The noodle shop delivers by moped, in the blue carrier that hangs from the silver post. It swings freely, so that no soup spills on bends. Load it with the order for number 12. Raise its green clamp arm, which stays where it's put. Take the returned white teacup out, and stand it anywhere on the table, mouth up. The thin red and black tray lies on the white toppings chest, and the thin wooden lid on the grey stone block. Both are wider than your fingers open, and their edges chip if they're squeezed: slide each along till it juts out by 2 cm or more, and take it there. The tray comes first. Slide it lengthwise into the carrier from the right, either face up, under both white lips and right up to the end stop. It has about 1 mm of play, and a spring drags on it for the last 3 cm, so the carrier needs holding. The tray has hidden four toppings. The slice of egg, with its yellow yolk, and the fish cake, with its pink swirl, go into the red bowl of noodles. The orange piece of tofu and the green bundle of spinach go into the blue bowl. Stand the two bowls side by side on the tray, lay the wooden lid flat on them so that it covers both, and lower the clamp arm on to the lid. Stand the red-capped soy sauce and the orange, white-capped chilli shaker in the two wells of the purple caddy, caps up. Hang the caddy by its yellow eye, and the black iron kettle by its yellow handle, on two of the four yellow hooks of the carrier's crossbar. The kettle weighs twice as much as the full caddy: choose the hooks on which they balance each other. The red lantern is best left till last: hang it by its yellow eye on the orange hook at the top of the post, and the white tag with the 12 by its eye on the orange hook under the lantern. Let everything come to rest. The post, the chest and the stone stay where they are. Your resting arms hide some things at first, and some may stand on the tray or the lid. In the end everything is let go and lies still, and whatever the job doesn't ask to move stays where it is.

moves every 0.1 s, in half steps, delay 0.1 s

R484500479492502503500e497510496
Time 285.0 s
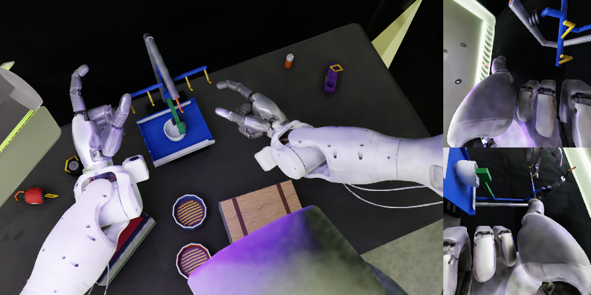C570 R501703351402481510504440420094e608665300 L451663340554463575424517563096e421660221

R451496432474504512500e489536486
R432488398461506516500e485552477
R450488415465506512500e488544479
R480494464484502506500e495518491
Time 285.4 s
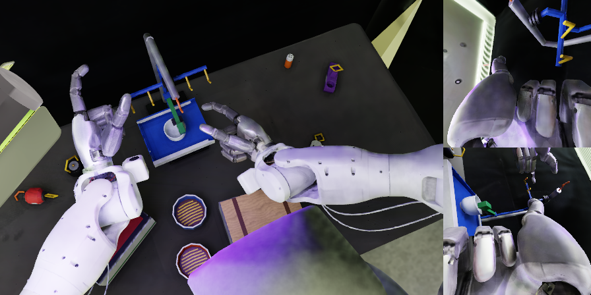C570 R490701335405476518507424435094e607671297 L451663340554463575424517563096e421660221

R497500492
hold
hold
hold
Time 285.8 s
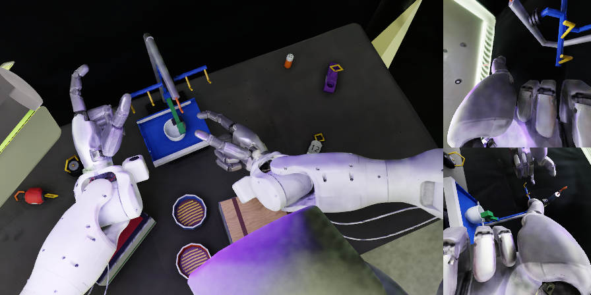C570 R490701334405475519507423436094e606674296 L451663340554463575424517563096e421660221

R495520493497500501500e493510496
R483554476492502503500e478532487
R482558469489502504500e474536485
R489528481494500504500e488518492
R497506496
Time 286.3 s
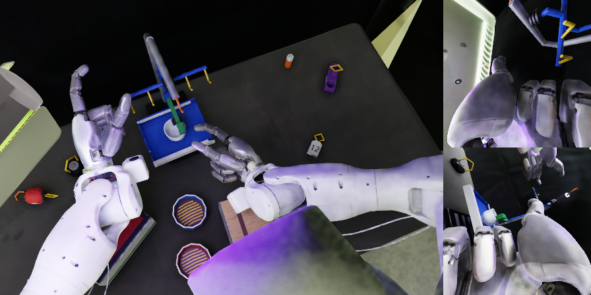C570 R487710330406475521508420440094e603677295 L451663340554463575424517563096e421660221

hold
hold
hold
R500500500500500500476
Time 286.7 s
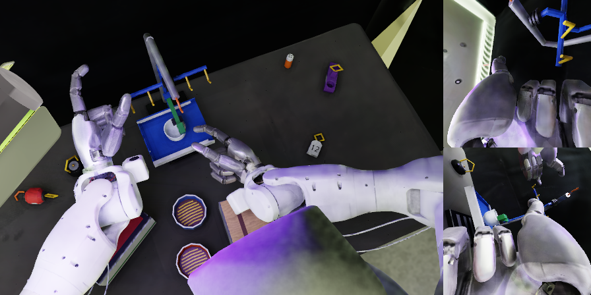C570 R487710330406474521509420440094e603678294 L451663340554463575424517563096e421660221

R500500500500500500476
R500500500500500500491
hold
hold
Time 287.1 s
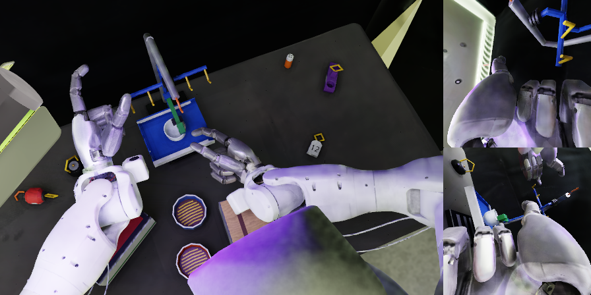C570 R487710330406474521509420440068e602678294 L451663340554463575424517563096e421660221

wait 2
R490506502
R482514505
R479516503
R477518502
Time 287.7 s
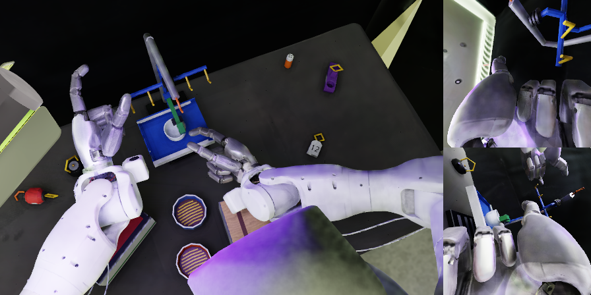C570 R484712331406474521508420440068e600679294 L451663340554463575424517563096e421660221

R479514501e483522485
R486488497e497514488
R490468497
R491456500
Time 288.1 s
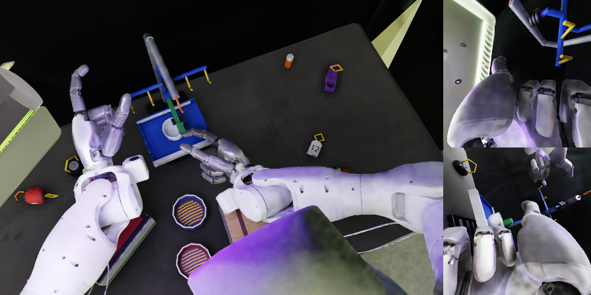C570 R481712330406474521509420440069e597682293 L451663340554463575424517563096e421660221

R491456500
R494456504
R494456508
R494456513
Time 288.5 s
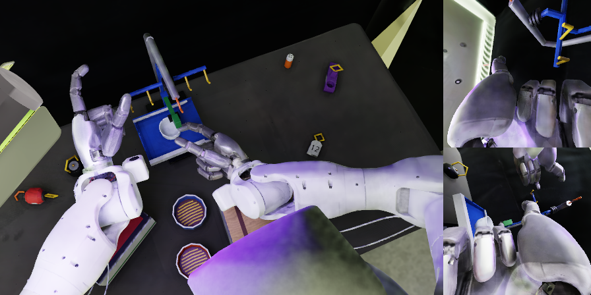C570 R479703330406474521509420440069e598679295 L451663340554463575424517563096e421660221

R495456515
R493458519
R492460521
R490464524
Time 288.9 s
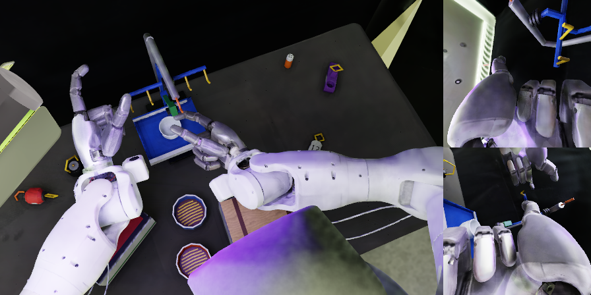C570 R478693334406474521509420440069e597675298 L451663340554463575424517563096e421660221

R489466528
R494480517
R497494505
R508490493
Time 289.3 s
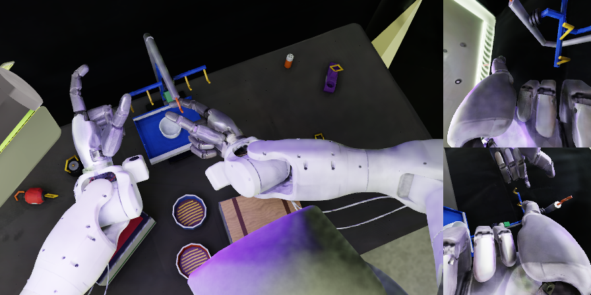C570 R476688338406474521509420440069e597672300 L451663340554463575424517563096e421660221

R516478486
R525468481
R529462476
R518478486
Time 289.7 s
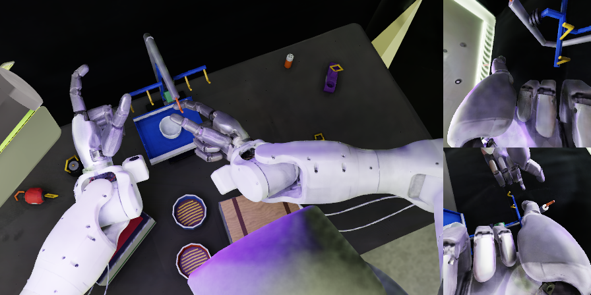C570 R480683334406474521509420440069e600671300 L451663340554463575424517563096e421660221

R505494498
hold
hold
L497502496e498502495
L485506486498504499500e496508480
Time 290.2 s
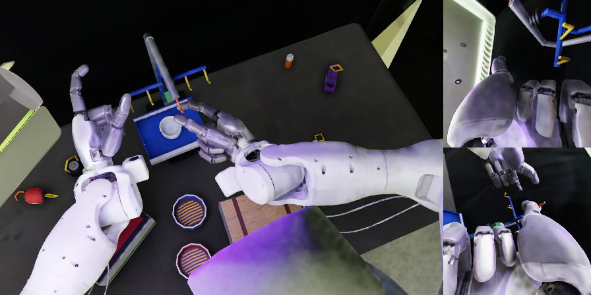C570 R481681333406474521509420440069e602670300 L451663340554463575424517563096e421660220

L471512473498506499500e493516459
L457520461496508503500e491518442
L449528449492512507500e491514427
L447534436487514514500e491508413
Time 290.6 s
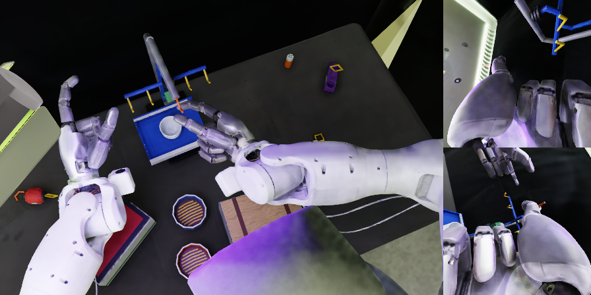C570 R481681333406474521509420440069e602670300 L443666332561466572429517568096e420663208

L447542427482514523500e491498409
L452550421476516531500e493486410
L457556419469518536500e496474413
L462560419465518541500e496464422
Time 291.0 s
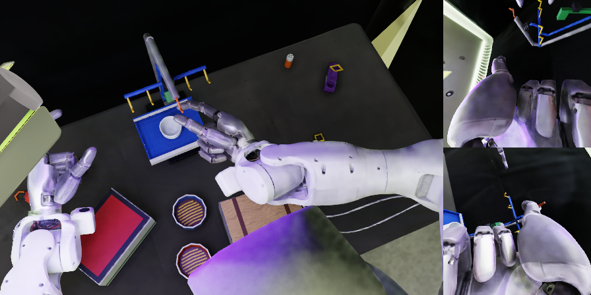C570 R481681333406474521509420440069e602670300 L433676315574493567434514574096e418661191

L469560422461518543500e496458436
L473558429462516541500e498456450
L474550439465514534500e498460463
L480538455473510527500e498468477
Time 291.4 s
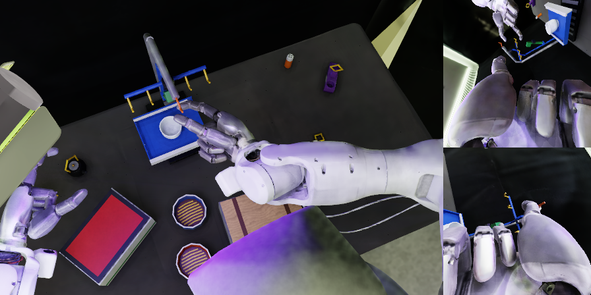C570 R481681333406474521509420440069e602670300 L427687300578532554440516578096e417653180

L489522472483506516500e500480487
L496510489493502505500e500492496
hold
hold
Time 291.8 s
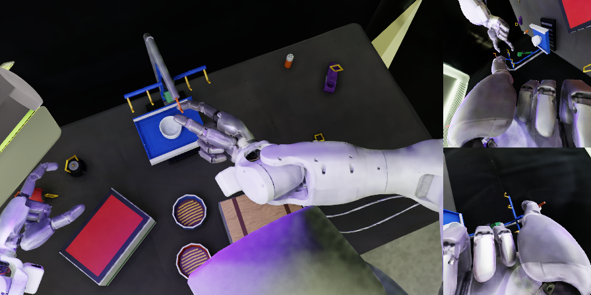C570 R481681333406474521509420440069e602670300 L425690297577541549440518578096e417650177

hold
hold
R495506497502498496500e496496503
R481522489509492487500e486490511
R467540477519484476500e473482518
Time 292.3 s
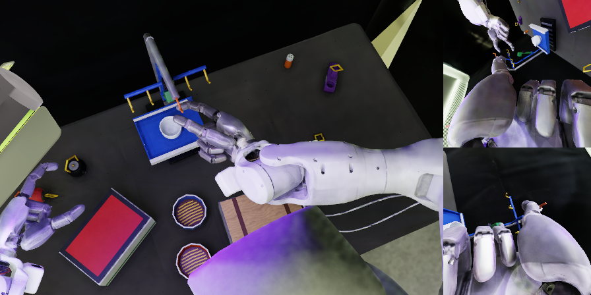C570 R480683333405477519507421439069e601669301 L425690297577541549440518578096e417650177

R460558472527478467500e462474524
R461574474535476459500e454466526
R468582484543476452500e447458527
R481584502550476447500e445452526
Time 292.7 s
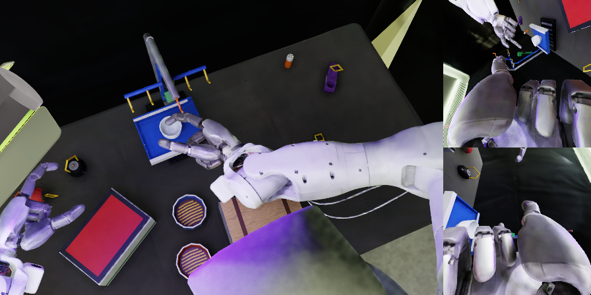C570 R473696328400502501498436423069e593663305 L425690297577541549440518578096e417650177

R498580523556478445500e447446523
R510566543557480448500e451444518
R520546559555484451500e455446514
R525528563549490459500e464452509
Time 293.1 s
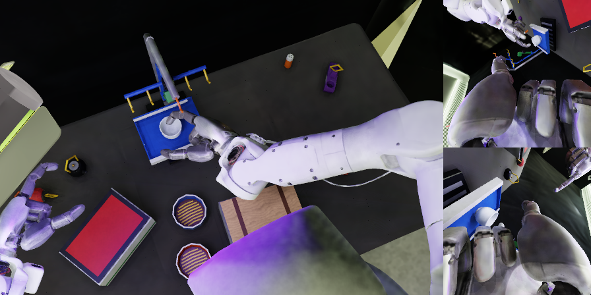C570 R472712334409542495493475404069e583652310 L425690297577541549440518578096e417650177

R520514554539494470500e472462507
R512506535524496483500e483478503
R505500513510498494500e493492501
hold
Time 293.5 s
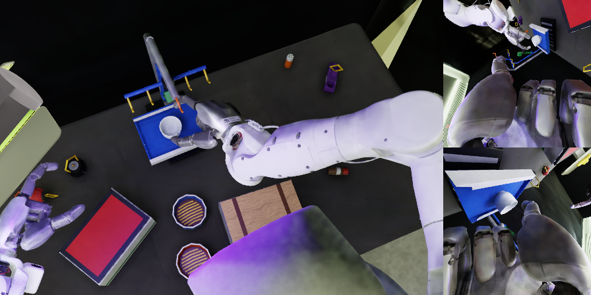C570 R476715343419559504494499400069e578645311 L425690297577541549440518578096e417650177

hold
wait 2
R492510498
R485520499
R483524498499498502500
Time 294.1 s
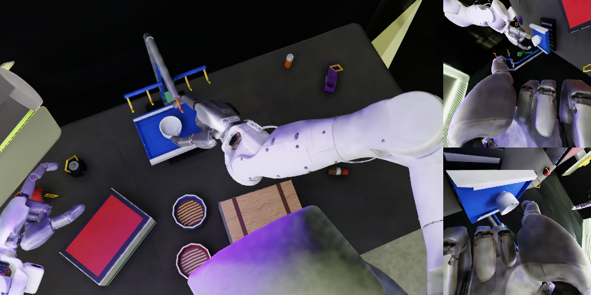C570 R475716343419559505495500400069e577646311 L425690297577541549440518578096e417650177

R483524498
R483522498501500503500
R485518499
R494510499500500500469e502520496
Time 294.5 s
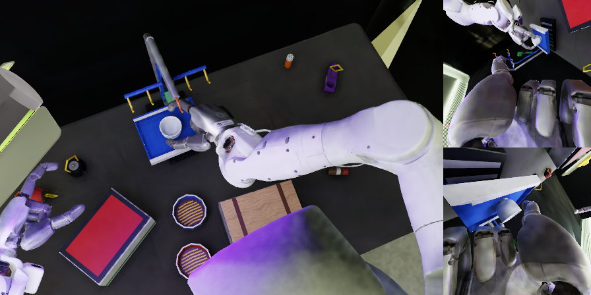C570 R471721343418557505495501400069e573651309 L425690297577541549440518578096e417650177

R498502499500500500469e507512499
R502502501500500500488
R501502498500500500493
R501502498498500499493
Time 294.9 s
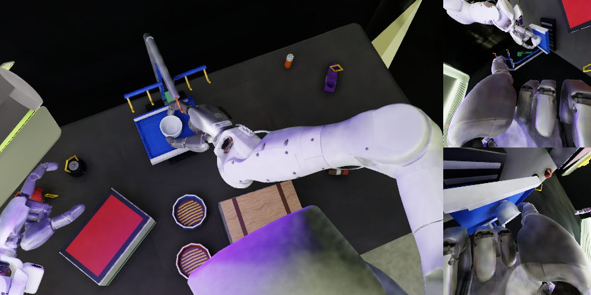C570 R471721343418557505495501400048e573653309 L425690297577541549440518578096e417650177

R500502500498500499493
R504482500
R507464499
R526452502
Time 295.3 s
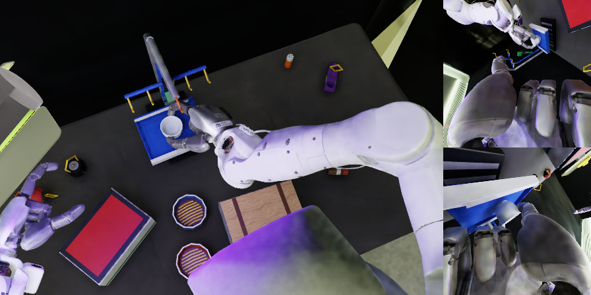C570 R471719343418558504495500400048e575651310 L425690297577541549440518578096e417650177

R546450498
R530468502
R507490504
hold
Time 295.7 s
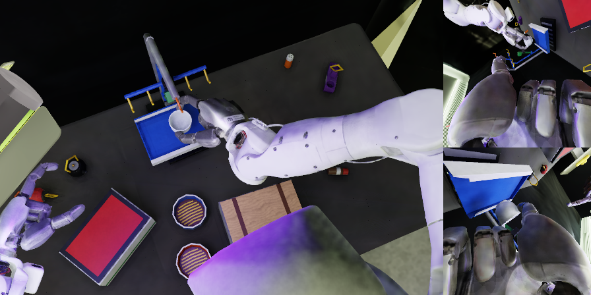C570 R477712343418558504495500400048e582645311 L425690297577541549440518578096e417650177

hold
R515506528500508500490e507510499
R564528598497530501490e527532495
R632556667496554500490e548554488
R691578687494566495490e558564482
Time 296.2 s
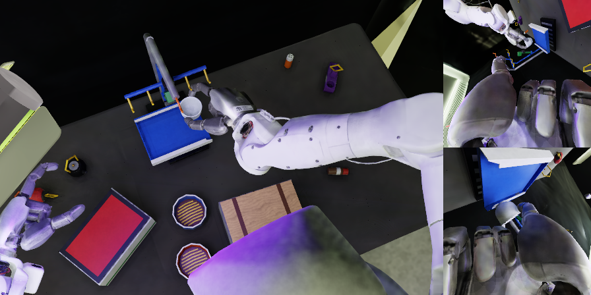C570 R487716357420558516479499402048e585649310 L425690297577541549440518578096e417650177

R708580657495562493490e555554478
R656556596496542494490e537534484
R564522533499516497490e517512493
R511502505
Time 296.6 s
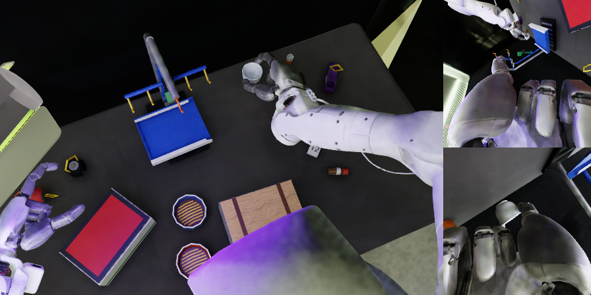C570 R521729384433562542446498416048e594658307 L425690297577541549440518578096e417650177

hold
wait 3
R500512500
R499524502502502501490
R498530499
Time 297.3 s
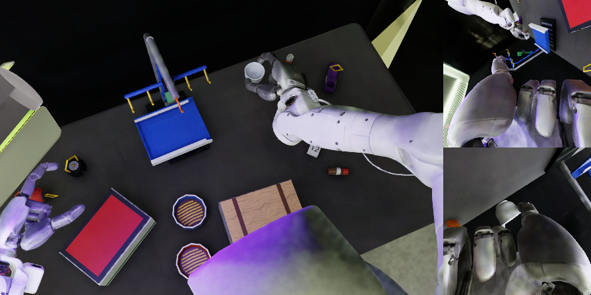C570 R521731385433561543445498416048e594660306 L425690297577541549440518578096e417650177

R498520499502500501490
R500520500
R500524500
R498528499
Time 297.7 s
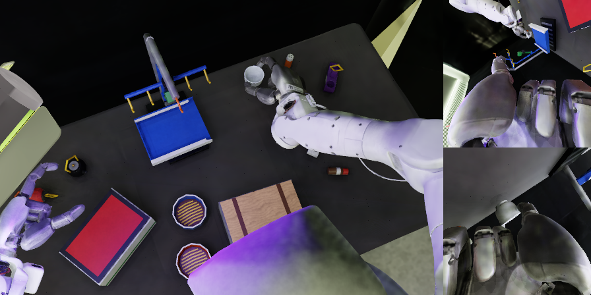C570 R521736385433560544445499417048e591664305 L425690297577541549440518578096e417650177

R498522499
R499510497500500500521
R498502499500500500521
R500500500500500500513
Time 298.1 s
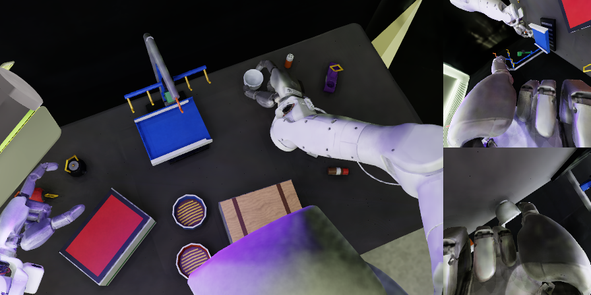C570 R521739385433560544445499417057e590666304 L425690297577541549440518578096e417650177

hold
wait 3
R511474492
R520448485
R538432481
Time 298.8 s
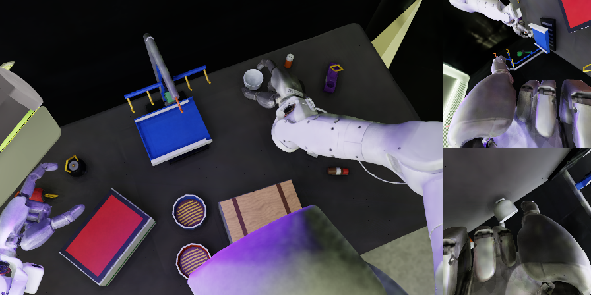C570 R522735383433560543445499416064e594663305 L425690297577541549440518578096e417650177

R547426472e581446497
R553426468e583448489
R556428467
R533458483
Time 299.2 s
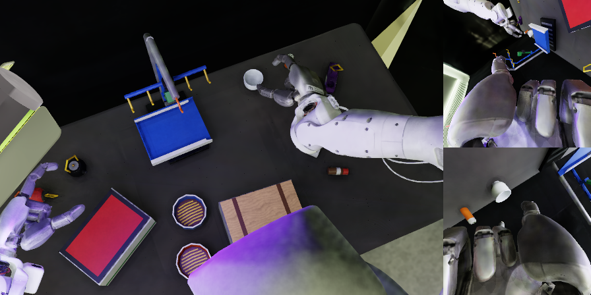C570 R532720376433560543445499416064e608652305 L425690297577541549440518578096e417650177

R512488499
hold
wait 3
L511502501e502506501
L537510502498508499500e506524501
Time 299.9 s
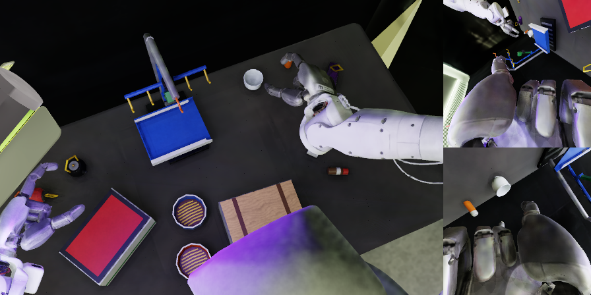C570 R534717375433560544445499417064e613649303 L426690297577541549440517578096e418652177

L567522504496514498500e513550504
L588524503499516497500e524570501
L594526495498514499500e537586492
L582526487496508503500e555596482
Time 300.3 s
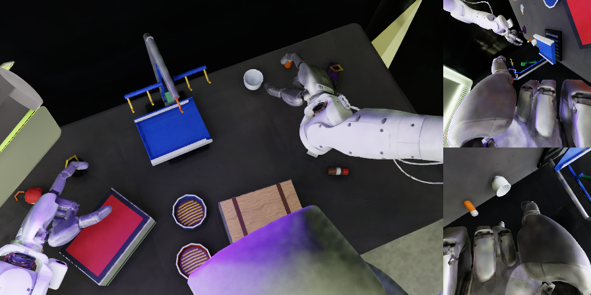C570 R534717375433560544445499417064e613649303 L443694297581542540449518584096e424664176

L557528479496500507500e574598472
L524532469495488511500e590594462
L487542454489476514500e606582452
L454552435482466518500e616566445
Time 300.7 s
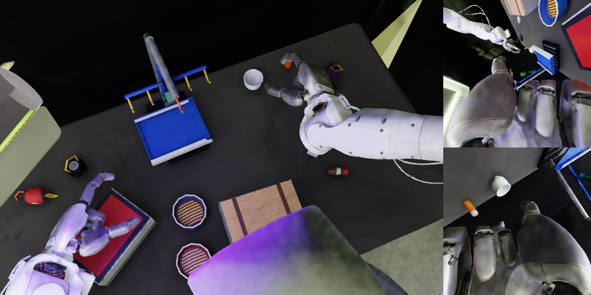C570 R534717375433560544445499417064e613649303 L449700292576550542444517581096e438681170

L429560417476458522500e619546443
L417564397470454521500e616528445
L417564384466456519500e609514451
L430554383466460515500e592502462
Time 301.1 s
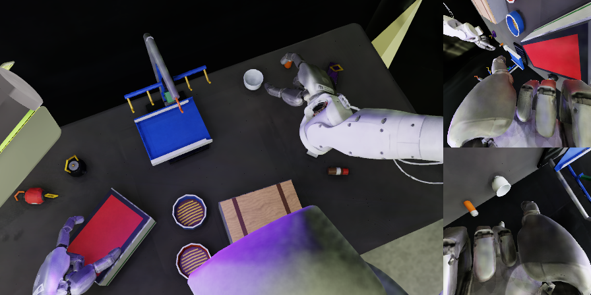C570 R534717375433560544445499417064e613649303 L434712272552570550420519556096e461690159

L448540401472468511500e570498472
L469524436483482507500e541496484
L490510475494494504500e516498494
L498502495
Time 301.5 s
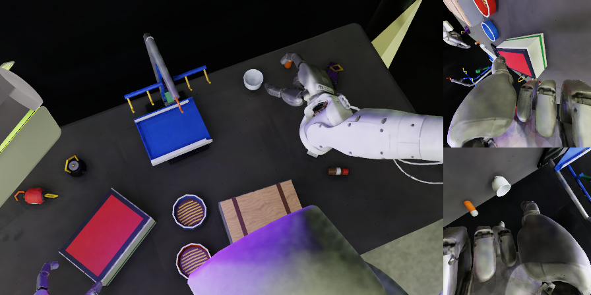C570 R534717375433560544445499417064e613649303 L425719255537581546409520537096e474690154

hold
hold
hold
L500500500500500500460
L500500500500500500460
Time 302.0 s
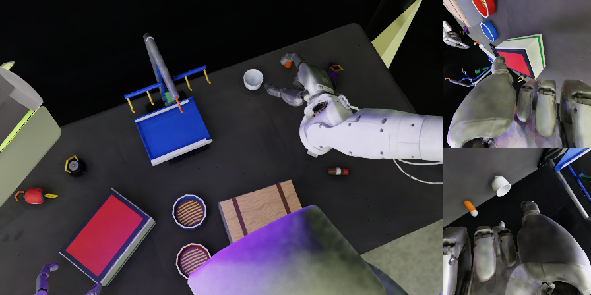C570 R534717375433560544445499417064e613649303 L424719255536581546409520537084e475690153

L500500500500500500484
hold
hold
hold
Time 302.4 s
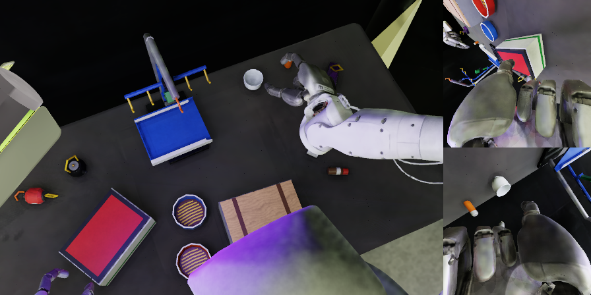C570 R534717375433560544445499417064e613649303 L424719255536581546409520537053e475690154

hold
L503512504
L505522507
L505526507499498497500
L505526507
L502518505
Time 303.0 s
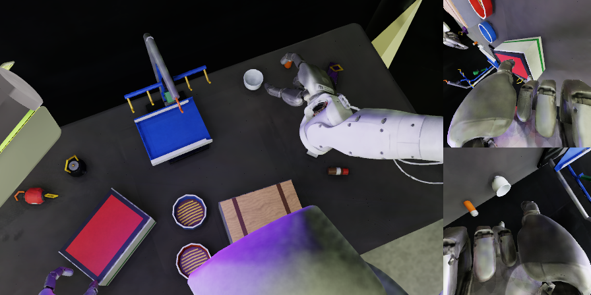C570 R534717375433560544445499417064e613649303 L425724256537581546409521536053e475691154

L508512511
L512512517e515516519
L513506520e517520524
L516500521
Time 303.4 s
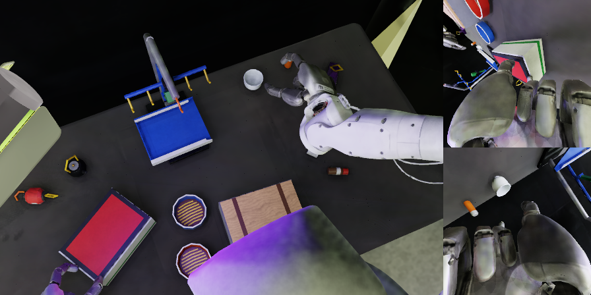C570 R534717375433560544445499417064e613649303 L427726259536581546409521536053e477692156

L515500520
L515500520
L515500520e518516522
L515500519e521518526
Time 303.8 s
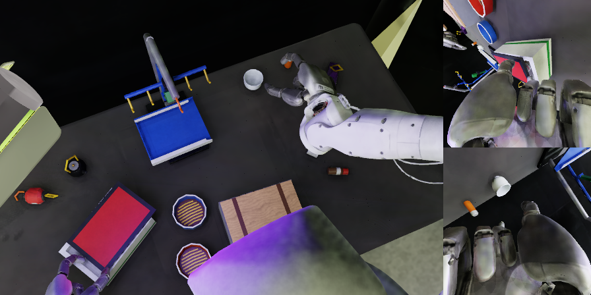C570 R534717375433560544445499417064e613649303 L431726263536581546409521536053e478695160

L510498512
L503500504
L492470489
L485438481
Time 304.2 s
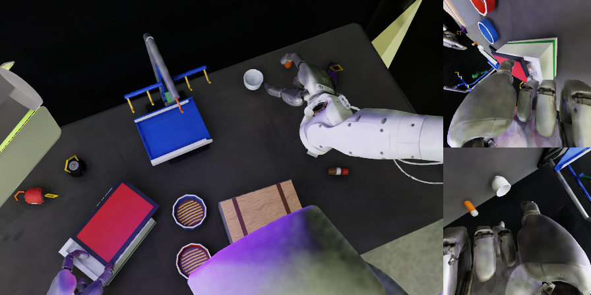C570 R534717375433560544445499417064e613649303 L432724265537581546409521536053e480697162

L470424465
L459418451
L475454470
L492490494e487492489
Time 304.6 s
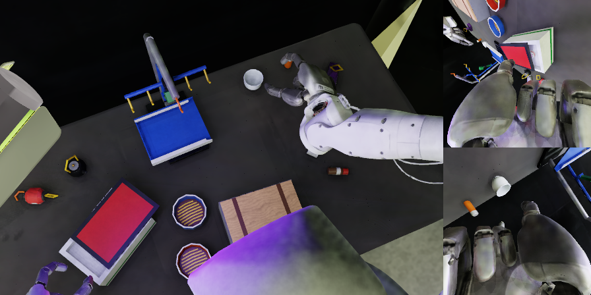C570 R534717375433560544445499417064e613649303 L426710257537581546409521536053e479696162

Le490492488
hold
hold
hold
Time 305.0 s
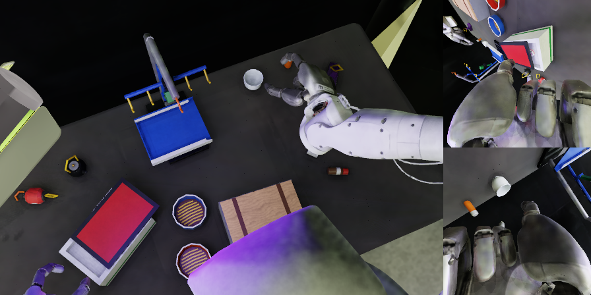C570 R534717375433560544445499417064e613649304 L425709257537581546409521536053e477696161

R497504496497500501500e497502501
R488514488489500504500e495504502
R475528474477500506500e489506504
R460538458467498508500e486506506
R448542443462496510500e481508506
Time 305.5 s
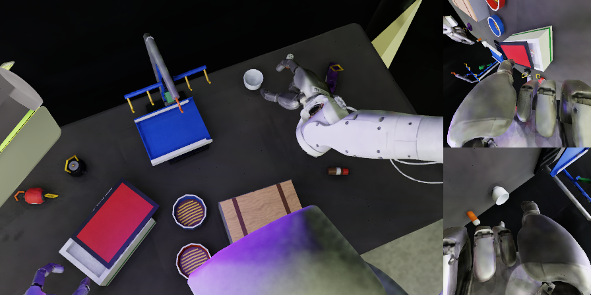C570 R531721372431563536445487418064e611650304 L425709257537581546409521536053e477696161

R437544429454494513500e479508507
R428540416447492517500e479508507
R420530403446490520500e477510506
R418518395447490523500e477510506
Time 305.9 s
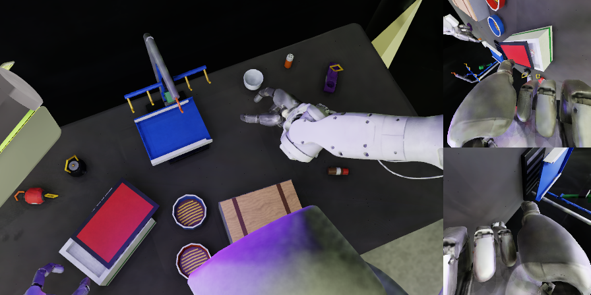C570 R515730354422562505454448428064e606652306 L425709257537581546409521536053e477696161

R417504393446490525500e477510506
R418492395447490526500e478510505
R423482402452490525500e478510505
R434476417457492524500e480508504
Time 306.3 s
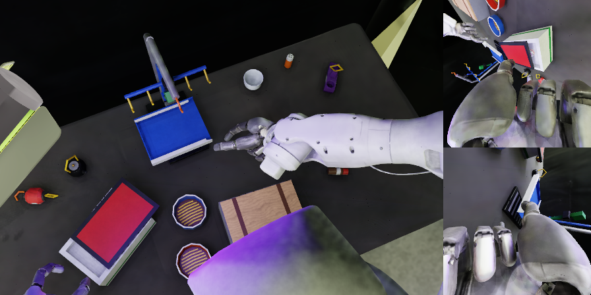C570 R500730335413546481469419450064e602653306 L425709257537581546409521536053e477696161

R447472432464494518500e483506503
R460476449475494515500e488506501
R476486471485496508500e493504501
R492496489494500504500e497502501
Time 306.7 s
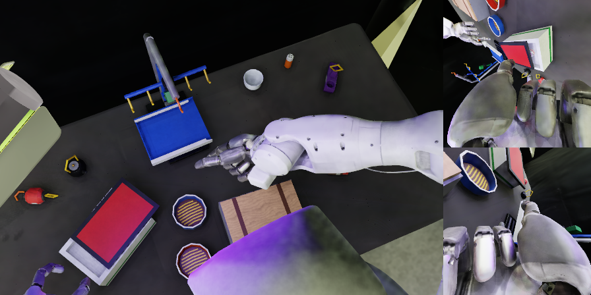C570 R490725322410527467483406470064e599655307 L425709257537581546409521536053e477696161

hold
hold
hold
hold
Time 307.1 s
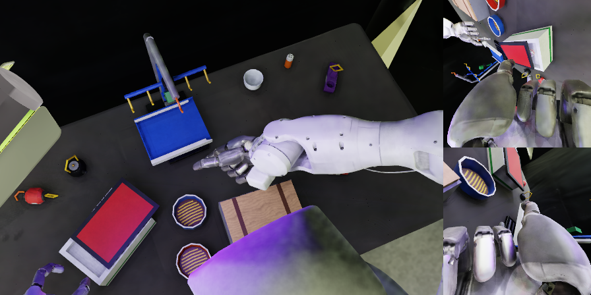C570 R490725322409527467483406470064e598655307 L425709257537581546409521536053e477696161

R492504498496500500500e490502502
R467512495486498502500e462508506
R435516486475494506500e430516506
R414512480471492510500e411522504
R409504478470494512500e408520497
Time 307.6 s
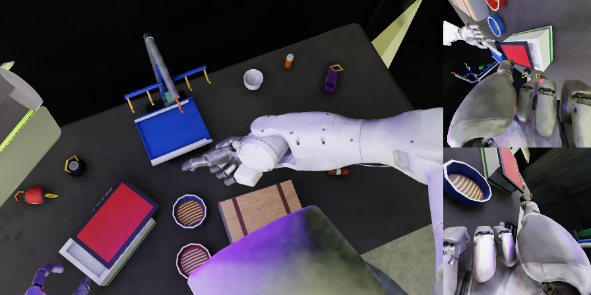C570 R481727321409519463487402483064e589657308 L425709257537581546409521536053e477696161

R418496480476496513500e421516493
R445492484487496509500e450510493
R479496492494498504500e479504497
R496498498
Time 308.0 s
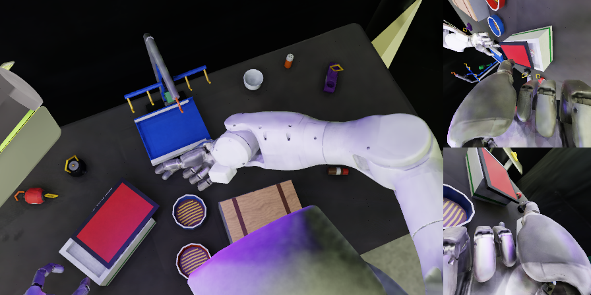C570 R467727318409507458494400497064e575660307 L425709257537581546409521536053e477696161

hold
hold
hold
R487500494500500500486
R478502489500500500486
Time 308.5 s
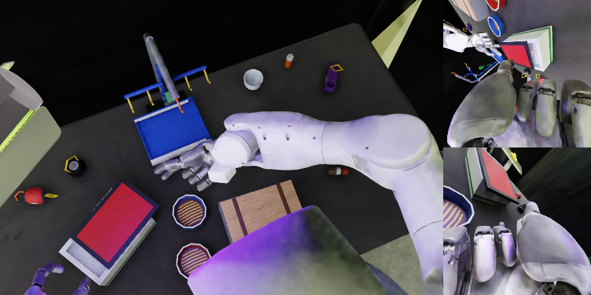C570 R466727318409506458494400498061e574660307 L425709257537581546409521536053e477696161

R478502489500500500494
R478502489500500500478
R475502488500500500477e470490498
R474502490500500500491e468486498
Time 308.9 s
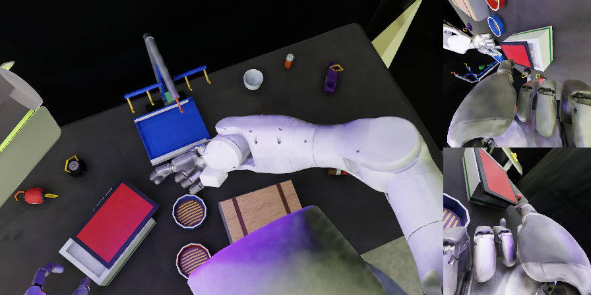C570 R461728315409506458494400498027e570661306 L425709257537581546409521536053e477696161

R474500490
R484502492
R482502491
R477502489
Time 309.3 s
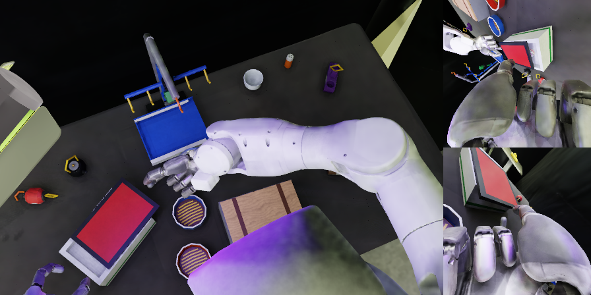C570 R457728314409507458494400497027e564660305 L425709257537581546409521536053e477696161

R473502487
R474502490e470494492
R475502488e470492492
R473500487
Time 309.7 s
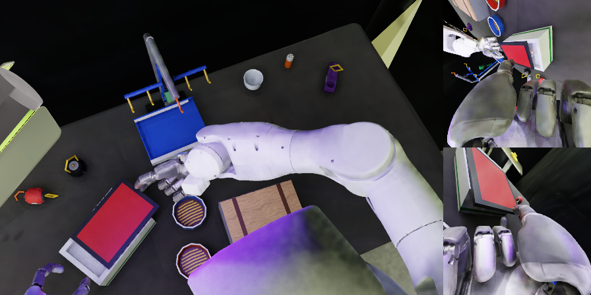C570 R452728311409506458494400498027e560660304 L425709257537581546409521536053e477696161

R477500489
R487500494500500500473
R498500499500500500473
hold
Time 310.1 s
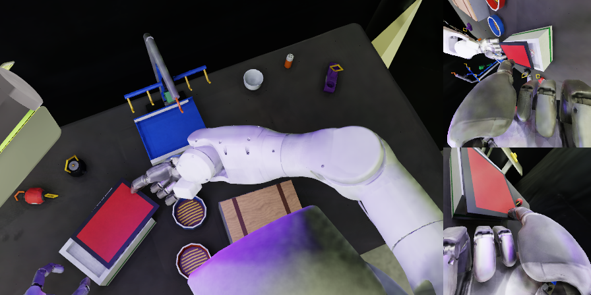C570 R448728310409506458494400498006e557660302 L425709257537581546409521536053e477696161

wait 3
R500474500
R500448500
R513428515
R528422525
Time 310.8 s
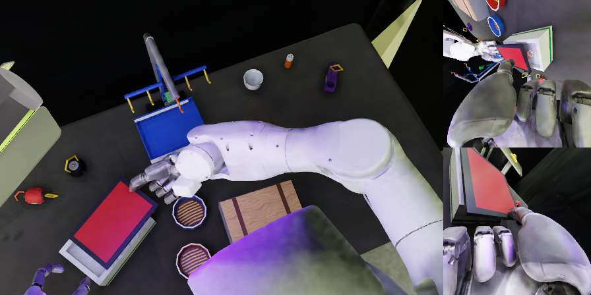C570 R450719310410507457494400498006e561654305 L425709257537581546409521536053e477696161

R538422536
R544426542e543434521
R546430543e540430518
R545428540
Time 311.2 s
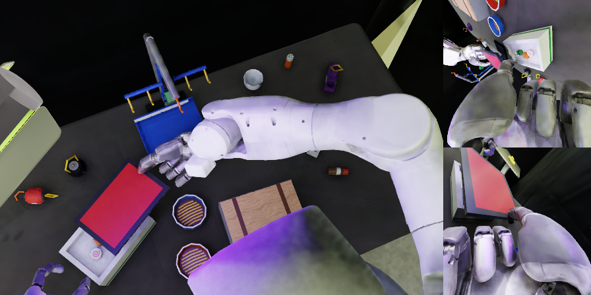C570 R459703318410507458494400497006e569643310 L425709257537581546409521536053e477696161

R526458524
R507488508
hold
hold
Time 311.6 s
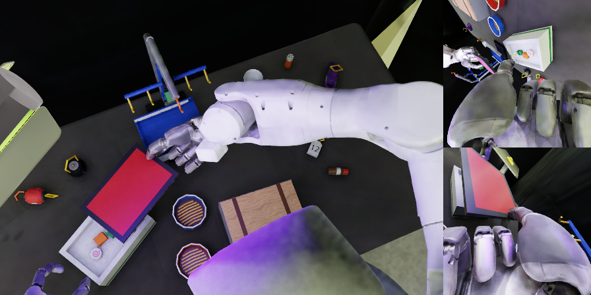C570 R462698321410507458494400497006e574638311 L425709257537581546409521536053e477696161

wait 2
R511508523497504501497e506506501
R548534579495516502497e523518502
R603566644490530502497e546530502
R660586687490542502497e561540499
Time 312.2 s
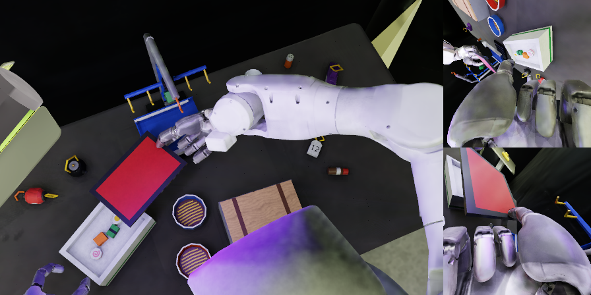C570 R473706338405504469495400502006e580642311 L425709257537581546409521536053e477696161

R710592694495546502497e572544495
R741584676502544501497e574542489
R743566641505540498497e567536486
R703542595506530496497e554526486
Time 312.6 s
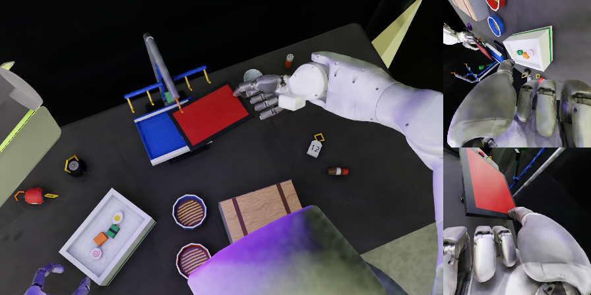C570 R522723374400503501497400504006e592649310 L425709257537581546409521536053e477696161

R628522552505516498497e534516490
R548506517503506499497e511508496
R506502501
hold
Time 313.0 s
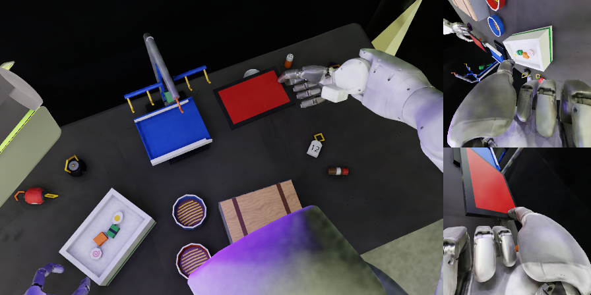C570 R538725380400504508496400502006e598652308 L425709257537581546409521536053e477696161

hold
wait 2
L502504510501502498500e497504505
L508512539506504492500e488512525
L516522577511508486500e475524550
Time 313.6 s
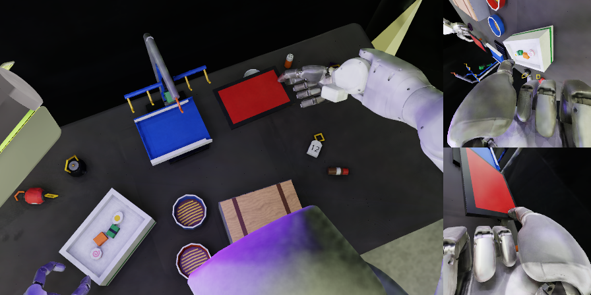C570 R538726380400504508496400502006e598652308 L426710259538580546410522537053e476696164

L528528612513512482500e464530574
L539528639512518479500e454528593
L550524653510522480500e447522608
L559516658507524486500e446510616
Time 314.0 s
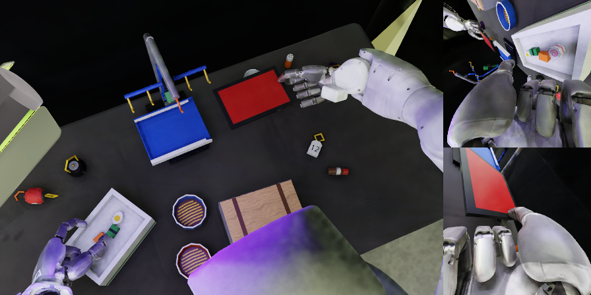C570 R538726380400504508496400502006e598652308 L433717284554570547418531548053e468701179

L560512652504524493500e446498616
L555508638499522497500e448486610
L544504615496520503500e454478598
L531502591496516507500e462474582
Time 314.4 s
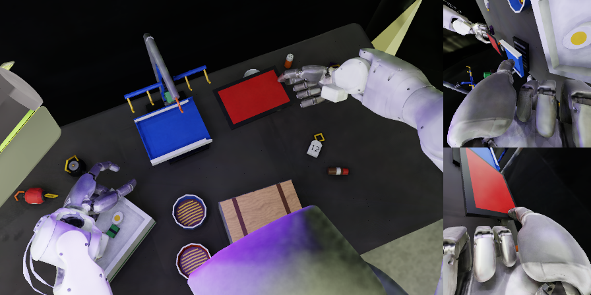C570 R538726380400504508496400502006e598652308 L445721315565566537429536561053e458701202

L518500564496510507500e473476560
L507500535497506505500e483484534
L502498514e494494513
L500498504
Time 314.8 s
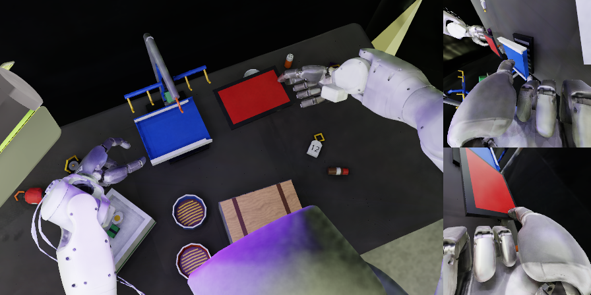C570 R538726380400504508496400502006e598652308 L448721326565570531432534565053e452697213

hold
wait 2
R495502497e501504498
R481508489e504512497
R467514482497500501497e505518494
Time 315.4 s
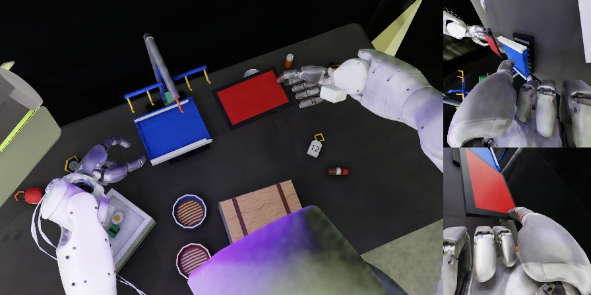C570 R536726379400504508496400501006e598653308 L448721326565570531432534565053e452697214

R461510483e506522492
R467506486502500501497e508520493
R480500495e507512495
R492500498e504506497
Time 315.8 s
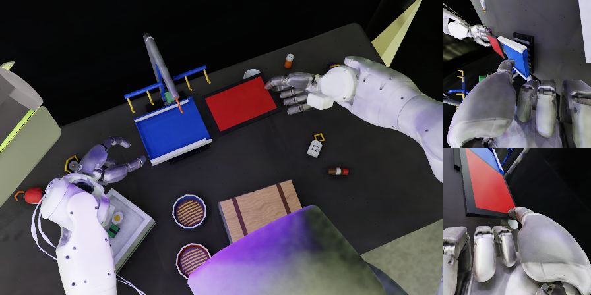C570 R529728377400503508497400501006e600656306 L448721326565570531432534565053e452697214

hold
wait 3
R498500499 L502502501
R496500498497500501497 L504504502
R496502498 L505504503
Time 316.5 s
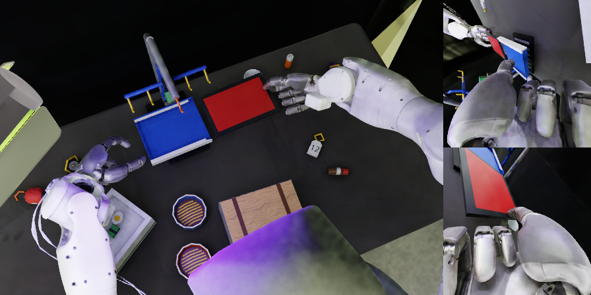C570 R529728376400503508497400502006e600657306 L448721327565570531432534565053e452697214

R495502497498500504497 L505504503
R492500498 L505504503
R492500498 L504504502
R495502497497500501497 L504504502
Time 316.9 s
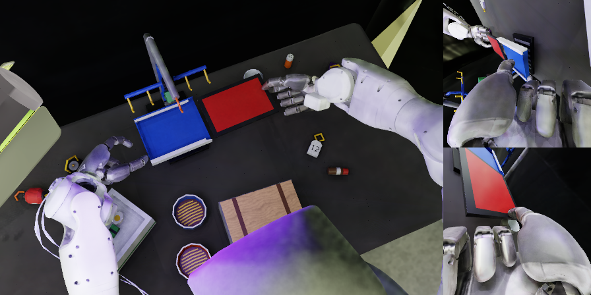C570 R528728376400502508498400503006e599657306 L449722327565570531432534565053e453697214

R495502497e488492505 L504504502
R495502497e488490505 L504504502
R492498498 L504504502
R492500498 L505506503
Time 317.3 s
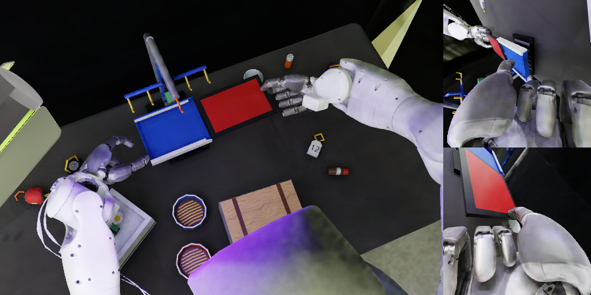C570 R527729376400502508498400504006e597657307 L450723327565570531432534565053e453697214

R494500499 L505504503e513506504
R495502497 L504504502e513506504
R495502497 L506506501
R495500497 L504504502
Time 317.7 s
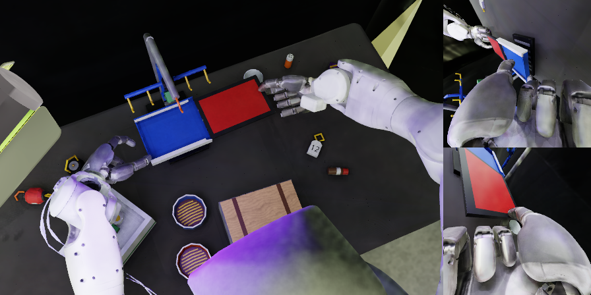C570 R526729375400502508498400504006e597656307 L451723328565570531432534565053e455698215

R494500499 L504504502
R494500499e488492505 L505504503
R493502496e488490505 L505504503
R492500498 L504504502
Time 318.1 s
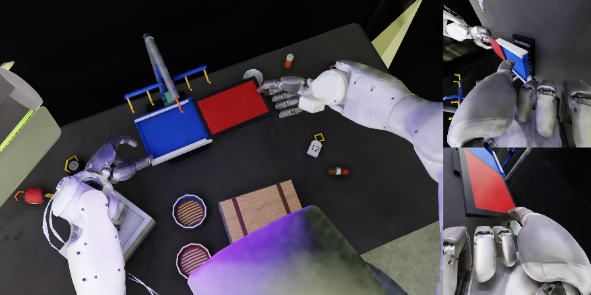C570 R525729375400502508498400504006e596656307 L452724328565570531432534565053e456698215

R493500496 L504506502
R495500497 L504504502
R496500500 L505504503e515506505
R494500499 L505504503e518506504
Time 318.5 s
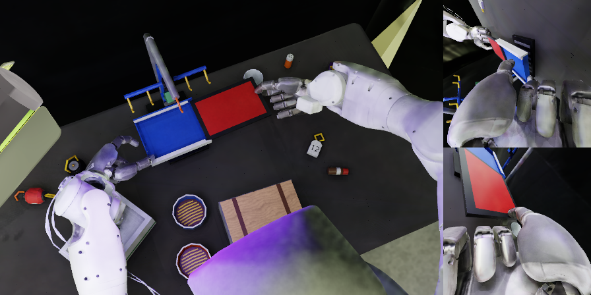C570 R523729374400502508499400504006e595655308 L452725329565570531432534565053e456698215

R495500497 L506504501
R495500497 L504504502
R494500499 L505504503
R494500499 L505500503
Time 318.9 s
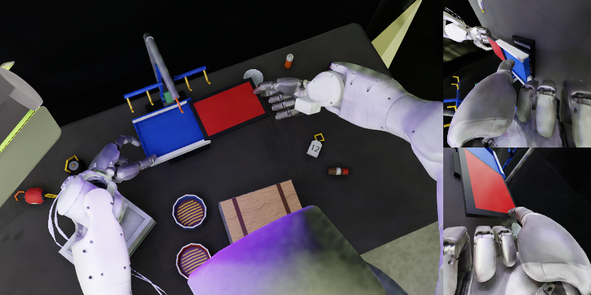C570 R522729374400502508498400504006e595655308 L453726329565570531432534565053e458699216

R493500496 L504500502
R493500496e491490505
R495500497e489490504
R496498498 Le512504503
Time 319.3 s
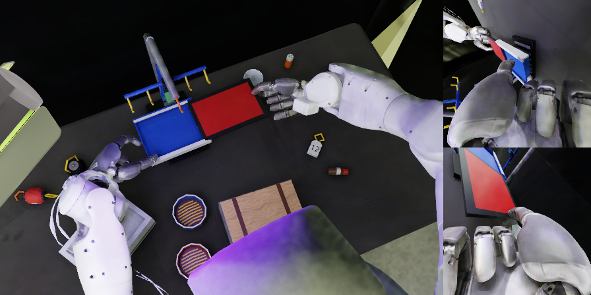C570 R521729373400502508499400504006e594654308 L454726329565570531432534565053e459699216

Le512504503
hold
hold
hold
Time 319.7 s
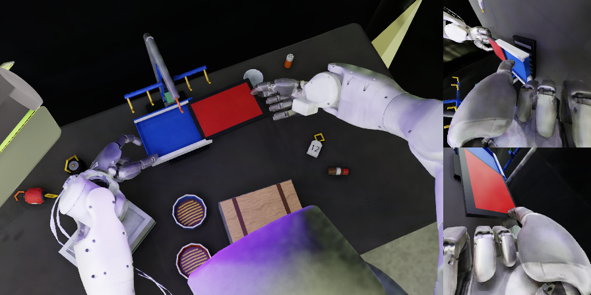C570 R521729373400502508499400504006e594654308 L454726329565570531432534565053e460699217

R488500497
R478500491
R472500489
R474500490
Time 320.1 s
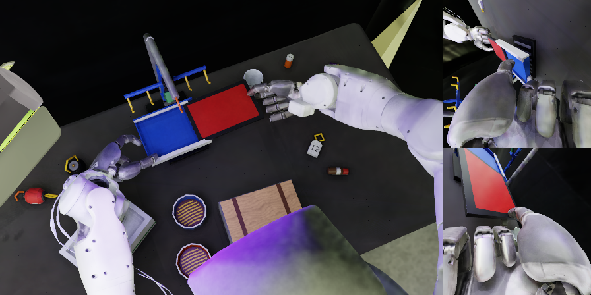C570 R518729372400502508498400504006e593654309 L454726329565570531432534565053e460699217

R472498489
R472498489
R482500491
R482500491
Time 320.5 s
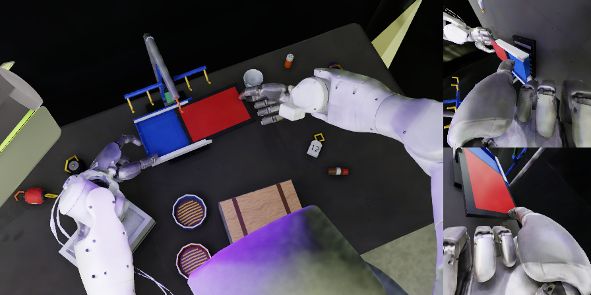C570 R513729370400502508498400504006e591653309 L454726329565570531432534565053e460699217

R476498490
R472498489
R472498489
R472498489
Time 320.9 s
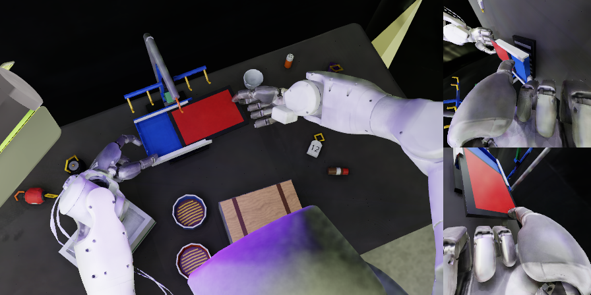C570 R508729368400502508498400504006e589653309 L454726329565570531432534565053e460699217

R472500489
R472500489
R472498489
R482498491
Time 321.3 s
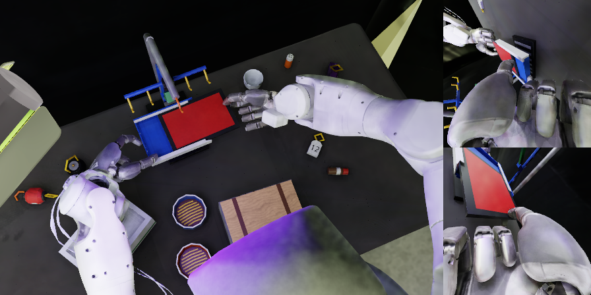C570 R503729366400502508498400504006e587653309 L454726329565570531432534565053e460699217

R484500492
R481500493
R479500492
R482500491
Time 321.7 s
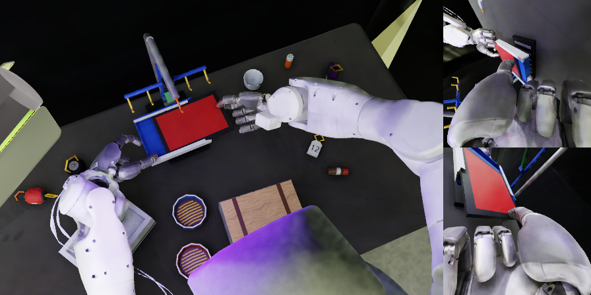C570 R499729364400502508498400504006e585653309 L454726329565570531432534565053e460699217

R484500492
R484498492
R484498492
R486500493
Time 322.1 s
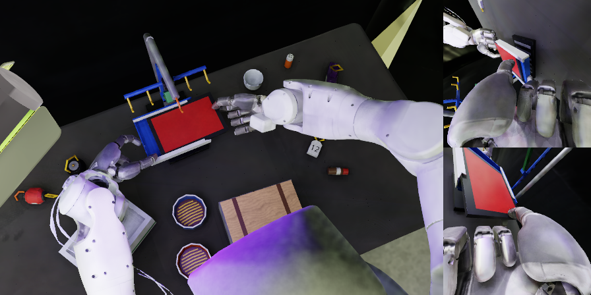C570 R496729363400502509498400504006e584653309 L454726329564570531432534565053e460699217

R487500494
R488500492
R490500493
R492500494
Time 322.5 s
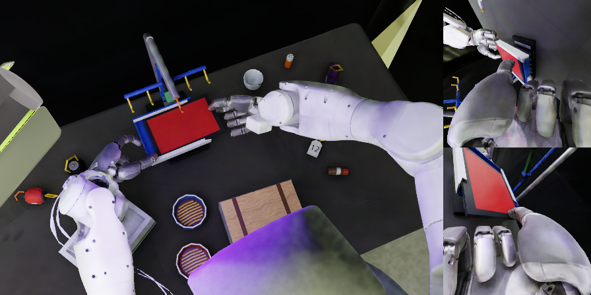C570 R494729362400502509498400504006e583653309 L454726329565570531432534565053e460699217

R491500496
R489500495
R490500493
R492500494
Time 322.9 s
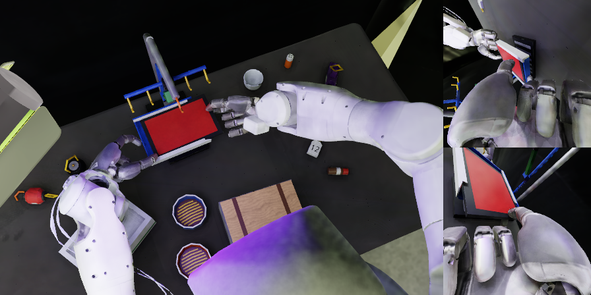C570 R492729362400502509498400504006e582654309 L454726329565570531432534565053e460699217

R492500494
R492500494
R491500496
R491500496
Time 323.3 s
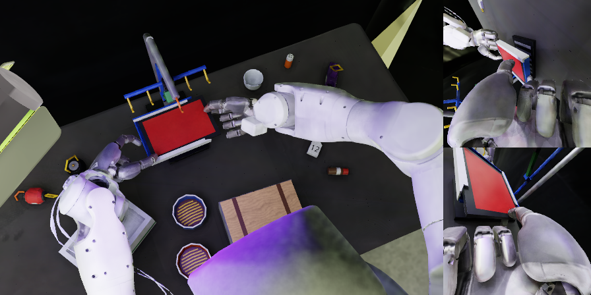C570 R491729361400502508498400504006e582654309 L454726329565570531432534565053e460699217

R492500494
R494500495
R495500496
R497500496
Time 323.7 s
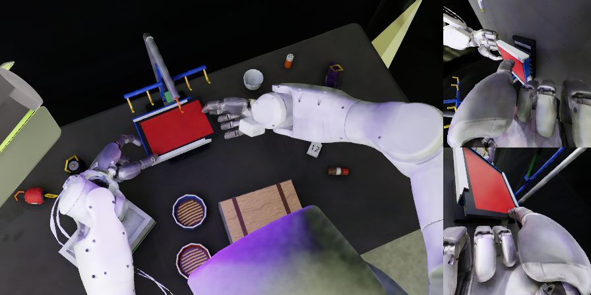C570 R490728360400502509498400504006e581654309 L454726329565570531432534565053e460699217

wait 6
R496500498500500500527
R496500498500500500527
R498500499500500500517
hold
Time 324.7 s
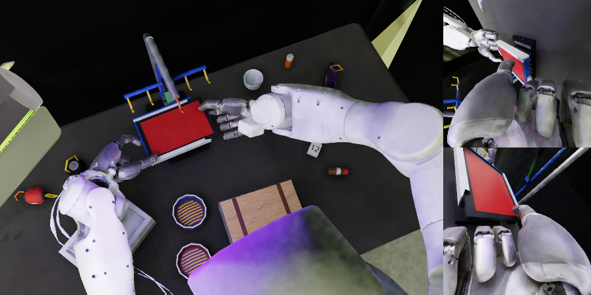C570 R489728360400502508498400504027e581654309 L454726329565570531432534565053e460699217

hold
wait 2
R512500503
R522500509
R525500512
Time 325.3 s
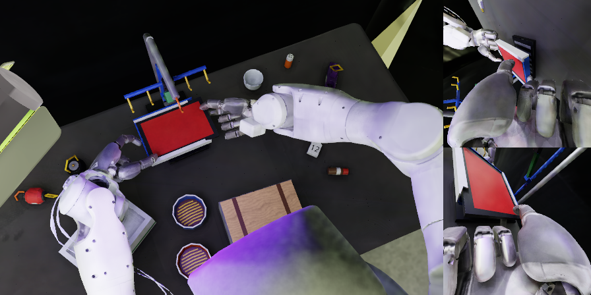C570 R492729361400502509498400504027e582654309 L454726329565570531432534565053e460699217

R525500512
R522500509
R539478506 L484472492
R561456503 L469444485
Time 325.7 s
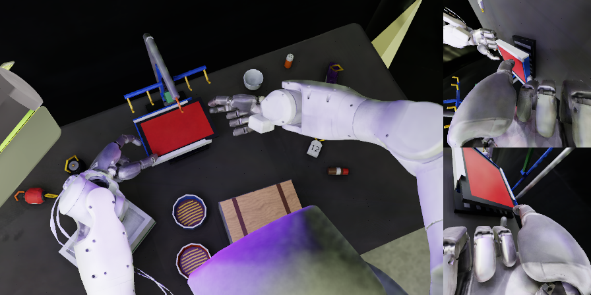C570 R497728362400502508498400504027e586652309 L454725329565570531432534565053e459699217

R569440505 L448424479
R565434499 L435414473
R543454499 L460448482
R522478500 L489486495
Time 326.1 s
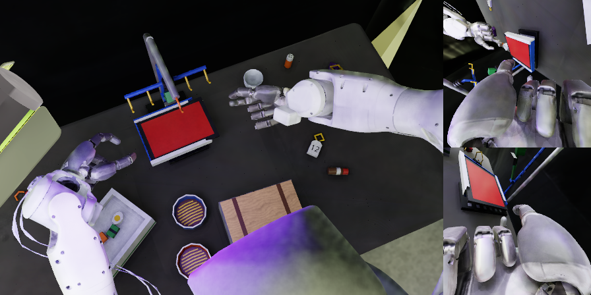C570 R509716362400502508499400504027e599643309 L444710325565570531432534565053e456697217

R512488499
R511490501 Le478494489
R509492500 Le473492487
R507492499 L494502499
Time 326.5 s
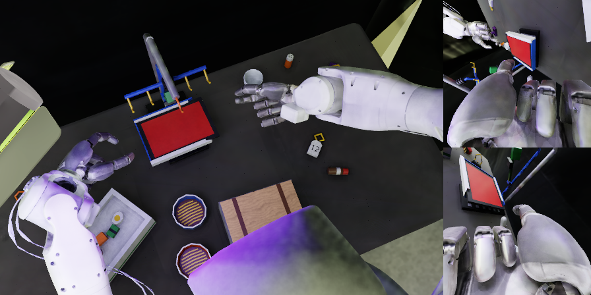C570 R512713362400502509499400504027e603640309 L444709324565570531432534565053e454697216

R507492499
R507492499
R507494499 Le473490487
R507494499 Le471488486
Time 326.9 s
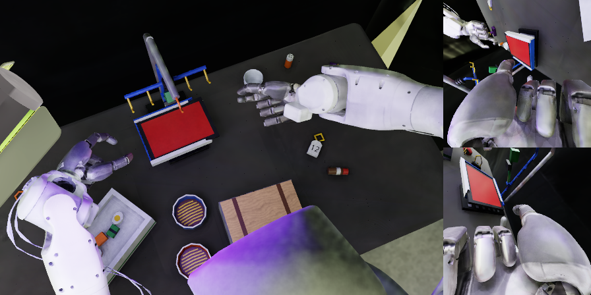C570 R513711362400502509499400504027e604639308 L444709324565569531432534565053e453696216

R507496499
R504496500
R504494500
R504494500 Le477488489
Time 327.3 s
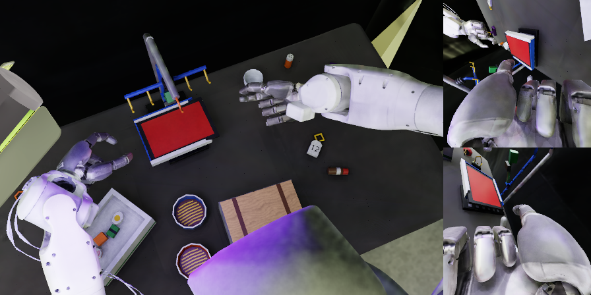C570 R514710362400502509499400504027e606638308 L443709324565570531432534565053e450695214

R504496500 Le473488487
R505496498
R507496499
R506496501
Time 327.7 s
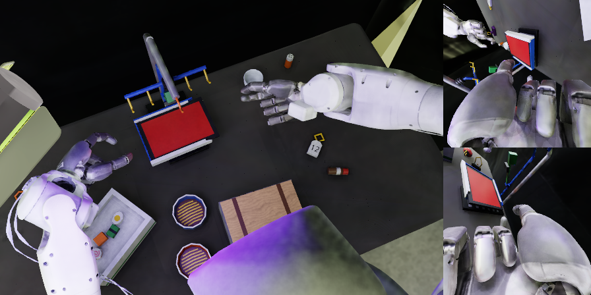C570 R516709362400502509499400504027e607638307 L443709324565570531432534565053e447694213

R504494500
R503496499 Le478488491
Le479490492
hold
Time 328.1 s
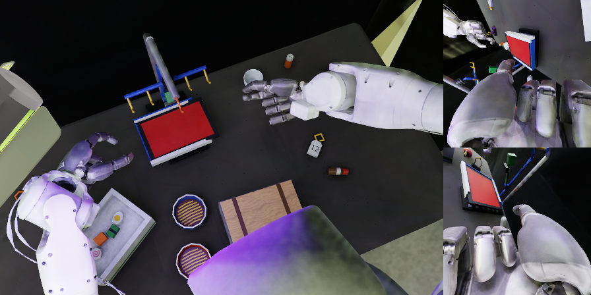C570 R516708362400502509499400504027e607637307 L443709324565570531432534565053e446693213

hold
hold
hold
hold
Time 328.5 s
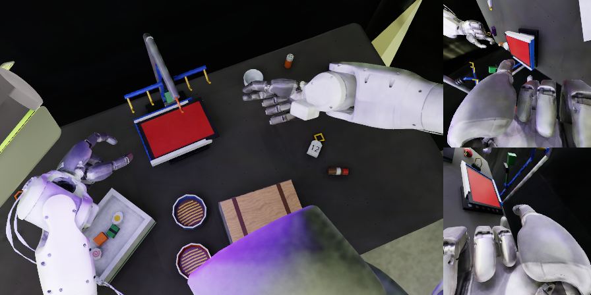C570 R516708362400502509498400504028e607637307 L443709324565570531432534565053e445693212

hold
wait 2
L488508488500498504500e495500487
L458530453497498521500e483498449
L431550409496502540500e468490406
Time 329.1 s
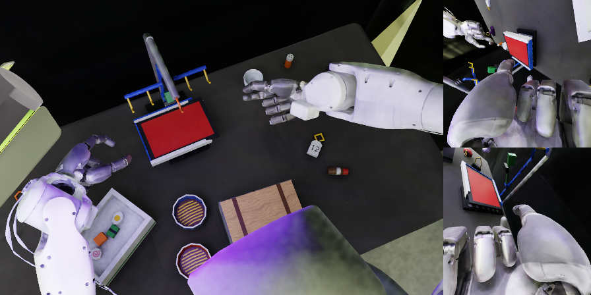C570 R516708362400502509498400504028e607637307 L441711322562572531430531564053e443692208

L423556375493512555500e459472375
L439552361488524561500e453450368
L464540364484534561500e452430379
L492528380483542554500e459422402
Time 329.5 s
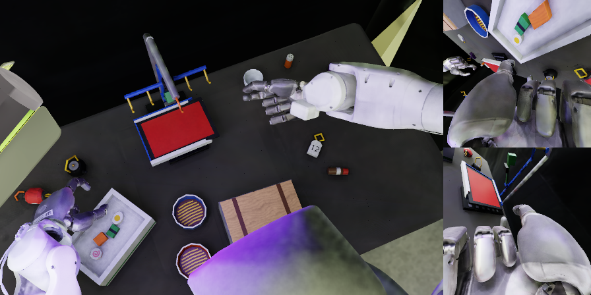C570 R516708362400502509498400504028e607637307 L427720296531593521431507572053e435685186

L509518409484540541500e467430431
L511512445489526523500e480454464
L506506478496510509500e492480485
L503500495
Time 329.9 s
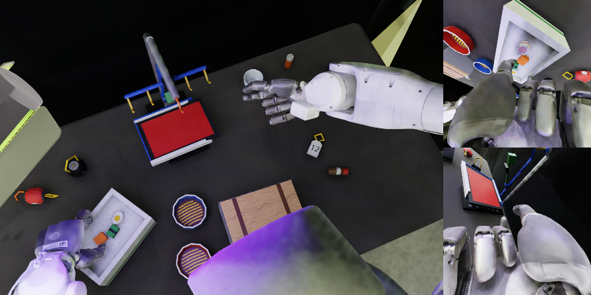C570 R516708362400502509498400504028e607637307 L428723281509599507449499586053e429673173

hold
hold
hold
L502512501500500500479
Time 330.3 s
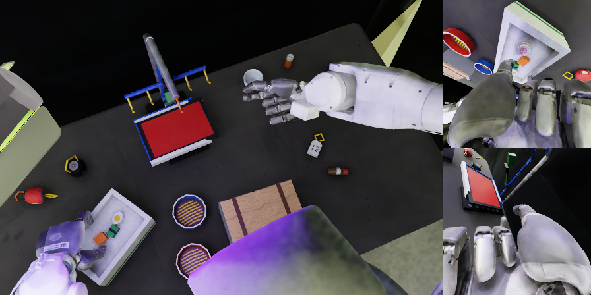C570 R516708362400502509498400504028e607637307 L428723280509599507449498586053e429673172

L502524501501498498479
L504528502501498498492
L506528501500498500500
L505528503
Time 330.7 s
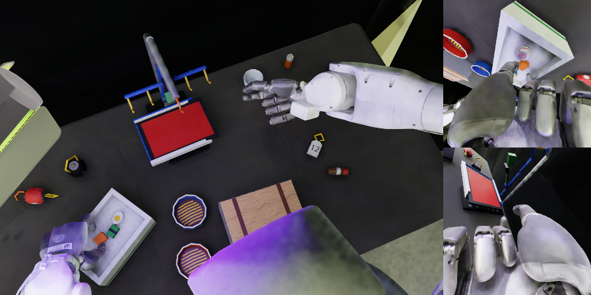C570 R516708362400502508498400504028e607637307 L429728280509599507448498585032e430674172

L502518501
L502504501500498500477
L503502499498498499477
L503502499498500499491
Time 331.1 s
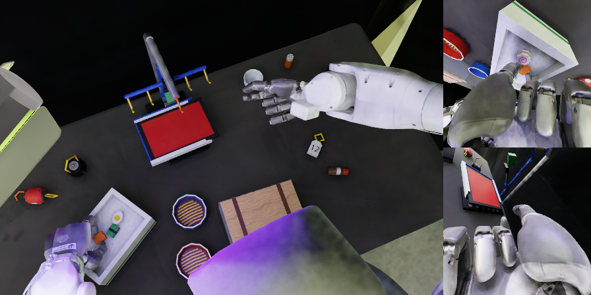C570 R516708362400502508498400504028e607637307 L429731281509599508447498585019e431676173

L500502500500500500493
L500502500500500500493
L501500498500500500493
L501478498
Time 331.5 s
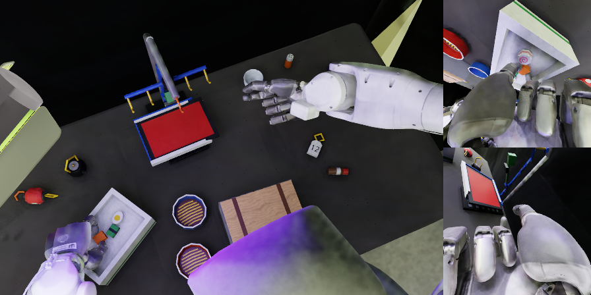C570 R516708362400502509498400504028e607637307 L429731281509599508447498585019e431676173

L500456500
L511438505
L522430509
L536432513
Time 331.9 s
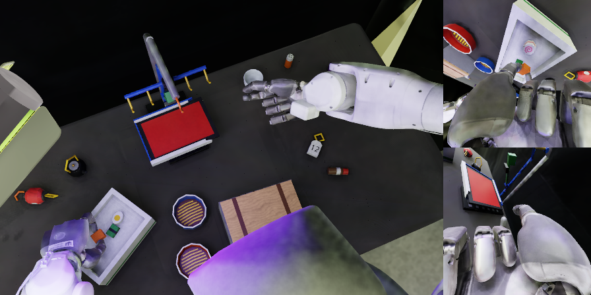C570 R516708362400502508498400504028e607637307 L431721281509599507447499585019e430675173

L545436517
L528464511
L507490504
hold
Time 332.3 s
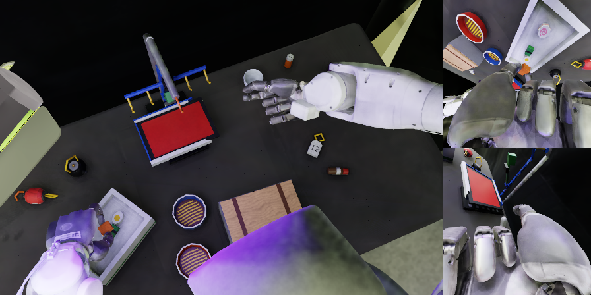C570 R516708362400502508498400504028e607637307 L438711283509599507447498585019e431678176

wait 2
L505502504501502498490e498500504
L520510514502508496490e499504511
L540520526504516495490e498508521
L560530536507522495490e497510530
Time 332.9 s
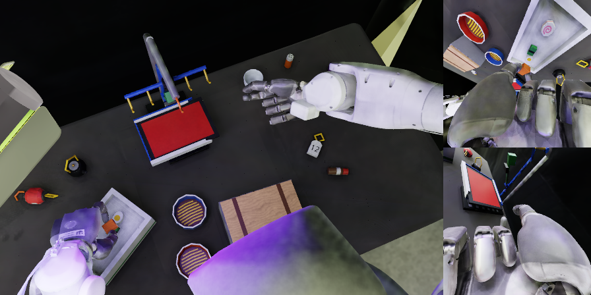C570 R516708362400502508498400504028e607637307 L441713285511599508451499587019e431678178

L574536540507528495490e497510538
L582538538506532496490e496510545
L586538533505534498490e495506547
L585540526505536498490e495504547
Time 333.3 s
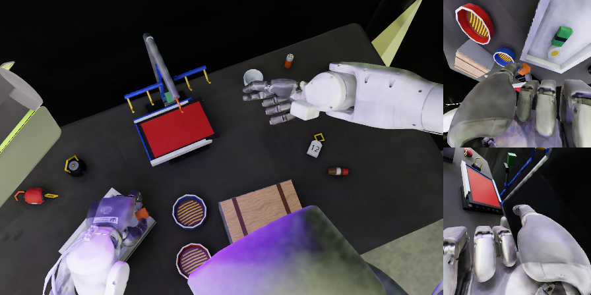C570 R516708362400502508498400504028e607637307 L457721293516598509470496595019e430680186

L578538518504536500490e495502542
L566532510504532502490e496500536
L549524504503526504490e498500528
L528514502501516503490e499500515
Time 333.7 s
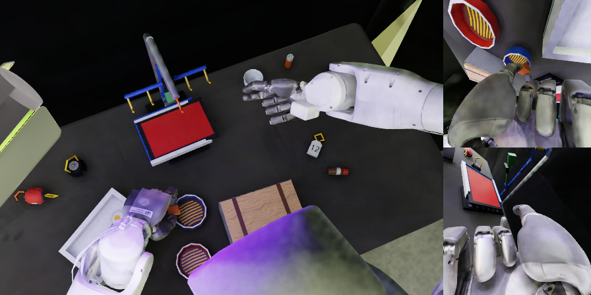C570 R516708362400502508498400504028e607637307 L472729297517598508495493600019e429680194

L511504501e499500506
hold
hold
hold
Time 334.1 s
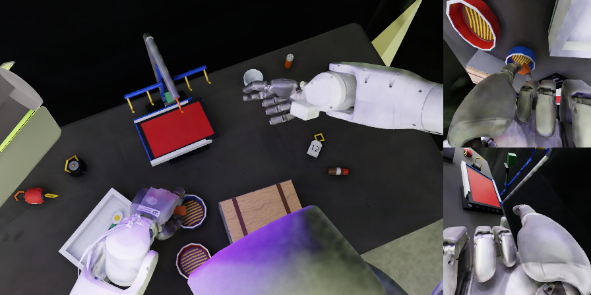C570 R516708362400502508498400504028e607637307 L474730297517598507499493600019e429681195

hold
L504504502502498501490
L506508501501498503490
L504518500
L500526500
L501524498e492490507
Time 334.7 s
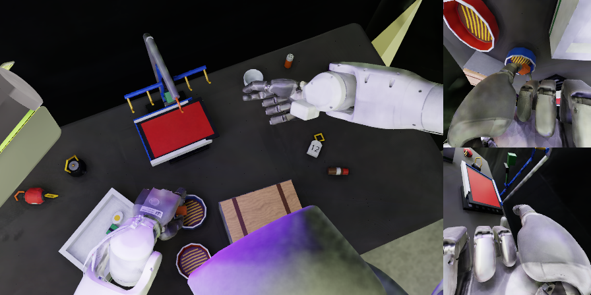C570 R516708362400502508498400504028e607637307 L475734297516598508499492600019e430681196

L503510499500500500514e489488508
L496500503501500503514
L497500501500500500510
hold
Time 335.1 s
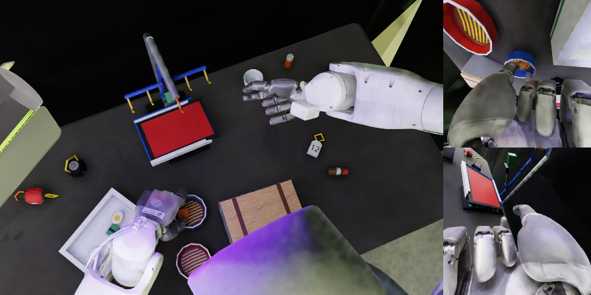C570 R516708362400502508498400504028e607637307 L475735297515599508499492600027e429680197

hold
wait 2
L498466499
L495434497
L492410498
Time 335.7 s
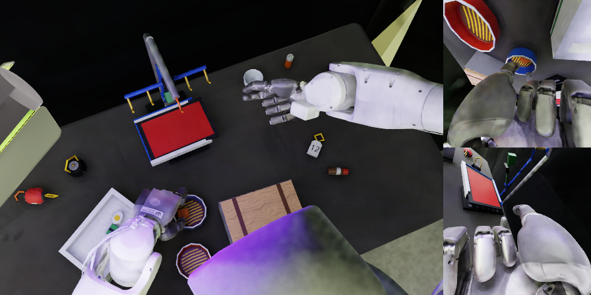C570 R516708362400502508498400504028e607637307 L475730297516598507499493600028e428679196

L496398500
L497440501
L497484501
hold
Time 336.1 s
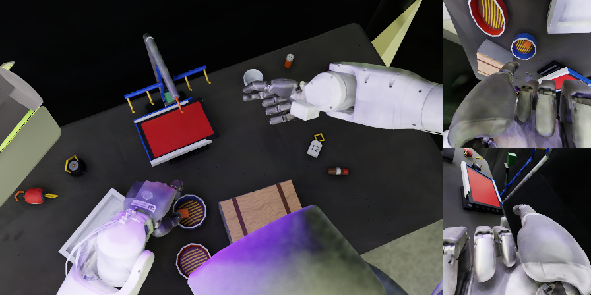C570 R516708362400502508498400504028e607637307 L474715297516598508499492600028e425675196

hold
L497500501500496500500e502502496
L488498505502488496500e510512489
L475498510504480493500e519524480
L460500509504468491500e527532468
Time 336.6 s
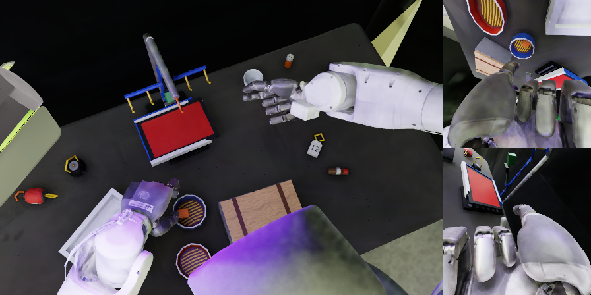C570 R516708362400502508498400504028e607637307 L472715297517598510493491599028e427677194

L443506503503460488500e534536459
L427514494502454487500e540536450
L411522481499448488500e543532443
L402528463495448491500e544526441
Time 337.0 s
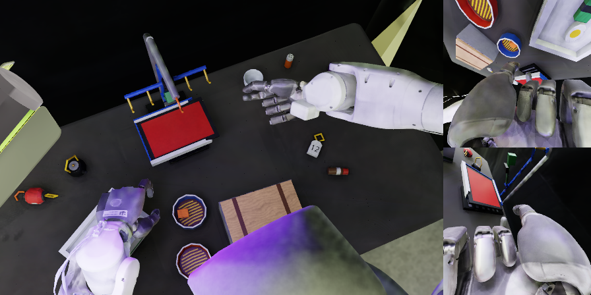C570 R516708362400502508498400504028e607637307 L458716297520596518462491592028e434684186

L401532452492450494500e543520443
L413532446491456496500e538512450
L431526451493466496500e529506459
L459516466496480498500e519502474
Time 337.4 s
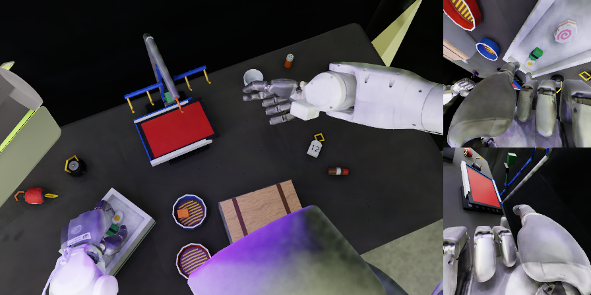C570 R516708362400502508498400504028e607637307 L438723286518596519431498573028e442688175

L485508486498492499500e508502488
L495502497
hold
hold
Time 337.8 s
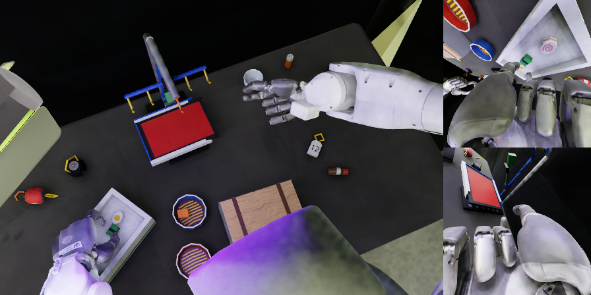C570 R516708362400502508498400504028e607637307 L436724284517597519429499571028e444688172

hold
L500512500
L501524503
L505528504
L505528504e528522507
L503528504e532526507
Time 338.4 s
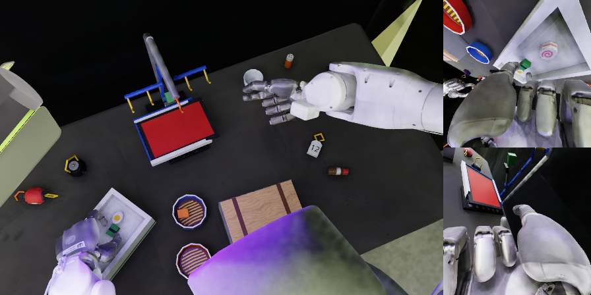C570 R516708362400502508498400504028e607637307 L436729285517597519429498570028e445689173

L504516502
L502504501500500500479
L500500500500500500479
L500500500500500500493
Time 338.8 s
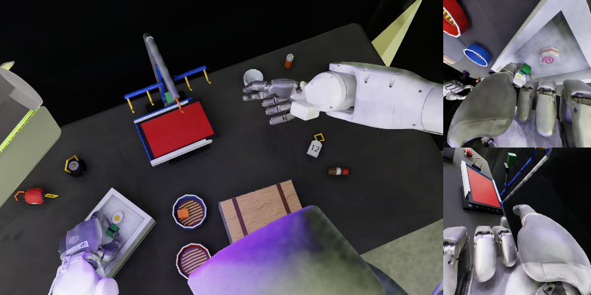C570 R516708362400502508498400504028e607637307 L436731285517597519429499570017e448692174

L500500500500500500494
L500500500500500500494
hold
L500466500
L500432500
L499408502e512514517
L499396502e513520529
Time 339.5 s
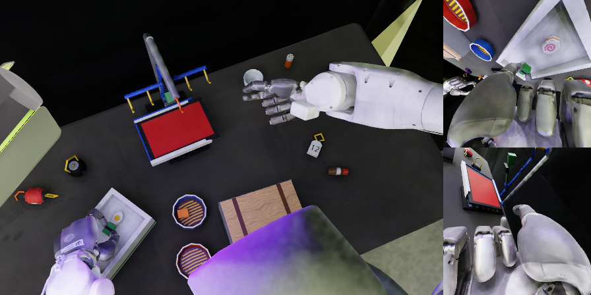C570 R516708362400502508498400504028e607637307 L436722285517597519429499570017e448692174

L499440502
L498486499
hold
hold
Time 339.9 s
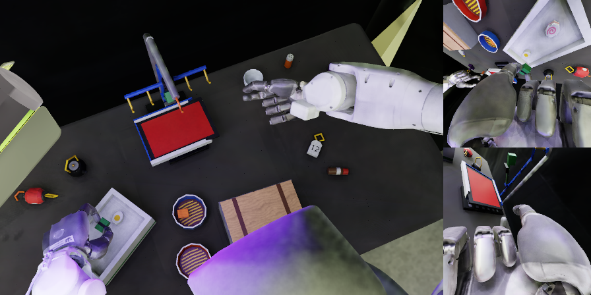C570 R516708362400502508498400504028e607637307 L436711285517597519429499570017e449694178

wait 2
L510504507500502500490e498500504
L537518520501510498490e499504511
L567532535501518498490e499506520
L599542544503526499490e499508529
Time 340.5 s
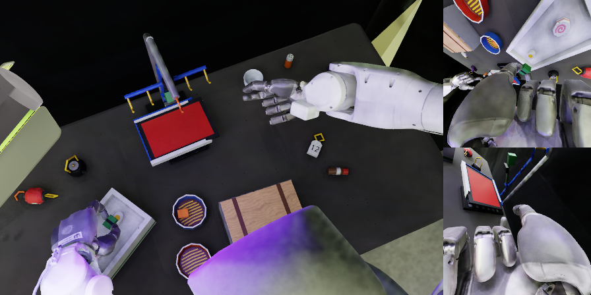C570 R516708362400502508498400504028e607637307 L444715289519596518434499575017e449694180

L618548545503532499490e499508533
L630552539504536497490e500508536
L629548527504536500490e499506533
L617542515504532502490e498504530
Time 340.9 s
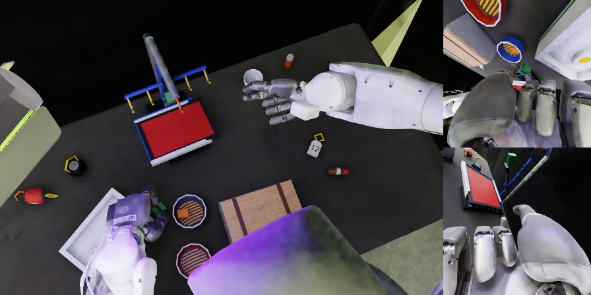C570 R516708362400502508498400504028e607637307 L467725297524596515452498588017e449696186

L592532507502526501490e499504524
L555518502502516501490e501502516
L520506501502506501490e499500506
hold
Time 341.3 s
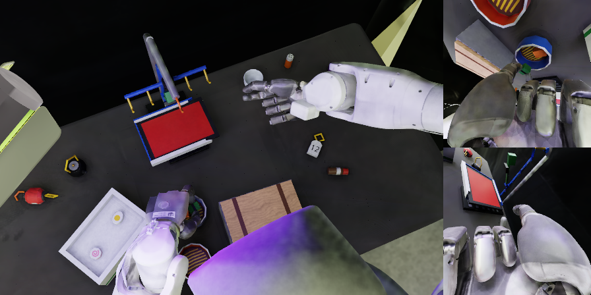C570 R516708362400502508498400504028e607637307 L483730298525596513467496594017e449696190

hold
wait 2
L502512501
L502524501499498502490
L502528501
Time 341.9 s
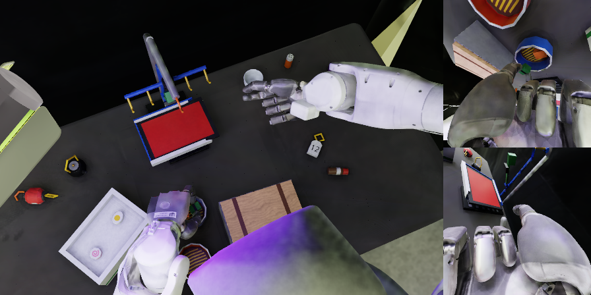C570 R516708362400502508498400504028e607637307 L483732298525596513467496594017e449696190

L501522498e487492505
L501510498500500500514e484492506
L496502500499500502514
L500500500499500502509
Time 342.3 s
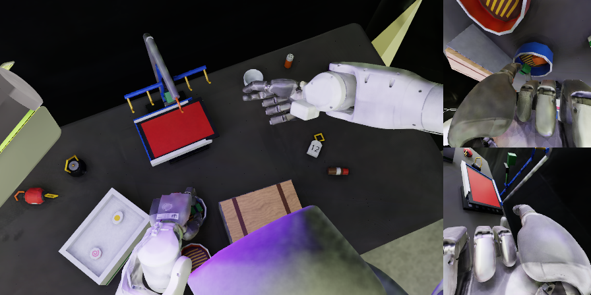C570 R516708362400502508498400504028e607637307 L484736298524596513466496594025e447696191

hold
hold
hold
L496472500
L492444498
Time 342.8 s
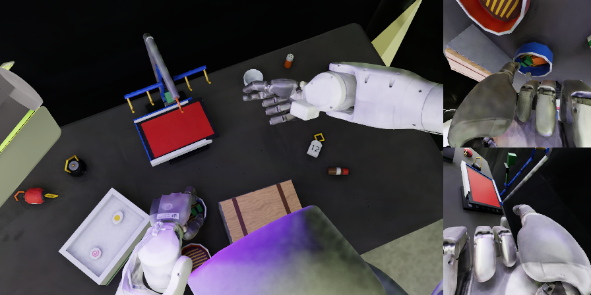C570 R516708362400502508498400504028e607637307 L484735298524596512466496594026e447695191

L474430490
L458424482
L447428476
L443432475
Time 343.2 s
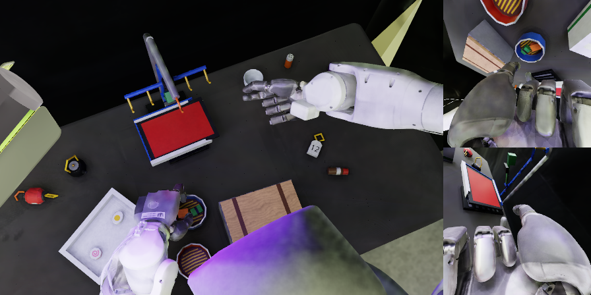C570 R516708362400502508498400504028e607637307 L477719296524596513466496594026e444693189

L468462484
L491492496
hold
hold
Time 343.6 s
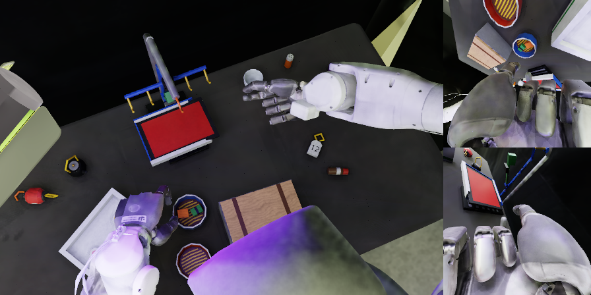C570 R516708362400502508498400504028e607637307 L471713293523596513466496594026e440689185

hold
L462516501498490495500e497496488
L369550503498468490500e489482463
L298568495501452489500e483472447
L327550485503462495500e487474458
L426518488503484499500e494488481
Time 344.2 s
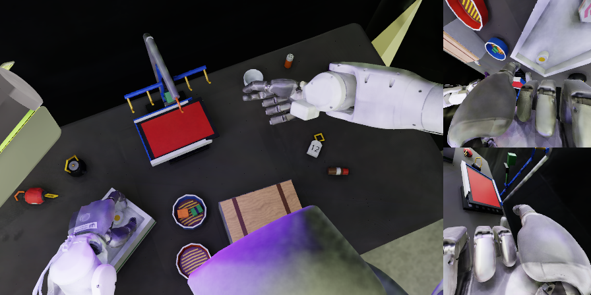C570 R516708362400502508498400504028e607637307 L443723292526595519445498583026e438687180

L487504496
hold
hold
hold
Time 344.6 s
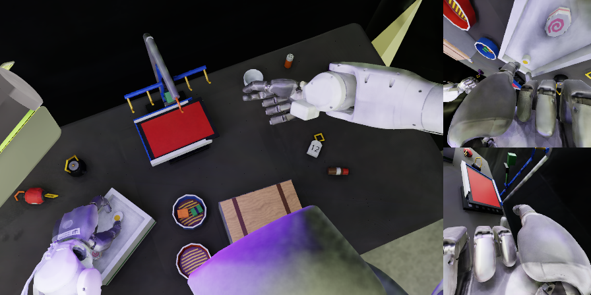C570 R516708362400502508498400504028e607637307 L437724291525595521441498581026e438686178

L501510503500496500509
L503522504500494500509
L505528504498492499505
L505530504498492499500
L505528504500492500500
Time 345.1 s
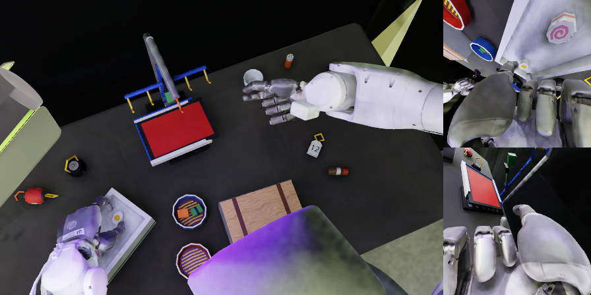C570 R516708362400502508498400504028e607637307 L438729292524595521438499578033e440687178

L503516504
L502504501500500500477
L501502498500500500477
L500500500500500500490e507506499
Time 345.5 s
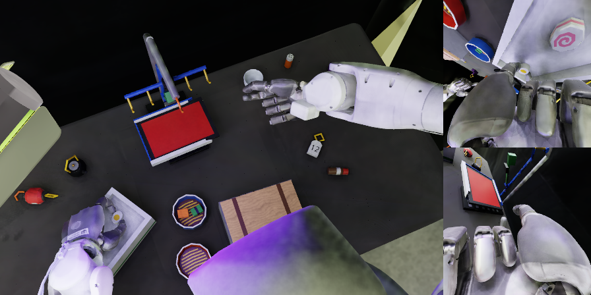C570 R516708362400502508498400504028e607637307 L438731292524595522436498577022e441689179

L500502500500500500493
L500502500500500500493
L501500498500500500493
L501466498
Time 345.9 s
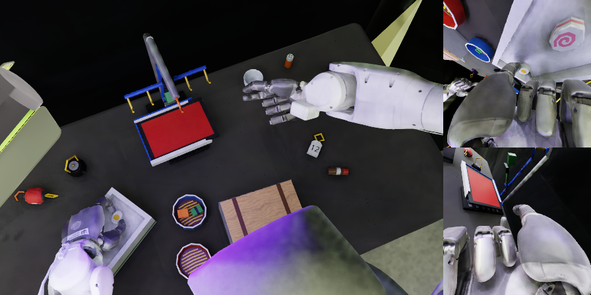C570 R516708362400502508498400504028e607637307 L438731293524595522436498577022e442689179

L500432500
L497408501
L497396501
L497438501e503508512
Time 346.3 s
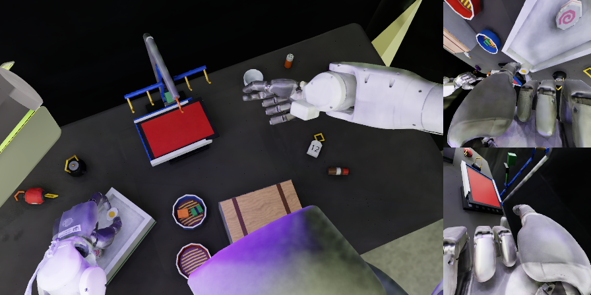C570 R516708362400502508498400504028e607637307 L439713292524595522436499577022e441689179

L497484501e508508506
hold
hold
hold
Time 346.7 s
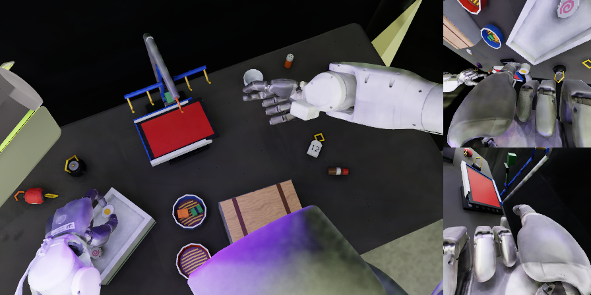C570 R516708362400502508498400504028e607637307 L438711292524595522436498577022e441689180

L529514492496510498490e500498496
L597548465488534492490e497492479
L667580423479558483490e494482462
L697588383475568474490e493476454
L680570368476562472490e494474457
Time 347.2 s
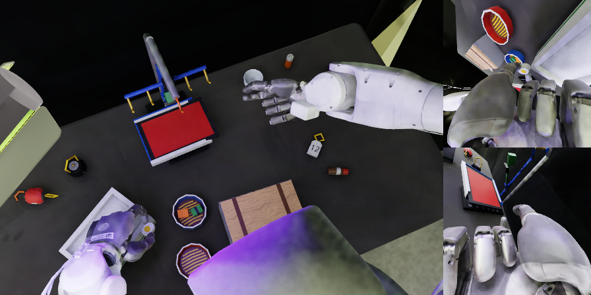C570 R516708362400502508498400504028e607637307 L464723281537593502463512592022e440687176

L617538401483540480490e496482471
L545512458493516492490e499492488
L508502493
hold
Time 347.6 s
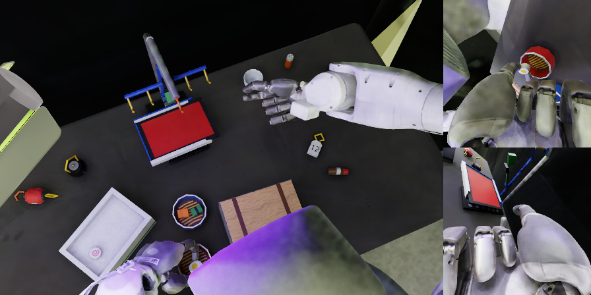C570 R516708362400502508498400504028e607637307 L484731266545588483488525596022e440684170

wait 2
L502508501503498499490
L504514502504496500490
L503522499
L500526500
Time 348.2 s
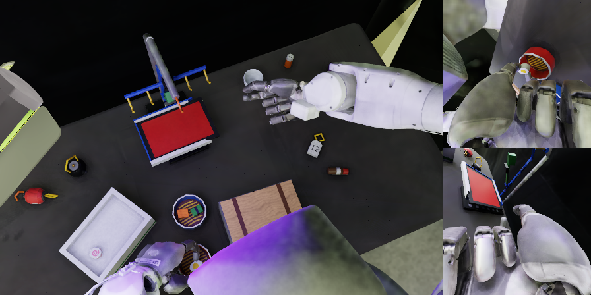C570 R516708362400502508498400504028e607637307 L484733266545588486486523596022e440684170

L500522500e491496505
L502510501501500498514e491494505
L499502502500500500514
L500498500500500500508
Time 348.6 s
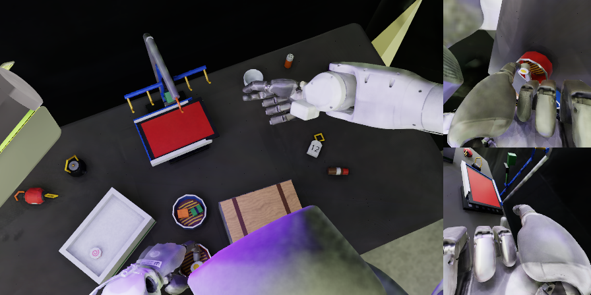C570 R516708362400502508498400504028e607637307 L484736266546588486487523596030e439683170

hold
hold
hold
L492474503
L486446506
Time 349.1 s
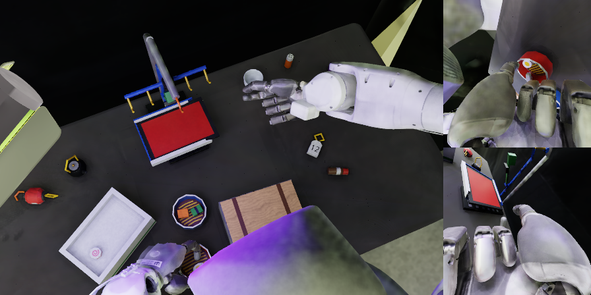C570 R516708362400502508498400504028e607637307 L484735266546588486487523596030e439683170

L468432511
L453426515
L445426518e453456515
L441428520e444444519
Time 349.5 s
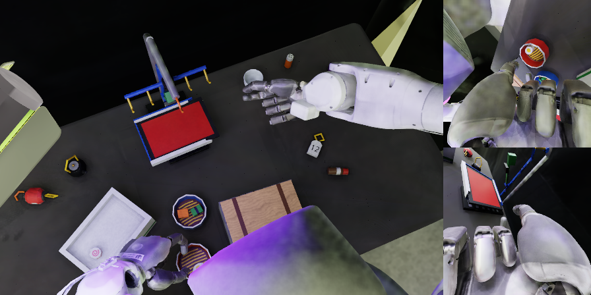C570 R516708362400502508498400504028e607637307 L477721268546587485487523596030e435679171

L461460512
L490492502
hold
hold
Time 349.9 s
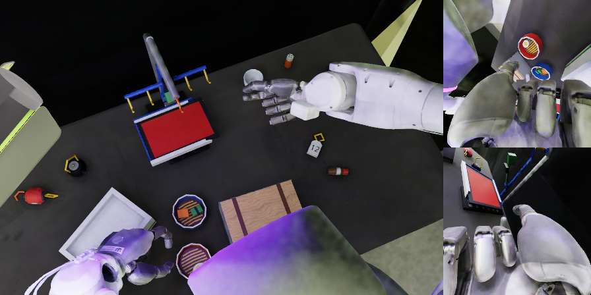C570 R516708362400502508498400504028e607637307 L471714270546588486486523596030e429673173

hold
L481506506503500504500e496492498
L433524519512496512500e485474495
L376538526520496523500e477454489
L339542519523504536500e471440490
L335536504520514541500e471436495
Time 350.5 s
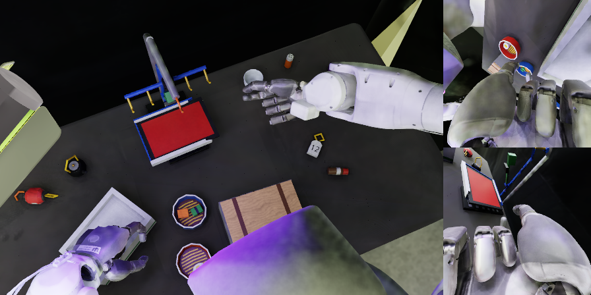C570 R516708362400502508498400504028e607637307 L452719274534594496483510598030e426667172

L359524489513520537500e477444498
L409512487506518525500e486464497
L466504492502508510500e496486500
L495500497
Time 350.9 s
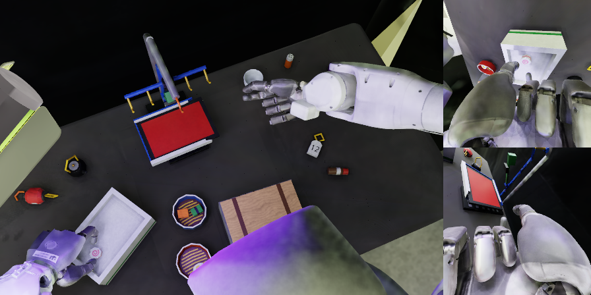C570 R516708362400502508498400504028e607637307 L427723273512599502493499600030e422657171

hold
hold
hold
L499512502500500500505
L501524503500502500505
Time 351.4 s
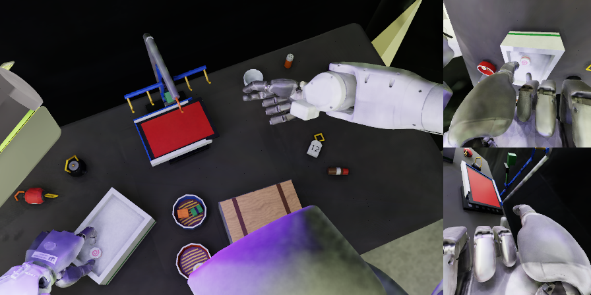C570 R516708362400502508498400504028e607637307 L427724273512599502494499600032e422658171

L504528502
L503526504
L503526504e497504510
L502516501e493494510
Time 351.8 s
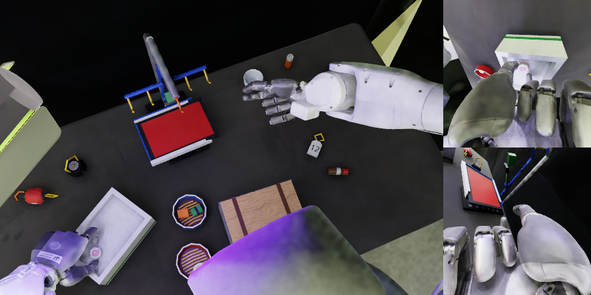C570 R516708362400502508498400504028e607637307 L428730274512599502495499600034e422661173

L497504501499502502477
L500500500500502500477
L500500500500500500491
L500500500500500500491
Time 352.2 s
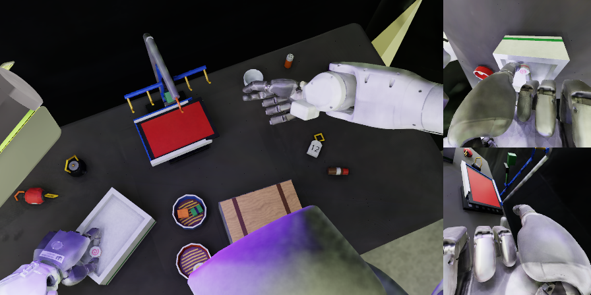C570 R516708362400502508498400504028e607637307 L427731274512599502495499600024e422660173

L500500500500500500491
L500478500
L501456498
L512440499
L523432498
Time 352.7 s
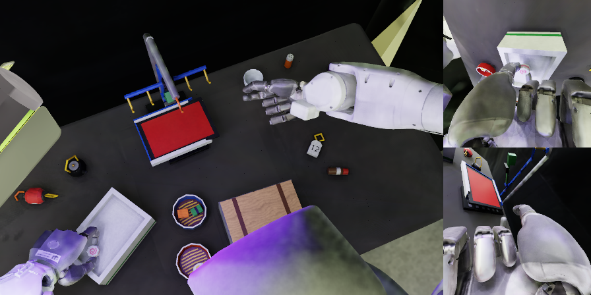C570 R516708362400502508498400504028e607637307 L428724274512599502495498600024e420655173

L538434496
L547440494
L529468496
L508496497e491462513
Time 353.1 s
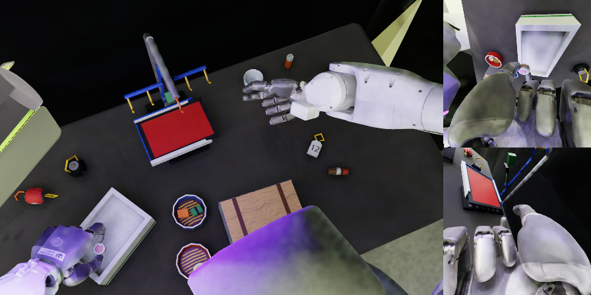C570 R516708362400502508498400504028e607637307 L436711273512599502495498600024e418641172

Le496478509
hold
hold
hold
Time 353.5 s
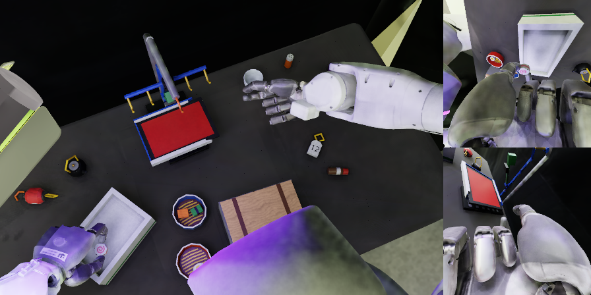C570 R516708362400502508498400504028e607637307 L436711273512599502495499600024e417637174

hold
hold
L504508495499500497490e502510496
L518528486499504493490e508536488
L545550482501510485490e516570481
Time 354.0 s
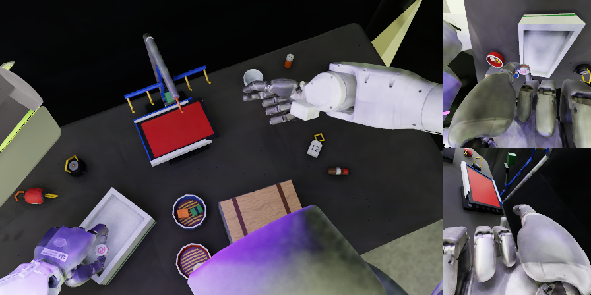C570 R516708362400502508498400504028e607637307 L438714272514599501496499600024e418643173

L579564483502516477490e525600485
L615566492502522472490e532614498
L641556502504530473490e537616516
L649538510507534477490e539604530
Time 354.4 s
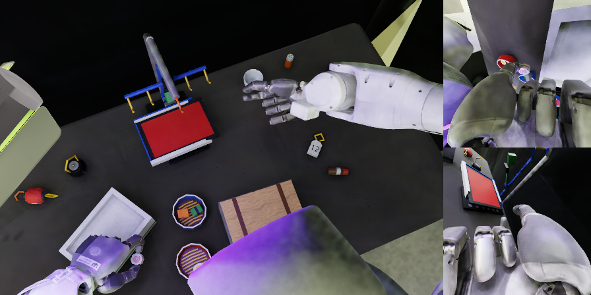C570 R516708362400502508498400504028e607637307 L456726270529596499510498599023e422659172

L630522512507530481490e533580534
L584510510503520488490e521548526
L533502505502508496490e508518511
L506500501
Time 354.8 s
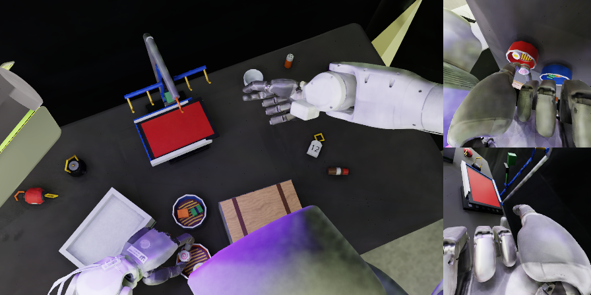C570 R516708362400502508498400504028e607637307 L478731272539592496527492596023e428674177

hold
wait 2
L501504498498502499490
L502510496495502497490
L502518496
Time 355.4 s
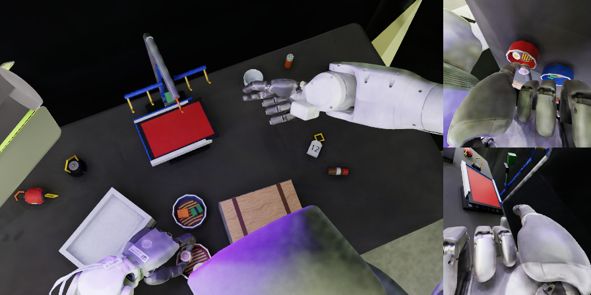C570 R516708362400502508498400504028e607637307 L479732271540592495528494596023e428674178

L503524499e485488517
L502520501e481482520
L495510502501500503514
L500502500500500500513
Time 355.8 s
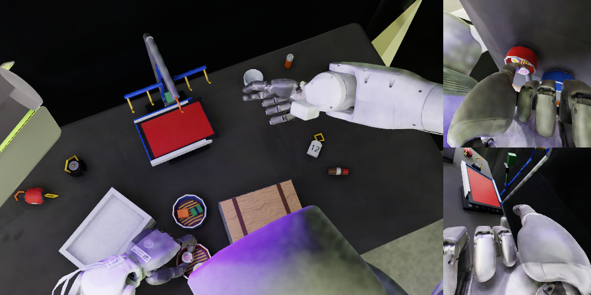C570 R516708362400502508498400504028e607637307 L479736271540592494528494596024e427673180

L500500500500500500508
hold
hold
hold
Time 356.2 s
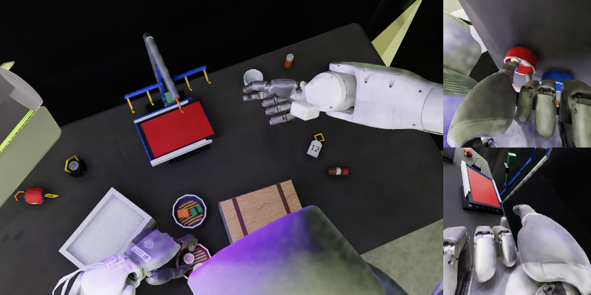C570 R516708362400502508498400504028e607637307 L479736271540592494528494596031e426673180

L493466501
L486434502
L486412502
L493398501
L496440500
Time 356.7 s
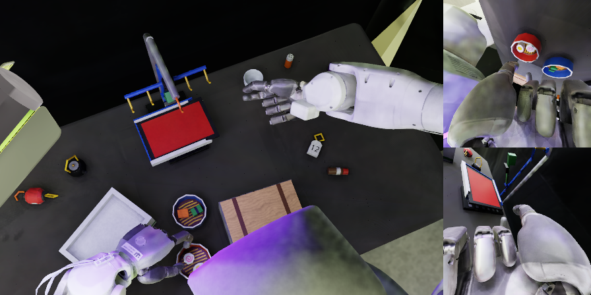C570 R516708362400502508498400504028e607637307 L477718272540591494528494596031e423666179

L497488501e492484503
hold
hold
hold
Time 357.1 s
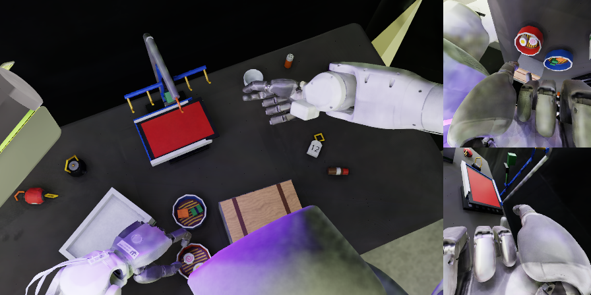C570 R516708362400502508498400504028e607637307 L477716272540592494528494596031e421663179

hold
L502530496497490492500e505510494
L502588487490470480500e519526480
L503602479486466478500e522530477
L503552484492484489500e512514490
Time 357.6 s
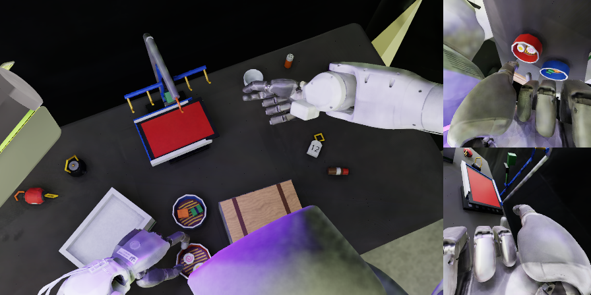C570 R516708362400502508498400504028e607637307 L476727270548587496514496599031e423665177

L502510496
hold
hold
hold
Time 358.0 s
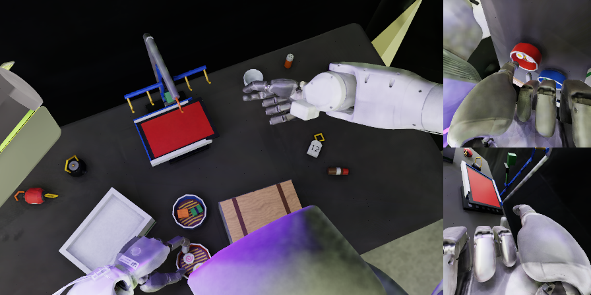C570 R516708362400502508498400504028e607637307 L477731269551586497510498599031e424667176

hold
L501500498500500500540
L501500498500500500540
L500500500500500500540
L500500500500500500525
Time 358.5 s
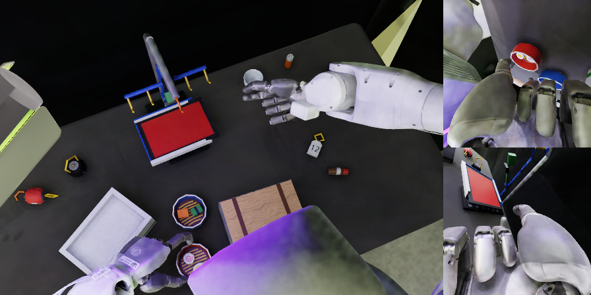C570 R516708362400502508498400504028e607637307 L477731269551586496510498599074e424667176

L500500500500500500513
hold
hold
hold
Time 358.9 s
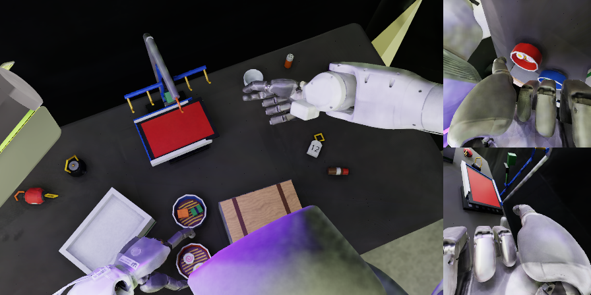C570 R516708362400502508498400504028e607637307 L477731269551586496510498599091e424667176

hold
L504512500
L506524501
L506526501
L509524500
L509524500
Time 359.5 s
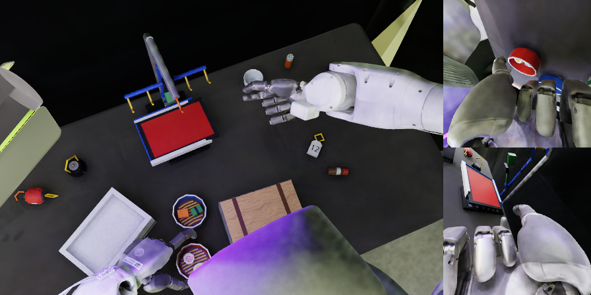C570 R516708362400502508498400504028e607637307 L478737269551586496510498599091e426670176

L509526500
L509526500
L506522501
L504510502500500500473
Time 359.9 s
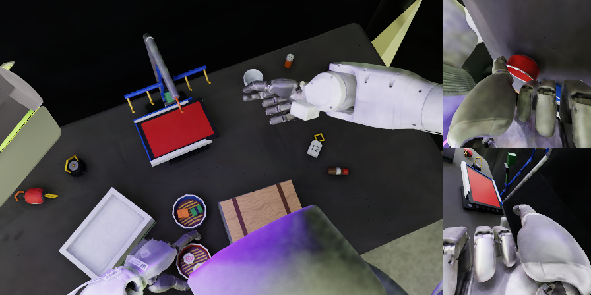C570 R516708362400502508498400504028e607637307 L480741269551586496510498599091e428673177

L502502501500500500473
L500500500500500500490
L500500500500500500491
L500500500500500500491
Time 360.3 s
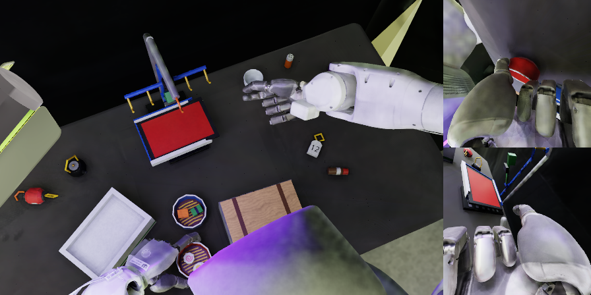C570 R516708362400502508498400504028e607637307 L480742269551586496510498599077e427673177

L500474500
L499446502
L493432519
L490424535
L485424548
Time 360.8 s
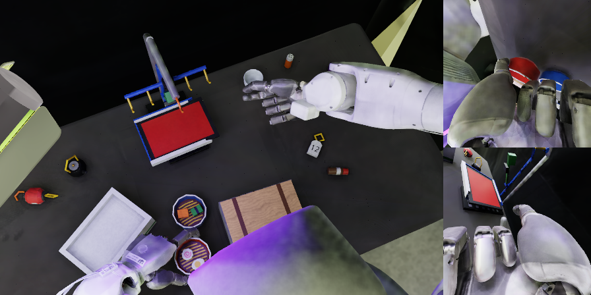C570 R516708362400502508498400504028e607637307 L480731271551586496510499599077e426670178

L484430557
L486430560
L486430560
L491458536
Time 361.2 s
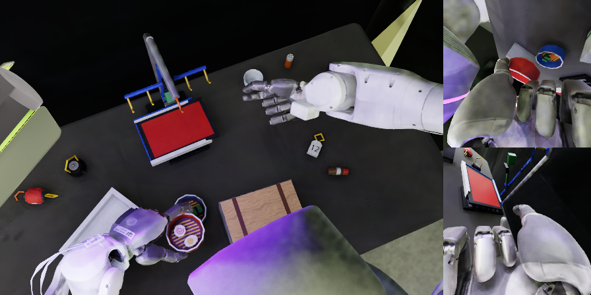C570 R516708362400502508498400504028e607637307 L476716283551586496510499599077e424671184

L497488510
hold
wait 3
L493502514502496501490e503506508
L475506555504484502490e512522526
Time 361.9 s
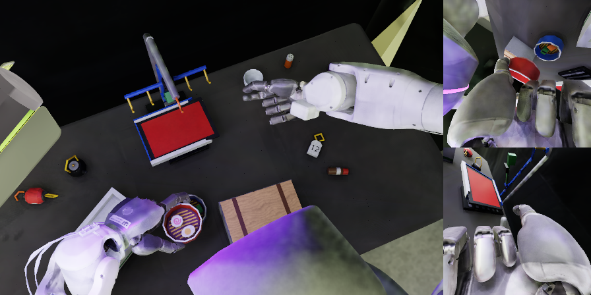C570 R516708362400502508498400504028e607637307 L475713287551586497509498600077e425674189

L454510602506472501490e521540553
L446512634508462502490e532550576
L449510651506458501490e543550594
L461508652503460499490e550542607
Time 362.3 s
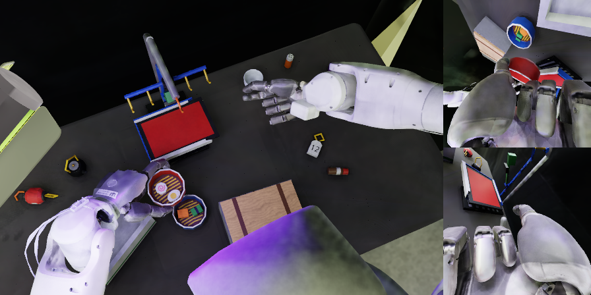C570 R516708362400502508498400504028e607637307 L463716313548587514482494598077e431681202

L478506641498464499490e552528608
L494502617496470498490e550514598
L504500589498480499490e541506576
L508500553497490501490e526500546
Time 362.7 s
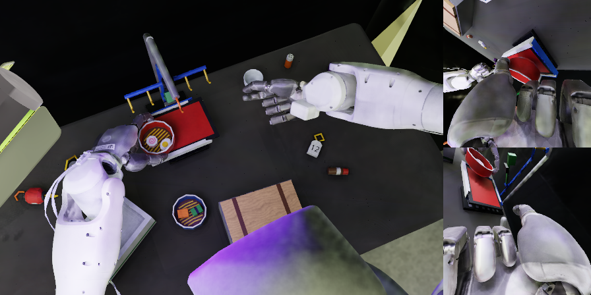C570 R516708362400502508498400504028e607637307 L460717337544587523461496592077e440686220

L506498521e511500519
L503498504
hold
hold
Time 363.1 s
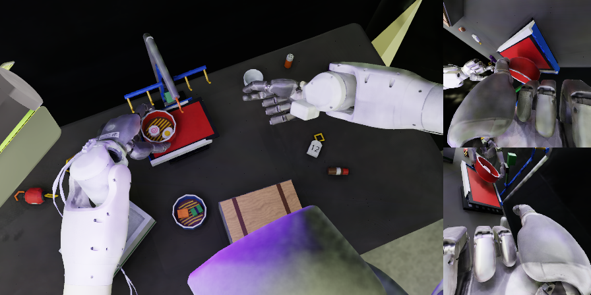C570 R516708362400502508498400504028e607637307 L461717340543587523459496591077e442686224

hold
L500512500
L499524502
L500528500
L500518500
L502506501500502500519
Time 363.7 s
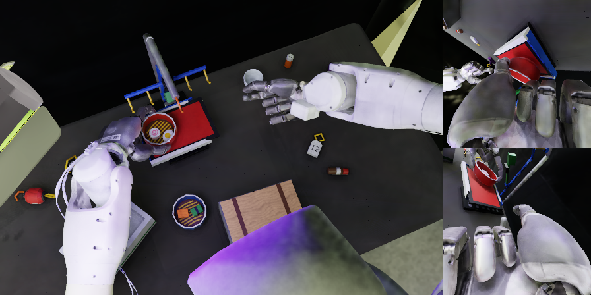C570 R516708362400502508498400504028e607637307 L460721340543587523459496591077e443687224

L502500501500502500519
L502500501500500500512
hold
hold
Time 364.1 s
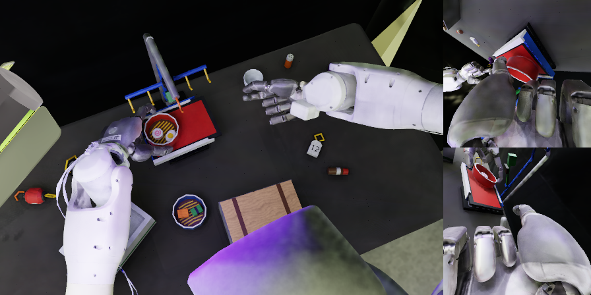C570 R516708362400502508498400504028e607637307 L461722340543587523459496591091e443687225

hold
hold
L493474496
L487448494
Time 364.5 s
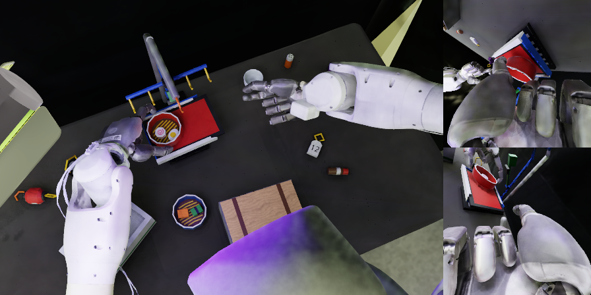C570 R516708362400502508498400504028e607637307 L461721340543587522460497591091e442686224

L470434488
L460430482
L451430478
L448434475
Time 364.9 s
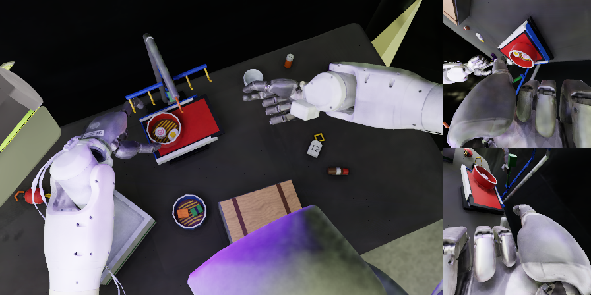C570 R516708362400502508498400504028e607637307 L454707337543587522460497591091e438683222

L443434475
L443434475
L469462485
L493490496e487486496
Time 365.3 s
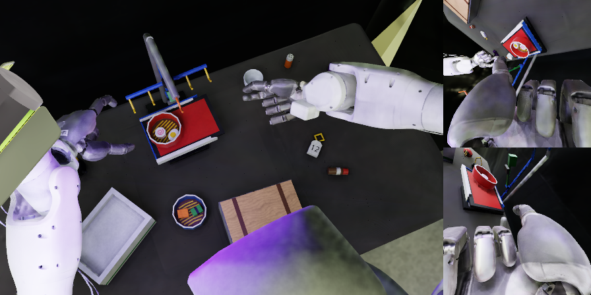C570 R516708362400502508498400504028e607637307 L444694332543587523459496591091e432679219

Le490490497
L496498500
hold
hold
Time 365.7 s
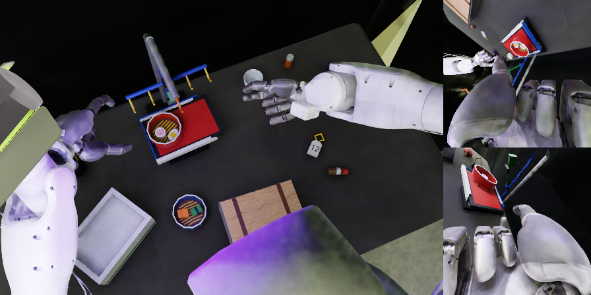C570 R516708362400502508498400504028e607637307 L443693332543587523459496591091e431678219

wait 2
R499500497e500500500
R496500494503496499500e500500500
R493502488506490496500e497500501
R485502480509486495500e495502502
R482502473511484496500e495502502
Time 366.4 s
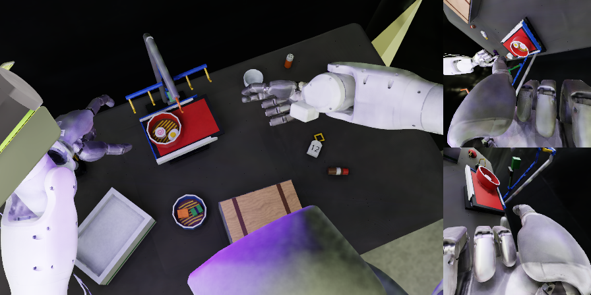C570 R515709360400504504496400500028e607637307 L443693332543587523459496591091e431678219

R480504468513480495500e495502502
R476506462516476494500e492502503
R474506458519472494500e489502504
R474506454521468493500e489502504
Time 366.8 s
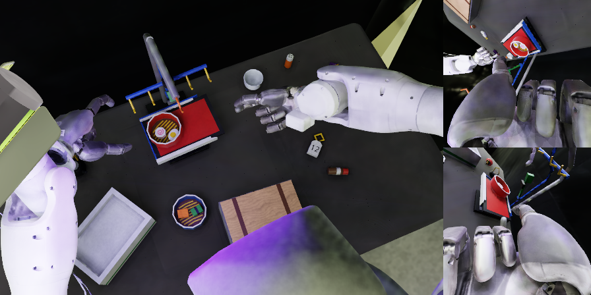C570 R510709353401508488493401488028e606637308 L443693332543587523459496591091e431678219

R474506449523466494500e489502504
R473506447525466494500e489504504
R474508445528464493500e489504504
R476508444528460493500e488504503
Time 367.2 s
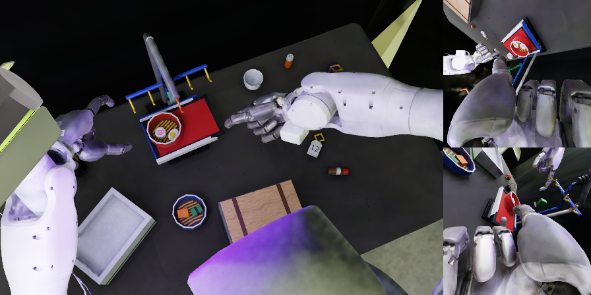C570 R504711342408518466494405468028e604638308 L443693332543587523459496591091e431678219

R476508444529458494500e487504505
R476508444531458495500e487504505
R479508443531458495500e487504505
R482510445533456496500e487502505
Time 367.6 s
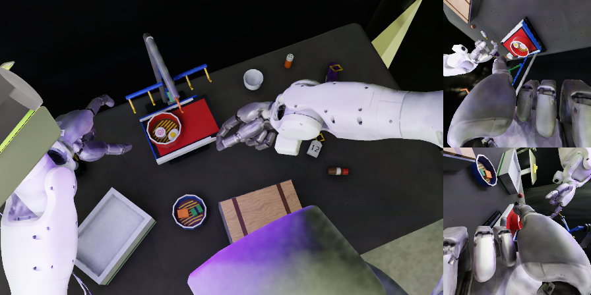C570 R499712328426535443505417444028e601639309 L443693332543587523459496591091e431678219

R483508447535456497500e485504504
R484508450537456498500e486504502
R485508453537456498500e485504504
R485506457536456500500e485504504
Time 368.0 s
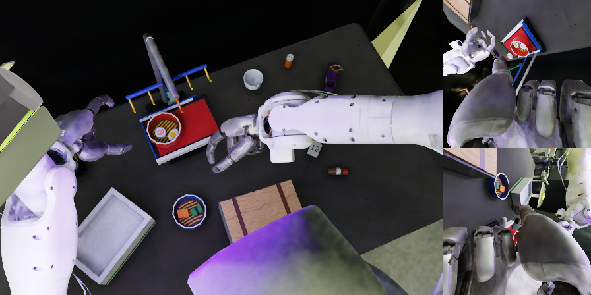C570 R496714319445551434522432429028e598639310 L443693332543587523459496591091e431678219

R485506462536458500500e486504502
R486504464536460500500e486504502
R487502467535460501500e488504503
R487502471535462501500e488504503
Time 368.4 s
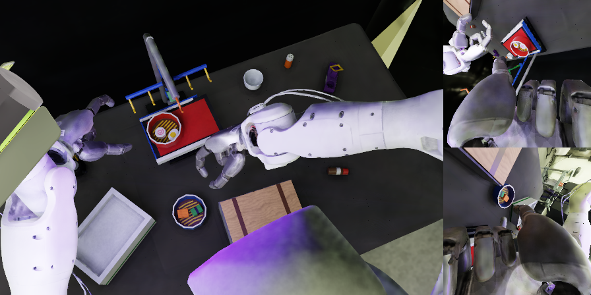C570 R493715310468571438548456424028e595640310 L443693332543587523459496591091e431678219

R485500475534464503500e488504503
R485498480532466502500e488504501
R486498482530470503500e488504501
R486496484530472503500e488504501
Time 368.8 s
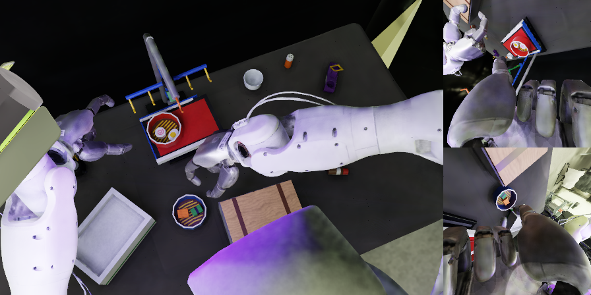C570 R490715305480584449565473429028e592641311 L443693332543587523459496591091e431678219

R485494486527474504500e488504501
R486494489525476503500e490504502
R487494489522478504500e491504500
R487494489518482504500e493502501
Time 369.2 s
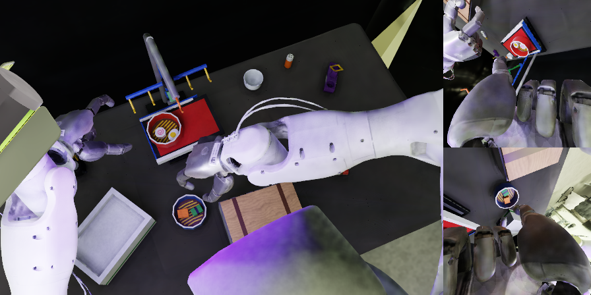C570 R488714303485592464578489439028e590642311 L443693332543587523459496591091e431678219

R488494492516486503500e493502501
R490494493514488503500e496502500
R494496495510492503500e496502500
R497498496504496500500e497500501
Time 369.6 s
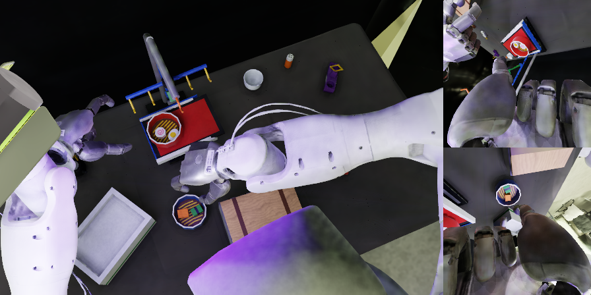C570 R486713301486595474584497446028e589642311 L443693332543587523459496591091e431678219

Re498500499
hold
hold
hold
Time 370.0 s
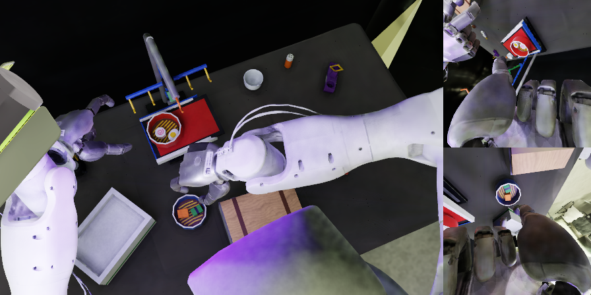C570 R486713301487596475585498447028e589642311 L443693332543587523459496591091e431678219

hold
R500500500500500500540
R500500500500500500540
R500500500500500500540
R500500500500500500528
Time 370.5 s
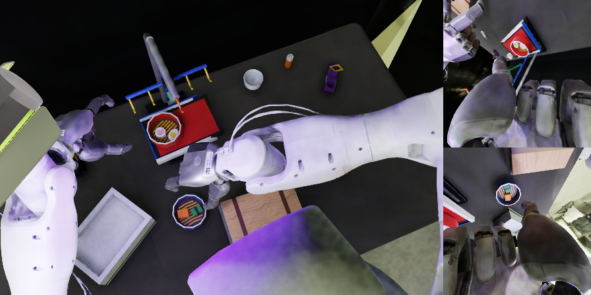C570 R486713301487596475585498447076e589642311 L443693332543587523459496591091e431678219

R500500500500500500516
R500500500500500500505
hold
hold
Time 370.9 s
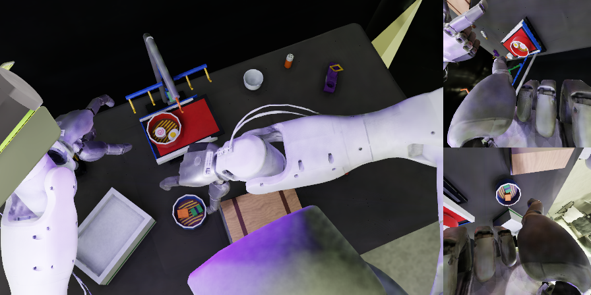C570 R485713301487596475585498447091e589642311 L443693332543587523459496591091e431678219

hold
R498512499
R497524496
R498528495
R499522497
R499522497
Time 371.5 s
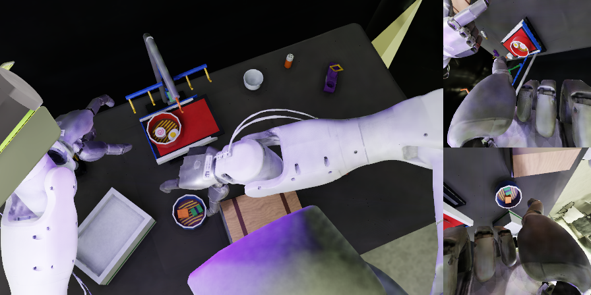C570 R485718300487596475585498447092e588644311 L443693332543587523459496591091e431678219

R497526496
R497528496
R497528496
R497528496
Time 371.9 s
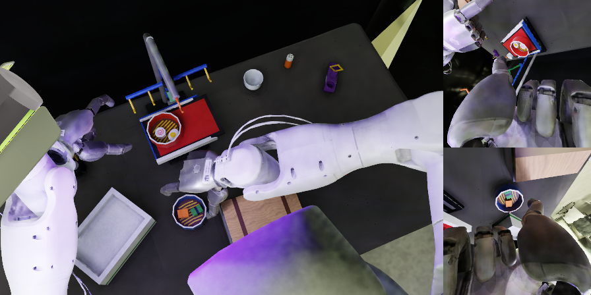C570 R485724300487596475585498447092e586647311 L443693332543587523459496591091e431678219

R499520497
R499520497
R499526497
R498528495
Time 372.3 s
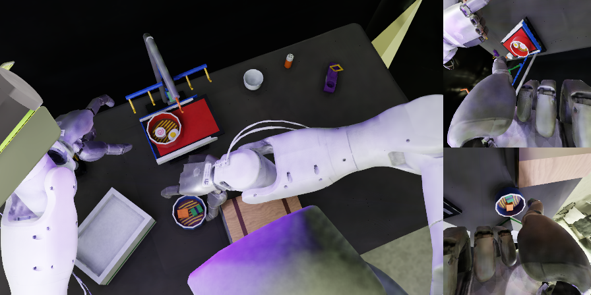C570 R484729299487596475585498447092e584650310 L443693332543587523459496591091e431678219

R498528495
R499520497
R499520497
R497526496
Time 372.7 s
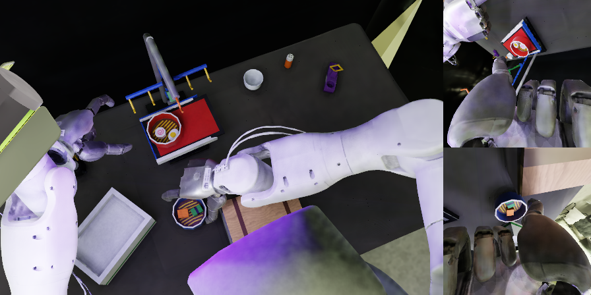C570 R484733299487596475585498447092e583652310 L443693332543587523459496591091e431678219

R498528495
R498524495
R498522495
R499512497501500503473
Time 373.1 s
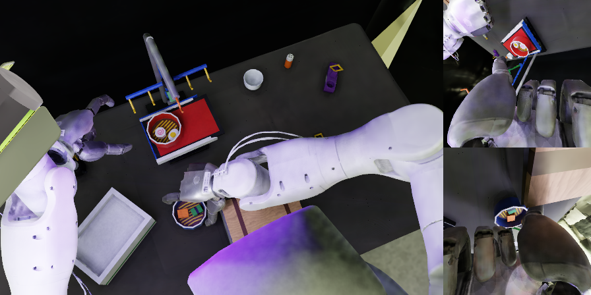C570 R483738298487596475585498447092e581655309 L443693332543587523459496591091e431678219

R500504500501500503473
R502500501500500500489
R500500500498500499492
R500500500500500500492
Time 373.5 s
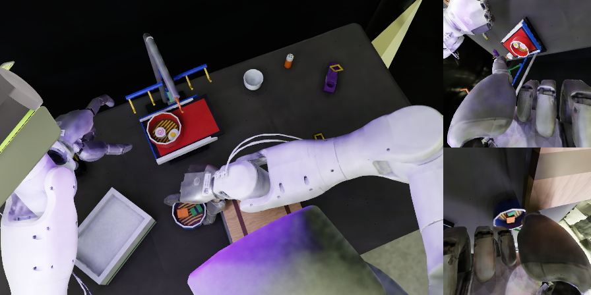C570 R483739298486596475585499447077e581656309 L443693332543587523459496591091e431678219

R500500500500500500492
R500486500
R500470500
R499452502
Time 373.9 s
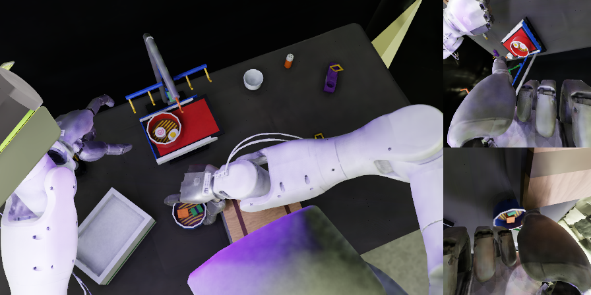C570 R483737298486596475585498447077e581655309 L443693332543587523459496591091e431678219

R501444503
R499466502
R499492502
hold
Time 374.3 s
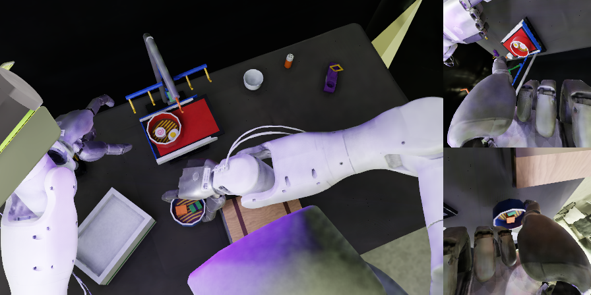C570 R483729298486596475585499447077e584651310 L443693332543587523459496591091e431678219

hold
R505486527500506500490e513498500
R521448590503522499490e546494498
R550406658503540499490e581488493
R582384687503548499490e598484486
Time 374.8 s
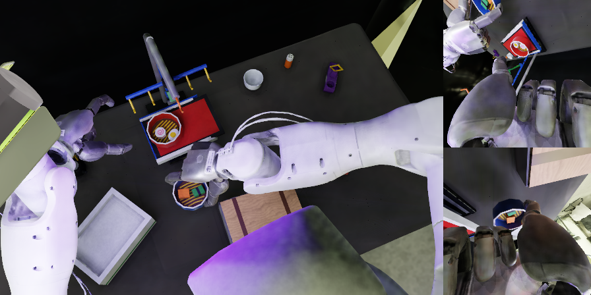C570 R488719316483596478575499434077e592650309 L443693332543587523459496591091e431678219

R599388666502544501490e592484480
R577422607502530501490e562490483
R533470541500512500490e523496494
R506496505
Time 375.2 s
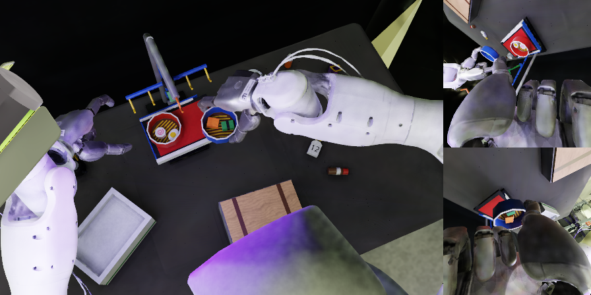C570 R502702339479596484559500419077e605647307 L443693332543587523459496591091e431678219

hold
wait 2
R488506505500502500490e487498505
R464528518497512501490e457498515
R444548533497522501490e425494521
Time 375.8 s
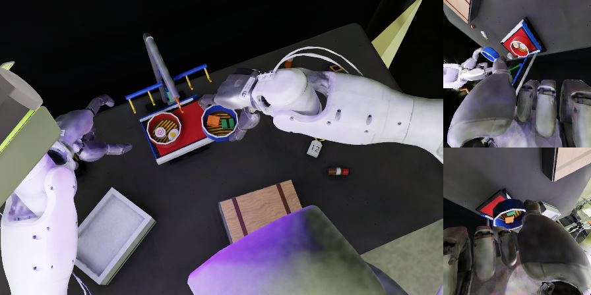C570 R501704341478596484557499418077e603647307 L443693332543587523459496591091e431678219

R436552544501526498490e410490521
R446540547505524498490e413488513
R465522532505516498490e441490507
R485508513503506499490e475496501
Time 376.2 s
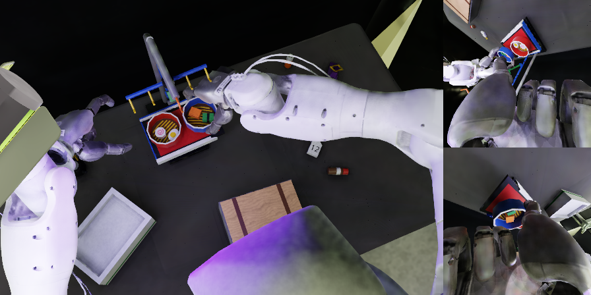C570 R489714349476596489542500409077e588645311 L443693332543587523459496591091e431678219

R496500503
hold
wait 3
R500512500
R500524500501496498490
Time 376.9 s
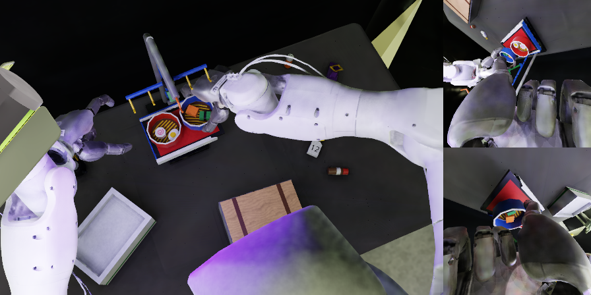C570 R488714351476597490540500408077e585645311 L443693332543587523459496591091e431678219

R500530500
R500518500
R499508497500498500520
R498502499500498500520
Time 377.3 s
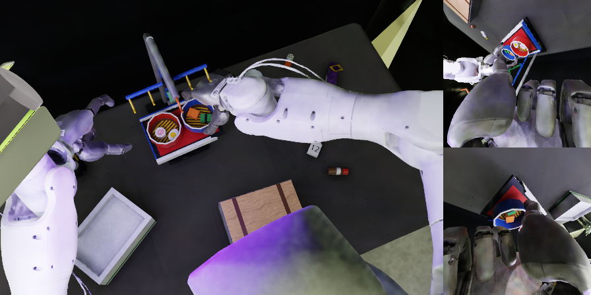C570 R488719351477597490542500409080e584647311 L443693332543587523459496591091e431678219

R500500500500500500513
hold
hold
hold
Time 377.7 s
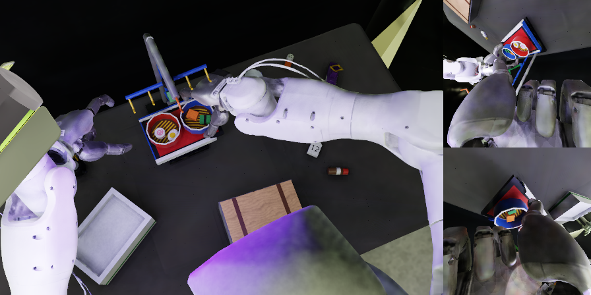C570 R488719351477597490543500409092e585646311 L443693332543587523459496591091e431678219

hold
R522474509
R546446516
R562426524
R568420524
R572416526
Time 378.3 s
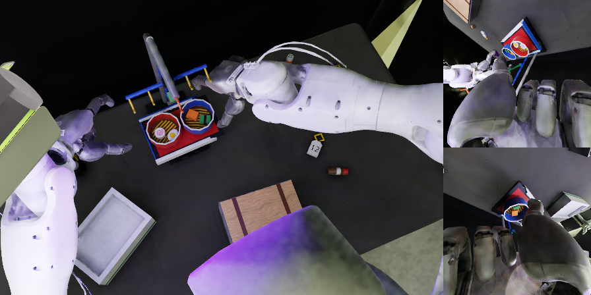C570 R498707354477597489543500410092e594640310 L443693332543587523459496591091e431678219

R572416526
R572416526
R573416524
R541450516
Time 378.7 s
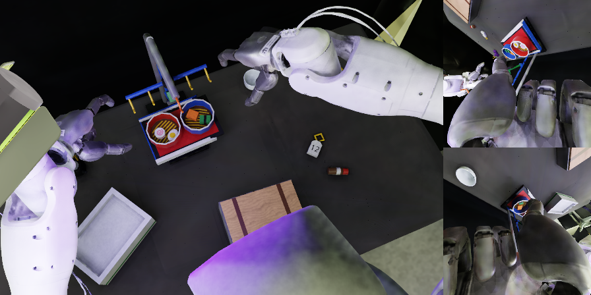C570 R515687359477597489543500410092e608633307 L443693332543587523459496591091e431678219

R511486505
hold
hold
L509512491500502500500e498502490
L533542469502506496500e494510462
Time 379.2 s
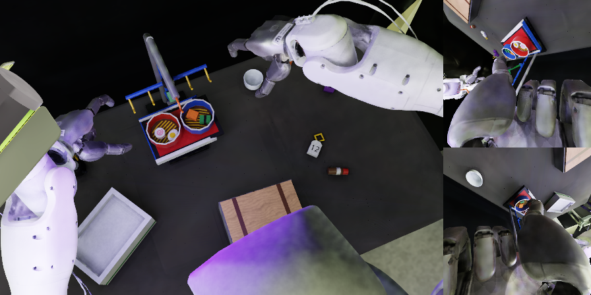C570 R517685360477597490542500409092e611631306 L444694331543587523460496591091e431678217

L567576435504512491500e492516425
L603600399503516484500e488512396
L631604364499518475500e488500383
L649590337496518467500e490484379
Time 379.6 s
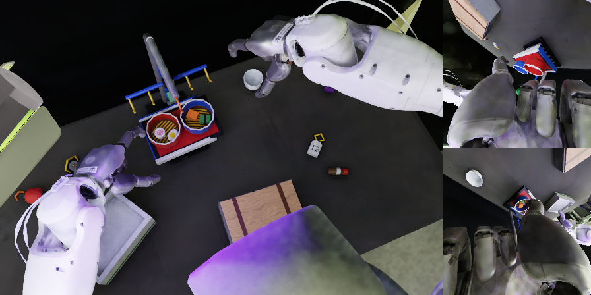C570 R517685360477597490542500409092e611631306 L461710315554582521468497595091e429679202

L649566328492514463500e489470390
L633538338490510462500e491462409
L601514371489504468500e492464434
L560502418492502480500e496474462
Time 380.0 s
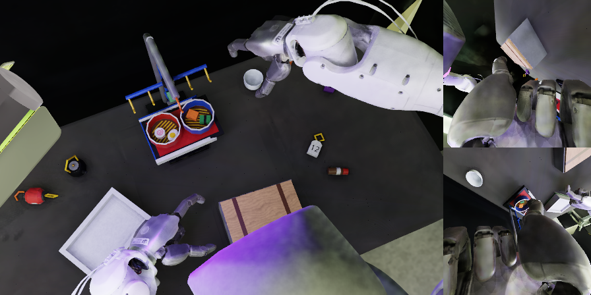C570 R517685360477597490542500409092e611631306 L493721279577563510478511597091e427674180

L520500468497500492500e498490486
L503500495
hold
hold
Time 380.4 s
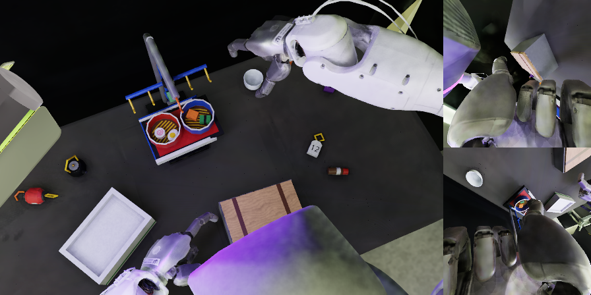C570 R517685360477597490542500409092e611631306 L496722275579561510479513597091e427672177

hold
L503500499500500500477
L502500501500500500477
L500500500500500500491
hold
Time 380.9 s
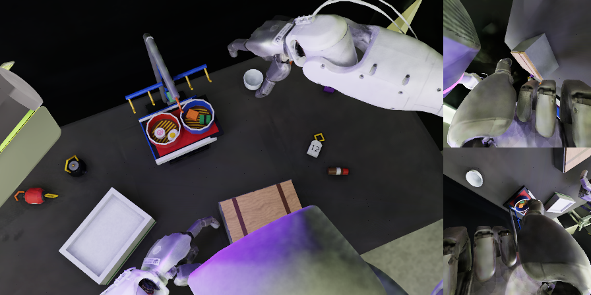C570 R517685360477597490542500409092e611631306 L496721275579560510479513597068e427672177

hold
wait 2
L506510501
L511522501
L513524502
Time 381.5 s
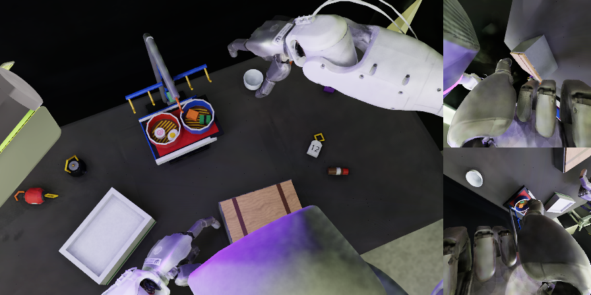C570 R517685360477597490542500409092e611631306 L497723275579561509479513597068e427673177

L513524502
L513520502
L518512504
L523506507
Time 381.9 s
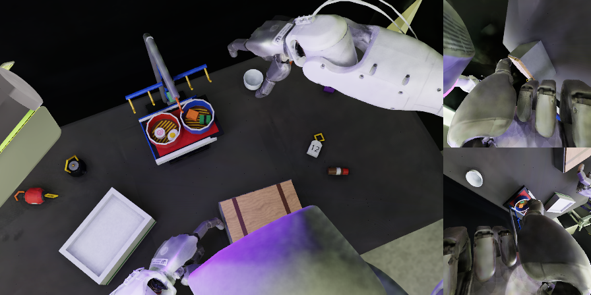C570 R517685360477597490542500409092e611631306 L499728275579561509479513597068e430677178

L527502509
L527500509
L526500506
L526502506
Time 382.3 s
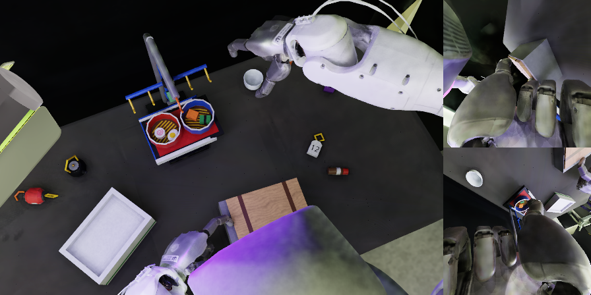C570 R517685360477597490542500409092e611631306 L505728277579560510478512597068e433681180

L528502507
L527502509
L515502505
hold
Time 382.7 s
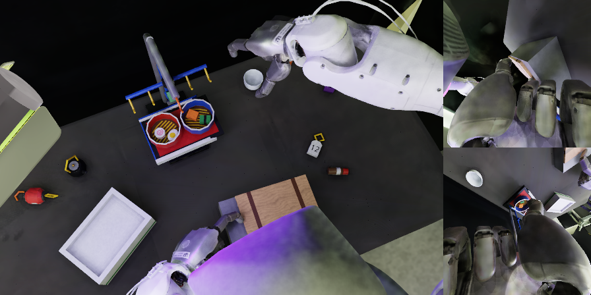C570 R517685360477597490542500409092e611631306 L510728279579560510479512597068e434683181

L482472496
L465442494
L445428493
L434422494
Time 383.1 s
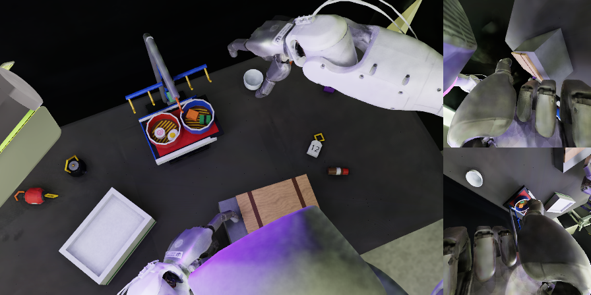C570 R517685360477597490542500409092e611631306 L505720278579560510479513597068e431679180

L460454496
L490490497
hold
hold
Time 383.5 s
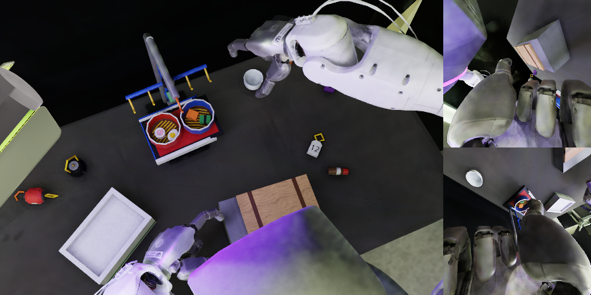C570 R517685360477597490542500409092e611631306 L498712277579561510478513597068e426671178

hold
R502506496498500499500e500500500
R511524483489500499500e503500499
R523546467477502498500e508498497
R537564451469504496500e512498495
R549578435461504494500e514498494
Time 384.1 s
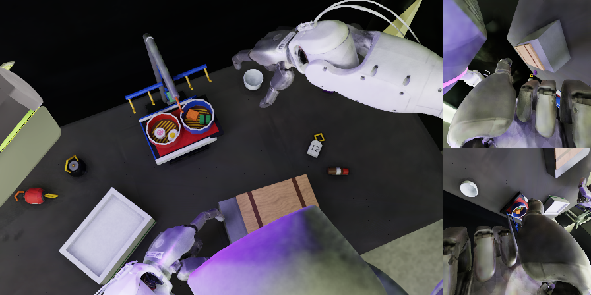C570 R520692355478595478542489410092e612631305 L499712277579561510479513597068e426671178

R558584422452508494500e517498493
R566584410444514497500e520496490
R572578402438520499500e521496488
R577568397436526500500e525496485
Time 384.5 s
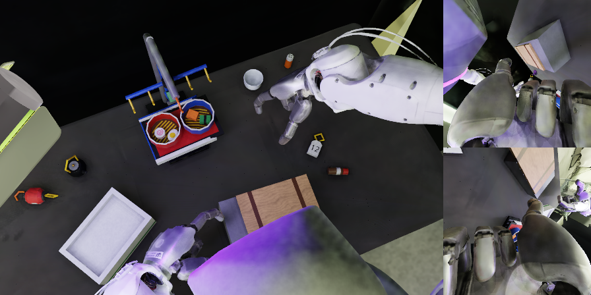C570 R533710338478581445534454418092e616630303 L499712277579561510479513597068e426671178

R575556396435530501500e526498484
R573546400436538504500e526498484
R569534409437544505500e527498482
R562524423439548506500e527500482
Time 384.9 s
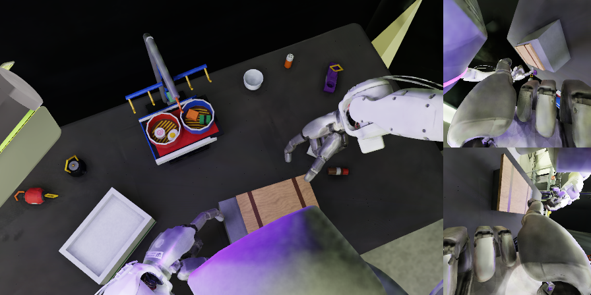C570 R549721317459546421517419444092e621629300 L499712277579561510479513597068e426671178

R558516437446552507500e527500482
R555512451451556505500e525498481
R551510465455556505500e522500482
R548512475462552504500e521502484
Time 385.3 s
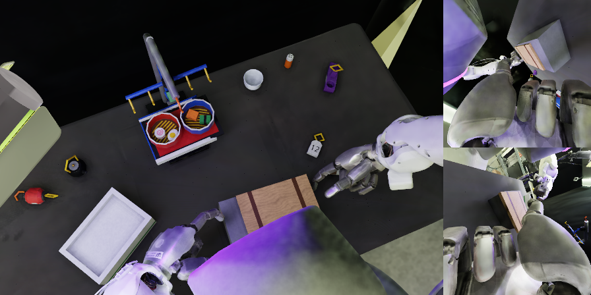C570 R562725305427512433506403476092e627629296 L499712277579561510479513597068e426671178

R546512483470550503500e519502485
R542510487475544501500e516500486
R535510493482536500500e512500488
R527508495487526498500e509500491
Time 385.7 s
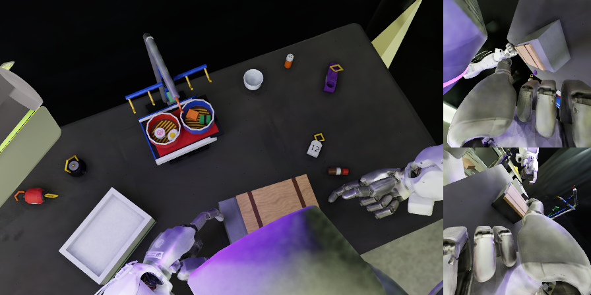C570 R572728302408499461503400496092e630630293 L499712277579561510479513597068e426671178

R516504499494514499500e504500495
R506502501e501500498
hold
hold
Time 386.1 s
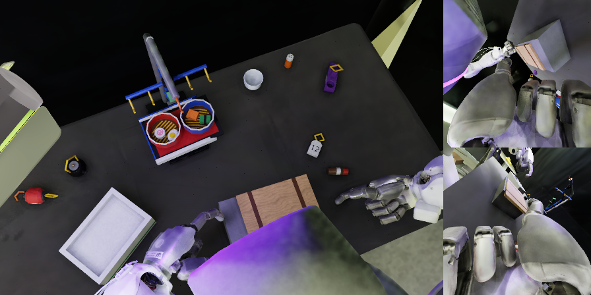C570 R575729301405498470502400500092e631630292 L499712277579561510479513597068e426671178

hold
hold
R488500497500500500475
R477500493500500500475
R477500493500500500490
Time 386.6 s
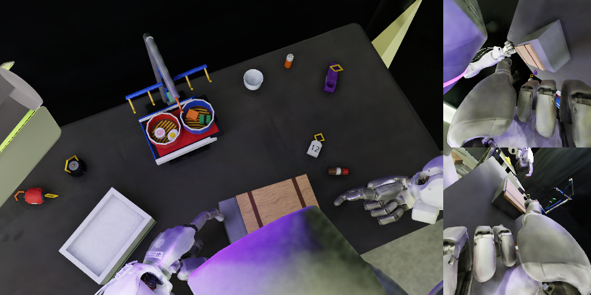C570 R573729301405498470502400500073e631630292 L499712277579561510479513597068e426671178

R479500492500500500462
R475500492498500499460
R473500491498500499485
R473502491
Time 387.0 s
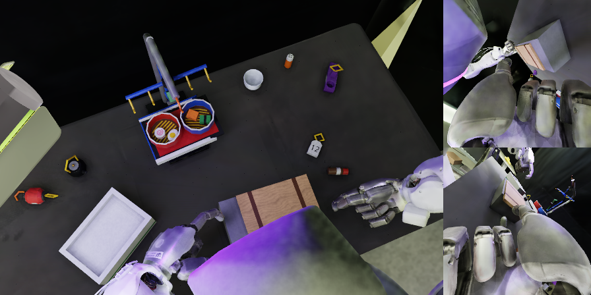C570 R568729299405498470502400501025e630630293 L499712277579561510479513597068e426671178

R483502494
R483500494
R477500493
R475502492
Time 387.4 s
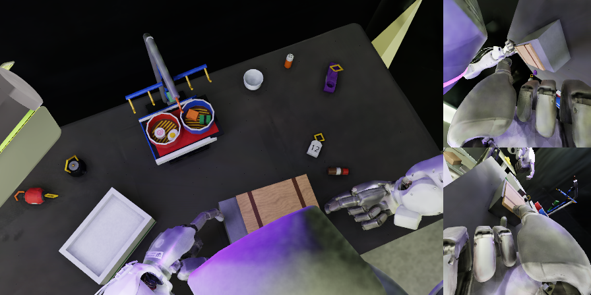C570 R563729298405497470502400501026e628630295 L499712277579561510479513597068e426671178

R474502490
R473500491
R473500491
R476502490
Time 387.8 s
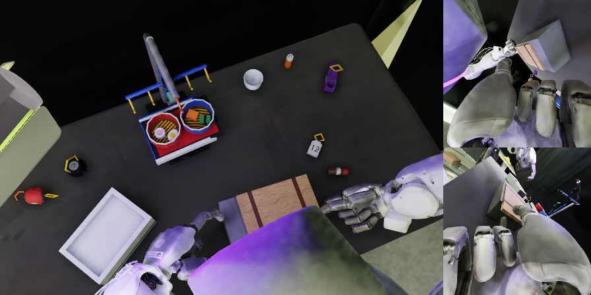C570 R557729296405498470502400501026e627631296 L499712277579561510479513597068e426671178

R487502496500500500472
R498500499502500501472
hold
hold
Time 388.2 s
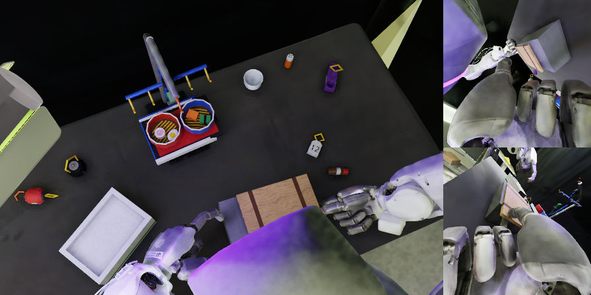C570 R556729296405497470503400500006e626631296 L499712277579561510479513597068e426671178

hold
R500466500
R500432500
R498408504
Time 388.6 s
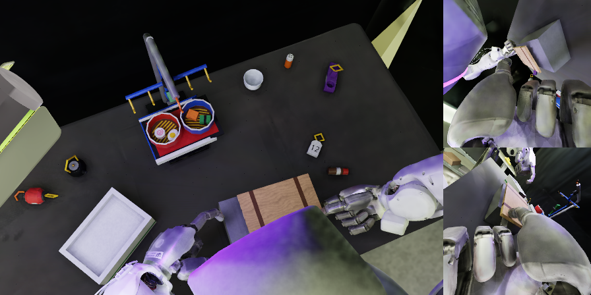C570 R556722295405498470502400500006e627625294 L499712277579561510479513597068e426671178

R498396504
R498436504
R498484504
hold
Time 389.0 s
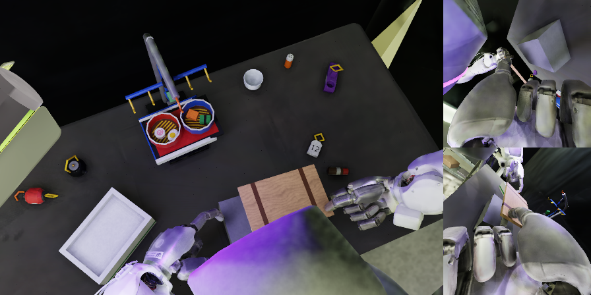C570 R556709296405498470503400500006e628613290 L499712277579561510479513597068e426671178

hold
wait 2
R499500502e499500502
R497504510501498498497e496502505
R492510521503494495497e490504511
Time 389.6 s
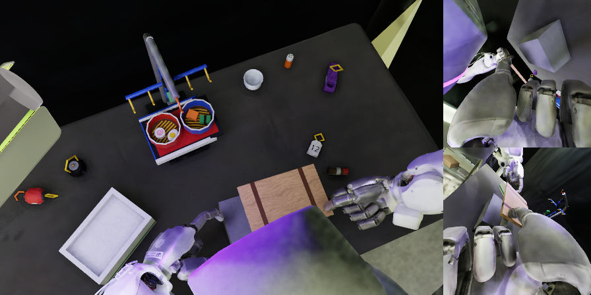C570 R555709296405498470502400500006e628613290 L499712277579561510479513597068e426671178

R486514529504492491497e483506516
R480518537505490489497e479508521
R472518544507490490497e477514524
R465518550507490490497e474516525
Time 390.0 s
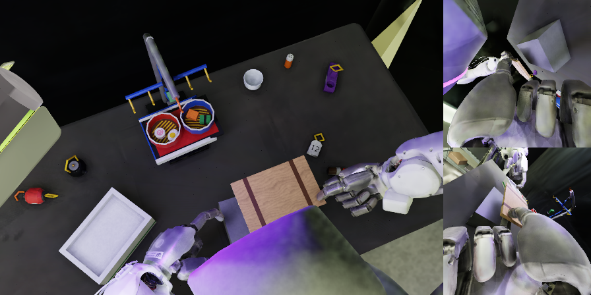C570 R552712303407505464496400496006e624615294 L499712277579561510479513597068e426671178

R455516551507490490497e471520528
R443512552506492492497e468524529
R432506552504492495497e466530528
R425502548504494497497e466534528
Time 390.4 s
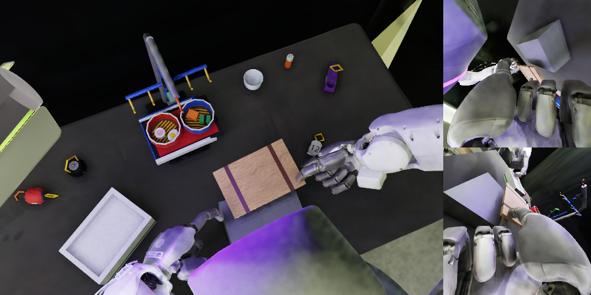C570 R541715315410513458490401491006e618620300 L499712277579561510479513597068e426671178

R422498546e468536524
R420492541497498501497e469540523
R420488537496500503497e470540521
R424486532496502505497e472540517
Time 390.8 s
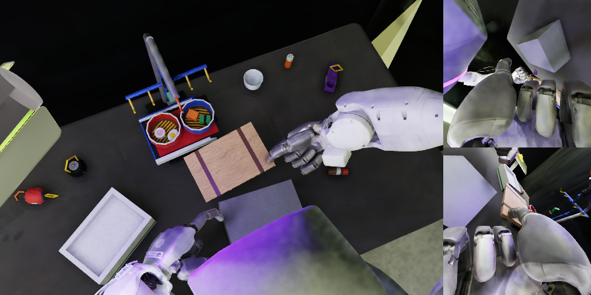C570 R524713324411513457490401490006e612627305 L499712277579561510479513597068e426671178

R430484526493502505497e476540513
R438482521492504507497e480536510
R448484519493504505497e483530507
R461486516493504505497e487526505
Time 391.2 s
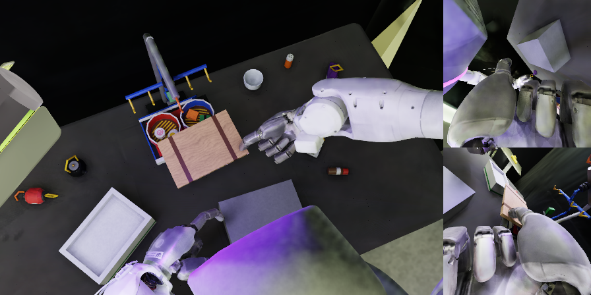C570 R509709331409507458494400496006e607635307 L499712277579561510479513597068e426671178

R472490511494504504497e490518502
R484494506e495510502
R493496501e497504501
hold
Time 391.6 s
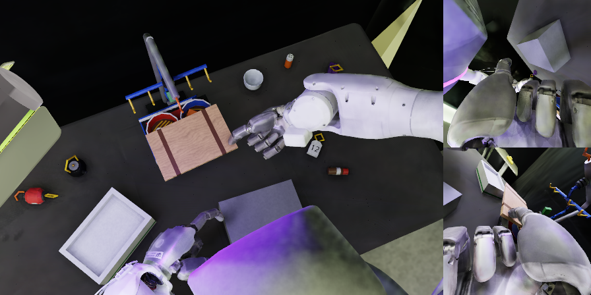C570 R505708332408504460496400499006e605639308 L499712277579561510479513597068e426671178

hold
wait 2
R495504511499500502497
R490510520
R491510518499502502497
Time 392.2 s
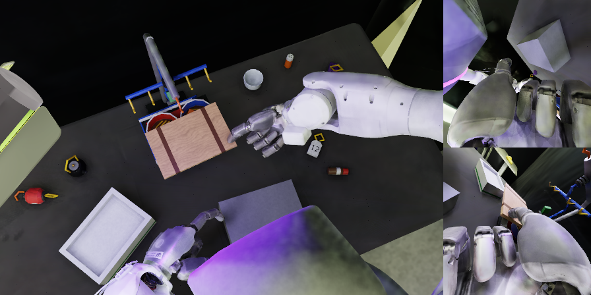C570 R504709334408504460496400499006e604639308 L499712277579561510479513597068e426671178

R491508518
R489508522e467492508
R488510521499500502497e462490510
R487508522
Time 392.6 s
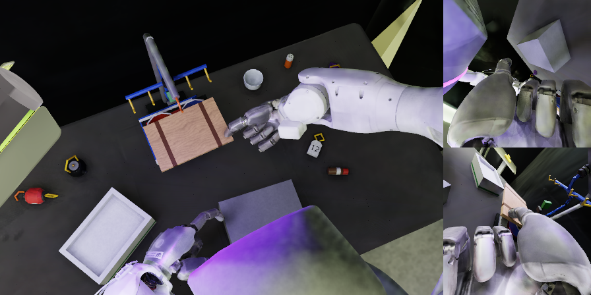C570 R502711339408503461498400499006e598640310 L499712277579561510479513597068e426671178

R492506512
R492506512
R490508520
R487510522e464502505
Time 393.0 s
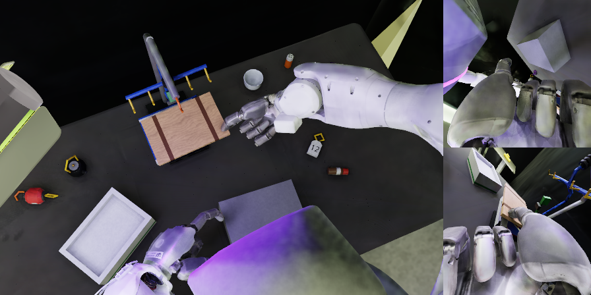C570 R501712342408503461498400499006e593641311 L499712277579561510479513597068e426671178

R487510522e460500505
R487508522
R493506510
R496508503
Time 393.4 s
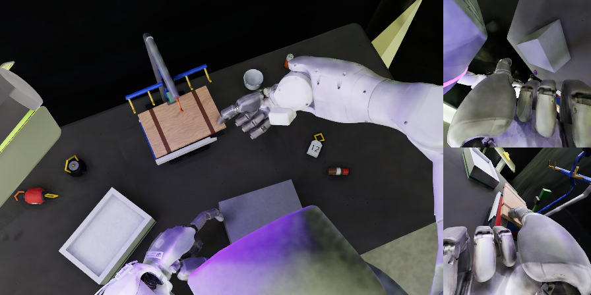C570 R498714347408503461498400499006e587642311 L499712277579561510479513597068e426671178

R498510504
R497506501499502502516e486496502
R498502499499502502516e488492501
R500500500500500500510
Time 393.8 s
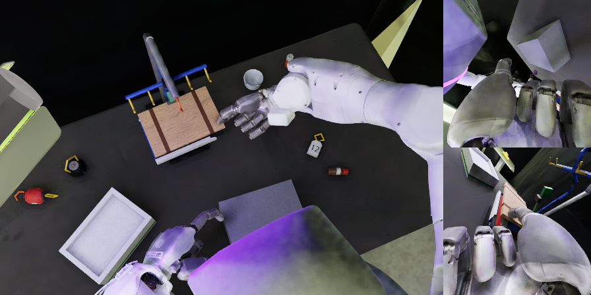C570 R498716348408502462498400500011e585643311 L499712277579561510479513597068e426671178

hold
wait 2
R512500503
R522498509
R526500510
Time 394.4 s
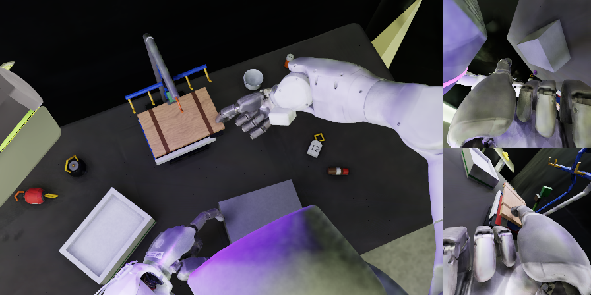C570 R499715348408502462498400500017e585642311 L499712277579561510479513597068e426671178

R526500510
R524500510
R542476518e513472500
R563454526e527456500
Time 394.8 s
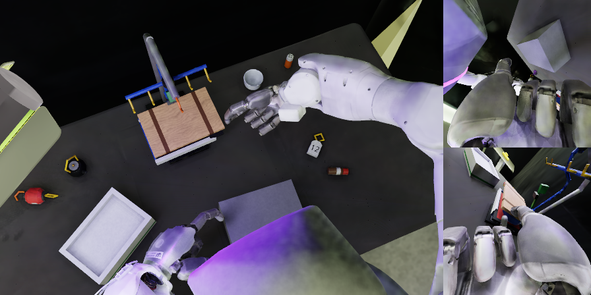C570 R505714350408502462498400500017e589641311 L499712277579561510479513597068e426671178

R564438529
R561434525
R535460515
R509490504
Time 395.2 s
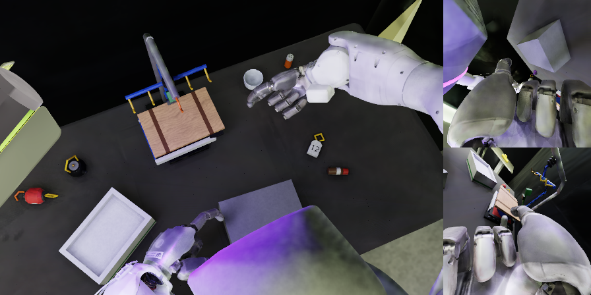C570 R518702356408502462498400500017e595632310 L499712277579561510479513597068e426671178

hold
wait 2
L492496521503494499500e504508506
L472486575511478492500e514530522
L447468641519456480500e526554546
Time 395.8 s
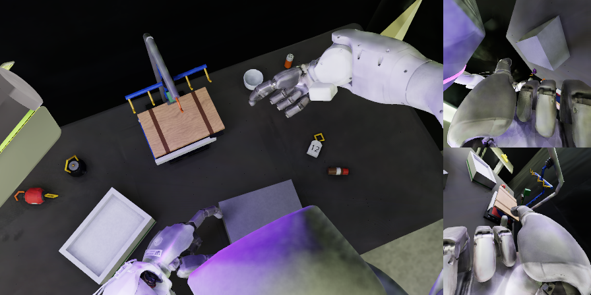C570 R518702356408502462498400500017e596632310 L497711281579559514474511596068e427674180

L425452681526440470500e539570570
L412440698527432462500e550572589
L411434692524430456500e559566607
L419438670519436456500e562550610
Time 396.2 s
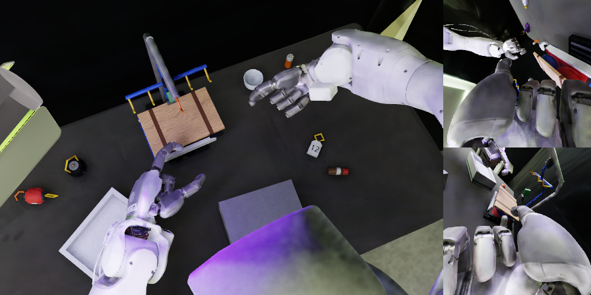C570 R518702356408502462498400500017e596632310 L478700324570530564431508572068e437687198

L438448637513448460500e558532604
L460460601510462467500e550518585
L480476559505478480500e532508553
L496490522502492492500e512502521
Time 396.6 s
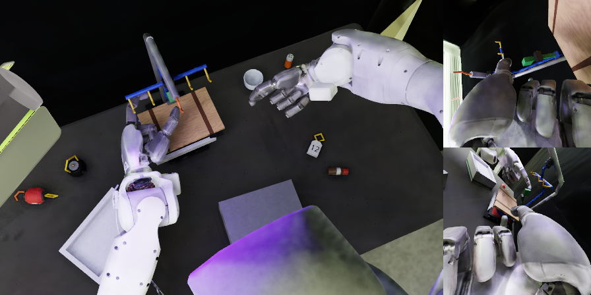C570 R518702356408502462498400500017e596632310 L468692346553510584416521550068e446693214

L500498504
hold
hold
hold
L511500505500500500490
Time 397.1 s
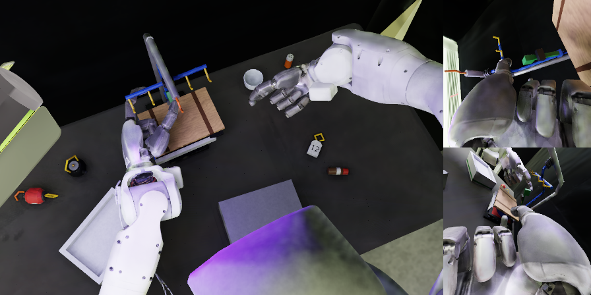C570 R518702356408502462498400500017e596632310 L468692346552510585416522550068e447693216

L522500509500500500490
L526498510
L526498510
L526500510
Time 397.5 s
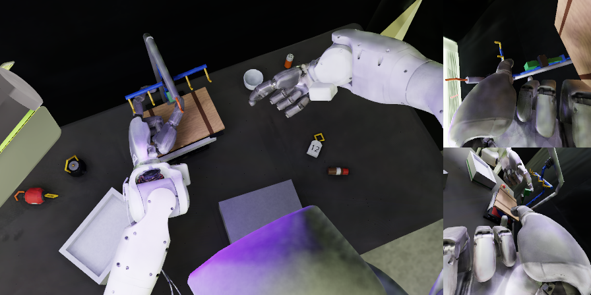C570 R518702356408502462498400500017e596632310 L473692348553509585416522550060e449694218

L527502504500500500496
L526504497
L525504494
L520508487
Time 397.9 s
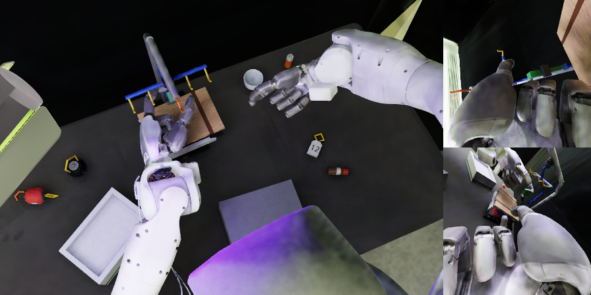C570 R518702356408502462498400500017e596632310 L479692348552509585416522550056e451695219

L512512479
L509516478
L508516479
L508516484
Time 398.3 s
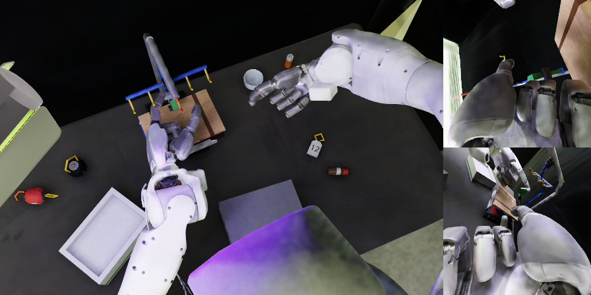C570 R518702356408502462498400500017e596632310 L481695345552509585416522550056e452696217

L507514486
L506512487
L503512488
L503512490
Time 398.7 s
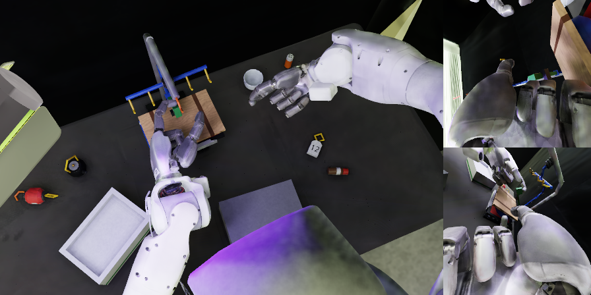C570 R518702356408502462498400500017e596632310 L483698341553509585416522550056e452697214

L504512491
L504512493
L504510493
L503510495
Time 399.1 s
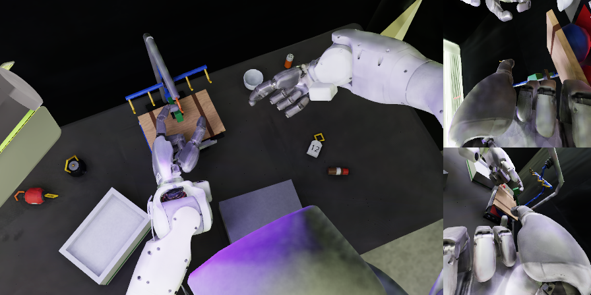C570 R518702356408502462498400500017e596632310 L483700340553509585416522550056e453697212

L503508495
L502508496
L502506496
L502506496
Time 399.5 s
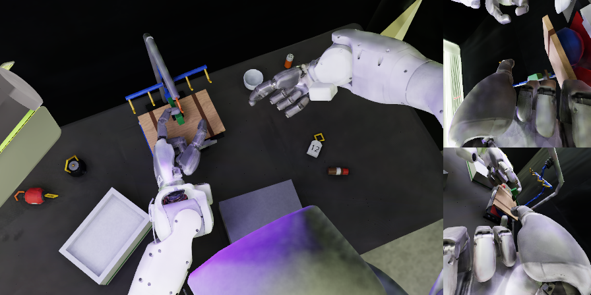C570 R518702356408502462498400500017e596632310 L484701339552509585416522550056e453697212

L502508496
L502508496
L502508496
L502506496
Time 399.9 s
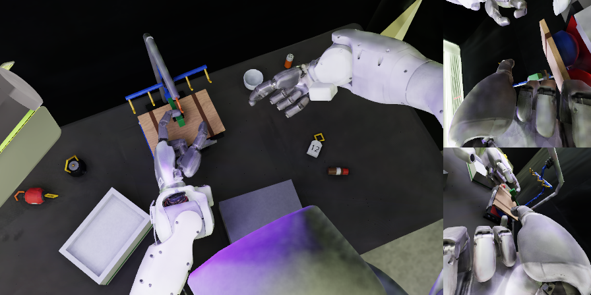C570 R518702356408502462498400500017e596632310 L484703338552509585416522550056e453698211

L501506498
L501508498
L502508496
L502508496
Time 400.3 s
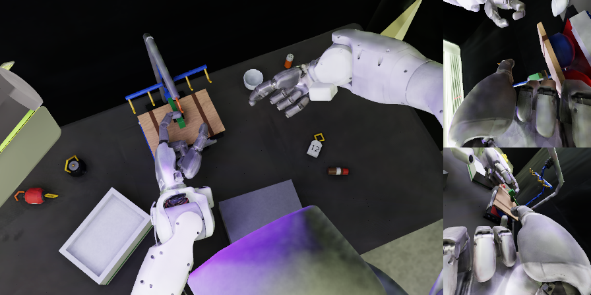C570 R518702356408502462498400500017e596632310 L484704338552509585416522550056e454698210

L502506496
hold
hold
hold
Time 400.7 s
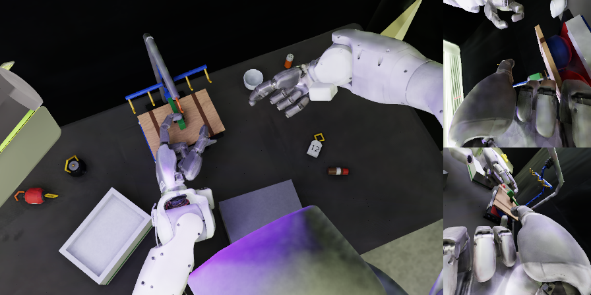C570 R518702356408502462498400500017e596632310 L484705337552509585416522550056e454698210

hold
L500502500
L500506500
L501508498
L501508498
L501508498
L503508499
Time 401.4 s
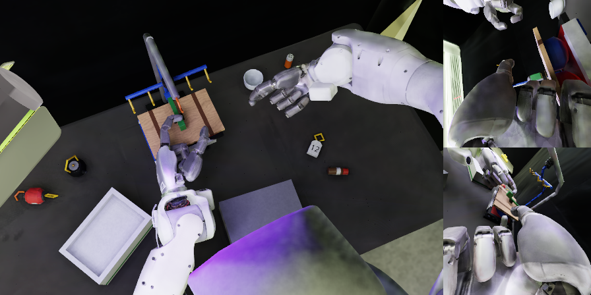C570 R518702356408502462498400500017e596632310 L484706337553509585416522550056e454698210

L503508499
L500504500
L500506500
L500508500
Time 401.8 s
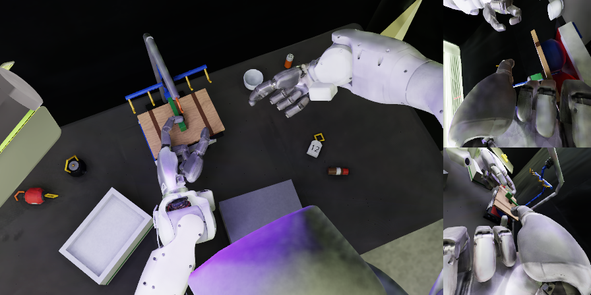C570 R518702356408502462498400500017e596632310 L485708337552509585416521550056e455699210

L500506500
L500500500
hold
hold
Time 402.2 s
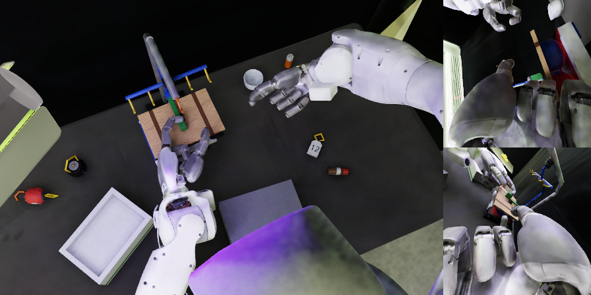C570 R518702356408502462498400500017e596632310 L485708337552509585416522550056e455699210

hold
hold
L495486493
L490470484
L479454470
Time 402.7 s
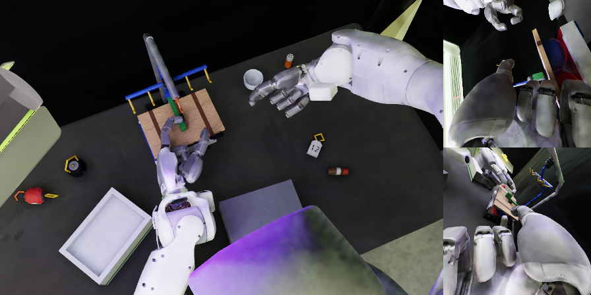C570 R518702356408502462498400500017e596632310 L484704335553510584416522550056e452698207

L473446460
L470444456
L470444456
L481470475
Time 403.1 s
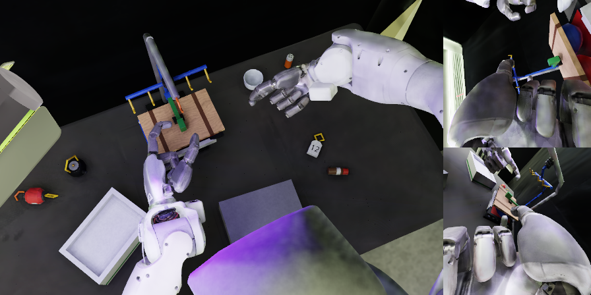C570 R518702356408502462498400500017e596632310 L479692326553509584416522550056e446695202

L495494493
hold
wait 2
R502504501e498500499
R505512504504498495500e497500501
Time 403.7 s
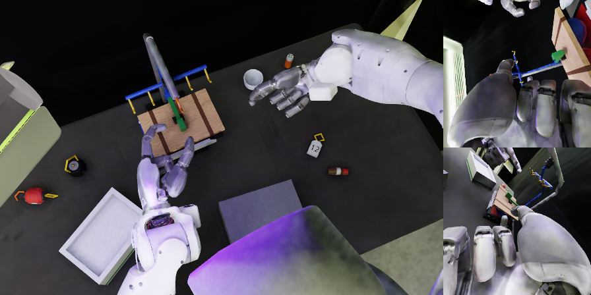C570 R518702356408502462498400500017e596632310 L478692326553510585416522550056e444694199

R510522507510498489500e496500500
R516532512514498485500e496498500
R521540517518498482500e493500501
R527546522522496477500e490500502
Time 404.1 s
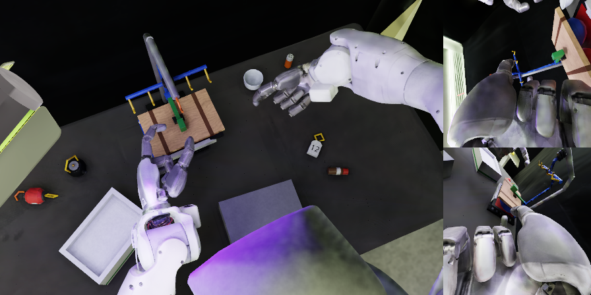C570 R521708358409513461489401491017e595632310 L478692326553510585416522550056e444694199

R534550526527494473500e488500503
R540552533530492470500e486500502
R543550539535490470500e483500503
R547548545537486469500e483500503
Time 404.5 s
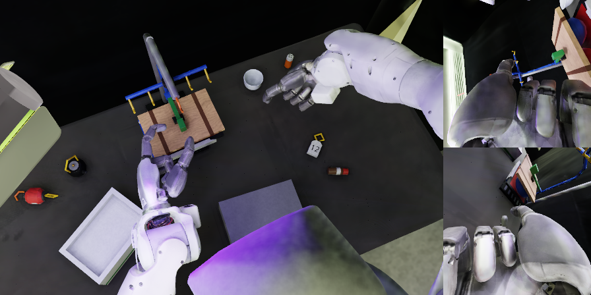C570 R528718364416540462470409470017e592632311 L478692326552510585416522550056e444694199

R551542551543482467500e481502502
R549534555544478468500e481500502
R546524560547474467500e479500501
R545516562547468467500e479500501
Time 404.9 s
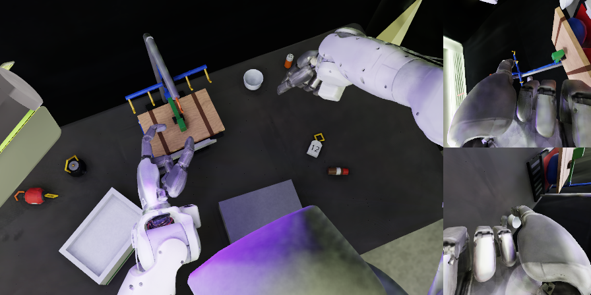C570 R538726375435570470458434438017e588632311 L478692326552510585416522550056e444694199

R539506561547464467500e479500501
R530498561547460467500e479500501
R522490560546454469500e479500501
R514486554544450470500e479500501
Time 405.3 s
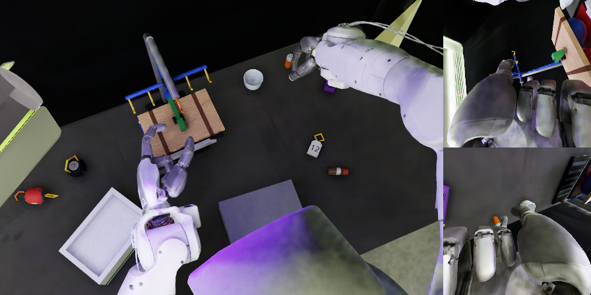C570 R546727387462591484468471410017e584632311 L478692326552510585416522550056e444694199

R507482546539446470500e478500500
R499480539535444470500e478500500
R493480532533444469500e480500499
R489482523528442469500e480500499
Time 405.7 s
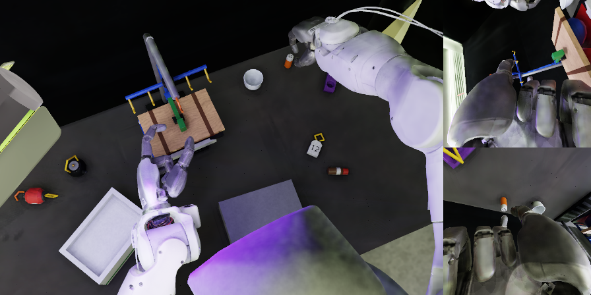C570 R547724396487599502505503400017e580632311 L478692326553510585416522550056e444694199

R486484515524442469500e480500499
R487488509519444469500e483500498
R489492504516448472500e483500498
R492494498511450472500e485500499
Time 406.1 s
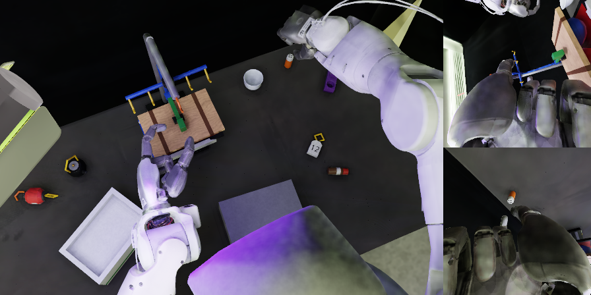C570 R545721398507598519552513416017e576632311 L478692326553510585416522550056e444694199

R493496496510454471500e486500497
R495498496508460475500e487500498
R496500494506464478500e489500499
R501500494503470479500e489500499
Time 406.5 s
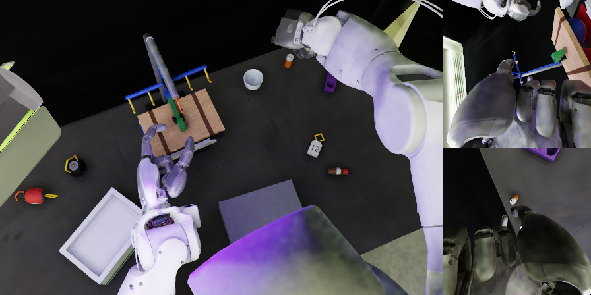C570 R544721397518594529577505437017e573632311 L478692326553510585416522550056e444694199

R502500496502476483500e492500498
R501500498501484489500e496500500
R502502496501492494500e498498499
Re498498499
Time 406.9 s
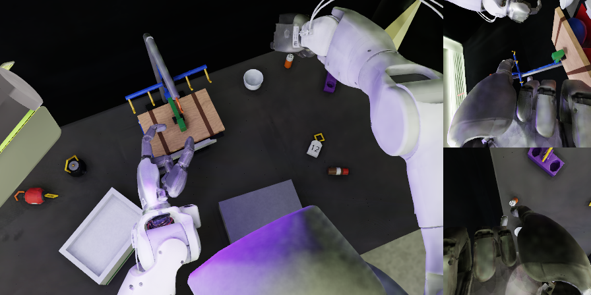C570 R545721396522592533585498447017e572632311 L478692326553510585416522550056e444694199

hold
hold
hold
hold
R498500499500500500522
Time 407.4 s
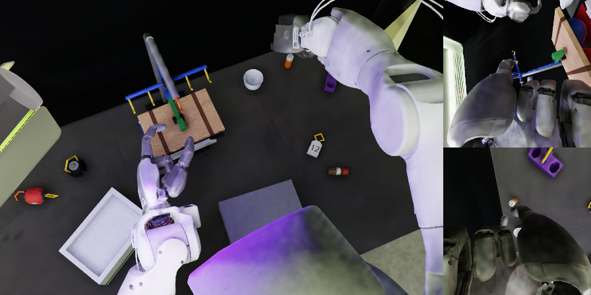C570 R545721396522592533585498447017e571632311 L478692326553510585416522550056e444694199

R498500499500500500522
R500500500500500500511
hold
hold
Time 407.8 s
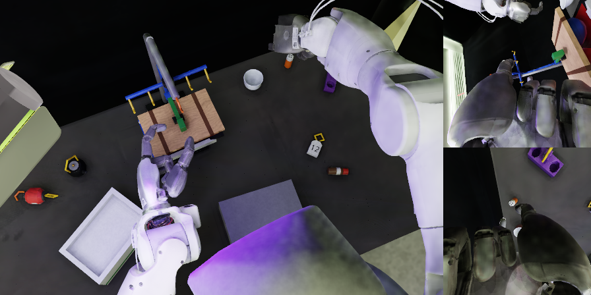C570 R545721396522592533585498447037e571633311 L478692326553510585416522550056e444694199

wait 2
R501512503
R502524505
R504530502
R505528504
R505528504
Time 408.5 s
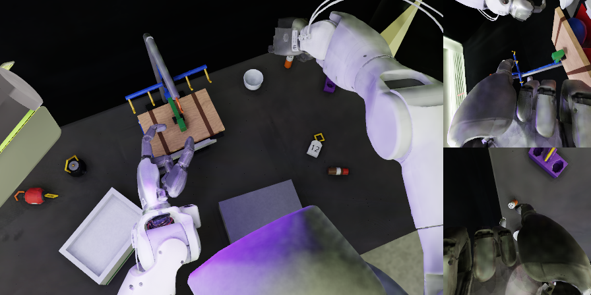C570 R545725398522592533585498447037e571637311 L478692326553510585416522550056e444694199

R503526504
R503526504
R503528504
R503530504
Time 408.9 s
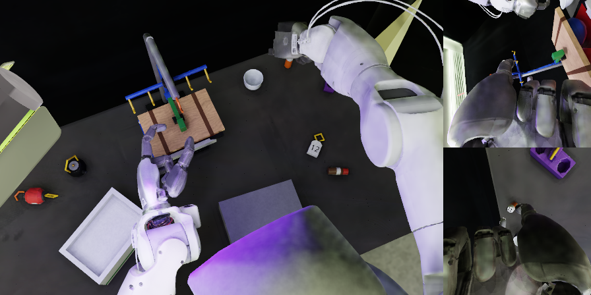C570 R546731399522592533585498447037e572648310 L478692326553510585416522550056e444694199

R503530504
R504528502
R504526502
R502518501
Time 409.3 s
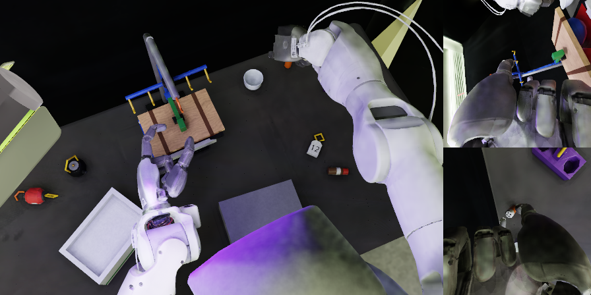C570 R547736400522591534585499447037e572659307 L478692326553510585416522550056e444694199

R500508500498500499469
R499502502498500499469
R499502502498500499489
R499502502499498502495
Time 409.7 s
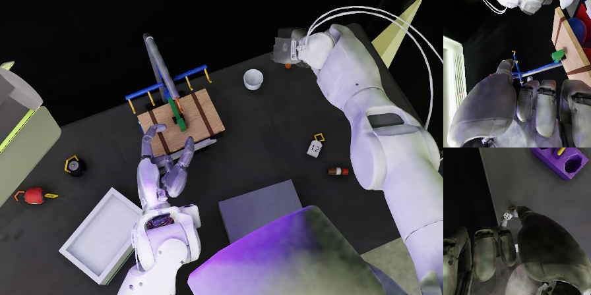C570 R547737400523591534585498447015e572662306 L478692326553510585416522550056e444694199

R499502502499498502495
R501502503498500499495
R499486502
R499470502
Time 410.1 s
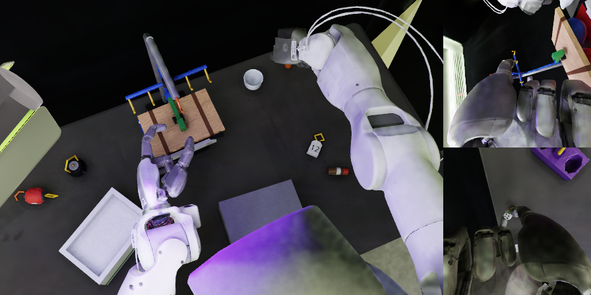C570 R547737399522592533585498448015e572660306 L478692326553510585416522550056e444694199

R501454503
R500438504
R499464502
R500488504
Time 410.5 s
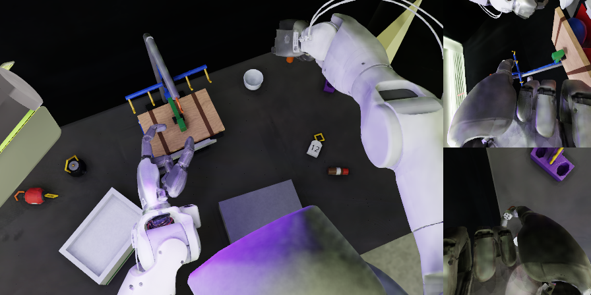C570 R547728400522592533585498448015e572645310 L478692326553510585416522550056e444694199

R502502501
hold
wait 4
R516498499500498500490e505490503
R557492497501492498490e520472505
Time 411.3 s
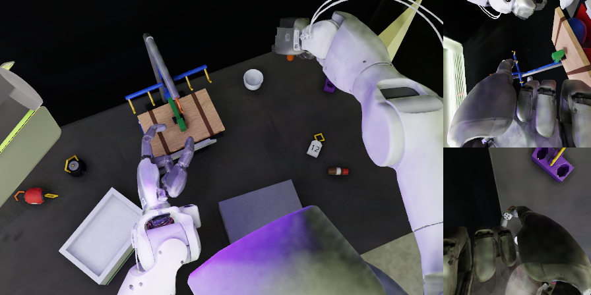C570 R547728400522592533585498448015e573643311 L478692326552510585416522550056e444694199

R606486492502490496490e537454507
R638482483499492497490e544448506
R634480476498494499490e541454502
R590484479e529470501
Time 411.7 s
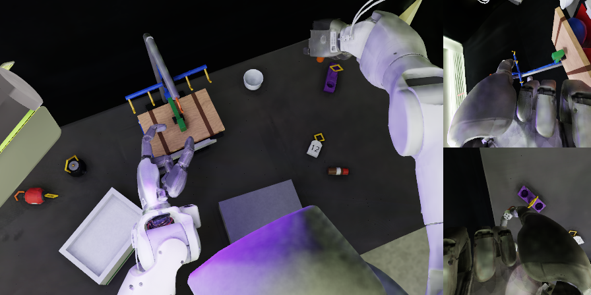C570 R570725397521591534589497454015e579636312 L478692326552510585416522550056e444694199

R535492493e512488499
R507498499
hold
hold
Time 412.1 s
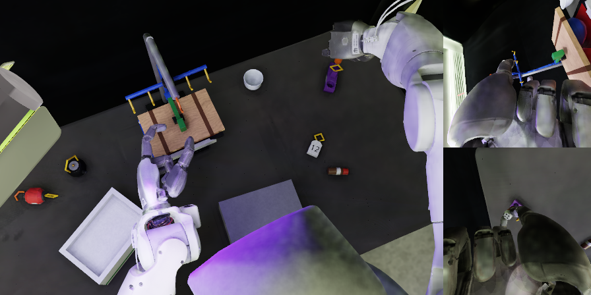C570 R578724395521591534589497454015e582633312 L478692326553510585416522550056e444694199

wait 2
R500510500e502512501
R500530500e502530501
R500534500e502534501
R500518500e502518501
hold
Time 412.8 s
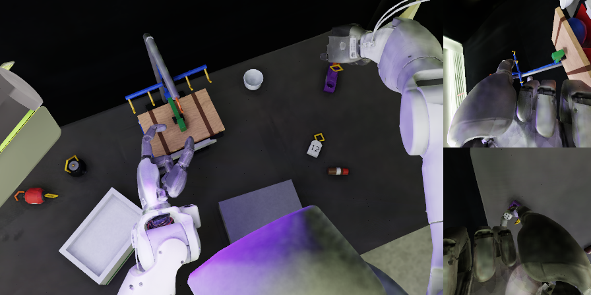C570 R578728395521591535589497454015e582636312 L478692326553510585416522550056e444694199

hold
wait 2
R499504497
R498506499
R500506500
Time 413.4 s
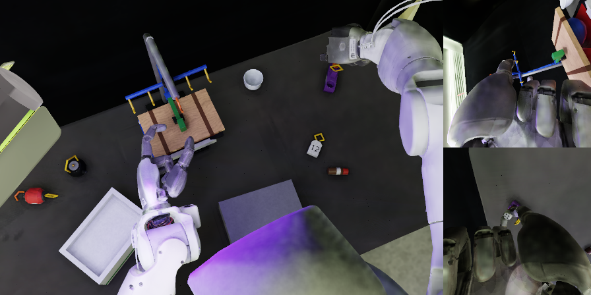C570 R578729395521591535589497454015e582637312 L478692326553510585416522550056e444694199

R500506500
R500508500502498501490
R500508500
R500506500e515504501
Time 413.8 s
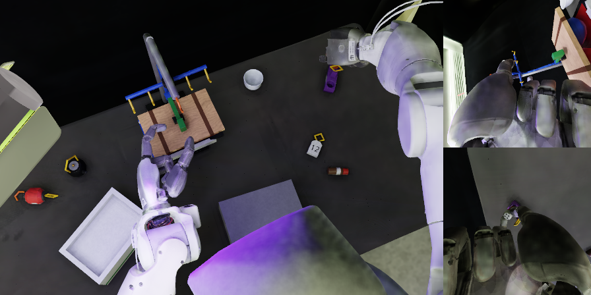C570 R578731395521591535589497455015e583639312 L478692326553510585416522550056e444694199

R499506502e516502499
R501506503
R501508498
R500506500503498499490
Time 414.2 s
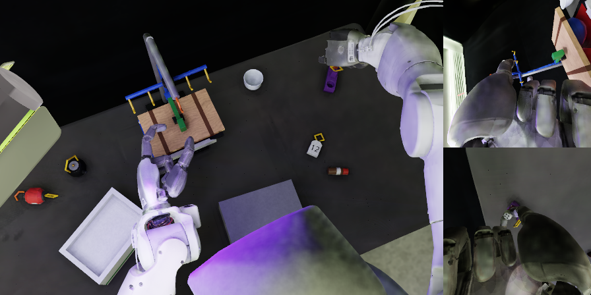C570 R578732395521591535589497455015e585640311 L478692326553510585416522550056e444694199

R500506500
R498508499
R498508499
R497506501
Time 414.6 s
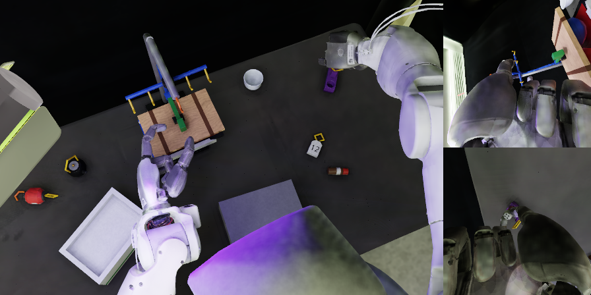C570 R578733395521591537590497456015e585641311 L478692326553510585416522550056e444694199

R497506501e512504499
R500506500e513502500
hold
hold
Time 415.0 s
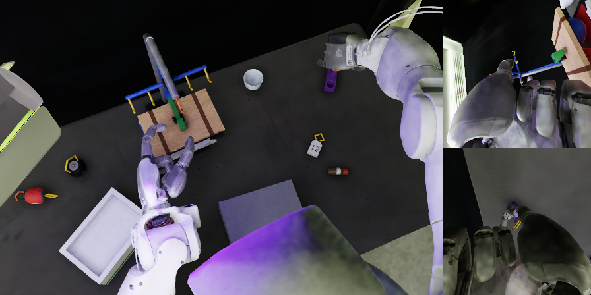C570 R578735395520591537590498456015e586642311 L478692326553510585416522550056e444694199

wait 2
R500500500503500499521
R500500500502500501521
R497498501500500500515
hold
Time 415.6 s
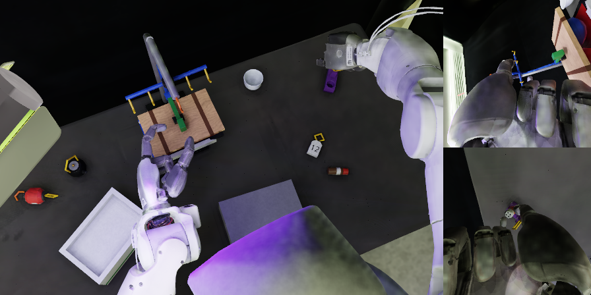C570 R578735395521591537590498456030e586642311 L478692326553510585416522550056e444694199

hold
hold
hold
R496472494
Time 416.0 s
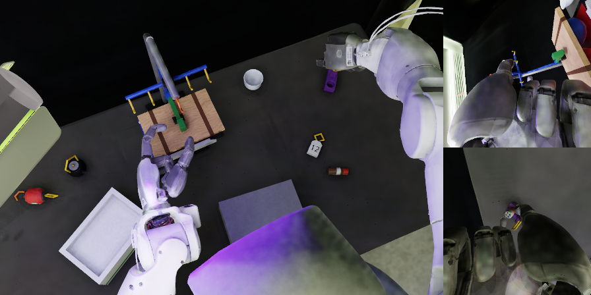C570 R578735395521590537590497456031e586639311 L478692326552510585416522550056e444694199

R495444488
R494418495
R497408496
R498404499
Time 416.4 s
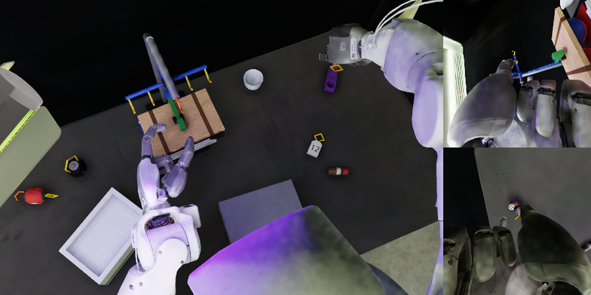C570 R577722393521591537590497456031e586628311 L478692326552510585416522550056e444694199

R500404500e527428482
R500444500e523462489
R502486501
R500502500
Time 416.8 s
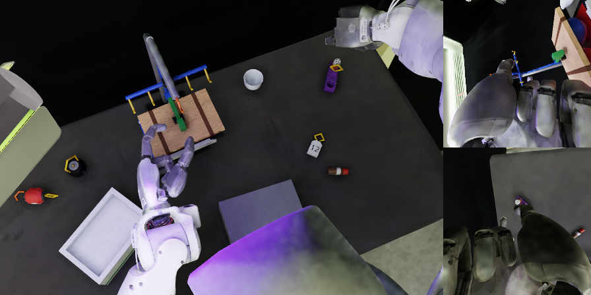C570 R577707393521590537590498456031e589615308 L478692326553510585416522550056e444694199

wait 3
R510504494496502503500e509502500
R536516480493512510500e530502497
R568532462489524517500e554502493
R590548439484534523500e576504486
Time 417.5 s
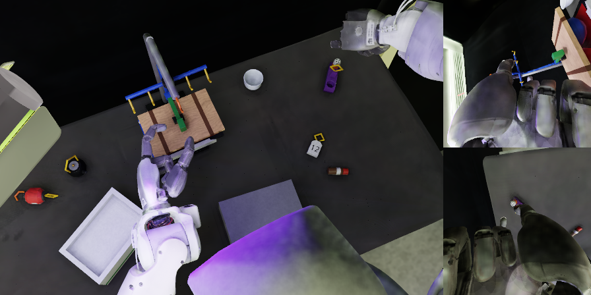C570 R582710390518593532587500450031e594616307 L478692326553510585416522550056e444694199

R599560417480542532500e594508477
R592570394476550540500e609516464
R572574375474554543500e614522453
R543574363474556549500e613532442
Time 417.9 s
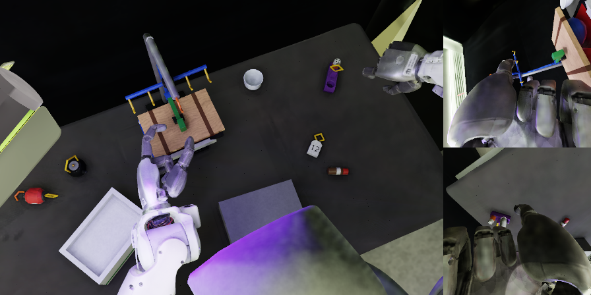C570 R601723370501599513564509424031e614619301 L478692326553510585416522550056e444694199

R510570360474554554500e607542432
R478558367475552555500e597552425
R454542380475550555500e583554421
R436526393476544553500e569556422
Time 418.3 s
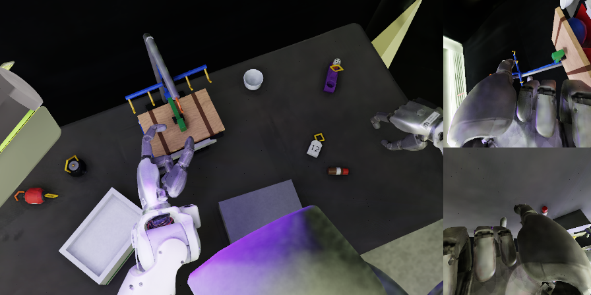C570 R598737338460591500520509403031e636629285 L478692326552510585416522550056e444694199

R429512414482536547500e552554430
R433502436485530539500e536548440
R448496457488522530500e525538454
R469496476494512517500e513522473
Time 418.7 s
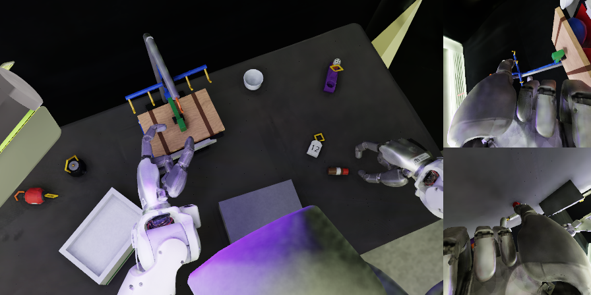C570 R586739324437577501499500400031e645638274 L478692326552510585416522550056e444694199

R487496496498504508500e504508491
hold
hold
hold
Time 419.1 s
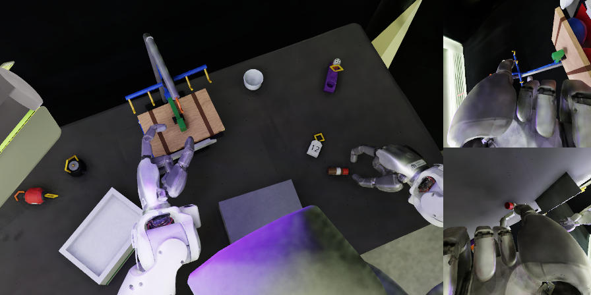C570 R584738323432574502495498400031e647642270 L478692326552510585416522550056e444694199

hold
R491508500500502500506
R484516501500502500506
R481520502
R479520501
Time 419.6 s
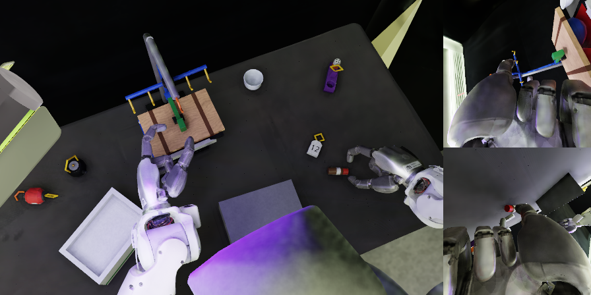C570 R581740323433574502495498400036e648646266 L478692326552510585416522550056e444694199

R480520499
R487514500e500540469
R495504502500502500469e502522479
R500502500500502500469
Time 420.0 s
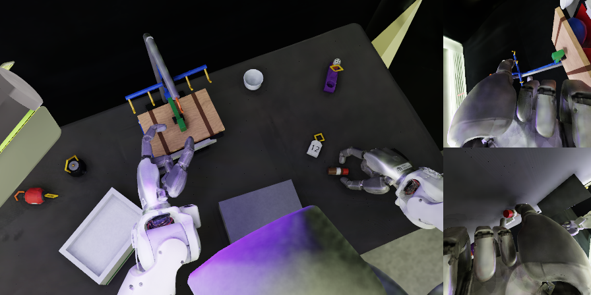C570 R578744323433574503494498400018e648655260 L478692326552510585416522550056e444694199

R500500500500500500490
hold
hold
hold
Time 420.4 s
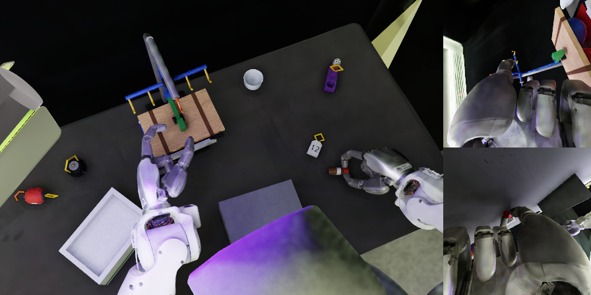C570 R578744323433574503494498400013e648652262 L478692326552510585416522550056e444694199

R500466500
R500432500
R501412498
R494404495
R510432507e458406535
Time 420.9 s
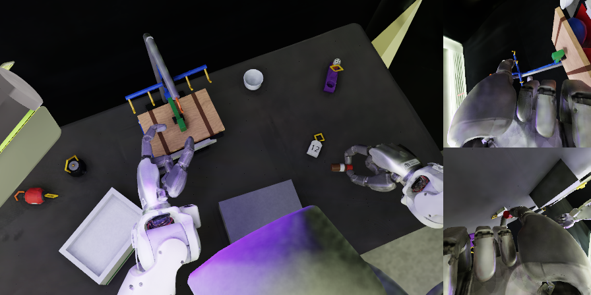C570 R578727322432573502494497400013e641630280 L478692326552510585416522550056e444694199

R505478507
hold
hold
hold
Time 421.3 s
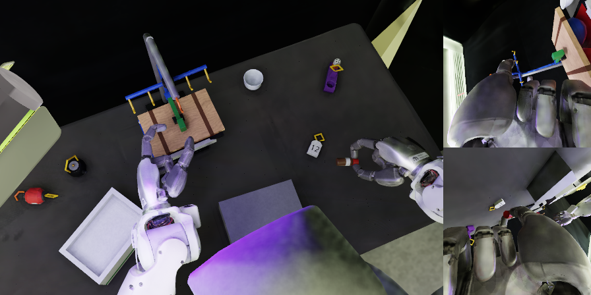C570 R578724323433574503494498400013e637621284 L478692326552510585416522550056e444694199

R502500501e500500500
R505504504501494494500e496498505
R509510509503486486500e491492509
R515514514506480478500e484490514
R522518519508474470500e480488519
R528522525509470464500e473486523
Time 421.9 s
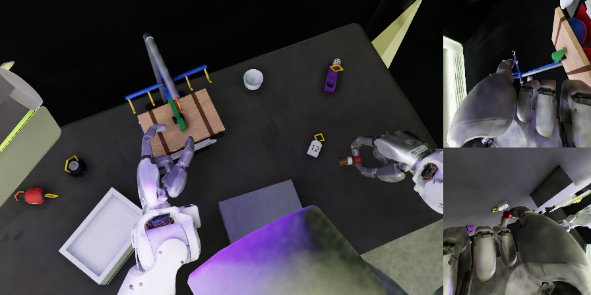C570 R581726325442582498506501400013e634619286 L478692326553510585416522550056e444694199

R533524534512466461500e469486527
R534522544515464456500e463488531
R534520552517462451500e460488532
R533516565521460448500e457492533
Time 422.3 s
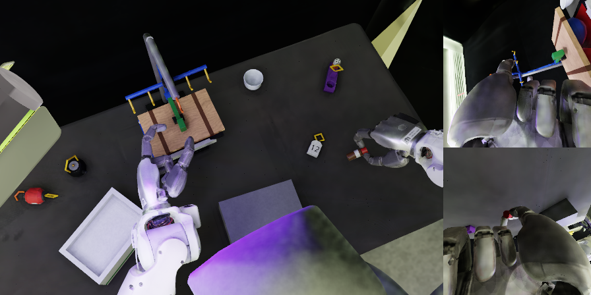C570 R588731333472596495532505406013e627617292 L478692326553510585416522550056e444694199

R528510576525458448500e453496533
R517502584529458450500e450498534
R504496591532458453500e448502533
R491488596534458457500e449506531
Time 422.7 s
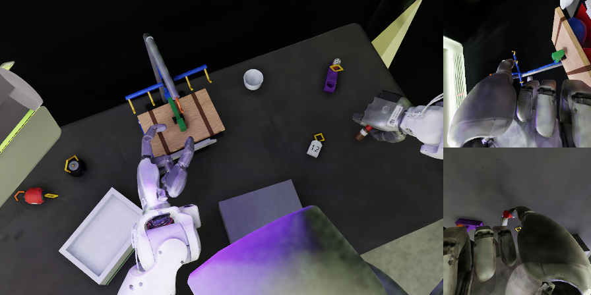C570 R593733352513598516565504424013e616616300 L478692326553510585416522550056e444694199

R476482595537460460500e451508527
R461480588536462467500e453512524
R450478580534464472500e456512521
R446476569532468476500e460514518
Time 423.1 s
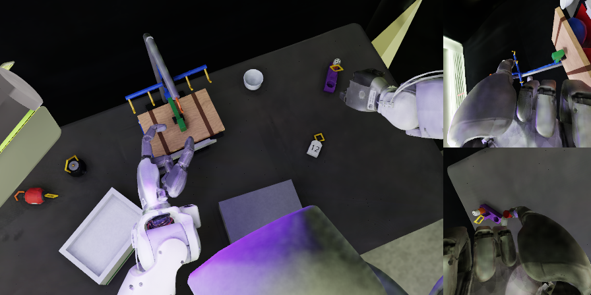C570 R586729371528583548585502447013e607618305 L478692326553510585416522550056e444694199

R445478558528472483500e466512515
R449482544522476486500e472512511
R461486530516482490500e479508507
R477492515511490496500e487504505
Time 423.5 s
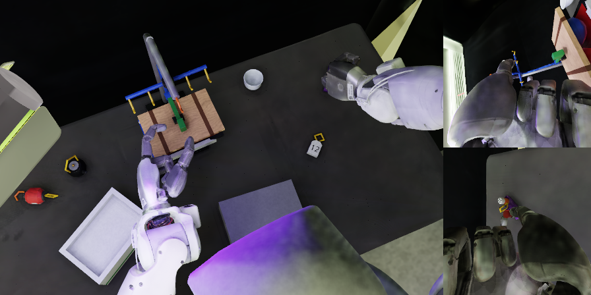C570 R577726380526572565592500462013e601620307 L478692326553510585416522550056e444694199

R491498505e495502502
hold
hold
hold
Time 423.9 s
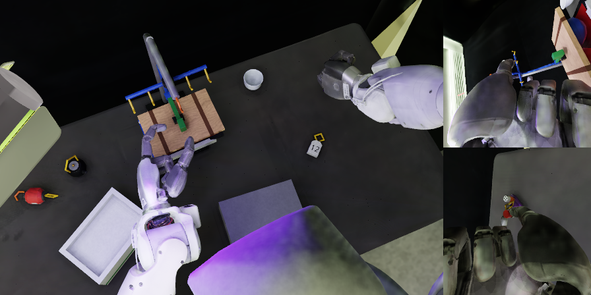C570 R575725382525569568593501465013e600621308 L478692326553510585416522550056e444694199

hold
R500510500e496508503
R500530500e492524507
R500534500e492528507
R501518498e496514505
R498504499
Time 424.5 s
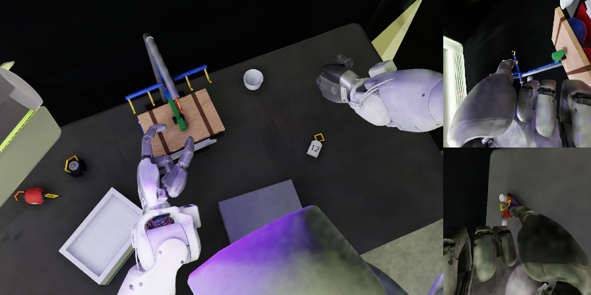C570 R575730382525569568594501465013e598624309 L478692326553510585416522550056e444694199

hold
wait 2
R500504500
R500506500
R500506500
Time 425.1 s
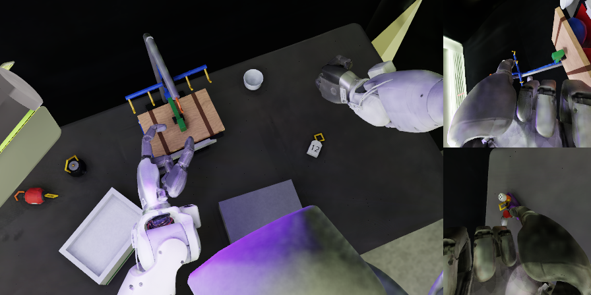C570 R575731382525569568594500465013e598625309 L478692326553510585416522550056e444694199

R500506500
R500506500
R498508499
R498508499e487504505
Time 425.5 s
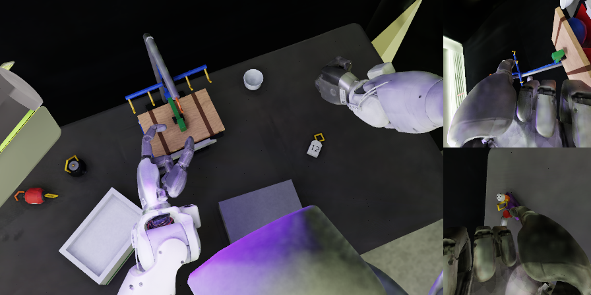C570 R575732382525569568594501465013e598626309 L478692326553510585416522550056e444694199

R500506500e486502502
R500506500
R501508498
R501508498
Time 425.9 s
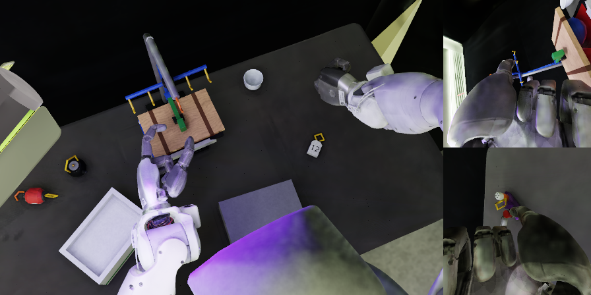C570 R575734381525569568594501465013e596627310 L478692326553510585416522550056e444694199

R500506500500502500500
R500506500
R500508500
R498508499
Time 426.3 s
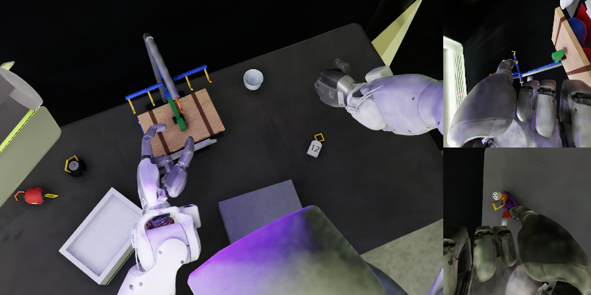C570 R575735381526569568593501464013e595628310 L478692326553510585416522550056e444694199

R498506499
hold
hold
hold
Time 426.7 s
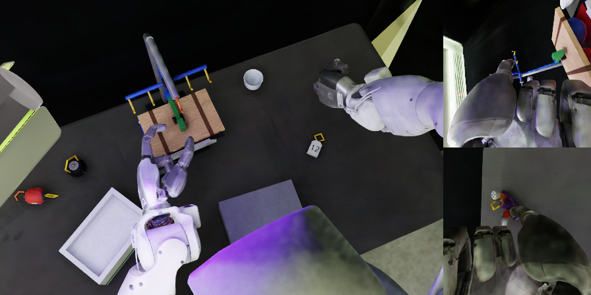C570 R574736381526569568593501464013e595629310 L478692326553510585416522550056e444694199

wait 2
R500500500503500499522
R500500500503500499522
R500502500500500500513
hold
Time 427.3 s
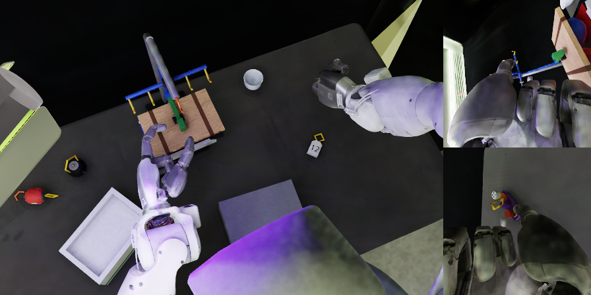C570 R574736381526568568593501464029e595629310 L478692326553510585416522550056e444694199

hold
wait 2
R496474489
R493448479
R494422484
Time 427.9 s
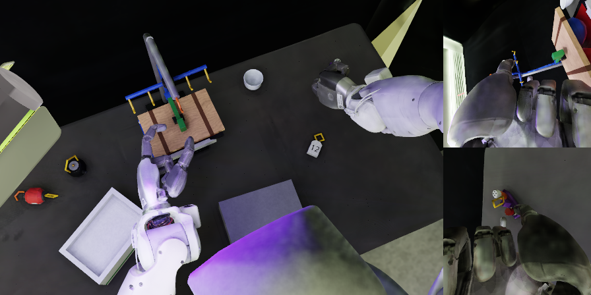C570 R574733379526569568593501464030e596625309 L478692326553510585416522550056e444694199

R496410489
R497404496
R500402500
R501444503
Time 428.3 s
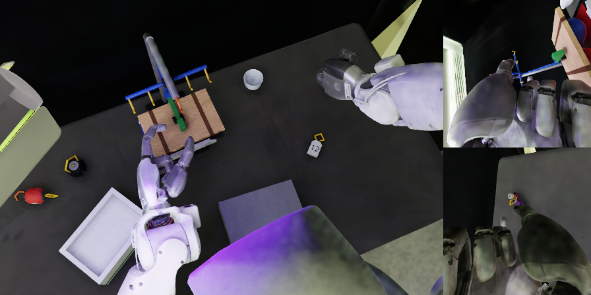C570 R573714377526569568593501464030e600611305 L478692326553510585416522550056e444694199

R501486503
hold
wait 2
R503520508498498499500e493516510
R508564524499490497500e480556528
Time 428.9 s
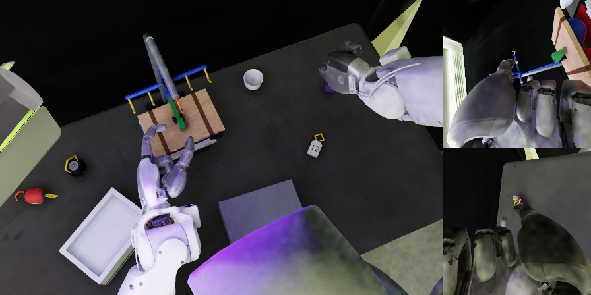C570 R573710378526568568593501464030e601608303 L478692326553510585416522550056e444694199

R511600528502484496500e470586539
R511588514502488496500e475574528
R504540502e490532511
R498506499
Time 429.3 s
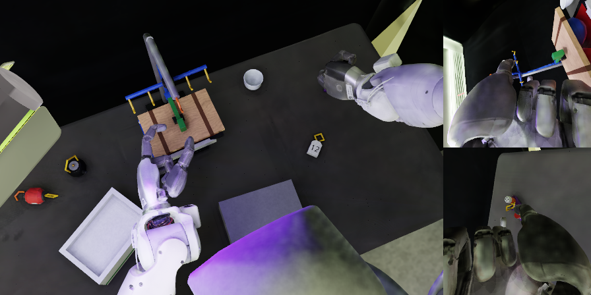C570 R576726382522567571596499471030e597620308 L478692326552510585416522550056e444694199

hold
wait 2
R501510507
R502522510
R502528510
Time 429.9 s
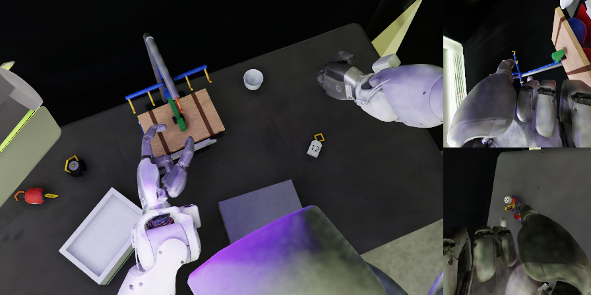C570 R576728383522567571596499472030e596623309 L478692326552510585416522550056e444694199

R502526510
R502526510
R502526510
R502526510
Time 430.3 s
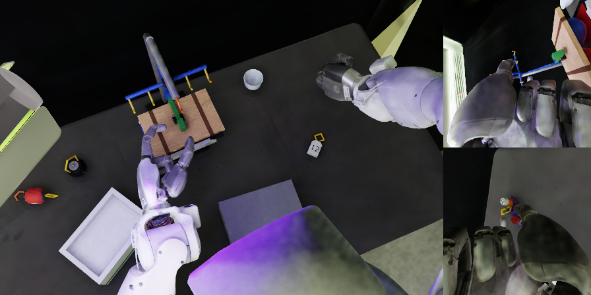C570 R576733386522567571596499472030e595629310 L478692326552510585416522550056e444694199

R502526510e482528505
R502524510e480528504
R502522510
R501518507
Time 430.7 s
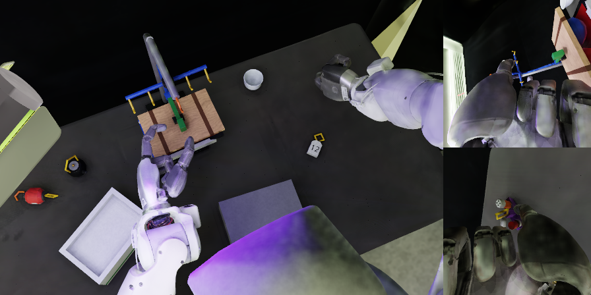C570 R577738388522567571596499472030e592634311 L478692326552510585416522550056e444694199

R499508502497500501474
R498502499499500502474
R500500500500500500492
hold
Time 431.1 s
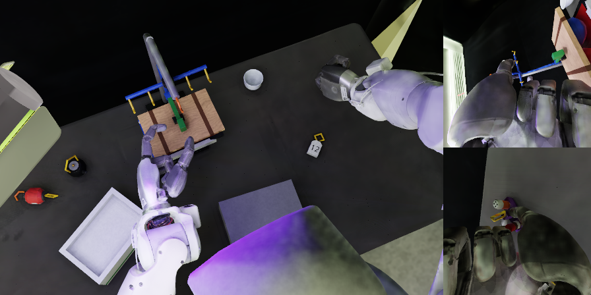C570 R577740388521568570596499472011e592636311 L478692326552510585416522550056e444694199

hold
hold
R500484500
R500470500
R501452503
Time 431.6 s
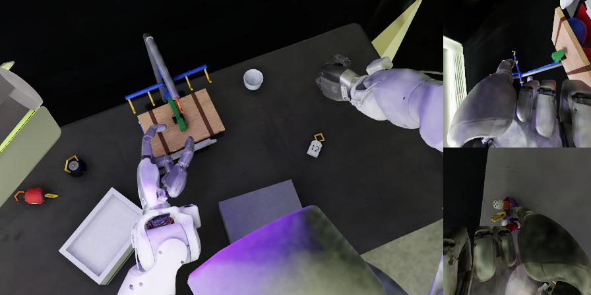C570 R577738388521568570596499472011e592634311 L478692326552510585416522550056e444694199

R502444501
R501464503
R501490503
hold
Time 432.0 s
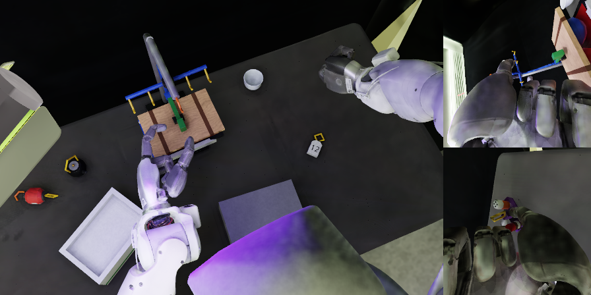C570 R577730388521568570596499472011e593627310 L478692326552510585416522550056e444694199

hold
R472490498501496503500e496492500
R398462486498486508500e481468497
R311422463497474514500e464438491
R255384432499462515500e452414483
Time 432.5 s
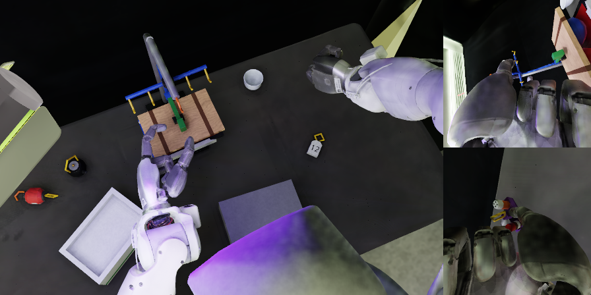C570 R556722384511570571598504482011e589619309 L478692326552510585416522550056e444694199

R241362393499454511500e450400471
R262358364503448504500e453400459
R307372352507450499500e460410454
R367406366507460495500e470428456
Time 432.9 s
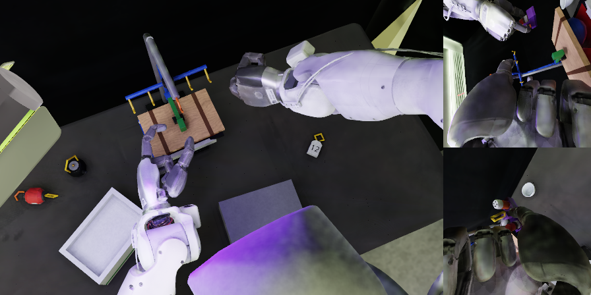C570 R507694357482569570598508518011e581602303 L478692326552510585416522550056e444694199

R427446413505474494500e481456471
R476480468504490497500e493484488
R495494496
hold
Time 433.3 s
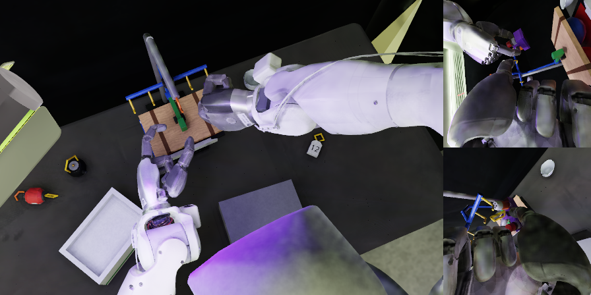C570 R499687347476568569596505529011e578594298 L478692326552510585416522550056e444694199

hold
hold
hold
R496502505503504499500
R494504508504506497500
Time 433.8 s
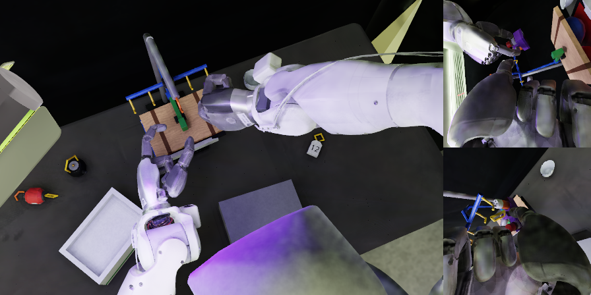C570 R498687347477567570596504527011e577594298 L478692326552510585416522550056e444694199

R491504513
R489502522e461496492
R490502524e458496491
R489500522
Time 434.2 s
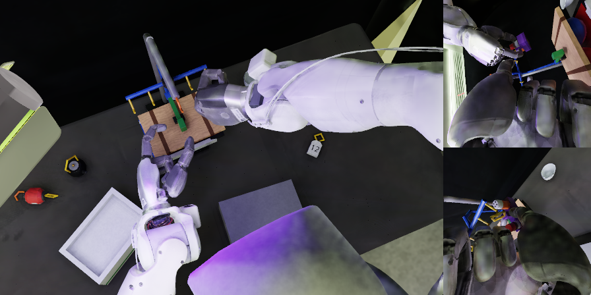C570 R496687352479567571596503526011e572595298 L478692326552510585416522550056e444694199

R497514512
R499522502
R500514500500500500522
R500504500500500500522e490498497
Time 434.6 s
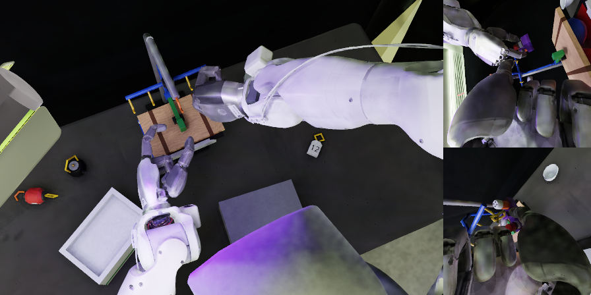C570 R496690353479567571596503526013e569596298 L478692326552510585416522550056e444694199

R502502501500500500513e491498496
hold
hold
hold
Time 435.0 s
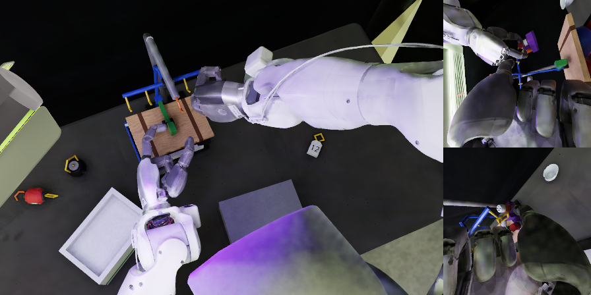C570 R496690353478567571597503526028e568596297 L478692326552510585416522550056e444694199

hold
R505468485
R510434471
R510410465
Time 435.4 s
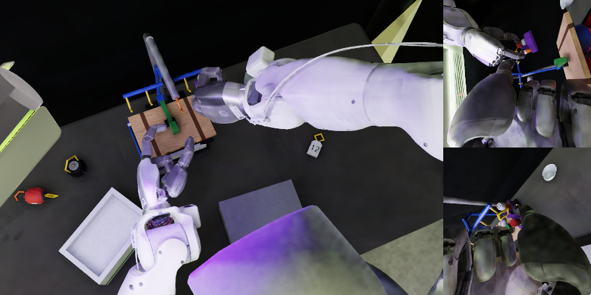C570 R496686351479567571596503526028e571592295 L478692326552510585416522550056e444694199

R516402459
R528404451
R541412444
R546416442
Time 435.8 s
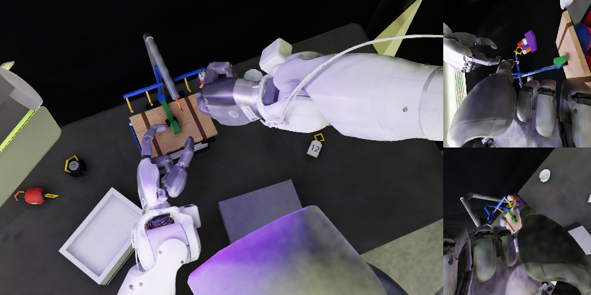C570 R503664339479567571596503526028e585581284 L478692326552510585416522550056e444694199

R545416444e670534503
R525450468e638552532
R512478495e557530516
hold
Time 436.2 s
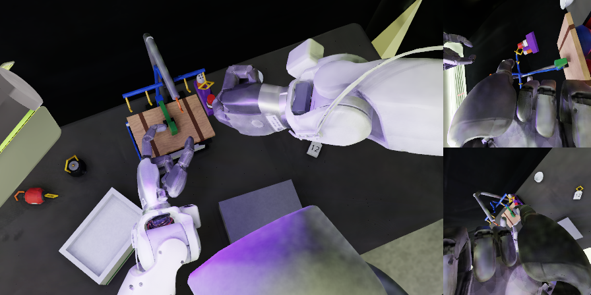C570 R508653332479567571597503526028e603582281 L478692326552510585416522550056e444694199

hold
hold
hold
hold
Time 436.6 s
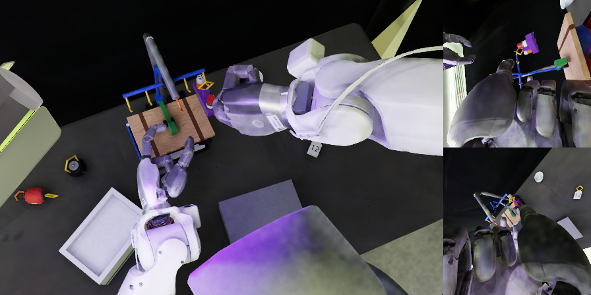C570 R508653332479567571597503526028e604582282 L478692326552510585416522550056e444694199

hold
hold
hold
hold
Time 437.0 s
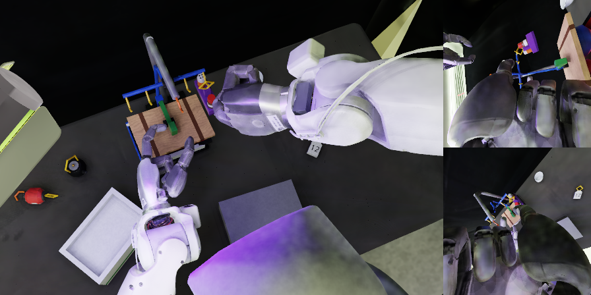C570 R508653332479567571597503526028e604582282 L478692326552510585416522550056e444694199

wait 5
L497500501e500500500
L496502500e498500499
L493504501500500496500e498498499
L490506502498500490500e496498498
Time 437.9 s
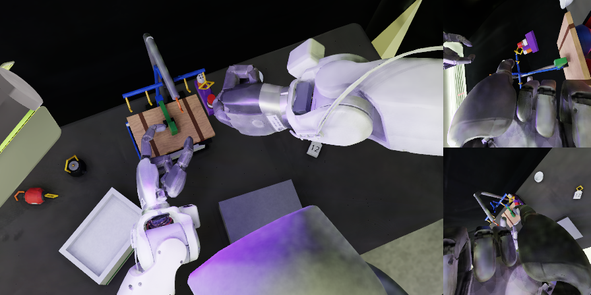C570 R508653332479567571597503526028e604582282 L477692326553509585416522550056e443693199

L486506502496498489500e494496499
L481506502495498488500e494496499
L479508503494498486500e492494498
L477510502494496481500e492494498
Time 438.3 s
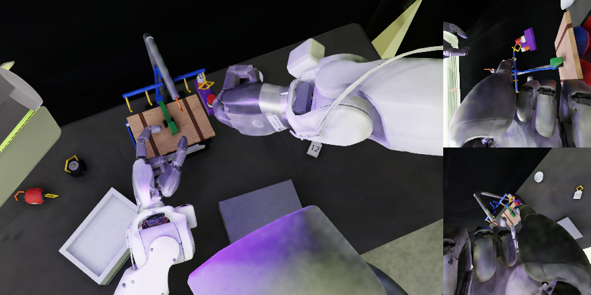C570 R508653332479567571597503526028e604582282 L474693326553507585418532548056e442693199

L472510502494496479500e490494497
L470510501494496479500e490492497
L468510502493496479500e488492497
L463512502492494476500e488490497
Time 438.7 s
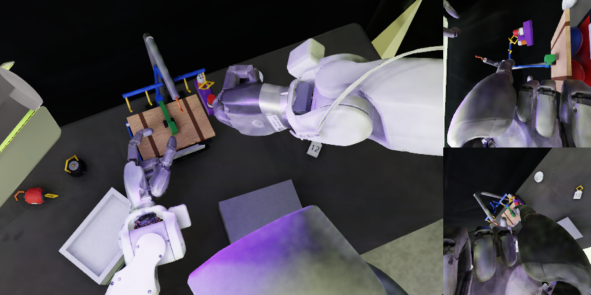C570 R508653332479567571597503526028e604582282 L468696326551503586424549543056e440691198

L462512501493494474500e488490497
L460512500492492471500e487490496
L460510500493492470500e486488497
L456510499493490470500e487488496
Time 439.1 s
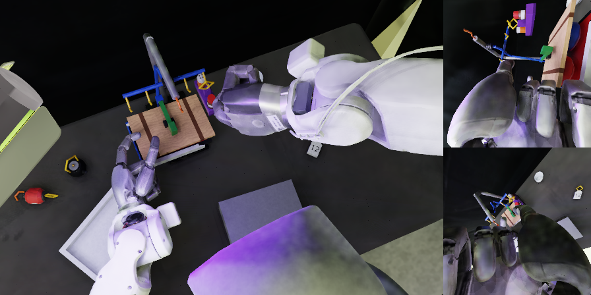C570 R508653332479567571597503526028e604582282 L461699326547499588433565537056e438689198

L454510498493490470500e487488496
L453510500492488467500e485486495
L452508499493488465500e484486497
L451506496493488465500e485486495
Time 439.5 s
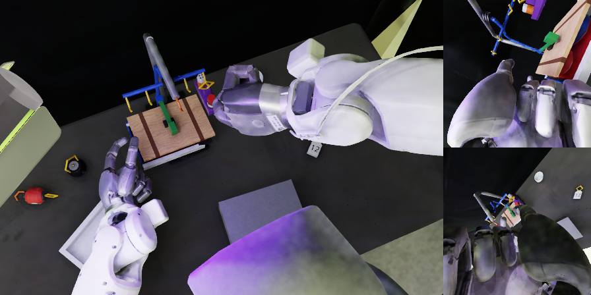C570 R508653332479567571597503526028e604582282 L451701326537493592452584526056e434686196

L452506494493486465500e486486493
L450506493493484465500e485484495
L450506493495484464500e485484495
L450504493495484464500e486484493
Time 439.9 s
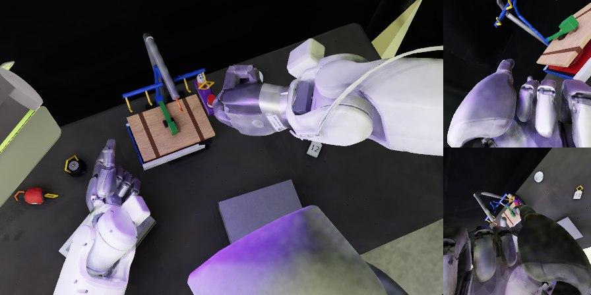C570 R508653332479567571597503526028e604582282 L442703325526490596471594518056e432683195

L453502492493486463500e487484494
L453502491493484463500e486484493
L456502490495484464500e486482493
L456500490495484464500e487482494
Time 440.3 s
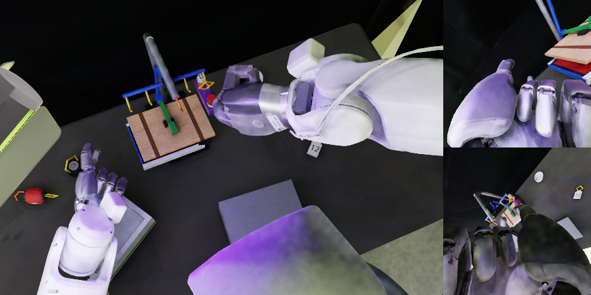C570 R508653332479567571597503526028e604582282 L433703323512489599497599511056e429680194

L458496491495484464500e487484494
L461496490497484465500e487484494
L463496489497484465500e487484494
L465494490497484465500e489484495
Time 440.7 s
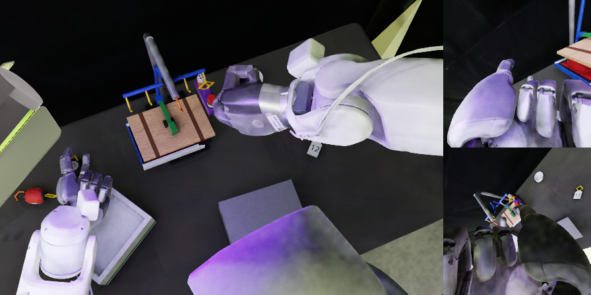C570 R508653332479567571597503526028e604582282 L425703321497491600523597509056e426676193

L467492490496486467500e489484495
L469490490498486468500e489484495
L472490489497486470500e490484493
L474488490499488470500e492484494
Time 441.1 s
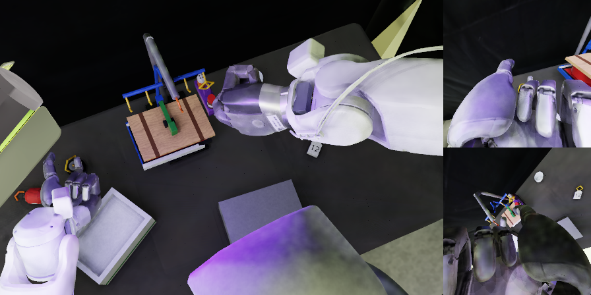C570 R508653332479567571597503526028e604582282 L419701319485496599546588511056e424673192

L478488491499490470500e492486494
L479488492498490472500e493486496
L482486491499490475500e494486495
L484486492501490476500e494488495
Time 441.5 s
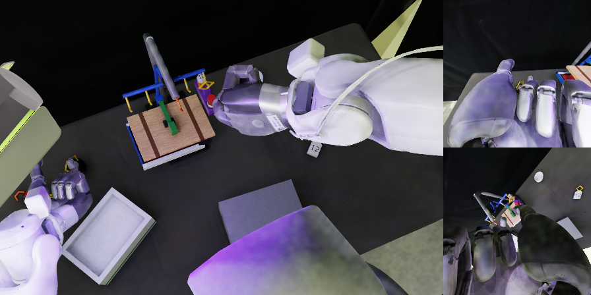C570 R508653332479567571597503526028e604582282 L414698317476502597565574515056e422670190

L486486493500492478500e494488495
L487486494499492479500e495488497
L489486495500494482500e495490497
L491488496499494484500e497492496
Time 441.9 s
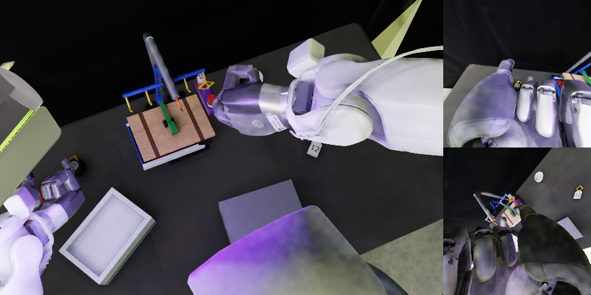C570 R508653332479567571597503526028e604582282 L412695315472506596574564518056e421668189

L493488496500496487500e496494498
L493490496501496489500e497494496
L495492497501496489500e497494496
L495494497501498494500e498496499
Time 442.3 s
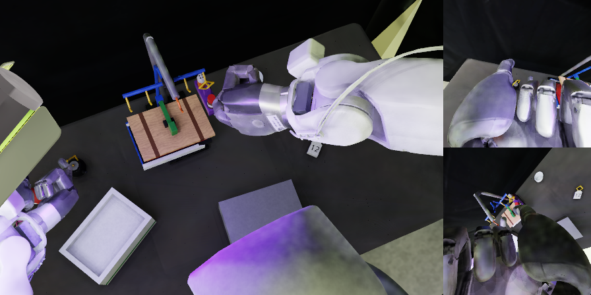C570 R508653332479567571597503526028e604582282 L411693315470509595580557520056e421666189

L496496498e500498500
Le500500500
hold
hold
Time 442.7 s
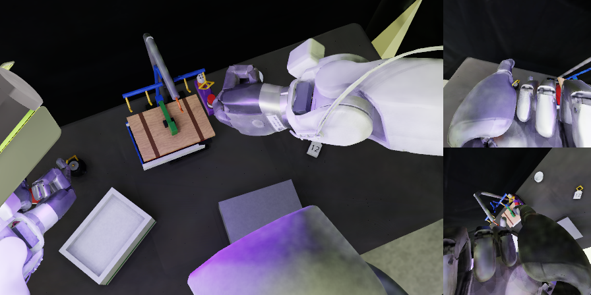C570 R508653332479567571597503526028e604582282 L410693314469509595581555521056e421667189

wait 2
L498512504499498493500e502504505
L498544508497496479500e506514516
L501582516494494462500e510524529
L506608521493490450500e513530542
L509614522494488448500e517532548
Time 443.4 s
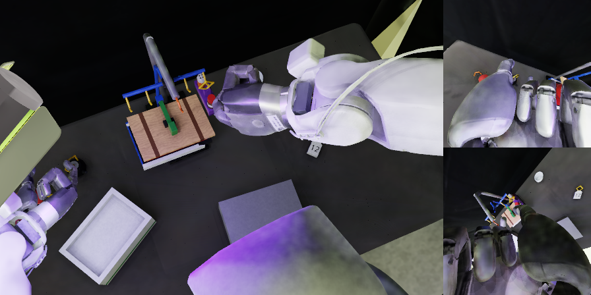C570 R508653332479567571597503526028e604582282 L409705316468519593590538523056e422669193

L510610520495486451500e517528551
L511596519494486457500e518524549
L507570517498488468500e516518541
L507540512500492482500e509510527
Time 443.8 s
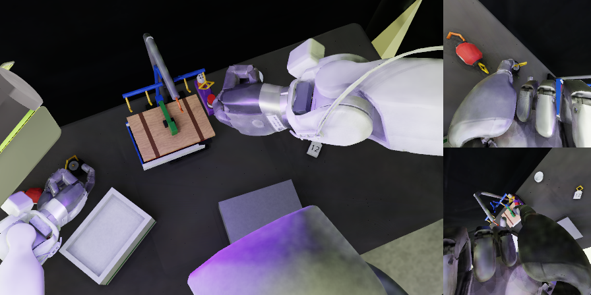C570 R508653332479567571597503526028e604582282 L410727320468533589595507532056e425675202

L502514505499496493500e504502511
hold
hold
hold
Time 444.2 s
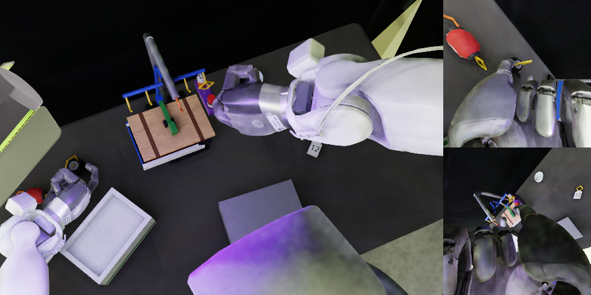C570 R508653332479567571596503526028e604582282 L411731321467536588594502534056e426676205

hold
L500500500500500500514
L500500500500500500514
L500500500500500500507
hold
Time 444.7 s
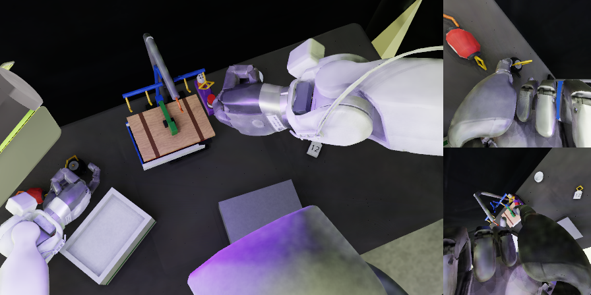C570 R508653332479567571597503526028e604582282 L411731321468536588594502534066e426676206

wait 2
L497510505
L495520511
L497522514
L499512511
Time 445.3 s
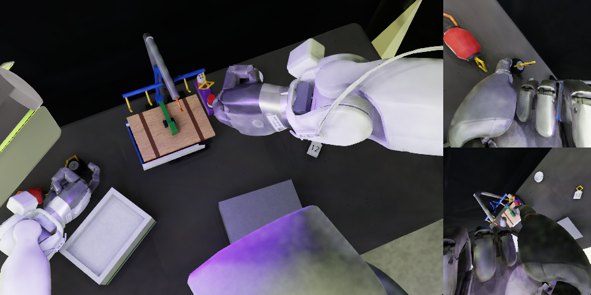C570 R508653332479567571597503526028e604582282 L410733323467536587594502534066e427677208

L497514510
L494520513
L497522514e505496531
L497522514500498500500e505494531
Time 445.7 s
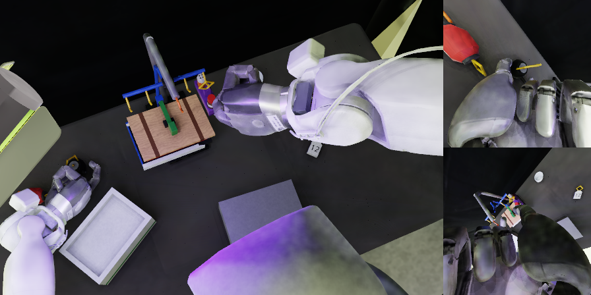C570 R508653332479567571597503526028e604582282 L409738325467536588594502534066e429678213

L493518514
L498510508502500501467
L501502503502500501467
L500500500500500500487
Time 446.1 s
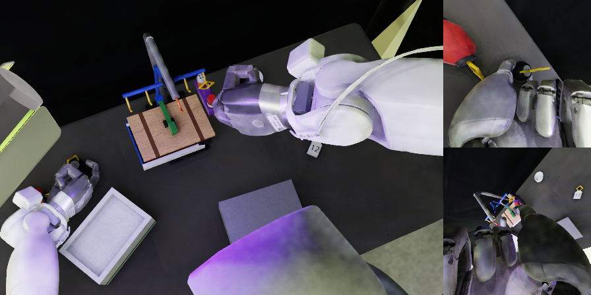C570 R508653332479567571597503526028e604582282 L408741327467535587594502535048e430677218

L500500500500500500490
L500500500500500500490
L499500502500500500490
L500472500
L502446501
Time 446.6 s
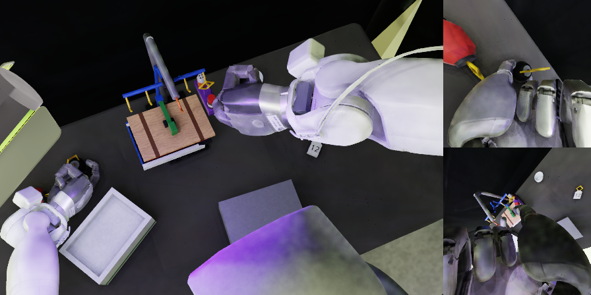C570 R508653332479567571597503526028e604582282 L409739327467536587594503534048e429677216

L514428503
L533422505
L543424508
L551428509
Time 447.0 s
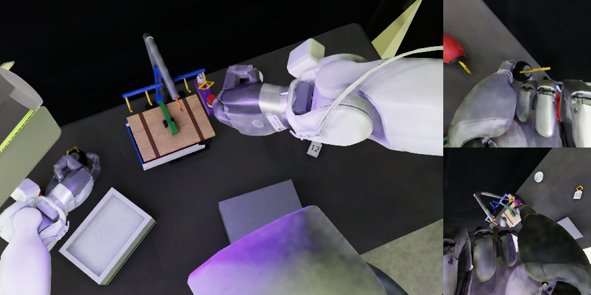C570 R508653332479567571597503526028e604582282 L414725328467536587594503535048e426674210

L556430509
L556430509
L530460506
L505488503
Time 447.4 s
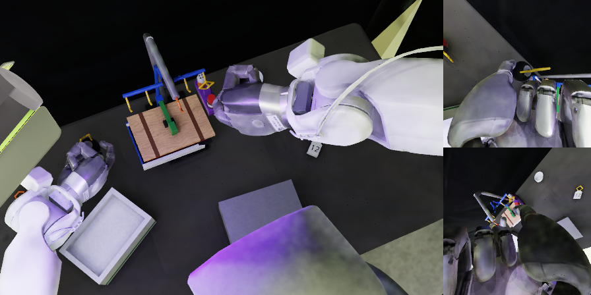C570 R508653332479567571597503526028e604582282 L425712330467536587594503535048e423671206

hold
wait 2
L559468516502518501490e503502512
L685402532509560509490e510504543
L765350523516590521490e517504566
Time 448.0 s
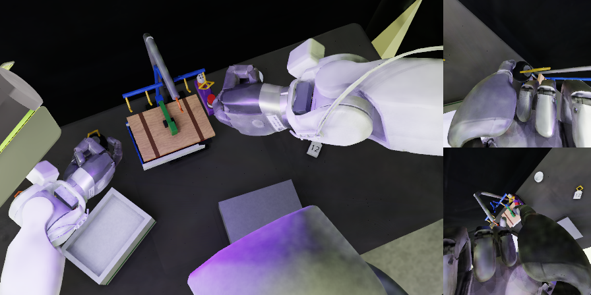C570 R508653332479567571597503526028e604582282 L437705332477534591597504523048e424671208

L707372501518572522490e515500556
L586442497511530510490e507498526
L513490500
hold
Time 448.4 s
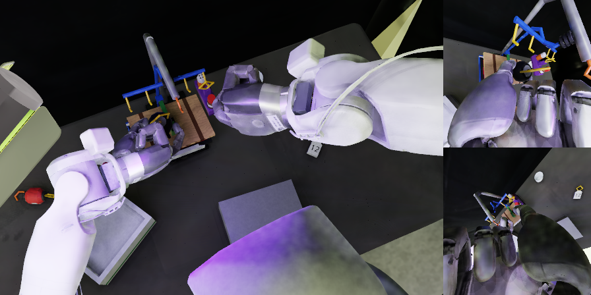C570 R508653332479567571596503526028e604582282 L469686333511525596598515485048e426672217

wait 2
L496500509500498500490
L489500519
L486500524502496501490
L492498516e488472512
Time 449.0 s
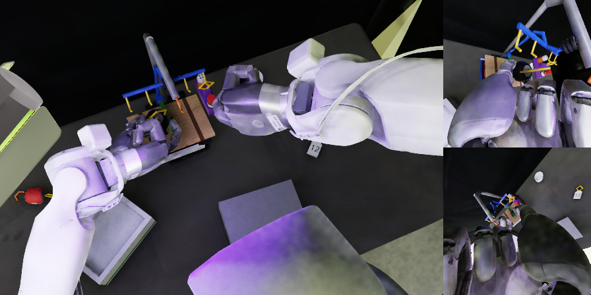C570 R508653332479567571596503526028e604582282 L467686336509525596598515487048e426670219

L494498517e484464514
L484498523
L491500522
L493502519
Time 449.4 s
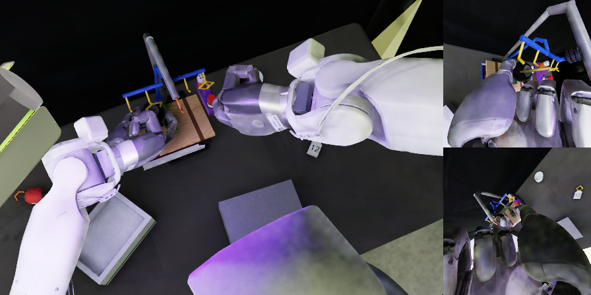C570 R508653332479567571596503526028e604582282 L465686340509525597598515487048e425667222

L492504521e501486521
L495514515e499486515
L496522509
L497520505
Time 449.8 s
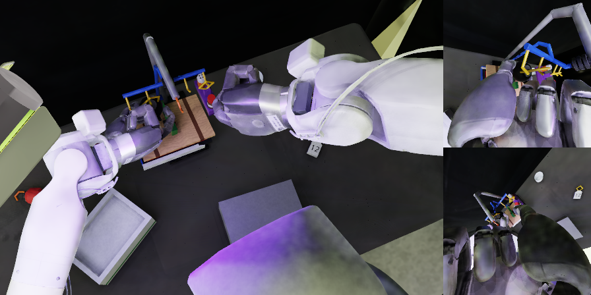C570 R508653332479567571596503526028e604582282 L463688343509524597598515487048e426665225

L499508502498502499518
L500502500498502499518
L503500499500500500511
hold
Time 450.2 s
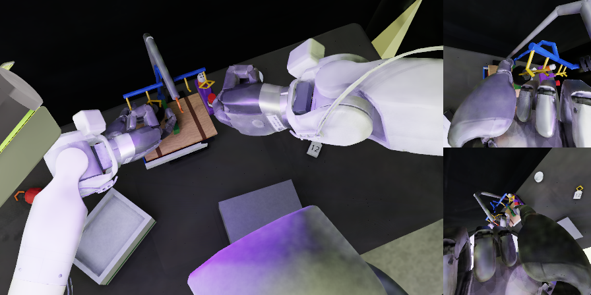C570 R508653332479567571596503526028e604582282 L463690344510525596598515487060e426666225

hold
hold
hold
L502500487
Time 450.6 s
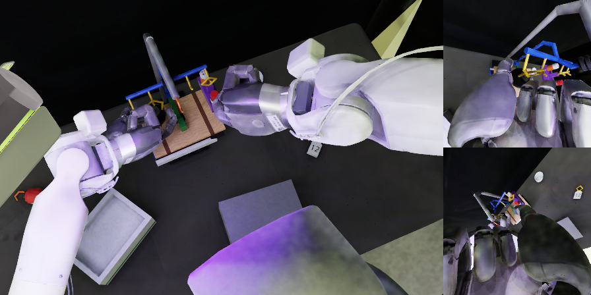C570 R508653332479567571596503526028e604582282 L463690344509524597598515487060e426666225

L502498477
L502496472
L504496473e483482476
L502498483e485482486
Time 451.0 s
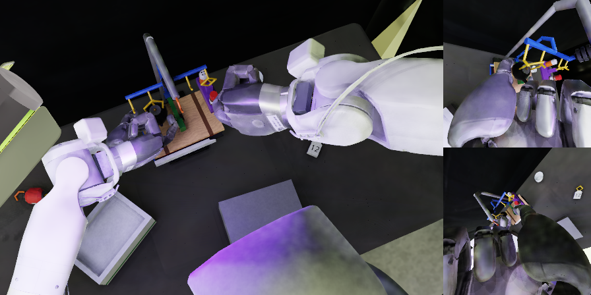C570 R508653332479567571596503526028e604582282 L465690338509525596598515487060e424665221

L500494482
L505494476
L504496473
L503494475
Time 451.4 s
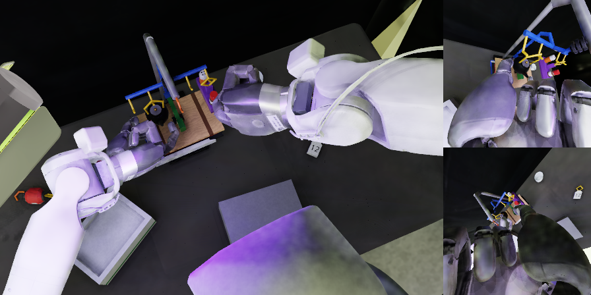C570 R508653332479567571596503526028e604582282 L465688334509525596598515487060e421663217

L501496476
L502496479
L503496481
L500470464
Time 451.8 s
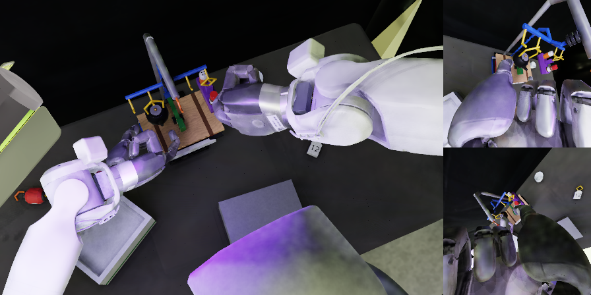C570 R508653332479567571596503526028e604582282 L466687329509525596598515487060e419661211

L495446446
L492464467
L495492493
hold
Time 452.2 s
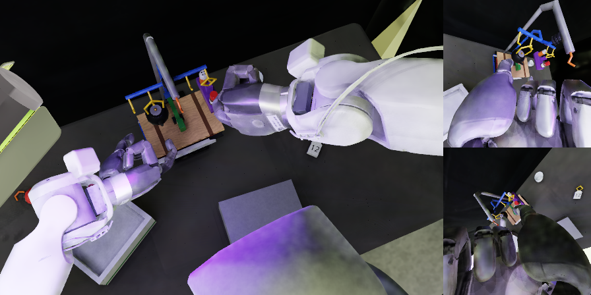C570 R508653332479567571596503526028e604582282 L465681322509525596598515487060e417657206

hold
Le500500500
L499504502501500503500e499500502
L496510505501500507500e501500503
L491514505500498509500e500500504
L488518505501498512500e500498504
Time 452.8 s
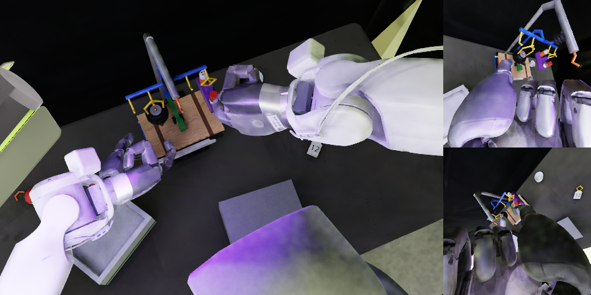C570 R508653332479567571596503526028e604582282 L464682323508525597597518487060e417657207

L485524508501498516500e499498506
L482526509502498519500e501500507
L478530509501498521500e501500507
L475532510502500523500e500498509
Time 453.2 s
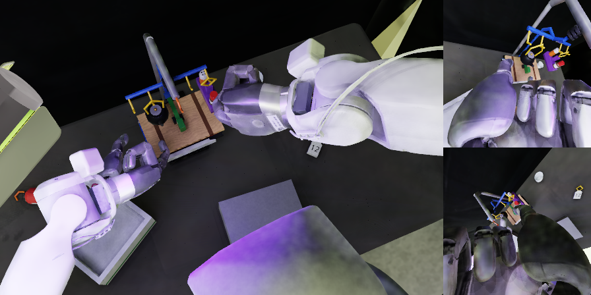C570 R508653332479567571596503526028e604582282 L460688325503525597594533489060e417657208

L472532511502500528500e501496512
L471534513503500530500e501498512
L467536513504500533500e501498512
L465534512504500533500e501496512
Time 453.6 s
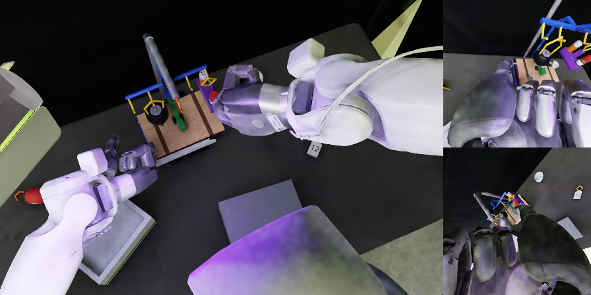C570 R508653332479567571596503526028e604582282 L455695327498523597585551490060e417657210

L463532513505500536500e500496513
L460530514505502540500e502496514
L457528515504504542500e502494514
L457526515506506543500e502494514
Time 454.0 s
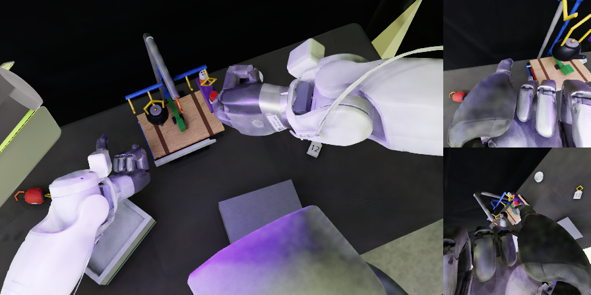C570 R508653332479567571596503526028e604582282 L446703329493519598567573491060e417656213

L457522515507506546500e502494514
L457518515507508546500e502492514
L459512516508510548500e501490516
L461508516509512551500e501490516
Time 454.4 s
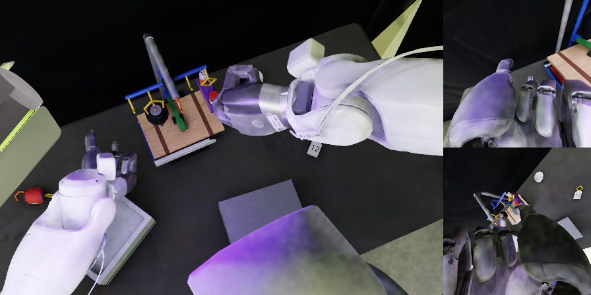C570 R508653332479567571596503526028e604582282 L437708332493511599537592492060e418654216

L463504517509514551500e501492516
L467500517509516551500e502490514
L472496517508518553500e503490517
L474494516507520554500e503488517
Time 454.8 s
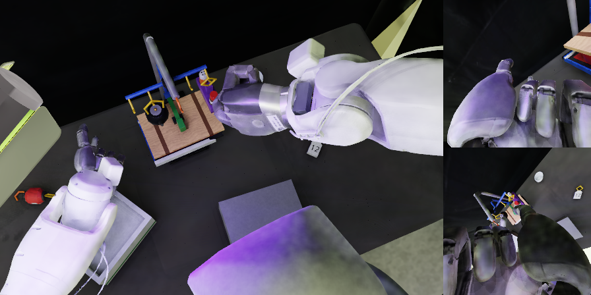C570 R508653332479567571596503526028e604582282 L429709336502504600498600496060e418652219

L479492516509522555500e503488517
L486490515509524555500e504488515
L490488515506526556500e504486515
L493490514506528556500e504486515
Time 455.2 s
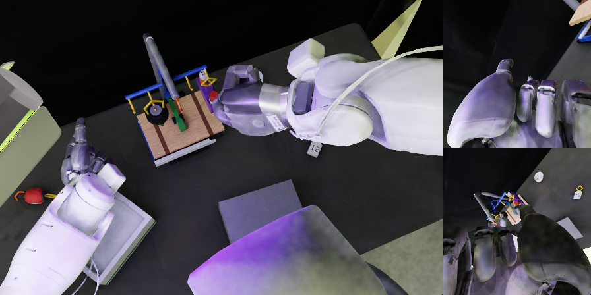C570 R508653332479567571596503526028e604582282 L424708339520503598452588507060e419649223

L499492511504530555500e504486515
L505494509503532557500e504484515
L507496508501534556500e504484515
L509500504500534555500e504484515
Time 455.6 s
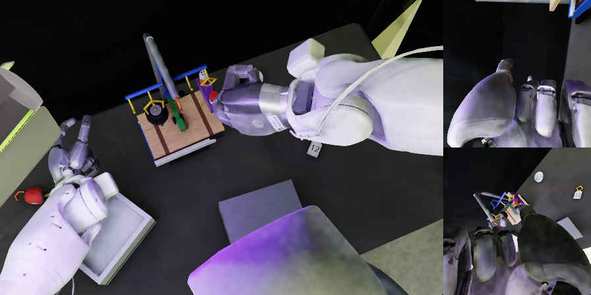C570 R508653332479567571596503526028e604582282 L424707341538512592426564522060e419646226

L509506500500534555500e504484515
L511512496498536555500e505484513
L510516494496536554500e505482513
L505518489494536553500e505482513
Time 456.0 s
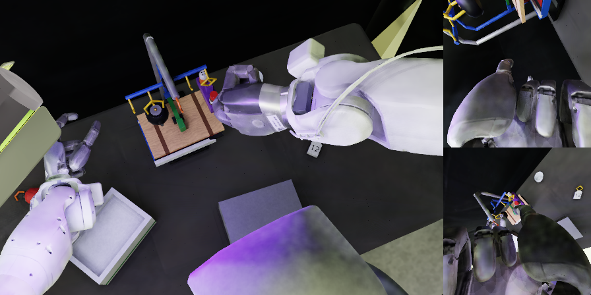C570 R508653332479567571596503526028e604582282 L425709340552532579415530543060e420643229

L503522484492536552500e504482511
L496526480491536551500e504482511
L491528478489536550500e504482511
L485528475489534550500e505482509
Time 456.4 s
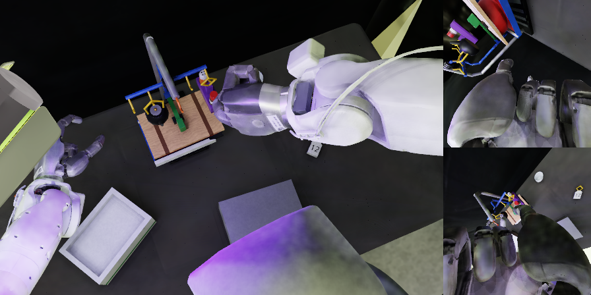C570 R508653332479567571596503526028e604582282 L424715336553561559426498567060e421639231

L480530472487534549500e505482509
L473530469486532547500e505482509
L467528466484530546500e504482506
L463524466483530543500e504482506
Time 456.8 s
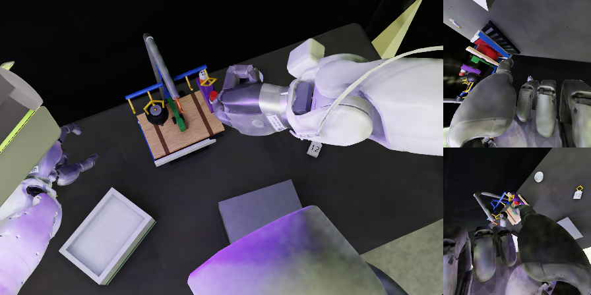C570 R508653332479567571596503526028e604582282 L419720330541581543445484582060e422636233

L457522466484528541500e505482507
L453520464484526541500e504482506
L450514465483524539500e505484504
L447510467484522537500e505484504
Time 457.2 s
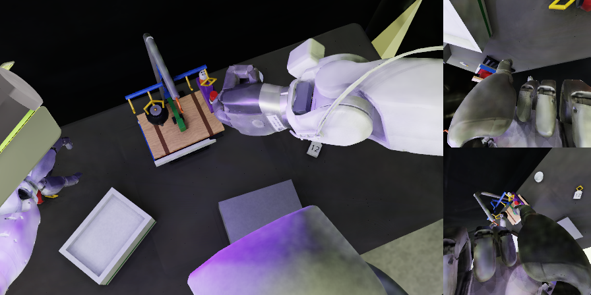C570 R508653332479567571596503526028e604582282 L409724323520595525469482593060e423632234

L449508468485520535500e505486504
L451504469484518532500e503486504
L447500472486516529500e503488504
L451498474487514527500e503490504
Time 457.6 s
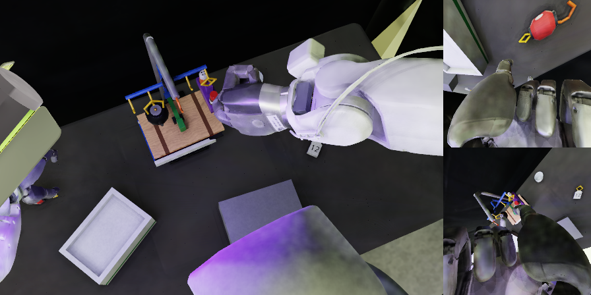C570 R508653332479567571596503526028e604582282 L398725316498599512487488598060e423629235

L456498476486514524500e503490504
L459496480489510522500e503492504
L467494482491508518500e502492501
L471494486493508514500e502494501
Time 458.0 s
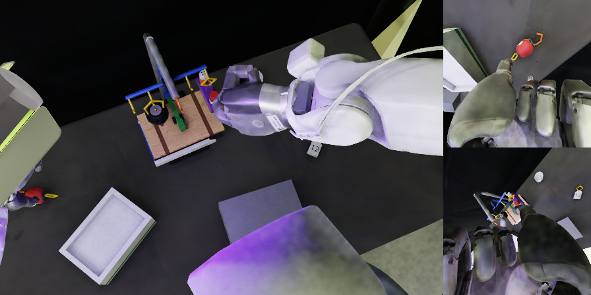C570 R508653332479567571596503526028e604582282 L389725311481598504498495600060e424627235

L475494488494506513500e501496503
L484496492496504509500e502496501
L490498497e502500501
L496500498e502500501
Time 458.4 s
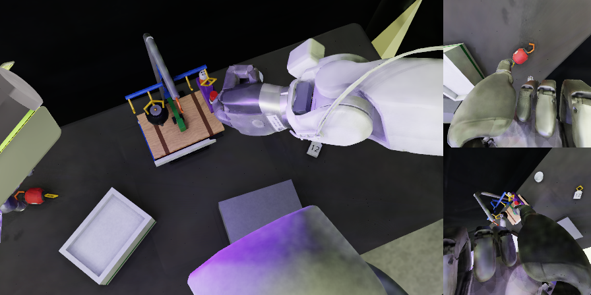C570 R508653332479567571596503526028e604582282 L384723309474597501502499600060e424626235

hold
hold
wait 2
L499510502
L497522501
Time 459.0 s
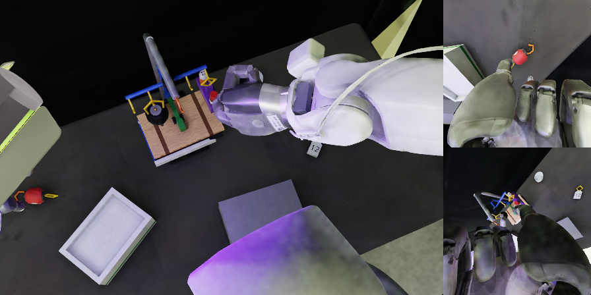C570 R508653332479567571596503526028e604582282 L384724309474596501502499600060e424626236

L498530499
L500530500
L500530500
L500528500
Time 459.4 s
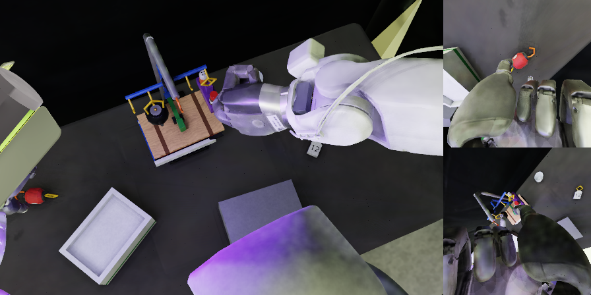C570 R508653332479567571596503526028e604582282 L383730309473596501502499600060e425631237

L498528499
L498528499
L500530500
L500528500
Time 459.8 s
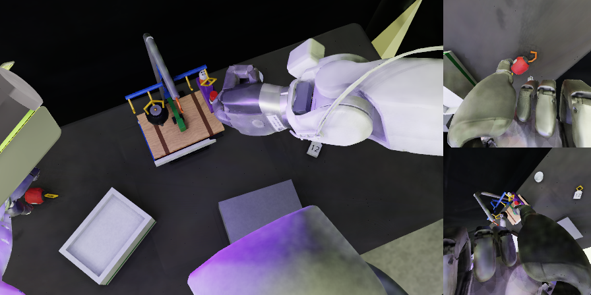C570 R508653332479567571596503526028e604582282 L383735309473596501502499600060e426637238

L501528498
L498526499
L500518500
L503508499498500499464
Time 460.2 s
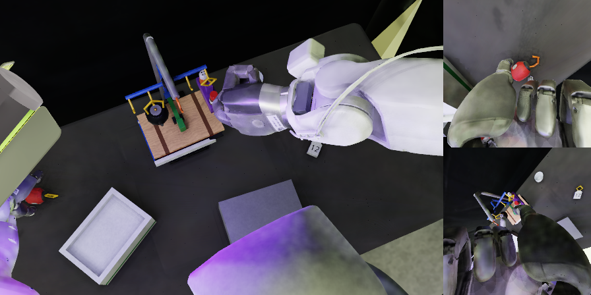C570 R508653332479567571596503526028e604582282 L382740309473596501502499600060e427642239

L500502500498498499464
L500500500500498500486
L501500498500500500493
L500500500500500500493
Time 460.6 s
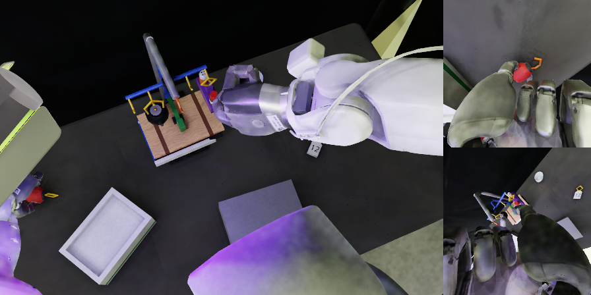C570 R508653332479567571596503526028e604582282 L382741309474597501501500600035e427643240

L500500500500500500493
L501486498
L500470500
L496452500
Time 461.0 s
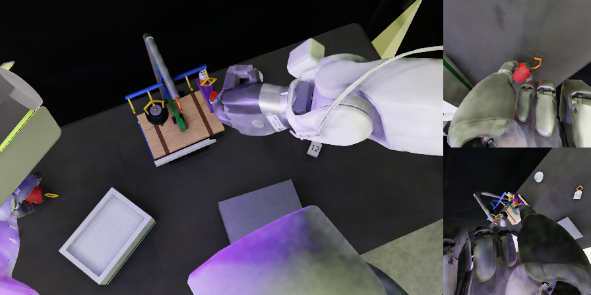C570 R508653332479567571596503526028e604582282 L383739309474597501502500600035e426641239

L497444501
L497464501
L497490501
hold
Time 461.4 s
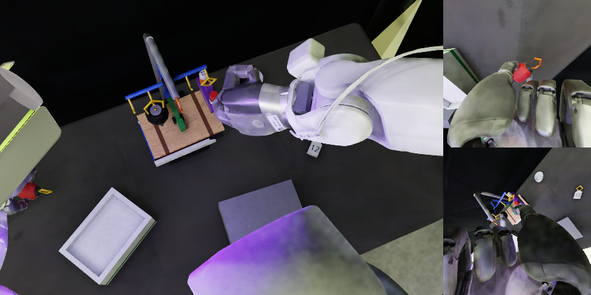C570 R508653332479567571596503526028e604582282 L382731309474597501501500600035e425633238

hold
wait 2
L505506494499498497490e497500496
L520518481498496490490e490504484
L538532467497490483490e480508468
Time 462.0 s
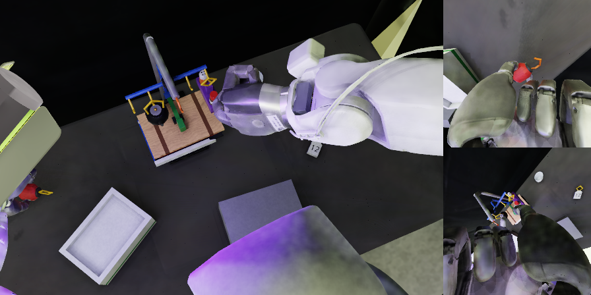C570 R508653332479567571596503526028e604582282 L384732308476597500501500600035e424634236

L555536460497486479490e472510453
L567526464499488475490e469512440
L571508473502488474490e469512431
L569486482506490478490e471510423
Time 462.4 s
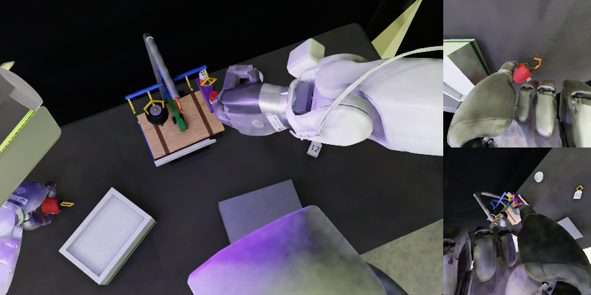C570 R508653332479567571596503526029e604582282 L397738301493600497493502600035e419635226

L558462495510492485490e474508421
L541442502512494490490e480506423
L524432505513494495490e486504429
L511432505513496500490e490502437
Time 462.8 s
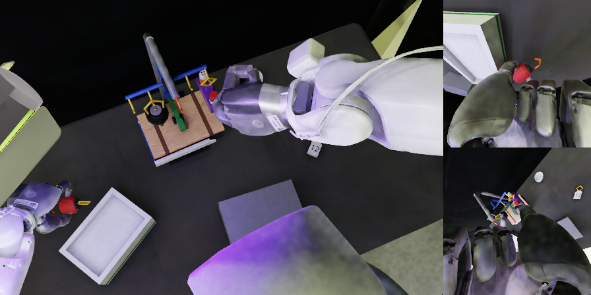C570 R508653332479567571596503526029e604582282 L408729300503600504488496599035e414637211

L503442504512496503490e495502451
L497464501507496504490e497500470
L497488501e499500488
hold
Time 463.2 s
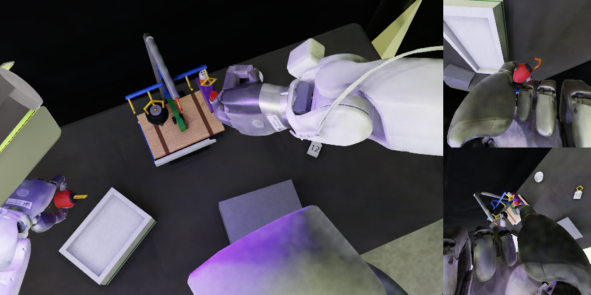C570 R508653332479567571596503526029e604582282 L409719301502599511486489598035e413637202

hold
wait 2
L517496511504502495490e501502503
L567484537515502483490e500510509
L629466568528502465490e503522517
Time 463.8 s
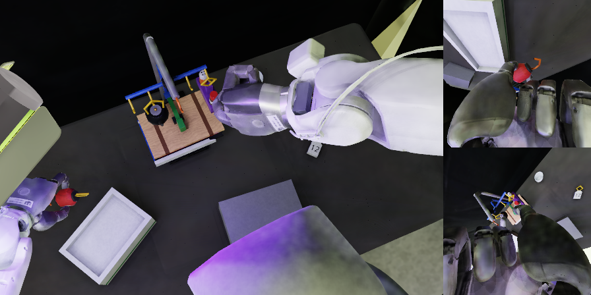C570 R508653332479567571596503526029e604582282 L413718303505599514486487598035e413638202

L678444582538498450490e504532524
L704420580541492435490e507542526
L702398565538486423490e509550527
L679388548531478415490e514556522
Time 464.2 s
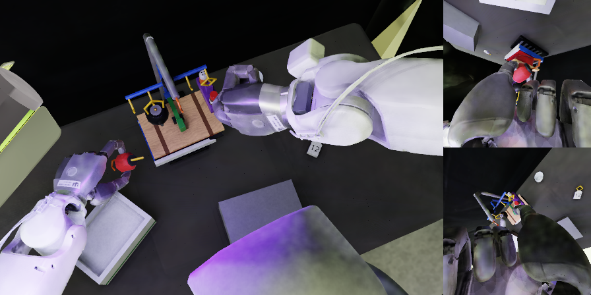C570 R508653332479567571596503526029e604582282 L451704319542581541472468591035e414645207

L644390528520474414490e515558519
L608402511508474419490e517556511
L571422501499476428490e517550506
L544448497496480445490e514538503
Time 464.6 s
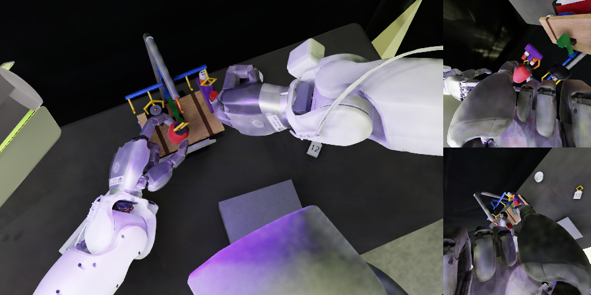C570 R508653332479567571596503526029e604582282 L479683325569539561440486578035e417657210

L522472495496488467490e509524500
L508490497499496488490e503510499
hold
hold
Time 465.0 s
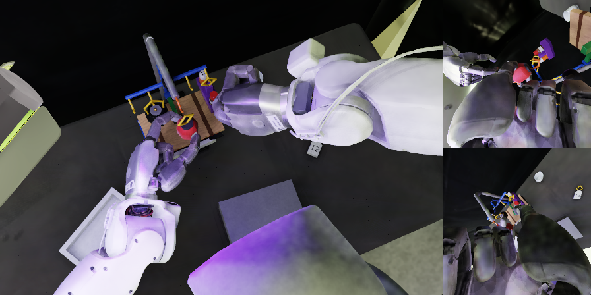C570 R508653332479567571596503526029e604582282 L484677324571525565432500574035e419661211

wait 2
L499502502
L497504505
L495502515
L490502524
L494498517
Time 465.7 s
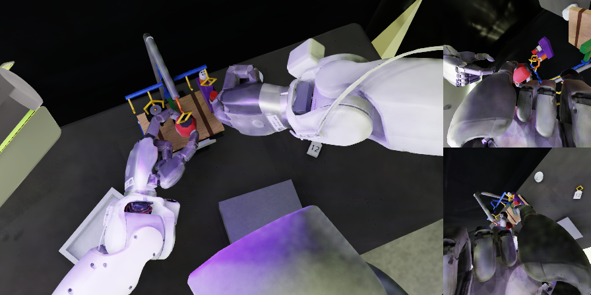C570 R508653332479567571596503526029e604582282 L483678326571525566432500573035e419662212

L495500515
L492504521
L496512513
L501520503
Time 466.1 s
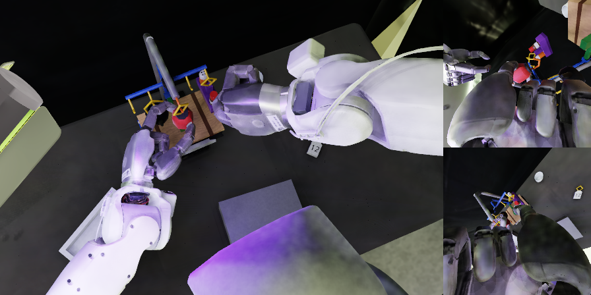C570 R508653332479567571596503526029e604582282 L481679330571525566432500573035e420663214

L501514498500500500521
L500504500500500500521
L500500500502500501513
hold
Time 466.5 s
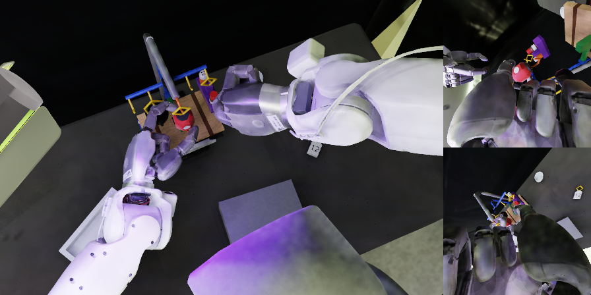C570 R508653332479567571596503526029e604582282 L481681330571525566432500573051e421663214

hold
hold
hold
L487480489
L477460480
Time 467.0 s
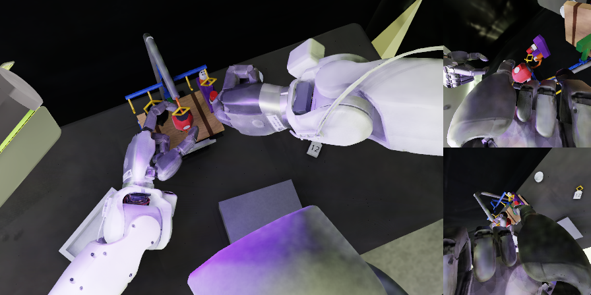C570 R508653332479567571596503526029e604582282 L481680329571525566432499574051e420663213

L463444471
L455436465
L451434463
L452434461
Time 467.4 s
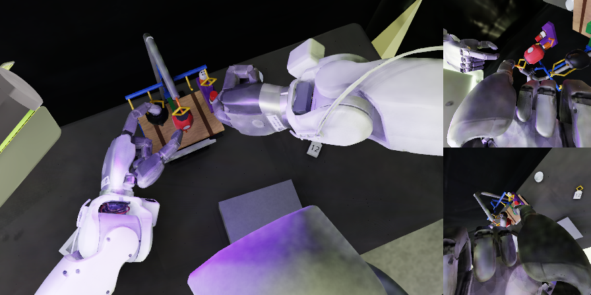C570 R508653332479567571596503526029e604582282 L472666322571525566432499574051e416654203

L452434461
L452434461
L471462477
L492490494
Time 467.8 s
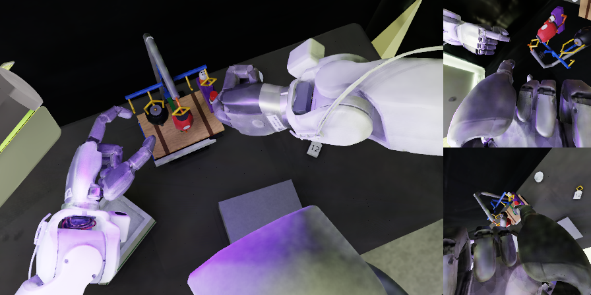C570 R508653332479567571596503526029e604582282 L464655315571525566432500574051e414647193

hold
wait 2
R501506503497500501500e502504505
R502522505492502503500e506518521
R505544512484506506500e510538538
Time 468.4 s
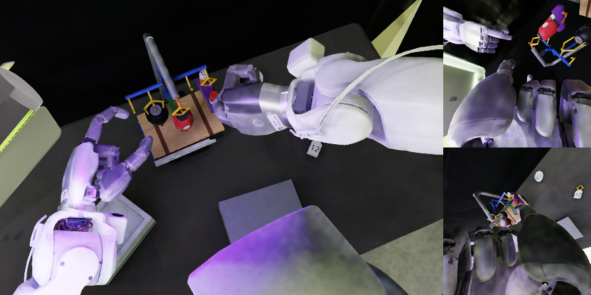C570 R508654332478568570597504526029e604584283 L464655315571525566432499574051e414646192

R511568519477510506500e517556551
R519588525471514508500e523576558
R533608527467520508500e530590557
R549626528463526507500e537602547
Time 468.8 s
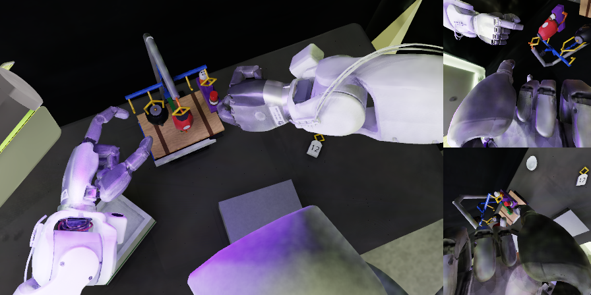C570 R512673337481580556598515513029e610600294 L464655315571525566432499574051e414646192

R566642524462530504500e543608534
R587654518464532500500e548610519
R605656509466534497500e552604503
R617654497466536492500e553592488
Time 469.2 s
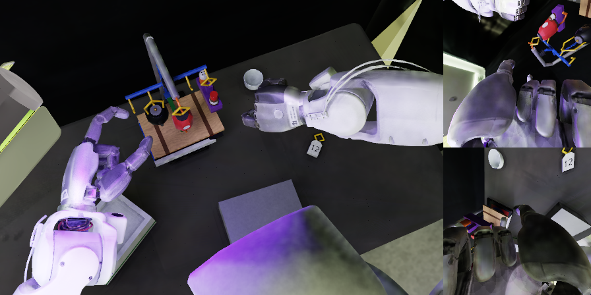C570 R527700341489591539598516489029e618619299 L464655315571525566432499573051e414646192

R622644486469534490500e550580480
R621628477474530490500e544562473
R609606473479526488500e538546472
R585574477485520490500e528530476
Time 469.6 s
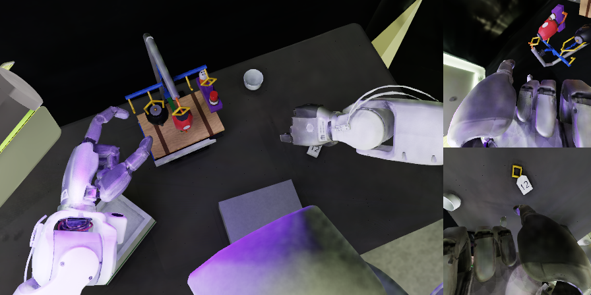C570 R554731337505598518592502462029e628634295 L464655315571525566432499573051e414646192

R553542483492512494500e517516484
R519514494e507506495
hold
hold
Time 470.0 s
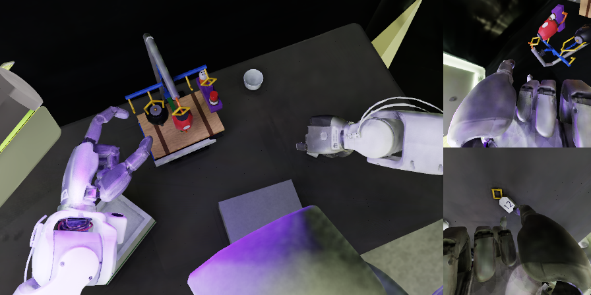C570 R560736335509599514590498457029e631638293 L464655315571525566432499573051e414646192

hold
hold
R500512500500502500512
R502524501500502500512
R500530500500502500507
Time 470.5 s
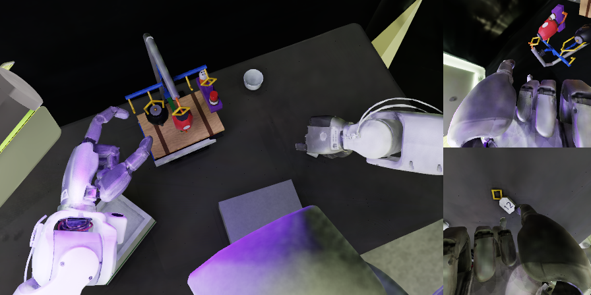C570 R560739335509599515590498456039e630638294 L464655315571525566432499573051e414646192

R499528502500504500500
R499528502
R500520500500502500500e479494516
R500508500500502500477e486490511
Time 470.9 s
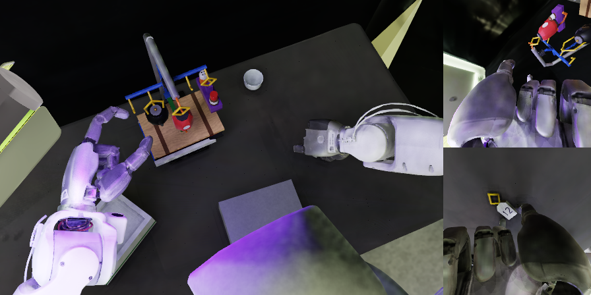C570 R560744335509599514589498454040e627640296 L464655315571525566432499573051e414646192

R498498504500500500477
R500500500500500500490
R500500500500500500495
R500500500500500500495
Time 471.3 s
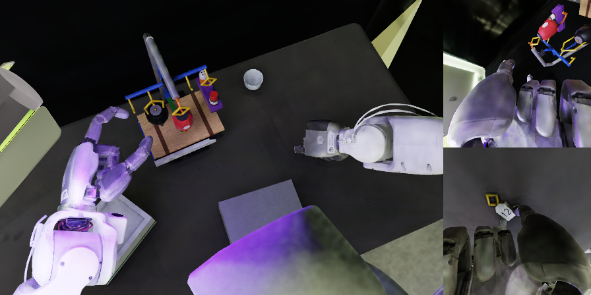C570 R560744335509599514589498454025e626638297 L464655315571525566432499573051e414646192

R500500500500500500495
R500472500500500500505
R498446499
R482430500
R466422497
R452424494
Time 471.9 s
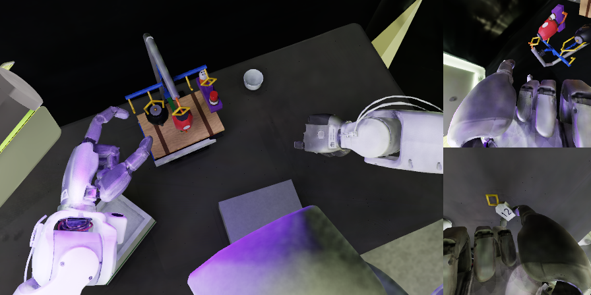C570 R557732335510599514589498454025e629635294 L464655315571525566432499573051e414646192

R444428492e487470509
R440430491e480468513
R440430491
R465460494
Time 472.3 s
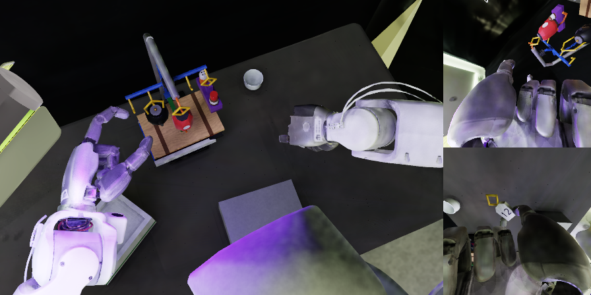C570 R546717333510599514589498454025e628630295 L464655315571525566432499573051e414646192

R491490500
hold
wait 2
R499502497e500502500
R496502494496502503500e499502502
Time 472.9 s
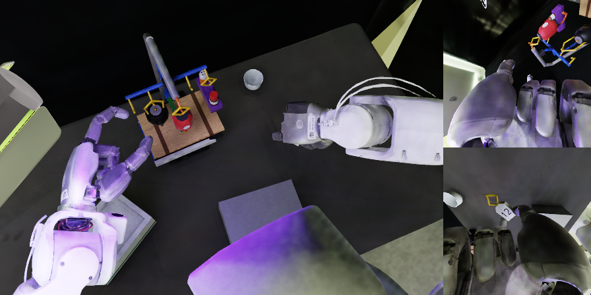C570 R543714333509599514589498454025e627628296 L464655315571525566432499573051e414646192

R491502491494502504500e497502501
R486502487491502505500e496504505
R483504480488504505500e496506505
R478504476485506508500e493506505
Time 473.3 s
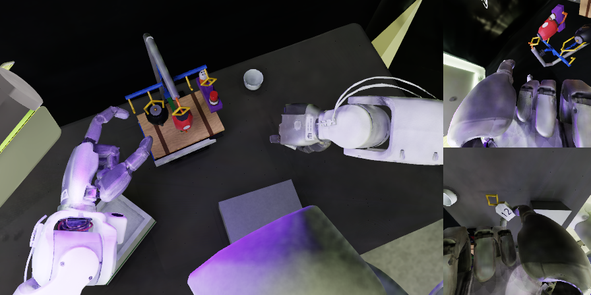C570 R540714330506600507588498452025e626629297 L464655315571525566432499573051e414646192

R474504472482506509500e492508507
R468502469480508510500e489510508
R464502465477508511500e488512510
R461502461476508513500e488514510
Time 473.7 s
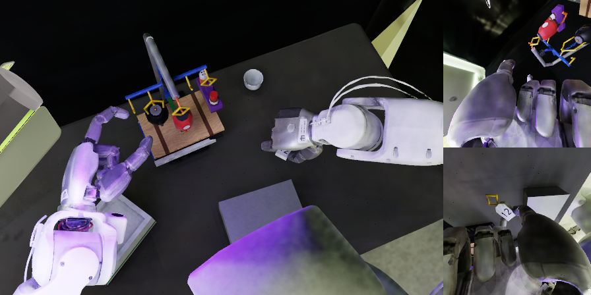C570 R534715323499600492585497447025e624631298 L464655315571525566432499573051e414646192

R459500456471510513500e488516510
R456496454469512514500e487516509
R452494452468512516500e486518511
R449490450466514515500e484520510
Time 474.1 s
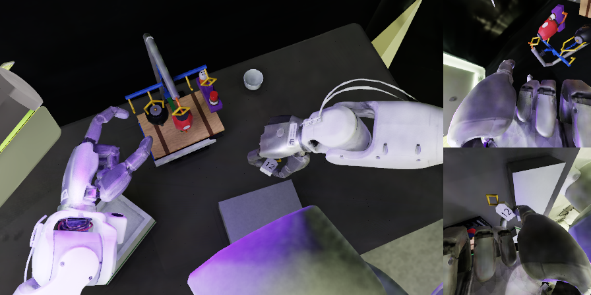C570 R524714314486594470581493441025e621635300 L464655315571525566432499573051e414646192

R447486450462514515500e484524510
R445482449459516516500e484526510
R445478449456516517500e485528508
R444474450456518517500e483530507
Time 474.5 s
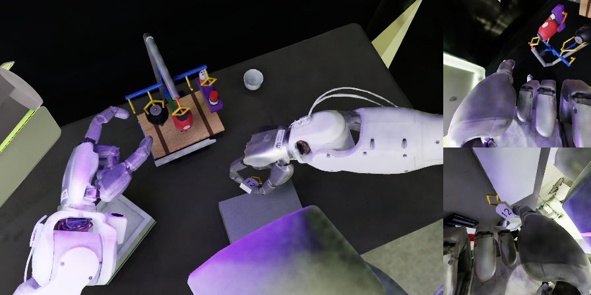C570 R514710305473581449575485436025e618639302 L464655315571525566432499573051e414646192

R443470452455518516500e483530507
R442466454450518516500e482534505
R444464459448520515500e483536503
R446460465448520515500e484536501
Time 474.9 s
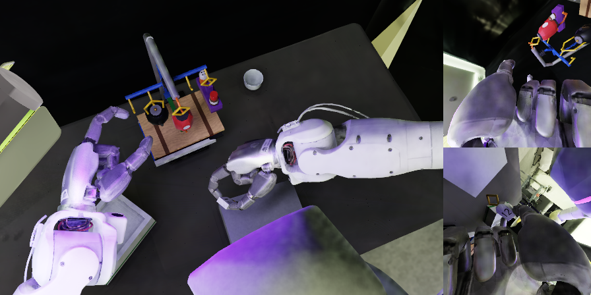C570 R501702295453550427568467434025e614647303 L464655315571525566432499573051e414646192

R447456472446520514500e484538501
R449454477443520512500e483540498
R452456483443520512500e485540495
R456456490441520511500e486542493
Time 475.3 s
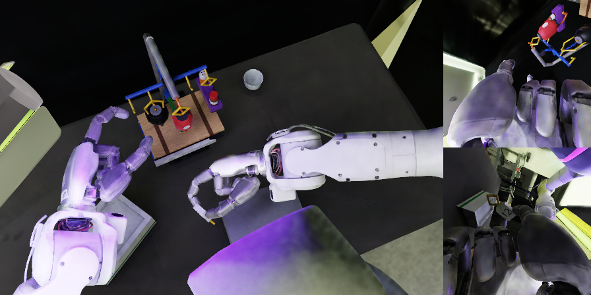C570 R490692291438512422562447443025e611655303 L464655315571525566432499573051e414646192

R460456496439520510500e487542491
R462458504437520510500e488542488
R468462511438520508500e489544486
R472466517438520508500e490542484
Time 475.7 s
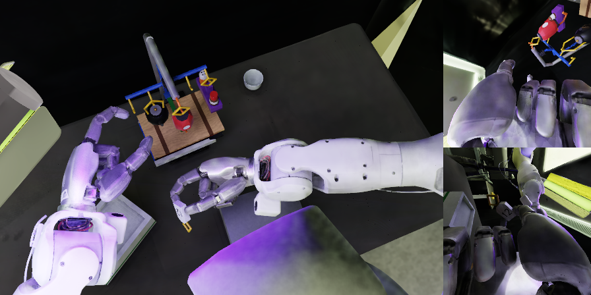C570 R482684292428473436559429463025e608664300 L464655315571525566432499573051e414646192

R475470523436518509500e489542481
R480476528436518509500e490542480
R483482530437518507500e492542476
R488490534437516507500e493542474
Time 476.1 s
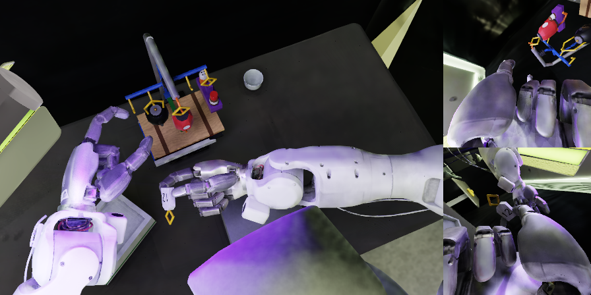C570 R478679297423447463560421488025e606672297 L464655315571525566432499573051e414646192

R491496536437514507500e493540474
R495500538437514507500e493538472
R499506538438512508500e496536471
R502512537438512508500e496534471
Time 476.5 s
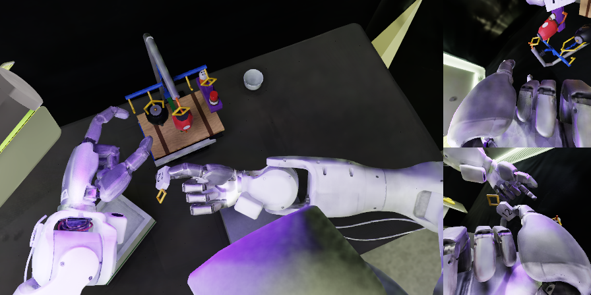C570 R477679306425434501565426518025e605680291 L464655315571525566432499573051e414646192

R504516538440512509500e497532470
R507520537442510509500e498532468
R510524534445510509500e498528468
R512526530446510509500e500526469
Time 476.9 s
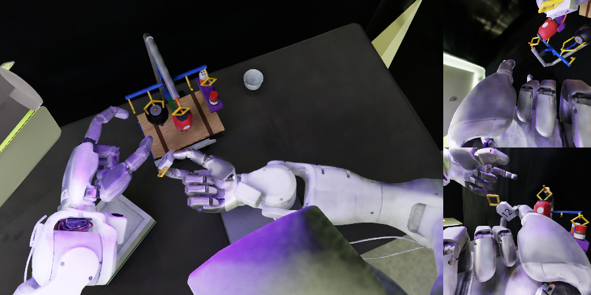C570 R478684314431439540572447544025e604688284 L464655315571525566432499573051e414646192

R513528529449508509500e500524469
R515530525453508510500e500522469
R515530523455508509500e501520471
R515530520458508508500e501518471
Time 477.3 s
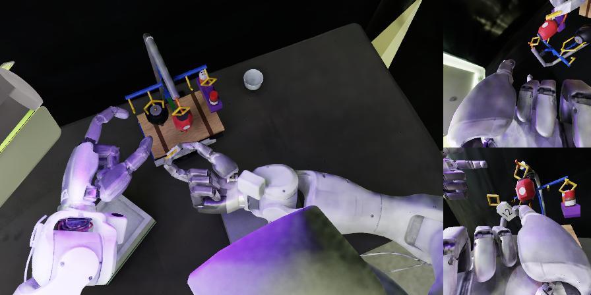C570 R481690319438452562578468554025e604692278 L464655315571525566432499573051e414646192

R514528518462508510500e500516473
R514528516464506509500e501514476
R514524513469506509500e502512477
R513522511474506507500e502510479
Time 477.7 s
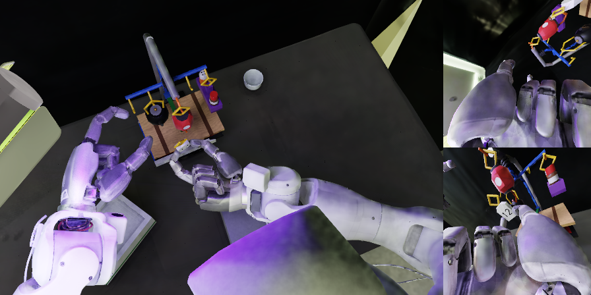C570 R484696322444468576582489556025e604695273 L464655315571525566432499573051e414646192

R512520508477504506500e502508483
R510518507479502506500e503506486
R508514506485502504500e502506487
R507508504489502504500e500504491
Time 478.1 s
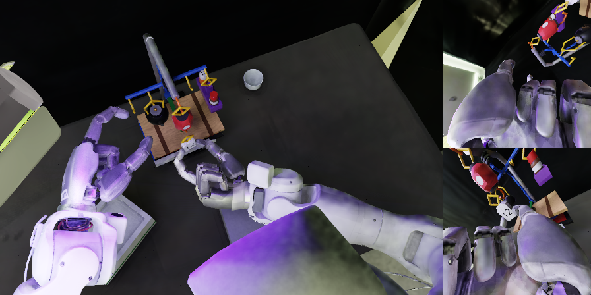C570 R486700323447478582584502554025e605697270 L464655315571525566432499573051e414646192

R504504502495502502500e500502496
Re501500498
hold
hold
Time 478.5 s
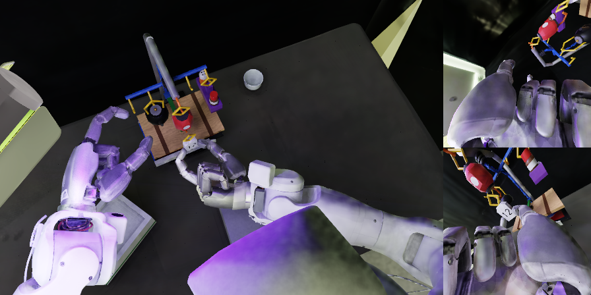C570 R486701324448480583584505554025e604697269 L464655315571525566432499573051e414646192

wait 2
R497502512
R491502522501498498500
R492500521502496496500
R493502519
R490504520
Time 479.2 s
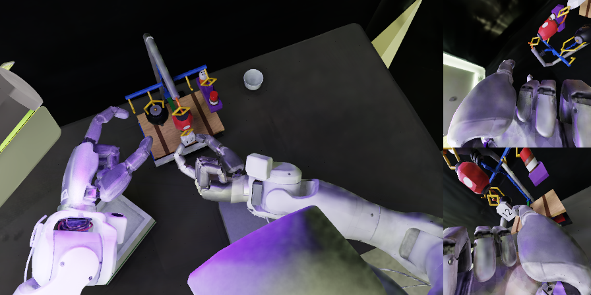C570 R485702328447481582584503555025e603697271 L464655315571525566432499573051e414646192

R494508513
R498514504
R498510499500500500524
R499502497500500500524
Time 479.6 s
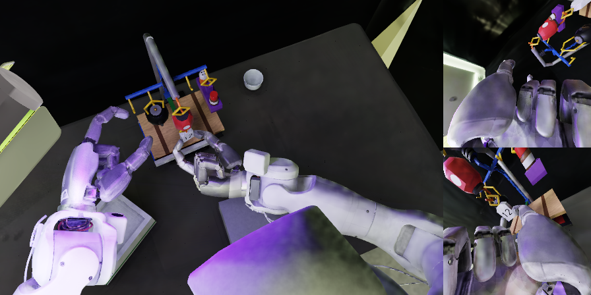C570 R484704330447481582584503555028e601697272 L464655315571525566432499573051e414646192

R500500500500500500513
hold
hold
hold
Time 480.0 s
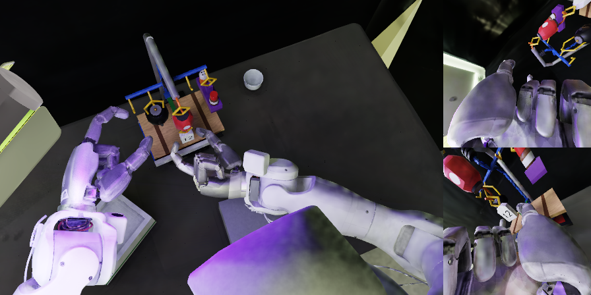C570 R484704330447481582584503555043e601697272 L464655315571525566432499573051e414646192

hold
R500466500
R500430500
R511412487
R518406473
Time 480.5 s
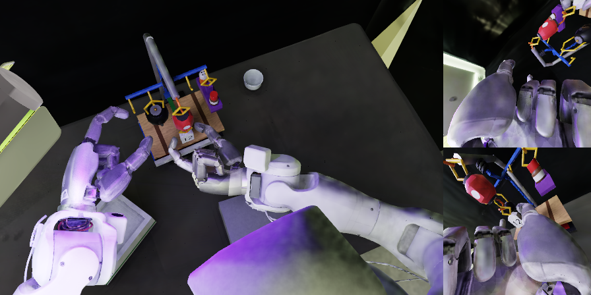C570 R484694329447481582584503555043e603696273 L464655315571525566432499573051e414646192

R528412456
R538418445
R523458467
R506492492
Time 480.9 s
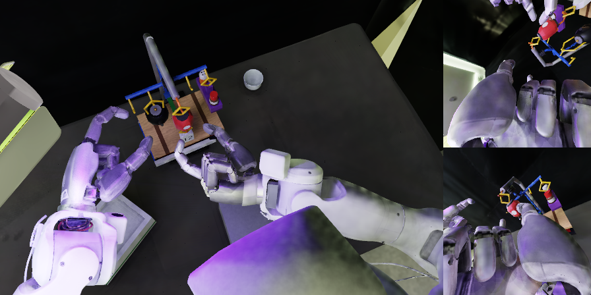C570 R490676320447481582584503555044e609694272 L464655315571525566432499573051e414646192

hold
hold
R519506511e515494496
R562514537497502501500e552478490
R603514557e585456486
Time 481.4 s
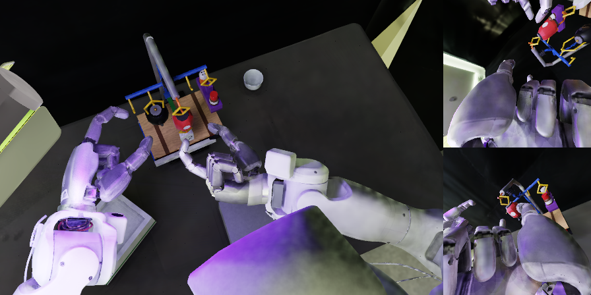C570 R494677322447481583584504555044e613692271 L464655315571525566432499573051e414646192

R619504558e596438487
R605492545503500499500e583434489
R566490524e553452492
R525494508e520480496
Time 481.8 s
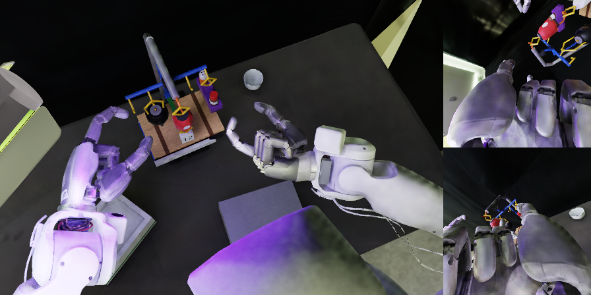C570 R517676333448481583584504554044e630681268 L464655315571525566432499573051e414646192

R504498500
hold
hold
hold
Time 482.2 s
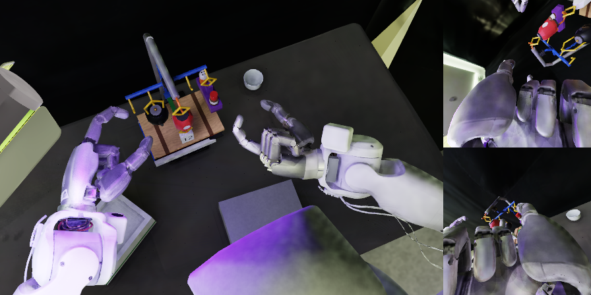C570 R517676333447481583584504554044e631680268 L464655315571525566432499573051e414646192

hold
hold
hold
hold
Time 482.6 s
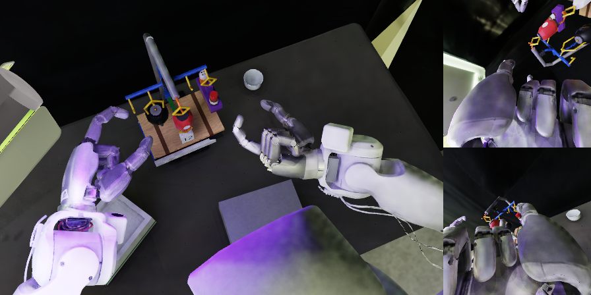C570 R518676333447481583584504554044e631680268 L464655315571525566432499573051e414646192

hold
hold
hold
hold
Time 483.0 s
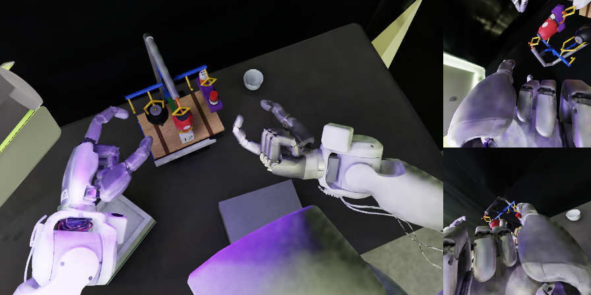C570 R518676333447481583584504554044e631680268 L464655315571525566432499573051e414646192

hold
hold
hold
hold
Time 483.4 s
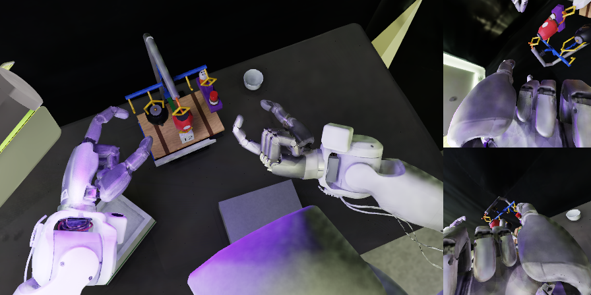C570 R518676333447481583584504554044e631680268 L464655315571525566432499573051e414646192

done
